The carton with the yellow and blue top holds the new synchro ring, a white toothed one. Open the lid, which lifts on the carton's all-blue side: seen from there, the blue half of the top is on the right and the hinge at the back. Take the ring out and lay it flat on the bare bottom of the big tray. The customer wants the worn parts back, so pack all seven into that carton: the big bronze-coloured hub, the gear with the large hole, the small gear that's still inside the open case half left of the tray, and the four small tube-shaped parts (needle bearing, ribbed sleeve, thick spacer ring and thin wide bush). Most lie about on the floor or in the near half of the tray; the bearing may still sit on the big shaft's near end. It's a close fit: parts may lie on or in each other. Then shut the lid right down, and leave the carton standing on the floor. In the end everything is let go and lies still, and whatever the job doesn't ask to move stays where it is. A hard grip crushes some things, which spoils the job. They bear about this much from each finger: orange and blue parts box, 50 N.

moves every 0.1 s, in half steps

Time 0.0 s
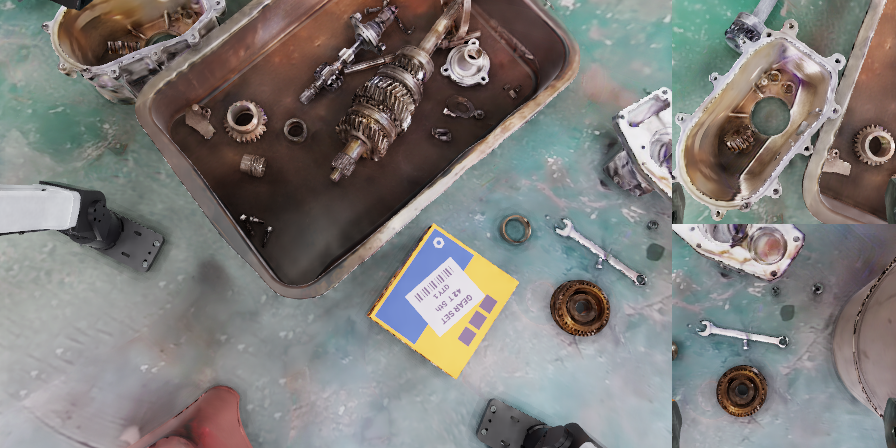C580 R624627256522588541591497458098 L420624356522588543590499457098

R482510504497490499500 L493522503496490502464
R463518506494480501500 L485544505495480504464
R444526508493470499500 L476566509492468506482
R432524510493462499500 L468572508493462508500
R445514506496468497500 L476552505494468507500
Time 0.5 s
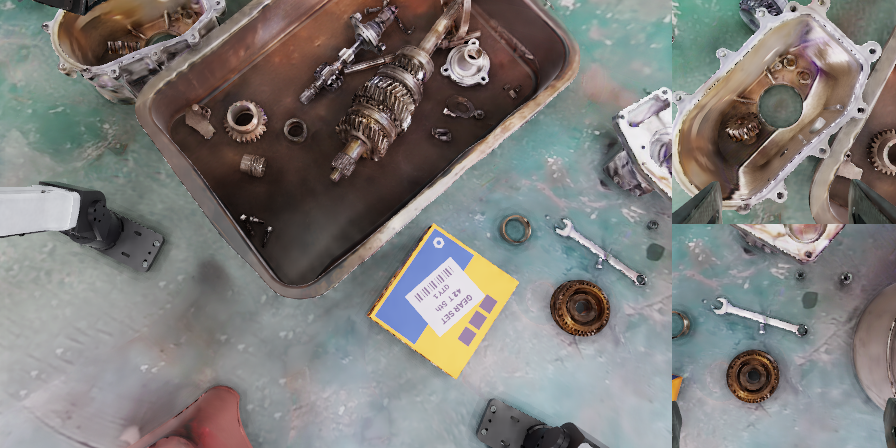C580 R616633258514591539596497472098 L417636357513591539595499470062

R445514506496466497500 L474552506494466507500
R437520507495462498500 L474558510497464508500
R443516507496468497500 L478552506496468506500
R442518507496466497500 L476556505494466507500
R438520509496464497500 L474560510495464509500
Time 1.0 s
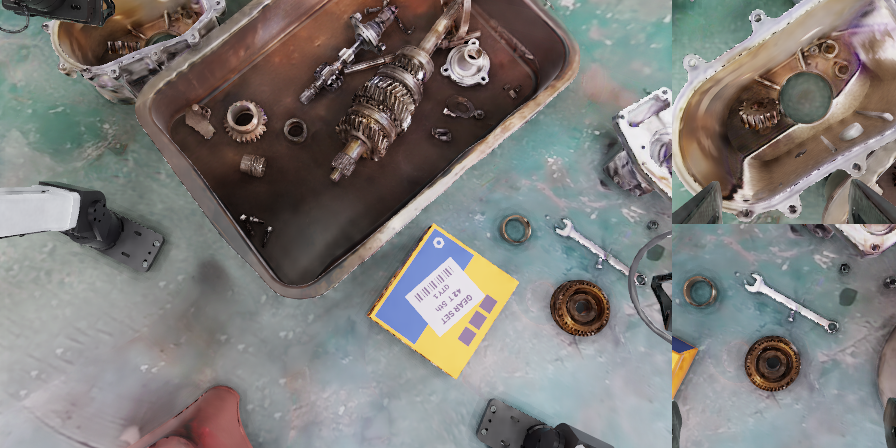C580 R605639259506593535600496493098 L412647358501593537599503490062

R449514508498468496500 L477554507494468507500
R451514509498470496500 L478562510493470508500
R450516510499468498500 L476568515494472507500
R449518508497468499500 L476574515493474508500
R441522510497464499500 L478574515494480507500
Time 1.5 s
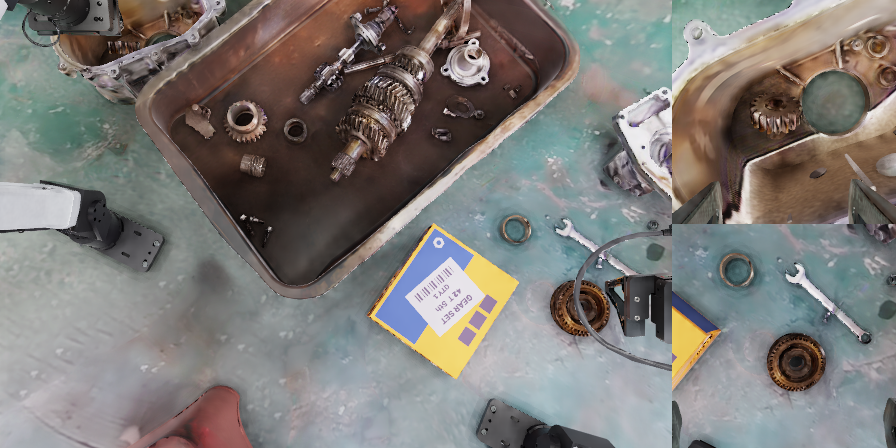C580 R595644261499595531599497514098 L409661360492594532600506507062

R429526513496458500500 L482572522498486505500
R421534515491454500500 L483550515499492503500
R419536516491452500500 L485528505497494504500
R444526513494466501500 L489508501
R443526511495466503500 L493502503
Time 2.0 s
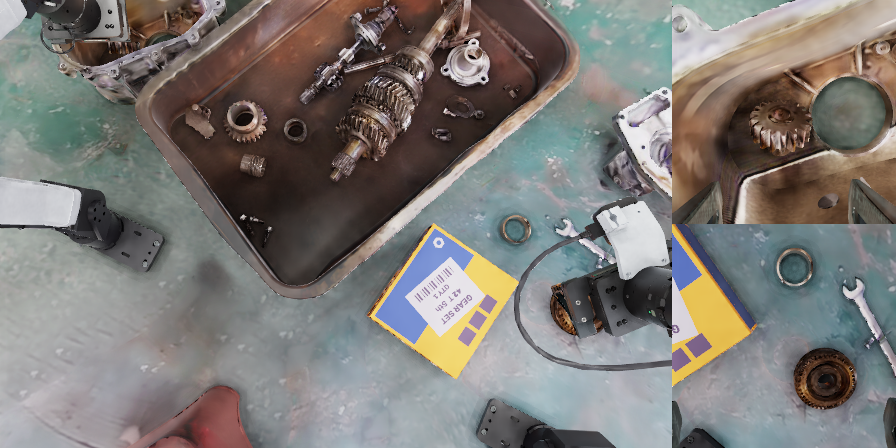C580 R581650263492597523592498540098 L407668362490594531599507510062

R435528513495462503500 L493502503
R445524510495468503500 L493502503
R441528510493466503500 L495502503
R433528512493462503500 L496504500
R443524511495468504500 L497504499
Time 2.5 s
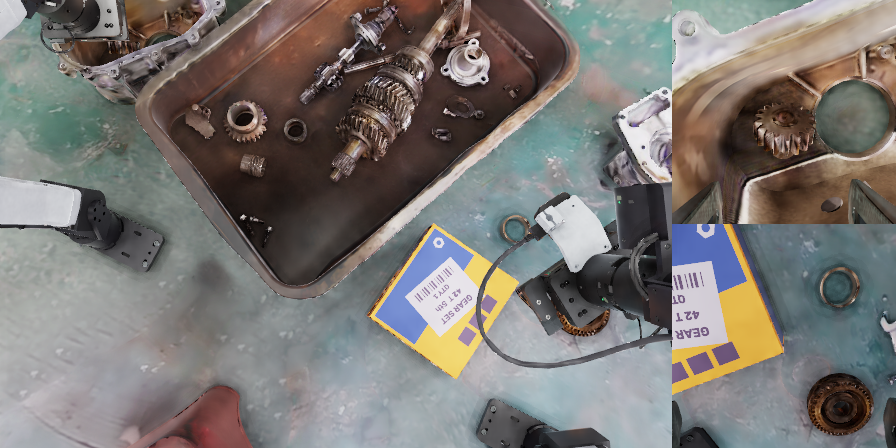C580 R570656265488598515581501559098 L407669362489594532599508511062

R439526511494466505500
R433526512494462505500
R441522510494468505500
R445518510496470506500
R447510514499472507500
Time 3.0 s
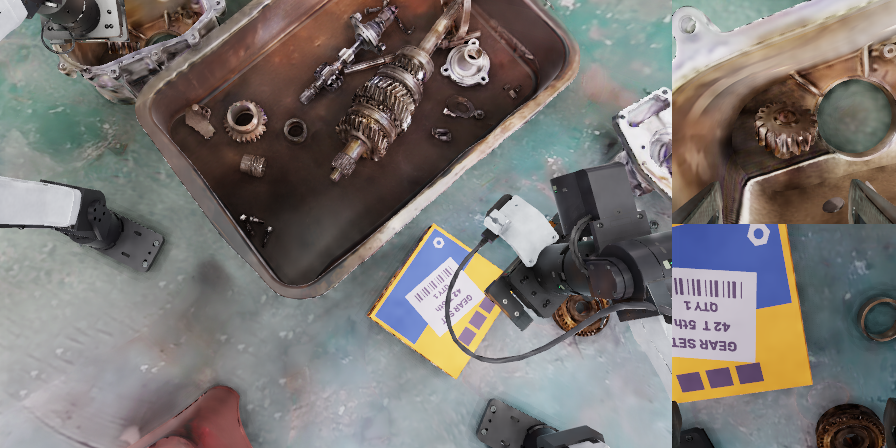C580 R562662266486599506570506571098 L406669362488594531599508512062

R443512515499470507500
R452506516501476506500
R466504516502482508500
R473502517502488510500
R476504515502490510500
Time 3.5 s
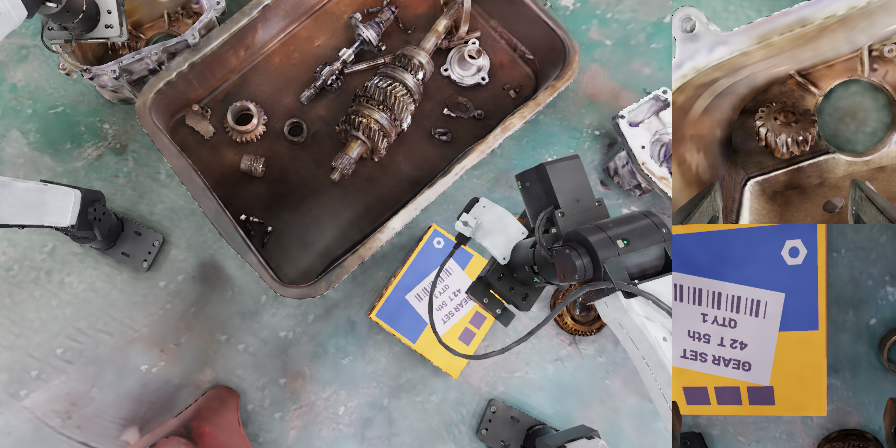C580 R556667267484599499560510579098 L406669362488594531599508512062

R479506512502492510500
R480508509500492509500
R483514506497494508500
R484518503495494509500
R486514502497494508500
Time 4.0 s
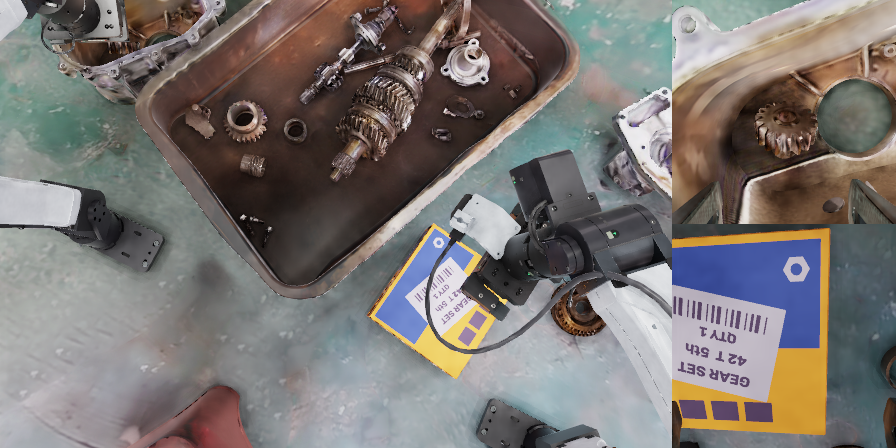C580 R554669268482598499558512580098 L406669362488594531599508512062

R489508501498494505500
R490504502498496505500
R492504502498496505500
R492504502
R490502502
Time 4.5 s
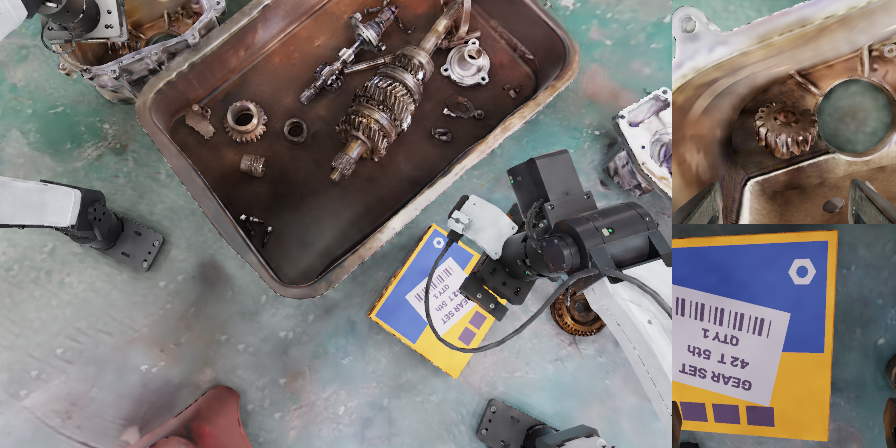C580 R553670268481598497557513581098 L406669362488594531599508512062

R492500502
R495500503
R497498504
hold
hold
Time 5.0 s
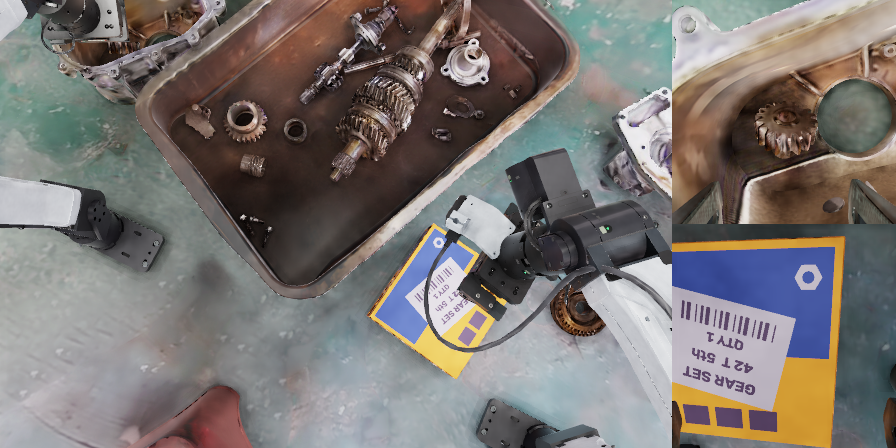C580 R552670268479598496556515582098 L406669362488594531599508512062

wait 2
R500514491504502503500 L496528506499504498500
R501530479505502506500 L492558511498506496500
R504532467 L491560504496508497500
R495530480503500507500 L494554505493510499500
R487530500507500510500 L499538516496508497500
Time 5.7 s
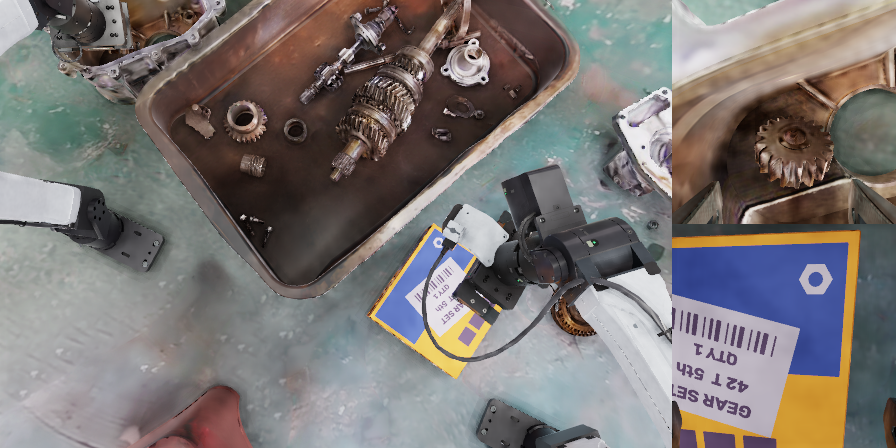C580 R552677267476597500555514582098 L404678365489594532599507512062

R489526496503500507500 L499528516497508499500
R495512489 L502530508496506497500
R499504489 L503530505499506498500
R500502491 L503526501497506499500
R500502491 L501528493493506499500
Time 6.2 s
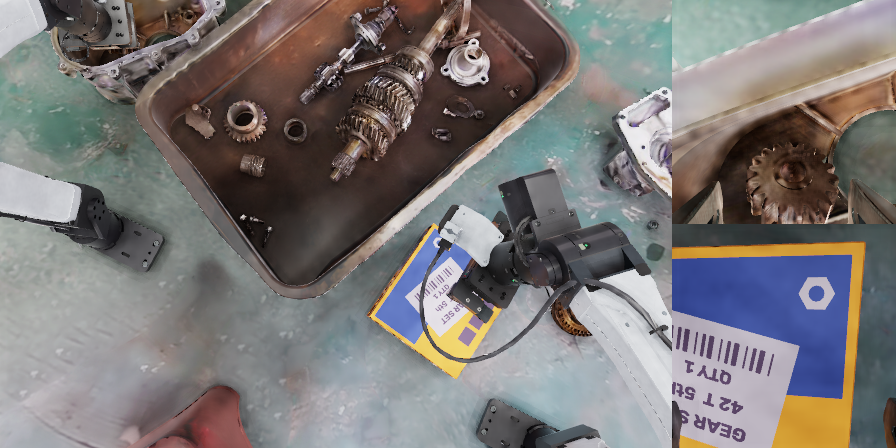C580 R551679267474596501555514583098 L404683368491594534599506510062

R501500493 L501528493494504501500
R501500493 L499526494
R501500493 L499522498
R502498495 L501518502
R501496497 L499514503
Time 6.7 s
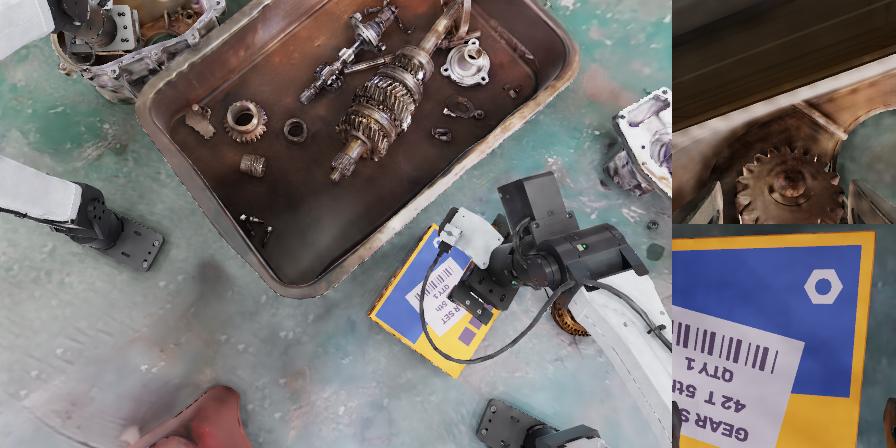C580 R551680266474596500555515582098 L404687368491594532599506510062

R500494500 L501512502
R500494500 L500510500
L499508498
L499506498
hold
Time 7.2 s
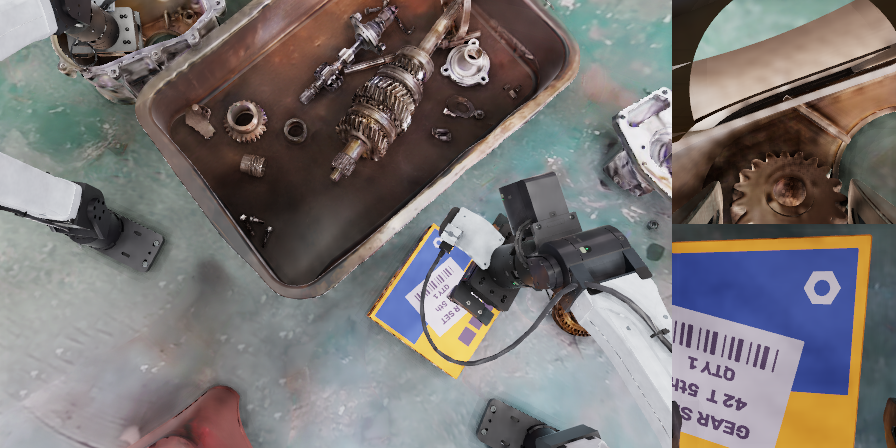C580 R551680267473596501555515582098 L404689368491594532599506510062

hold
R501512497495502498500 L500502500498502501460
R501524497490500498500 L500502500498502501460
R500532496488500497500 L499500498498502501460
R502540495482500495500 L499500498498502501460
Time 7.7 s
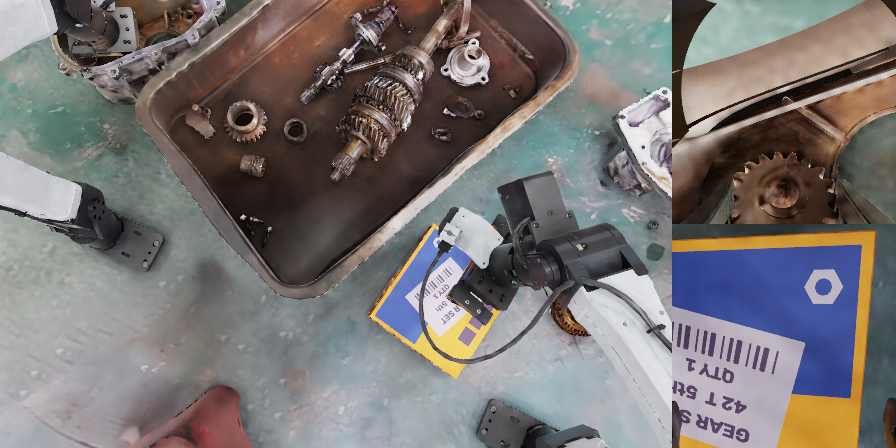C580 R551681266474596499555516582098 L404689368491594532599506510049

R502534495485500496500 L500500500498502501460
R501526497489500496500 L500500500
R497516493493500499500
R494514487495500498500
R490514483495500498500
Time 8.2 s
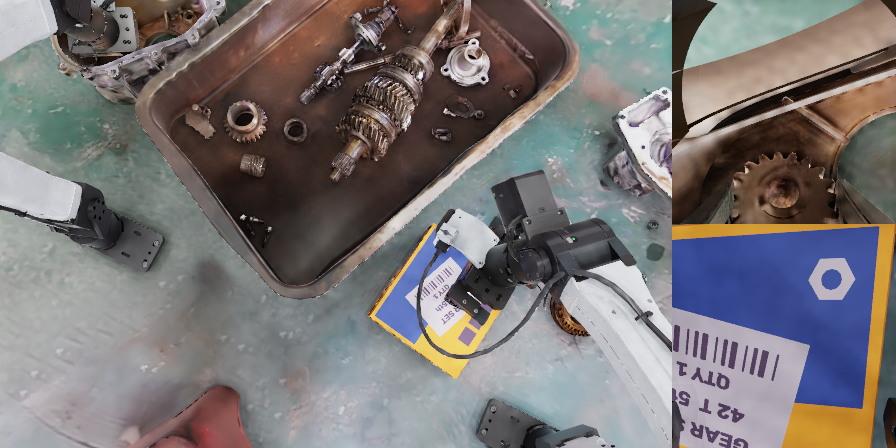C580 R551684265475597494556519581098 L404689368491594532599506509049

R488512484
R490506489
R490504489
R490498489
R490494489
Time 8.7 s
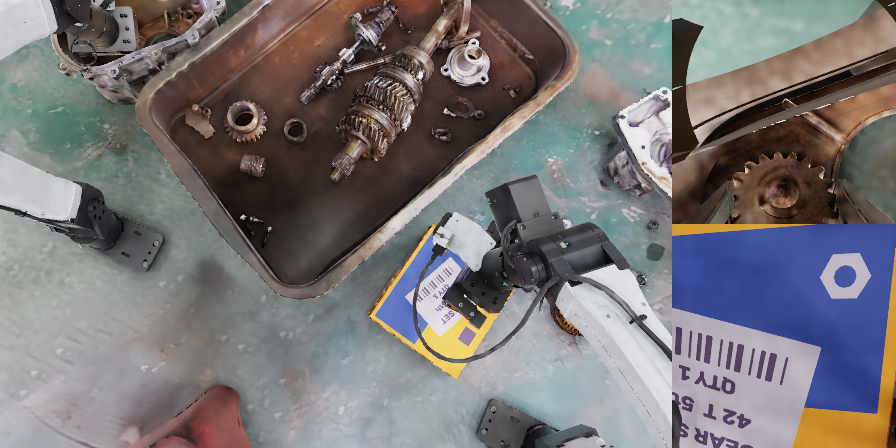C580 R550685264476597495557518580098 L404689369491594532599506509049

R490486487
R488478488500496500500
R484466485502496499500
R483458483503498496500
R480452481505498497500
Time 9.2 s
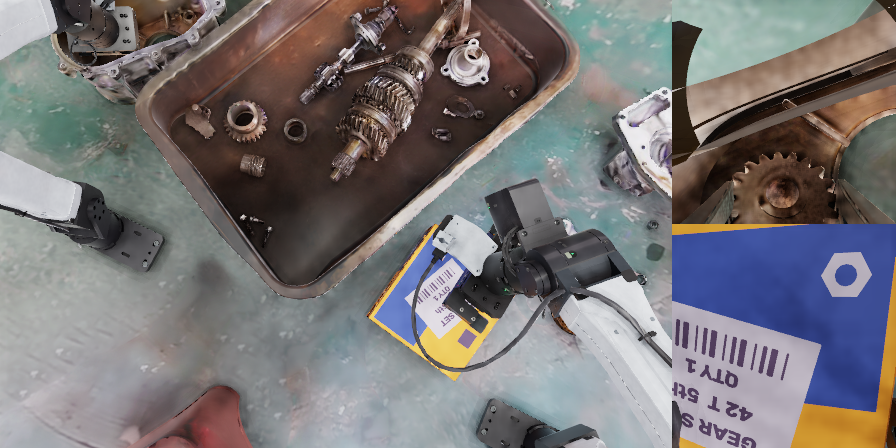C580 R550681263478598498557515581098 L404689369491594532599506509049

R478450482505498497500
R474446477505498497500
R470446474504498498500
R469448472504500498500
R469456472503500501500
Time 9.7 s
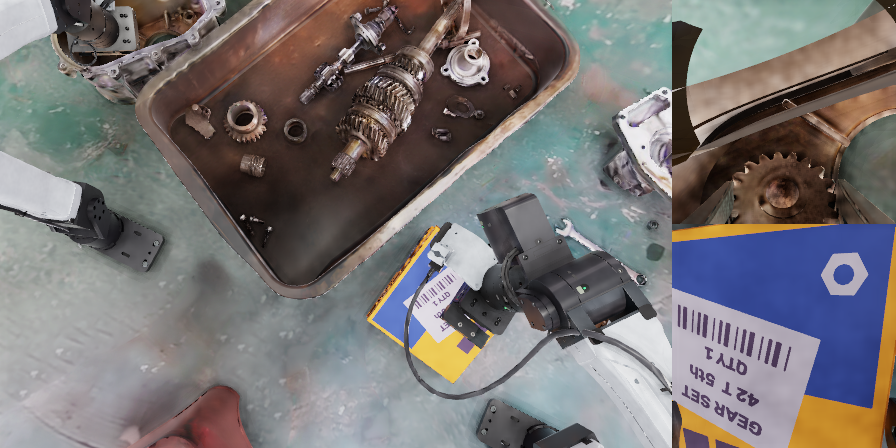C580 R548670260484599506557504582098 L404689369491594532599506509049

R470464474501500502500
R475478479
R475482479497498504500
R475484479495496504500
R474480477495496504500
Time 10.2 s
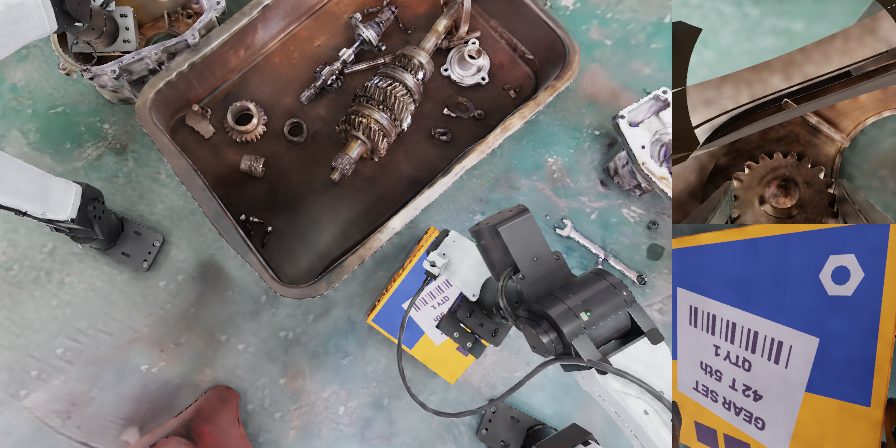C580 R547666259486599510558500582098 L404689369491594532599506509049

R474480477495496504500
R474482477495496504500
R474482477495496504500
R475488479495498504500
R476492482494498505500
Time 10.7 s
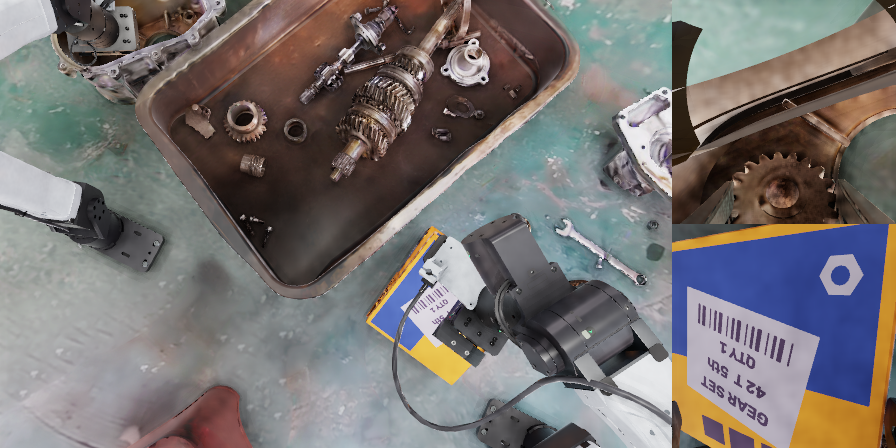C580 R545663257488599512558497581098 L404689369491594532599506509049

R477496484492496506500
R480496485492496506500
R480496485492496506500
R480498485492496506500
R481500487492496506500
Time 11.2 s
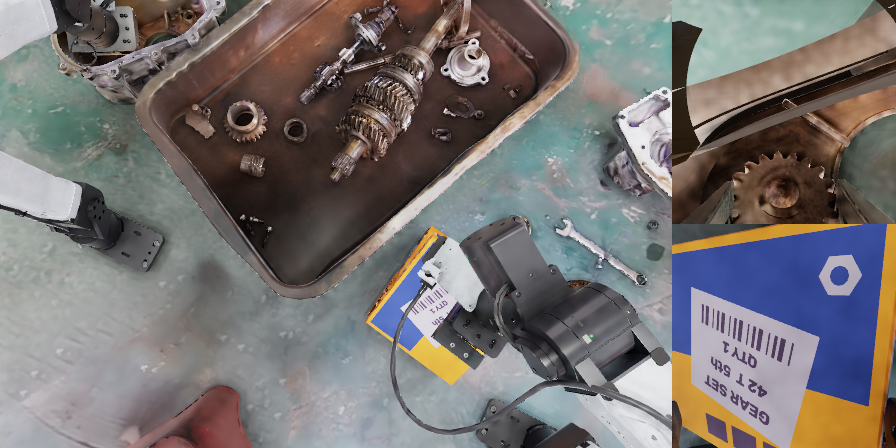C580 R545662256488599512558497581098 L404689369491594532599506509049

R482502491492496506500
R484504490492496506500
R485506492494496505500
R485506492494496505500
R485506492494496505500
R485506492494496505500
R485506492494496505500
R485508492494496505500
R486506493494496505500
R485506492494496505500
R485508492494496505500
R497496504494496505500 L500478515
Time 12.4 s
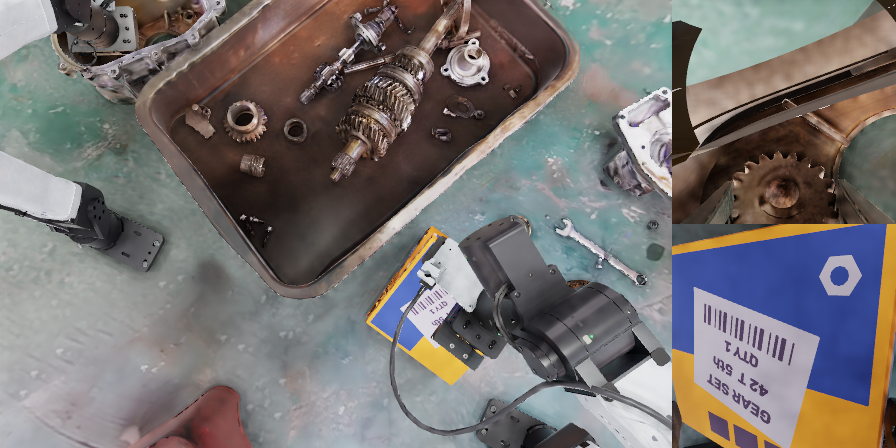C580 R545661256488599511558498581098 L404689369491594532599506509049

R508484516494496505500 L503458530
R519494531496496506500 L503432521
R531506547 L504408514511500499490
R534512548 L503408512517500499490
R528518546507496497500 L507392515521500497490
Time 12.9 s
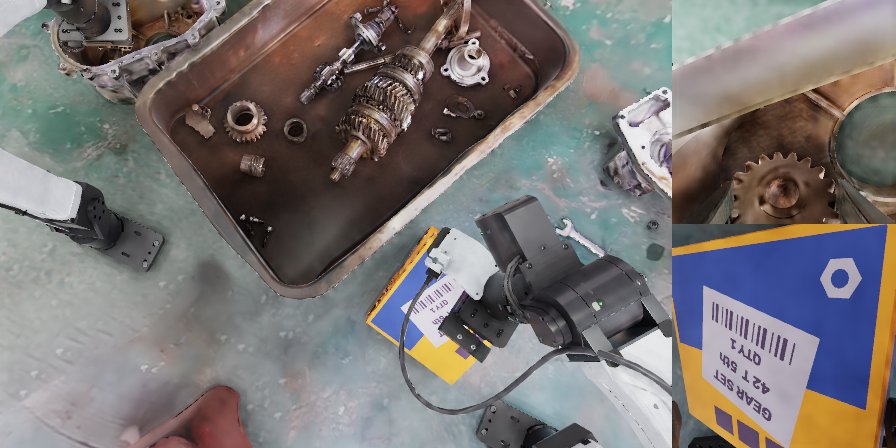C580 R545662257482598502556509582098 L404681367490597522599508509049

R526524541508498494500 L509382515521500497490
R526532536509500491500 L513374514521500497490
R531530529508502489500 L515398517523502498490
R534534522507504486500 L527404510518502496490
R531536519508504485500 L536404497513502494490
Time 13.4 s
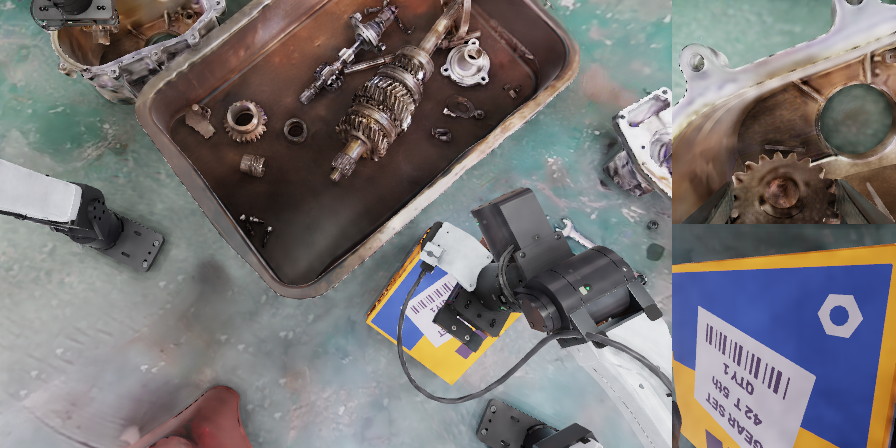C580 R543666260478597502554511583098 L406666365491597522599508509049

R529540515508504485500 L542394496512500492490
R526534508508506483500 L561410494508500485490
R521524503508506483500 L576432484501498479490
R517518499510506484500 L590454476495498476490
R520514500508506485500 L568470486499498478490
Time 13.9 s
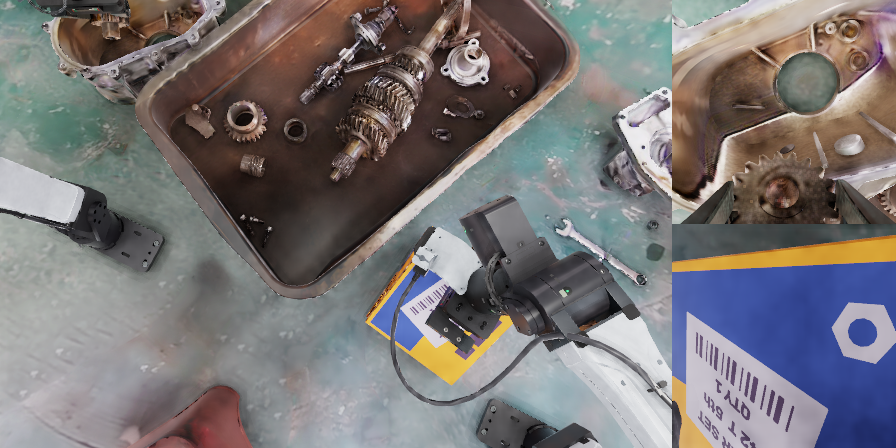C580 R542670259479598502555510583099 L415655361496598517600503508049

R514498496513506490495 L570476485496496478490
R505482491516504492495 L575474476493496475490
R497472488517504494500 L591474468489498472490
R506480499516506492500 L574476479495498476490
R511478504518508492494 L573476477493496475490
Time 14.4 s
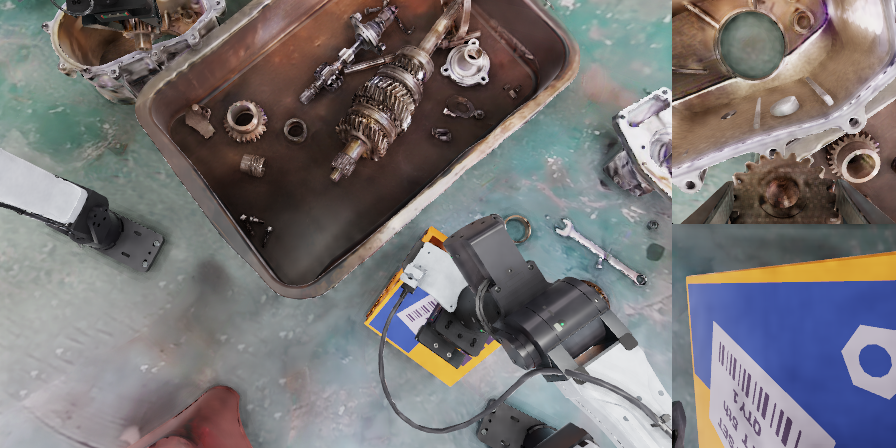C580 R537667254477597505553508584093 L429654355507600507599492511049

R511472506521510493494 L580476472490496474490
R509464505523510493500 L594476465486498471490
R517470512523510492500 L576478473490498474490
R517470517524512491493 L575476472490498474490
R514466516526512490493 L581474466487496473490
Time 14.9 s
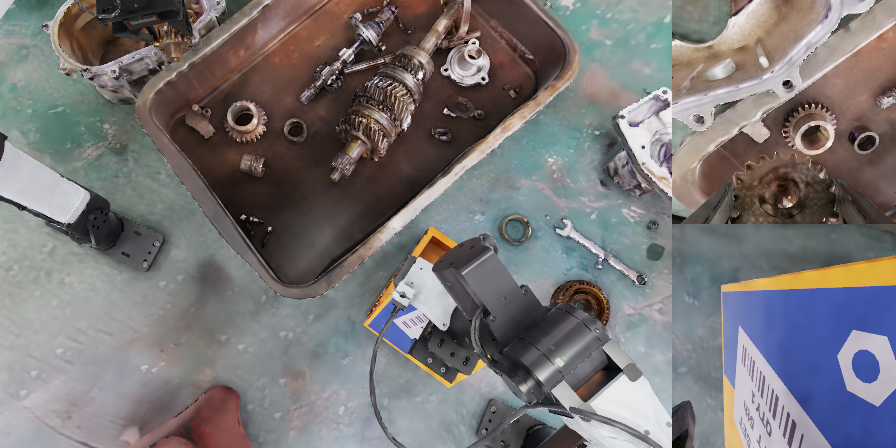C580 R533663250474596507553508585084 L441654350517599498598484514049

R508460512530510493500 L595474458483498468490
R515464522530512493500 L577476466487498473490
R514462525530514493494 L576474465485498472490
R508462523532514494494 L583472461484498470490
R502458519533514496500 L595470453480498467490
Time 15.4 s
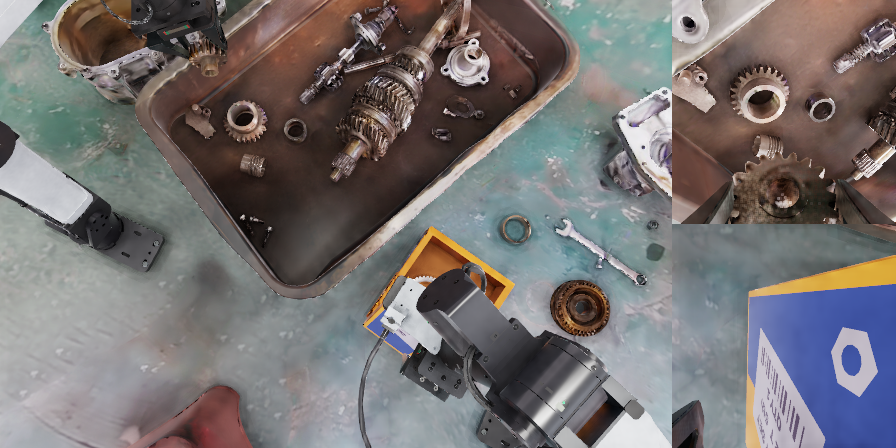C580 R529660245473596511551504586077 L454654344527595487595475518049

R508462527531514496500 L577472462485498472490
R507462530533516496494 L578470464484498470490
R502462528534516497494 L586468462483498468490
R495458522538514500500 L601468455479500465490
R502462532536516501500 L581468460484500470490
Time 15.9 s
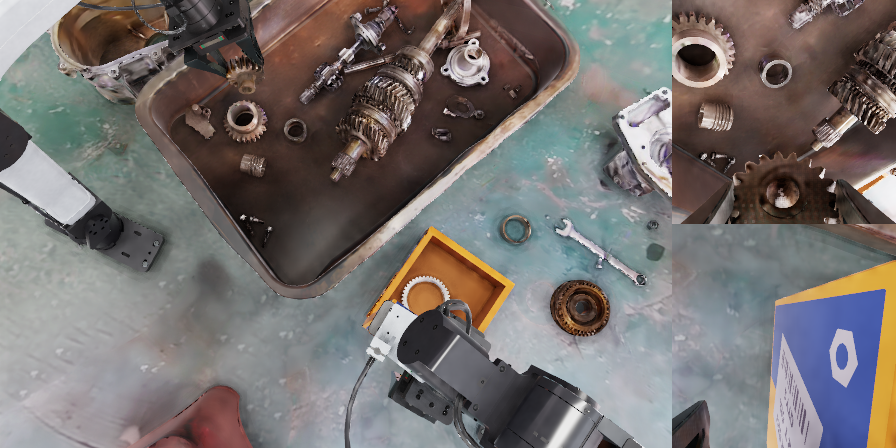C580 R525657240471594516550501587071 L467654337538590477592468523049

R504464531535516499494 L581466460481498469490
R500466529535518499494 L585464456480498467490
R493464523536516501500 L597464448477500464490
R502466532534518502500 L576466454479500470490
R500468533535518504494 L572466451476500472490
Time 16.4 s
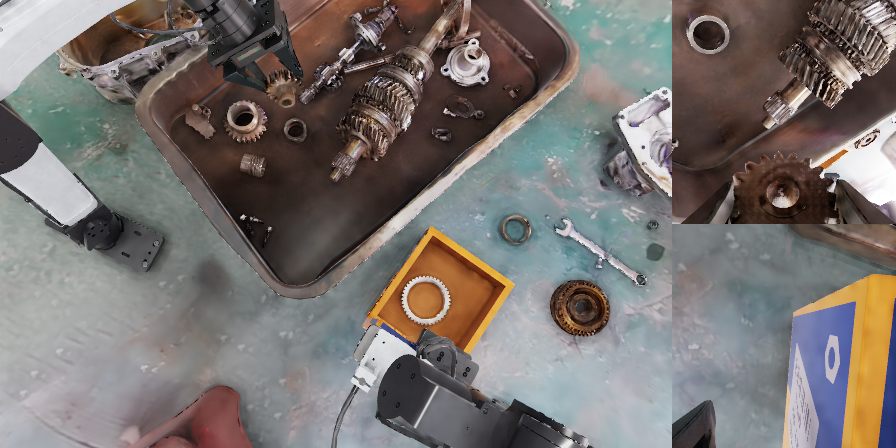C580 R520655235469593522549496587064 L481653332549582470586459528049

R496468530536518505494 L578466450475500470490
R492470521537516505500 L591468440470502468490
R503476530532518503500 L567472445472502473490
R504482531532520503494 L563472442470502474490
R498484529534520502494 L568472442470502474490
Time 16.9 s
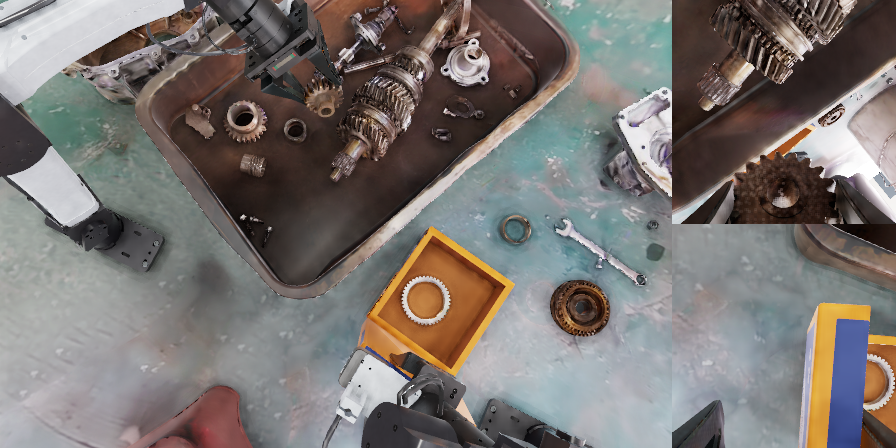C580 R515653231465590528549492587056 L495652327561571465579449534049

R494486520535518504500 L581472432467504471490
R504488531531520501500 L555478437468504479490
R514464544529520500500 L548480438466504483490
R515438546524518500500 L554476442468504479490
R517408551525516502500 L544474448474506481490
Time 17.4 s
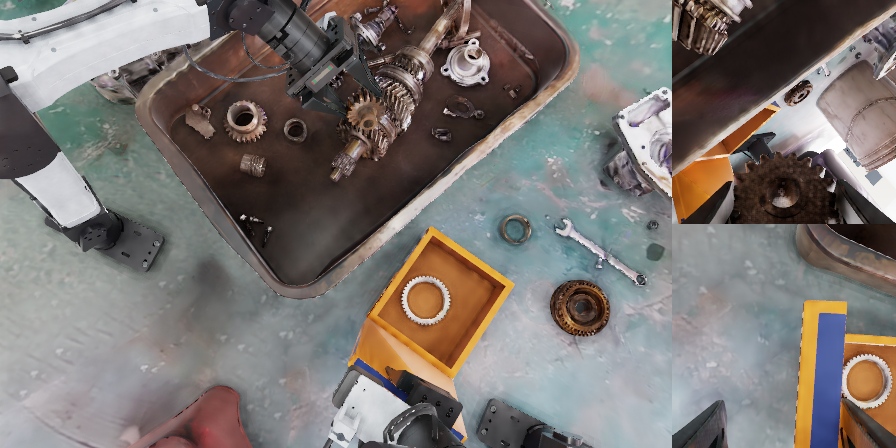C580 R514649228466588532549488586054 L509651321570559459572444541049

R513390560527518505500 L519480451475508489490
R515414561526516503500 L504480465483508492490
R526444585530520504500 L501478473489508490490
R544468609536522501500 L501478473490508489490
R552472617538522502500 L501478473490510489490
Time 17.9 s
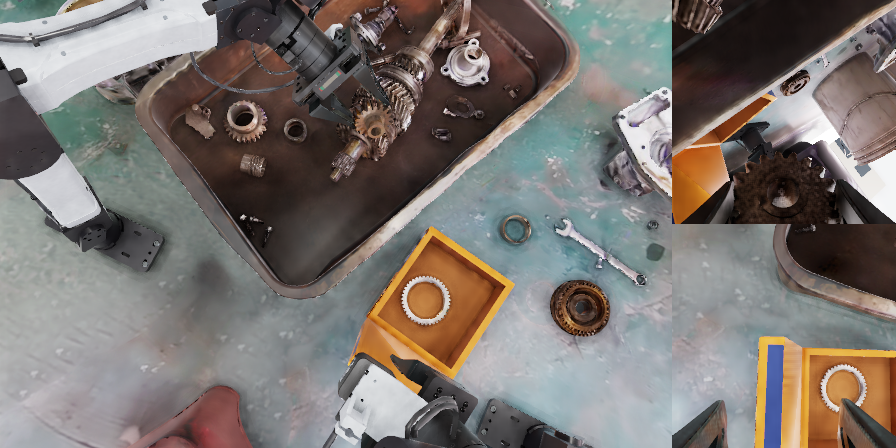C580 R514638235463585537554487583054 L510652318570556455571447545049

R560478611538520500500 L500478476493508490490
R563480601536518497500 L500478480496508491490
R561484593532516494500 L499482487499504494490
R556486582530516493500 L497484493
R549488568527514492500 L496488497
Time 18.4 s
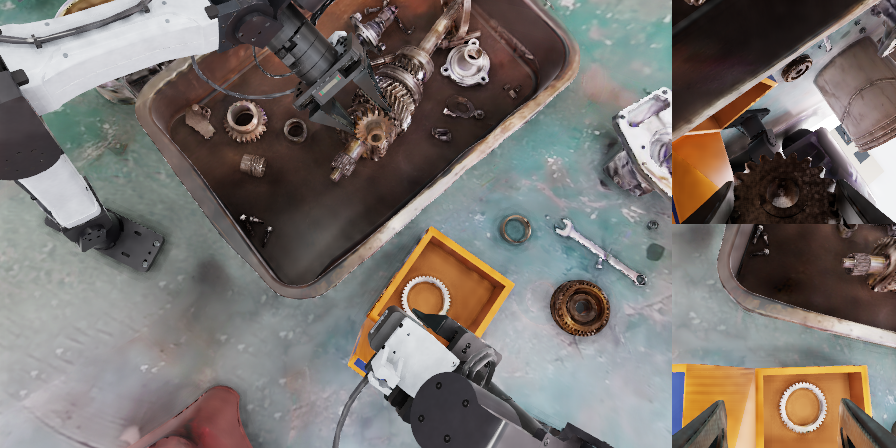C580 R520637247461580546558482580054 L510651316570552451572447545049

R546488560525514493500 L497488499
R545488558523516493500 L498488501
R545486558523518493500 L500494500
R544486557523518493500
R545486554523518493500
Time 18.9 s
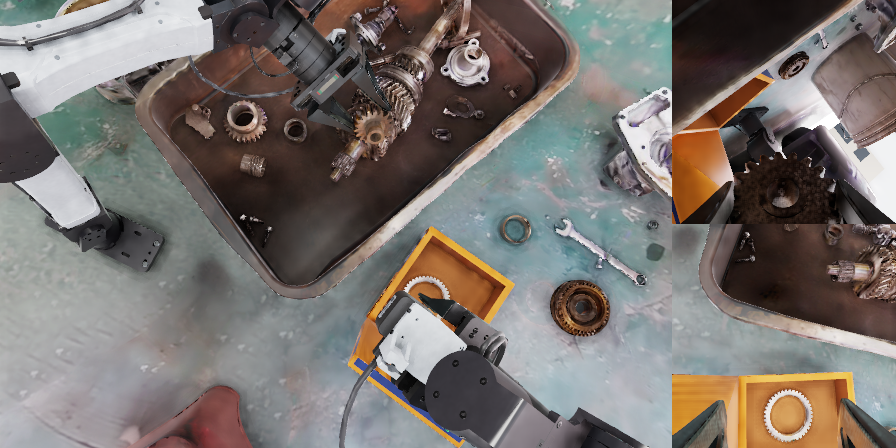C580 R521637251461578549558479579054 L510649315571551451571445544049

R547488553522518494500
R547486553522518494500
R544486548521518493500
R539488541519516493500
R538488540519516493500
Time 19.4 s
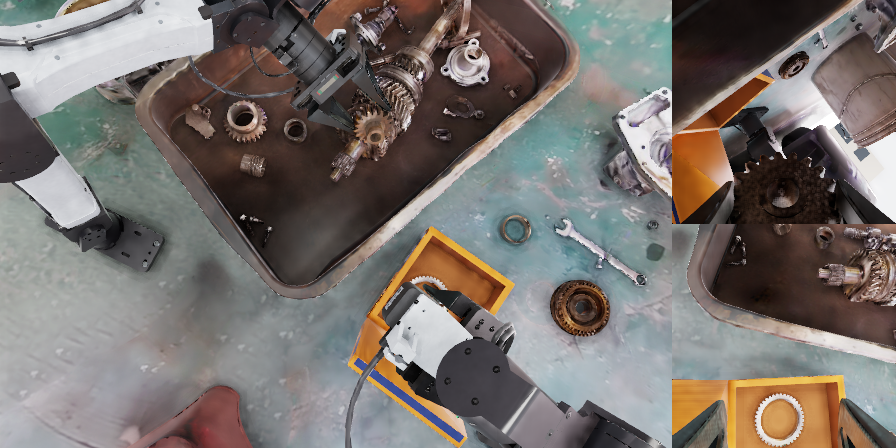C580 R523637253461577551558478578054 L510649315571552451571445544049

R540488539519518493500
R540488539519518493500
R540486539519518493500
R535488532516516492500
R528492527514514491500
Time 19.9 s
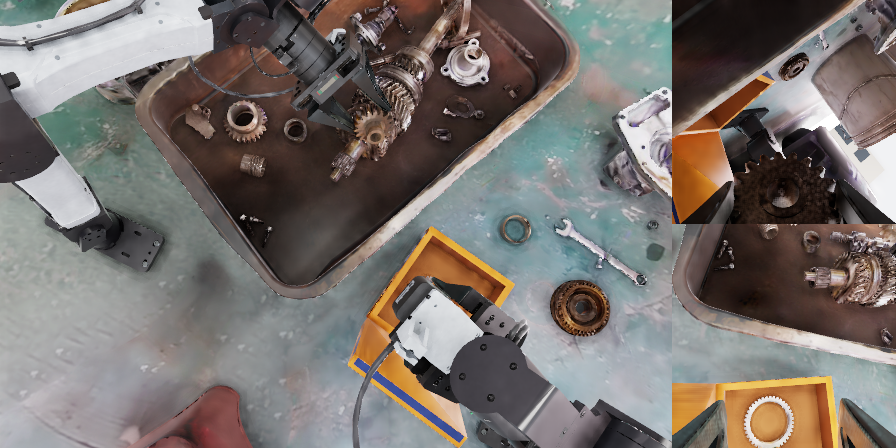C580 R525636256462574555560475576054 L510649316571552452571445544049

R520496519510512493500
R514498516506510495500
R509498509505506496500
R505498506
hold
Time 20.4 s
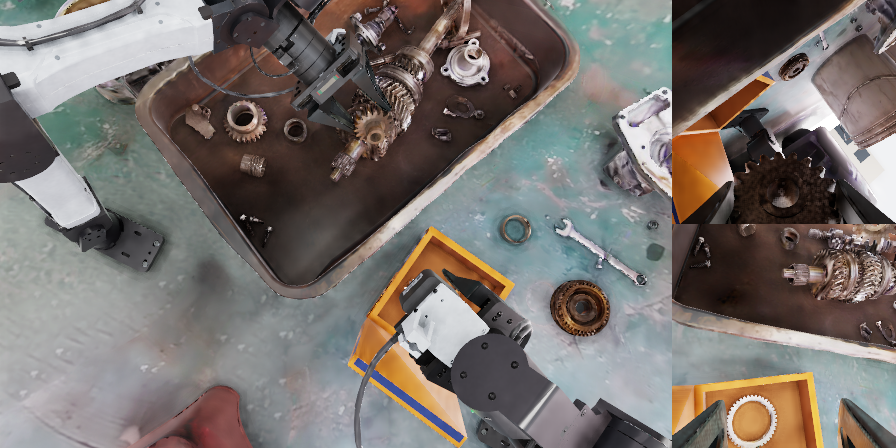C580 R528635258467573560563470572054 L510649316571552452571445544049

hold
hold
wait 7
R496504515510498502490
R494506529520496504490
R501518544530492504495
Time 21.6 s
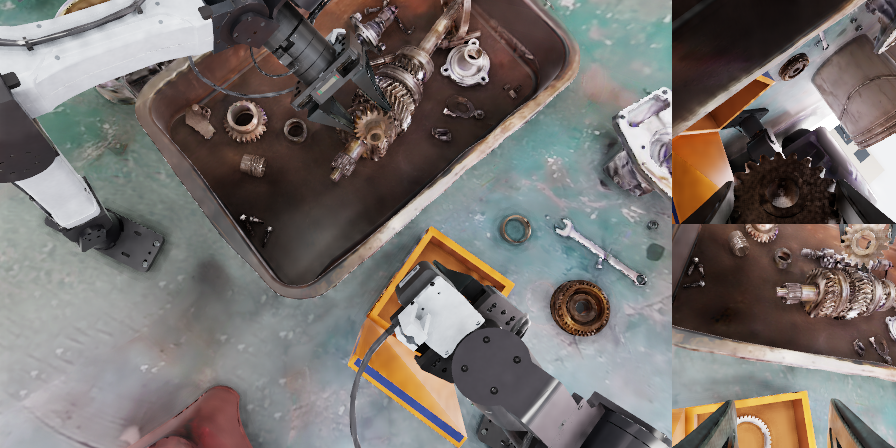C580 R525635263463566565564467570045 L510649316571552452571445544049

R508524549538490500500
R508524551541490498500
R506526550541488494500
R504530551541486494500
R503532549541486494500
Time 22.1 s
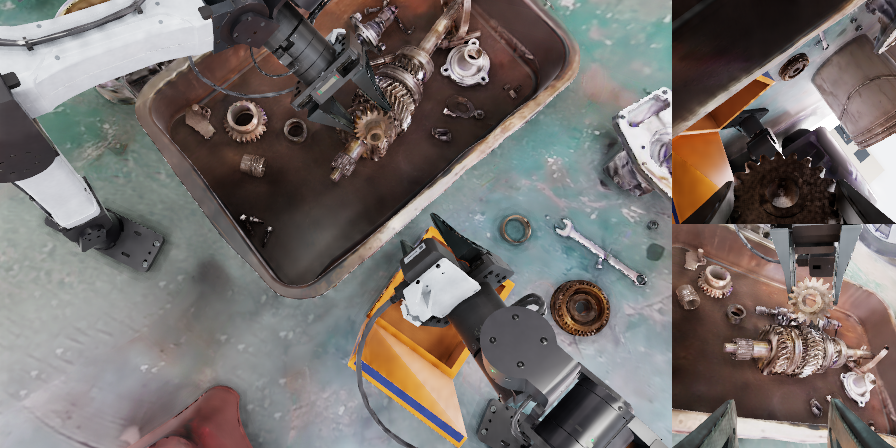C580 R525636277458539582565450557045 L510649316571552452571445544049

R500534547539484493500
R495540546539484493500
R490546549533484491500
R487552543526486490500
R486546535520486491500
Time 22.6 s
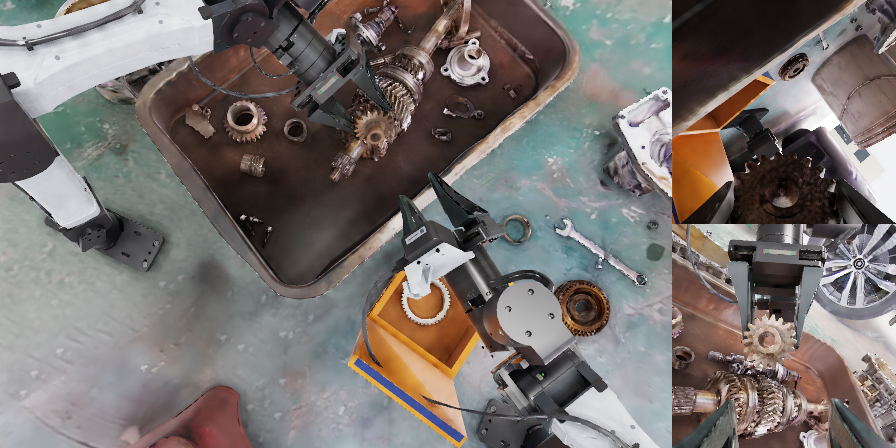C580 R525638290453511587564436543045 L510649316571552452571445544049

R488536517509490491500
R486530509501492493500
R485518509500494496500
R484516514
R485508516
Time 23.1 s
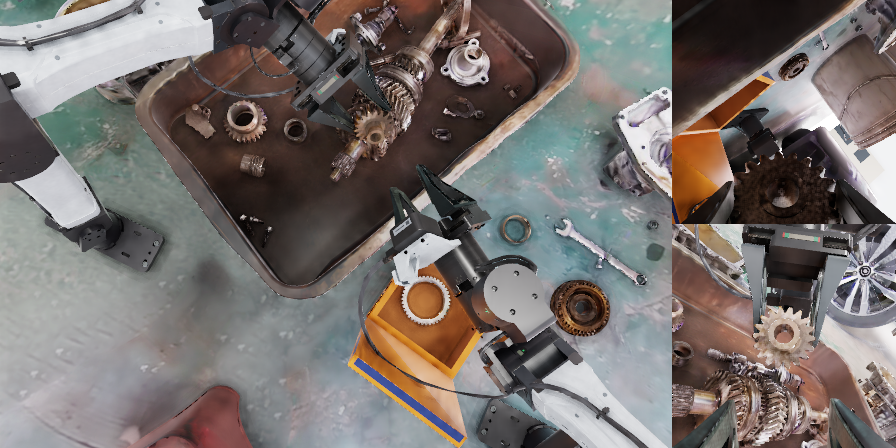C580 R523643294450512586560433544045 L510649316571552452571445544049

R485494516504496503500
R486484518506496504500
R486484518506496504500
R487486515
R489486510
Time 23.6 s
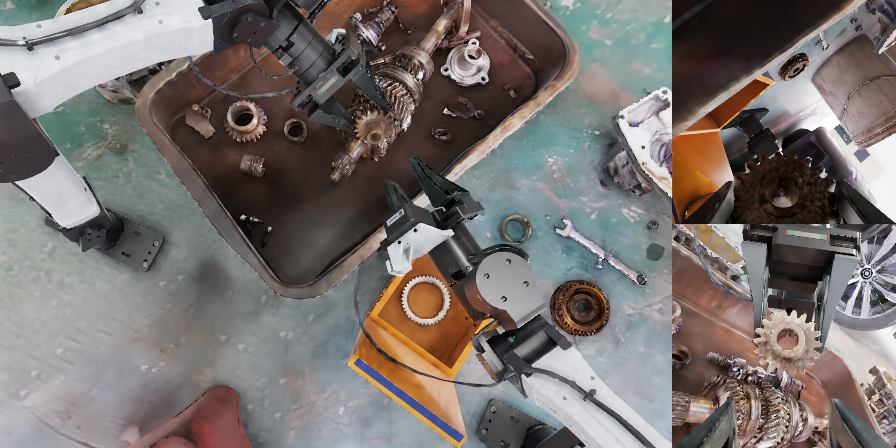C580 R521645297450512586560433544045 L510649316571552452571445544049

R492484506
R494484505
R494484505
R495486504
R495484503
R496488502
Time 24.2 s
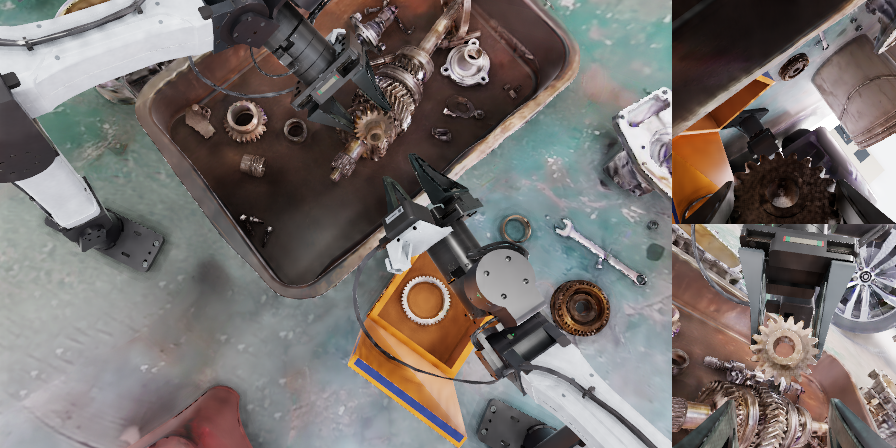C580 R520643297449510585560433544045 L510649316571552452571445544049

R496492502
R498496501
hold
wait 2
R490508520
R481514535
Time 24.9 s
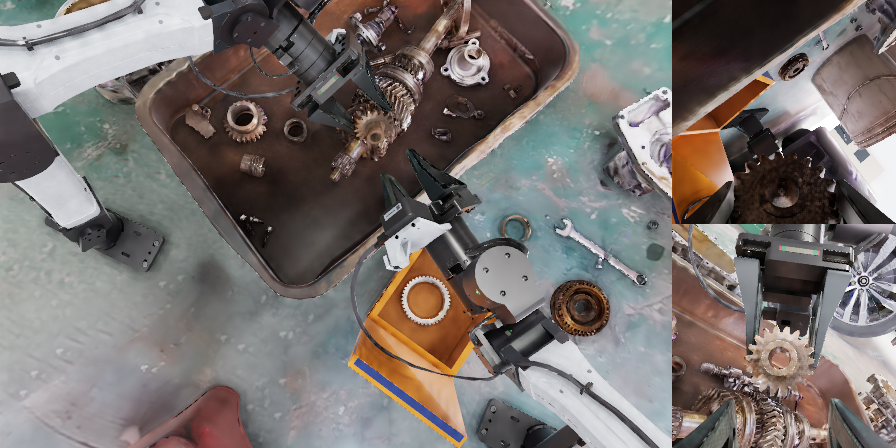C580 R520642298448509585560433543045 L510649316571552452571445544049

R482516533
R485510529
R486498526
R485496525
R487502519
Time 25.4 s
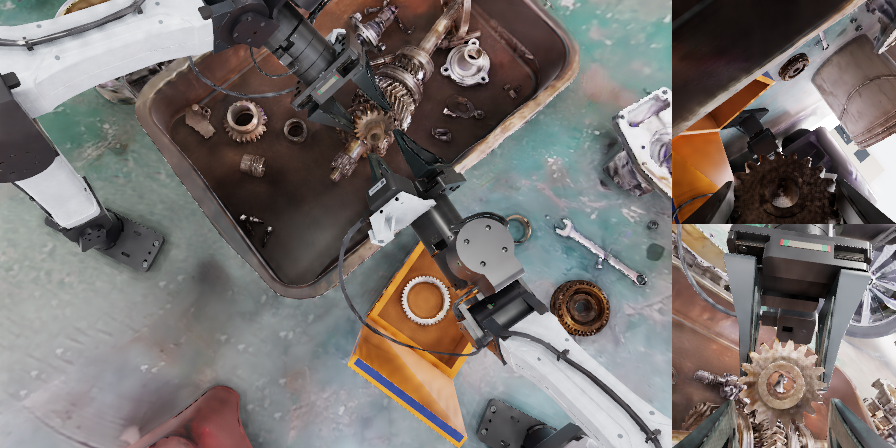C580 R516644305449509585560433544045 L510649316571552452571445544049

R490504516
R490502516
R493500510
R494502511
R494504511
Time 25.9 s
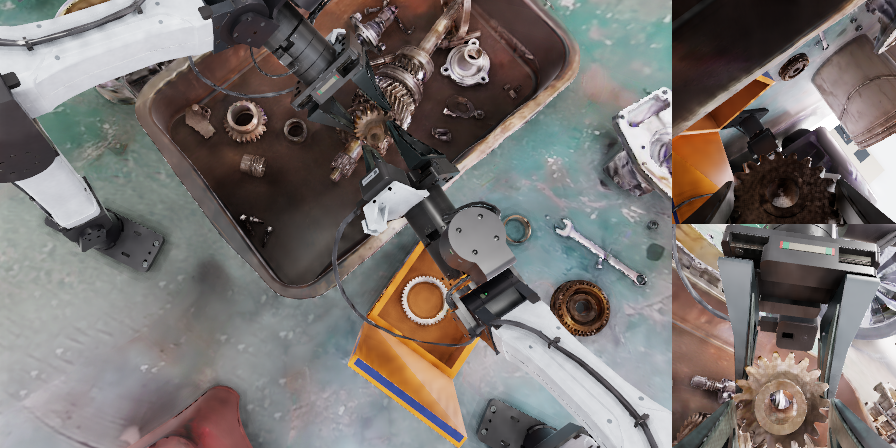C580 R514644308449509585560433544045 L510649316571552452571445544049

R493504512
R493506510
R496504506
R499504503
hold
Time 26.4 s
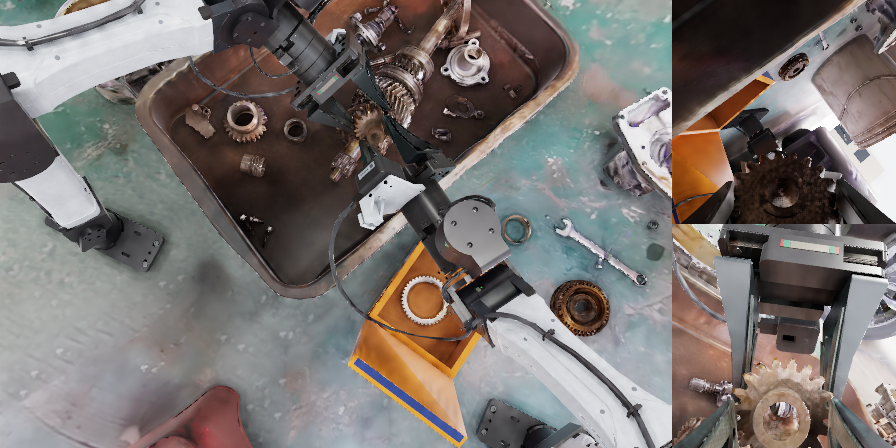C580 R513645310449509585560433544045 L510649316571552452571445544049

hold
R500502500499500498460
R500502500499500498460
R500502500499500498478
R500502500499500498478
R500502500499500498478
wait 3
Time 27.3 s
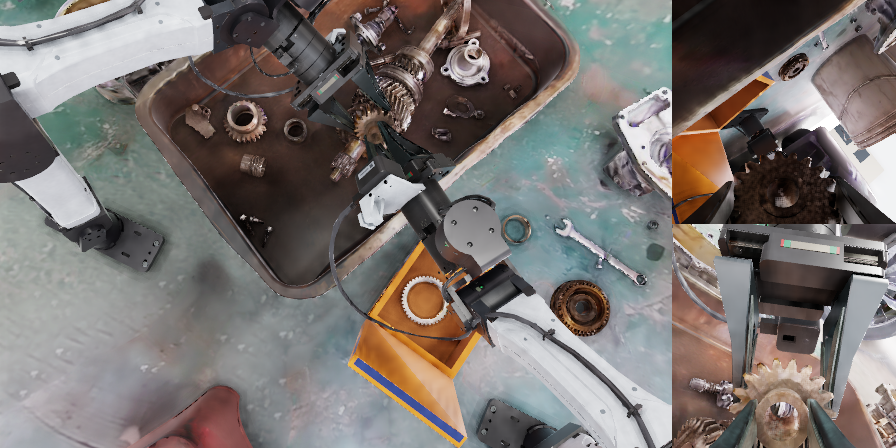C580 R513645310448510585560433544023 L510649316571552452571445544049

hold
L500498500500500500518
L500500500500500500518
L500500500500500500516
R499484498506500504490
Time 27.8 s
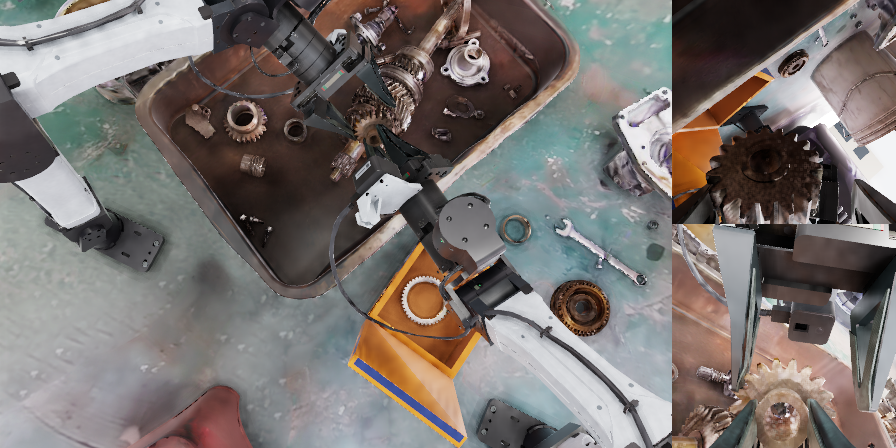C580 R513648310449514585558432546023 L510649315571551451571445544065

R501478497507500506490 L500502504
R501480497507500506490 L500502504
R516482473 L484480518
R530482451501500502490 L471458531503502501500
R533482447 L473450537507502497500
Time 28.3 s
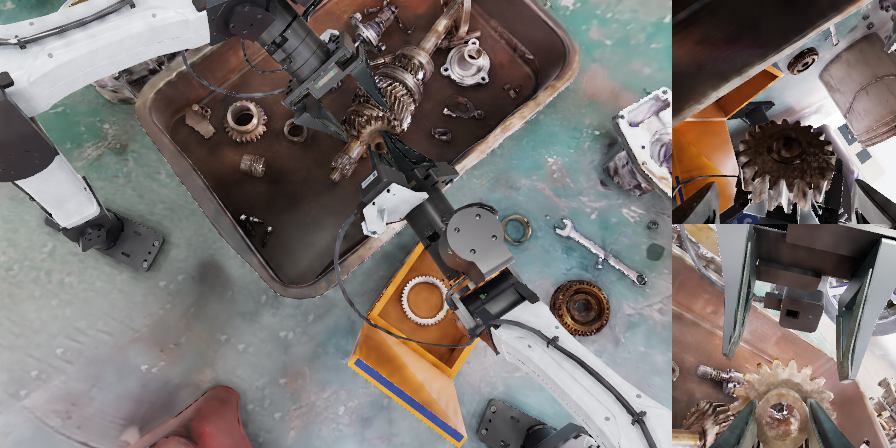C580 R515647307449512585558432545023 L507646315568553449573449545065

R544478444493502503490 L489468534516510486500
R554492440486502502490 L496502515518518487500
R564506433478504504490 L498520505521522488500
R546500452485504507490 L502520508517518490500
R545502455482504508490 L508526503517518490500
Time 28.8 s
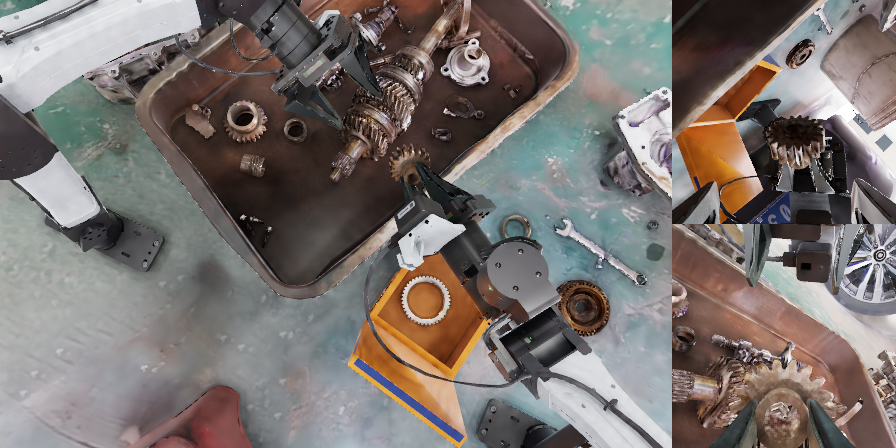C580 R525645296451520585559436549023 L505643317568553449572439532065

R551514450475502507490 L513530499516522492500
R564524439470504507490 L516534492518524492500
R543508456480502509490 L516532492515520495500
R541508455481502511490 L517528490517522494500
R547518449475502507490 L519526489519522493500
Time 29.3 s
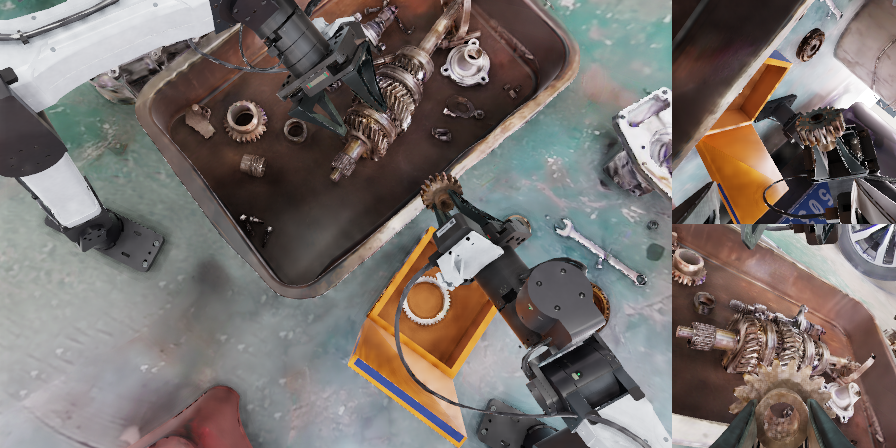C580 R535648288453532582561444556023 L507645315564554446572433519065

R560528439470504507490 L522532485523526492500
R539514455479502507490 L516530492517520494500
R536514454480500509490 L517532494520518495500
R542524447473500508490 L518532492520520495500
R554526440468502508490 L520534486523524493500
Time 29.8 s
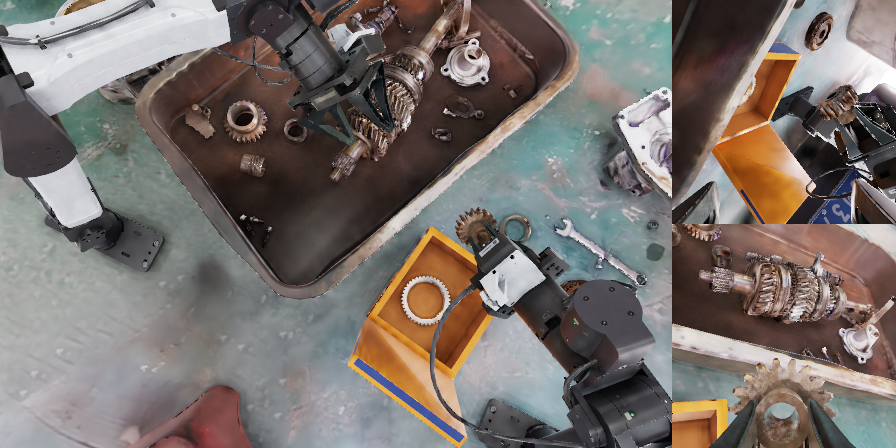C580 R549653277457549576564457563023 L510647310560556443569427500065

R533514456479500507490 L516532492518520496500
R531512457480498509490 L515532493520518495500
R536514450477498508490 L515532491522520494500
R550514441472498506490 L517534485523524493500
R526496461485494507490 L515530491518520496500
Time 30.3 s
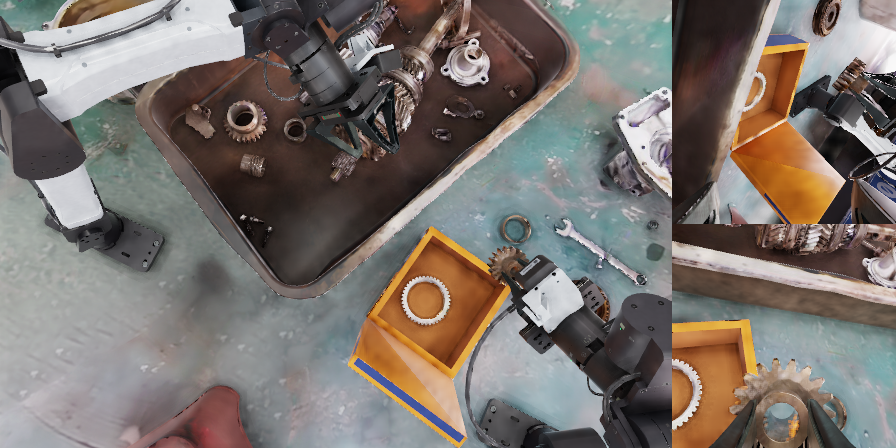C580 R561660266461563567570473566023 L512649306555559441564425483065

R523488465488492508490 L516534492518520496500
R531488457485492507490 L515534491522520494500
R544496447481494507490 L517534485523524493500
R523490465492490506490 L514532491518518496500
R520488467492486506490 L516534492520520495500
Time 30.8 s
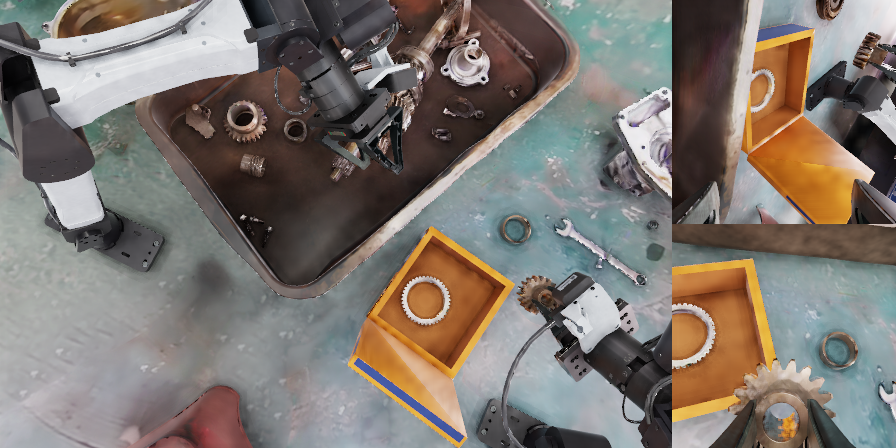C580 R572662256462572558573485567023 L515651302551563441556424468065

R527492459485488507490 L518536492522520494500
R541500450481490507490 L521538488523524493500
R524496471492486506490 L516534492518520496500
R523496474495484504490 L520538491523524493500
R528496465492486506490 L524542485528530494500
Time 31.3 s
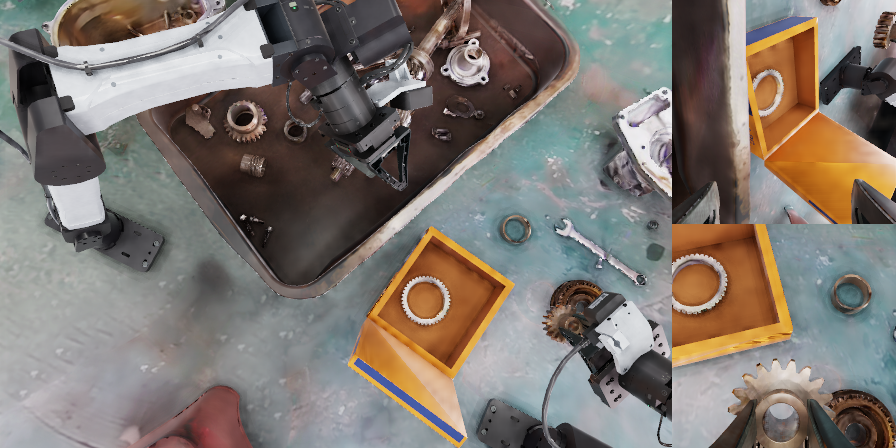C580 R581664247462580546575497567023 L518653298547566442547425452065

R519496474494490507490 L528546474533536491462
R502492495504486505490 L529548473536540488462
R488488503507488506490 L528550476538540487481
R486486502505492506490 L527548478538540487500
R486488502504496509490 L527550478538540487500
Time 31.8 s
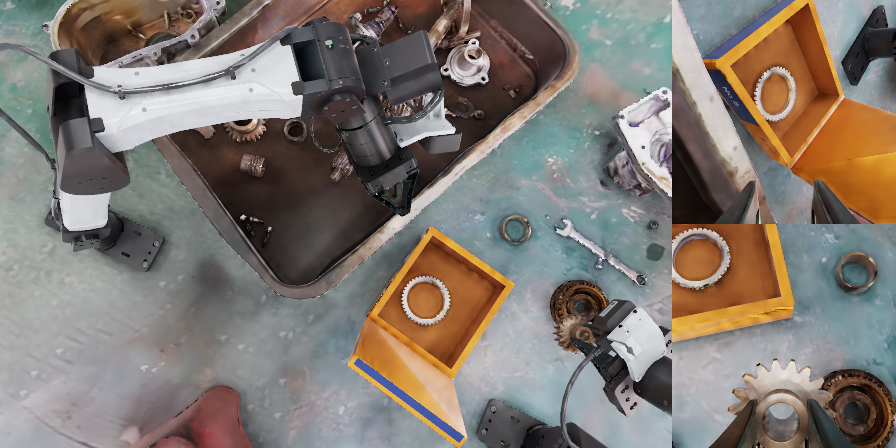C580 R584665245461582543572498569023 L523657290539573445525434429028

R485488500502496510490 L527550478538540487500
R487490501502498510490 L527552478538540487500
R492494502501498506490 L527552478541540488500
R495496503 L527552478541540488500
R497498499 L529552478541540488500
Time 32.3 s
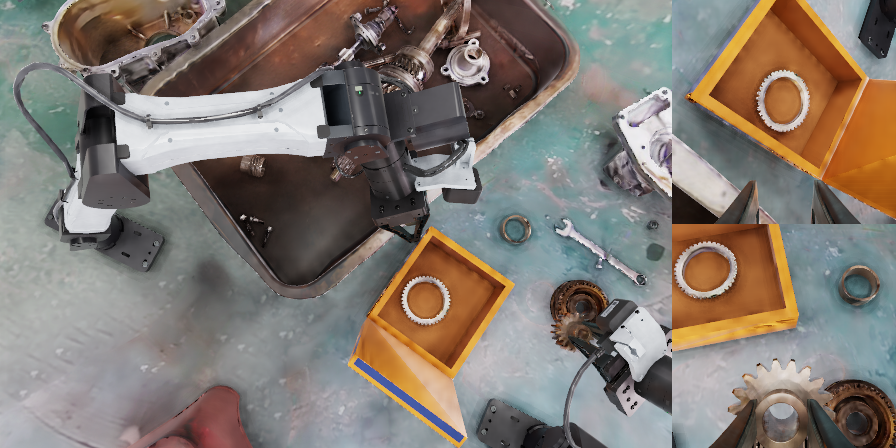C580 R583664245458580543571499571023 L528661282535580451501447415028

L528552480539540489500
L528554480539540489500
L528554480541540488500
L528554480541542488500
L530552479541542488500
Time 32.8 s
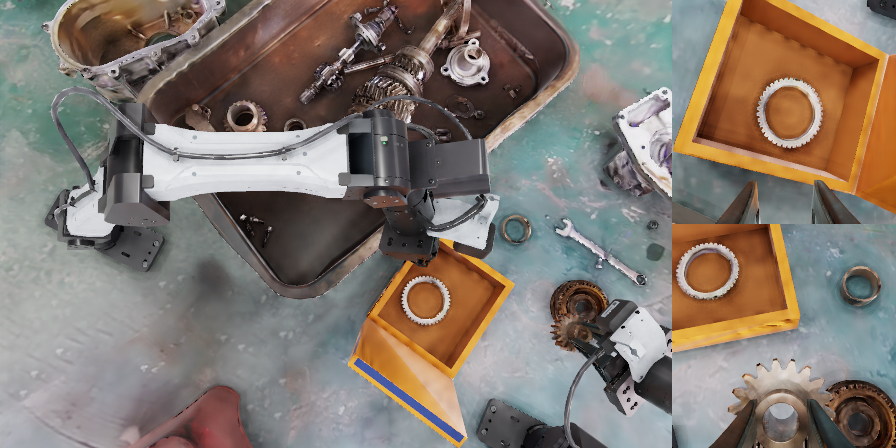C580 R583664245458580543571499571023 L535665273532586461470470409028

L529552482541540488500
L525552484540538490500
L525550486536534492500
L523546492532528492500
L514548502525520497500
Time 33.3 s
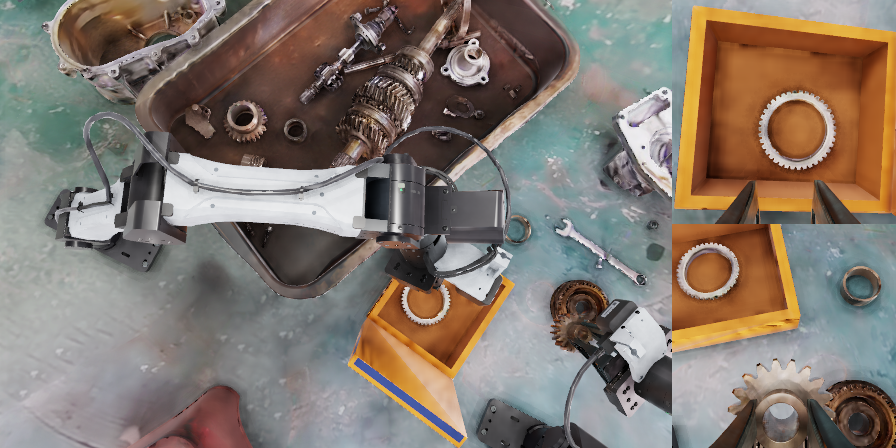C580 R583664245458580543571500571023 L539669266532590470449489415028

L512548507519514498500
L511550510513510500500
L506556508512508503500
L500564504512506507500
L497568504511506510500
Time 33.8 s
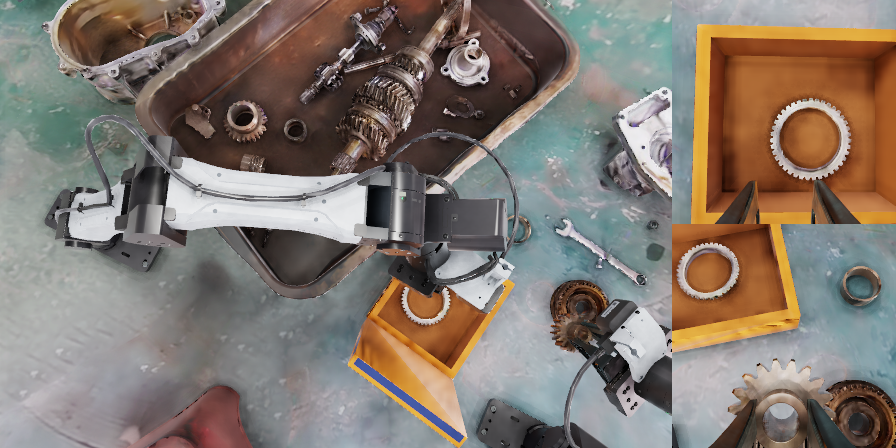C580 R583664245458580543571500571023 L541669266535589473444497417028

L497562504509506509500
L497558508509504509500
L495556509508502512500
L495554509507502510500
L495552509507502510500
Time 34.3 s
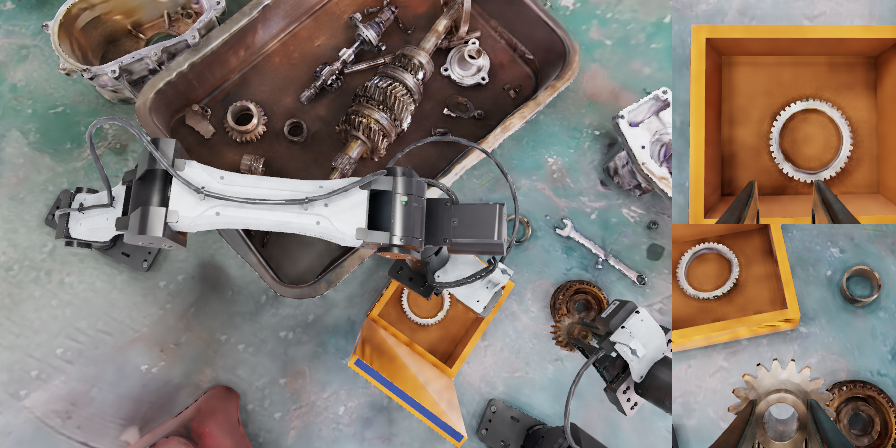C580 R583664245458580543571499571024 L541671265535590473443498418028

L495550509507502510500
L495544509506500508500
L496530506503500507500
L499512503
hold
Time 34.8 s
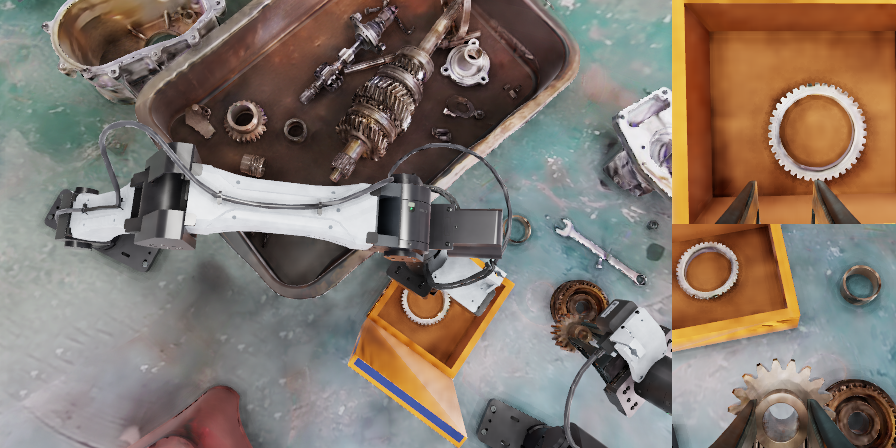C580 R583664245458580543571499571024 L540678266530592475442497418028

L503490501
L503490501
L503490501
L504488500
L504490500
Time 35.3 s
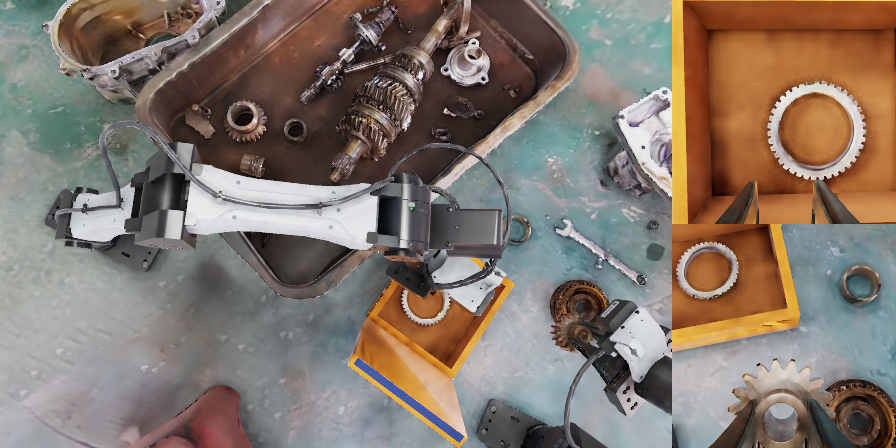C580 R583664245458580543571499571024 L540678266530592475442497418028

L504490500
L502496499
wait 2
L508522498
L514548496501498497500
L511568495
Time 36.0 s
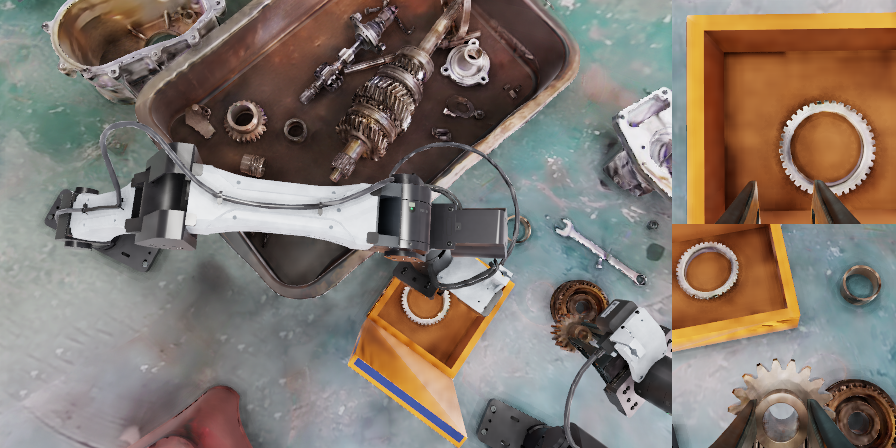C580 R583664245458580543571499571024 L544678266536590475442500418028

L491590495502498508500
L482576495501498513500
L484568494501498513500
L490560493502498508500
L492556493501498506500
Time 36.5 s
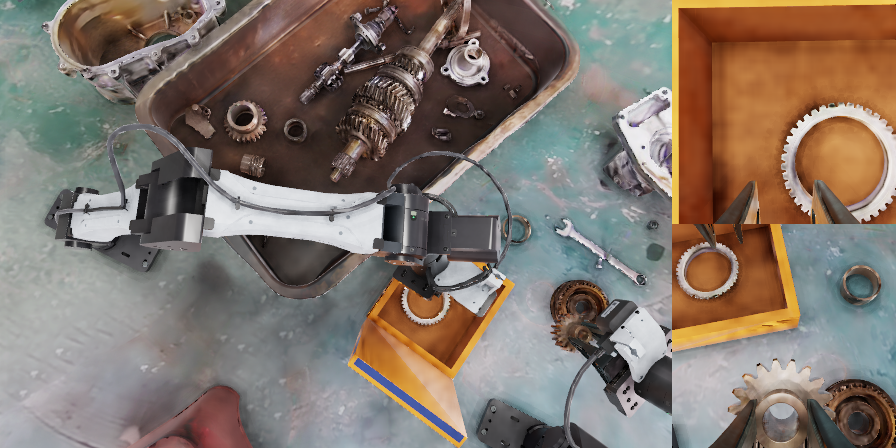C580 R583664245458580543571499571024 L545686266535590475442500418028

L489558494501498511500
L488556493501498511500
L490550493500498509500
L492542493501498506500
L492542493501498506500
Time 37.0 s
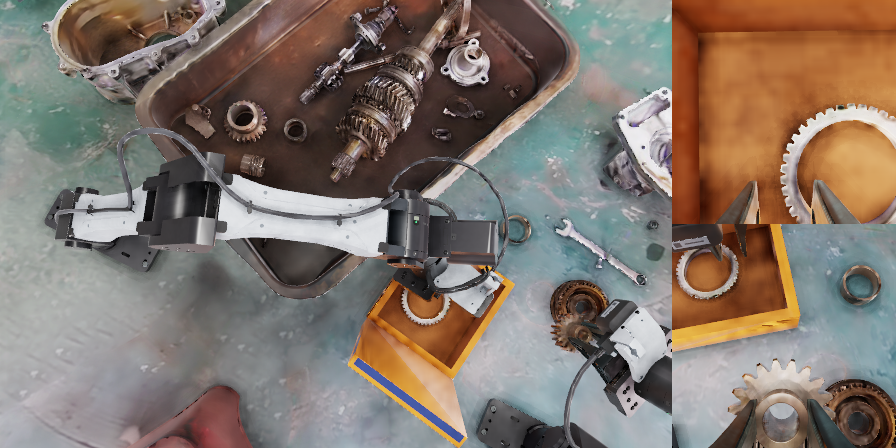C580 R583664245458580543571499571024 L545691265534591475442500419028

L490538493501498506500
L492540493500498509500
L495538494500498509500
L497534495501498506500
L499520494
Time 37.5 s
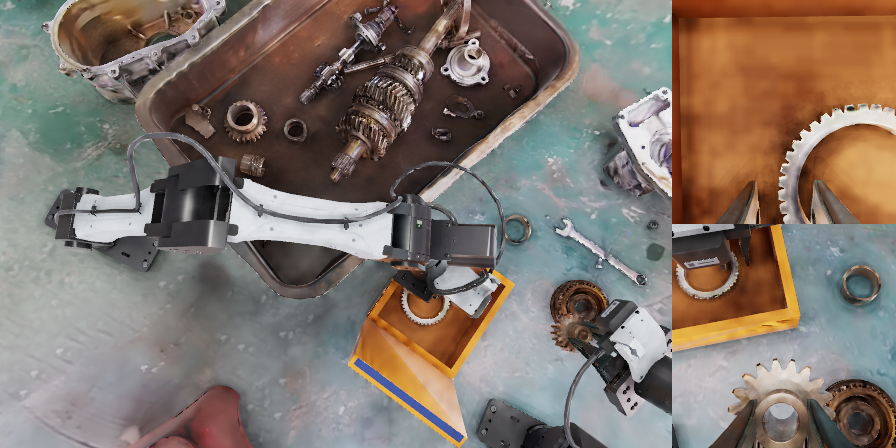C580 R583664245458580543571499571024 L545696265532591476442499419028

L499506494
L499504494
L499504494
L499504494
L500504496
L499504498
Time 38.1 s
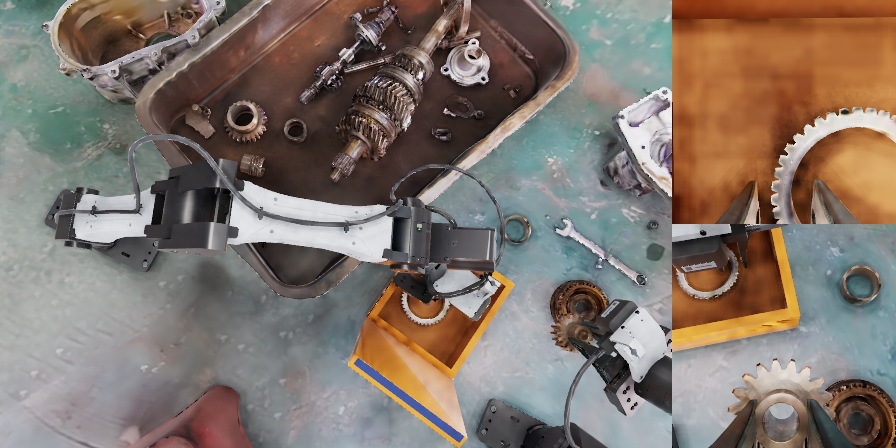C580 R583664245458580543571499571024 L545696264532592476442499418028

hold
L501504502
L500504500
L500504500
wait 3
L500502500501500502473
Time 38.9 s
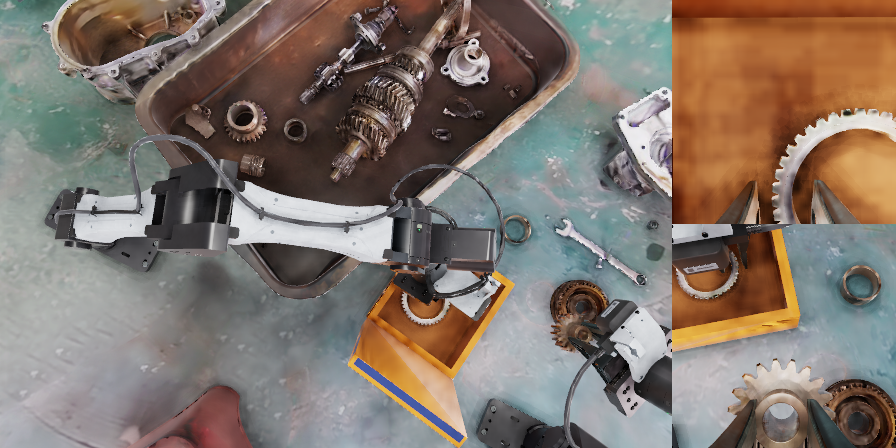C580 R583664245458580543571499571024 L545696264532592476443499418027

L500502500501500502473
L500500500500500500491
L499500503498500501491
L499500503498500501491
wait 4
R484504503500492500490 L511472499
R468508506500482500490 L522444499
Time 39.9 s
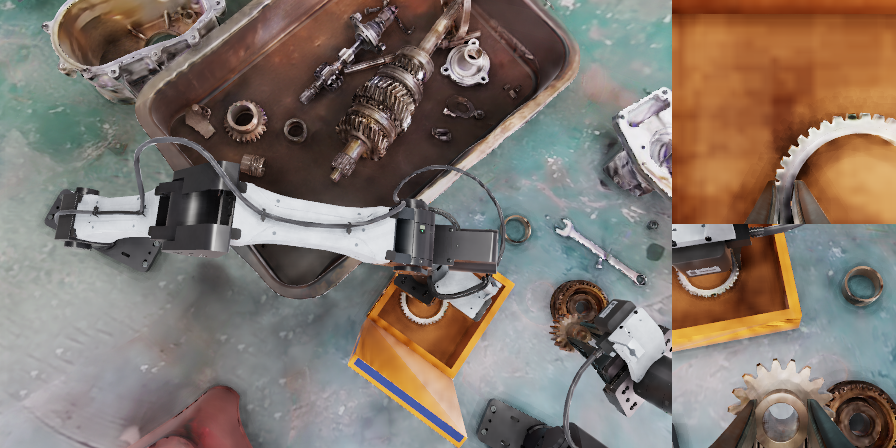C580 R582664245457580542569500572024 L545696264529593476443497418010

R467508504498484501490 L527440496
R465512505498482501490 L517420499498500490491
R459516506498478501490 L493414503499500494491
R452520505496474502490 L480404505
R462520500494482501490 L491404504498498490491
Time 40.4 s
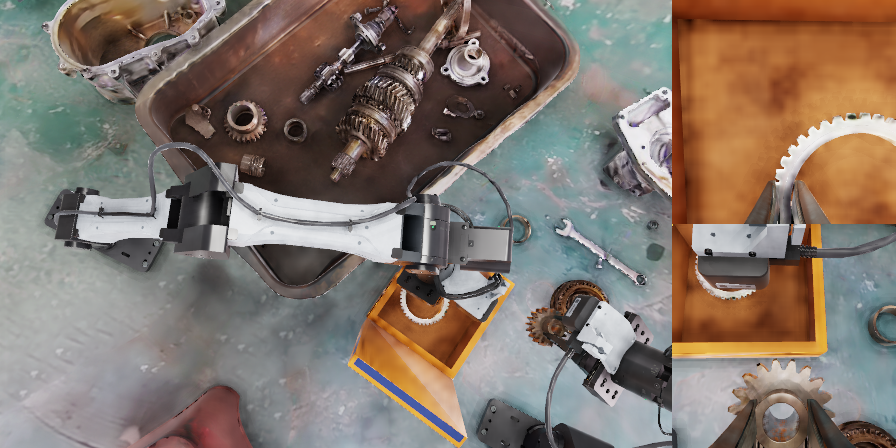C580 R573664247451579535555498583024 L544690264524594477443494418010

R462522498494482501490 L493380512499494483491
R456524501496480500490 L482364522498490481491
R450528501494476501490 L469354528499488483491
R448530498491474500490 L450380543500482487491
R448532498491474500490 L434418557499478489491
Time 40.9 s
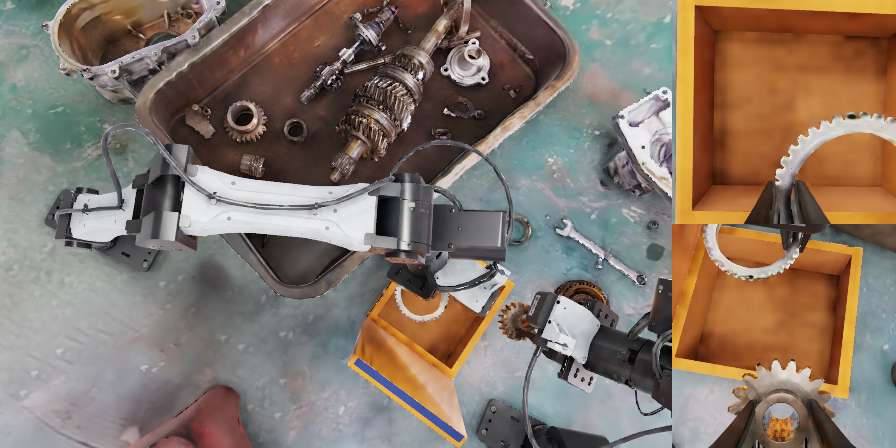C580 R564665249445580526539497592024 L538674267530592477447496415010

R448532498493474499490 L426448563501474493491
R449530499493474499490 L420460566502474495491
R448528498492474497490 L421462563504474494491
R450526501494472496490 L423462562503474492491
R468518502496482497490 L448460544503480492491
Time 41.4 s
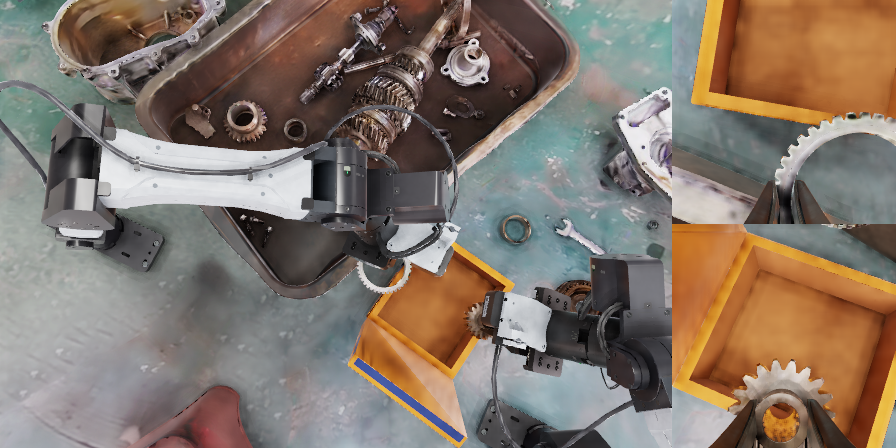C580 R553670249442581511520501598024 L523672278533593482460496409010

R468512506499482498490 L446464545503480492491
R461506511504478498490 L439470548503478492491
R449508513504472498490 L421472559504474494491
R465506510504480498490 L447468547503480492491
R465506510504478498490 L449468546503480492491
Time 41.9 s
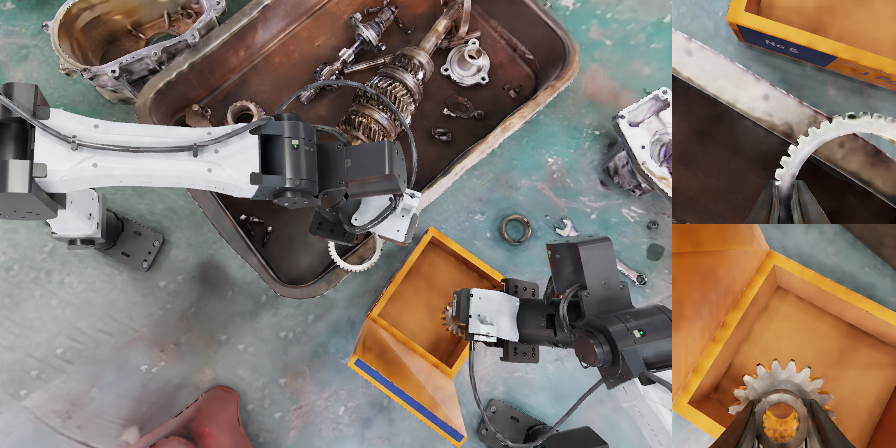C580 R546672250442581502507503600024 L513671286535593486470497405010

R459506510504474500490 L441478548503480492491
R449510513504468500490 L423484558504476494491
R464508508504476500490 L446478545505482491491
R462506509505476502490 L453496537505484491491
R455504508505472502490 L453522535503484492491
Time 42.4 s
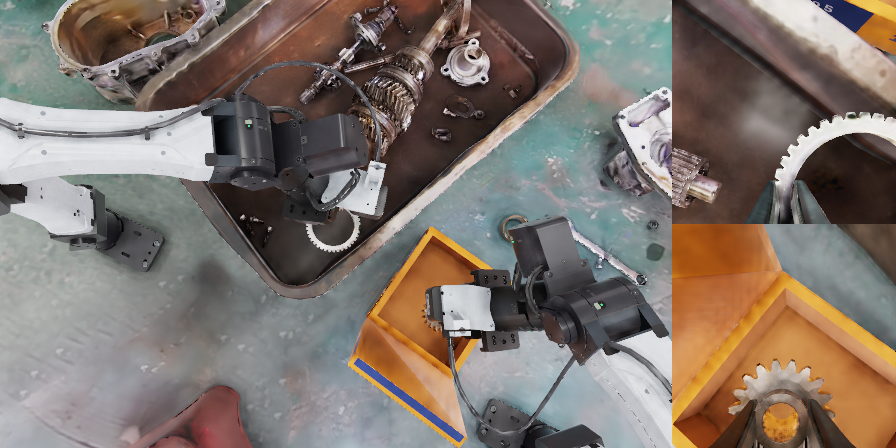C580 R538673252443582492490503599024 L502671294539592491481498402010

R447508509505468502490 L440544541504482498491
R455518508505472502490 L449554537504484498491
R467526504505478502490 L462558527505488496491
R475528503504484503490 L467558520503490496491
R482520500503488501490 L472538515504492498491
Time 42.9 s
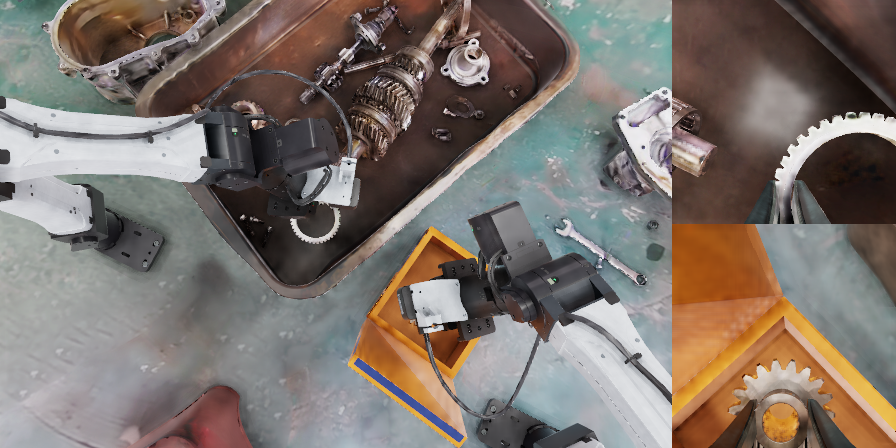C580 R531677253445582485477502597024 L495685299539592493488498401010

R488512497501492502490 L482530513504494498491
R492506497501494502490 L489530510503496496491
R493504499 L487536510
R493504499 L482540508
R493504499 L483536506
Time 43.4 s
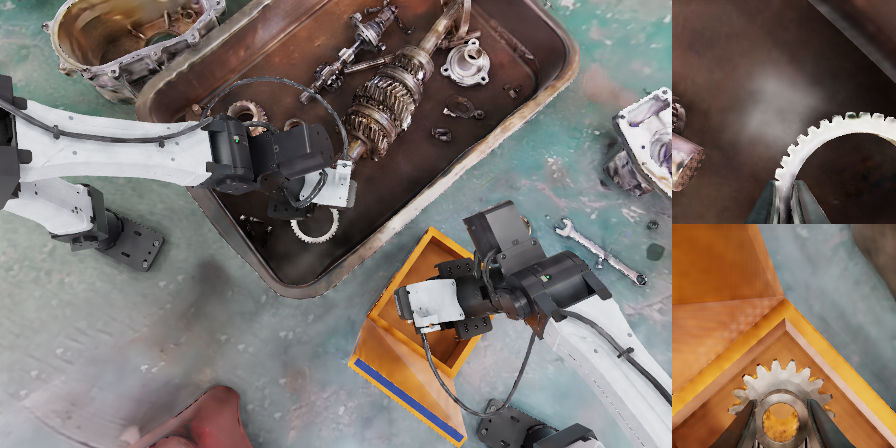C580 R531678253445582484475502597024 L495691300541591494489499401010

R493502499 L485520507
R496502497 L487516506
L487516506
L487522506
L485526505
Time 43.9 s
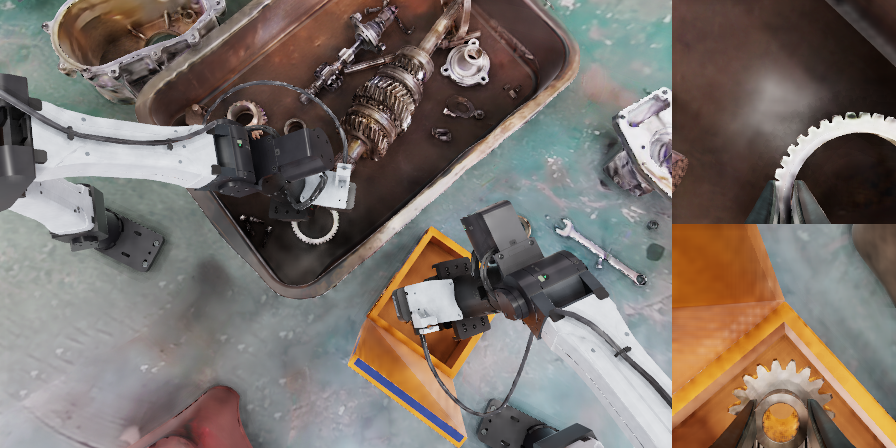C580 R530679253445582484474501596024 L495694300541591494489499401010

L485524507
L485516507
L487508506
L487504506
L487504506
L487504506
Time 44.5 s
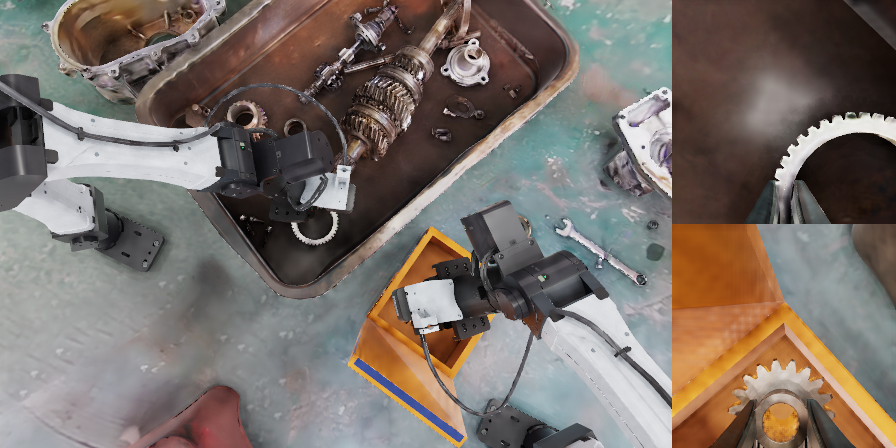C580 R530678253445582484474501596024 L494697300540591494489498401010

L487504506
L490500507
L496496506
L495496504
L495496504
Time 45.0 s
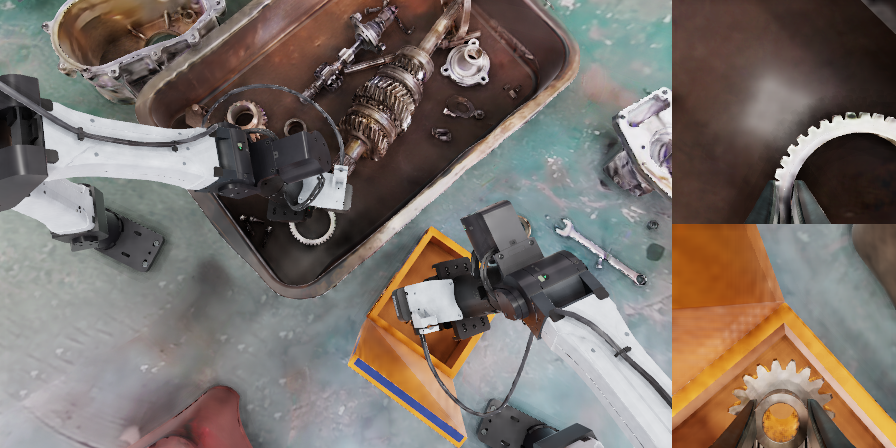C580 R530678253445582484474501596024 L493697300540591494490498401010

L497496504
hold
hold
hold
hold
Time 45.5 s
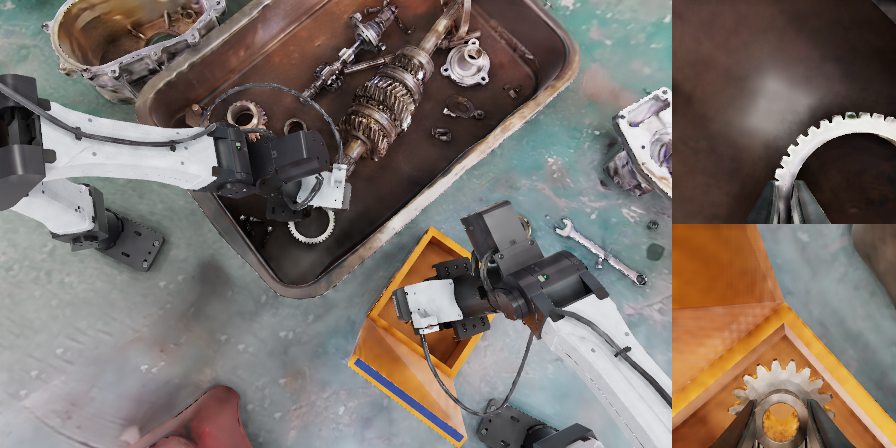C580 R530678253445582484474501596024 L493697300540592495491499400010

hold
hold
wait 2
L501498497500500500514
L501498497500500500513
L502498499500500500510
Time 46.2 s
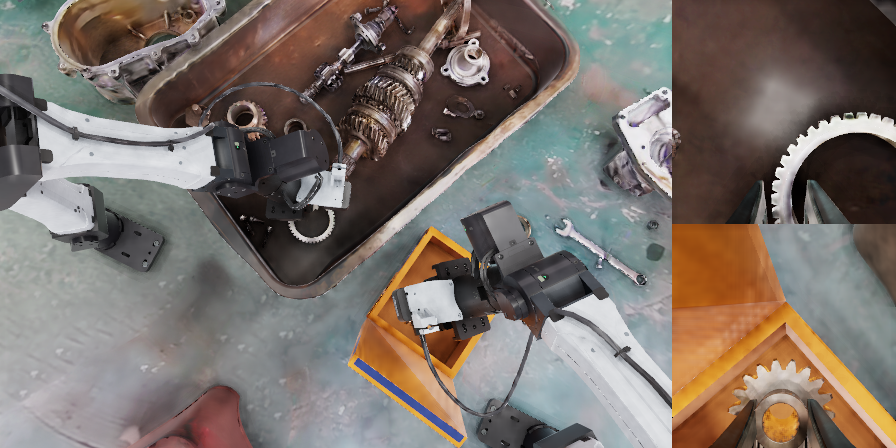C580 R530679253445582484474501596024 L493697301540591496491500400021

L501502497
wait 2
R500506496502498499490 L506472499
R499512489503496496490 L511442499
R500514487502494495490 L526426503501500493500
R502516490503496496490 L513422518500504491535
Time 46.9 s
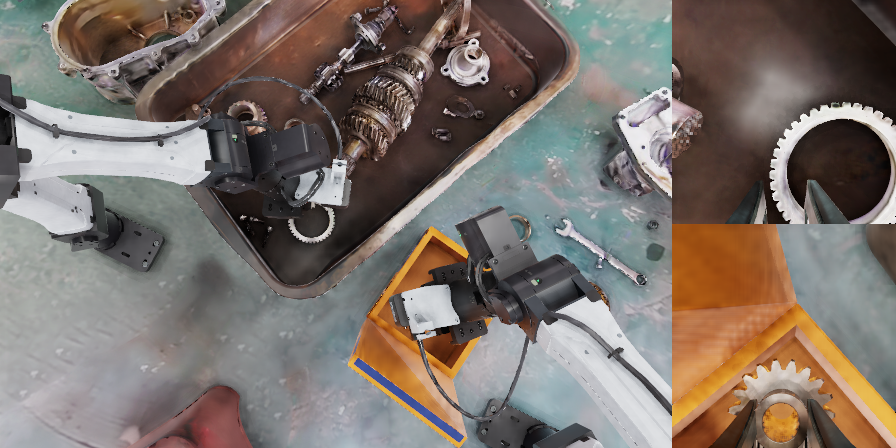C580 R529681251446582482472502596024 L491691300537593495491498400030

R504522498505498496490 L476440529497510499535
R505526497 L453450537494514505517
R505520497 L474456530495516498500
R505524497 L478456528494520496500
R504528500 L468458530494524501500
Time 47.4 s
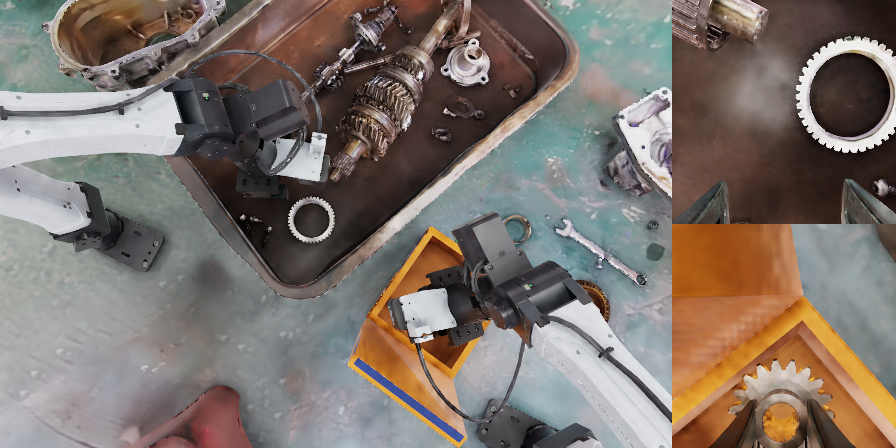C580 R529685251446582483471500596024 L480684307528595490489492401056

R504534500 L457456540493526503500
R506526499 L478460532494524496500
R499520503 L479462532496526495500
R492514506 L475466527495526498500
R487514506 L475468532495524498500
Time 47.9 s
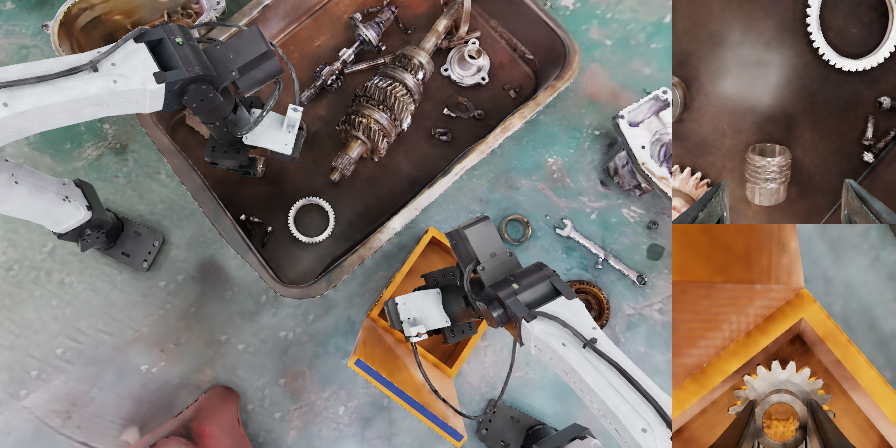C580 R528690251446582483470500595024 L470679315520596482482486403056

R489512505 L482472528496522495500
R492510506 L487478524496520495500
R496508506 L494486516496518497500
R499504507 L498496514496514497500
R501502506 L501504511496512497500
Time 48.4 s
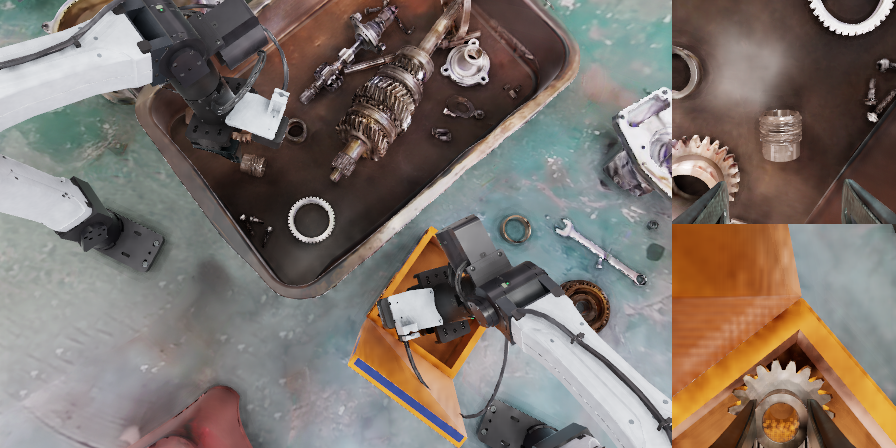C580 R526691251446583482470501595024 L466675319518596480475484405056

R503500505 L498510510495510498500
R503500505 L497510508494510501500
R503500505 L495512509494510501500
R501500506 L495512509494510501500
R500500504 L499508507495508498500
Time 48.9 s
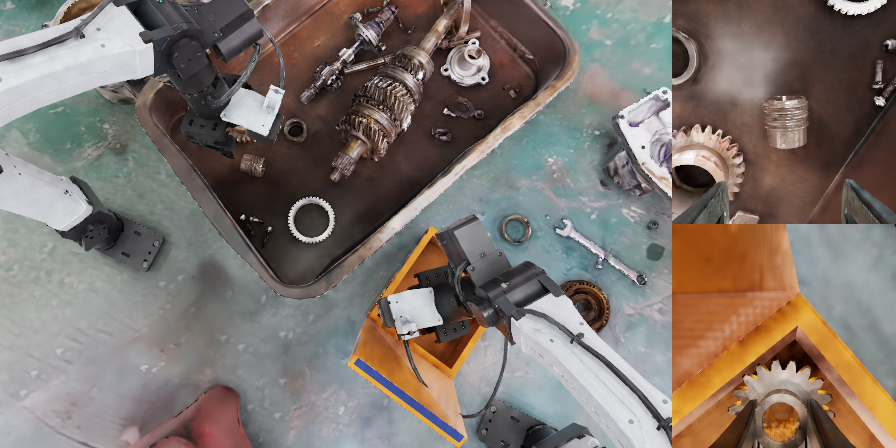C580 R527691251447583483471501596024 L463677321516596478472483406056

R500498504 L504506503495506498500
R500498504 L507504501495506498500
R499498503 L506504499495504498500
R497496504 L507504501
R499496503 L507502501
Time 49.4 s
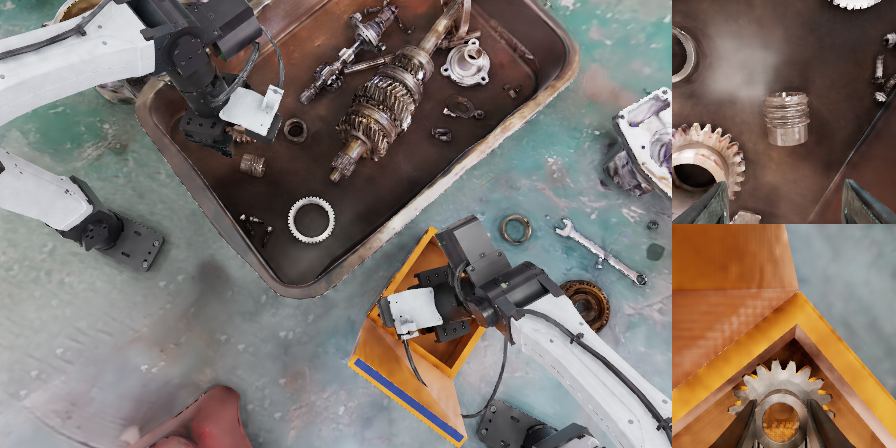C580 R527692251448584483471501596024 L463677321515596477471482406056

R499498503 L507502501
R497498504 L507498501
R499496503 L504498500
R499498503
R499498503
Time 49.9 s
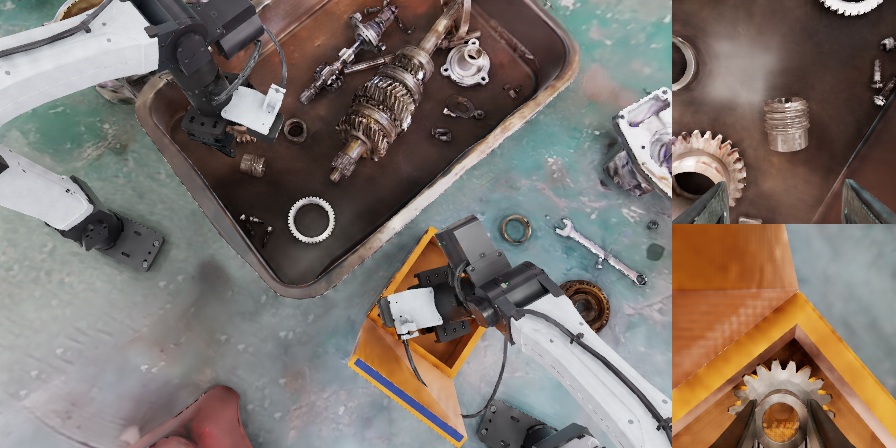C580 R527692251448584483471501596024 L464677321516596475469481407056

R499498503
R499498503
R499496503
R499502503
R499508503
R500514500
R503518496
R503516492
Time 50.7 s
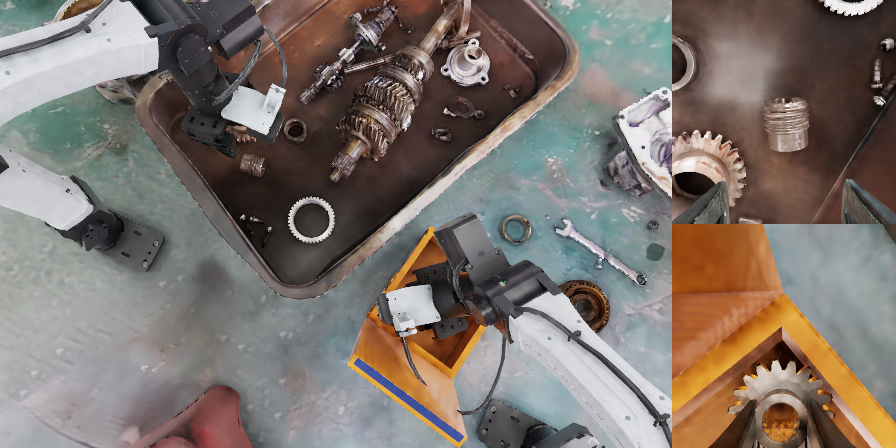C580 R526692253447583485471499596024 L464677321516596475469481407056

R505514491
R507514490
R507514490
R505514491
R506514489
R506512489
R506508489
R505506491
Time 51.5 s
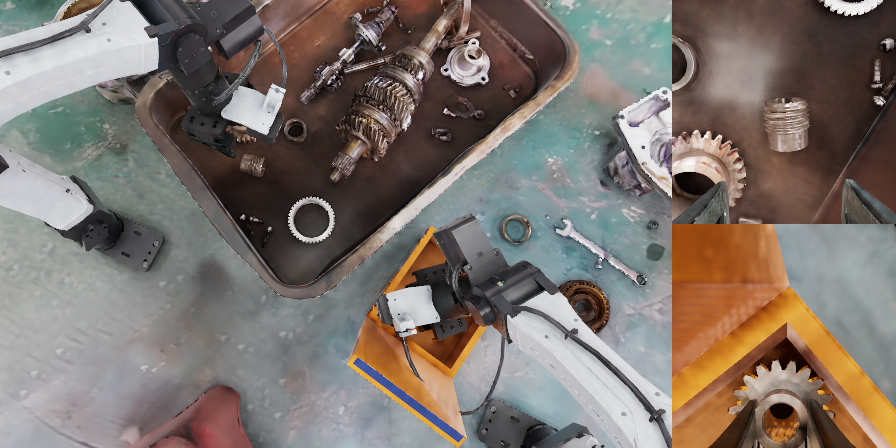C580 R526693252447583484471500596024 L464677321516596475469481407056

R504504494
R502502495
hold
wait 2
R500498500500500500514
R500498500500500500513
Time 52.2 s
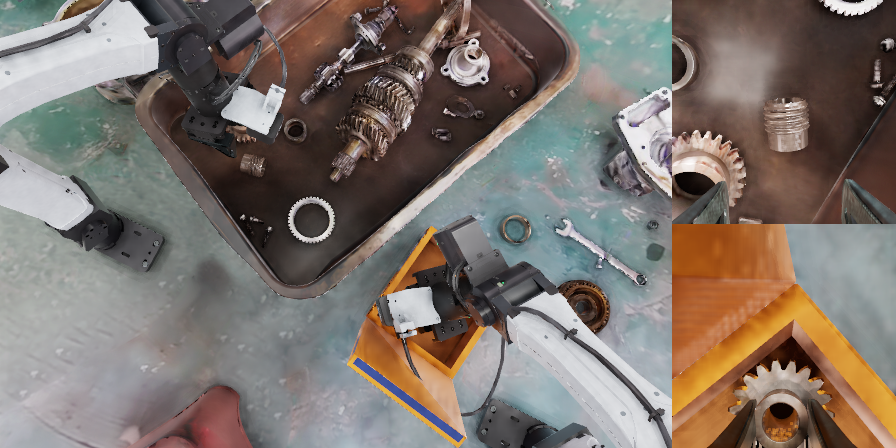C580 R526694252447583483471501596030 L464677321516596475469481407056

R500498500500500500511
hold
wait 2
R498484510 L498520490501490502500
R491468519 L493538479502482504500
R490440520 L491554471498484505500
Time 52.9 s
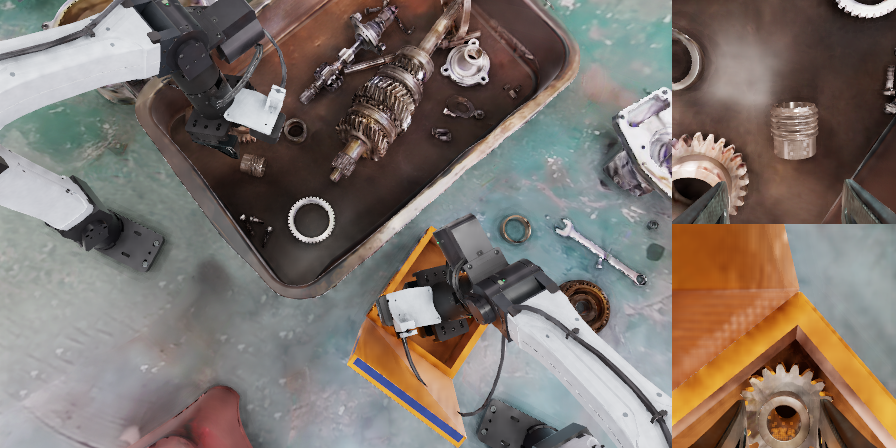C580 R526691251448583482471503596035 L464681321517596476474481405056

R492420515505500502500 L494554468498490505500
R495432509508500503500 L499536474
R518438509509516500540 L497536475
R544446504503530496540 L501542478
R563462504498542492540 L502544477
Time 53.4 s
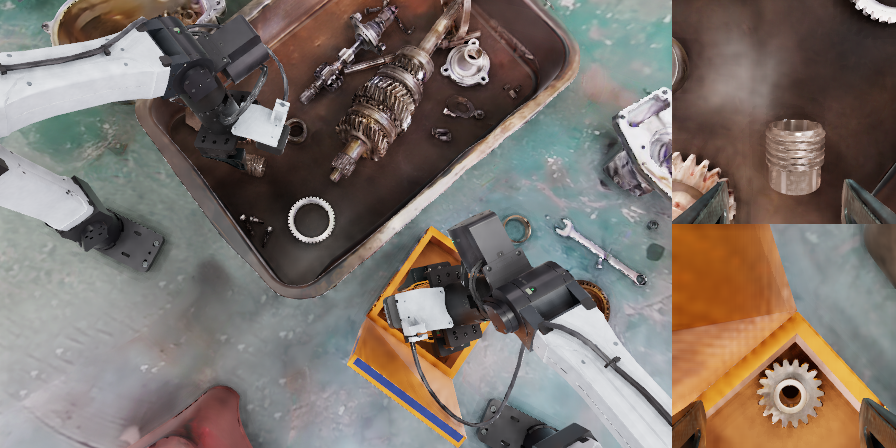C580 R528680251447583484474502597074 L465687319519596478478483404056

R574484507497550488524 L500546476496502506500
R579504503491554485513 L496538478496502506500
R578510501488556484500 L497532479498502505500
R579508503488556484500 L502526481498502505500
R580508502490556483500 L506522484498502505500
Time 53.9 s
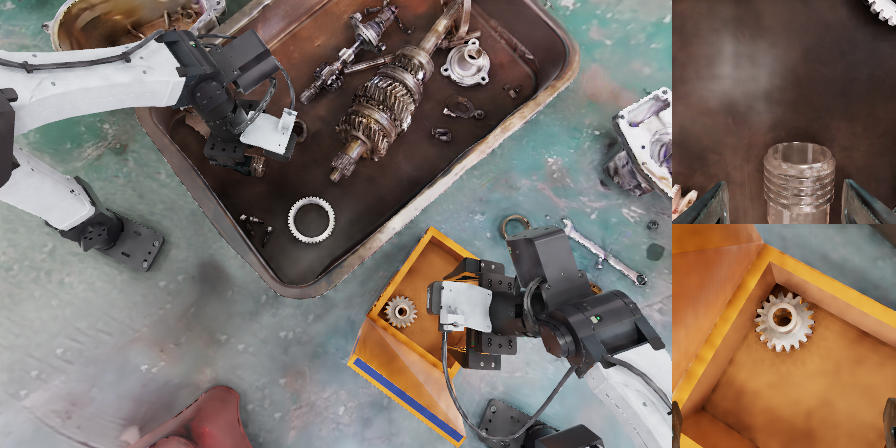C580 R543677251449586499510506599098 L467693318518596477478481404056

R580508502491556485500 L502518486498502505500
R580508500491556485500 L502510490
R580508500488556484500 L502506490
R580510500488554484500 L503506492
R581510500490554483500 L503504492
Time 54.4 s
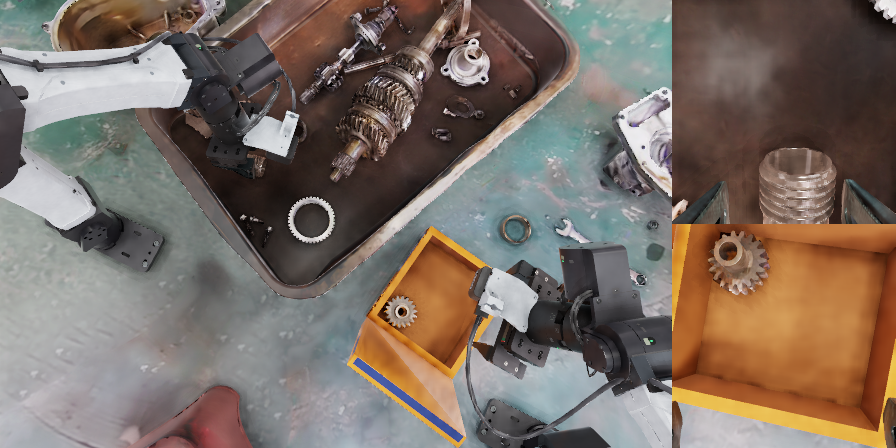C580 R557677251458590510543510590098 L468694317517596477479480404056

R581510498491554485500 L500506491
R582508497491556485500 L499504494
R582508497488556484500 L497504495
R582510495488554484500 L496504495
R582510497488554484500 L496504495
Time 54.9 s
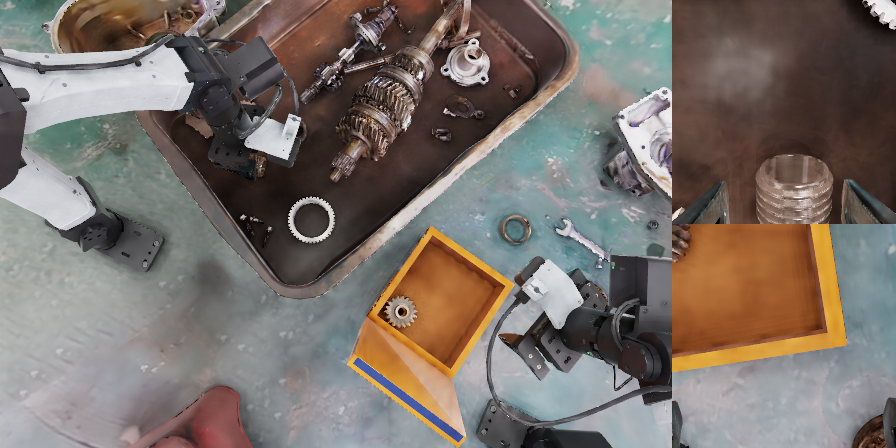C580 R572677251469593518571511569098 L468695317517596477478481404056

R582508495490554483500 L496504497
R582506495490554483500 L496502497
R583504494490554483500 L496502497
R583504494490556483500
R584502496491556485500
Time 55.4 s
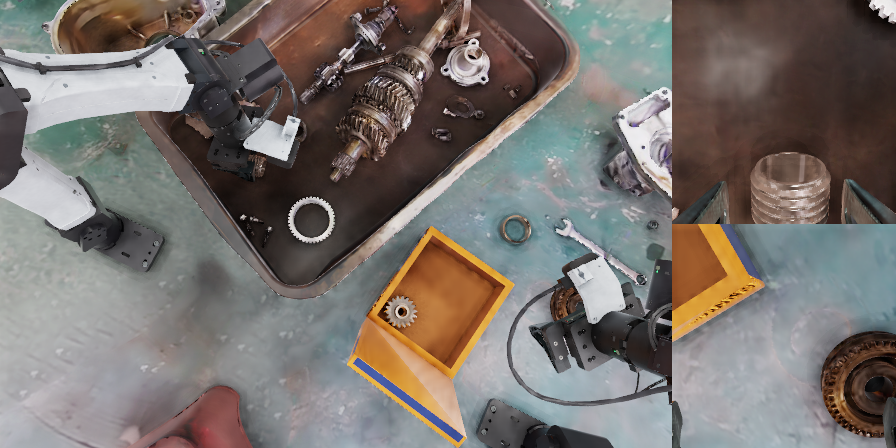C580 R586678250483596520591508541098 L468695316516596477478481405056

R582500497491554485500
R563498497491540486500
R556494502494534487500
R555492505496532486500
R556492502494532487500
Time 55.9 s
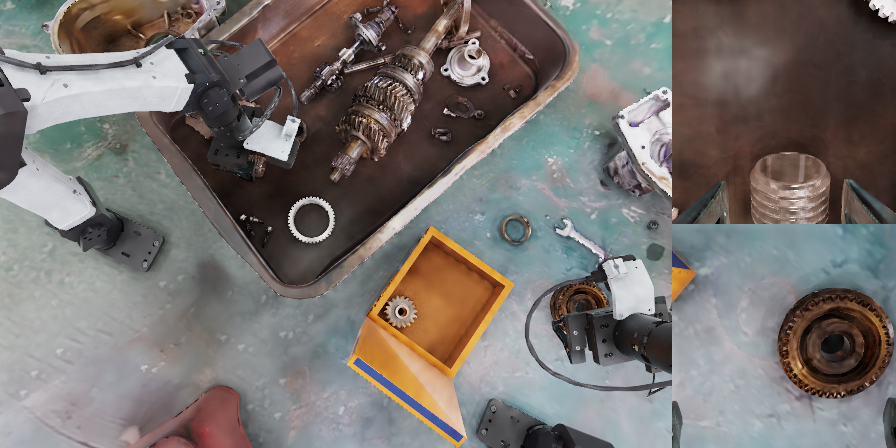C580 R595679249492598518598505518098 L468695316516596477478480405056

R549492501495528489500
R541498503498522490500
R533502504498518490500
R529508502498514490500
R530510504498514492500
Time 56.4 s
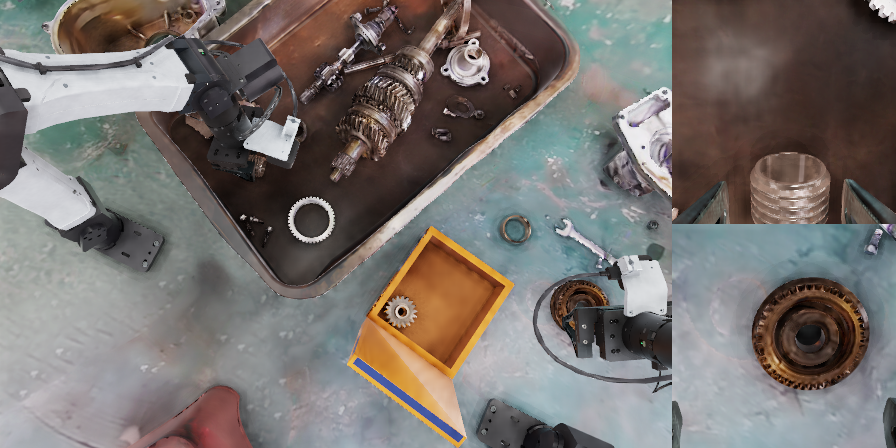C580 R599680248495599516600503509098 L468695316516596477478480405056

R529514500498514492500
R525518497497512493500
R522516494495510494500
R519514493495508494500
R517510494496508495500
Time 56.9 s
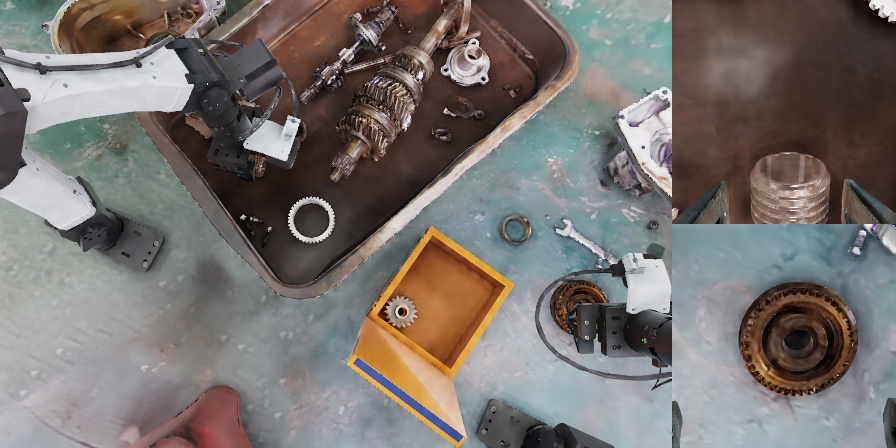C580 R601681249497598517600502506098 L468695316516596477478480405056

R515510493496506495500
R515508493496506495500
R515508493496506495500
R513508494496506495500
R507506497
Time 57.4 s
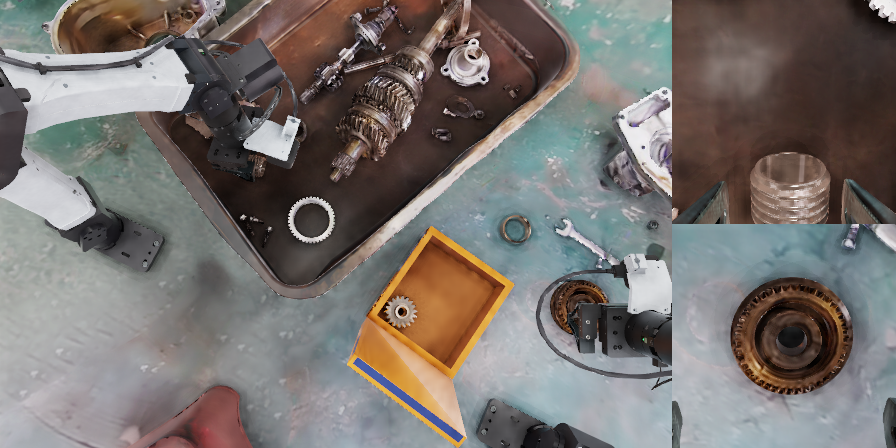C580 R602682249499599516600501503098 L468695316516596477478480405056

R504502498
hold
hold
L500500500500500500460
L500500500500500500460
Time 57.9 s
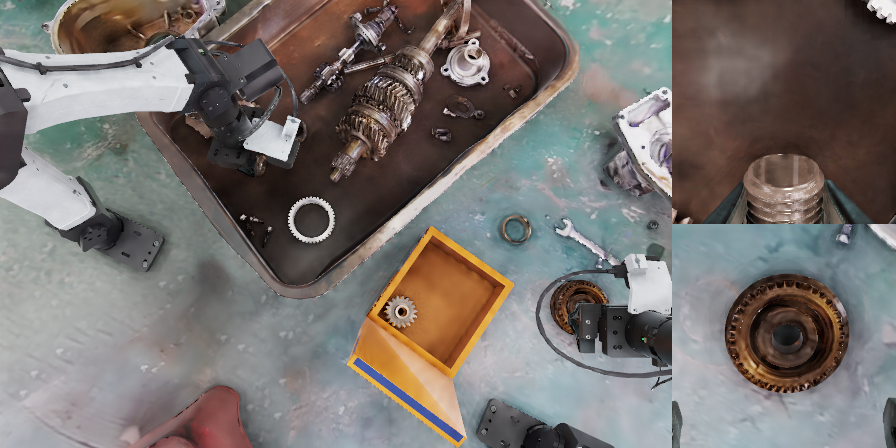C580 R602682248500599515600500502098 L468695316516596476478480405036

L501500502500500500465
L501500502500500500465
L501500502500500500465
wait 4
R497520495506498499500 L510472511
R494542487510498498500 L516444521
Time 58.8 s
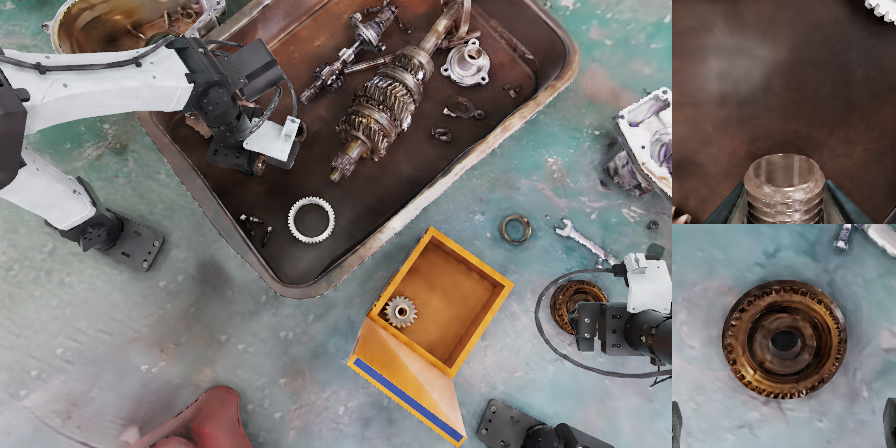C580 R602684249501598517600499502098 L467694316514596476478479405036

R493540479507498497500 L525442526
R495532485505498497500 L530434512503496492490
R502528499509498496500 L519428489500494496490
R503534501507498497500 L518414476497490495490
R502528499 L551416472499484487490
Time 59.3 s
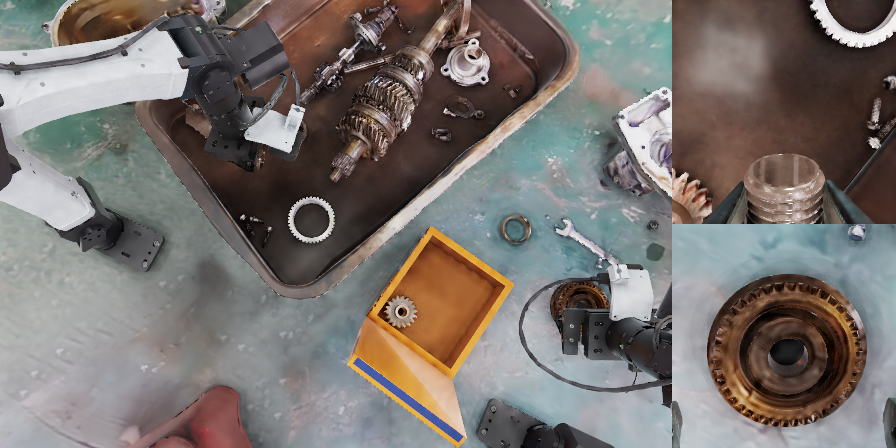C580 R602691248503597522600496502098 L469684315512596474480477405036

R503518501 L573428468495476485490
R504514503 L583442461488470488490
R502512499 L558458468488474493490
R503512501 L561464469484472494490
R505514506 L567466464482472495490
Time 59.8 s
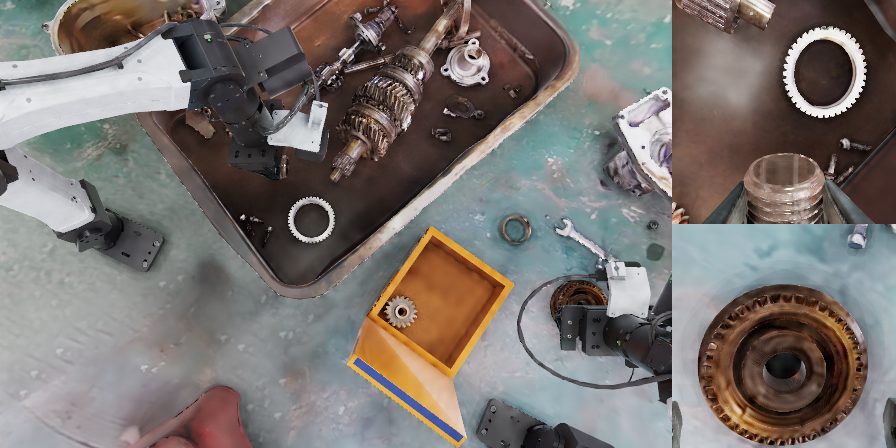C580 R603693249504597523600496502098 L479675310521595475491476403036

R507516510 L584460457481470493490
R504510505 L564464468486476493490
R503504501 L565466470486474493490
L571464467484470494490
L586462458483468492490
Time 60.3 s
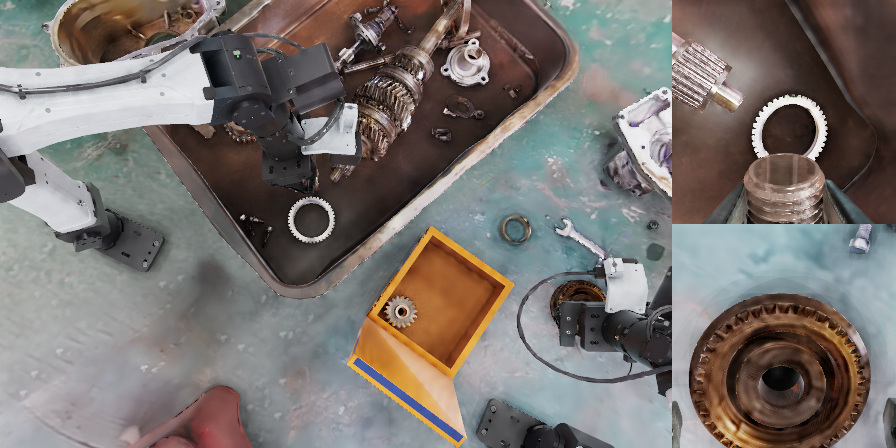C580 R603695250503597522600496502098 L493671302527592472507469405036

L563468469484476494490
L563472469484474494490
L572472464483472492490
L585470456483470492490
L585474451480466494490
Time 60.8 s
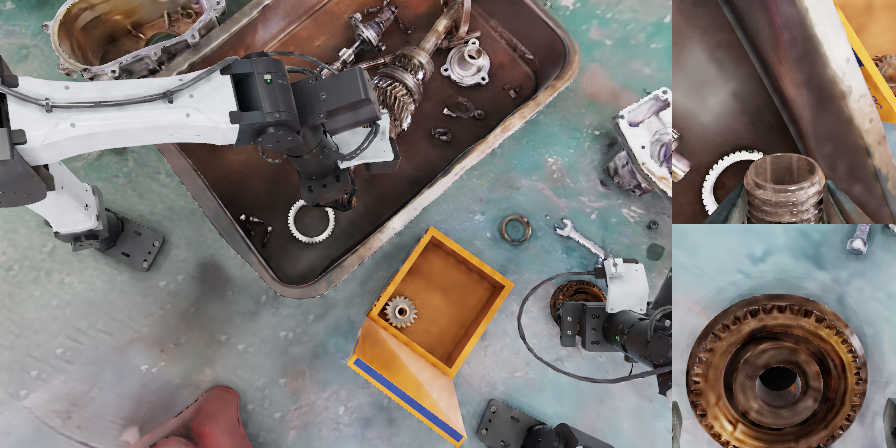C580 R604695250503597522600496503098 L506668295535589471520462410036

L586478453480464494490
L585482456480464496490
L585486456480464496490
L586490458482464495490
L583494461483464497490
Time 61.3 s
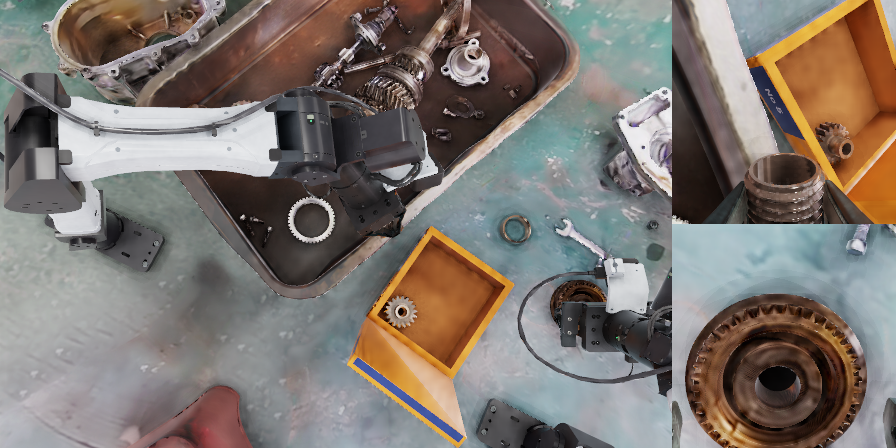C580 R604695250503597522600496503098 L522668285544584469536452420036

L582500462483464497490
L585504465485464496490
L585506465485464496490
L584508463485464496490
L584508463484462494490
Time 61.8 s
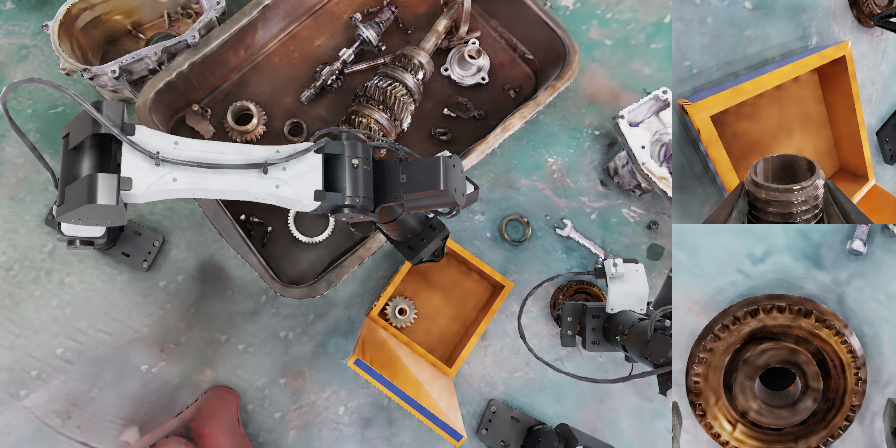C580 R604695250503597522600496503098 L535672277551581470548445432036

L585508465484462494490
L561502478489472496490
L557502480489472496490
L560498483491474495490
L567496478490474493490
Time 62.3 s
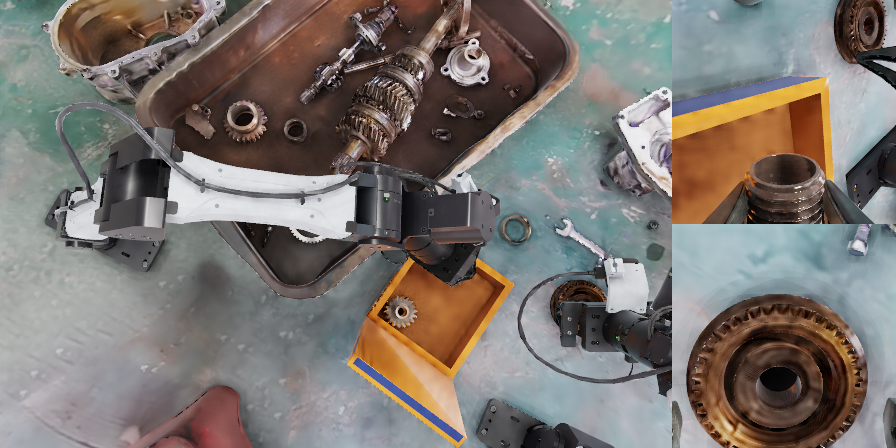C580 R603695251503597523600496503098 L548677270558577474559439447036

L558500477493478494490
L547500482493482494490
L538500491495484494490
L531500496497488493490
L527500496499490494490
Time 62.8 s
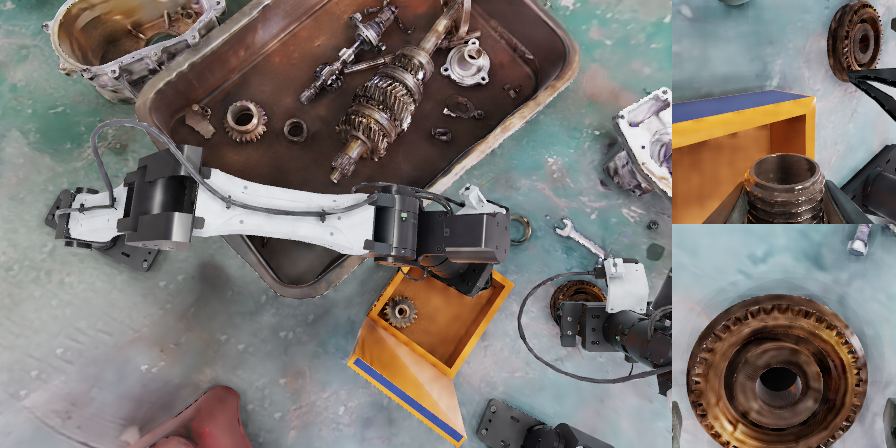C580 R603695251503597523600496503098 L553680267560576476562436455036

L524502495500492496490
L523502493500494496490
L525500493499494494490
L524500495499494494490
L521496497501496493490
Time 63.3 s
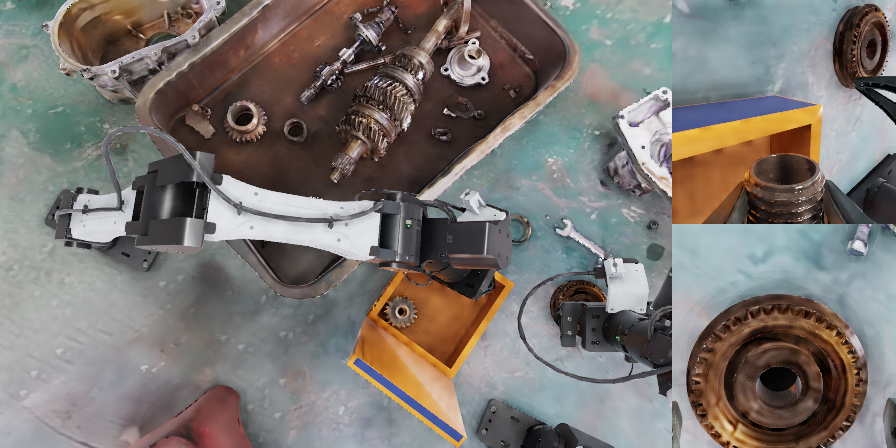C580 R603695251503597523600496503098 L555683266561576477564436458036

L519492498502496495490
L515488500502498495490
L514488498
L513490499
L513490499
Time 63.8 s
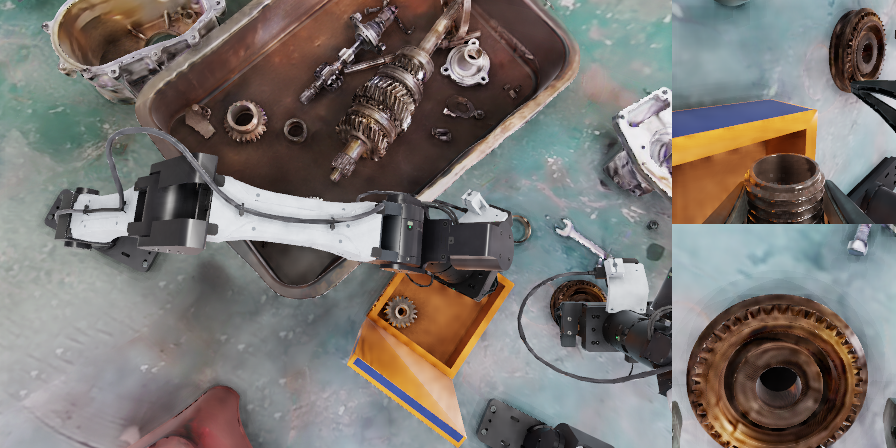C580 R603695251503597523600496503098 L556683266562575477564435458036

L510492498
L506496499
hold
hold
hold
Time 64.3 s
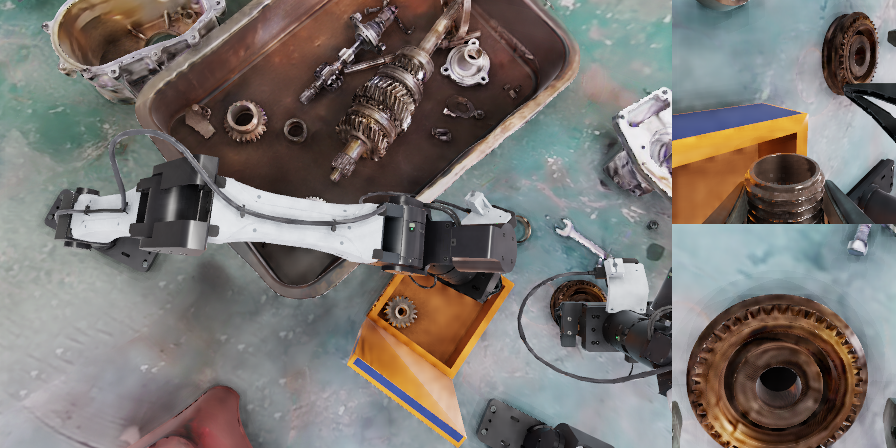C580 R603695251503597523600496503098 L557682266563575478563435458036

hold
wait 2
R498510496496502502500 L493502494
R498518492491502504500 L486504489499500498490
R497524488487502506500 L479526488
R497526488485502507500 L469546490
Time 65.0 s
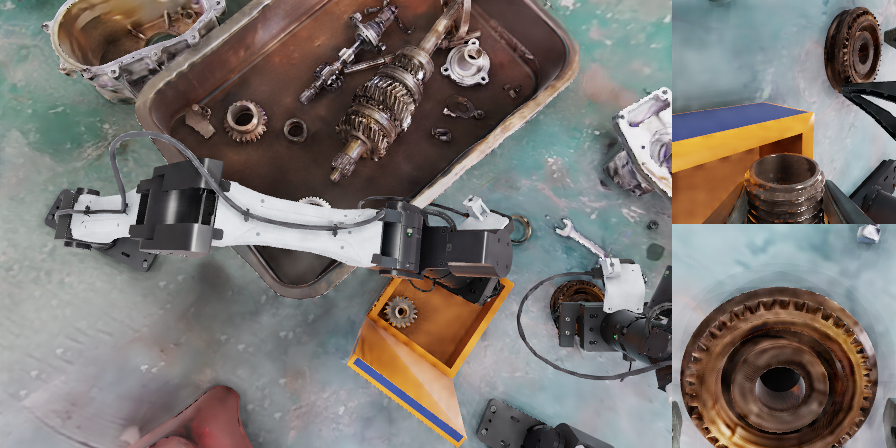C580 R603697250501598519600498503098 L557686264564574478562434458036

R497518493491500504500 L471528496
R498512501 L489508501
R499508507 L503500501
R500508509 L506506499
R500506509 L506514499
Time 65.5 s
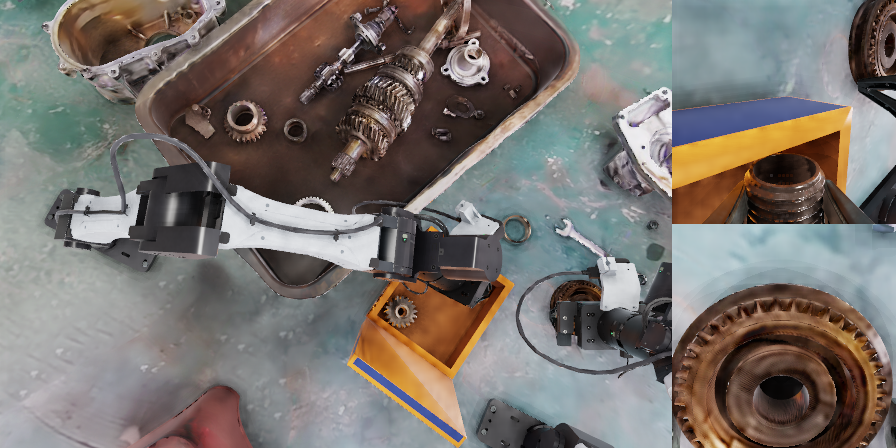C580 R603700249500599516600499503098 L556690264564574478562434458036

R497504508 L504516500
R499502512 L508516498
R500502515 L513510499
R500502518 L517506499
R501498517 L511504499
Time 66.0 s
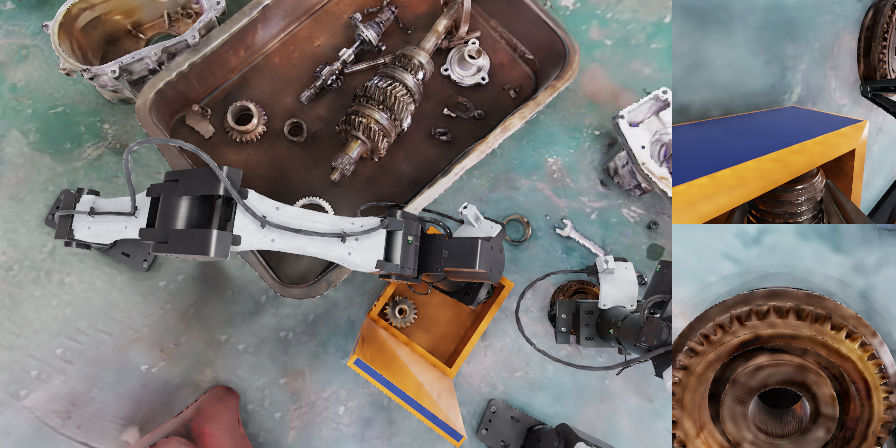C580 R603701250500599515600500502098 L558693263564574478562434458036

R501494517 L506506499
R501492517 L502510499
R501492517 L500508500
R501492517 L500506500
R501492517
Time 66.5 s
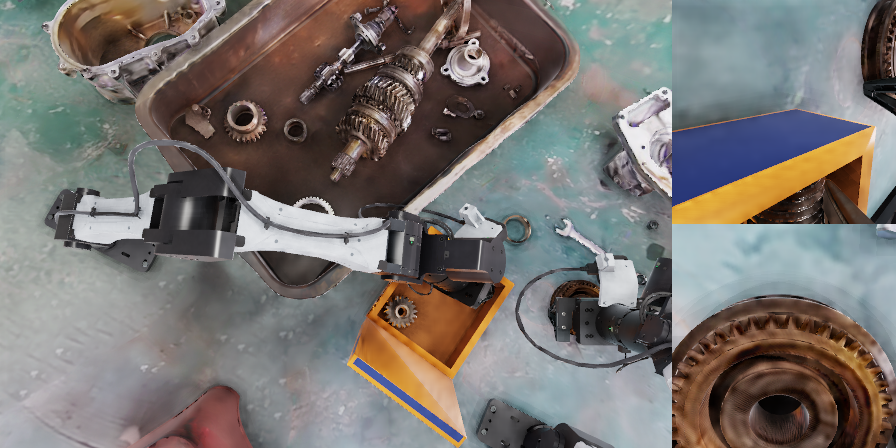C580 R603701251500599515600500502098 L558695263563574478563434458036

R501494511
R501496506
hold
hold
hold
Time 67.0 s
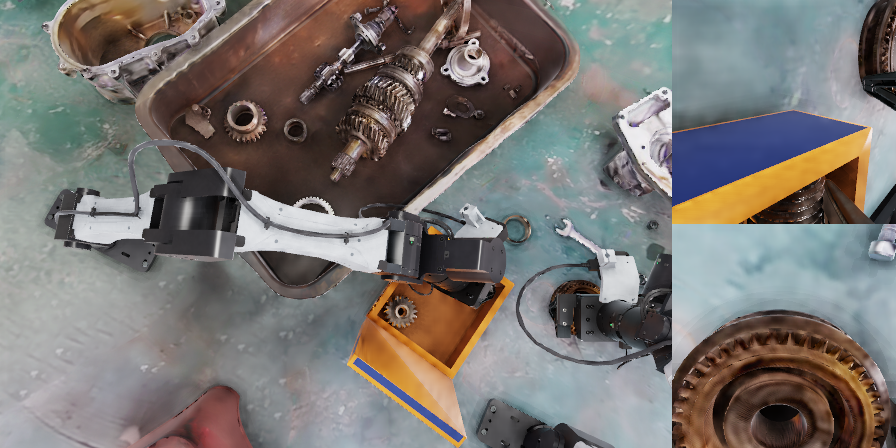C580 R603700252500599516600500502098 L559694263564574478562434458036

L498504501
L497504499
R501500497500500500460 L497504499498500501514
R501500497500500500460 L498504501498500501506
R501500497500500500460 L497506499
R501500497500500500460 L496506500
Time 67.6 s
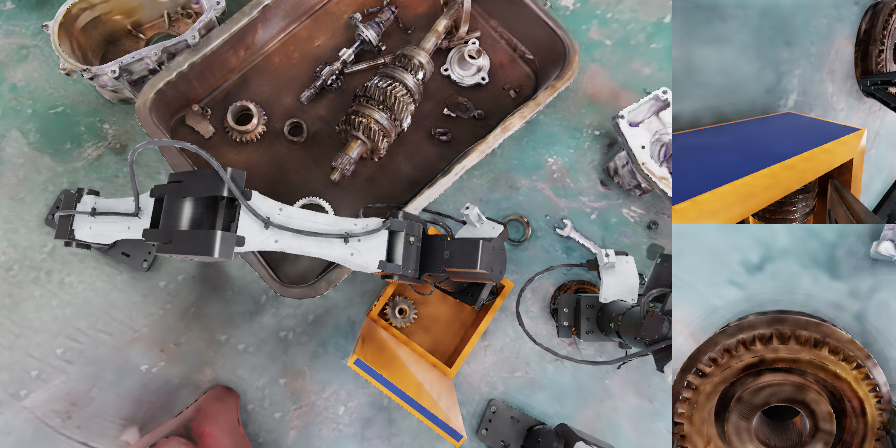C580 R603700252500599516600500502093 L559694263565573478562433459042

R501500497500502500460 L496506500
L496506500
L496506500
L484496503
L474484506
L483456506
L491432504
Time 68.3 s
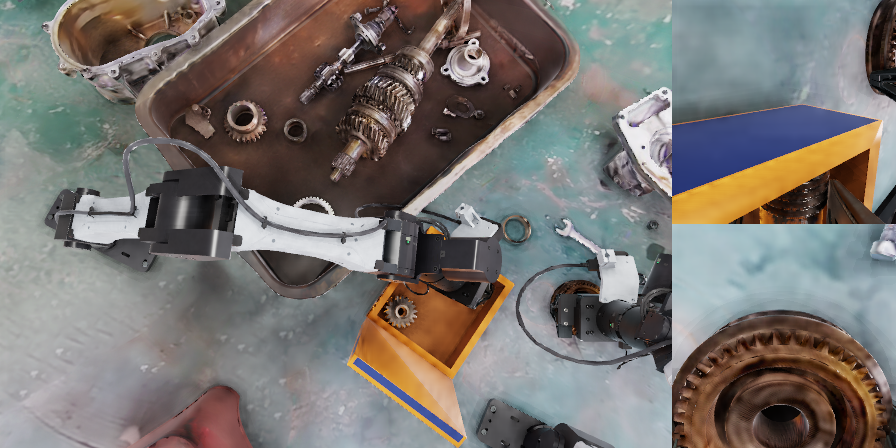C580 R603700252500599516600500502093 L557695263562575478564435459042

L485408511502500499530
L480386518503500496530
L479366525504500489515
L472366540507500490500
L460380552510500493500
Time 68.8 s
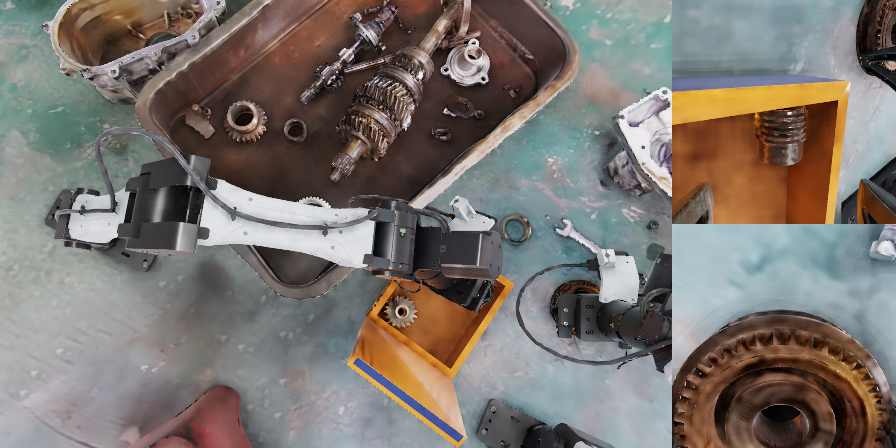C580 R603700252500599516600500502093 L550683265557579478568440458071

L448400564513500499500
L459426559513498499500
L456434558513498500500
L448436559514500502500
L438430566517500503500
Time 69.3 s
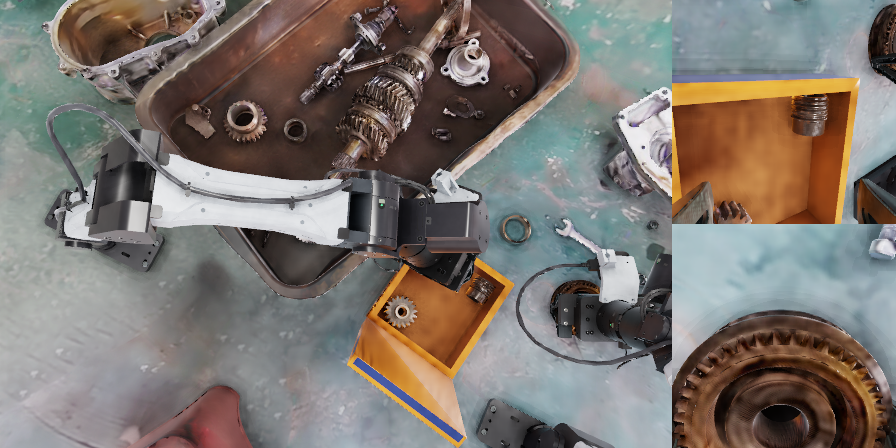C580 R603700252500599516600500501093 L539675273551584483572447455071

L457428560514498498500
L455430561514498498500
L445440561516500501500
L431444570518498505500
L450446559515498500500
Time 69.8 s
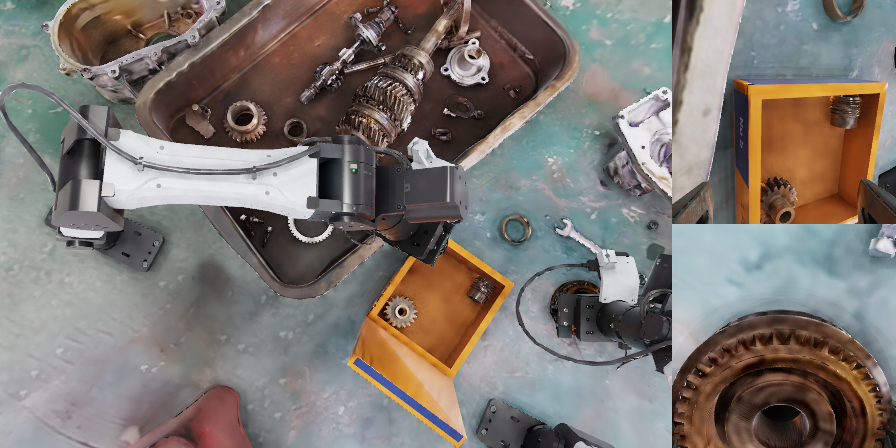C580 R603700252500599516600500501093 L529668282545588489576455453071

L448450559515500500500
L439460564516500506500
L426466572518500509500
L446464560516500501500
L444468559516500501500
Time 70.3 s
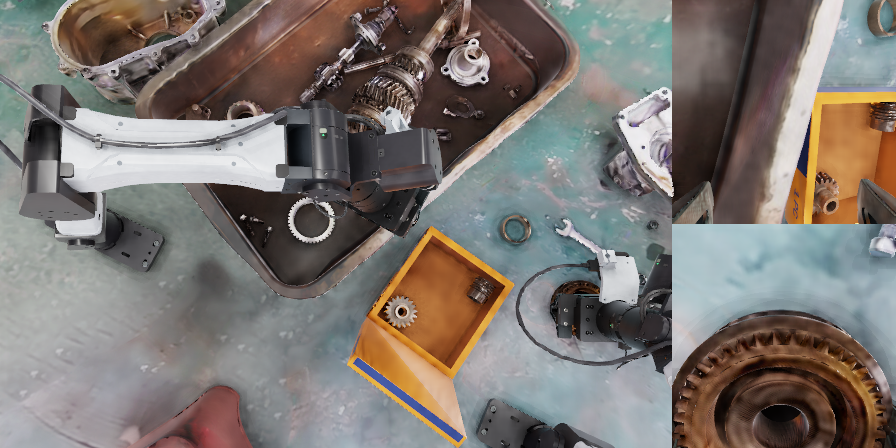C580 R603700252500599516600500501093 L519665291539592495579463451071

L436476561518500505500
L423482571519500509500
L442480560518500505500
L443480557518500505500
L441484554516500506500
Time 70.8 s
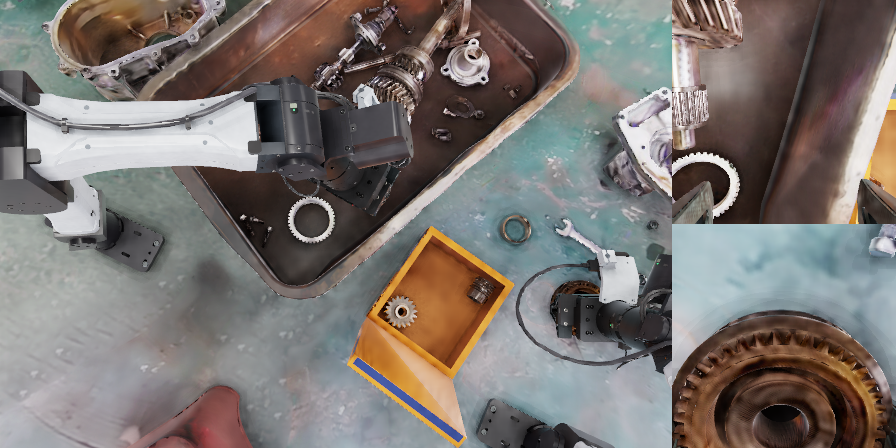C580 R603700252500599516600500501093 L508665300532595501582473449071

L438486556514500507500
L445484552515500504500
L454482543514502502500
L463488535512502503500
L470492530510502502500
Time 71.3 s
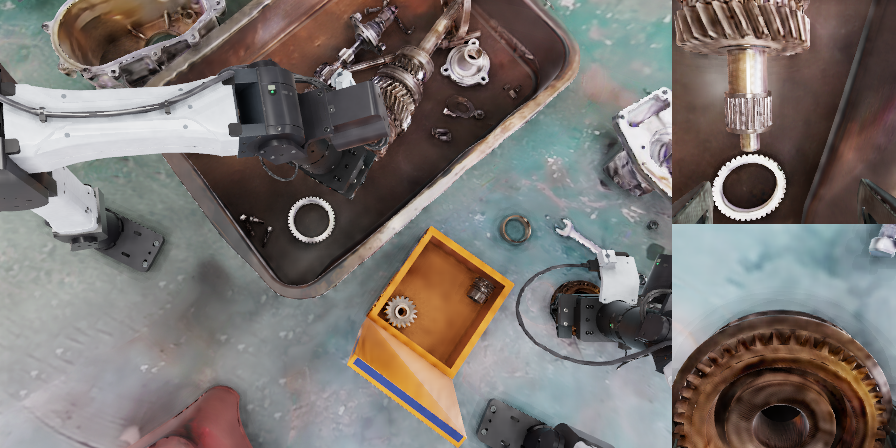C580 R603700252500599516600500501093 L501667307528596506583479448071

L472496526509500500500
L474494525508500498500
L479490525509500496500
L481486525509500496500
L482488524510500498500
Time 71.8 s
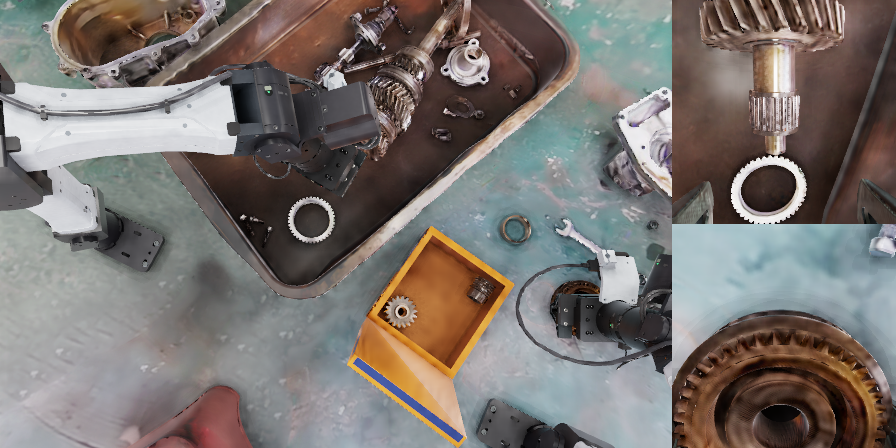C580 R603700252500599516600500501093 L497670308525597507583482448071

L486484522507500497500
L489482518507500497500
L491480518506500495500
L491480518506500495500
L490480516506500495500
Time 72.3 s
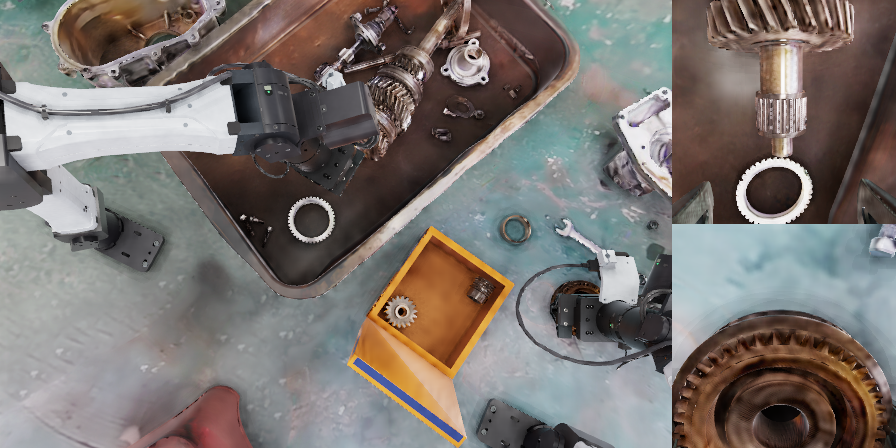C580 R603700252500599516600500501093 L497670309524597508583483447071

L492478515506500495500
L495480513506500495500
L497488508
L498498505
hold
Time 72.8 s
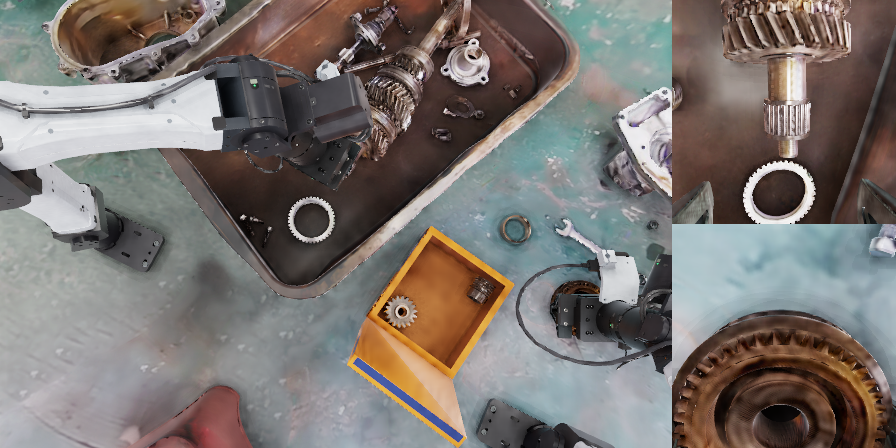C580 R603700252500599516600500501093 L496668311527596510583483447071

hold
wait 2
L501522502498498501500
L504542503
L504556505
L506562504
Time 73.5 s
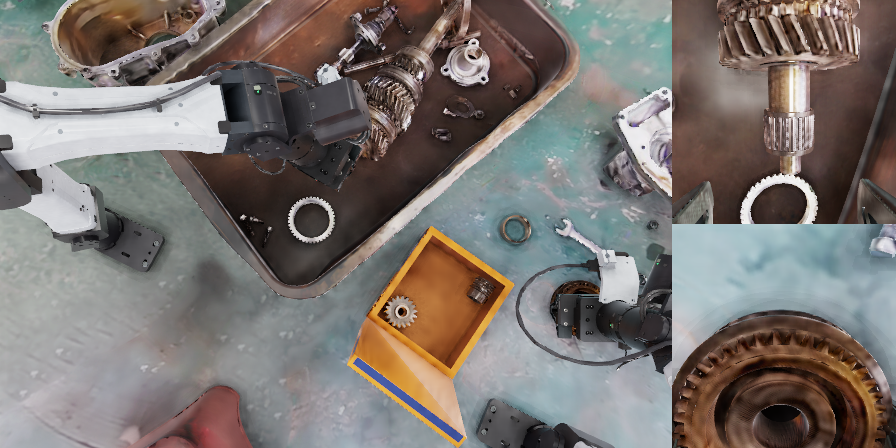C580 R603700252500599516600500501093 L497672312530595511583481447071

L509564505498498505500
L508566503497498508500
L503554501495498509500
L504546503497498508500
L505542502496500506500
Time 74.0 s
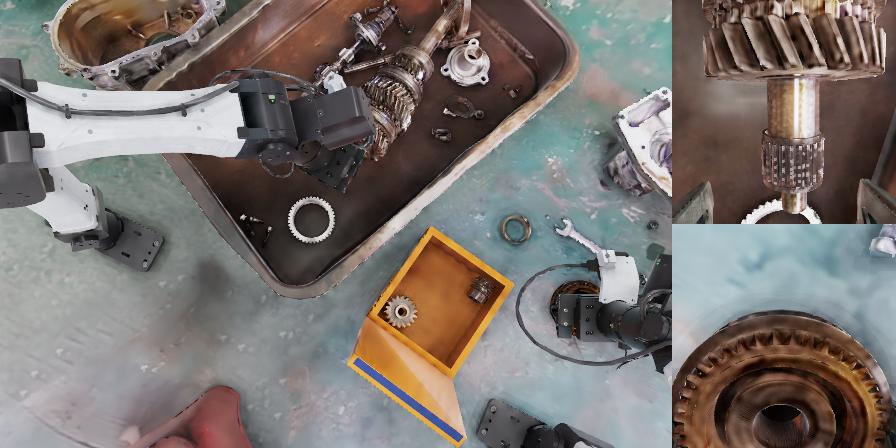C580 R603700252500599516600500501093 L499679313529595512583481447071

L504540500497500508500
L504540498497500508500
L506536499496500506500
L504532500496500506500
L506530499497500508500
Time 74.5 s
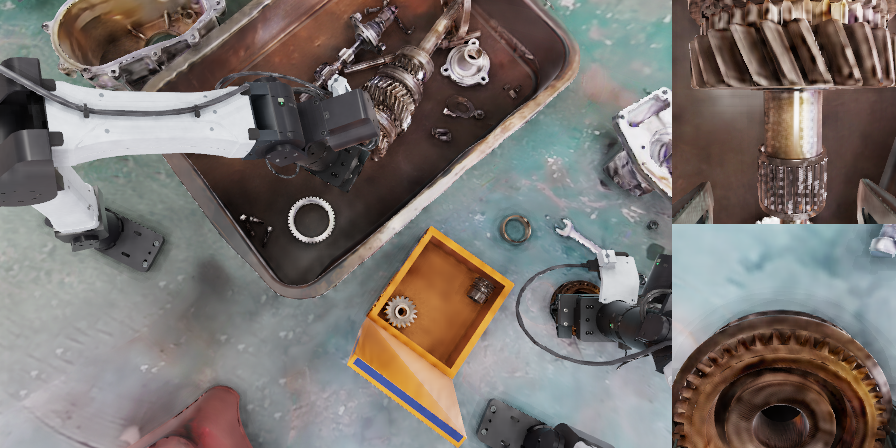C580 R603700252500599516600500501093 L500682313529595512583481448071

L512526501496500506500
L513522500
L516512501
L516506501
L516504501
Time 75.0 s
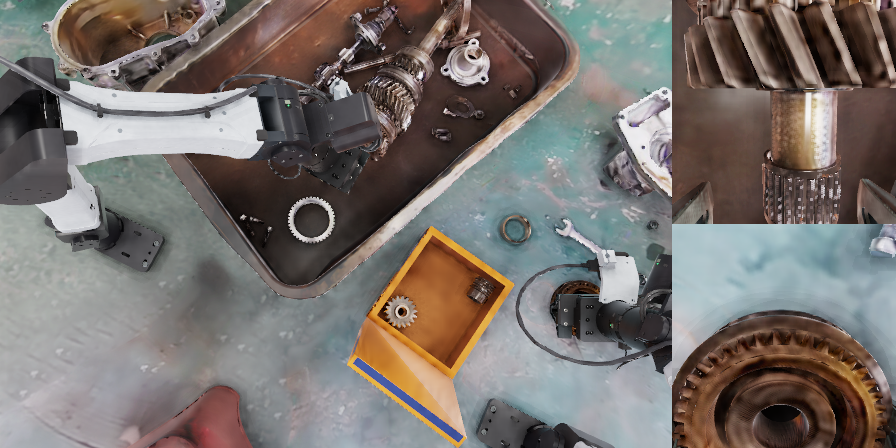C580 R603700252500599516600500501093 L500685314526596511584483448071

L516504501
L516504501
L513502499
L507500497
L505500497
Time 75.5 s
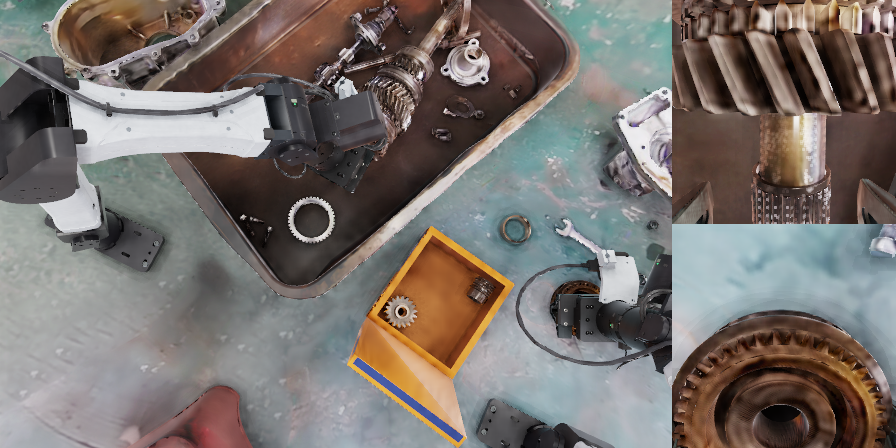C580 R603700252500599516600500501093 L502685314527596511584483448071

L501500497
hold
L499502498500500500460
L497502499501500502460
L497502499501500502460
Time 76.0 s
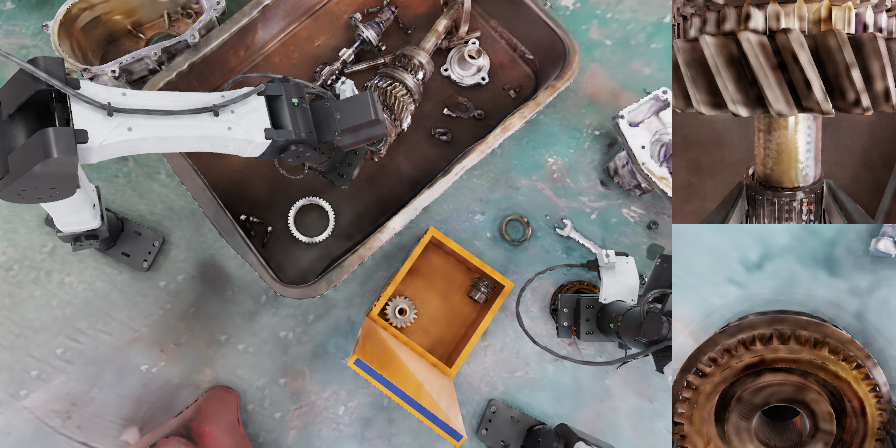C580 R603700252500599516600500501093 L502685314527596510583482448037

L497500499500500500464
L498500501501500502464
L497500499501500502464
hold
hold
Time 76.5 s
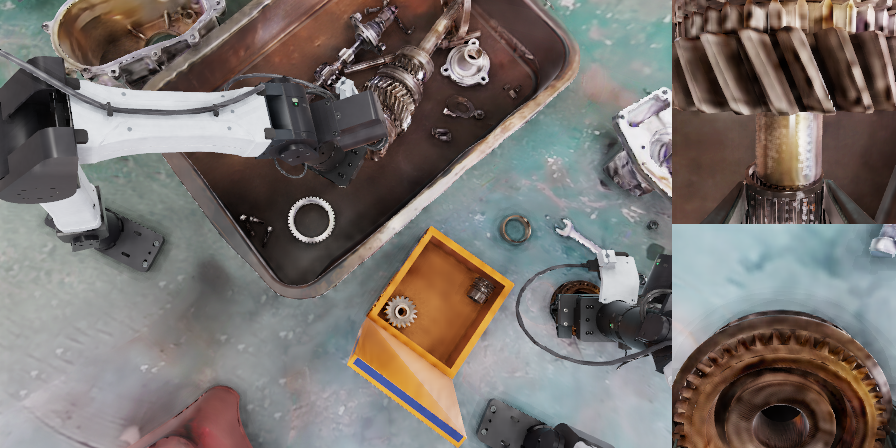C580 R603700252500599516600500501093 L502685314527596510584482448037

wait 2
L493500490
L486500480
L475500465
L465500453
L456500439
L453500436
L459478440
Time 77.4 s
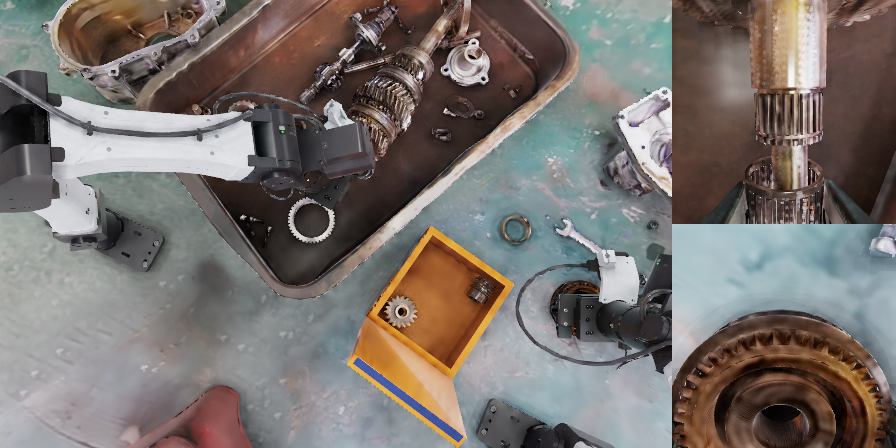C580 R603700252500599516600500501093 L496686305524596510583485446037

L460458443500496496490
L477420451498496492490
L495390456498494490490
L535394457496494482490
L569410454494496472490
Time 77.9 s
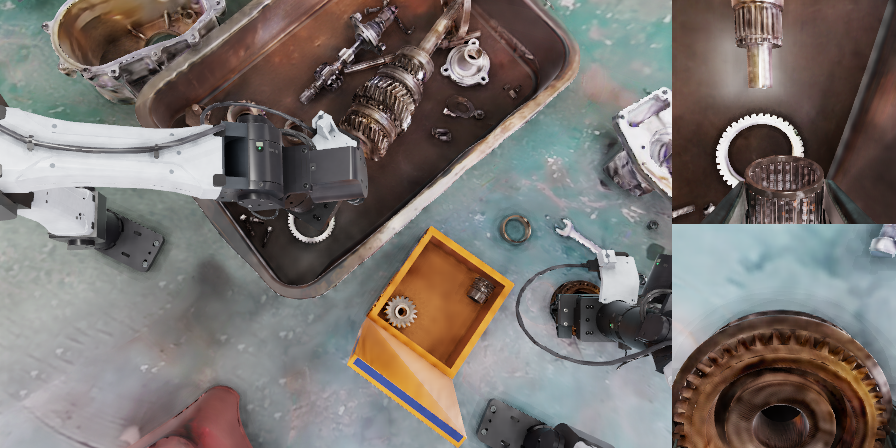C580 R603700252500599516600500501093 L493674296523597509583485447037

L571434449490498474490
L544466462491498486490
L546480457490498489490
L554480450488498488490
L570472441486500484490
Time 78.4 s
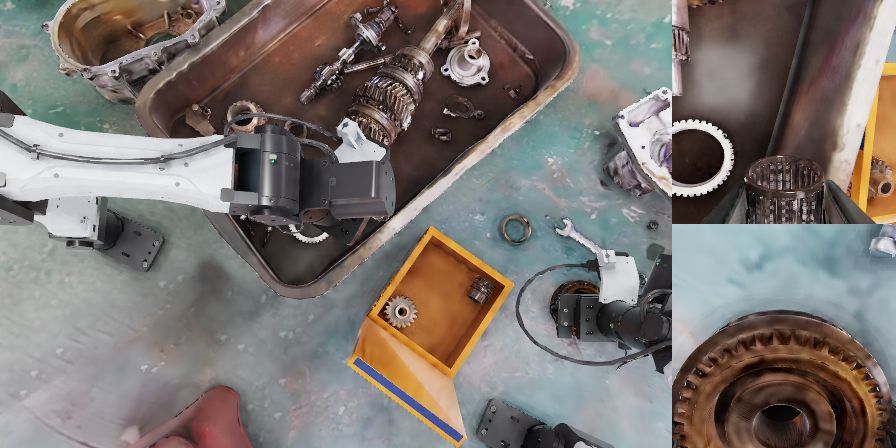C580 R603700252500599516600500501093 L505666290535594506581473448037

L551476452487500486490
L554482450487500486490
L563484446485500483490
L579484437484502481490
L553488449487502486490
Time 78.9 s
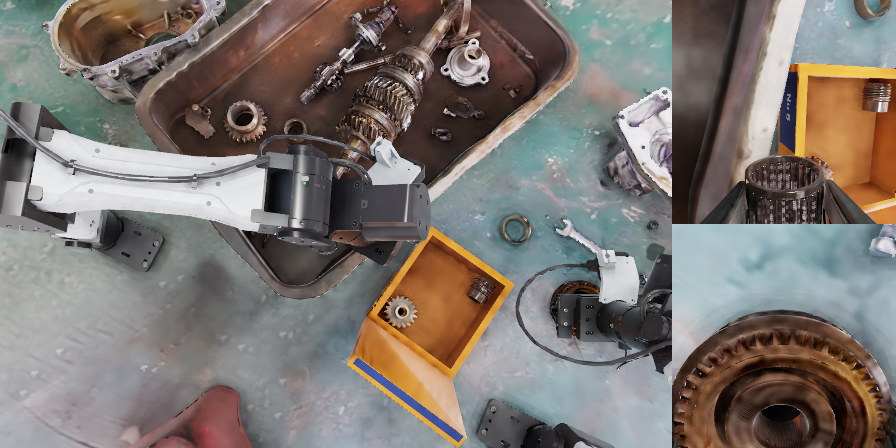C580 R603700252500599516600500501093 L518663281543590500578463449037

L553494449487500486490
L562498444485500483490
L576502436484502481490
L549504449486502489490
L549510449486502489490
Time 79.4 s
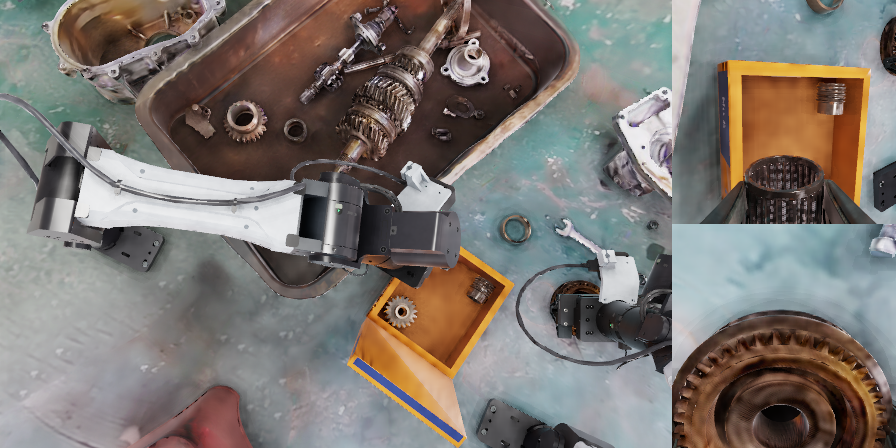C580 R603700252500599516600500501093 L529666274550586495574454451037

L559510446486502484490
L572516436484502481490
L545516446487502491490
L543516449487502491490
L548508451487502486490
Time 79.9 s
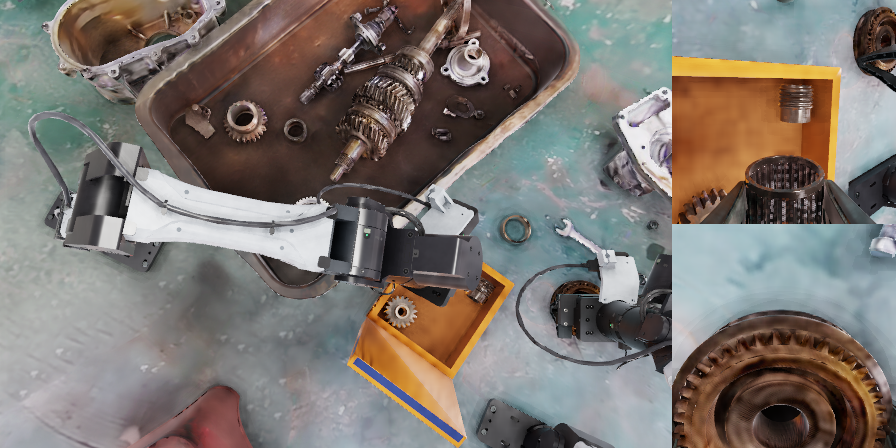C580 R603700252500599516600500501093 L540671267557581491570445454037

L551506450486502484490
L542512452489504490490
L533508456489504492490
L525506464490504493490
L521504468490502493490
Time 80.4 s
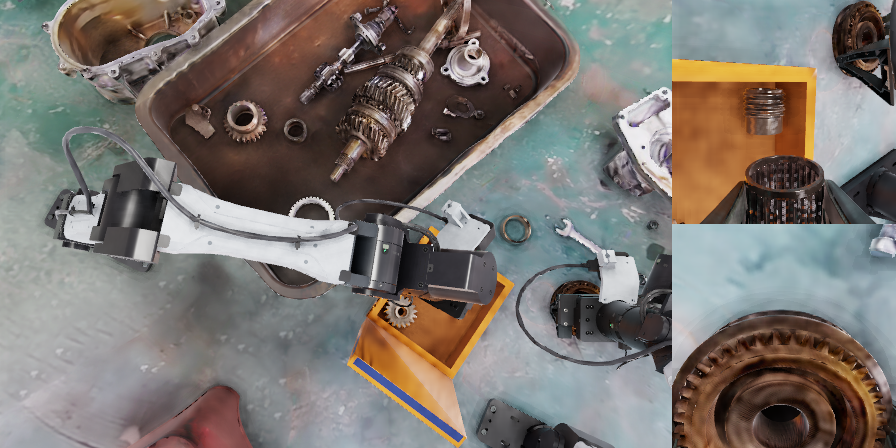C580 R603700252500599516600500501093 L547676262561578488567441456037

L517504470492502493490
L515506471492502493490
L512508470493504494490
L509514472495504498490
L507520472493504499490
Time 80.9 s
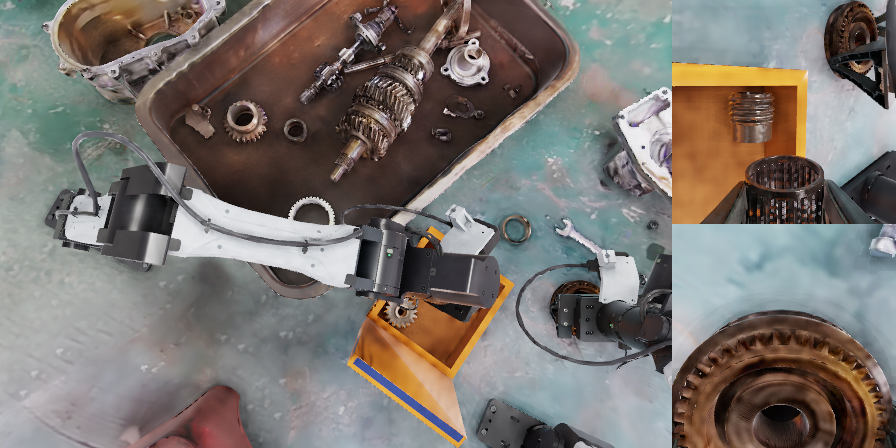C580 R603700252500599516600500501093 L550677261563576487566438457037

L507512472495504498490
L504502476494504496490
L502498477494504496490
L501498478495502498490
L499500478
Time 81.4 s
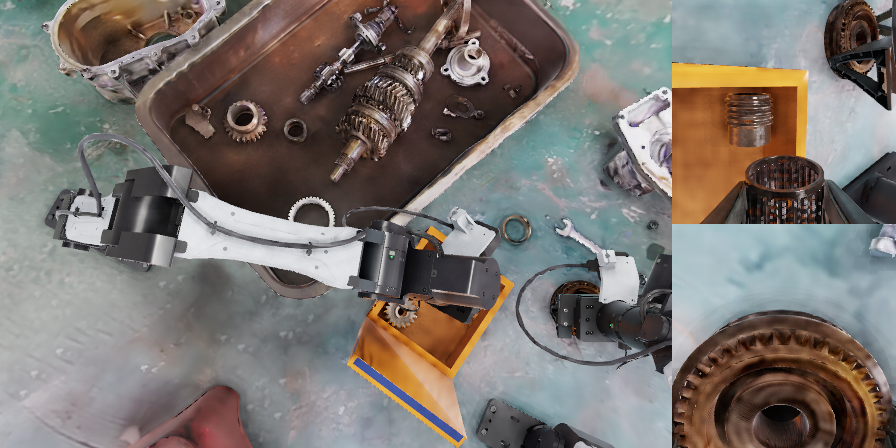C580 R603700252500599516600500501093 L551679260564576486565438457037

L499500478
L500500480
L501502488
L500502496
hold
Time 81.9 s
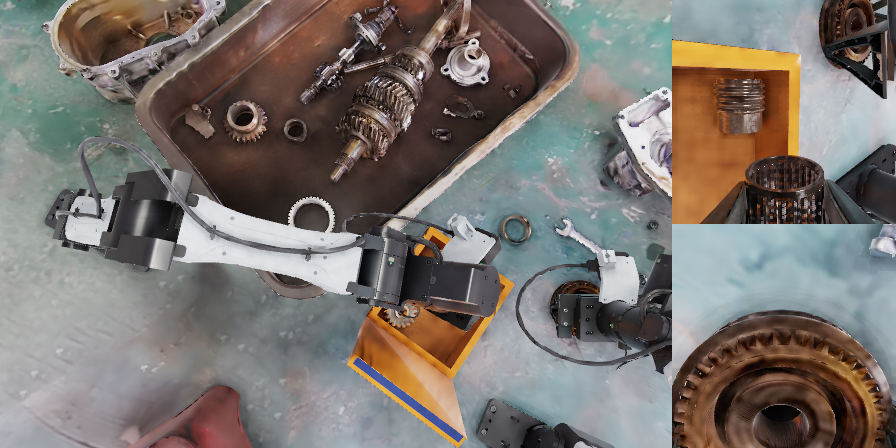C580 R603700252500599516600500501093 L550679257564575484565437458037

hold
hold
L492514502502502499490
L485524500
L476546500
L475546498
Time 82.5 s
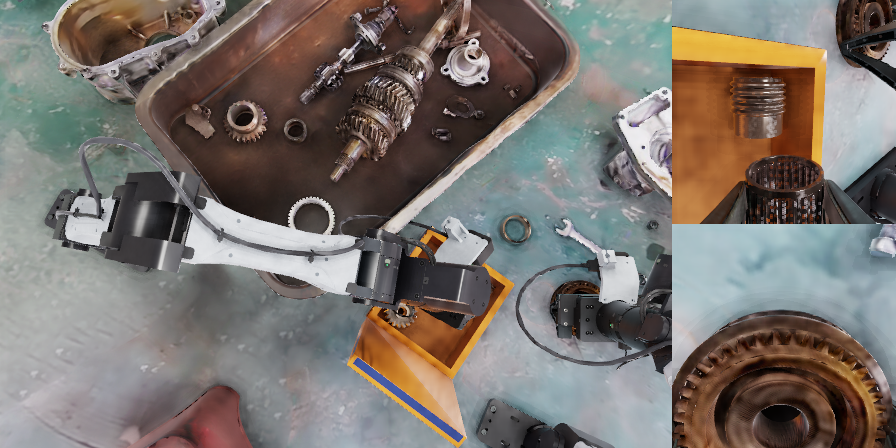C580 R603700252500599516600500501093 L549685257564575484564436458037

L483524497
L492520497
L501518497
L502524499
L500534500
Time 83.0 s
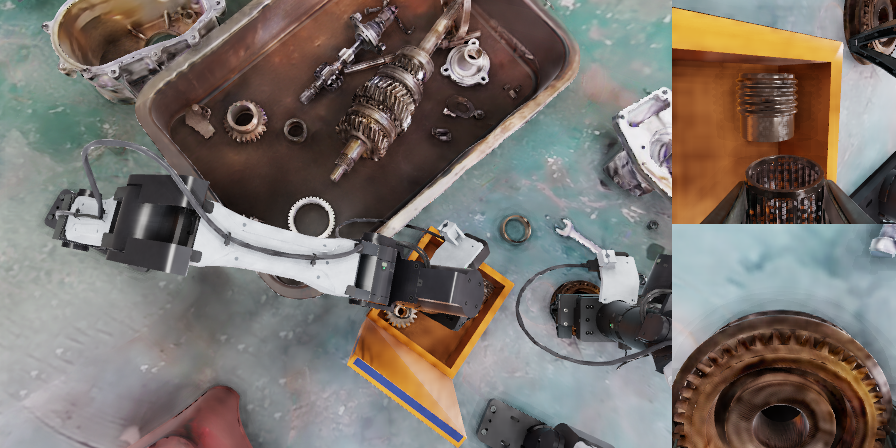C580 R603700252500599516600500501093 L550688257565574483563435458037

L502534499503502505490
L506524499
L513512499
L518496496
L516490497
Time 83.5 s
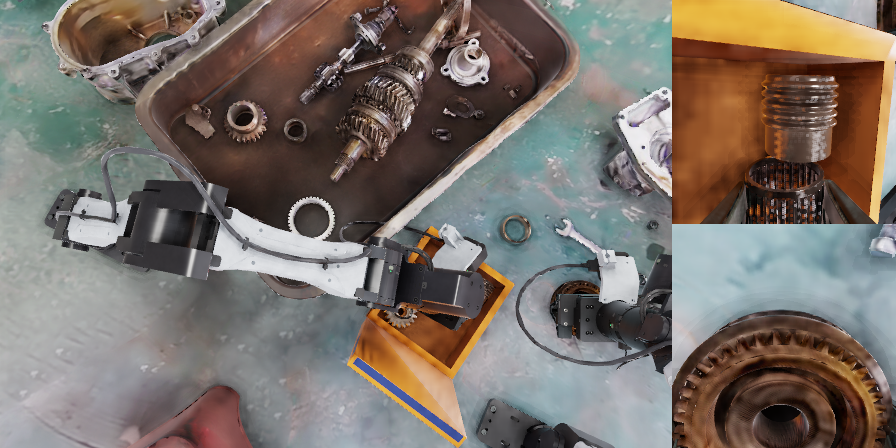C580 R603700252500599516600500501093 L551694257563576484565437457037

L511494499
L506496499
L506496499
L506492499
L506490499
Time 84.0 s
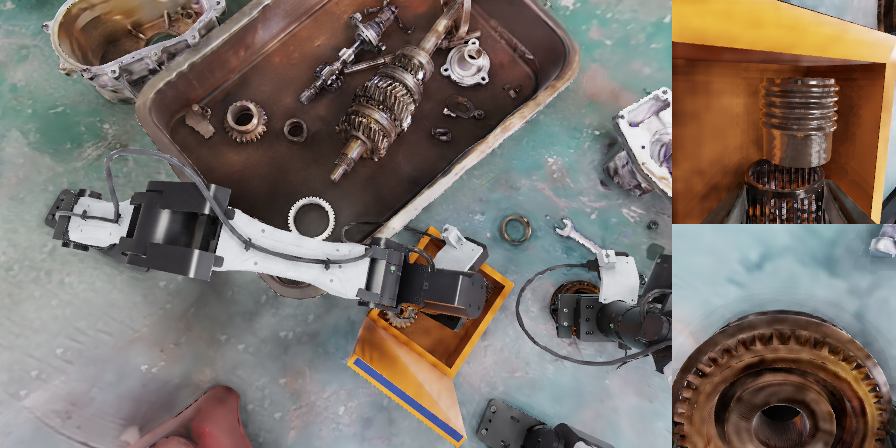C580 R603700252500599516600500501093 L551695256563576484565437457037

L506490499
L506490499
L504490500
L503494501
hold
hold
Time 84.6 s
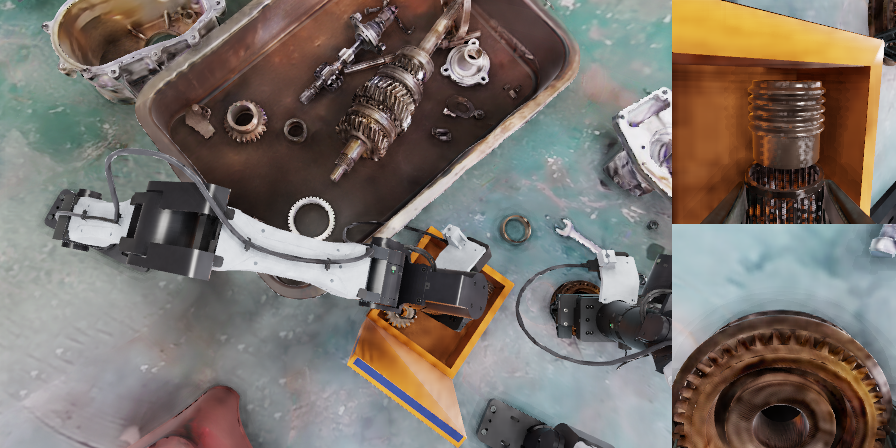C580 R603700252500599516600500501093 L552694256564575483564436457037

hold
hold
hold
L500498500500500500514
L500498500500500500506
hold
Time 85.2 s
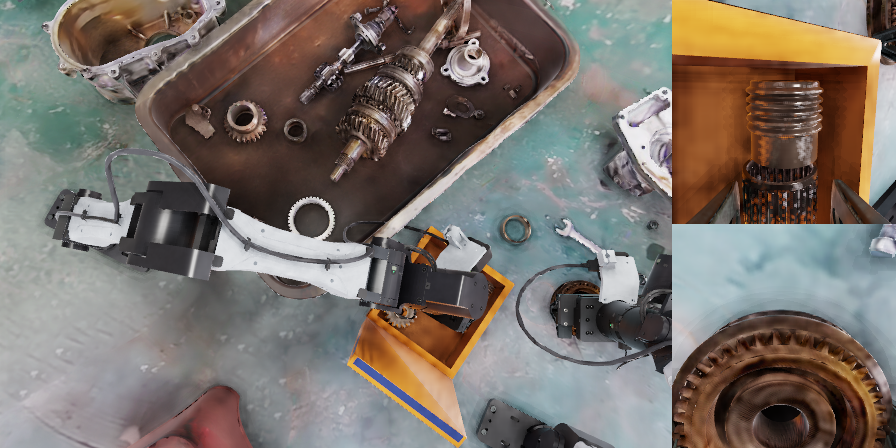C580 R603700252500599516600500501093 L552694256564575483564437456044

hold
hold
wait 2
R506474513 L490490502
R512448525 L480480505
R516444534 L478478506
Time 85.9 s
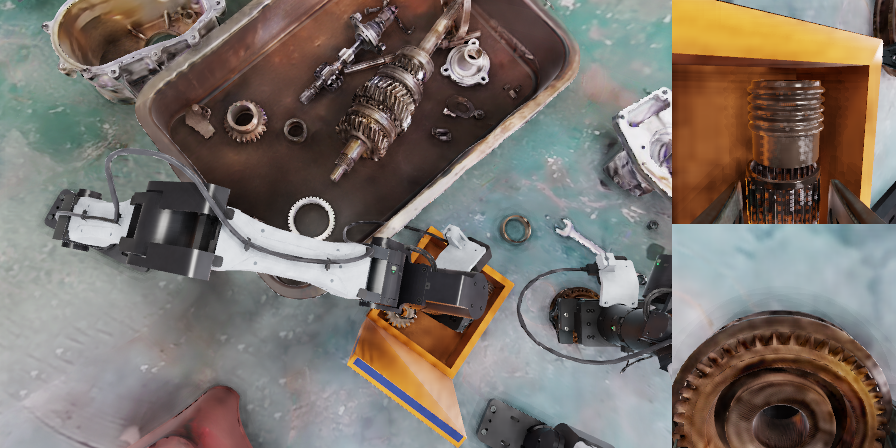C580 R602698250498599510600502501093 L551694256563576484564437456043

R515424542513498494490 L482464504
R506410526514496496490 L490446502
R497398508512496497490 L497434499
R502410519515496495490 L504432498499500494500
R495424536521484493490 L495410504499500489500
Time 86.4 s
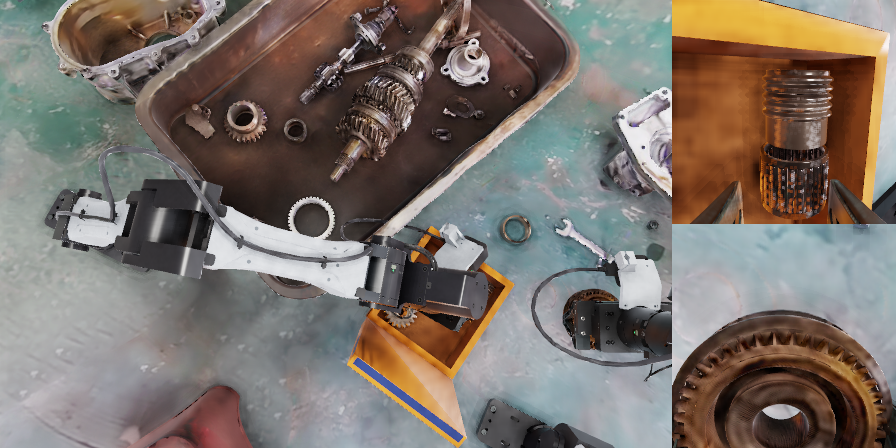C580 R602686249498599510600502502093 L549692257559579484567441456043

R483436539519474493490 L480392514502500490500
R470438534517466494490 L470378521502502490500
R468446535517464494490 L458384533505502491500
R469454537519464493490 L447406547509502496500
R469460537520464495490 L435434555512502501500
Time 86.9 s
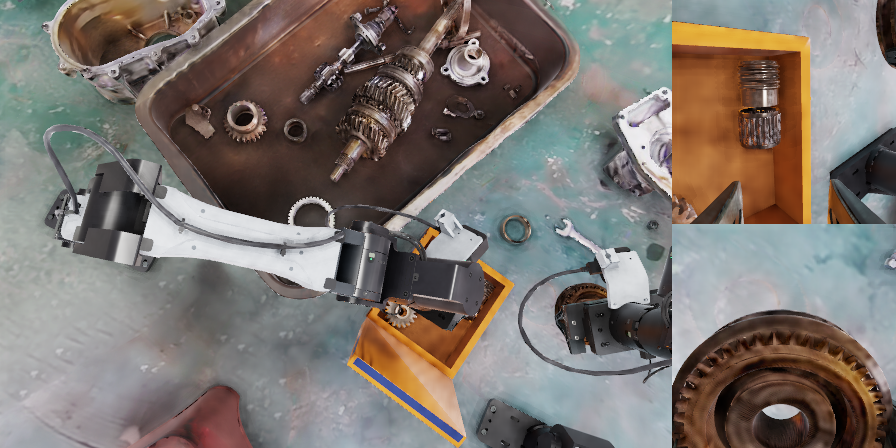C580 R596681250498599512598500521093 L542674259561578484564440452043

R477464531518472496490 L449458552512500501500
R475466532518470496490 L447462556512498501539
R470468530516468497490 L438462560514498502539
R463468530516464497490 L427458567517498503519
R471470529517472499490 L446458560515498500500
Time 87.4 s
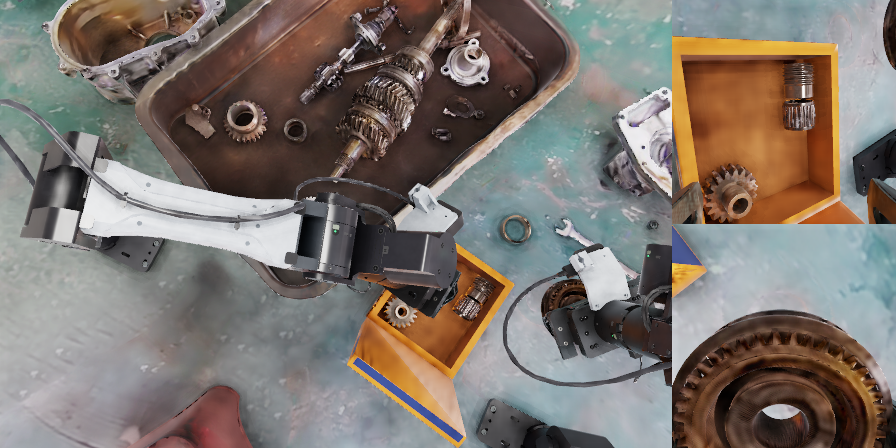C580 R591680252497599514593498537093 L533668266558581488566446448081

R471470529517472499490 L445464561515498500500
R468470530517470499490 L435478564517500503500
R460470532517466499490 L421486572520500504500
R468470530517472499490 L440482561516498501500
R469470532518472500490 L438484560518498500500
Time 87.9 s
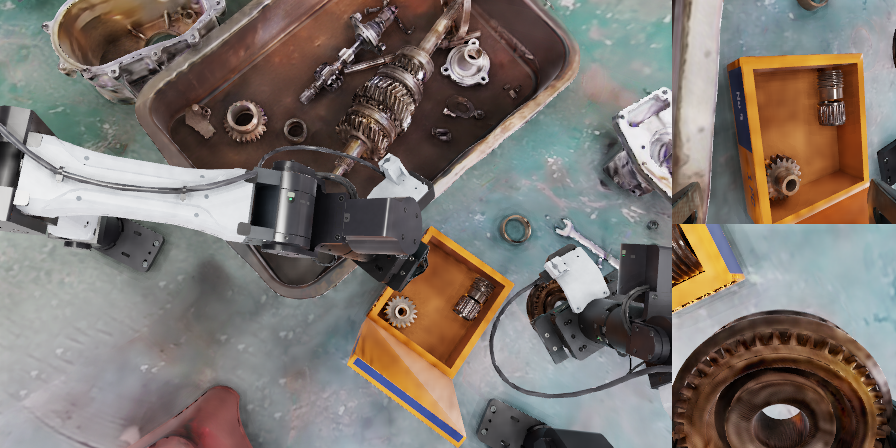C580 R585680253495599515584496554093 L521662276556582494565451442081

R467468533518470500490 L430492563519500502500
R461468534520466500490 L418500571520500506500
R466468531518472500490 L437496563517498503500
R465466534518470500490 L438496560517498503500
R462466533518468500490 L429500562518500505500
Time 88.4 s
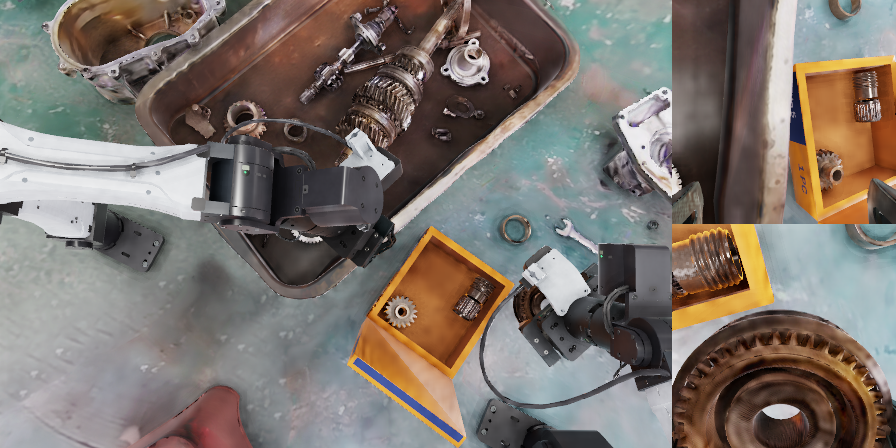C580 R580680253494599515574494567093 L510661285554584500565458437081

R457466536521464501490 L418502569520500506500
R464464537519472502490 L434500557517500503500
R462464537519472502490 L434500557518500505500
R460464536519470502490 L427504561519500507500
R453464537519466502490 L417508568521500508500
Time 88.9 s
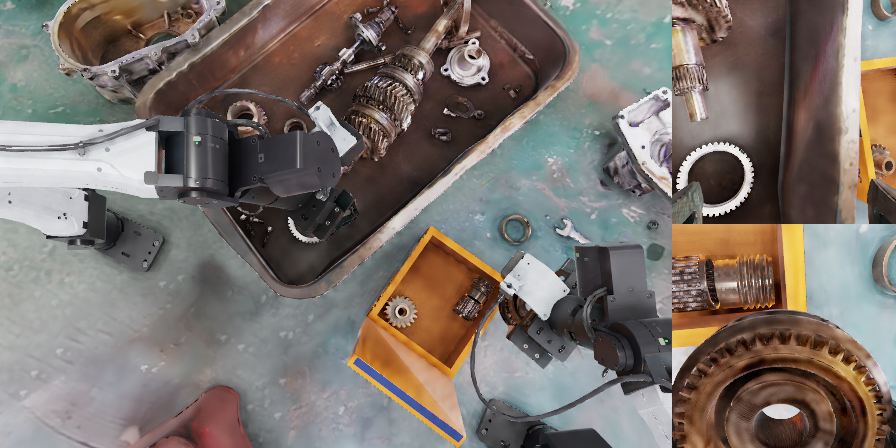C580 R574679254492598517560491579093 L497660295551586506566466433081

R462464537517472503490 L433504555518500505500
R460466538517470503490 L432504554518500505500
R456466538517468503490 L427508556519500507500
R450466539517464503490 L415510564519500509500
R458466537515472504490 L434506553517500508500
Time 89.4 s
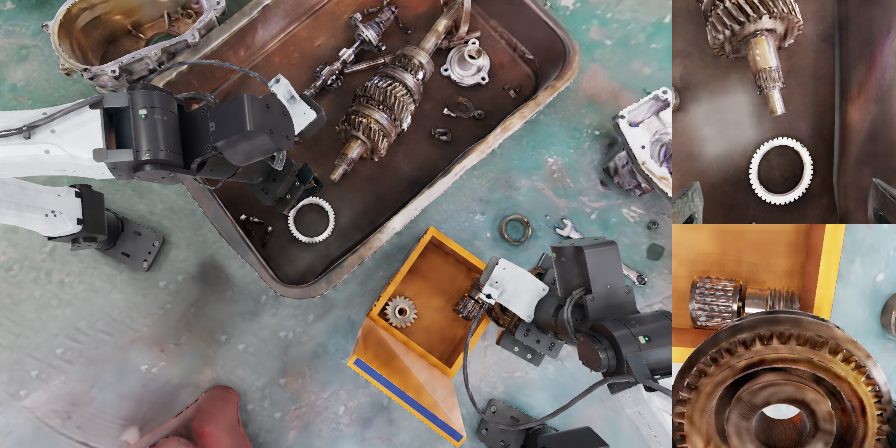C580 R568678256490598517545489589093 L485659305550586514566473429081

R458466537515470504490 L433512551517502508500
R453466537518468505490 L428520554518502509500
R446466536518464505490 L415524559519502509500
R454466535516472506490 L433518545517504508500
R454466535516470506490 L434524544515504508500
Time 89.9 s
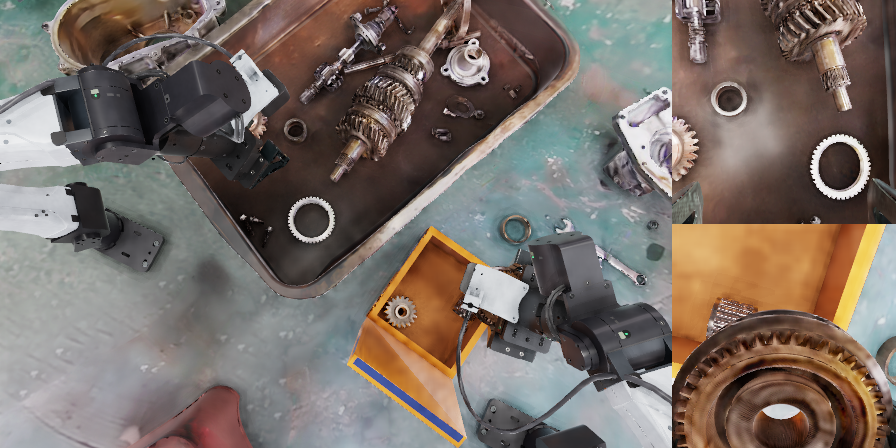C580 R563678257489598517529487595093 L474660315548585521565482427081

R451466536516468506490 L431536546515504508500
R444464537516464506490 L420544551516504510500
R452464534514470507490 L442532536512506507500
R452464534514470507490 L445534534511506506500
R447466533516468506490 L443542538511506506500
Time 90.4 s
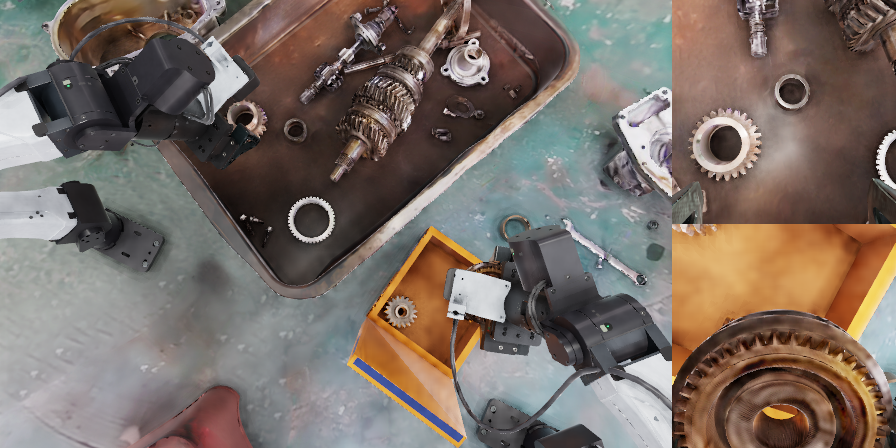C580 R557677259487598517512485598093 L462665324544585529566491425081

R441466534516464506490 L431552541512506507500
R450466530515470508490 L446542527511508506500
R446466532515468508490 L459546517509508505500
R443468533515464508490 L470550512506508504500
R438470533514462507490 L469554510503504505500
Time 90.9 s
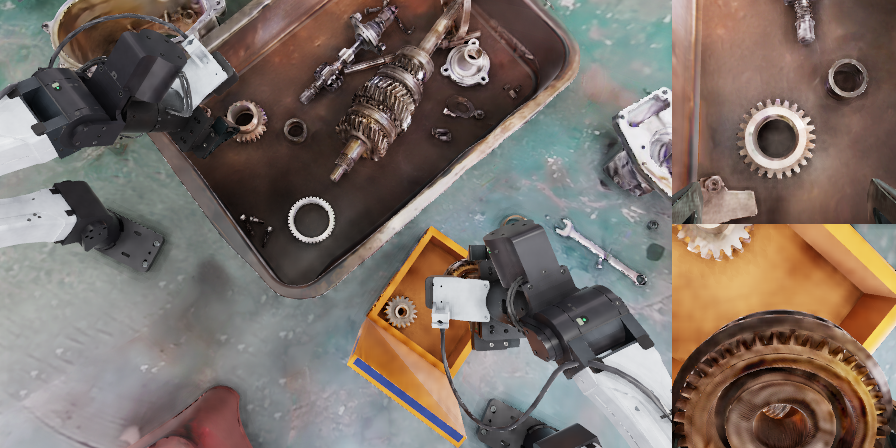C580 R552677260485598516495483598093 L454671331543584534565498424081

R450470530513472509490 L475542503
R459480526513480509490 L483528497
R466486527511488510490 L489518496
R469494523511490508490 L489516496
R474500514506490508490 L489514496
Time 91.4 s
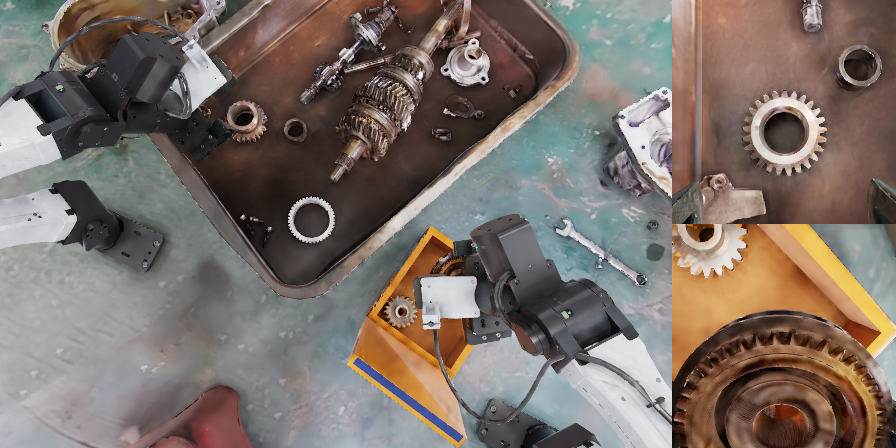C580 R547678263483597518485479597093 L453674331542584533563499422081

R476504511506490508490 L489514496
R478510506503492505490 L492512497
R479512503501492506490 L496506500
R478508506503492505490
R480500505503492507490
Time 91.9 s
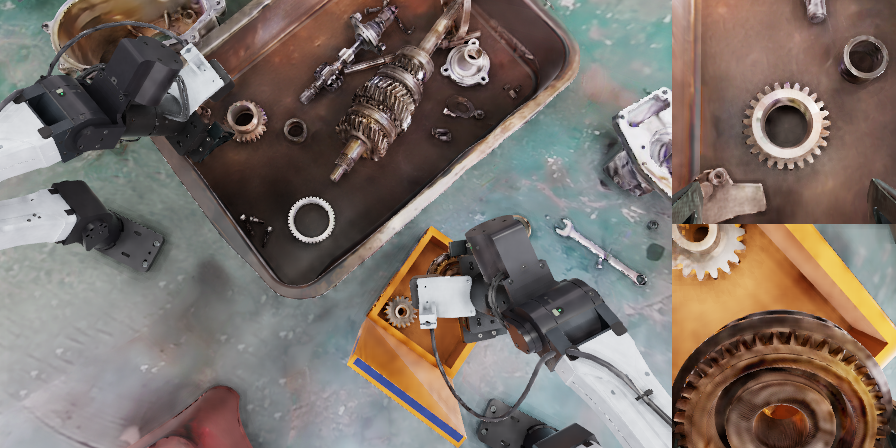C580 R547681263483597518483479596093 L451676331541585533564499423081

R480494505503494507490
R481492507503494507490
R479492507503494507490
R479492507503494507490
R483492506503496505490
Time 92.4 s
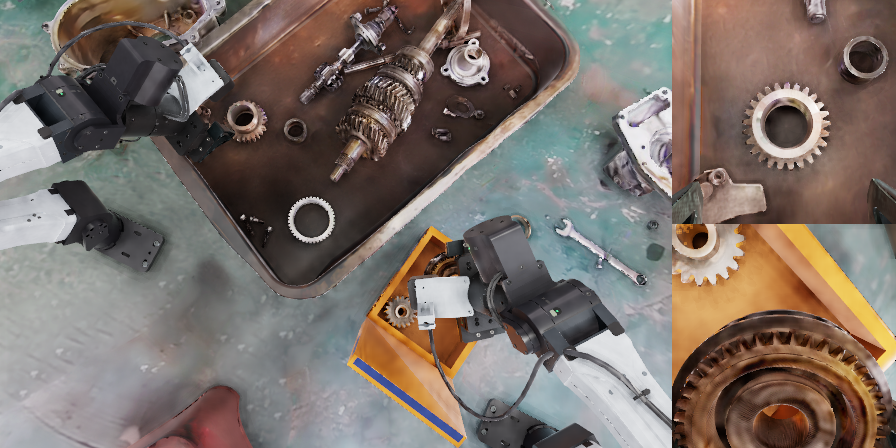C580 R546681264481597518482478596093 L451676331542585533564499423081

R486492504503496505490
R492492506
R494492507
R497494504
R498494505
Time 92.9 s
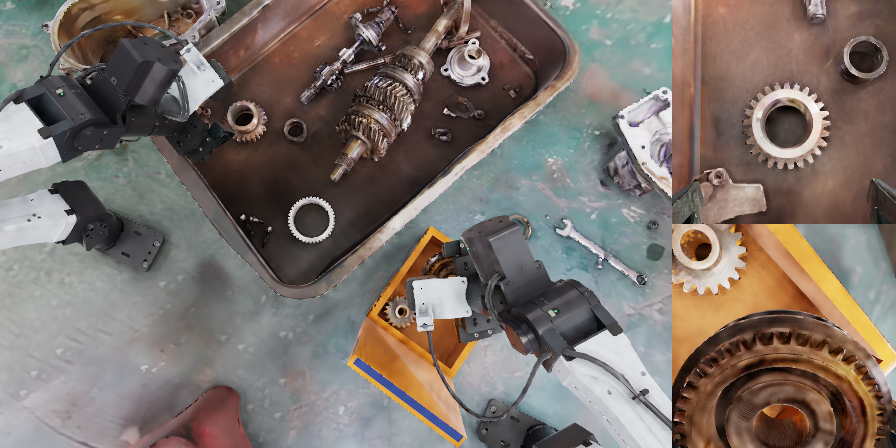C580 R545681264479596518481478596093 L451676331542585533564499423081

R498494505
R498494505
R498494505
R498494505
R498494505
R497494504
R499496503
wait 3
R501510493499504498490 L500526500
R504520485 L501550502
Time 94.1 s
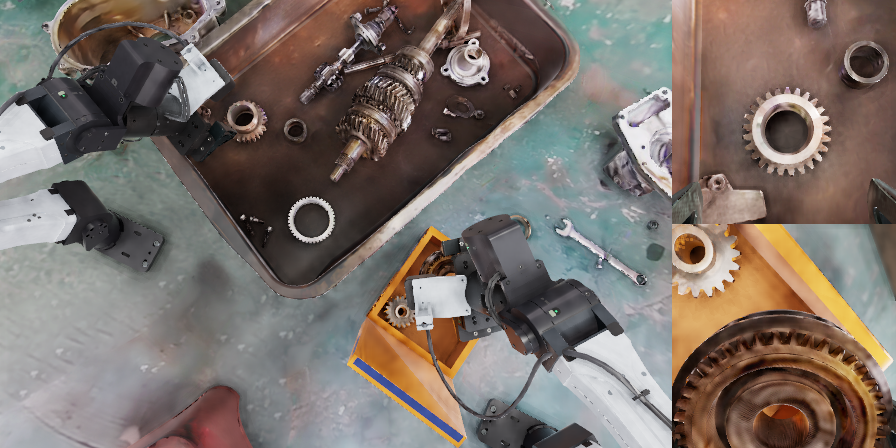C580 R544680264479596519481477595093 L452676331543584534564499423081

R503532483 L506564504
R509546476494506496490 L511564510
R513556472491506495490 L518552514
R516558473491506495490 L516546510
R517550475490504493490 L510530507
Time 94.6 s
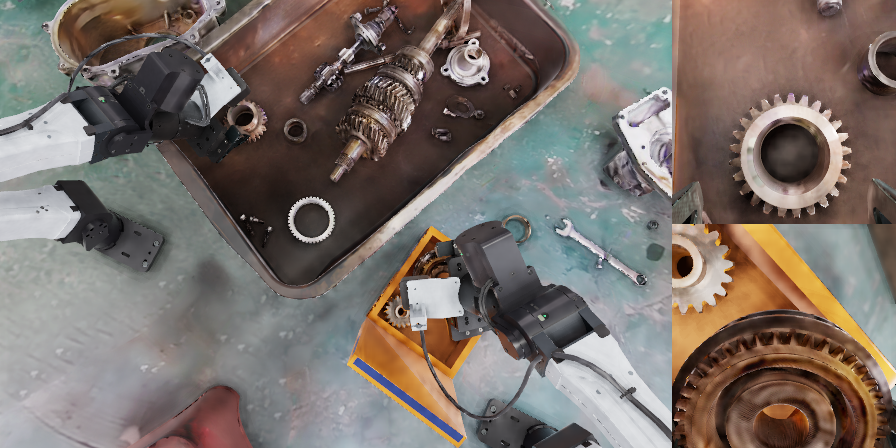C580 R542684265477595522482473595093 L455688334543584534564499423081

R516550477490504493490 L509524505
R513552481490504493490 L512520507
R515548480490504493490 L511516506
R514542482489504492490 L509512505
R512536488490504493490 L510506507
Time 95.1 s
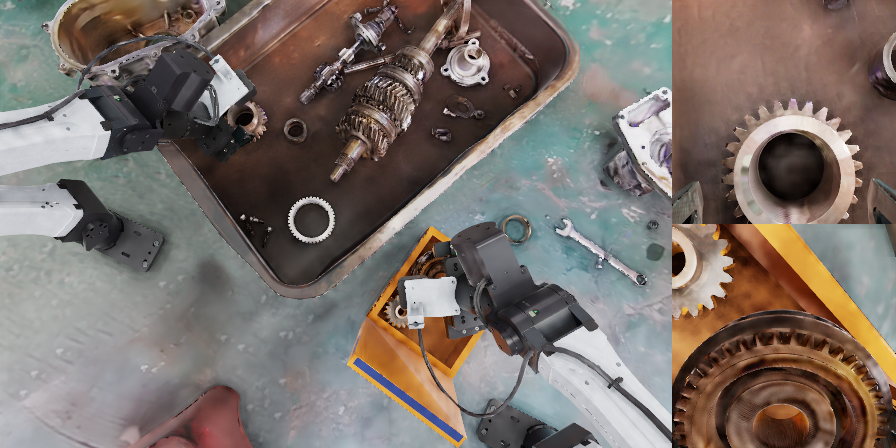C580 R542689265477595522482474595093 L457692336542585533564499423081

R509532496492504493490 L512504507
R509528496493504494490 L511502506
R511522495496504495490 L516498510
R509514496 L518492514
R510514493496504495490 L520490515
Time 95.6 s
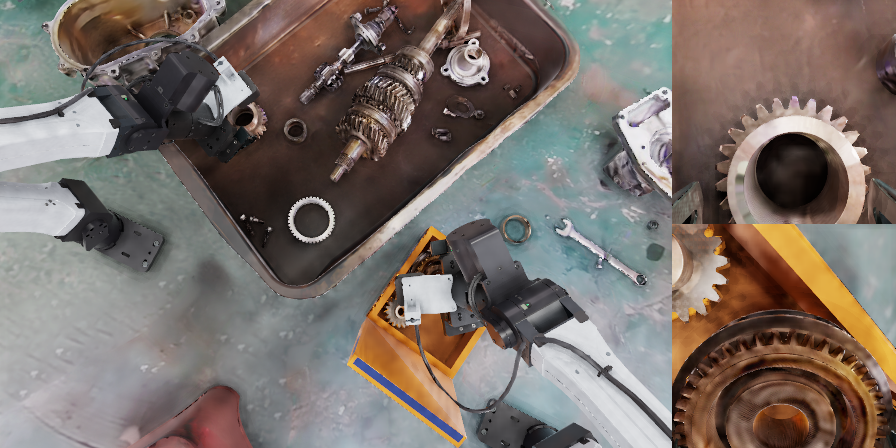C580 R542691266478595520482475595093 L457694336540586532564499423081

R512514492496504495490 L521482517
R512514492496504495490 L520480515505500496500
R511514490496504495490 L520480515505500496500
R511512490496502495490 L519482513505500496500
R509512491 L518482514
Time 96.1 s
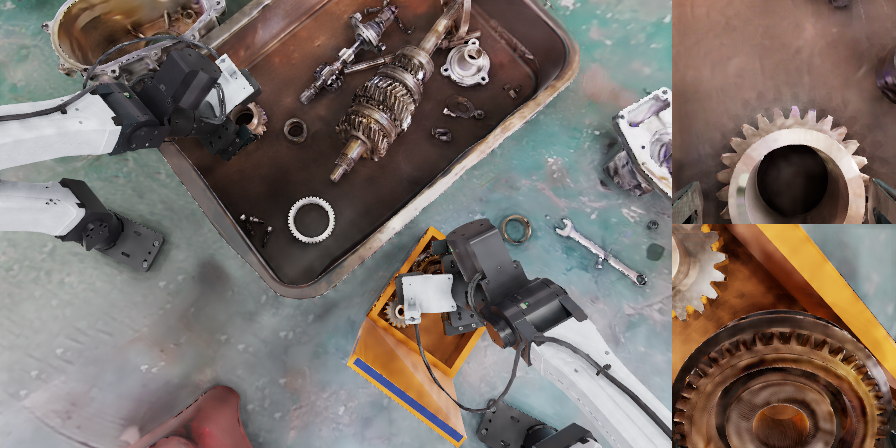C580 R542691266479596520482476595093 L458693337541585533564499423081

R509510491 L514486511
R507508492 L507492506
R506506493 L504498503
R502504495
R503502496
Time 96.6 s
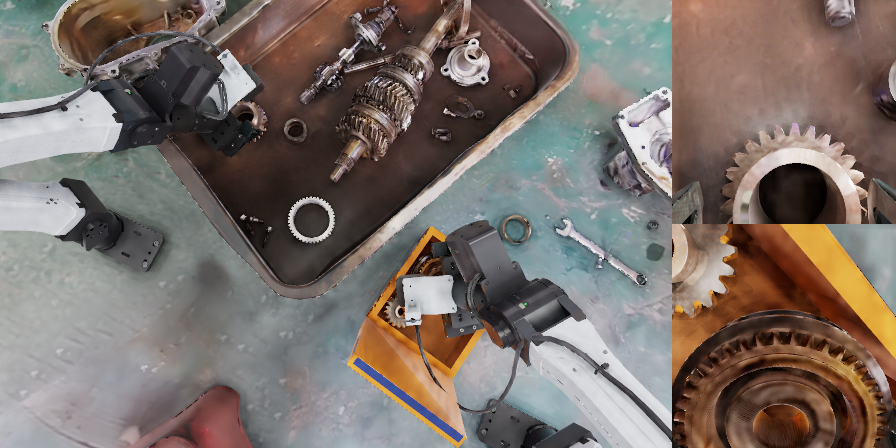C580 R543692265480596519482477596093 L459692338542585533564499423081

hold
hold
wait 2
R501508497 L501500497
R504512494 L503500496
R504514494 L503500496
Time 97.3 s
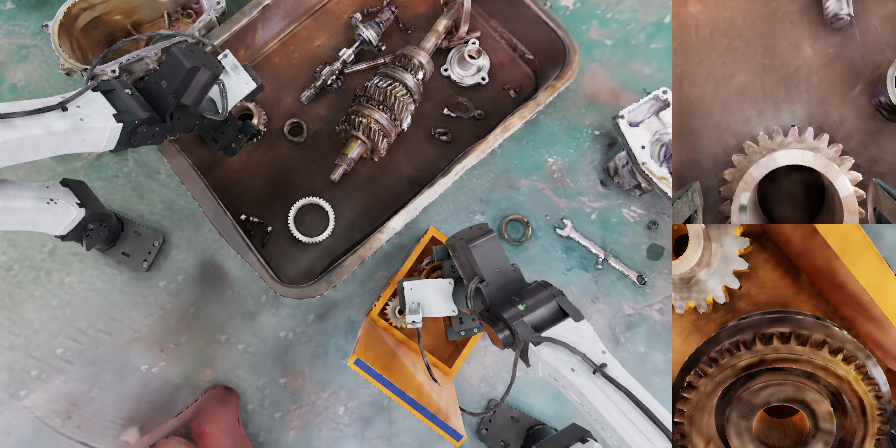C580 R544694263481596518482479596093 L460692338542584533564499423081

R501510502 L503500496
R501508506 L503500496
R499508512
R497508517
R498506519
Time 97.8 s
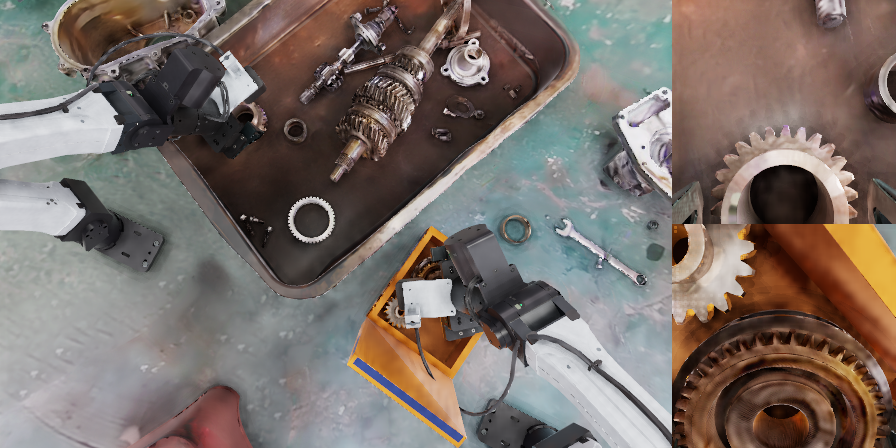C580 R543696263479596517482479596093 L460692337542584533564498423081

R500502518 L498500501500500500460
R500496520 L498500501500500500460
R502494519506500499490 L498500501500500500460
R503494521506500499490 L498500501500500500460
R503494521506500499490 L498500501500500500460
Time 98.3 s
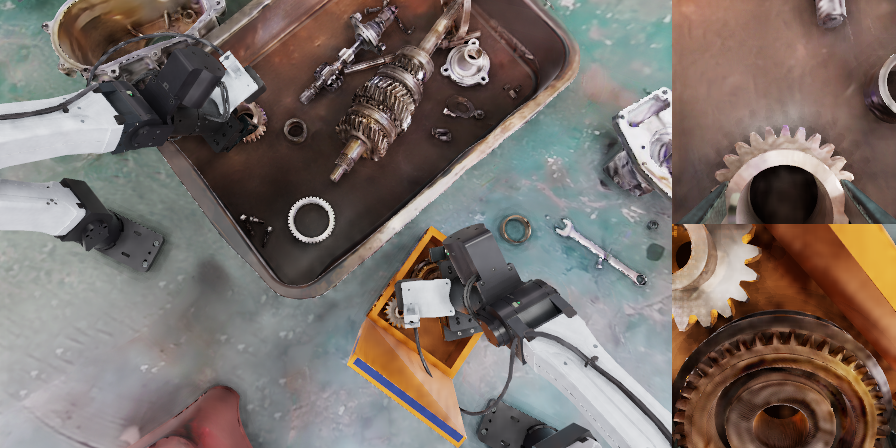C580 R543696263479596516482480596093 L460692337542584533564498423052

R503494521506500499490 L498500501500500500460
R503494521506500499490
R501494517506500499490
R500494515
R501494511
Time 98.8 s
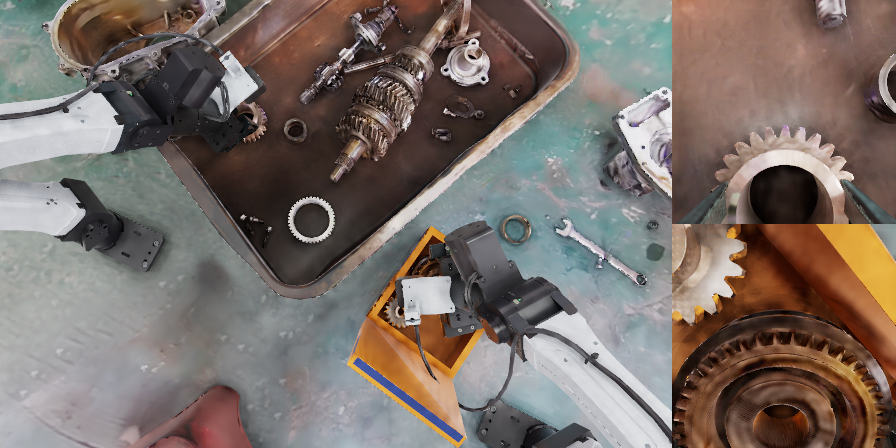C580 R543696264479596517482479596093 L460692337542584533564498423052

R499496507
R500496504
R499496503
hold
hold
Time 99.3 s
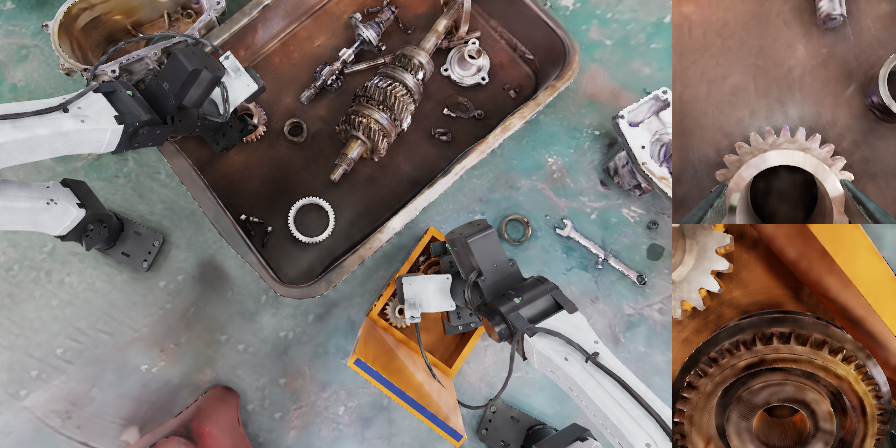C580 R543696265479596518482478596093 L460692337542584533564498423052

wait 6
R499498503 L511474508
R500498504 L522446518
R500498504 L518420514
R500498504 L515396513507500492490
R502498504 L507382506510500489490
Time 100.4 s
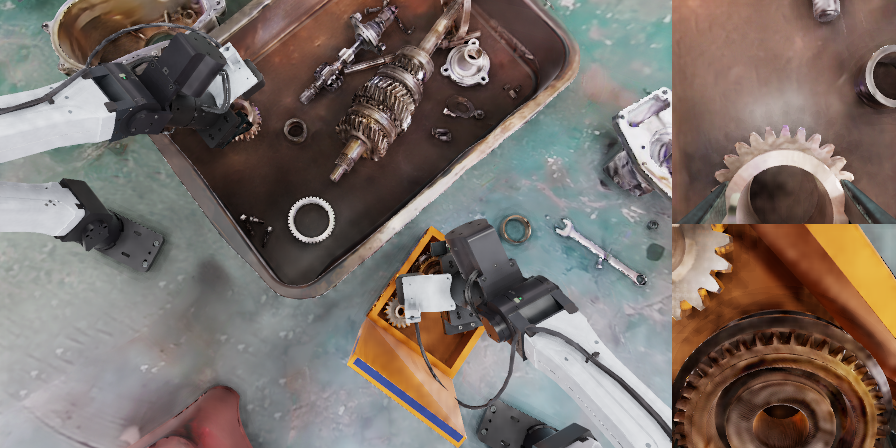C580 R543696265479596518482478596093 L459687336536589528564498423052

R502500504 L511402510513500485490
R502498504500502500514 L532406503513506485490
R502500504500502500505 L542408487507512488490
L550402475507518488490
R505508496 L564404468508524485490
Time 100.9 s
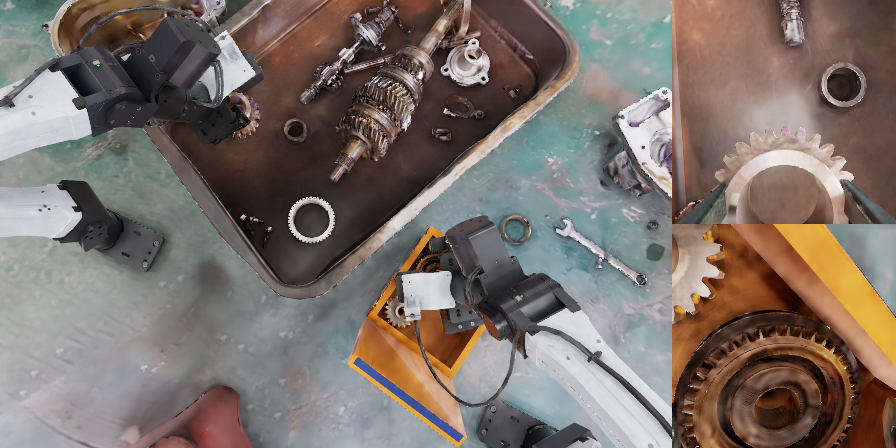C580 R543695266478596519482477596097 L462673332539588527559499419052

R505508496 L573414457508528483490
R505508496 L574426446506530484490
R505508496 L555446461503522488490
R505498497 L554450459502522490490
R505488497 L560450454502526490490
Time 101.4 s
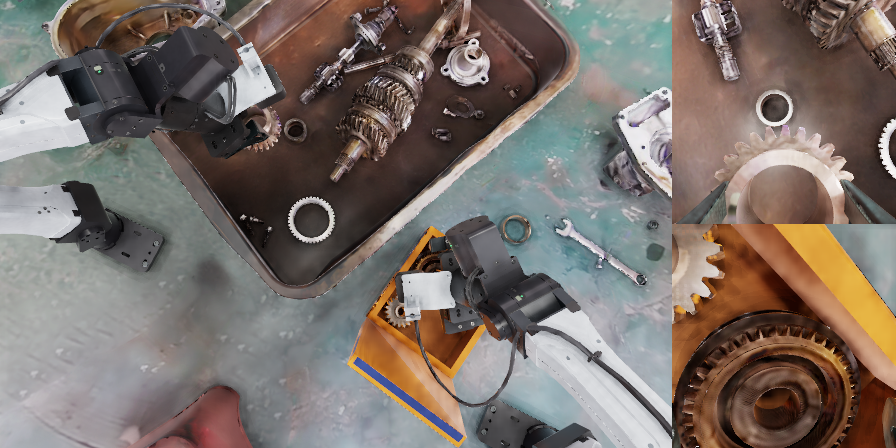C580 R543695266478596519482477596097 L472665323546587520544498410052

R504476500 L570444443502532490490
R504478500 L557450460501522488490
R502470499 L556450459501524488490
R501460497 L560450450501526488490
R500450496 L572444438499532489490
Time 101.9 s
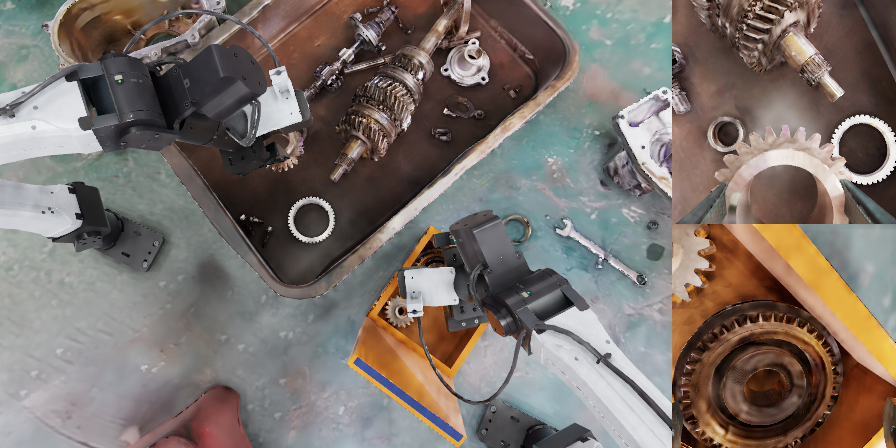C580 R543690268480596520483476596097 L482660314549586512529497404052

R511444490499502503475 L576442431499534487490
R524446480494504505475 L575446430499536487490
R528444480493506508488 L571450429499536487490
R532462487492510515500 L570456428498536490490
R535482495488514521500 L572458427497536488490
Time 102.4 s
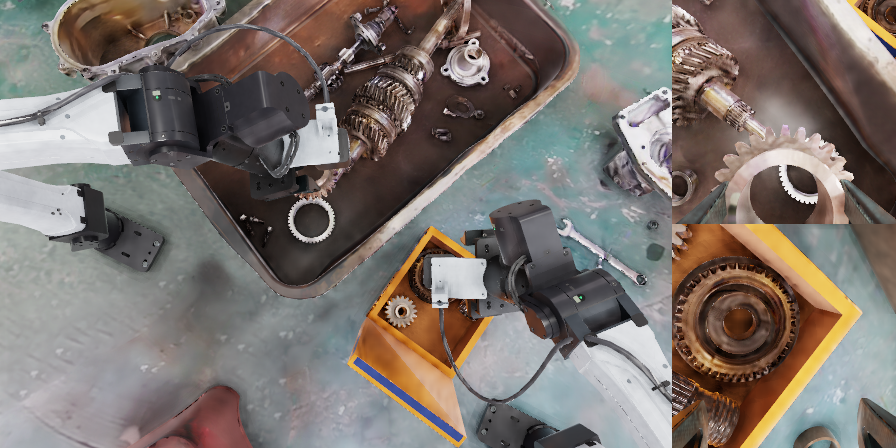C580 R550679270480595524491474596073 L493656303552586501510496401052

R539500493484516523500 L570460428497536488490
R535504490483514525500 L570464423497538488490
R531506490484514527500 L572466422497538488490
R528508489484512527500 L567468422495538489490
R526510490482514528500 L567474420495538489490
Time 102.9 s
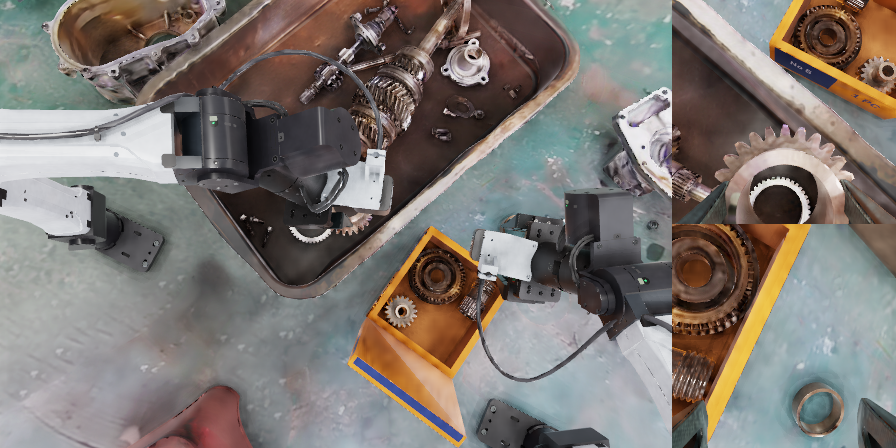C580 R563678275474593526513477596073 L506655290551585489488495401052

R527514492482514528500 L568476420494540487490
R526514494482514528500 L566478419494540487490
R524510495483514530500 L566482419492540488490
R523508498484514532500 L567484416491540486490
R522508499486514531500 L567484416491540486490
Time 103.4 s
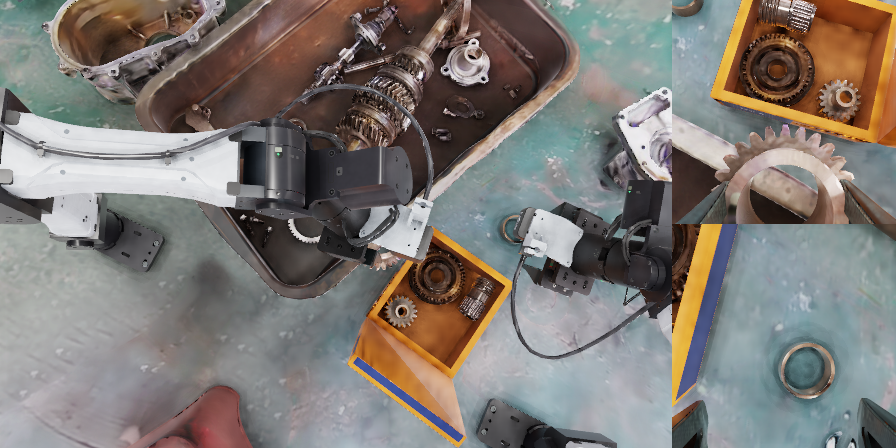C580 R577679278466590528534484593073 L519659276547585476465493407052

R521508501487514533500 L568488413491540486490
R521506501487514533500 L567486411491540486490
R521506503487514533500 L565488412491540486490
R508516498488510530500 L562488411492542488490
R496526495490506527500 L560490410490542489490
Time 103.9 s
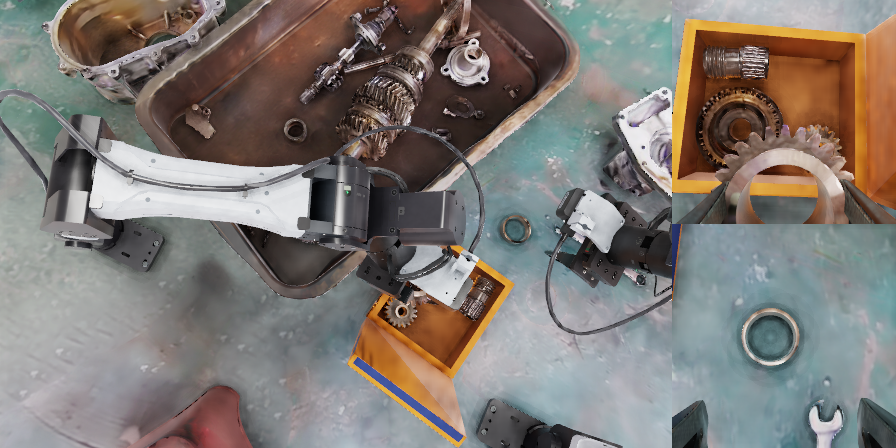C580 R587680282461587530549492587073 L531664265542584467448493415052

R488532493491502524500 L560490410490542487490
R480526490491500519500 L556492412490542487490
R475520483491498518500 L550492417488538488490
R469516481490496516500 L542490425488534488490
R469514481492496515500 L534486431489530490490
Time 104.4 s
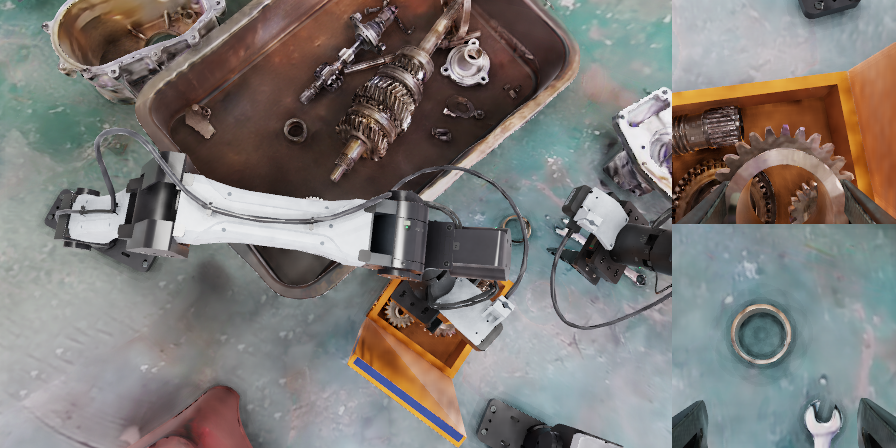C580 R589682283458585531552494585073 L543671252534584457430492429052

R471516480492496515500 L523478445489524490490
R471516480492496515500 L515480456488518488490
R473516480491496513500 L505482464489514490490
R479512483491496509500 L503486468489510492490
R486506489495498504500 L496496469489510496490
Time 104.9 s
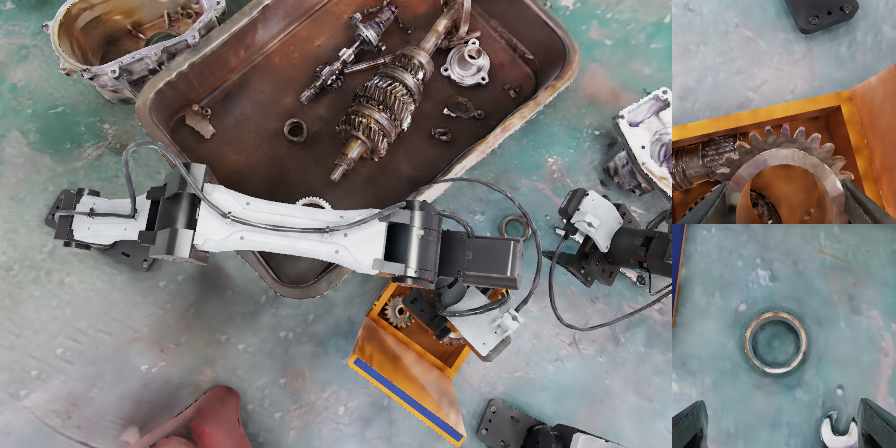C580 R587683282453584529551499586073 L547673249535582455426494433052

R493504494 L493502470490510498490
R496502495 L490502469490510498490
L492502468490510498490
L490496469488508499490
L493486470489508496490
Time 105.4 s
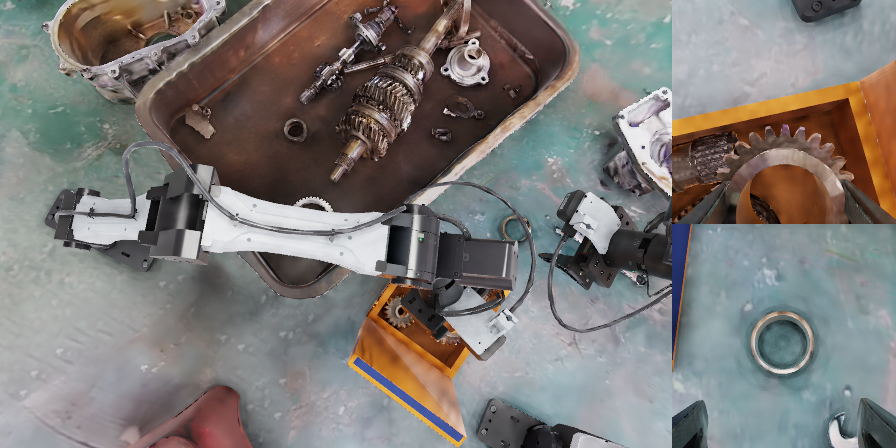C580 R586684281453583528551500586073 L547678249534582455426494433052

L492480468489508496490
L493474470489508496490
L495470469489508496490
L495470469489508496490
L496470473489508496490
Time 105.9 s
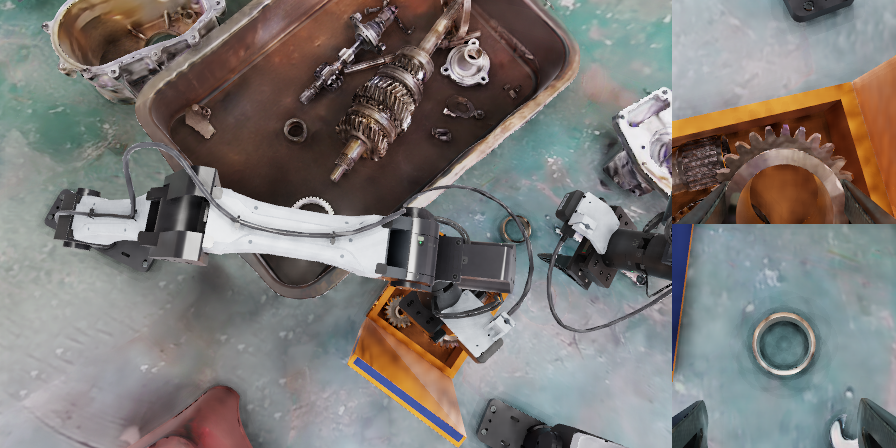C580 R586684281452583528551500586073 L546678247533582453425492434052

L498472481491506495490
L500476491496502495490
L504478498
L503480501
L504480503
L503482501
L503482501
L503482501
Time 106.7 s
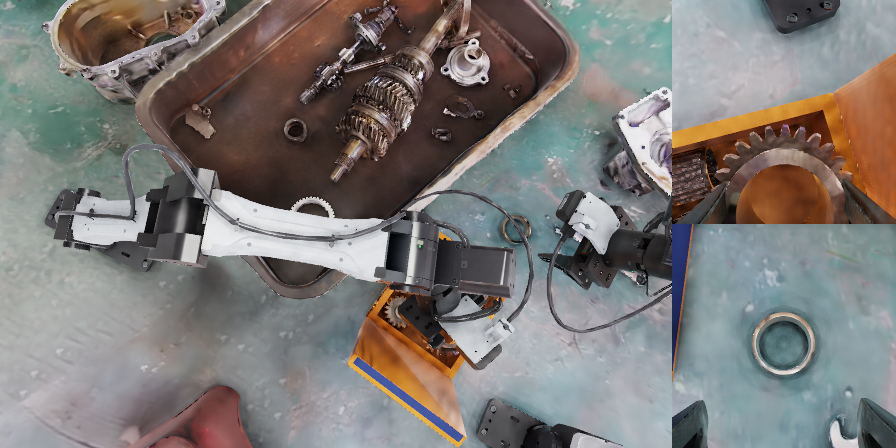C580 R586684281453584528551500586073 L545677245532580450424490436052

L503484501
L503488501
L503496501
hold
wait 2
R495522494 L499510503
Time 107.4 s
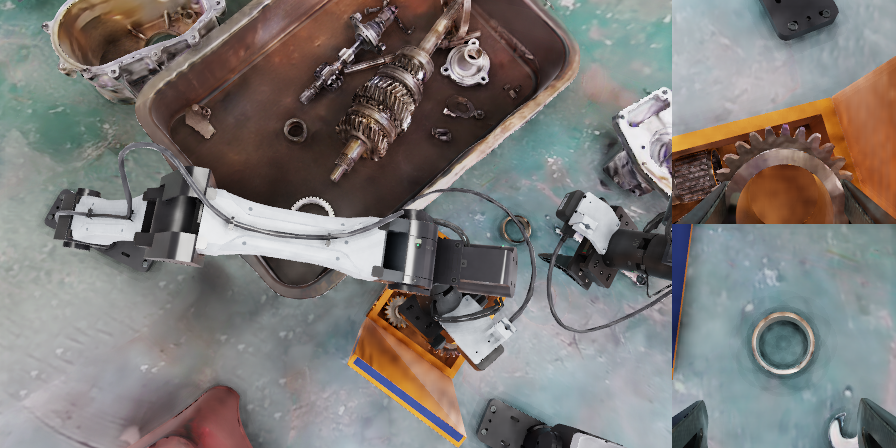C580 R586684281453584528551500586073 L546675245533580450424492436052

R490544487501498502500 L495518503
R482556495 L491532504
R477556507 L481548507501500506490
R480540509 L481548507501500511490
R481544507491502504500 L479554507501500511490
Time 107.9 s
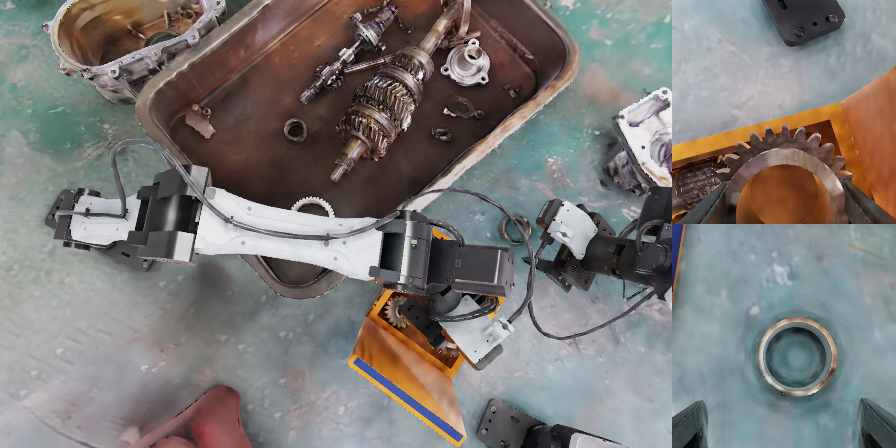C580 R582692281453583529549498587073 L547676245537578449423495436052

R483542510493502503500 L484554508501500511490
R486538509495502503500 L482552508501500511490
R489538505493502503500 L484552508501500511490
R490534507495502503500 L487556506501500511490
R492532506494502501500 L485552505501500511490
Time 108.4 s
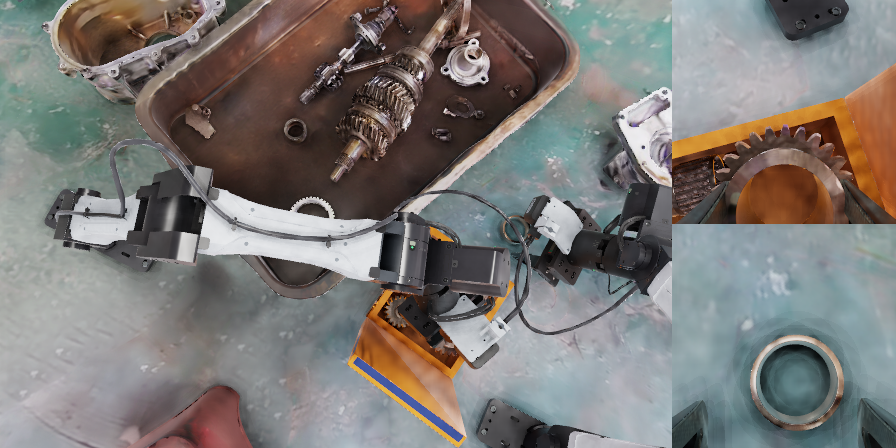C580 R579696283452583529550498587073 L547679245537578449423495436052

R491528504494502501500 L489552501501500511490
R494526507 L490554498501500513490
R496526506 L493554494501500513490
R495522509 L494554496501500513490
R495518513 L494552496501500513490
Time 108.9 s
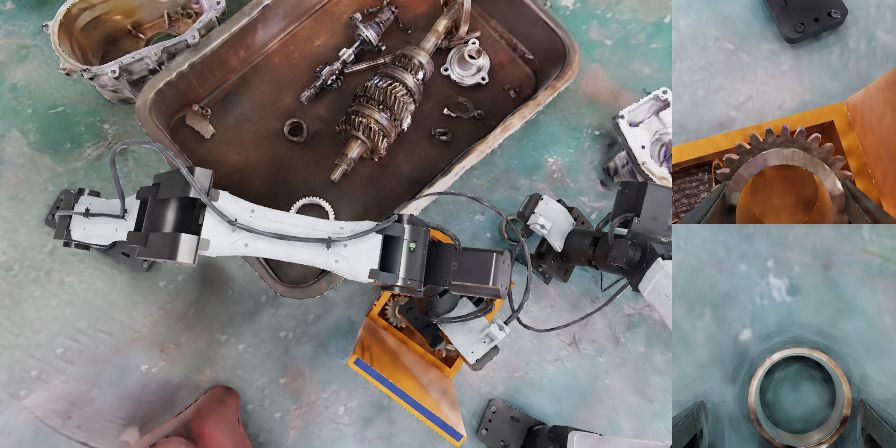C580 R578698283452583528550500587073 L547679244538577449423496436052

R496516515 L494554501501500513490
R500512518 L495556503501500513490
R502508519 L492558502501500513490
R504506518 L492558502501500513490
R505504520 L493556503501500513490
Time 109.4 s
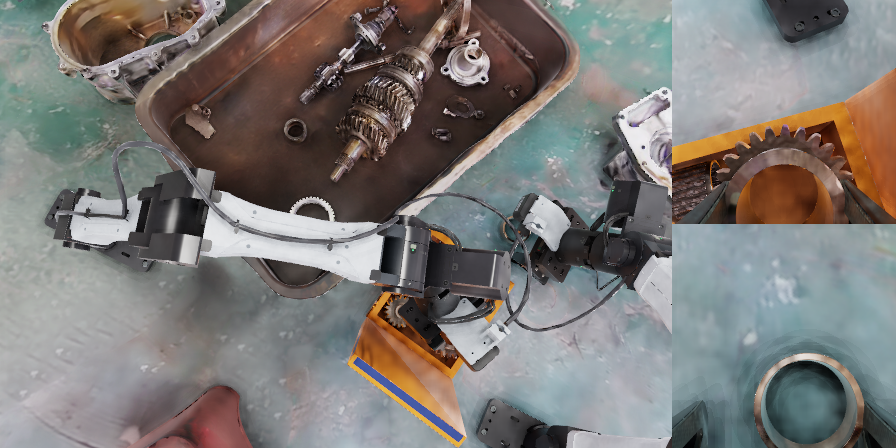C580 R577699283452584526550502586073 L547679244537578449423495436052

R505504520 L494546501501500511490
R505502515 L495536503502500508490
R502500510 L495536503502500508490
R503500505 L494536501502500508490
L494534501502500508490
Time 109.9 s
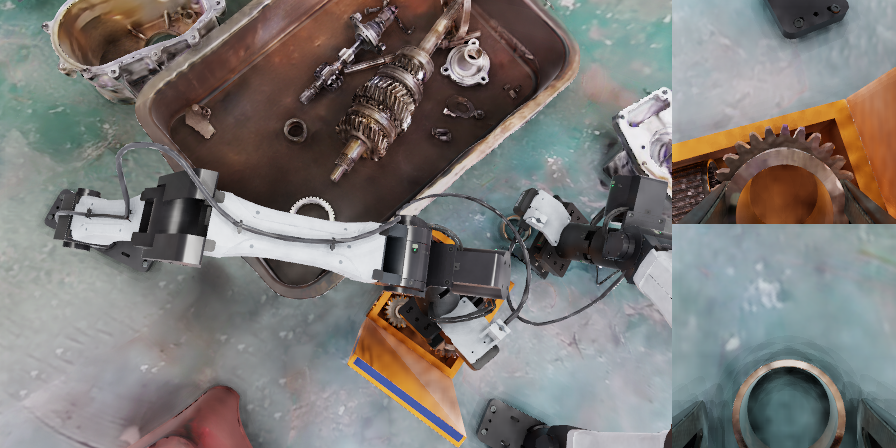C580 R577700285452584527550501586073 L547680244536578449423494437052

L495534503502498508490
L494534501503498505490
L494534501503500505490
L492536502503500507490
L494534501503500507490
L494534501503498507490
L494534501503498505490
L494534501503500505490
L493516503503500507490
L494498505503500507490
R500500500500500500460 L487496510503498505490
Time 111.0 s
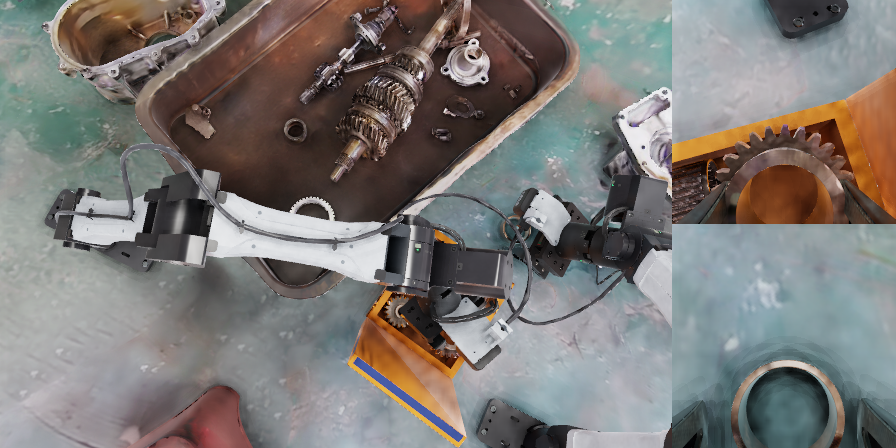C580 R577700286452584527550501586062 L547680244535578449423493437052

R500500500500500500460 L481496516
R500500500500500500460 L477502517
R499500498500500500460 L474506519
R499500498500500500460 L474514519503498505490
R499500498500500500460 L474520519503498507490
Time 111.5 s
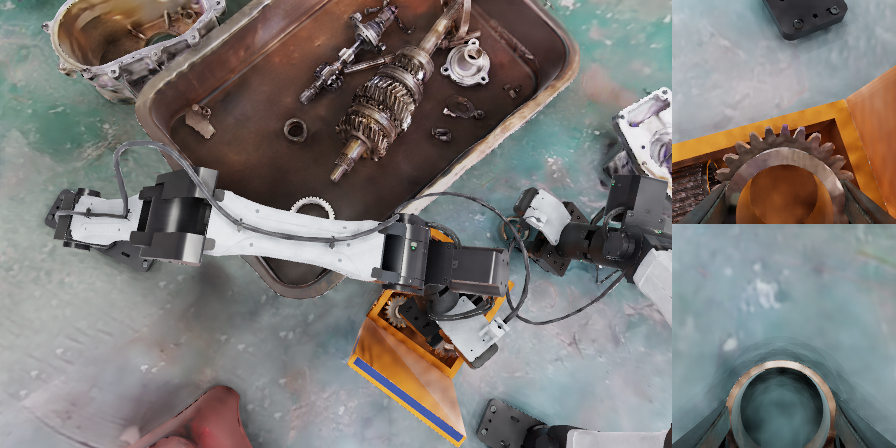C580 R578700286452584527550501586047 L547681244537577447423494437052

L474520519504498509490
L476524515506498508490
L478528515507498510490
L478530515507498510490
L483532510507498510490
L487534506507498510490
L491534504507498510490
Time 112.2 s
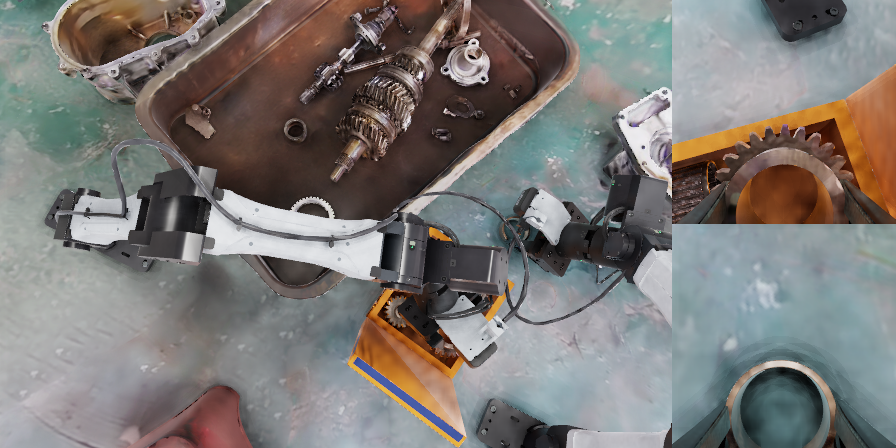C580 R578700286452584527550501586048 L547681244537576447423494437052

L491534504507498510490
L489534505506498508490
L489534505506498508490
L489534505506498508490
L489534505506498508490
L489532505506498508490
L491532504506498508490
L490532502506498508490
L490530502505498506490
L490530502505498506490
L490530502505500506490
L490530502505498506490
L490530502505498506490
L488530503504498509490
L488530503506500508490
L490530502505498506490
L490530502505498506490
L490514502504498509490
L492498502505498506490
L493486503504498505490
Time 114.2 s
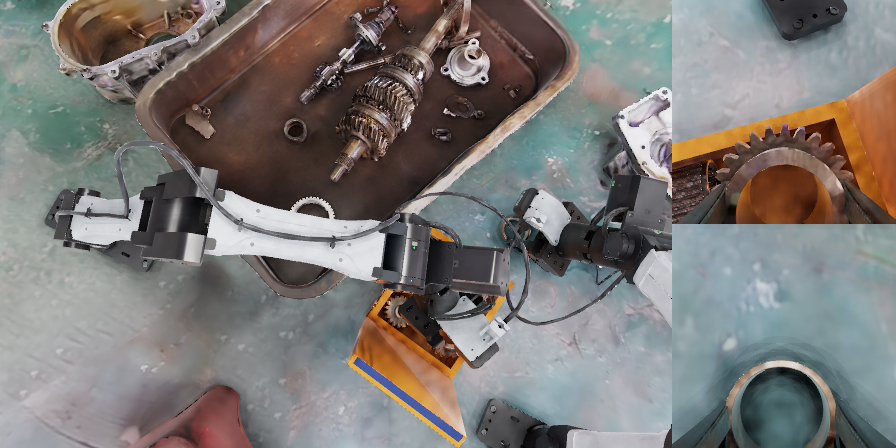C580 R578700286452584527550500586048 L547681244536577448423493437052

L491478504
L486476509
L484472512
L482474513
L479476516
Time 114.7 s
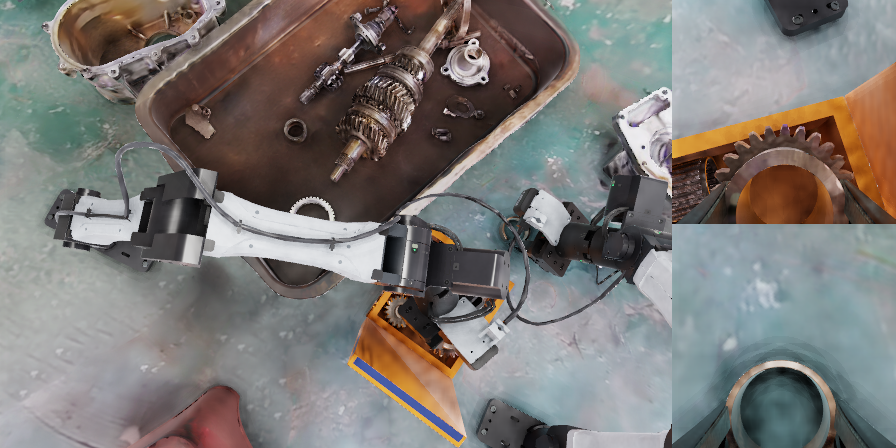C580 R578700286452584527550500586048 L546681244536578449423494436052

L479476516
L480476514
L498454510497500495490
L510430502494502487490
L510430502493502485490
L512428501493502485490
L510432502494502487490
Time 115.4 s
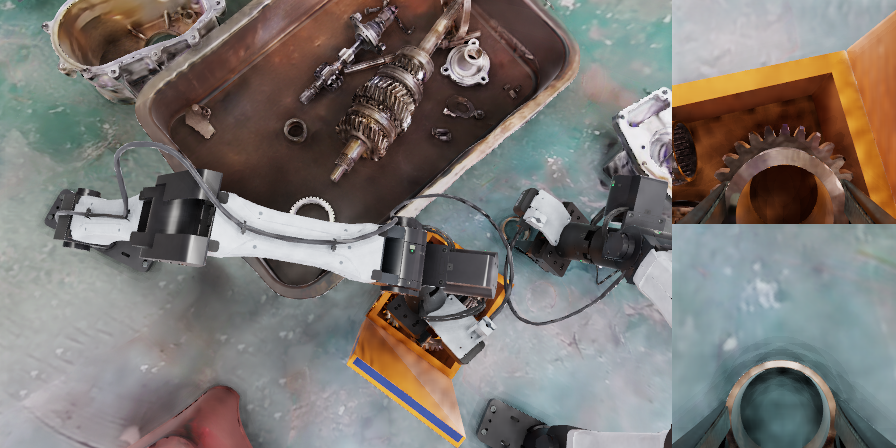C580 R578700286452584527550500586048 L542687246529583452425489435052

L510432502494502487490
L513434499493502485490
L512434497493502485490
L512436497493502485490
L511438495493502485490
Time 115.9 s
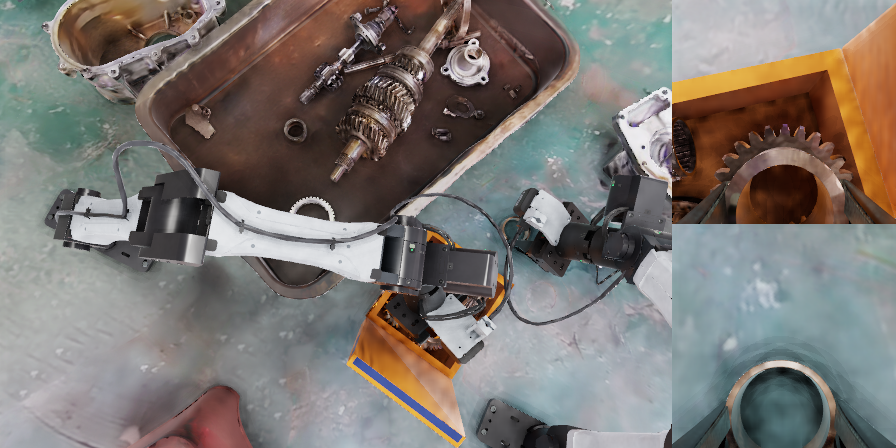C580 R578700286452584527550500586048 L542686246529583452424489436052

L511444495494502487490
L511464495496502491490
L505500497
L499534503503500505490
L498544505503498507490
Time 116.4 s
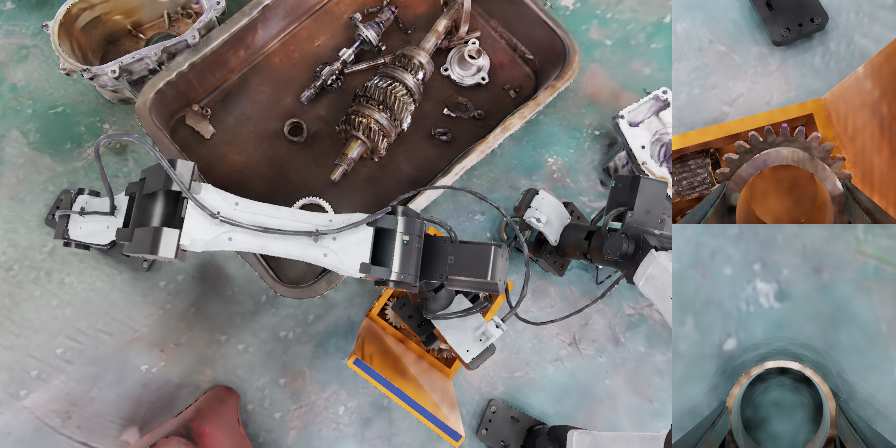C580 R578700286452584527550500586048 L544673245536578448422493437051

L496544506504498509490
L495544504504498509490
L495542504503498507490
L495542504503498507490
L495536504503498507490
L497524504503500505490
L500510500
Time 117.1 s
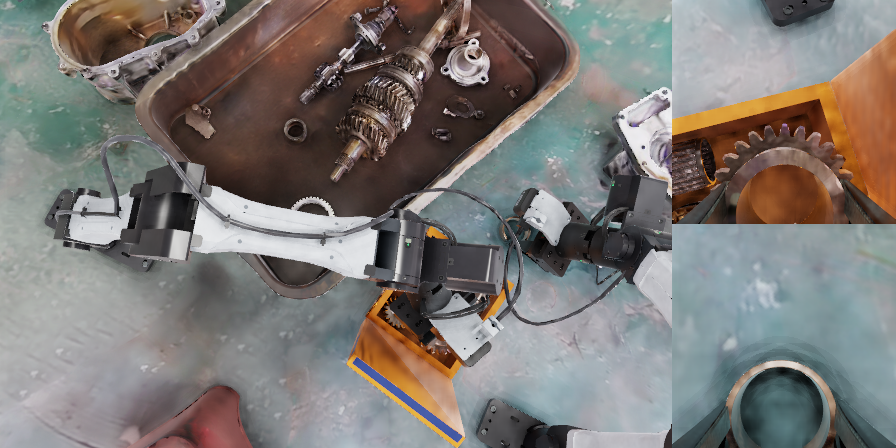C580 R578700286452584527550500586048 L543679246533580450423492436051

hold
L499494498
L500492500
L500494500
L502492499
L502492499
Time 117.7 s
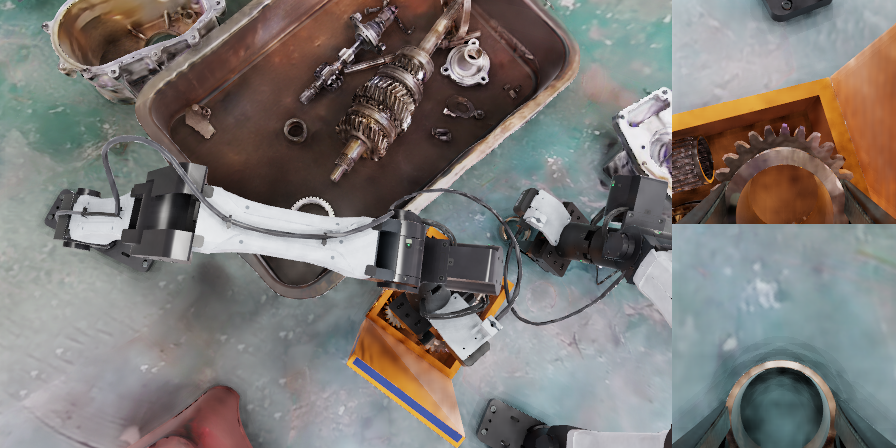C580 R578700286452584527550500586048 L543679246533580450423492437051

L502492499
L504492498
L504492498
L504498500
L504506503
L505514502
L504520503
L499522503
L496530502
L497536499
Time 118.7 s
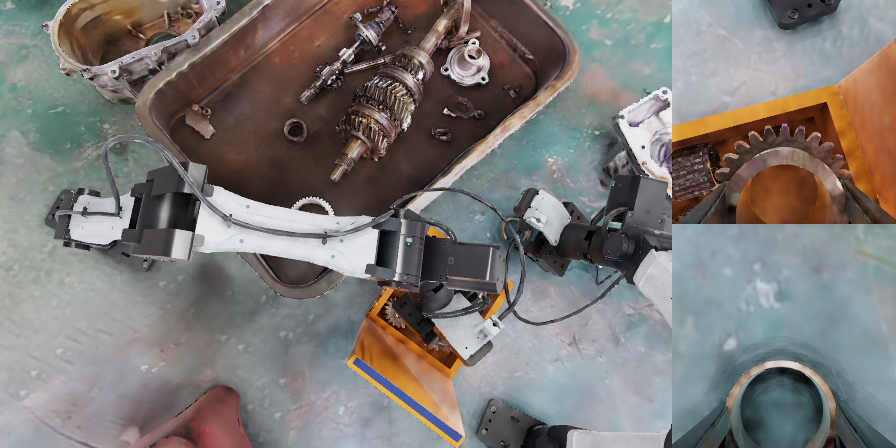C580 R578700286452584527550500586048 L544679246535579450423494437051

L497536499
L496538497499500507490
L500534496
L502528495
L504520494
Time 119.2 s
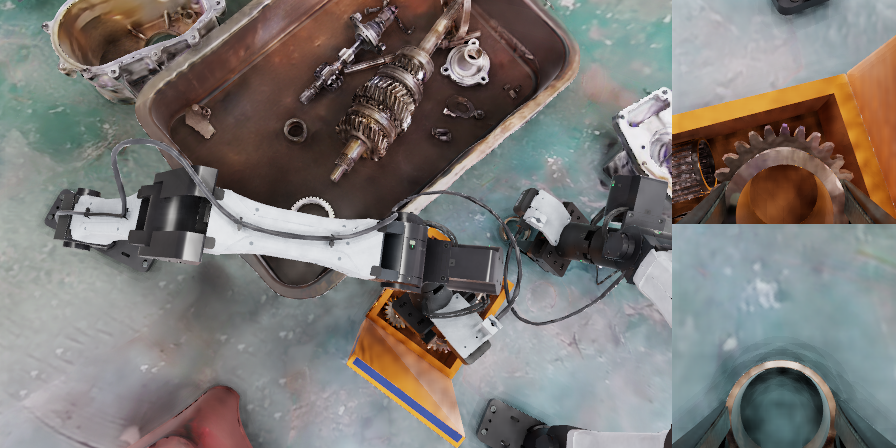C580 R578700286452584527550500586048 L544684246533580450423492437051

L504508494
L504500494
L506498493
L506498493
L505498496
L505498496
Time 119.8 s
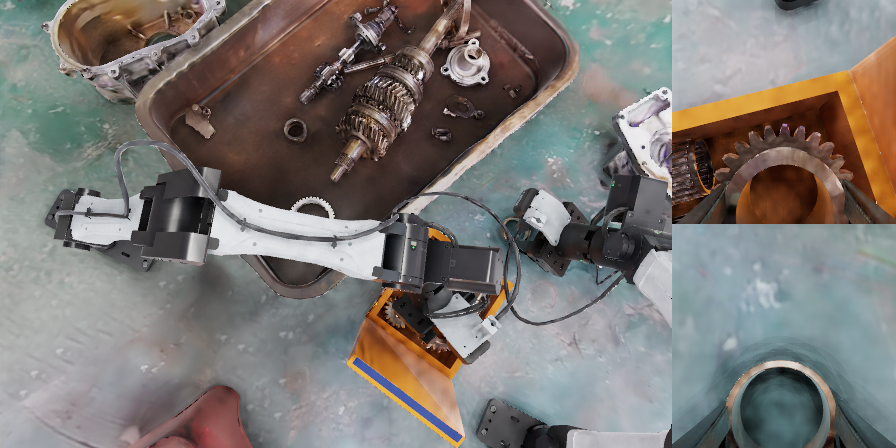C580 R578700286452584527550500586048 L545685246533580450423492437051

L503498496
hold
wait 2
L500502496
L500504491
L499508494
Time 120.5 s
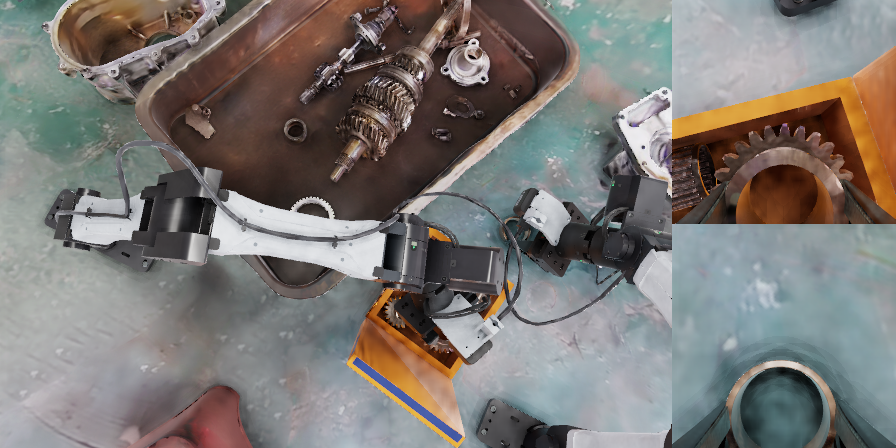C580 R578700286452584527550500586048 L545684246534579449423492436051

L497514493
L495520494
L491526495
L487534495
L483540497503500505490
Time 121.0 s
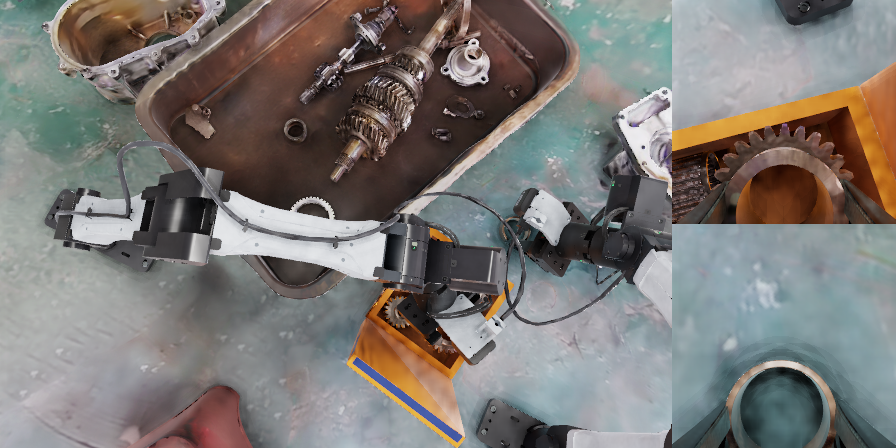C580 R578700286452584527550500586048 L547684246536578449423493436051

L485544496503500505490
L484546494503500507490
L484540494503500507490
L483540492503502507490
L483542492503502507490
L484540494503502507490
L484540494503502507490
L483540492503502507490
L483540492503502507490
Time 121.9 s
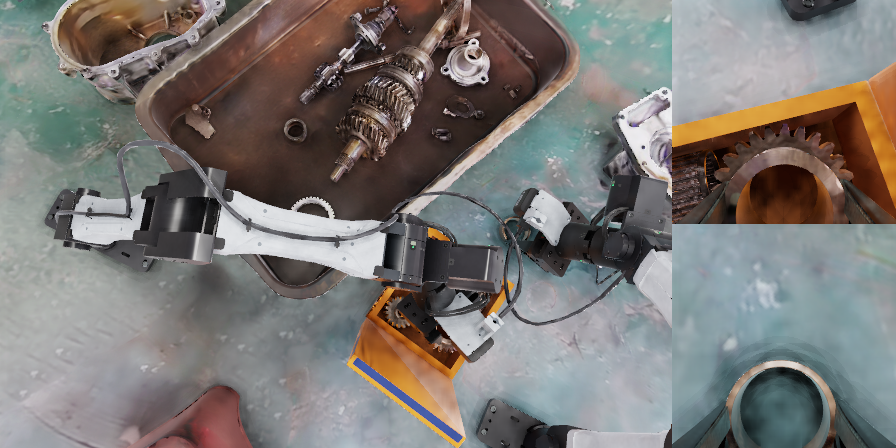C580 R578700286452584527550500586048 L547686246536578448424493436051

L484536494503502507490
L484528494503502507490
L489508496
L493502499
L493502499
L493500499
L493500499
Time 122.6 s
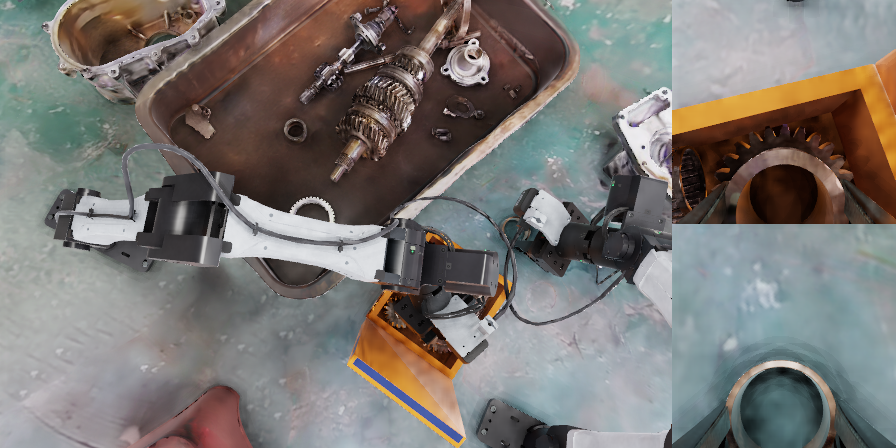C580 R578700286452584527550500586048 L546690245535579449423492436052

L494500501
L494500501
L494500501
L496500500
L496500500
hold
L497498499501498502514
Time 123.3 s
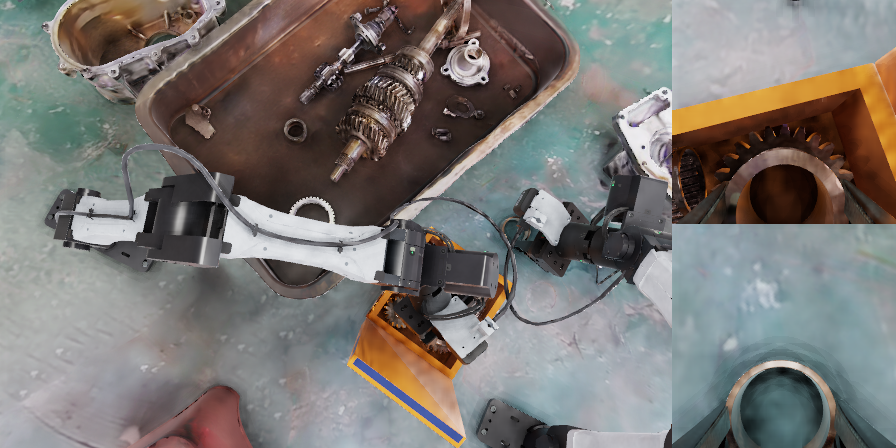C580 R578700286452584527550500586048 L546690245535579449423493436052

L497498499500498500508
L498498501500498500506
L506494504
L505492502
L505492502
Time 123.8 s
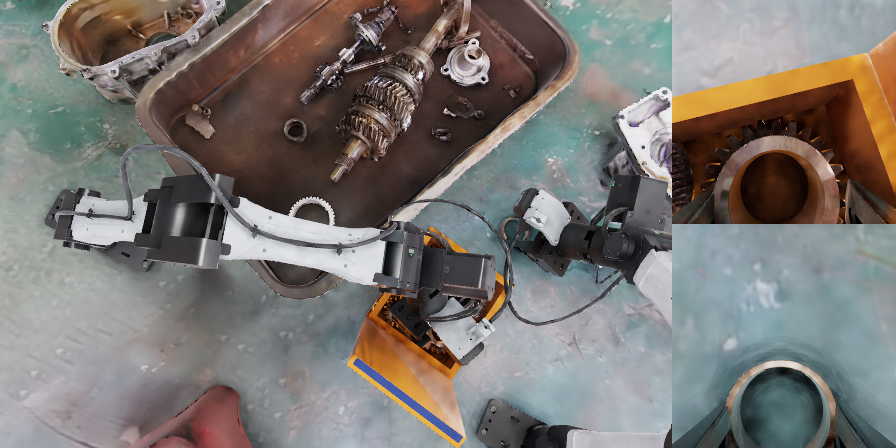C580 R578700286452584527550500586048 L545691245533580450423492436060

L505494502
L505474502
L504456503
L504428503
L510398502499500494500
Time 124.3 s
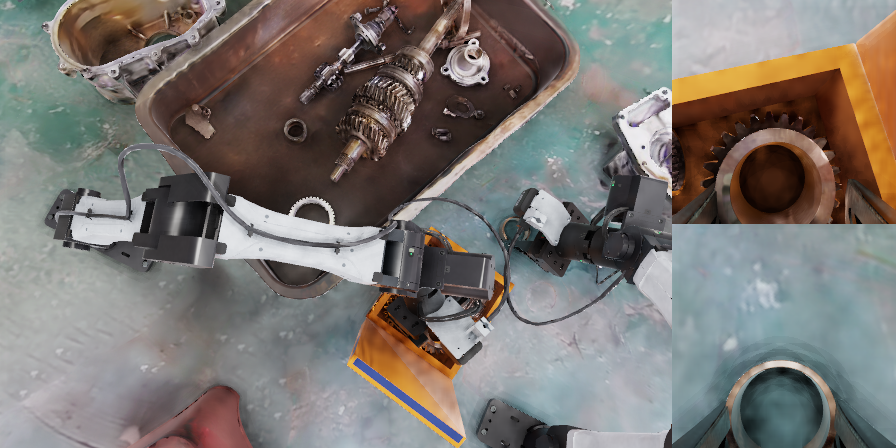C580 R578700286452584527550500586048 L542689245529582451424489436059

L518394500497500488500
L507398521498492486511
L489416543499482489511
L470436565503472496506
L481468558504476500500
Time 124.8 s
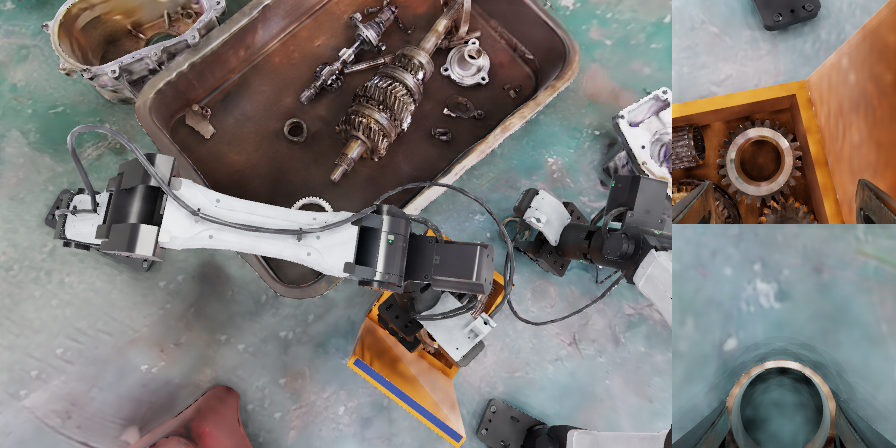C580 R578700286452584527550500586048 L538671247535579450427490432069

R504476509 L482486575506470504500
R508454516 L476498586507466506500
R513430532 L464498598510462507500
R518430547513500499490 L479490583510468502500
R500426529516494497490 L480484580509468500500
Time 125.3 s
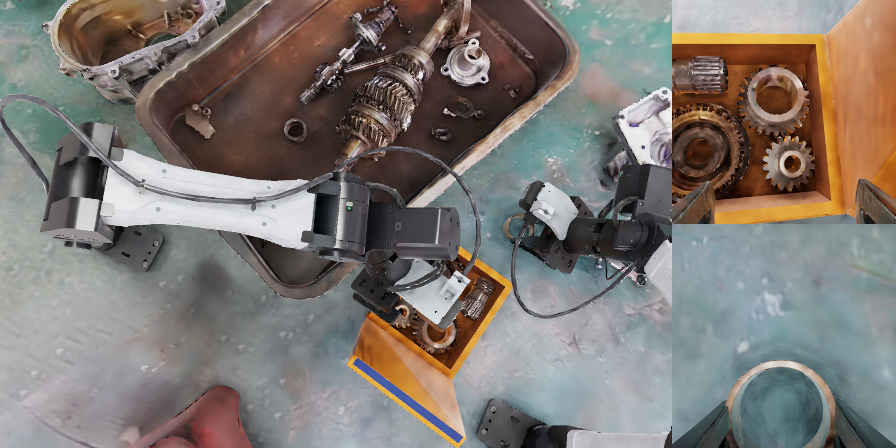C580 R577694285451584523550506586048 L529668258540581457439488421069

R479428497514488498490 L474488583510466502500
R465422481514484498490 L464494594509462505500
R468432488514484498490 L478492585508468503500
R458454480511480499490 L476492586508466503500
R446470474508474498490 L470500587509466505500
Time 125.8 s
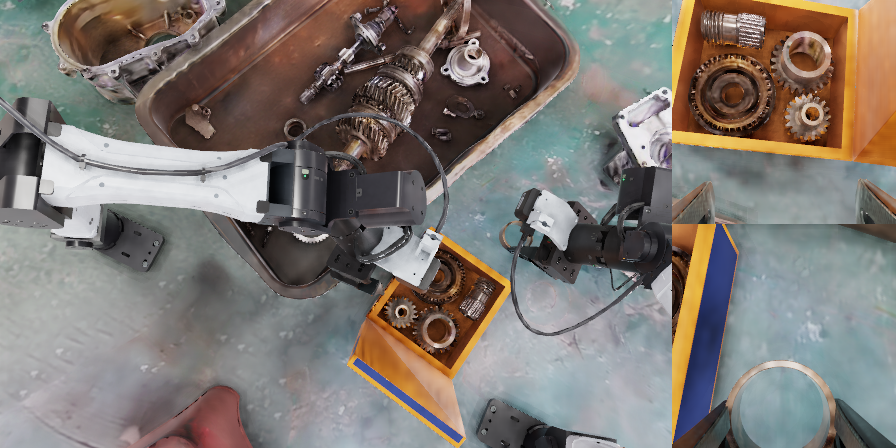C580 R570683280449584521542503591048 L521664270544583465454488412069

R432474463508468498490 L461502596510462507500
R449480471506474499490 L474500581511468504500
R449484471507474501490 L472502582511468504500
R445486466507472501490 L465510585510466507500
R431486455506468499490 L455514598511460508500
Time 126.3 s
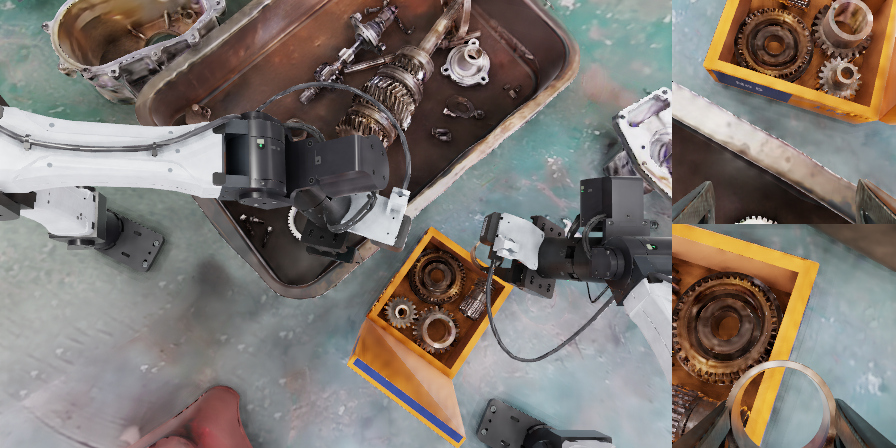C580 R558681272446584512524502597048 L511663282547585475470488405069

R448486469507476501490 L470510582510468507500
R449488471505476502490 L467512581510468507500
R444490464504474500490 L460518585510466507500
R431490455504468500490 L450522596509462509500
R450490468504476500490 L467516580510468507500
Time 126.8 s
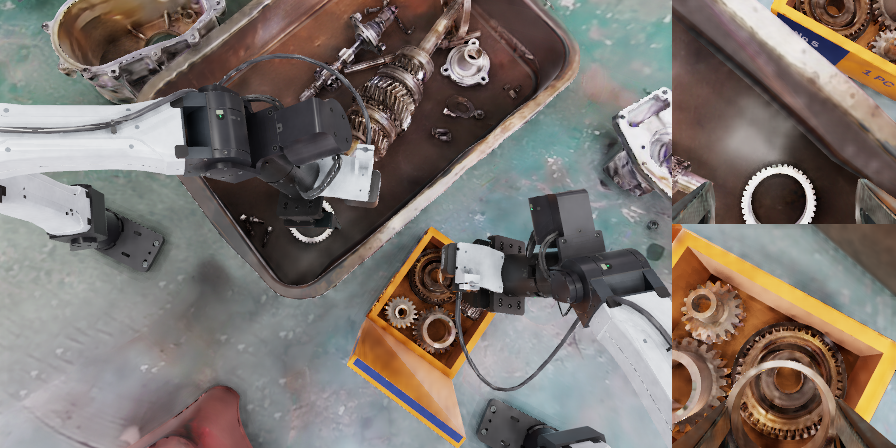C580 R544679264445583502505501600048 L502664294548586485489489401069

R453492469503478501490 L468518579510468507500
R446494465503476501490 L459526583511466508500
R433492456503470501490 L450530596511462510500
R452492467503478501490 L465520580510470507500
R467502480503486501490 L465522580510470507500
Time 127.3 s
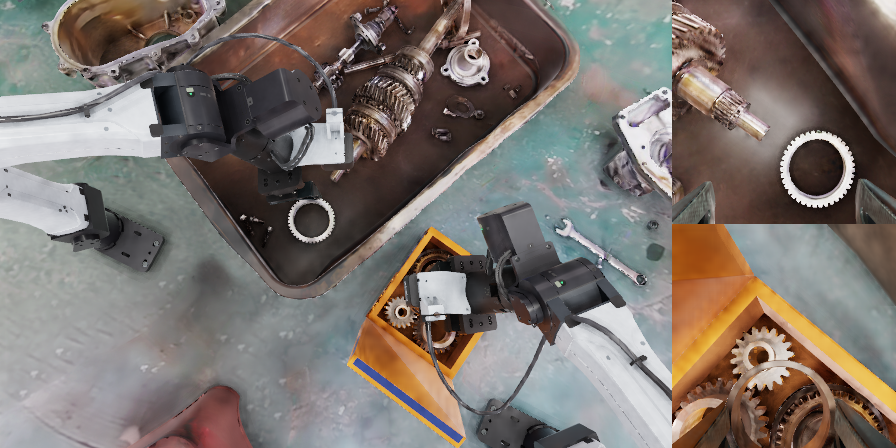C580 R534679256445583492488501599048 L494667304547588494505491401069

R475512489503490501490 L459526583510468507500
R474520486503490501490 L448532593511464508500
R479518492503494501490 L459526579511470508500
R488514499 L459524579509470509500
R495508504 L459526577509470509500
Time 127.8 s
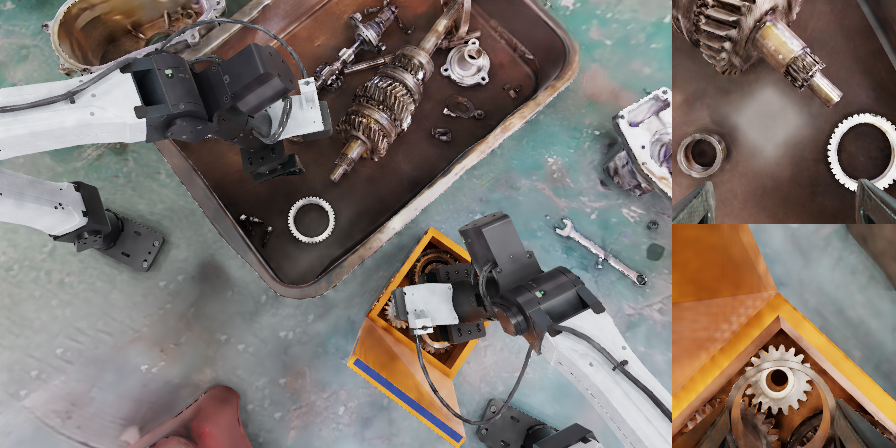C580 R530682253445583490482501598048 L484671316545589504523492403069

R494504507 L457526578509470509500
R496504506 L461522569511474508500
R496504506 L469518561510478507500
R497504508 L475522551508482507500
R498504505 L479524545508484507500
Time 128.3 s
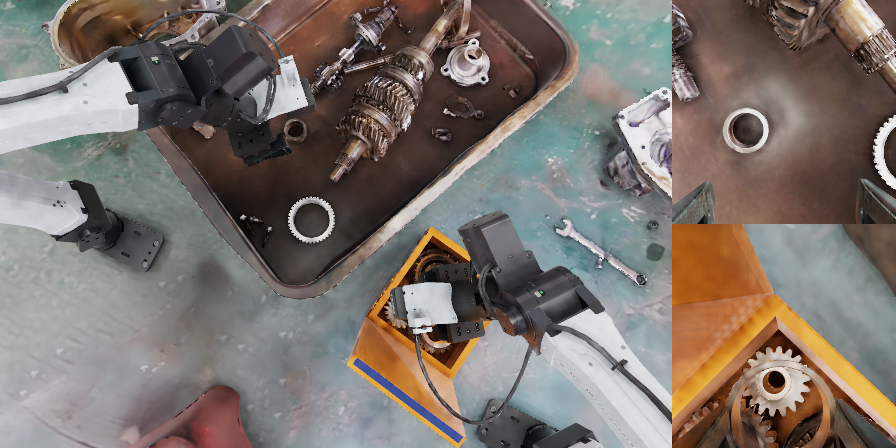C580 R530682253445583490483500598048 L479674324542590510534494406069

R497504504 L481526540508486507500
R497502504 L483526539506486508500
L483526539506488508500
L485526538506488508500
L483530534506488508500
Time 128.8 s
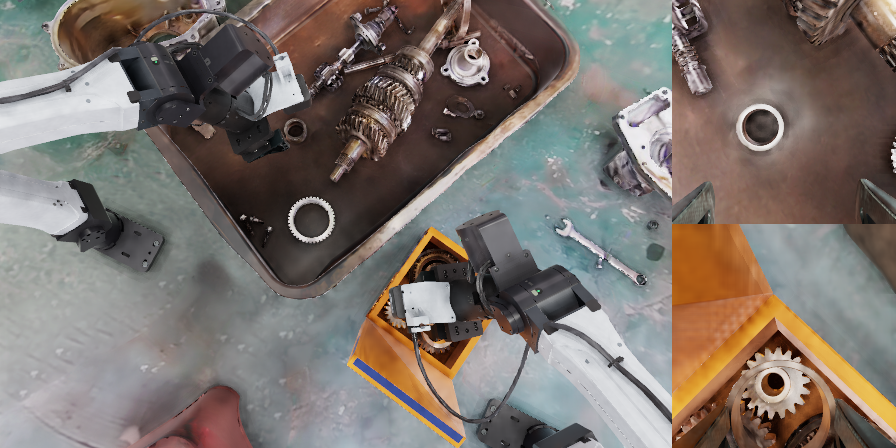C580 R529682253445583490483501598048 L477676326542590512538495407069

L485528534506488508500
L486522531504490509500
L488518530504490509500
L489516527506492508500
L489516527506492508500
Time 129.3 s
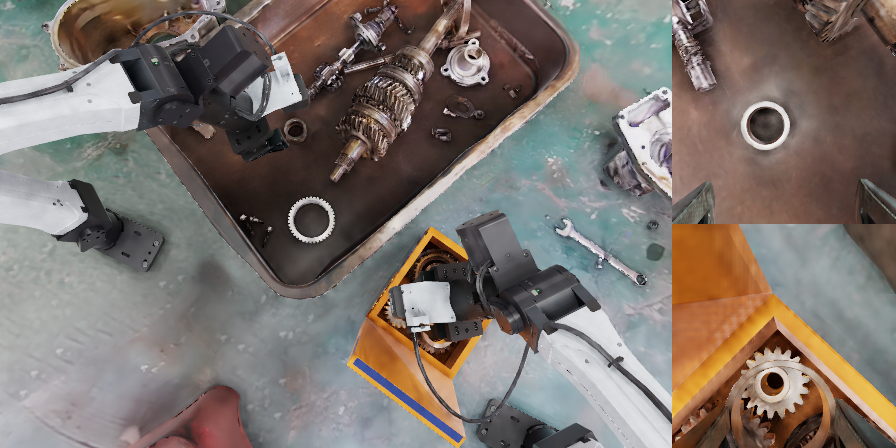C580 R529683253446583490483501598048 L476677327542590513539495408069

L489516527504492509500
L490516522503494507500
L496512515503496505500
L500502509
L502500504
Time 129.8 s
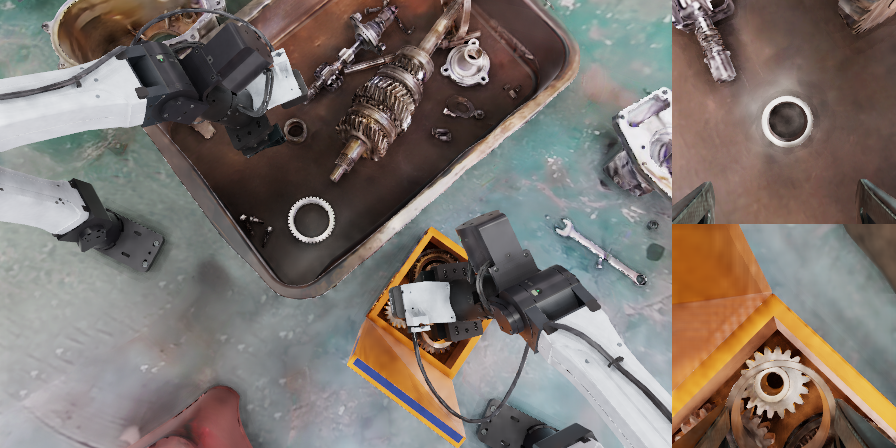C580 R529683253446583490483501598048 L475679330538591516542498409069

hold
L503498501
L503496501
L503496501
L503496501
L504496500
L504496500
L503496501
L504496500
R501502493 L501520497
R500508482 L496544495
R499518478 L497566493
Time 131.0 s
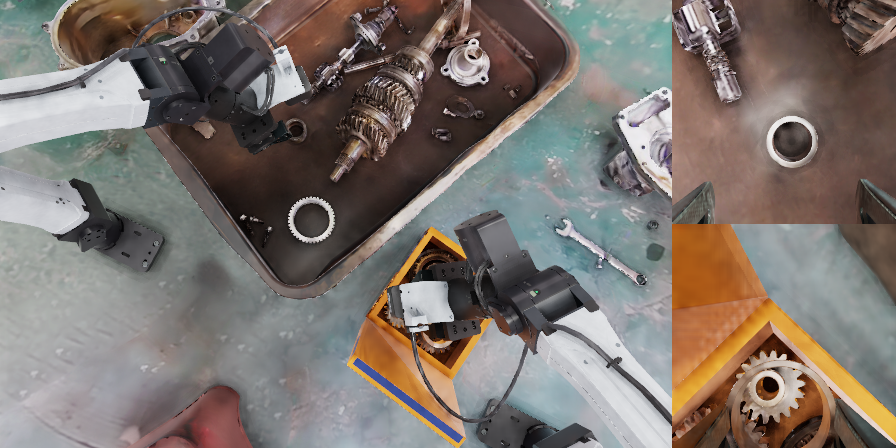C580 R528683254445583491482499598048 L477681332542589518543499409069

R503528474 L493582490493500510500
R508522479 L493562490495500509500
R509526481 L497552493494500507500
R508528483 L499544494496500506500
R509528482 L497542495496500506500
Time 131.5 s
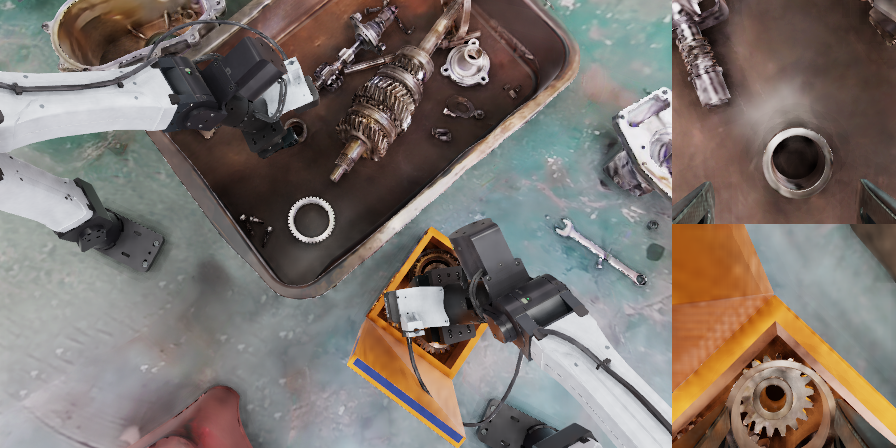C580 R528687253444583492482498598048 L479690333540590517543499410069

R509530482 L499538494496500506500
R508530485 L501532493
R509532482494500496490 L499530494
R508530485494500496490 L502524495
R507528490494500496490 L505520496
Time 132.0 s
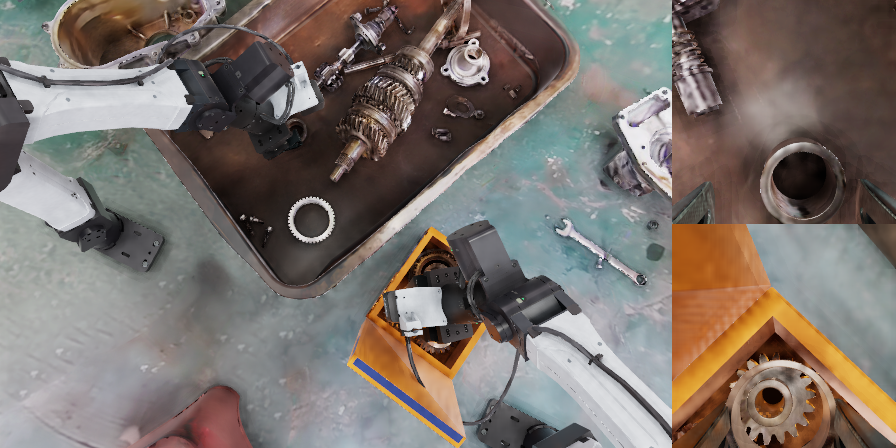C580 R528690253444583492482497598048 L480695334539591517543498410069

R506524489494500496490 L505516496
R507518488494500496490 L507510497
R507512488 L513504500
R507512488 L513500500
R507512488 L511496499
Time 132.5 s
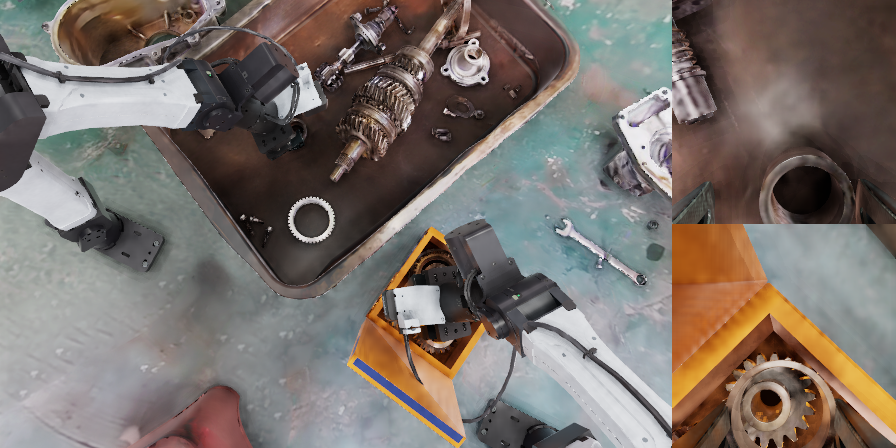C580 R528691253445583492482498598048 L481696334538591516543498410069

R507512488 L507498497
R507510488 L507498497
R507508490 L507498497
R504506494 L507498497
R502504495 L505498496
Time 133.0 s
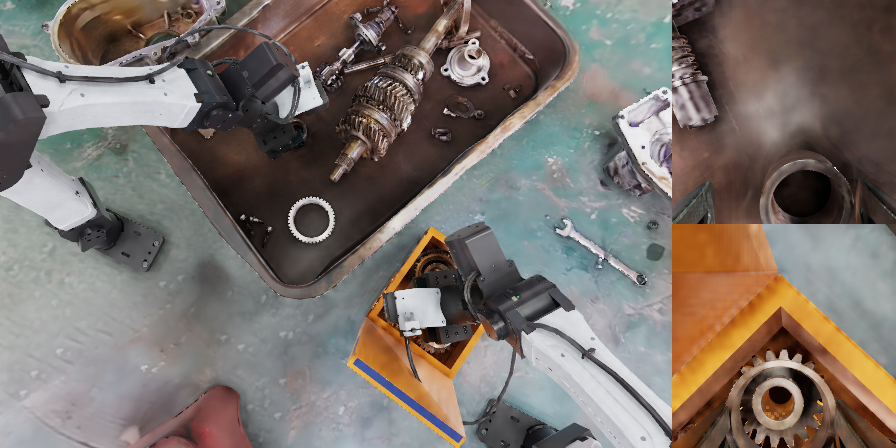C580 R528692252446583490482500598048 L482696334538591516543498410069

L505500496
L503500496
hold
hold
L500500500500500500460
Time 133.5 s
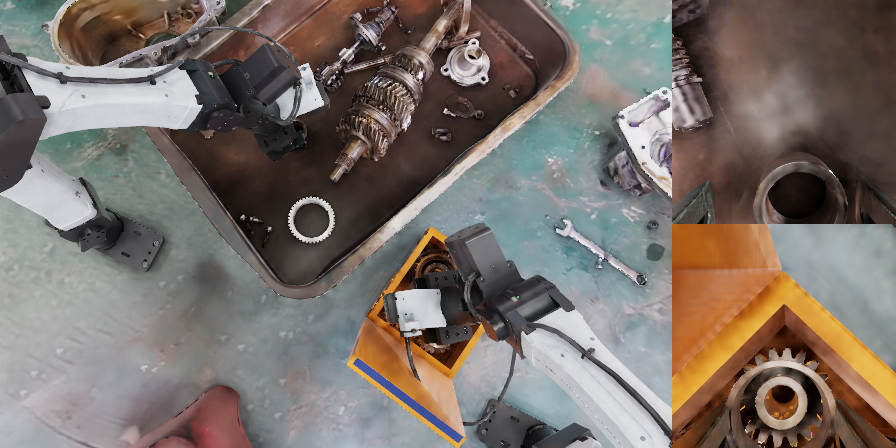C580 R529692252446583490482500598048 L482696334538591516543498410059

L500500500500500500460
L500500500500500500460
L498500501500500500462
L498500501500500500462
L498500501500500500462
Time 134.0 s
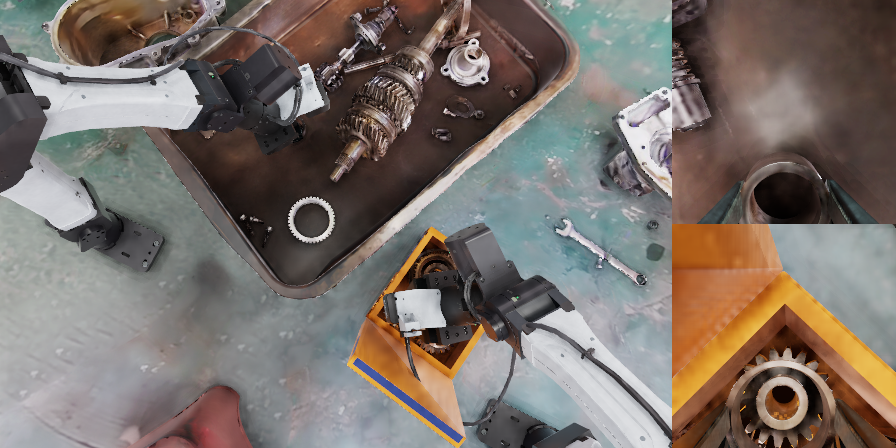C580 R529692251446583490482500598048 L482696334538591516542498409039

hold
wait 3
R501498502500500500514
R501498502500500500507
R501498502500500500505
R499498503
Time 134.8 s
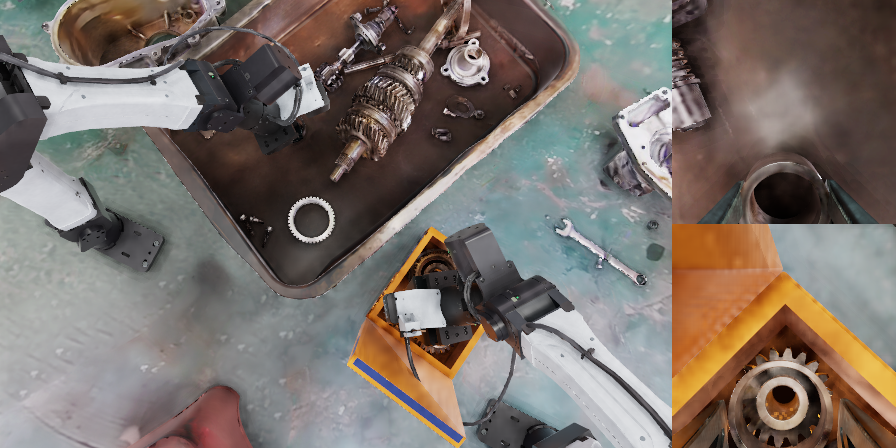C580 R529692251446583490482500598054 L482696334538591516542498409039

hold
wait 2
R495482509
R492466515
R491436519 L507468510
R497416517506500504500 L516434521
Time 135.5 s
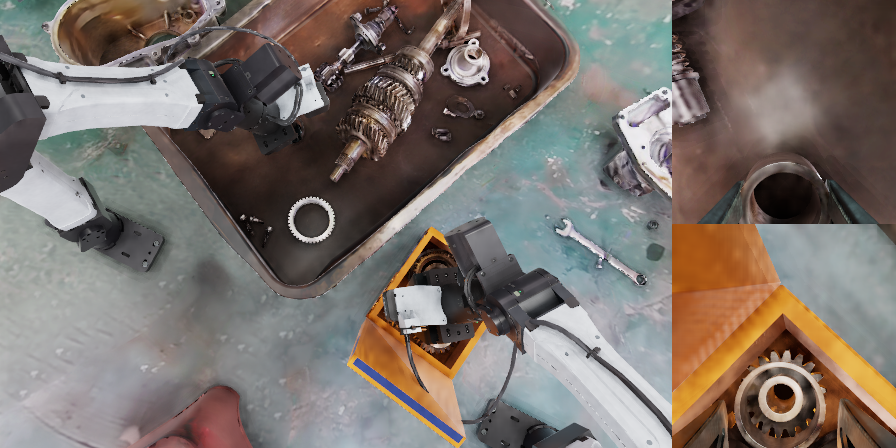C580 R529688252447584487483504598054 L482695333535592514543498410039

R505390511511508504517 L527394496503504496490
R508366512517518503517 L533366471507508490490
R507378515521526501508 L542382452506510489490
R508404516518530500500 L560404443506514489490
R509428509512532497500 L562430444503512492490
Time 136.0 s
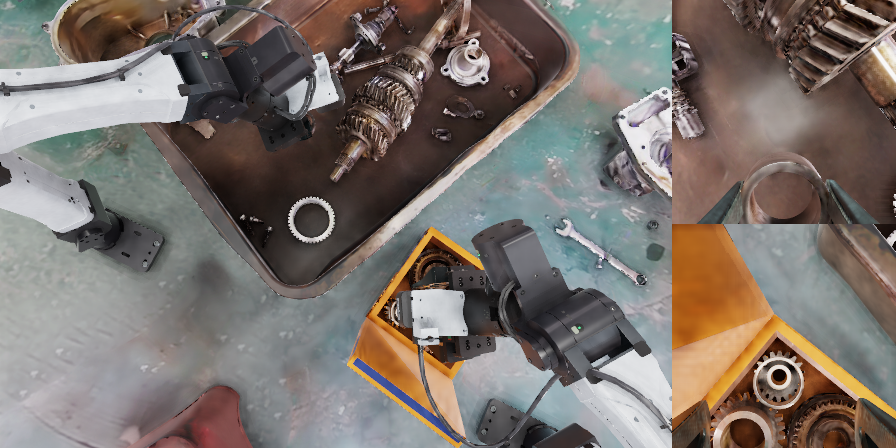C580 R530667252446584499493497600070 L489676327538592513536498407039

R507448506507526497500 L543454456503508496490
R506444508510528498500 L546460457501508497490
R508438507512530497500 L547464454500508500490
R509428505512532497500 L558460444500512500490
R508440507513526499500 L546466457502508499490
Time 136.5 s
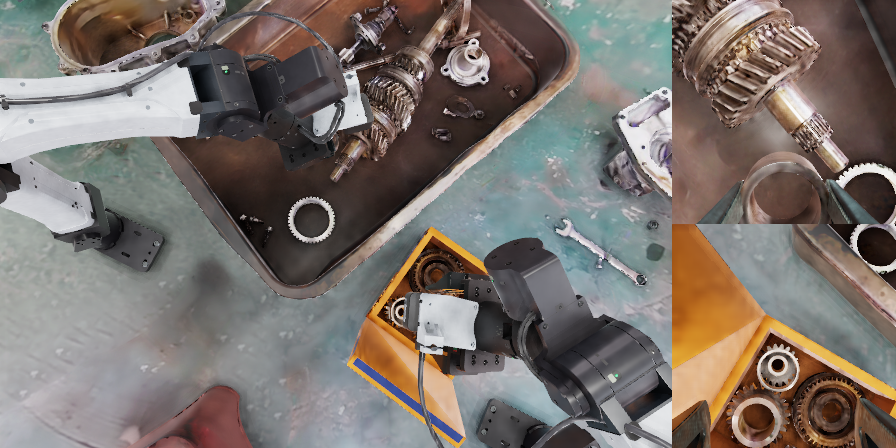C580 R531659251449586509507494600070 L497669318539591510529498404039

R509442509513528499500 L547470454502508499490
R510440507510530498500 L549472449502510499490
R510430507512534497500 L560472439502512499490
R509438509513528499500 L546476452500510500490
R509442505513530499500 L546482452500510500490
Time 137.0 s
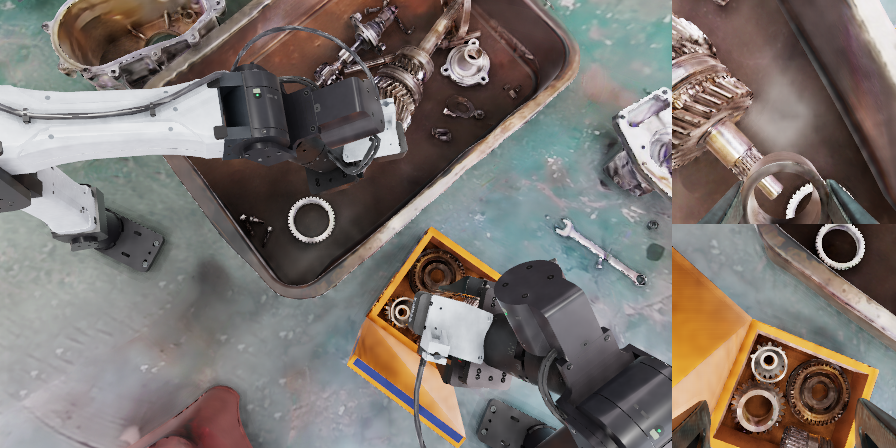C580 R532648250454586521523489597070 L508663307541591507521498402039

R509442500513532499500 L550486446500510500490
R509434496514534498500 L561486432502514499490
R510442502515530500500 L547490445500512500490
R504452489515532500500 L546498448502510499490
R496460473513534499500 L550502446502512499490
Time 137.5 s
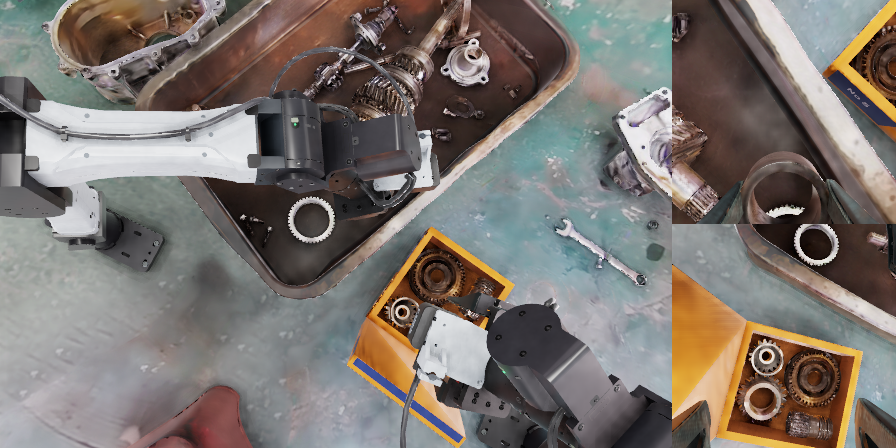C580 R531641246460586531534483592070 L518662296542591504513498401039

R491458462513536500500 L559506433500514500490
R498460481514534502500 L543508445501512502490
R496474478514534502500 L542514447501510502490
R489488467512530503500 L545518446501512502490
R481494454512528503500 L556524436500514500490
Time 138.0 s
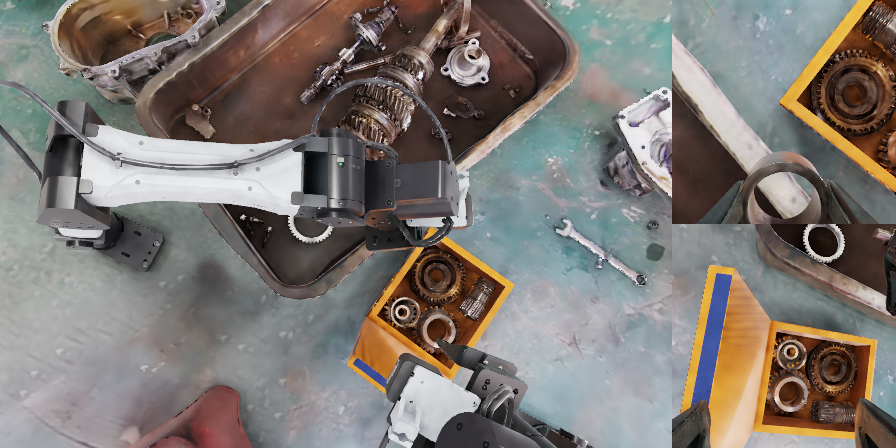C580 R527638236465586537542479588070 L528664287542591501505498400039

R492496473511528504500 L541524446501512502490
R494500483511528504500 L539528446501512502490
R494504487510524502500 L541524446500512500490
R492508484507520501500 L544526444500512500490
R495506489507518501500 L538528445501512502490
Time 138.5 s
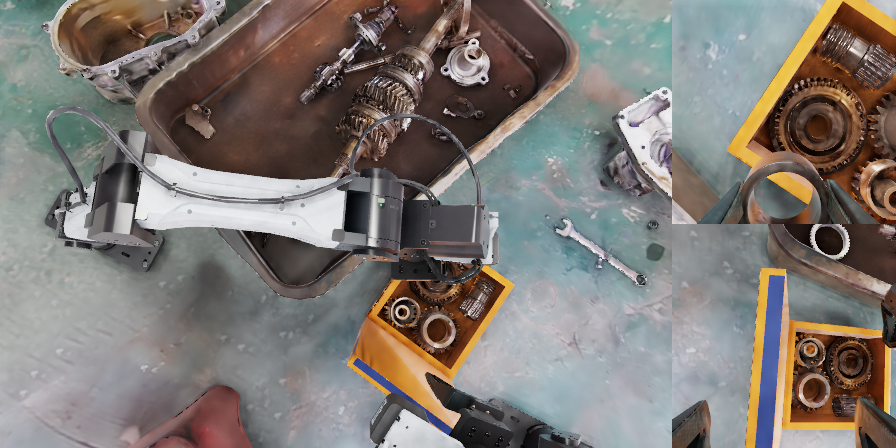C580 R523639227467584542549477584070 L537670277542591498498498400039

R499504498507516501500 L525520460501510502490
R503502505506514499500 L517520470500508500490
R507500510506510499500 L511520477500506500490
R505498511506508499500 L511522477500506500490
R505498511506506499500 L511526475500506500490
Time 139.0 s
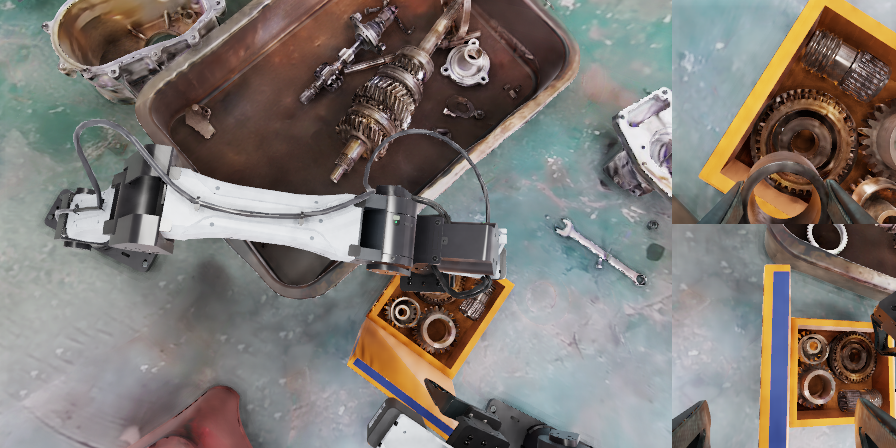C580 R522639226469584544553477581070 L541675272541591497495498400039

R504498509506504499500 L509526476500508500490
R503498507506504499500 L507524477501506502490
R503500505 L503528479502506504490
R502500504 L503532479502506504490
L504524480501506502490
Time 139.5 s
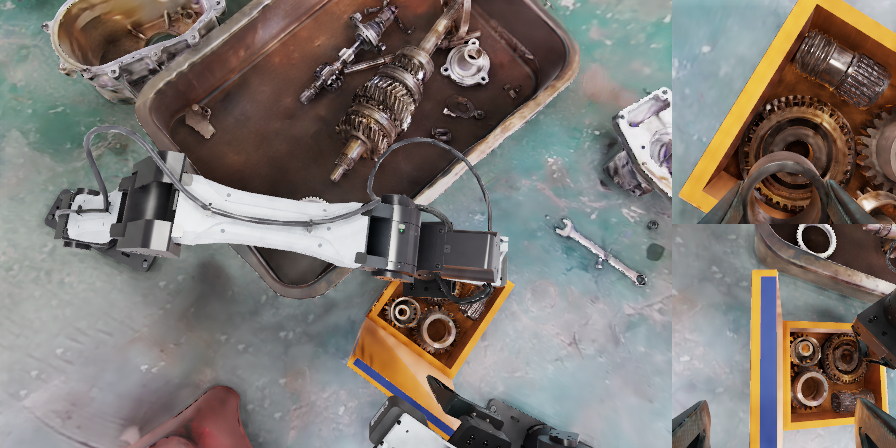C580 R523639227470583548555474579070 L543678271541591496494498400039

L503516483501506502490
L500514487
L500514487
L500512487
L500510487
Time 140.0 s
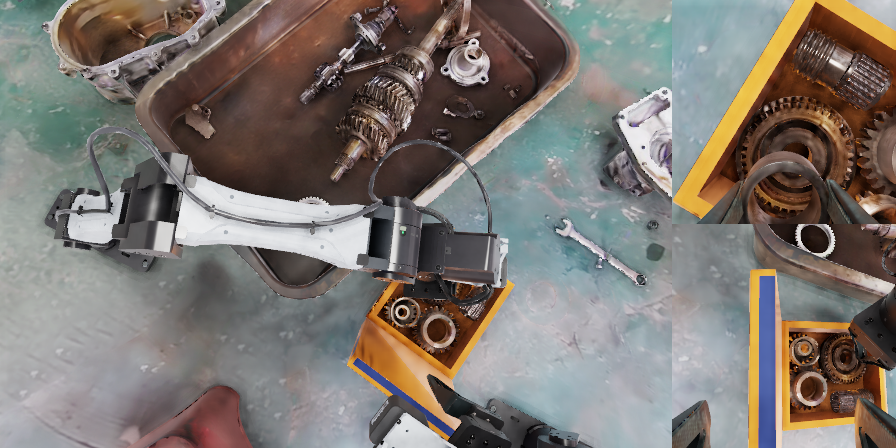C580 R523639227470582548555474579070 L543679270541591496494498400039

L500508487
L502502490
L502498495
L502496499
L500496500
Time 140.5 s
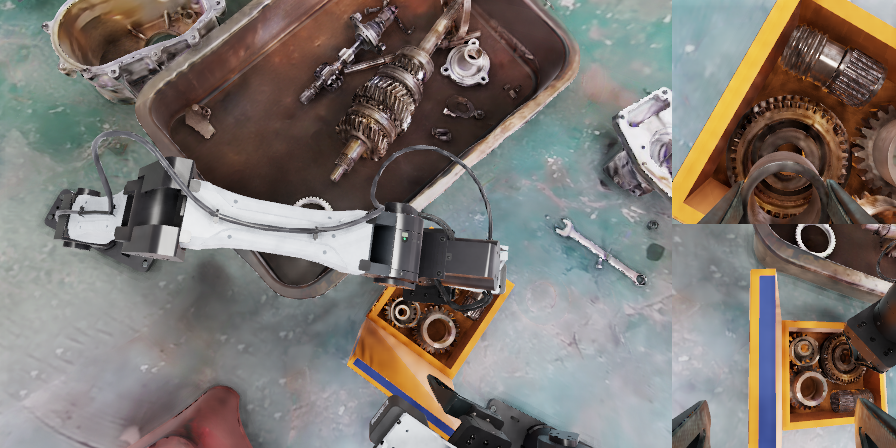C580 R523639227470583548555474579070 L543680269540591496492499400039

L500496500
L501496502
hold
L500496500
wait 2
L498510501
L496524500
L495534498
L485546500
L487544500
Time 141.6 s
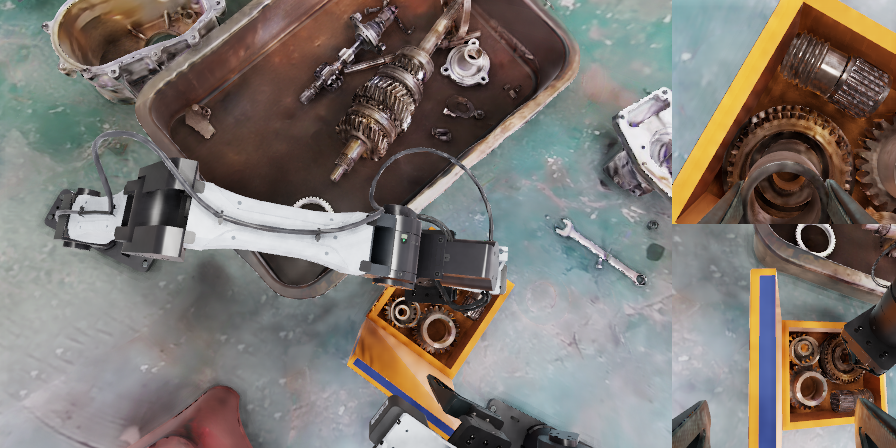C580 R523639227470583548555474579070 L544683269543590495492499400039

L487544500
L485540500501500506490
L485540500501500506490
L485542500501500506490
L485540500501500506490
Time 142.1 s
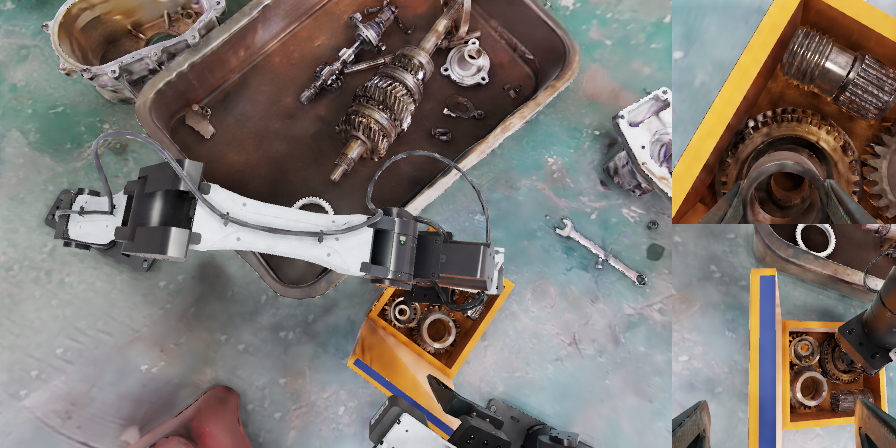C580 R523639227470583548555474579070 L545686269544590495492499400039

L488538499502500508490
L493536499502500508490
L495534498502500508490
L495528498501500506490
L496516497
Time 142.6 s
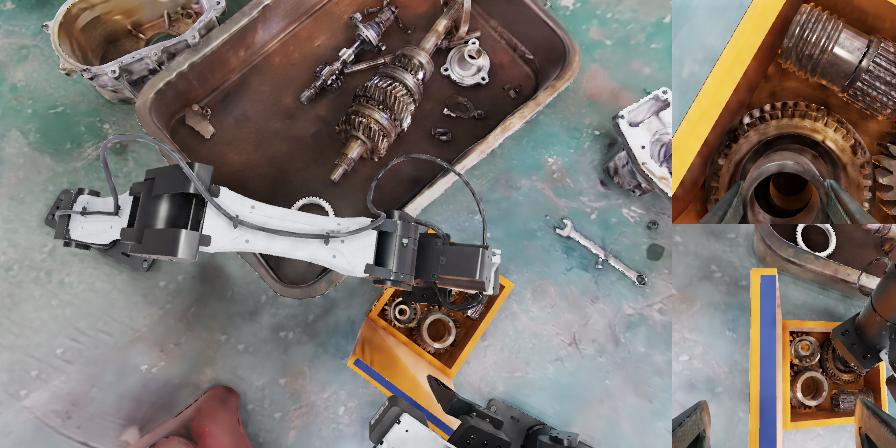C580 R523639227470583548555474579070 L544690269542591496492499400039

L496508497
L496508497
L496508497
L496508497
L497508499
L498508501
L498506501
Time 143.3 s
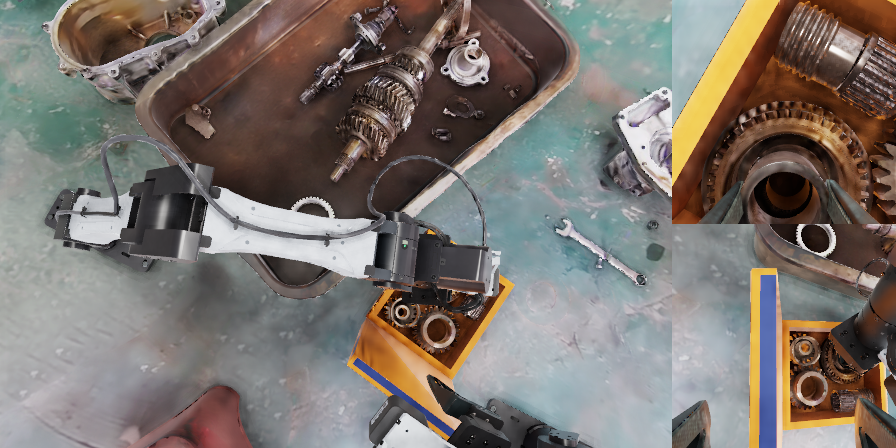C580 R523639227470583548555474580070 L544690268541591496491499400039

L498506501
hold
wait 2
L498502501498500501514
L498502501500500500508
L498500501500500500507
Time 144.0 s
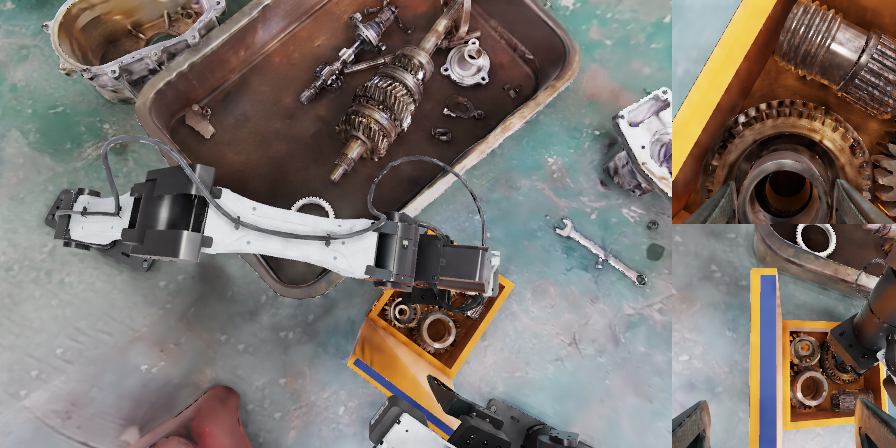C580 R523639227470583548555474580070 L544691268541591496491499400048

hold
hold
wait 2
L504484500
L513468499
L513438500
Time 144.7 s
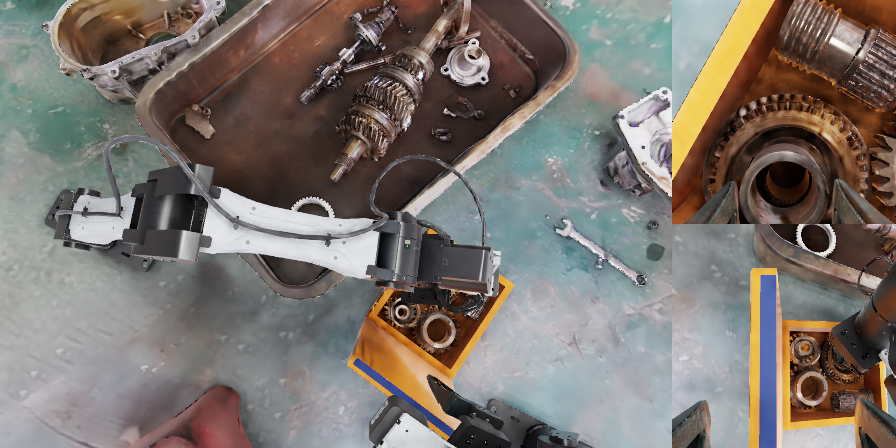C580 R523639227470583548555474580070 L544688268539592496491499400047

L515416500
L503394501
L496376502
L476372511498498492500
L458376519498496490500
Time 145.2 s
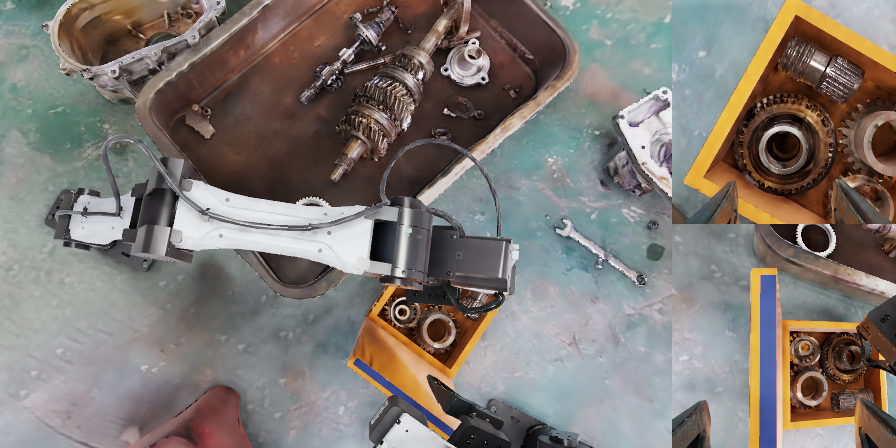C580 R523639227470583548555474580070 L541671269538592496491499400047

L434402529498494492500
L421416535498492490500
L418434536499492489500
L417452541499492494500
L417462545500490496500
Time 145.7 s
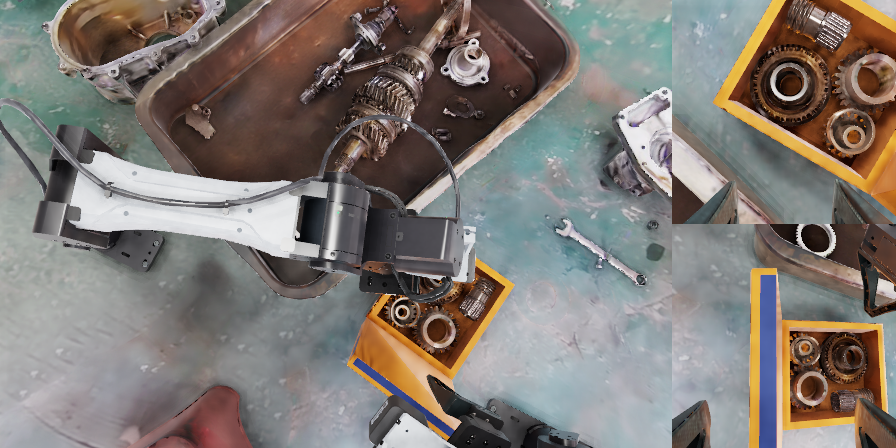C580 R523639227470583548555474580070 L525660272540592496493499400047

L419466544500490496500
L417464545499490494500
L416462543498490492500
L418464543498490492500
L419466540499492494500
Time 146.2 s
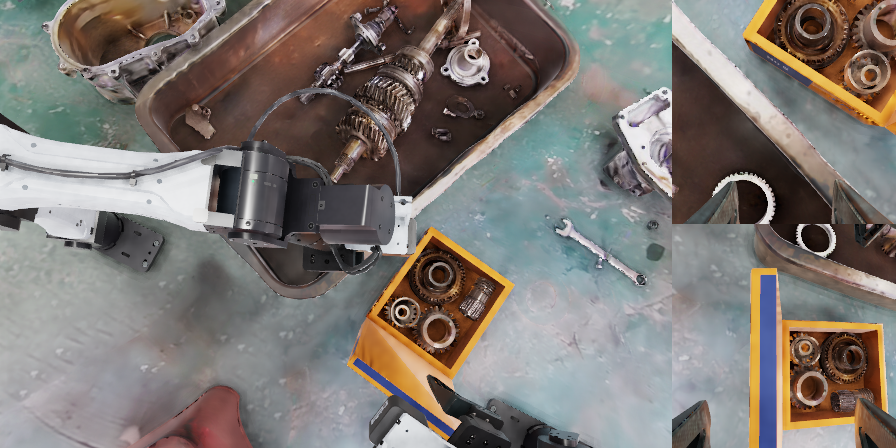C580 R523639227470583548555474580070 L510656279541591498497499400047

L419470540499492494500
L419472540500492496500
L418474538500492496500
L424476535500494496500
L430482530
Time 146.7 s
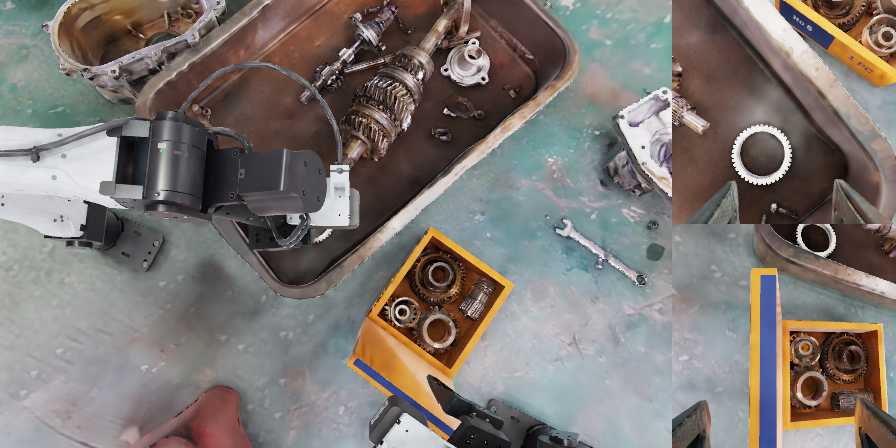C580 R523639227470583548555474580070 L493651286544590500503499400047

L441486525502498499500
L457492518
L466494516500498500500
L467496515
L465494514
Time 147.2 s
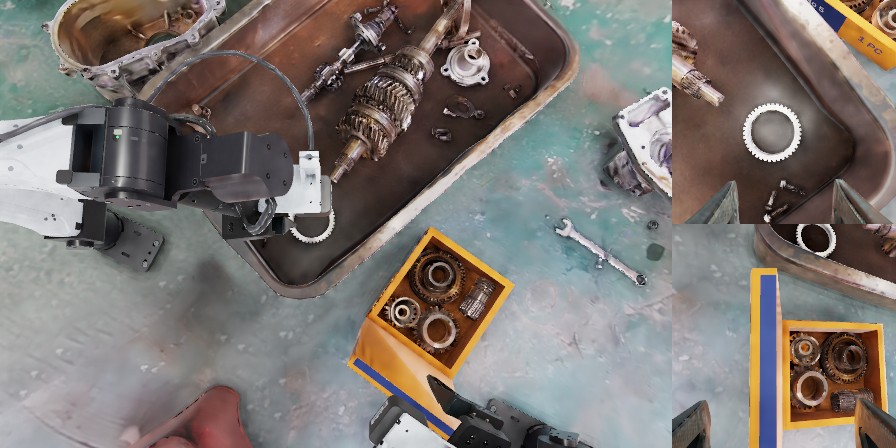C580 R523639227470583548555474580070 L486650289544590501504499400047

L468492513
L470494512
L473496513
L472496511
L476496509
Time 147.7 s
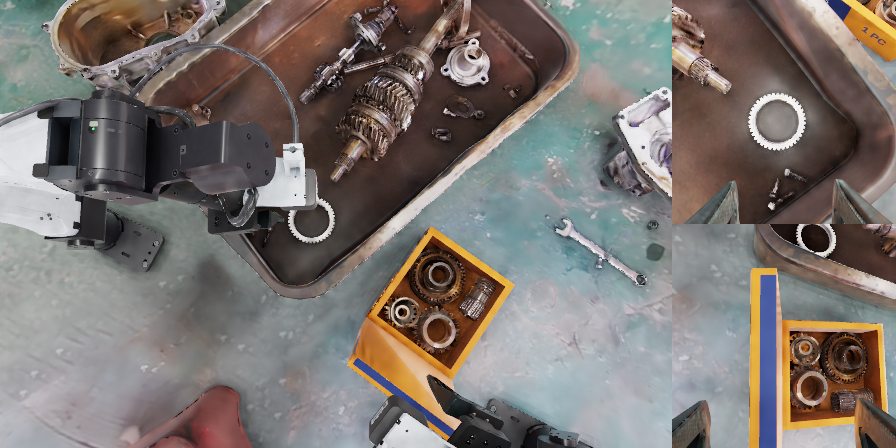C580 R523639227470583548555474580070 L482649290545589501505499400047

L481498507
L485500507
L487500506
L487500506
L489498505
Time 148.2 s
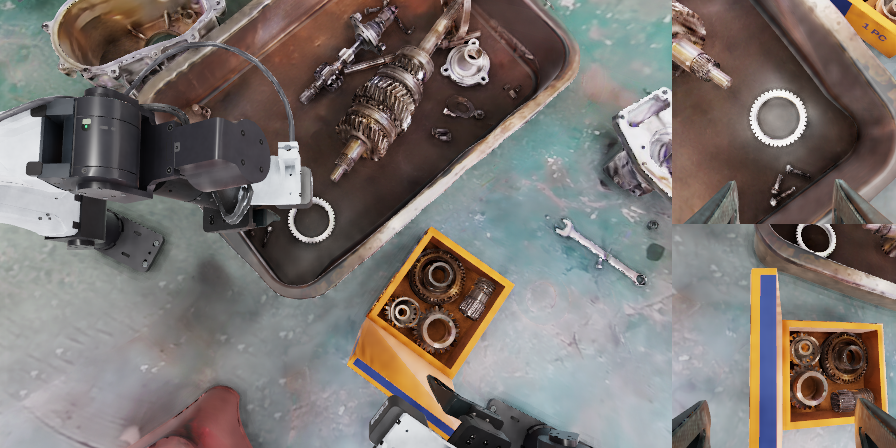C580 R523639227470583548555474580070 L481649290544590501504499400047

L491498504
L495498503
hold
hold
hold
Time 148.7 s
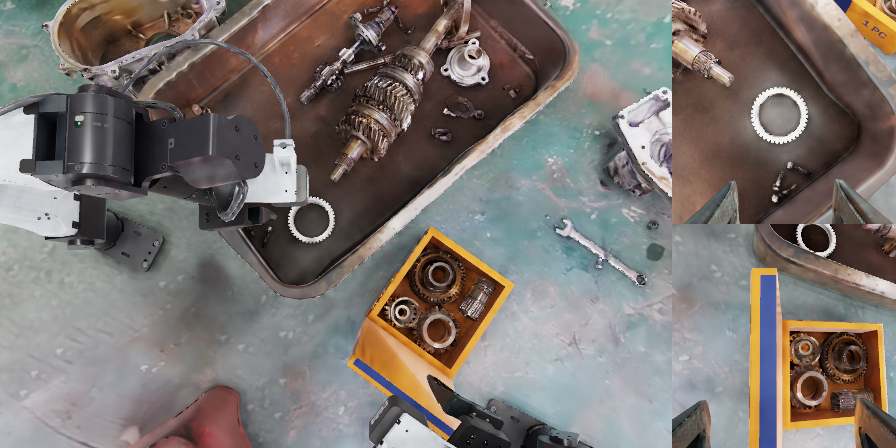C580 R523639227470583548555474580070 L480648291545589501504499400047

hold
R511528499
R519558498
R519550498
R524532524498500501500
R527524549
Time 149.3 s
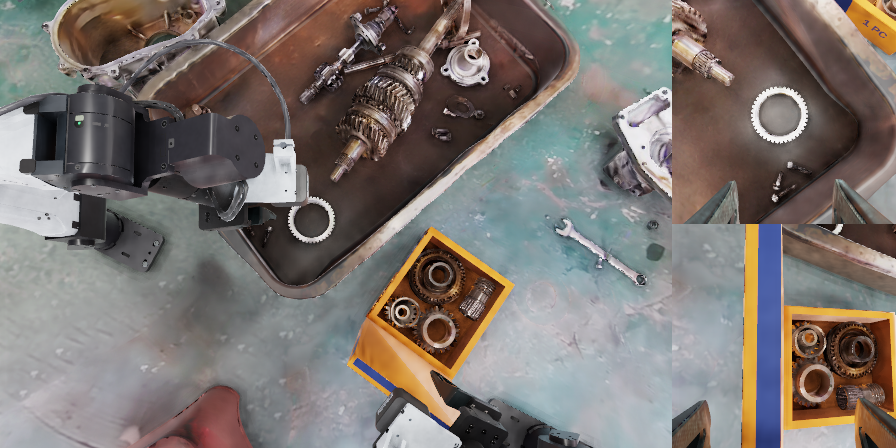C580 R526649228472583547555474579070 L480648291545590501504499400047

R526520547498500501500
R527500549496496495500
R523482560495496494500
R523470569495496494500
R528474569495494494500
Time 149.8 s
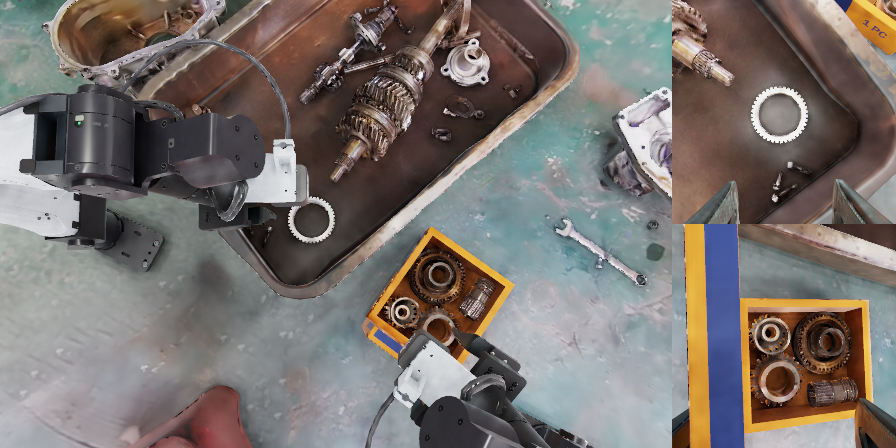C580 R533650241478587544557475578070 L480648291545590501504499400047

R534486568495494494500
R533496562495492494500
R533510557494492492500
R533518557494492492500
R532520554496494495500
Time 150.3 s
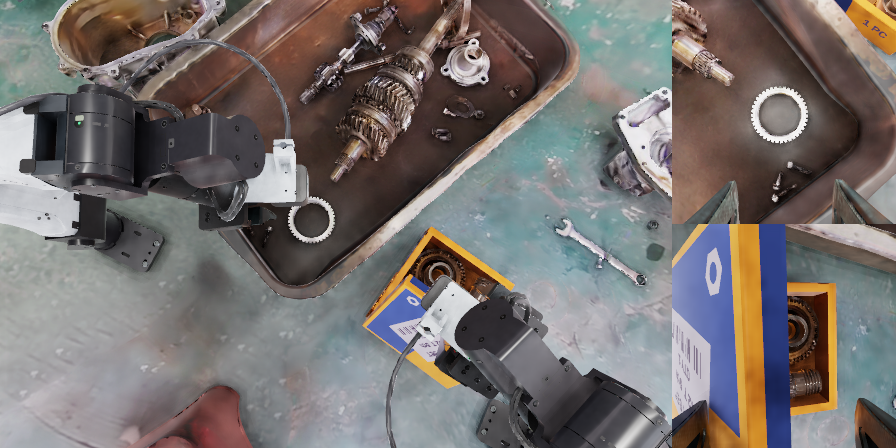C580 R542653253486591539557475578070 L480648291545590501504499400047

R533532551495494494500
R536544549493496490500
R533546542493496490500
R532552540494496487500
R532558540494498487500
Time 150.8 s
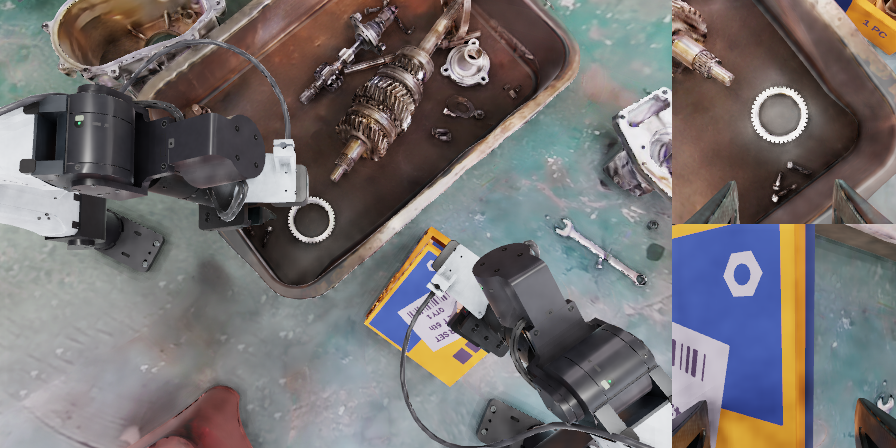C580 R549662262492593536555474579070 L480648291545590501504499400047

R531554534494500487500
R530560532492502488500
R527556529495502489500
R528554527495502489500
R524536518498502490500
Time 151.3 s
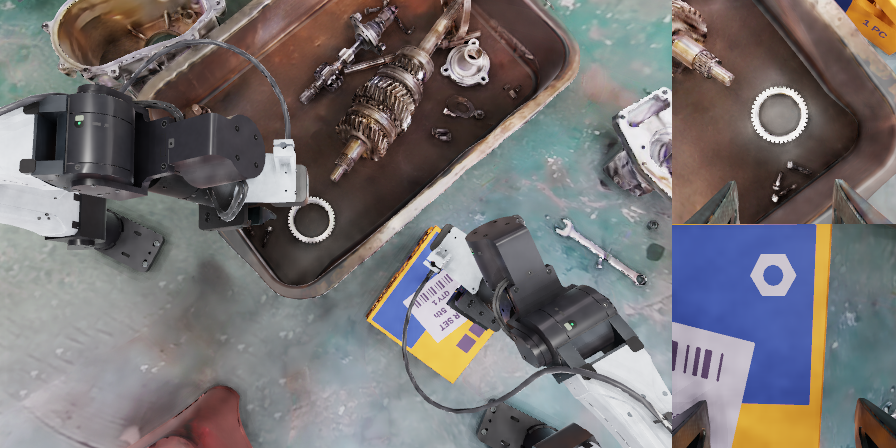C580 R553674267499595530554475581070 L480648291545590501504499400047

R519530518499502494500
R517528518499502494500
R518530516499504494500
R518528514499504494500
R516518510500504496500
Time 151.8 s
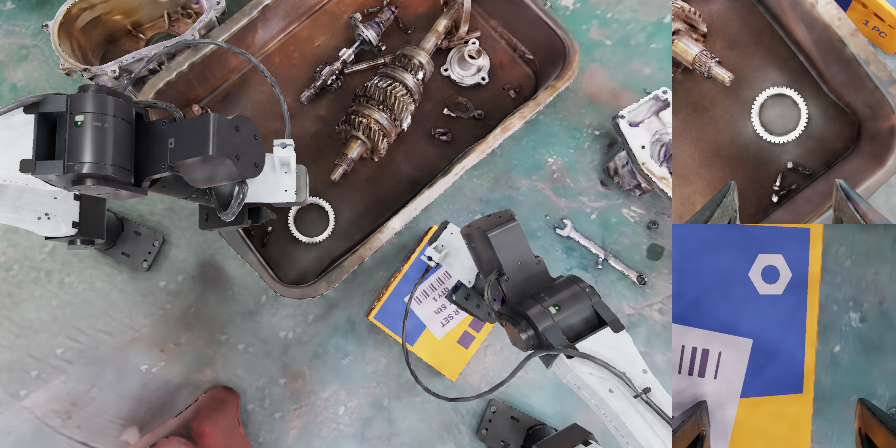C580 R554679269502596529553474581070 L480648291545590501504499400047

R513516514
R512514516
R511516519500504496500
R510518517
R510512517
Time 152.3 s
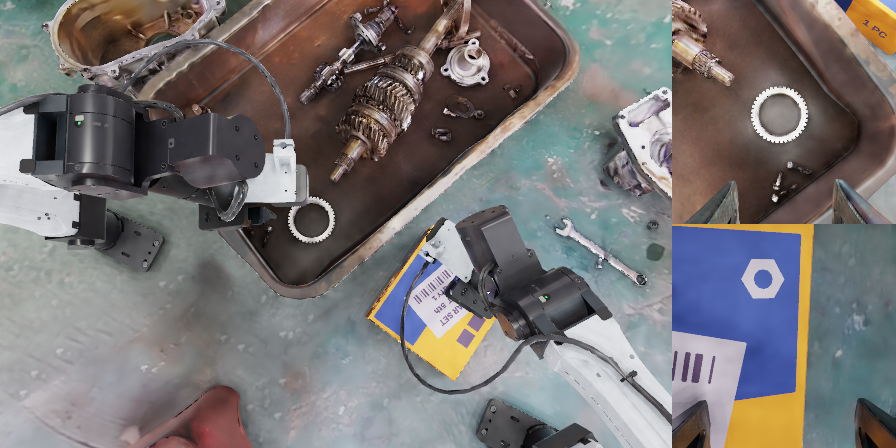C580 R554682270503596528553475581070 L480648291545590501504499400047

R509506515
R509506515
R509506515
R509506515
R509506515
R511506515
R511506515
R510506513
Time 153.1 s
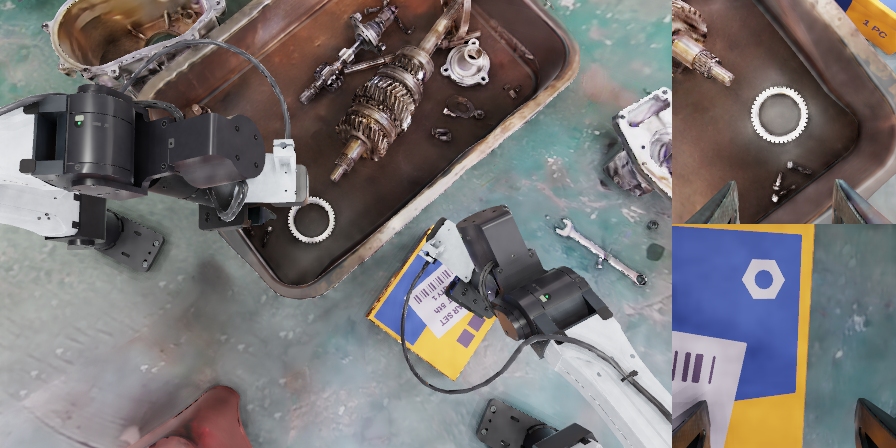C580 R554682270503596528553475581070 L480648291545590501504499400047

R510506513
R510506513
R510504513
R510504513
R511504515
R509480509
R506456504
R511422486
R512392474507504501500
R514372463513504505500
R513364461517504508500
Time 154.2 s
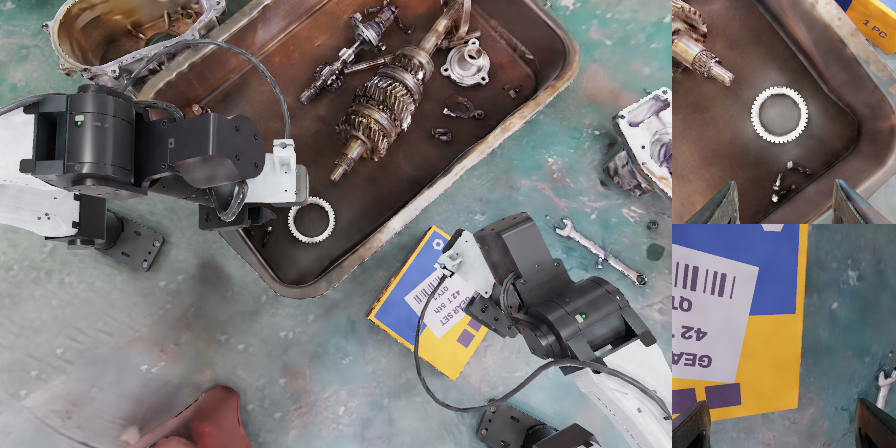C580 R559669262508597523553476582070 L480648291545590501504499400047

R509384463514502507500
R505402469512502507500
R501436484511502506500
R496458497511502506500
R496474500509502505500
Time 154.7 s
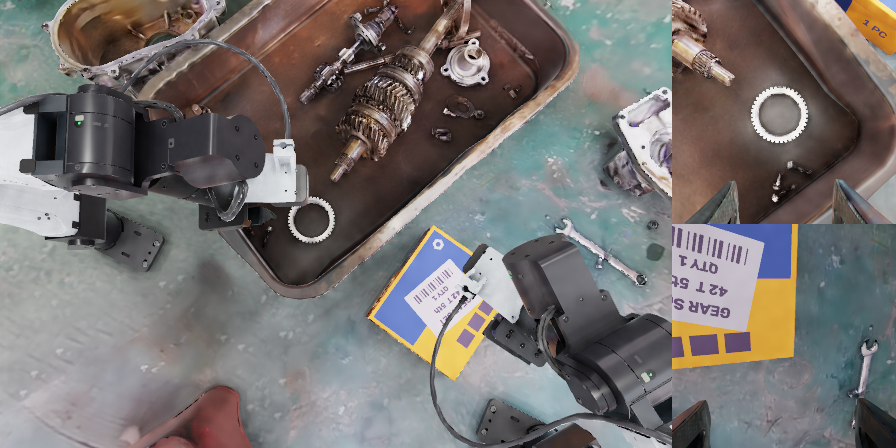C580 R561657258506596526553475581070 L480648291545590501504499400047

R496476500506502504500
R496476500506502504500
R496476500506502504500
R496482502506502504500
R500488500
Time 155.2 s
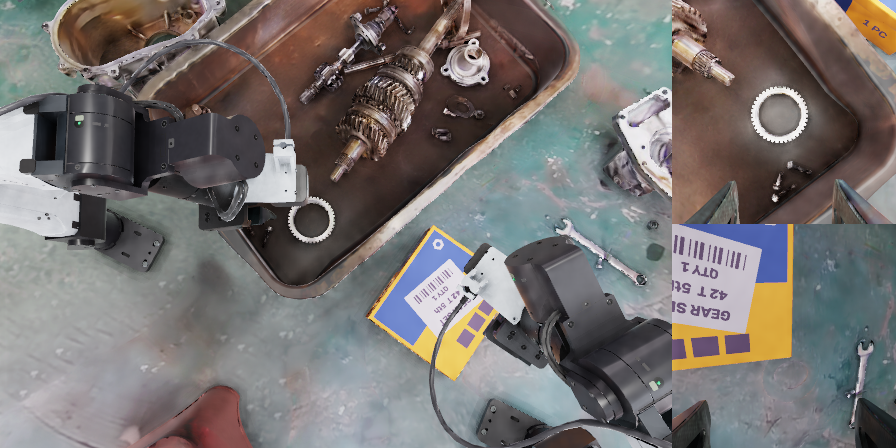C580 R560654258505596528554473580070 L480648291544590501504499400047

R500494500
hold
hold
hold
hold
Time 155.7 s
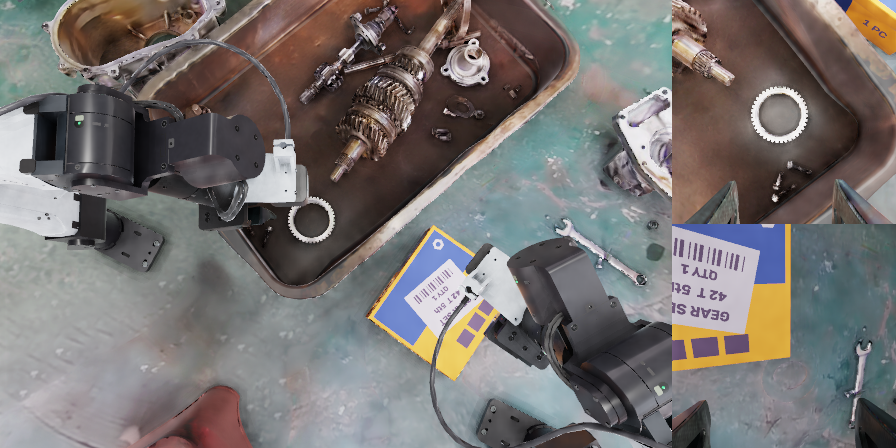C580 R560654258505596529554473579070 L480648291544590501504499400047

hold
hold
hold
hold
hold
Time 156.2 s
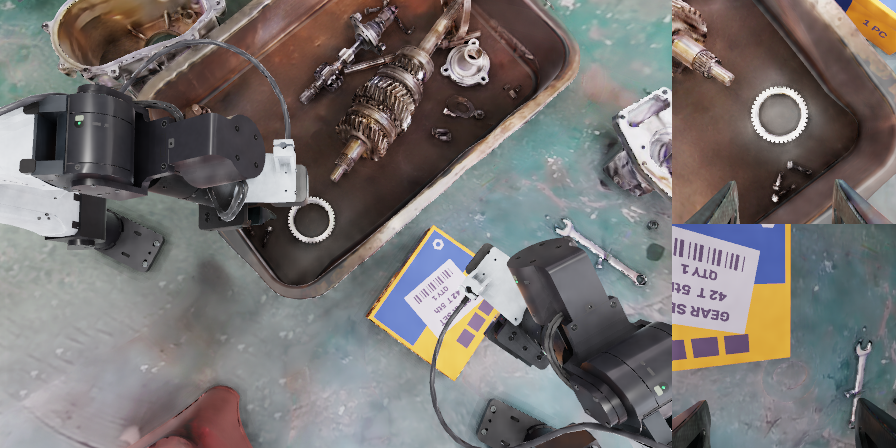C580 R560654258505596529554473579070 L480648291544590501504499400047

hold
hold
hold
hold
hold
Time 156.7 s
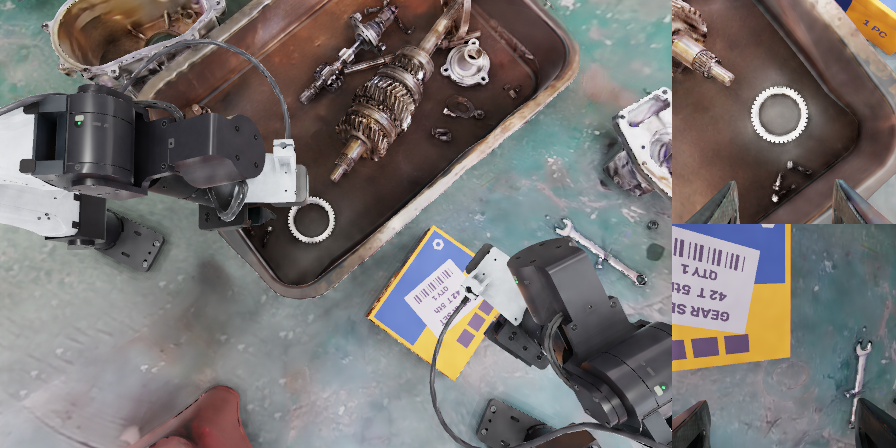C580 R560654258505596529554473579070 L480648291544590501504499400047

done
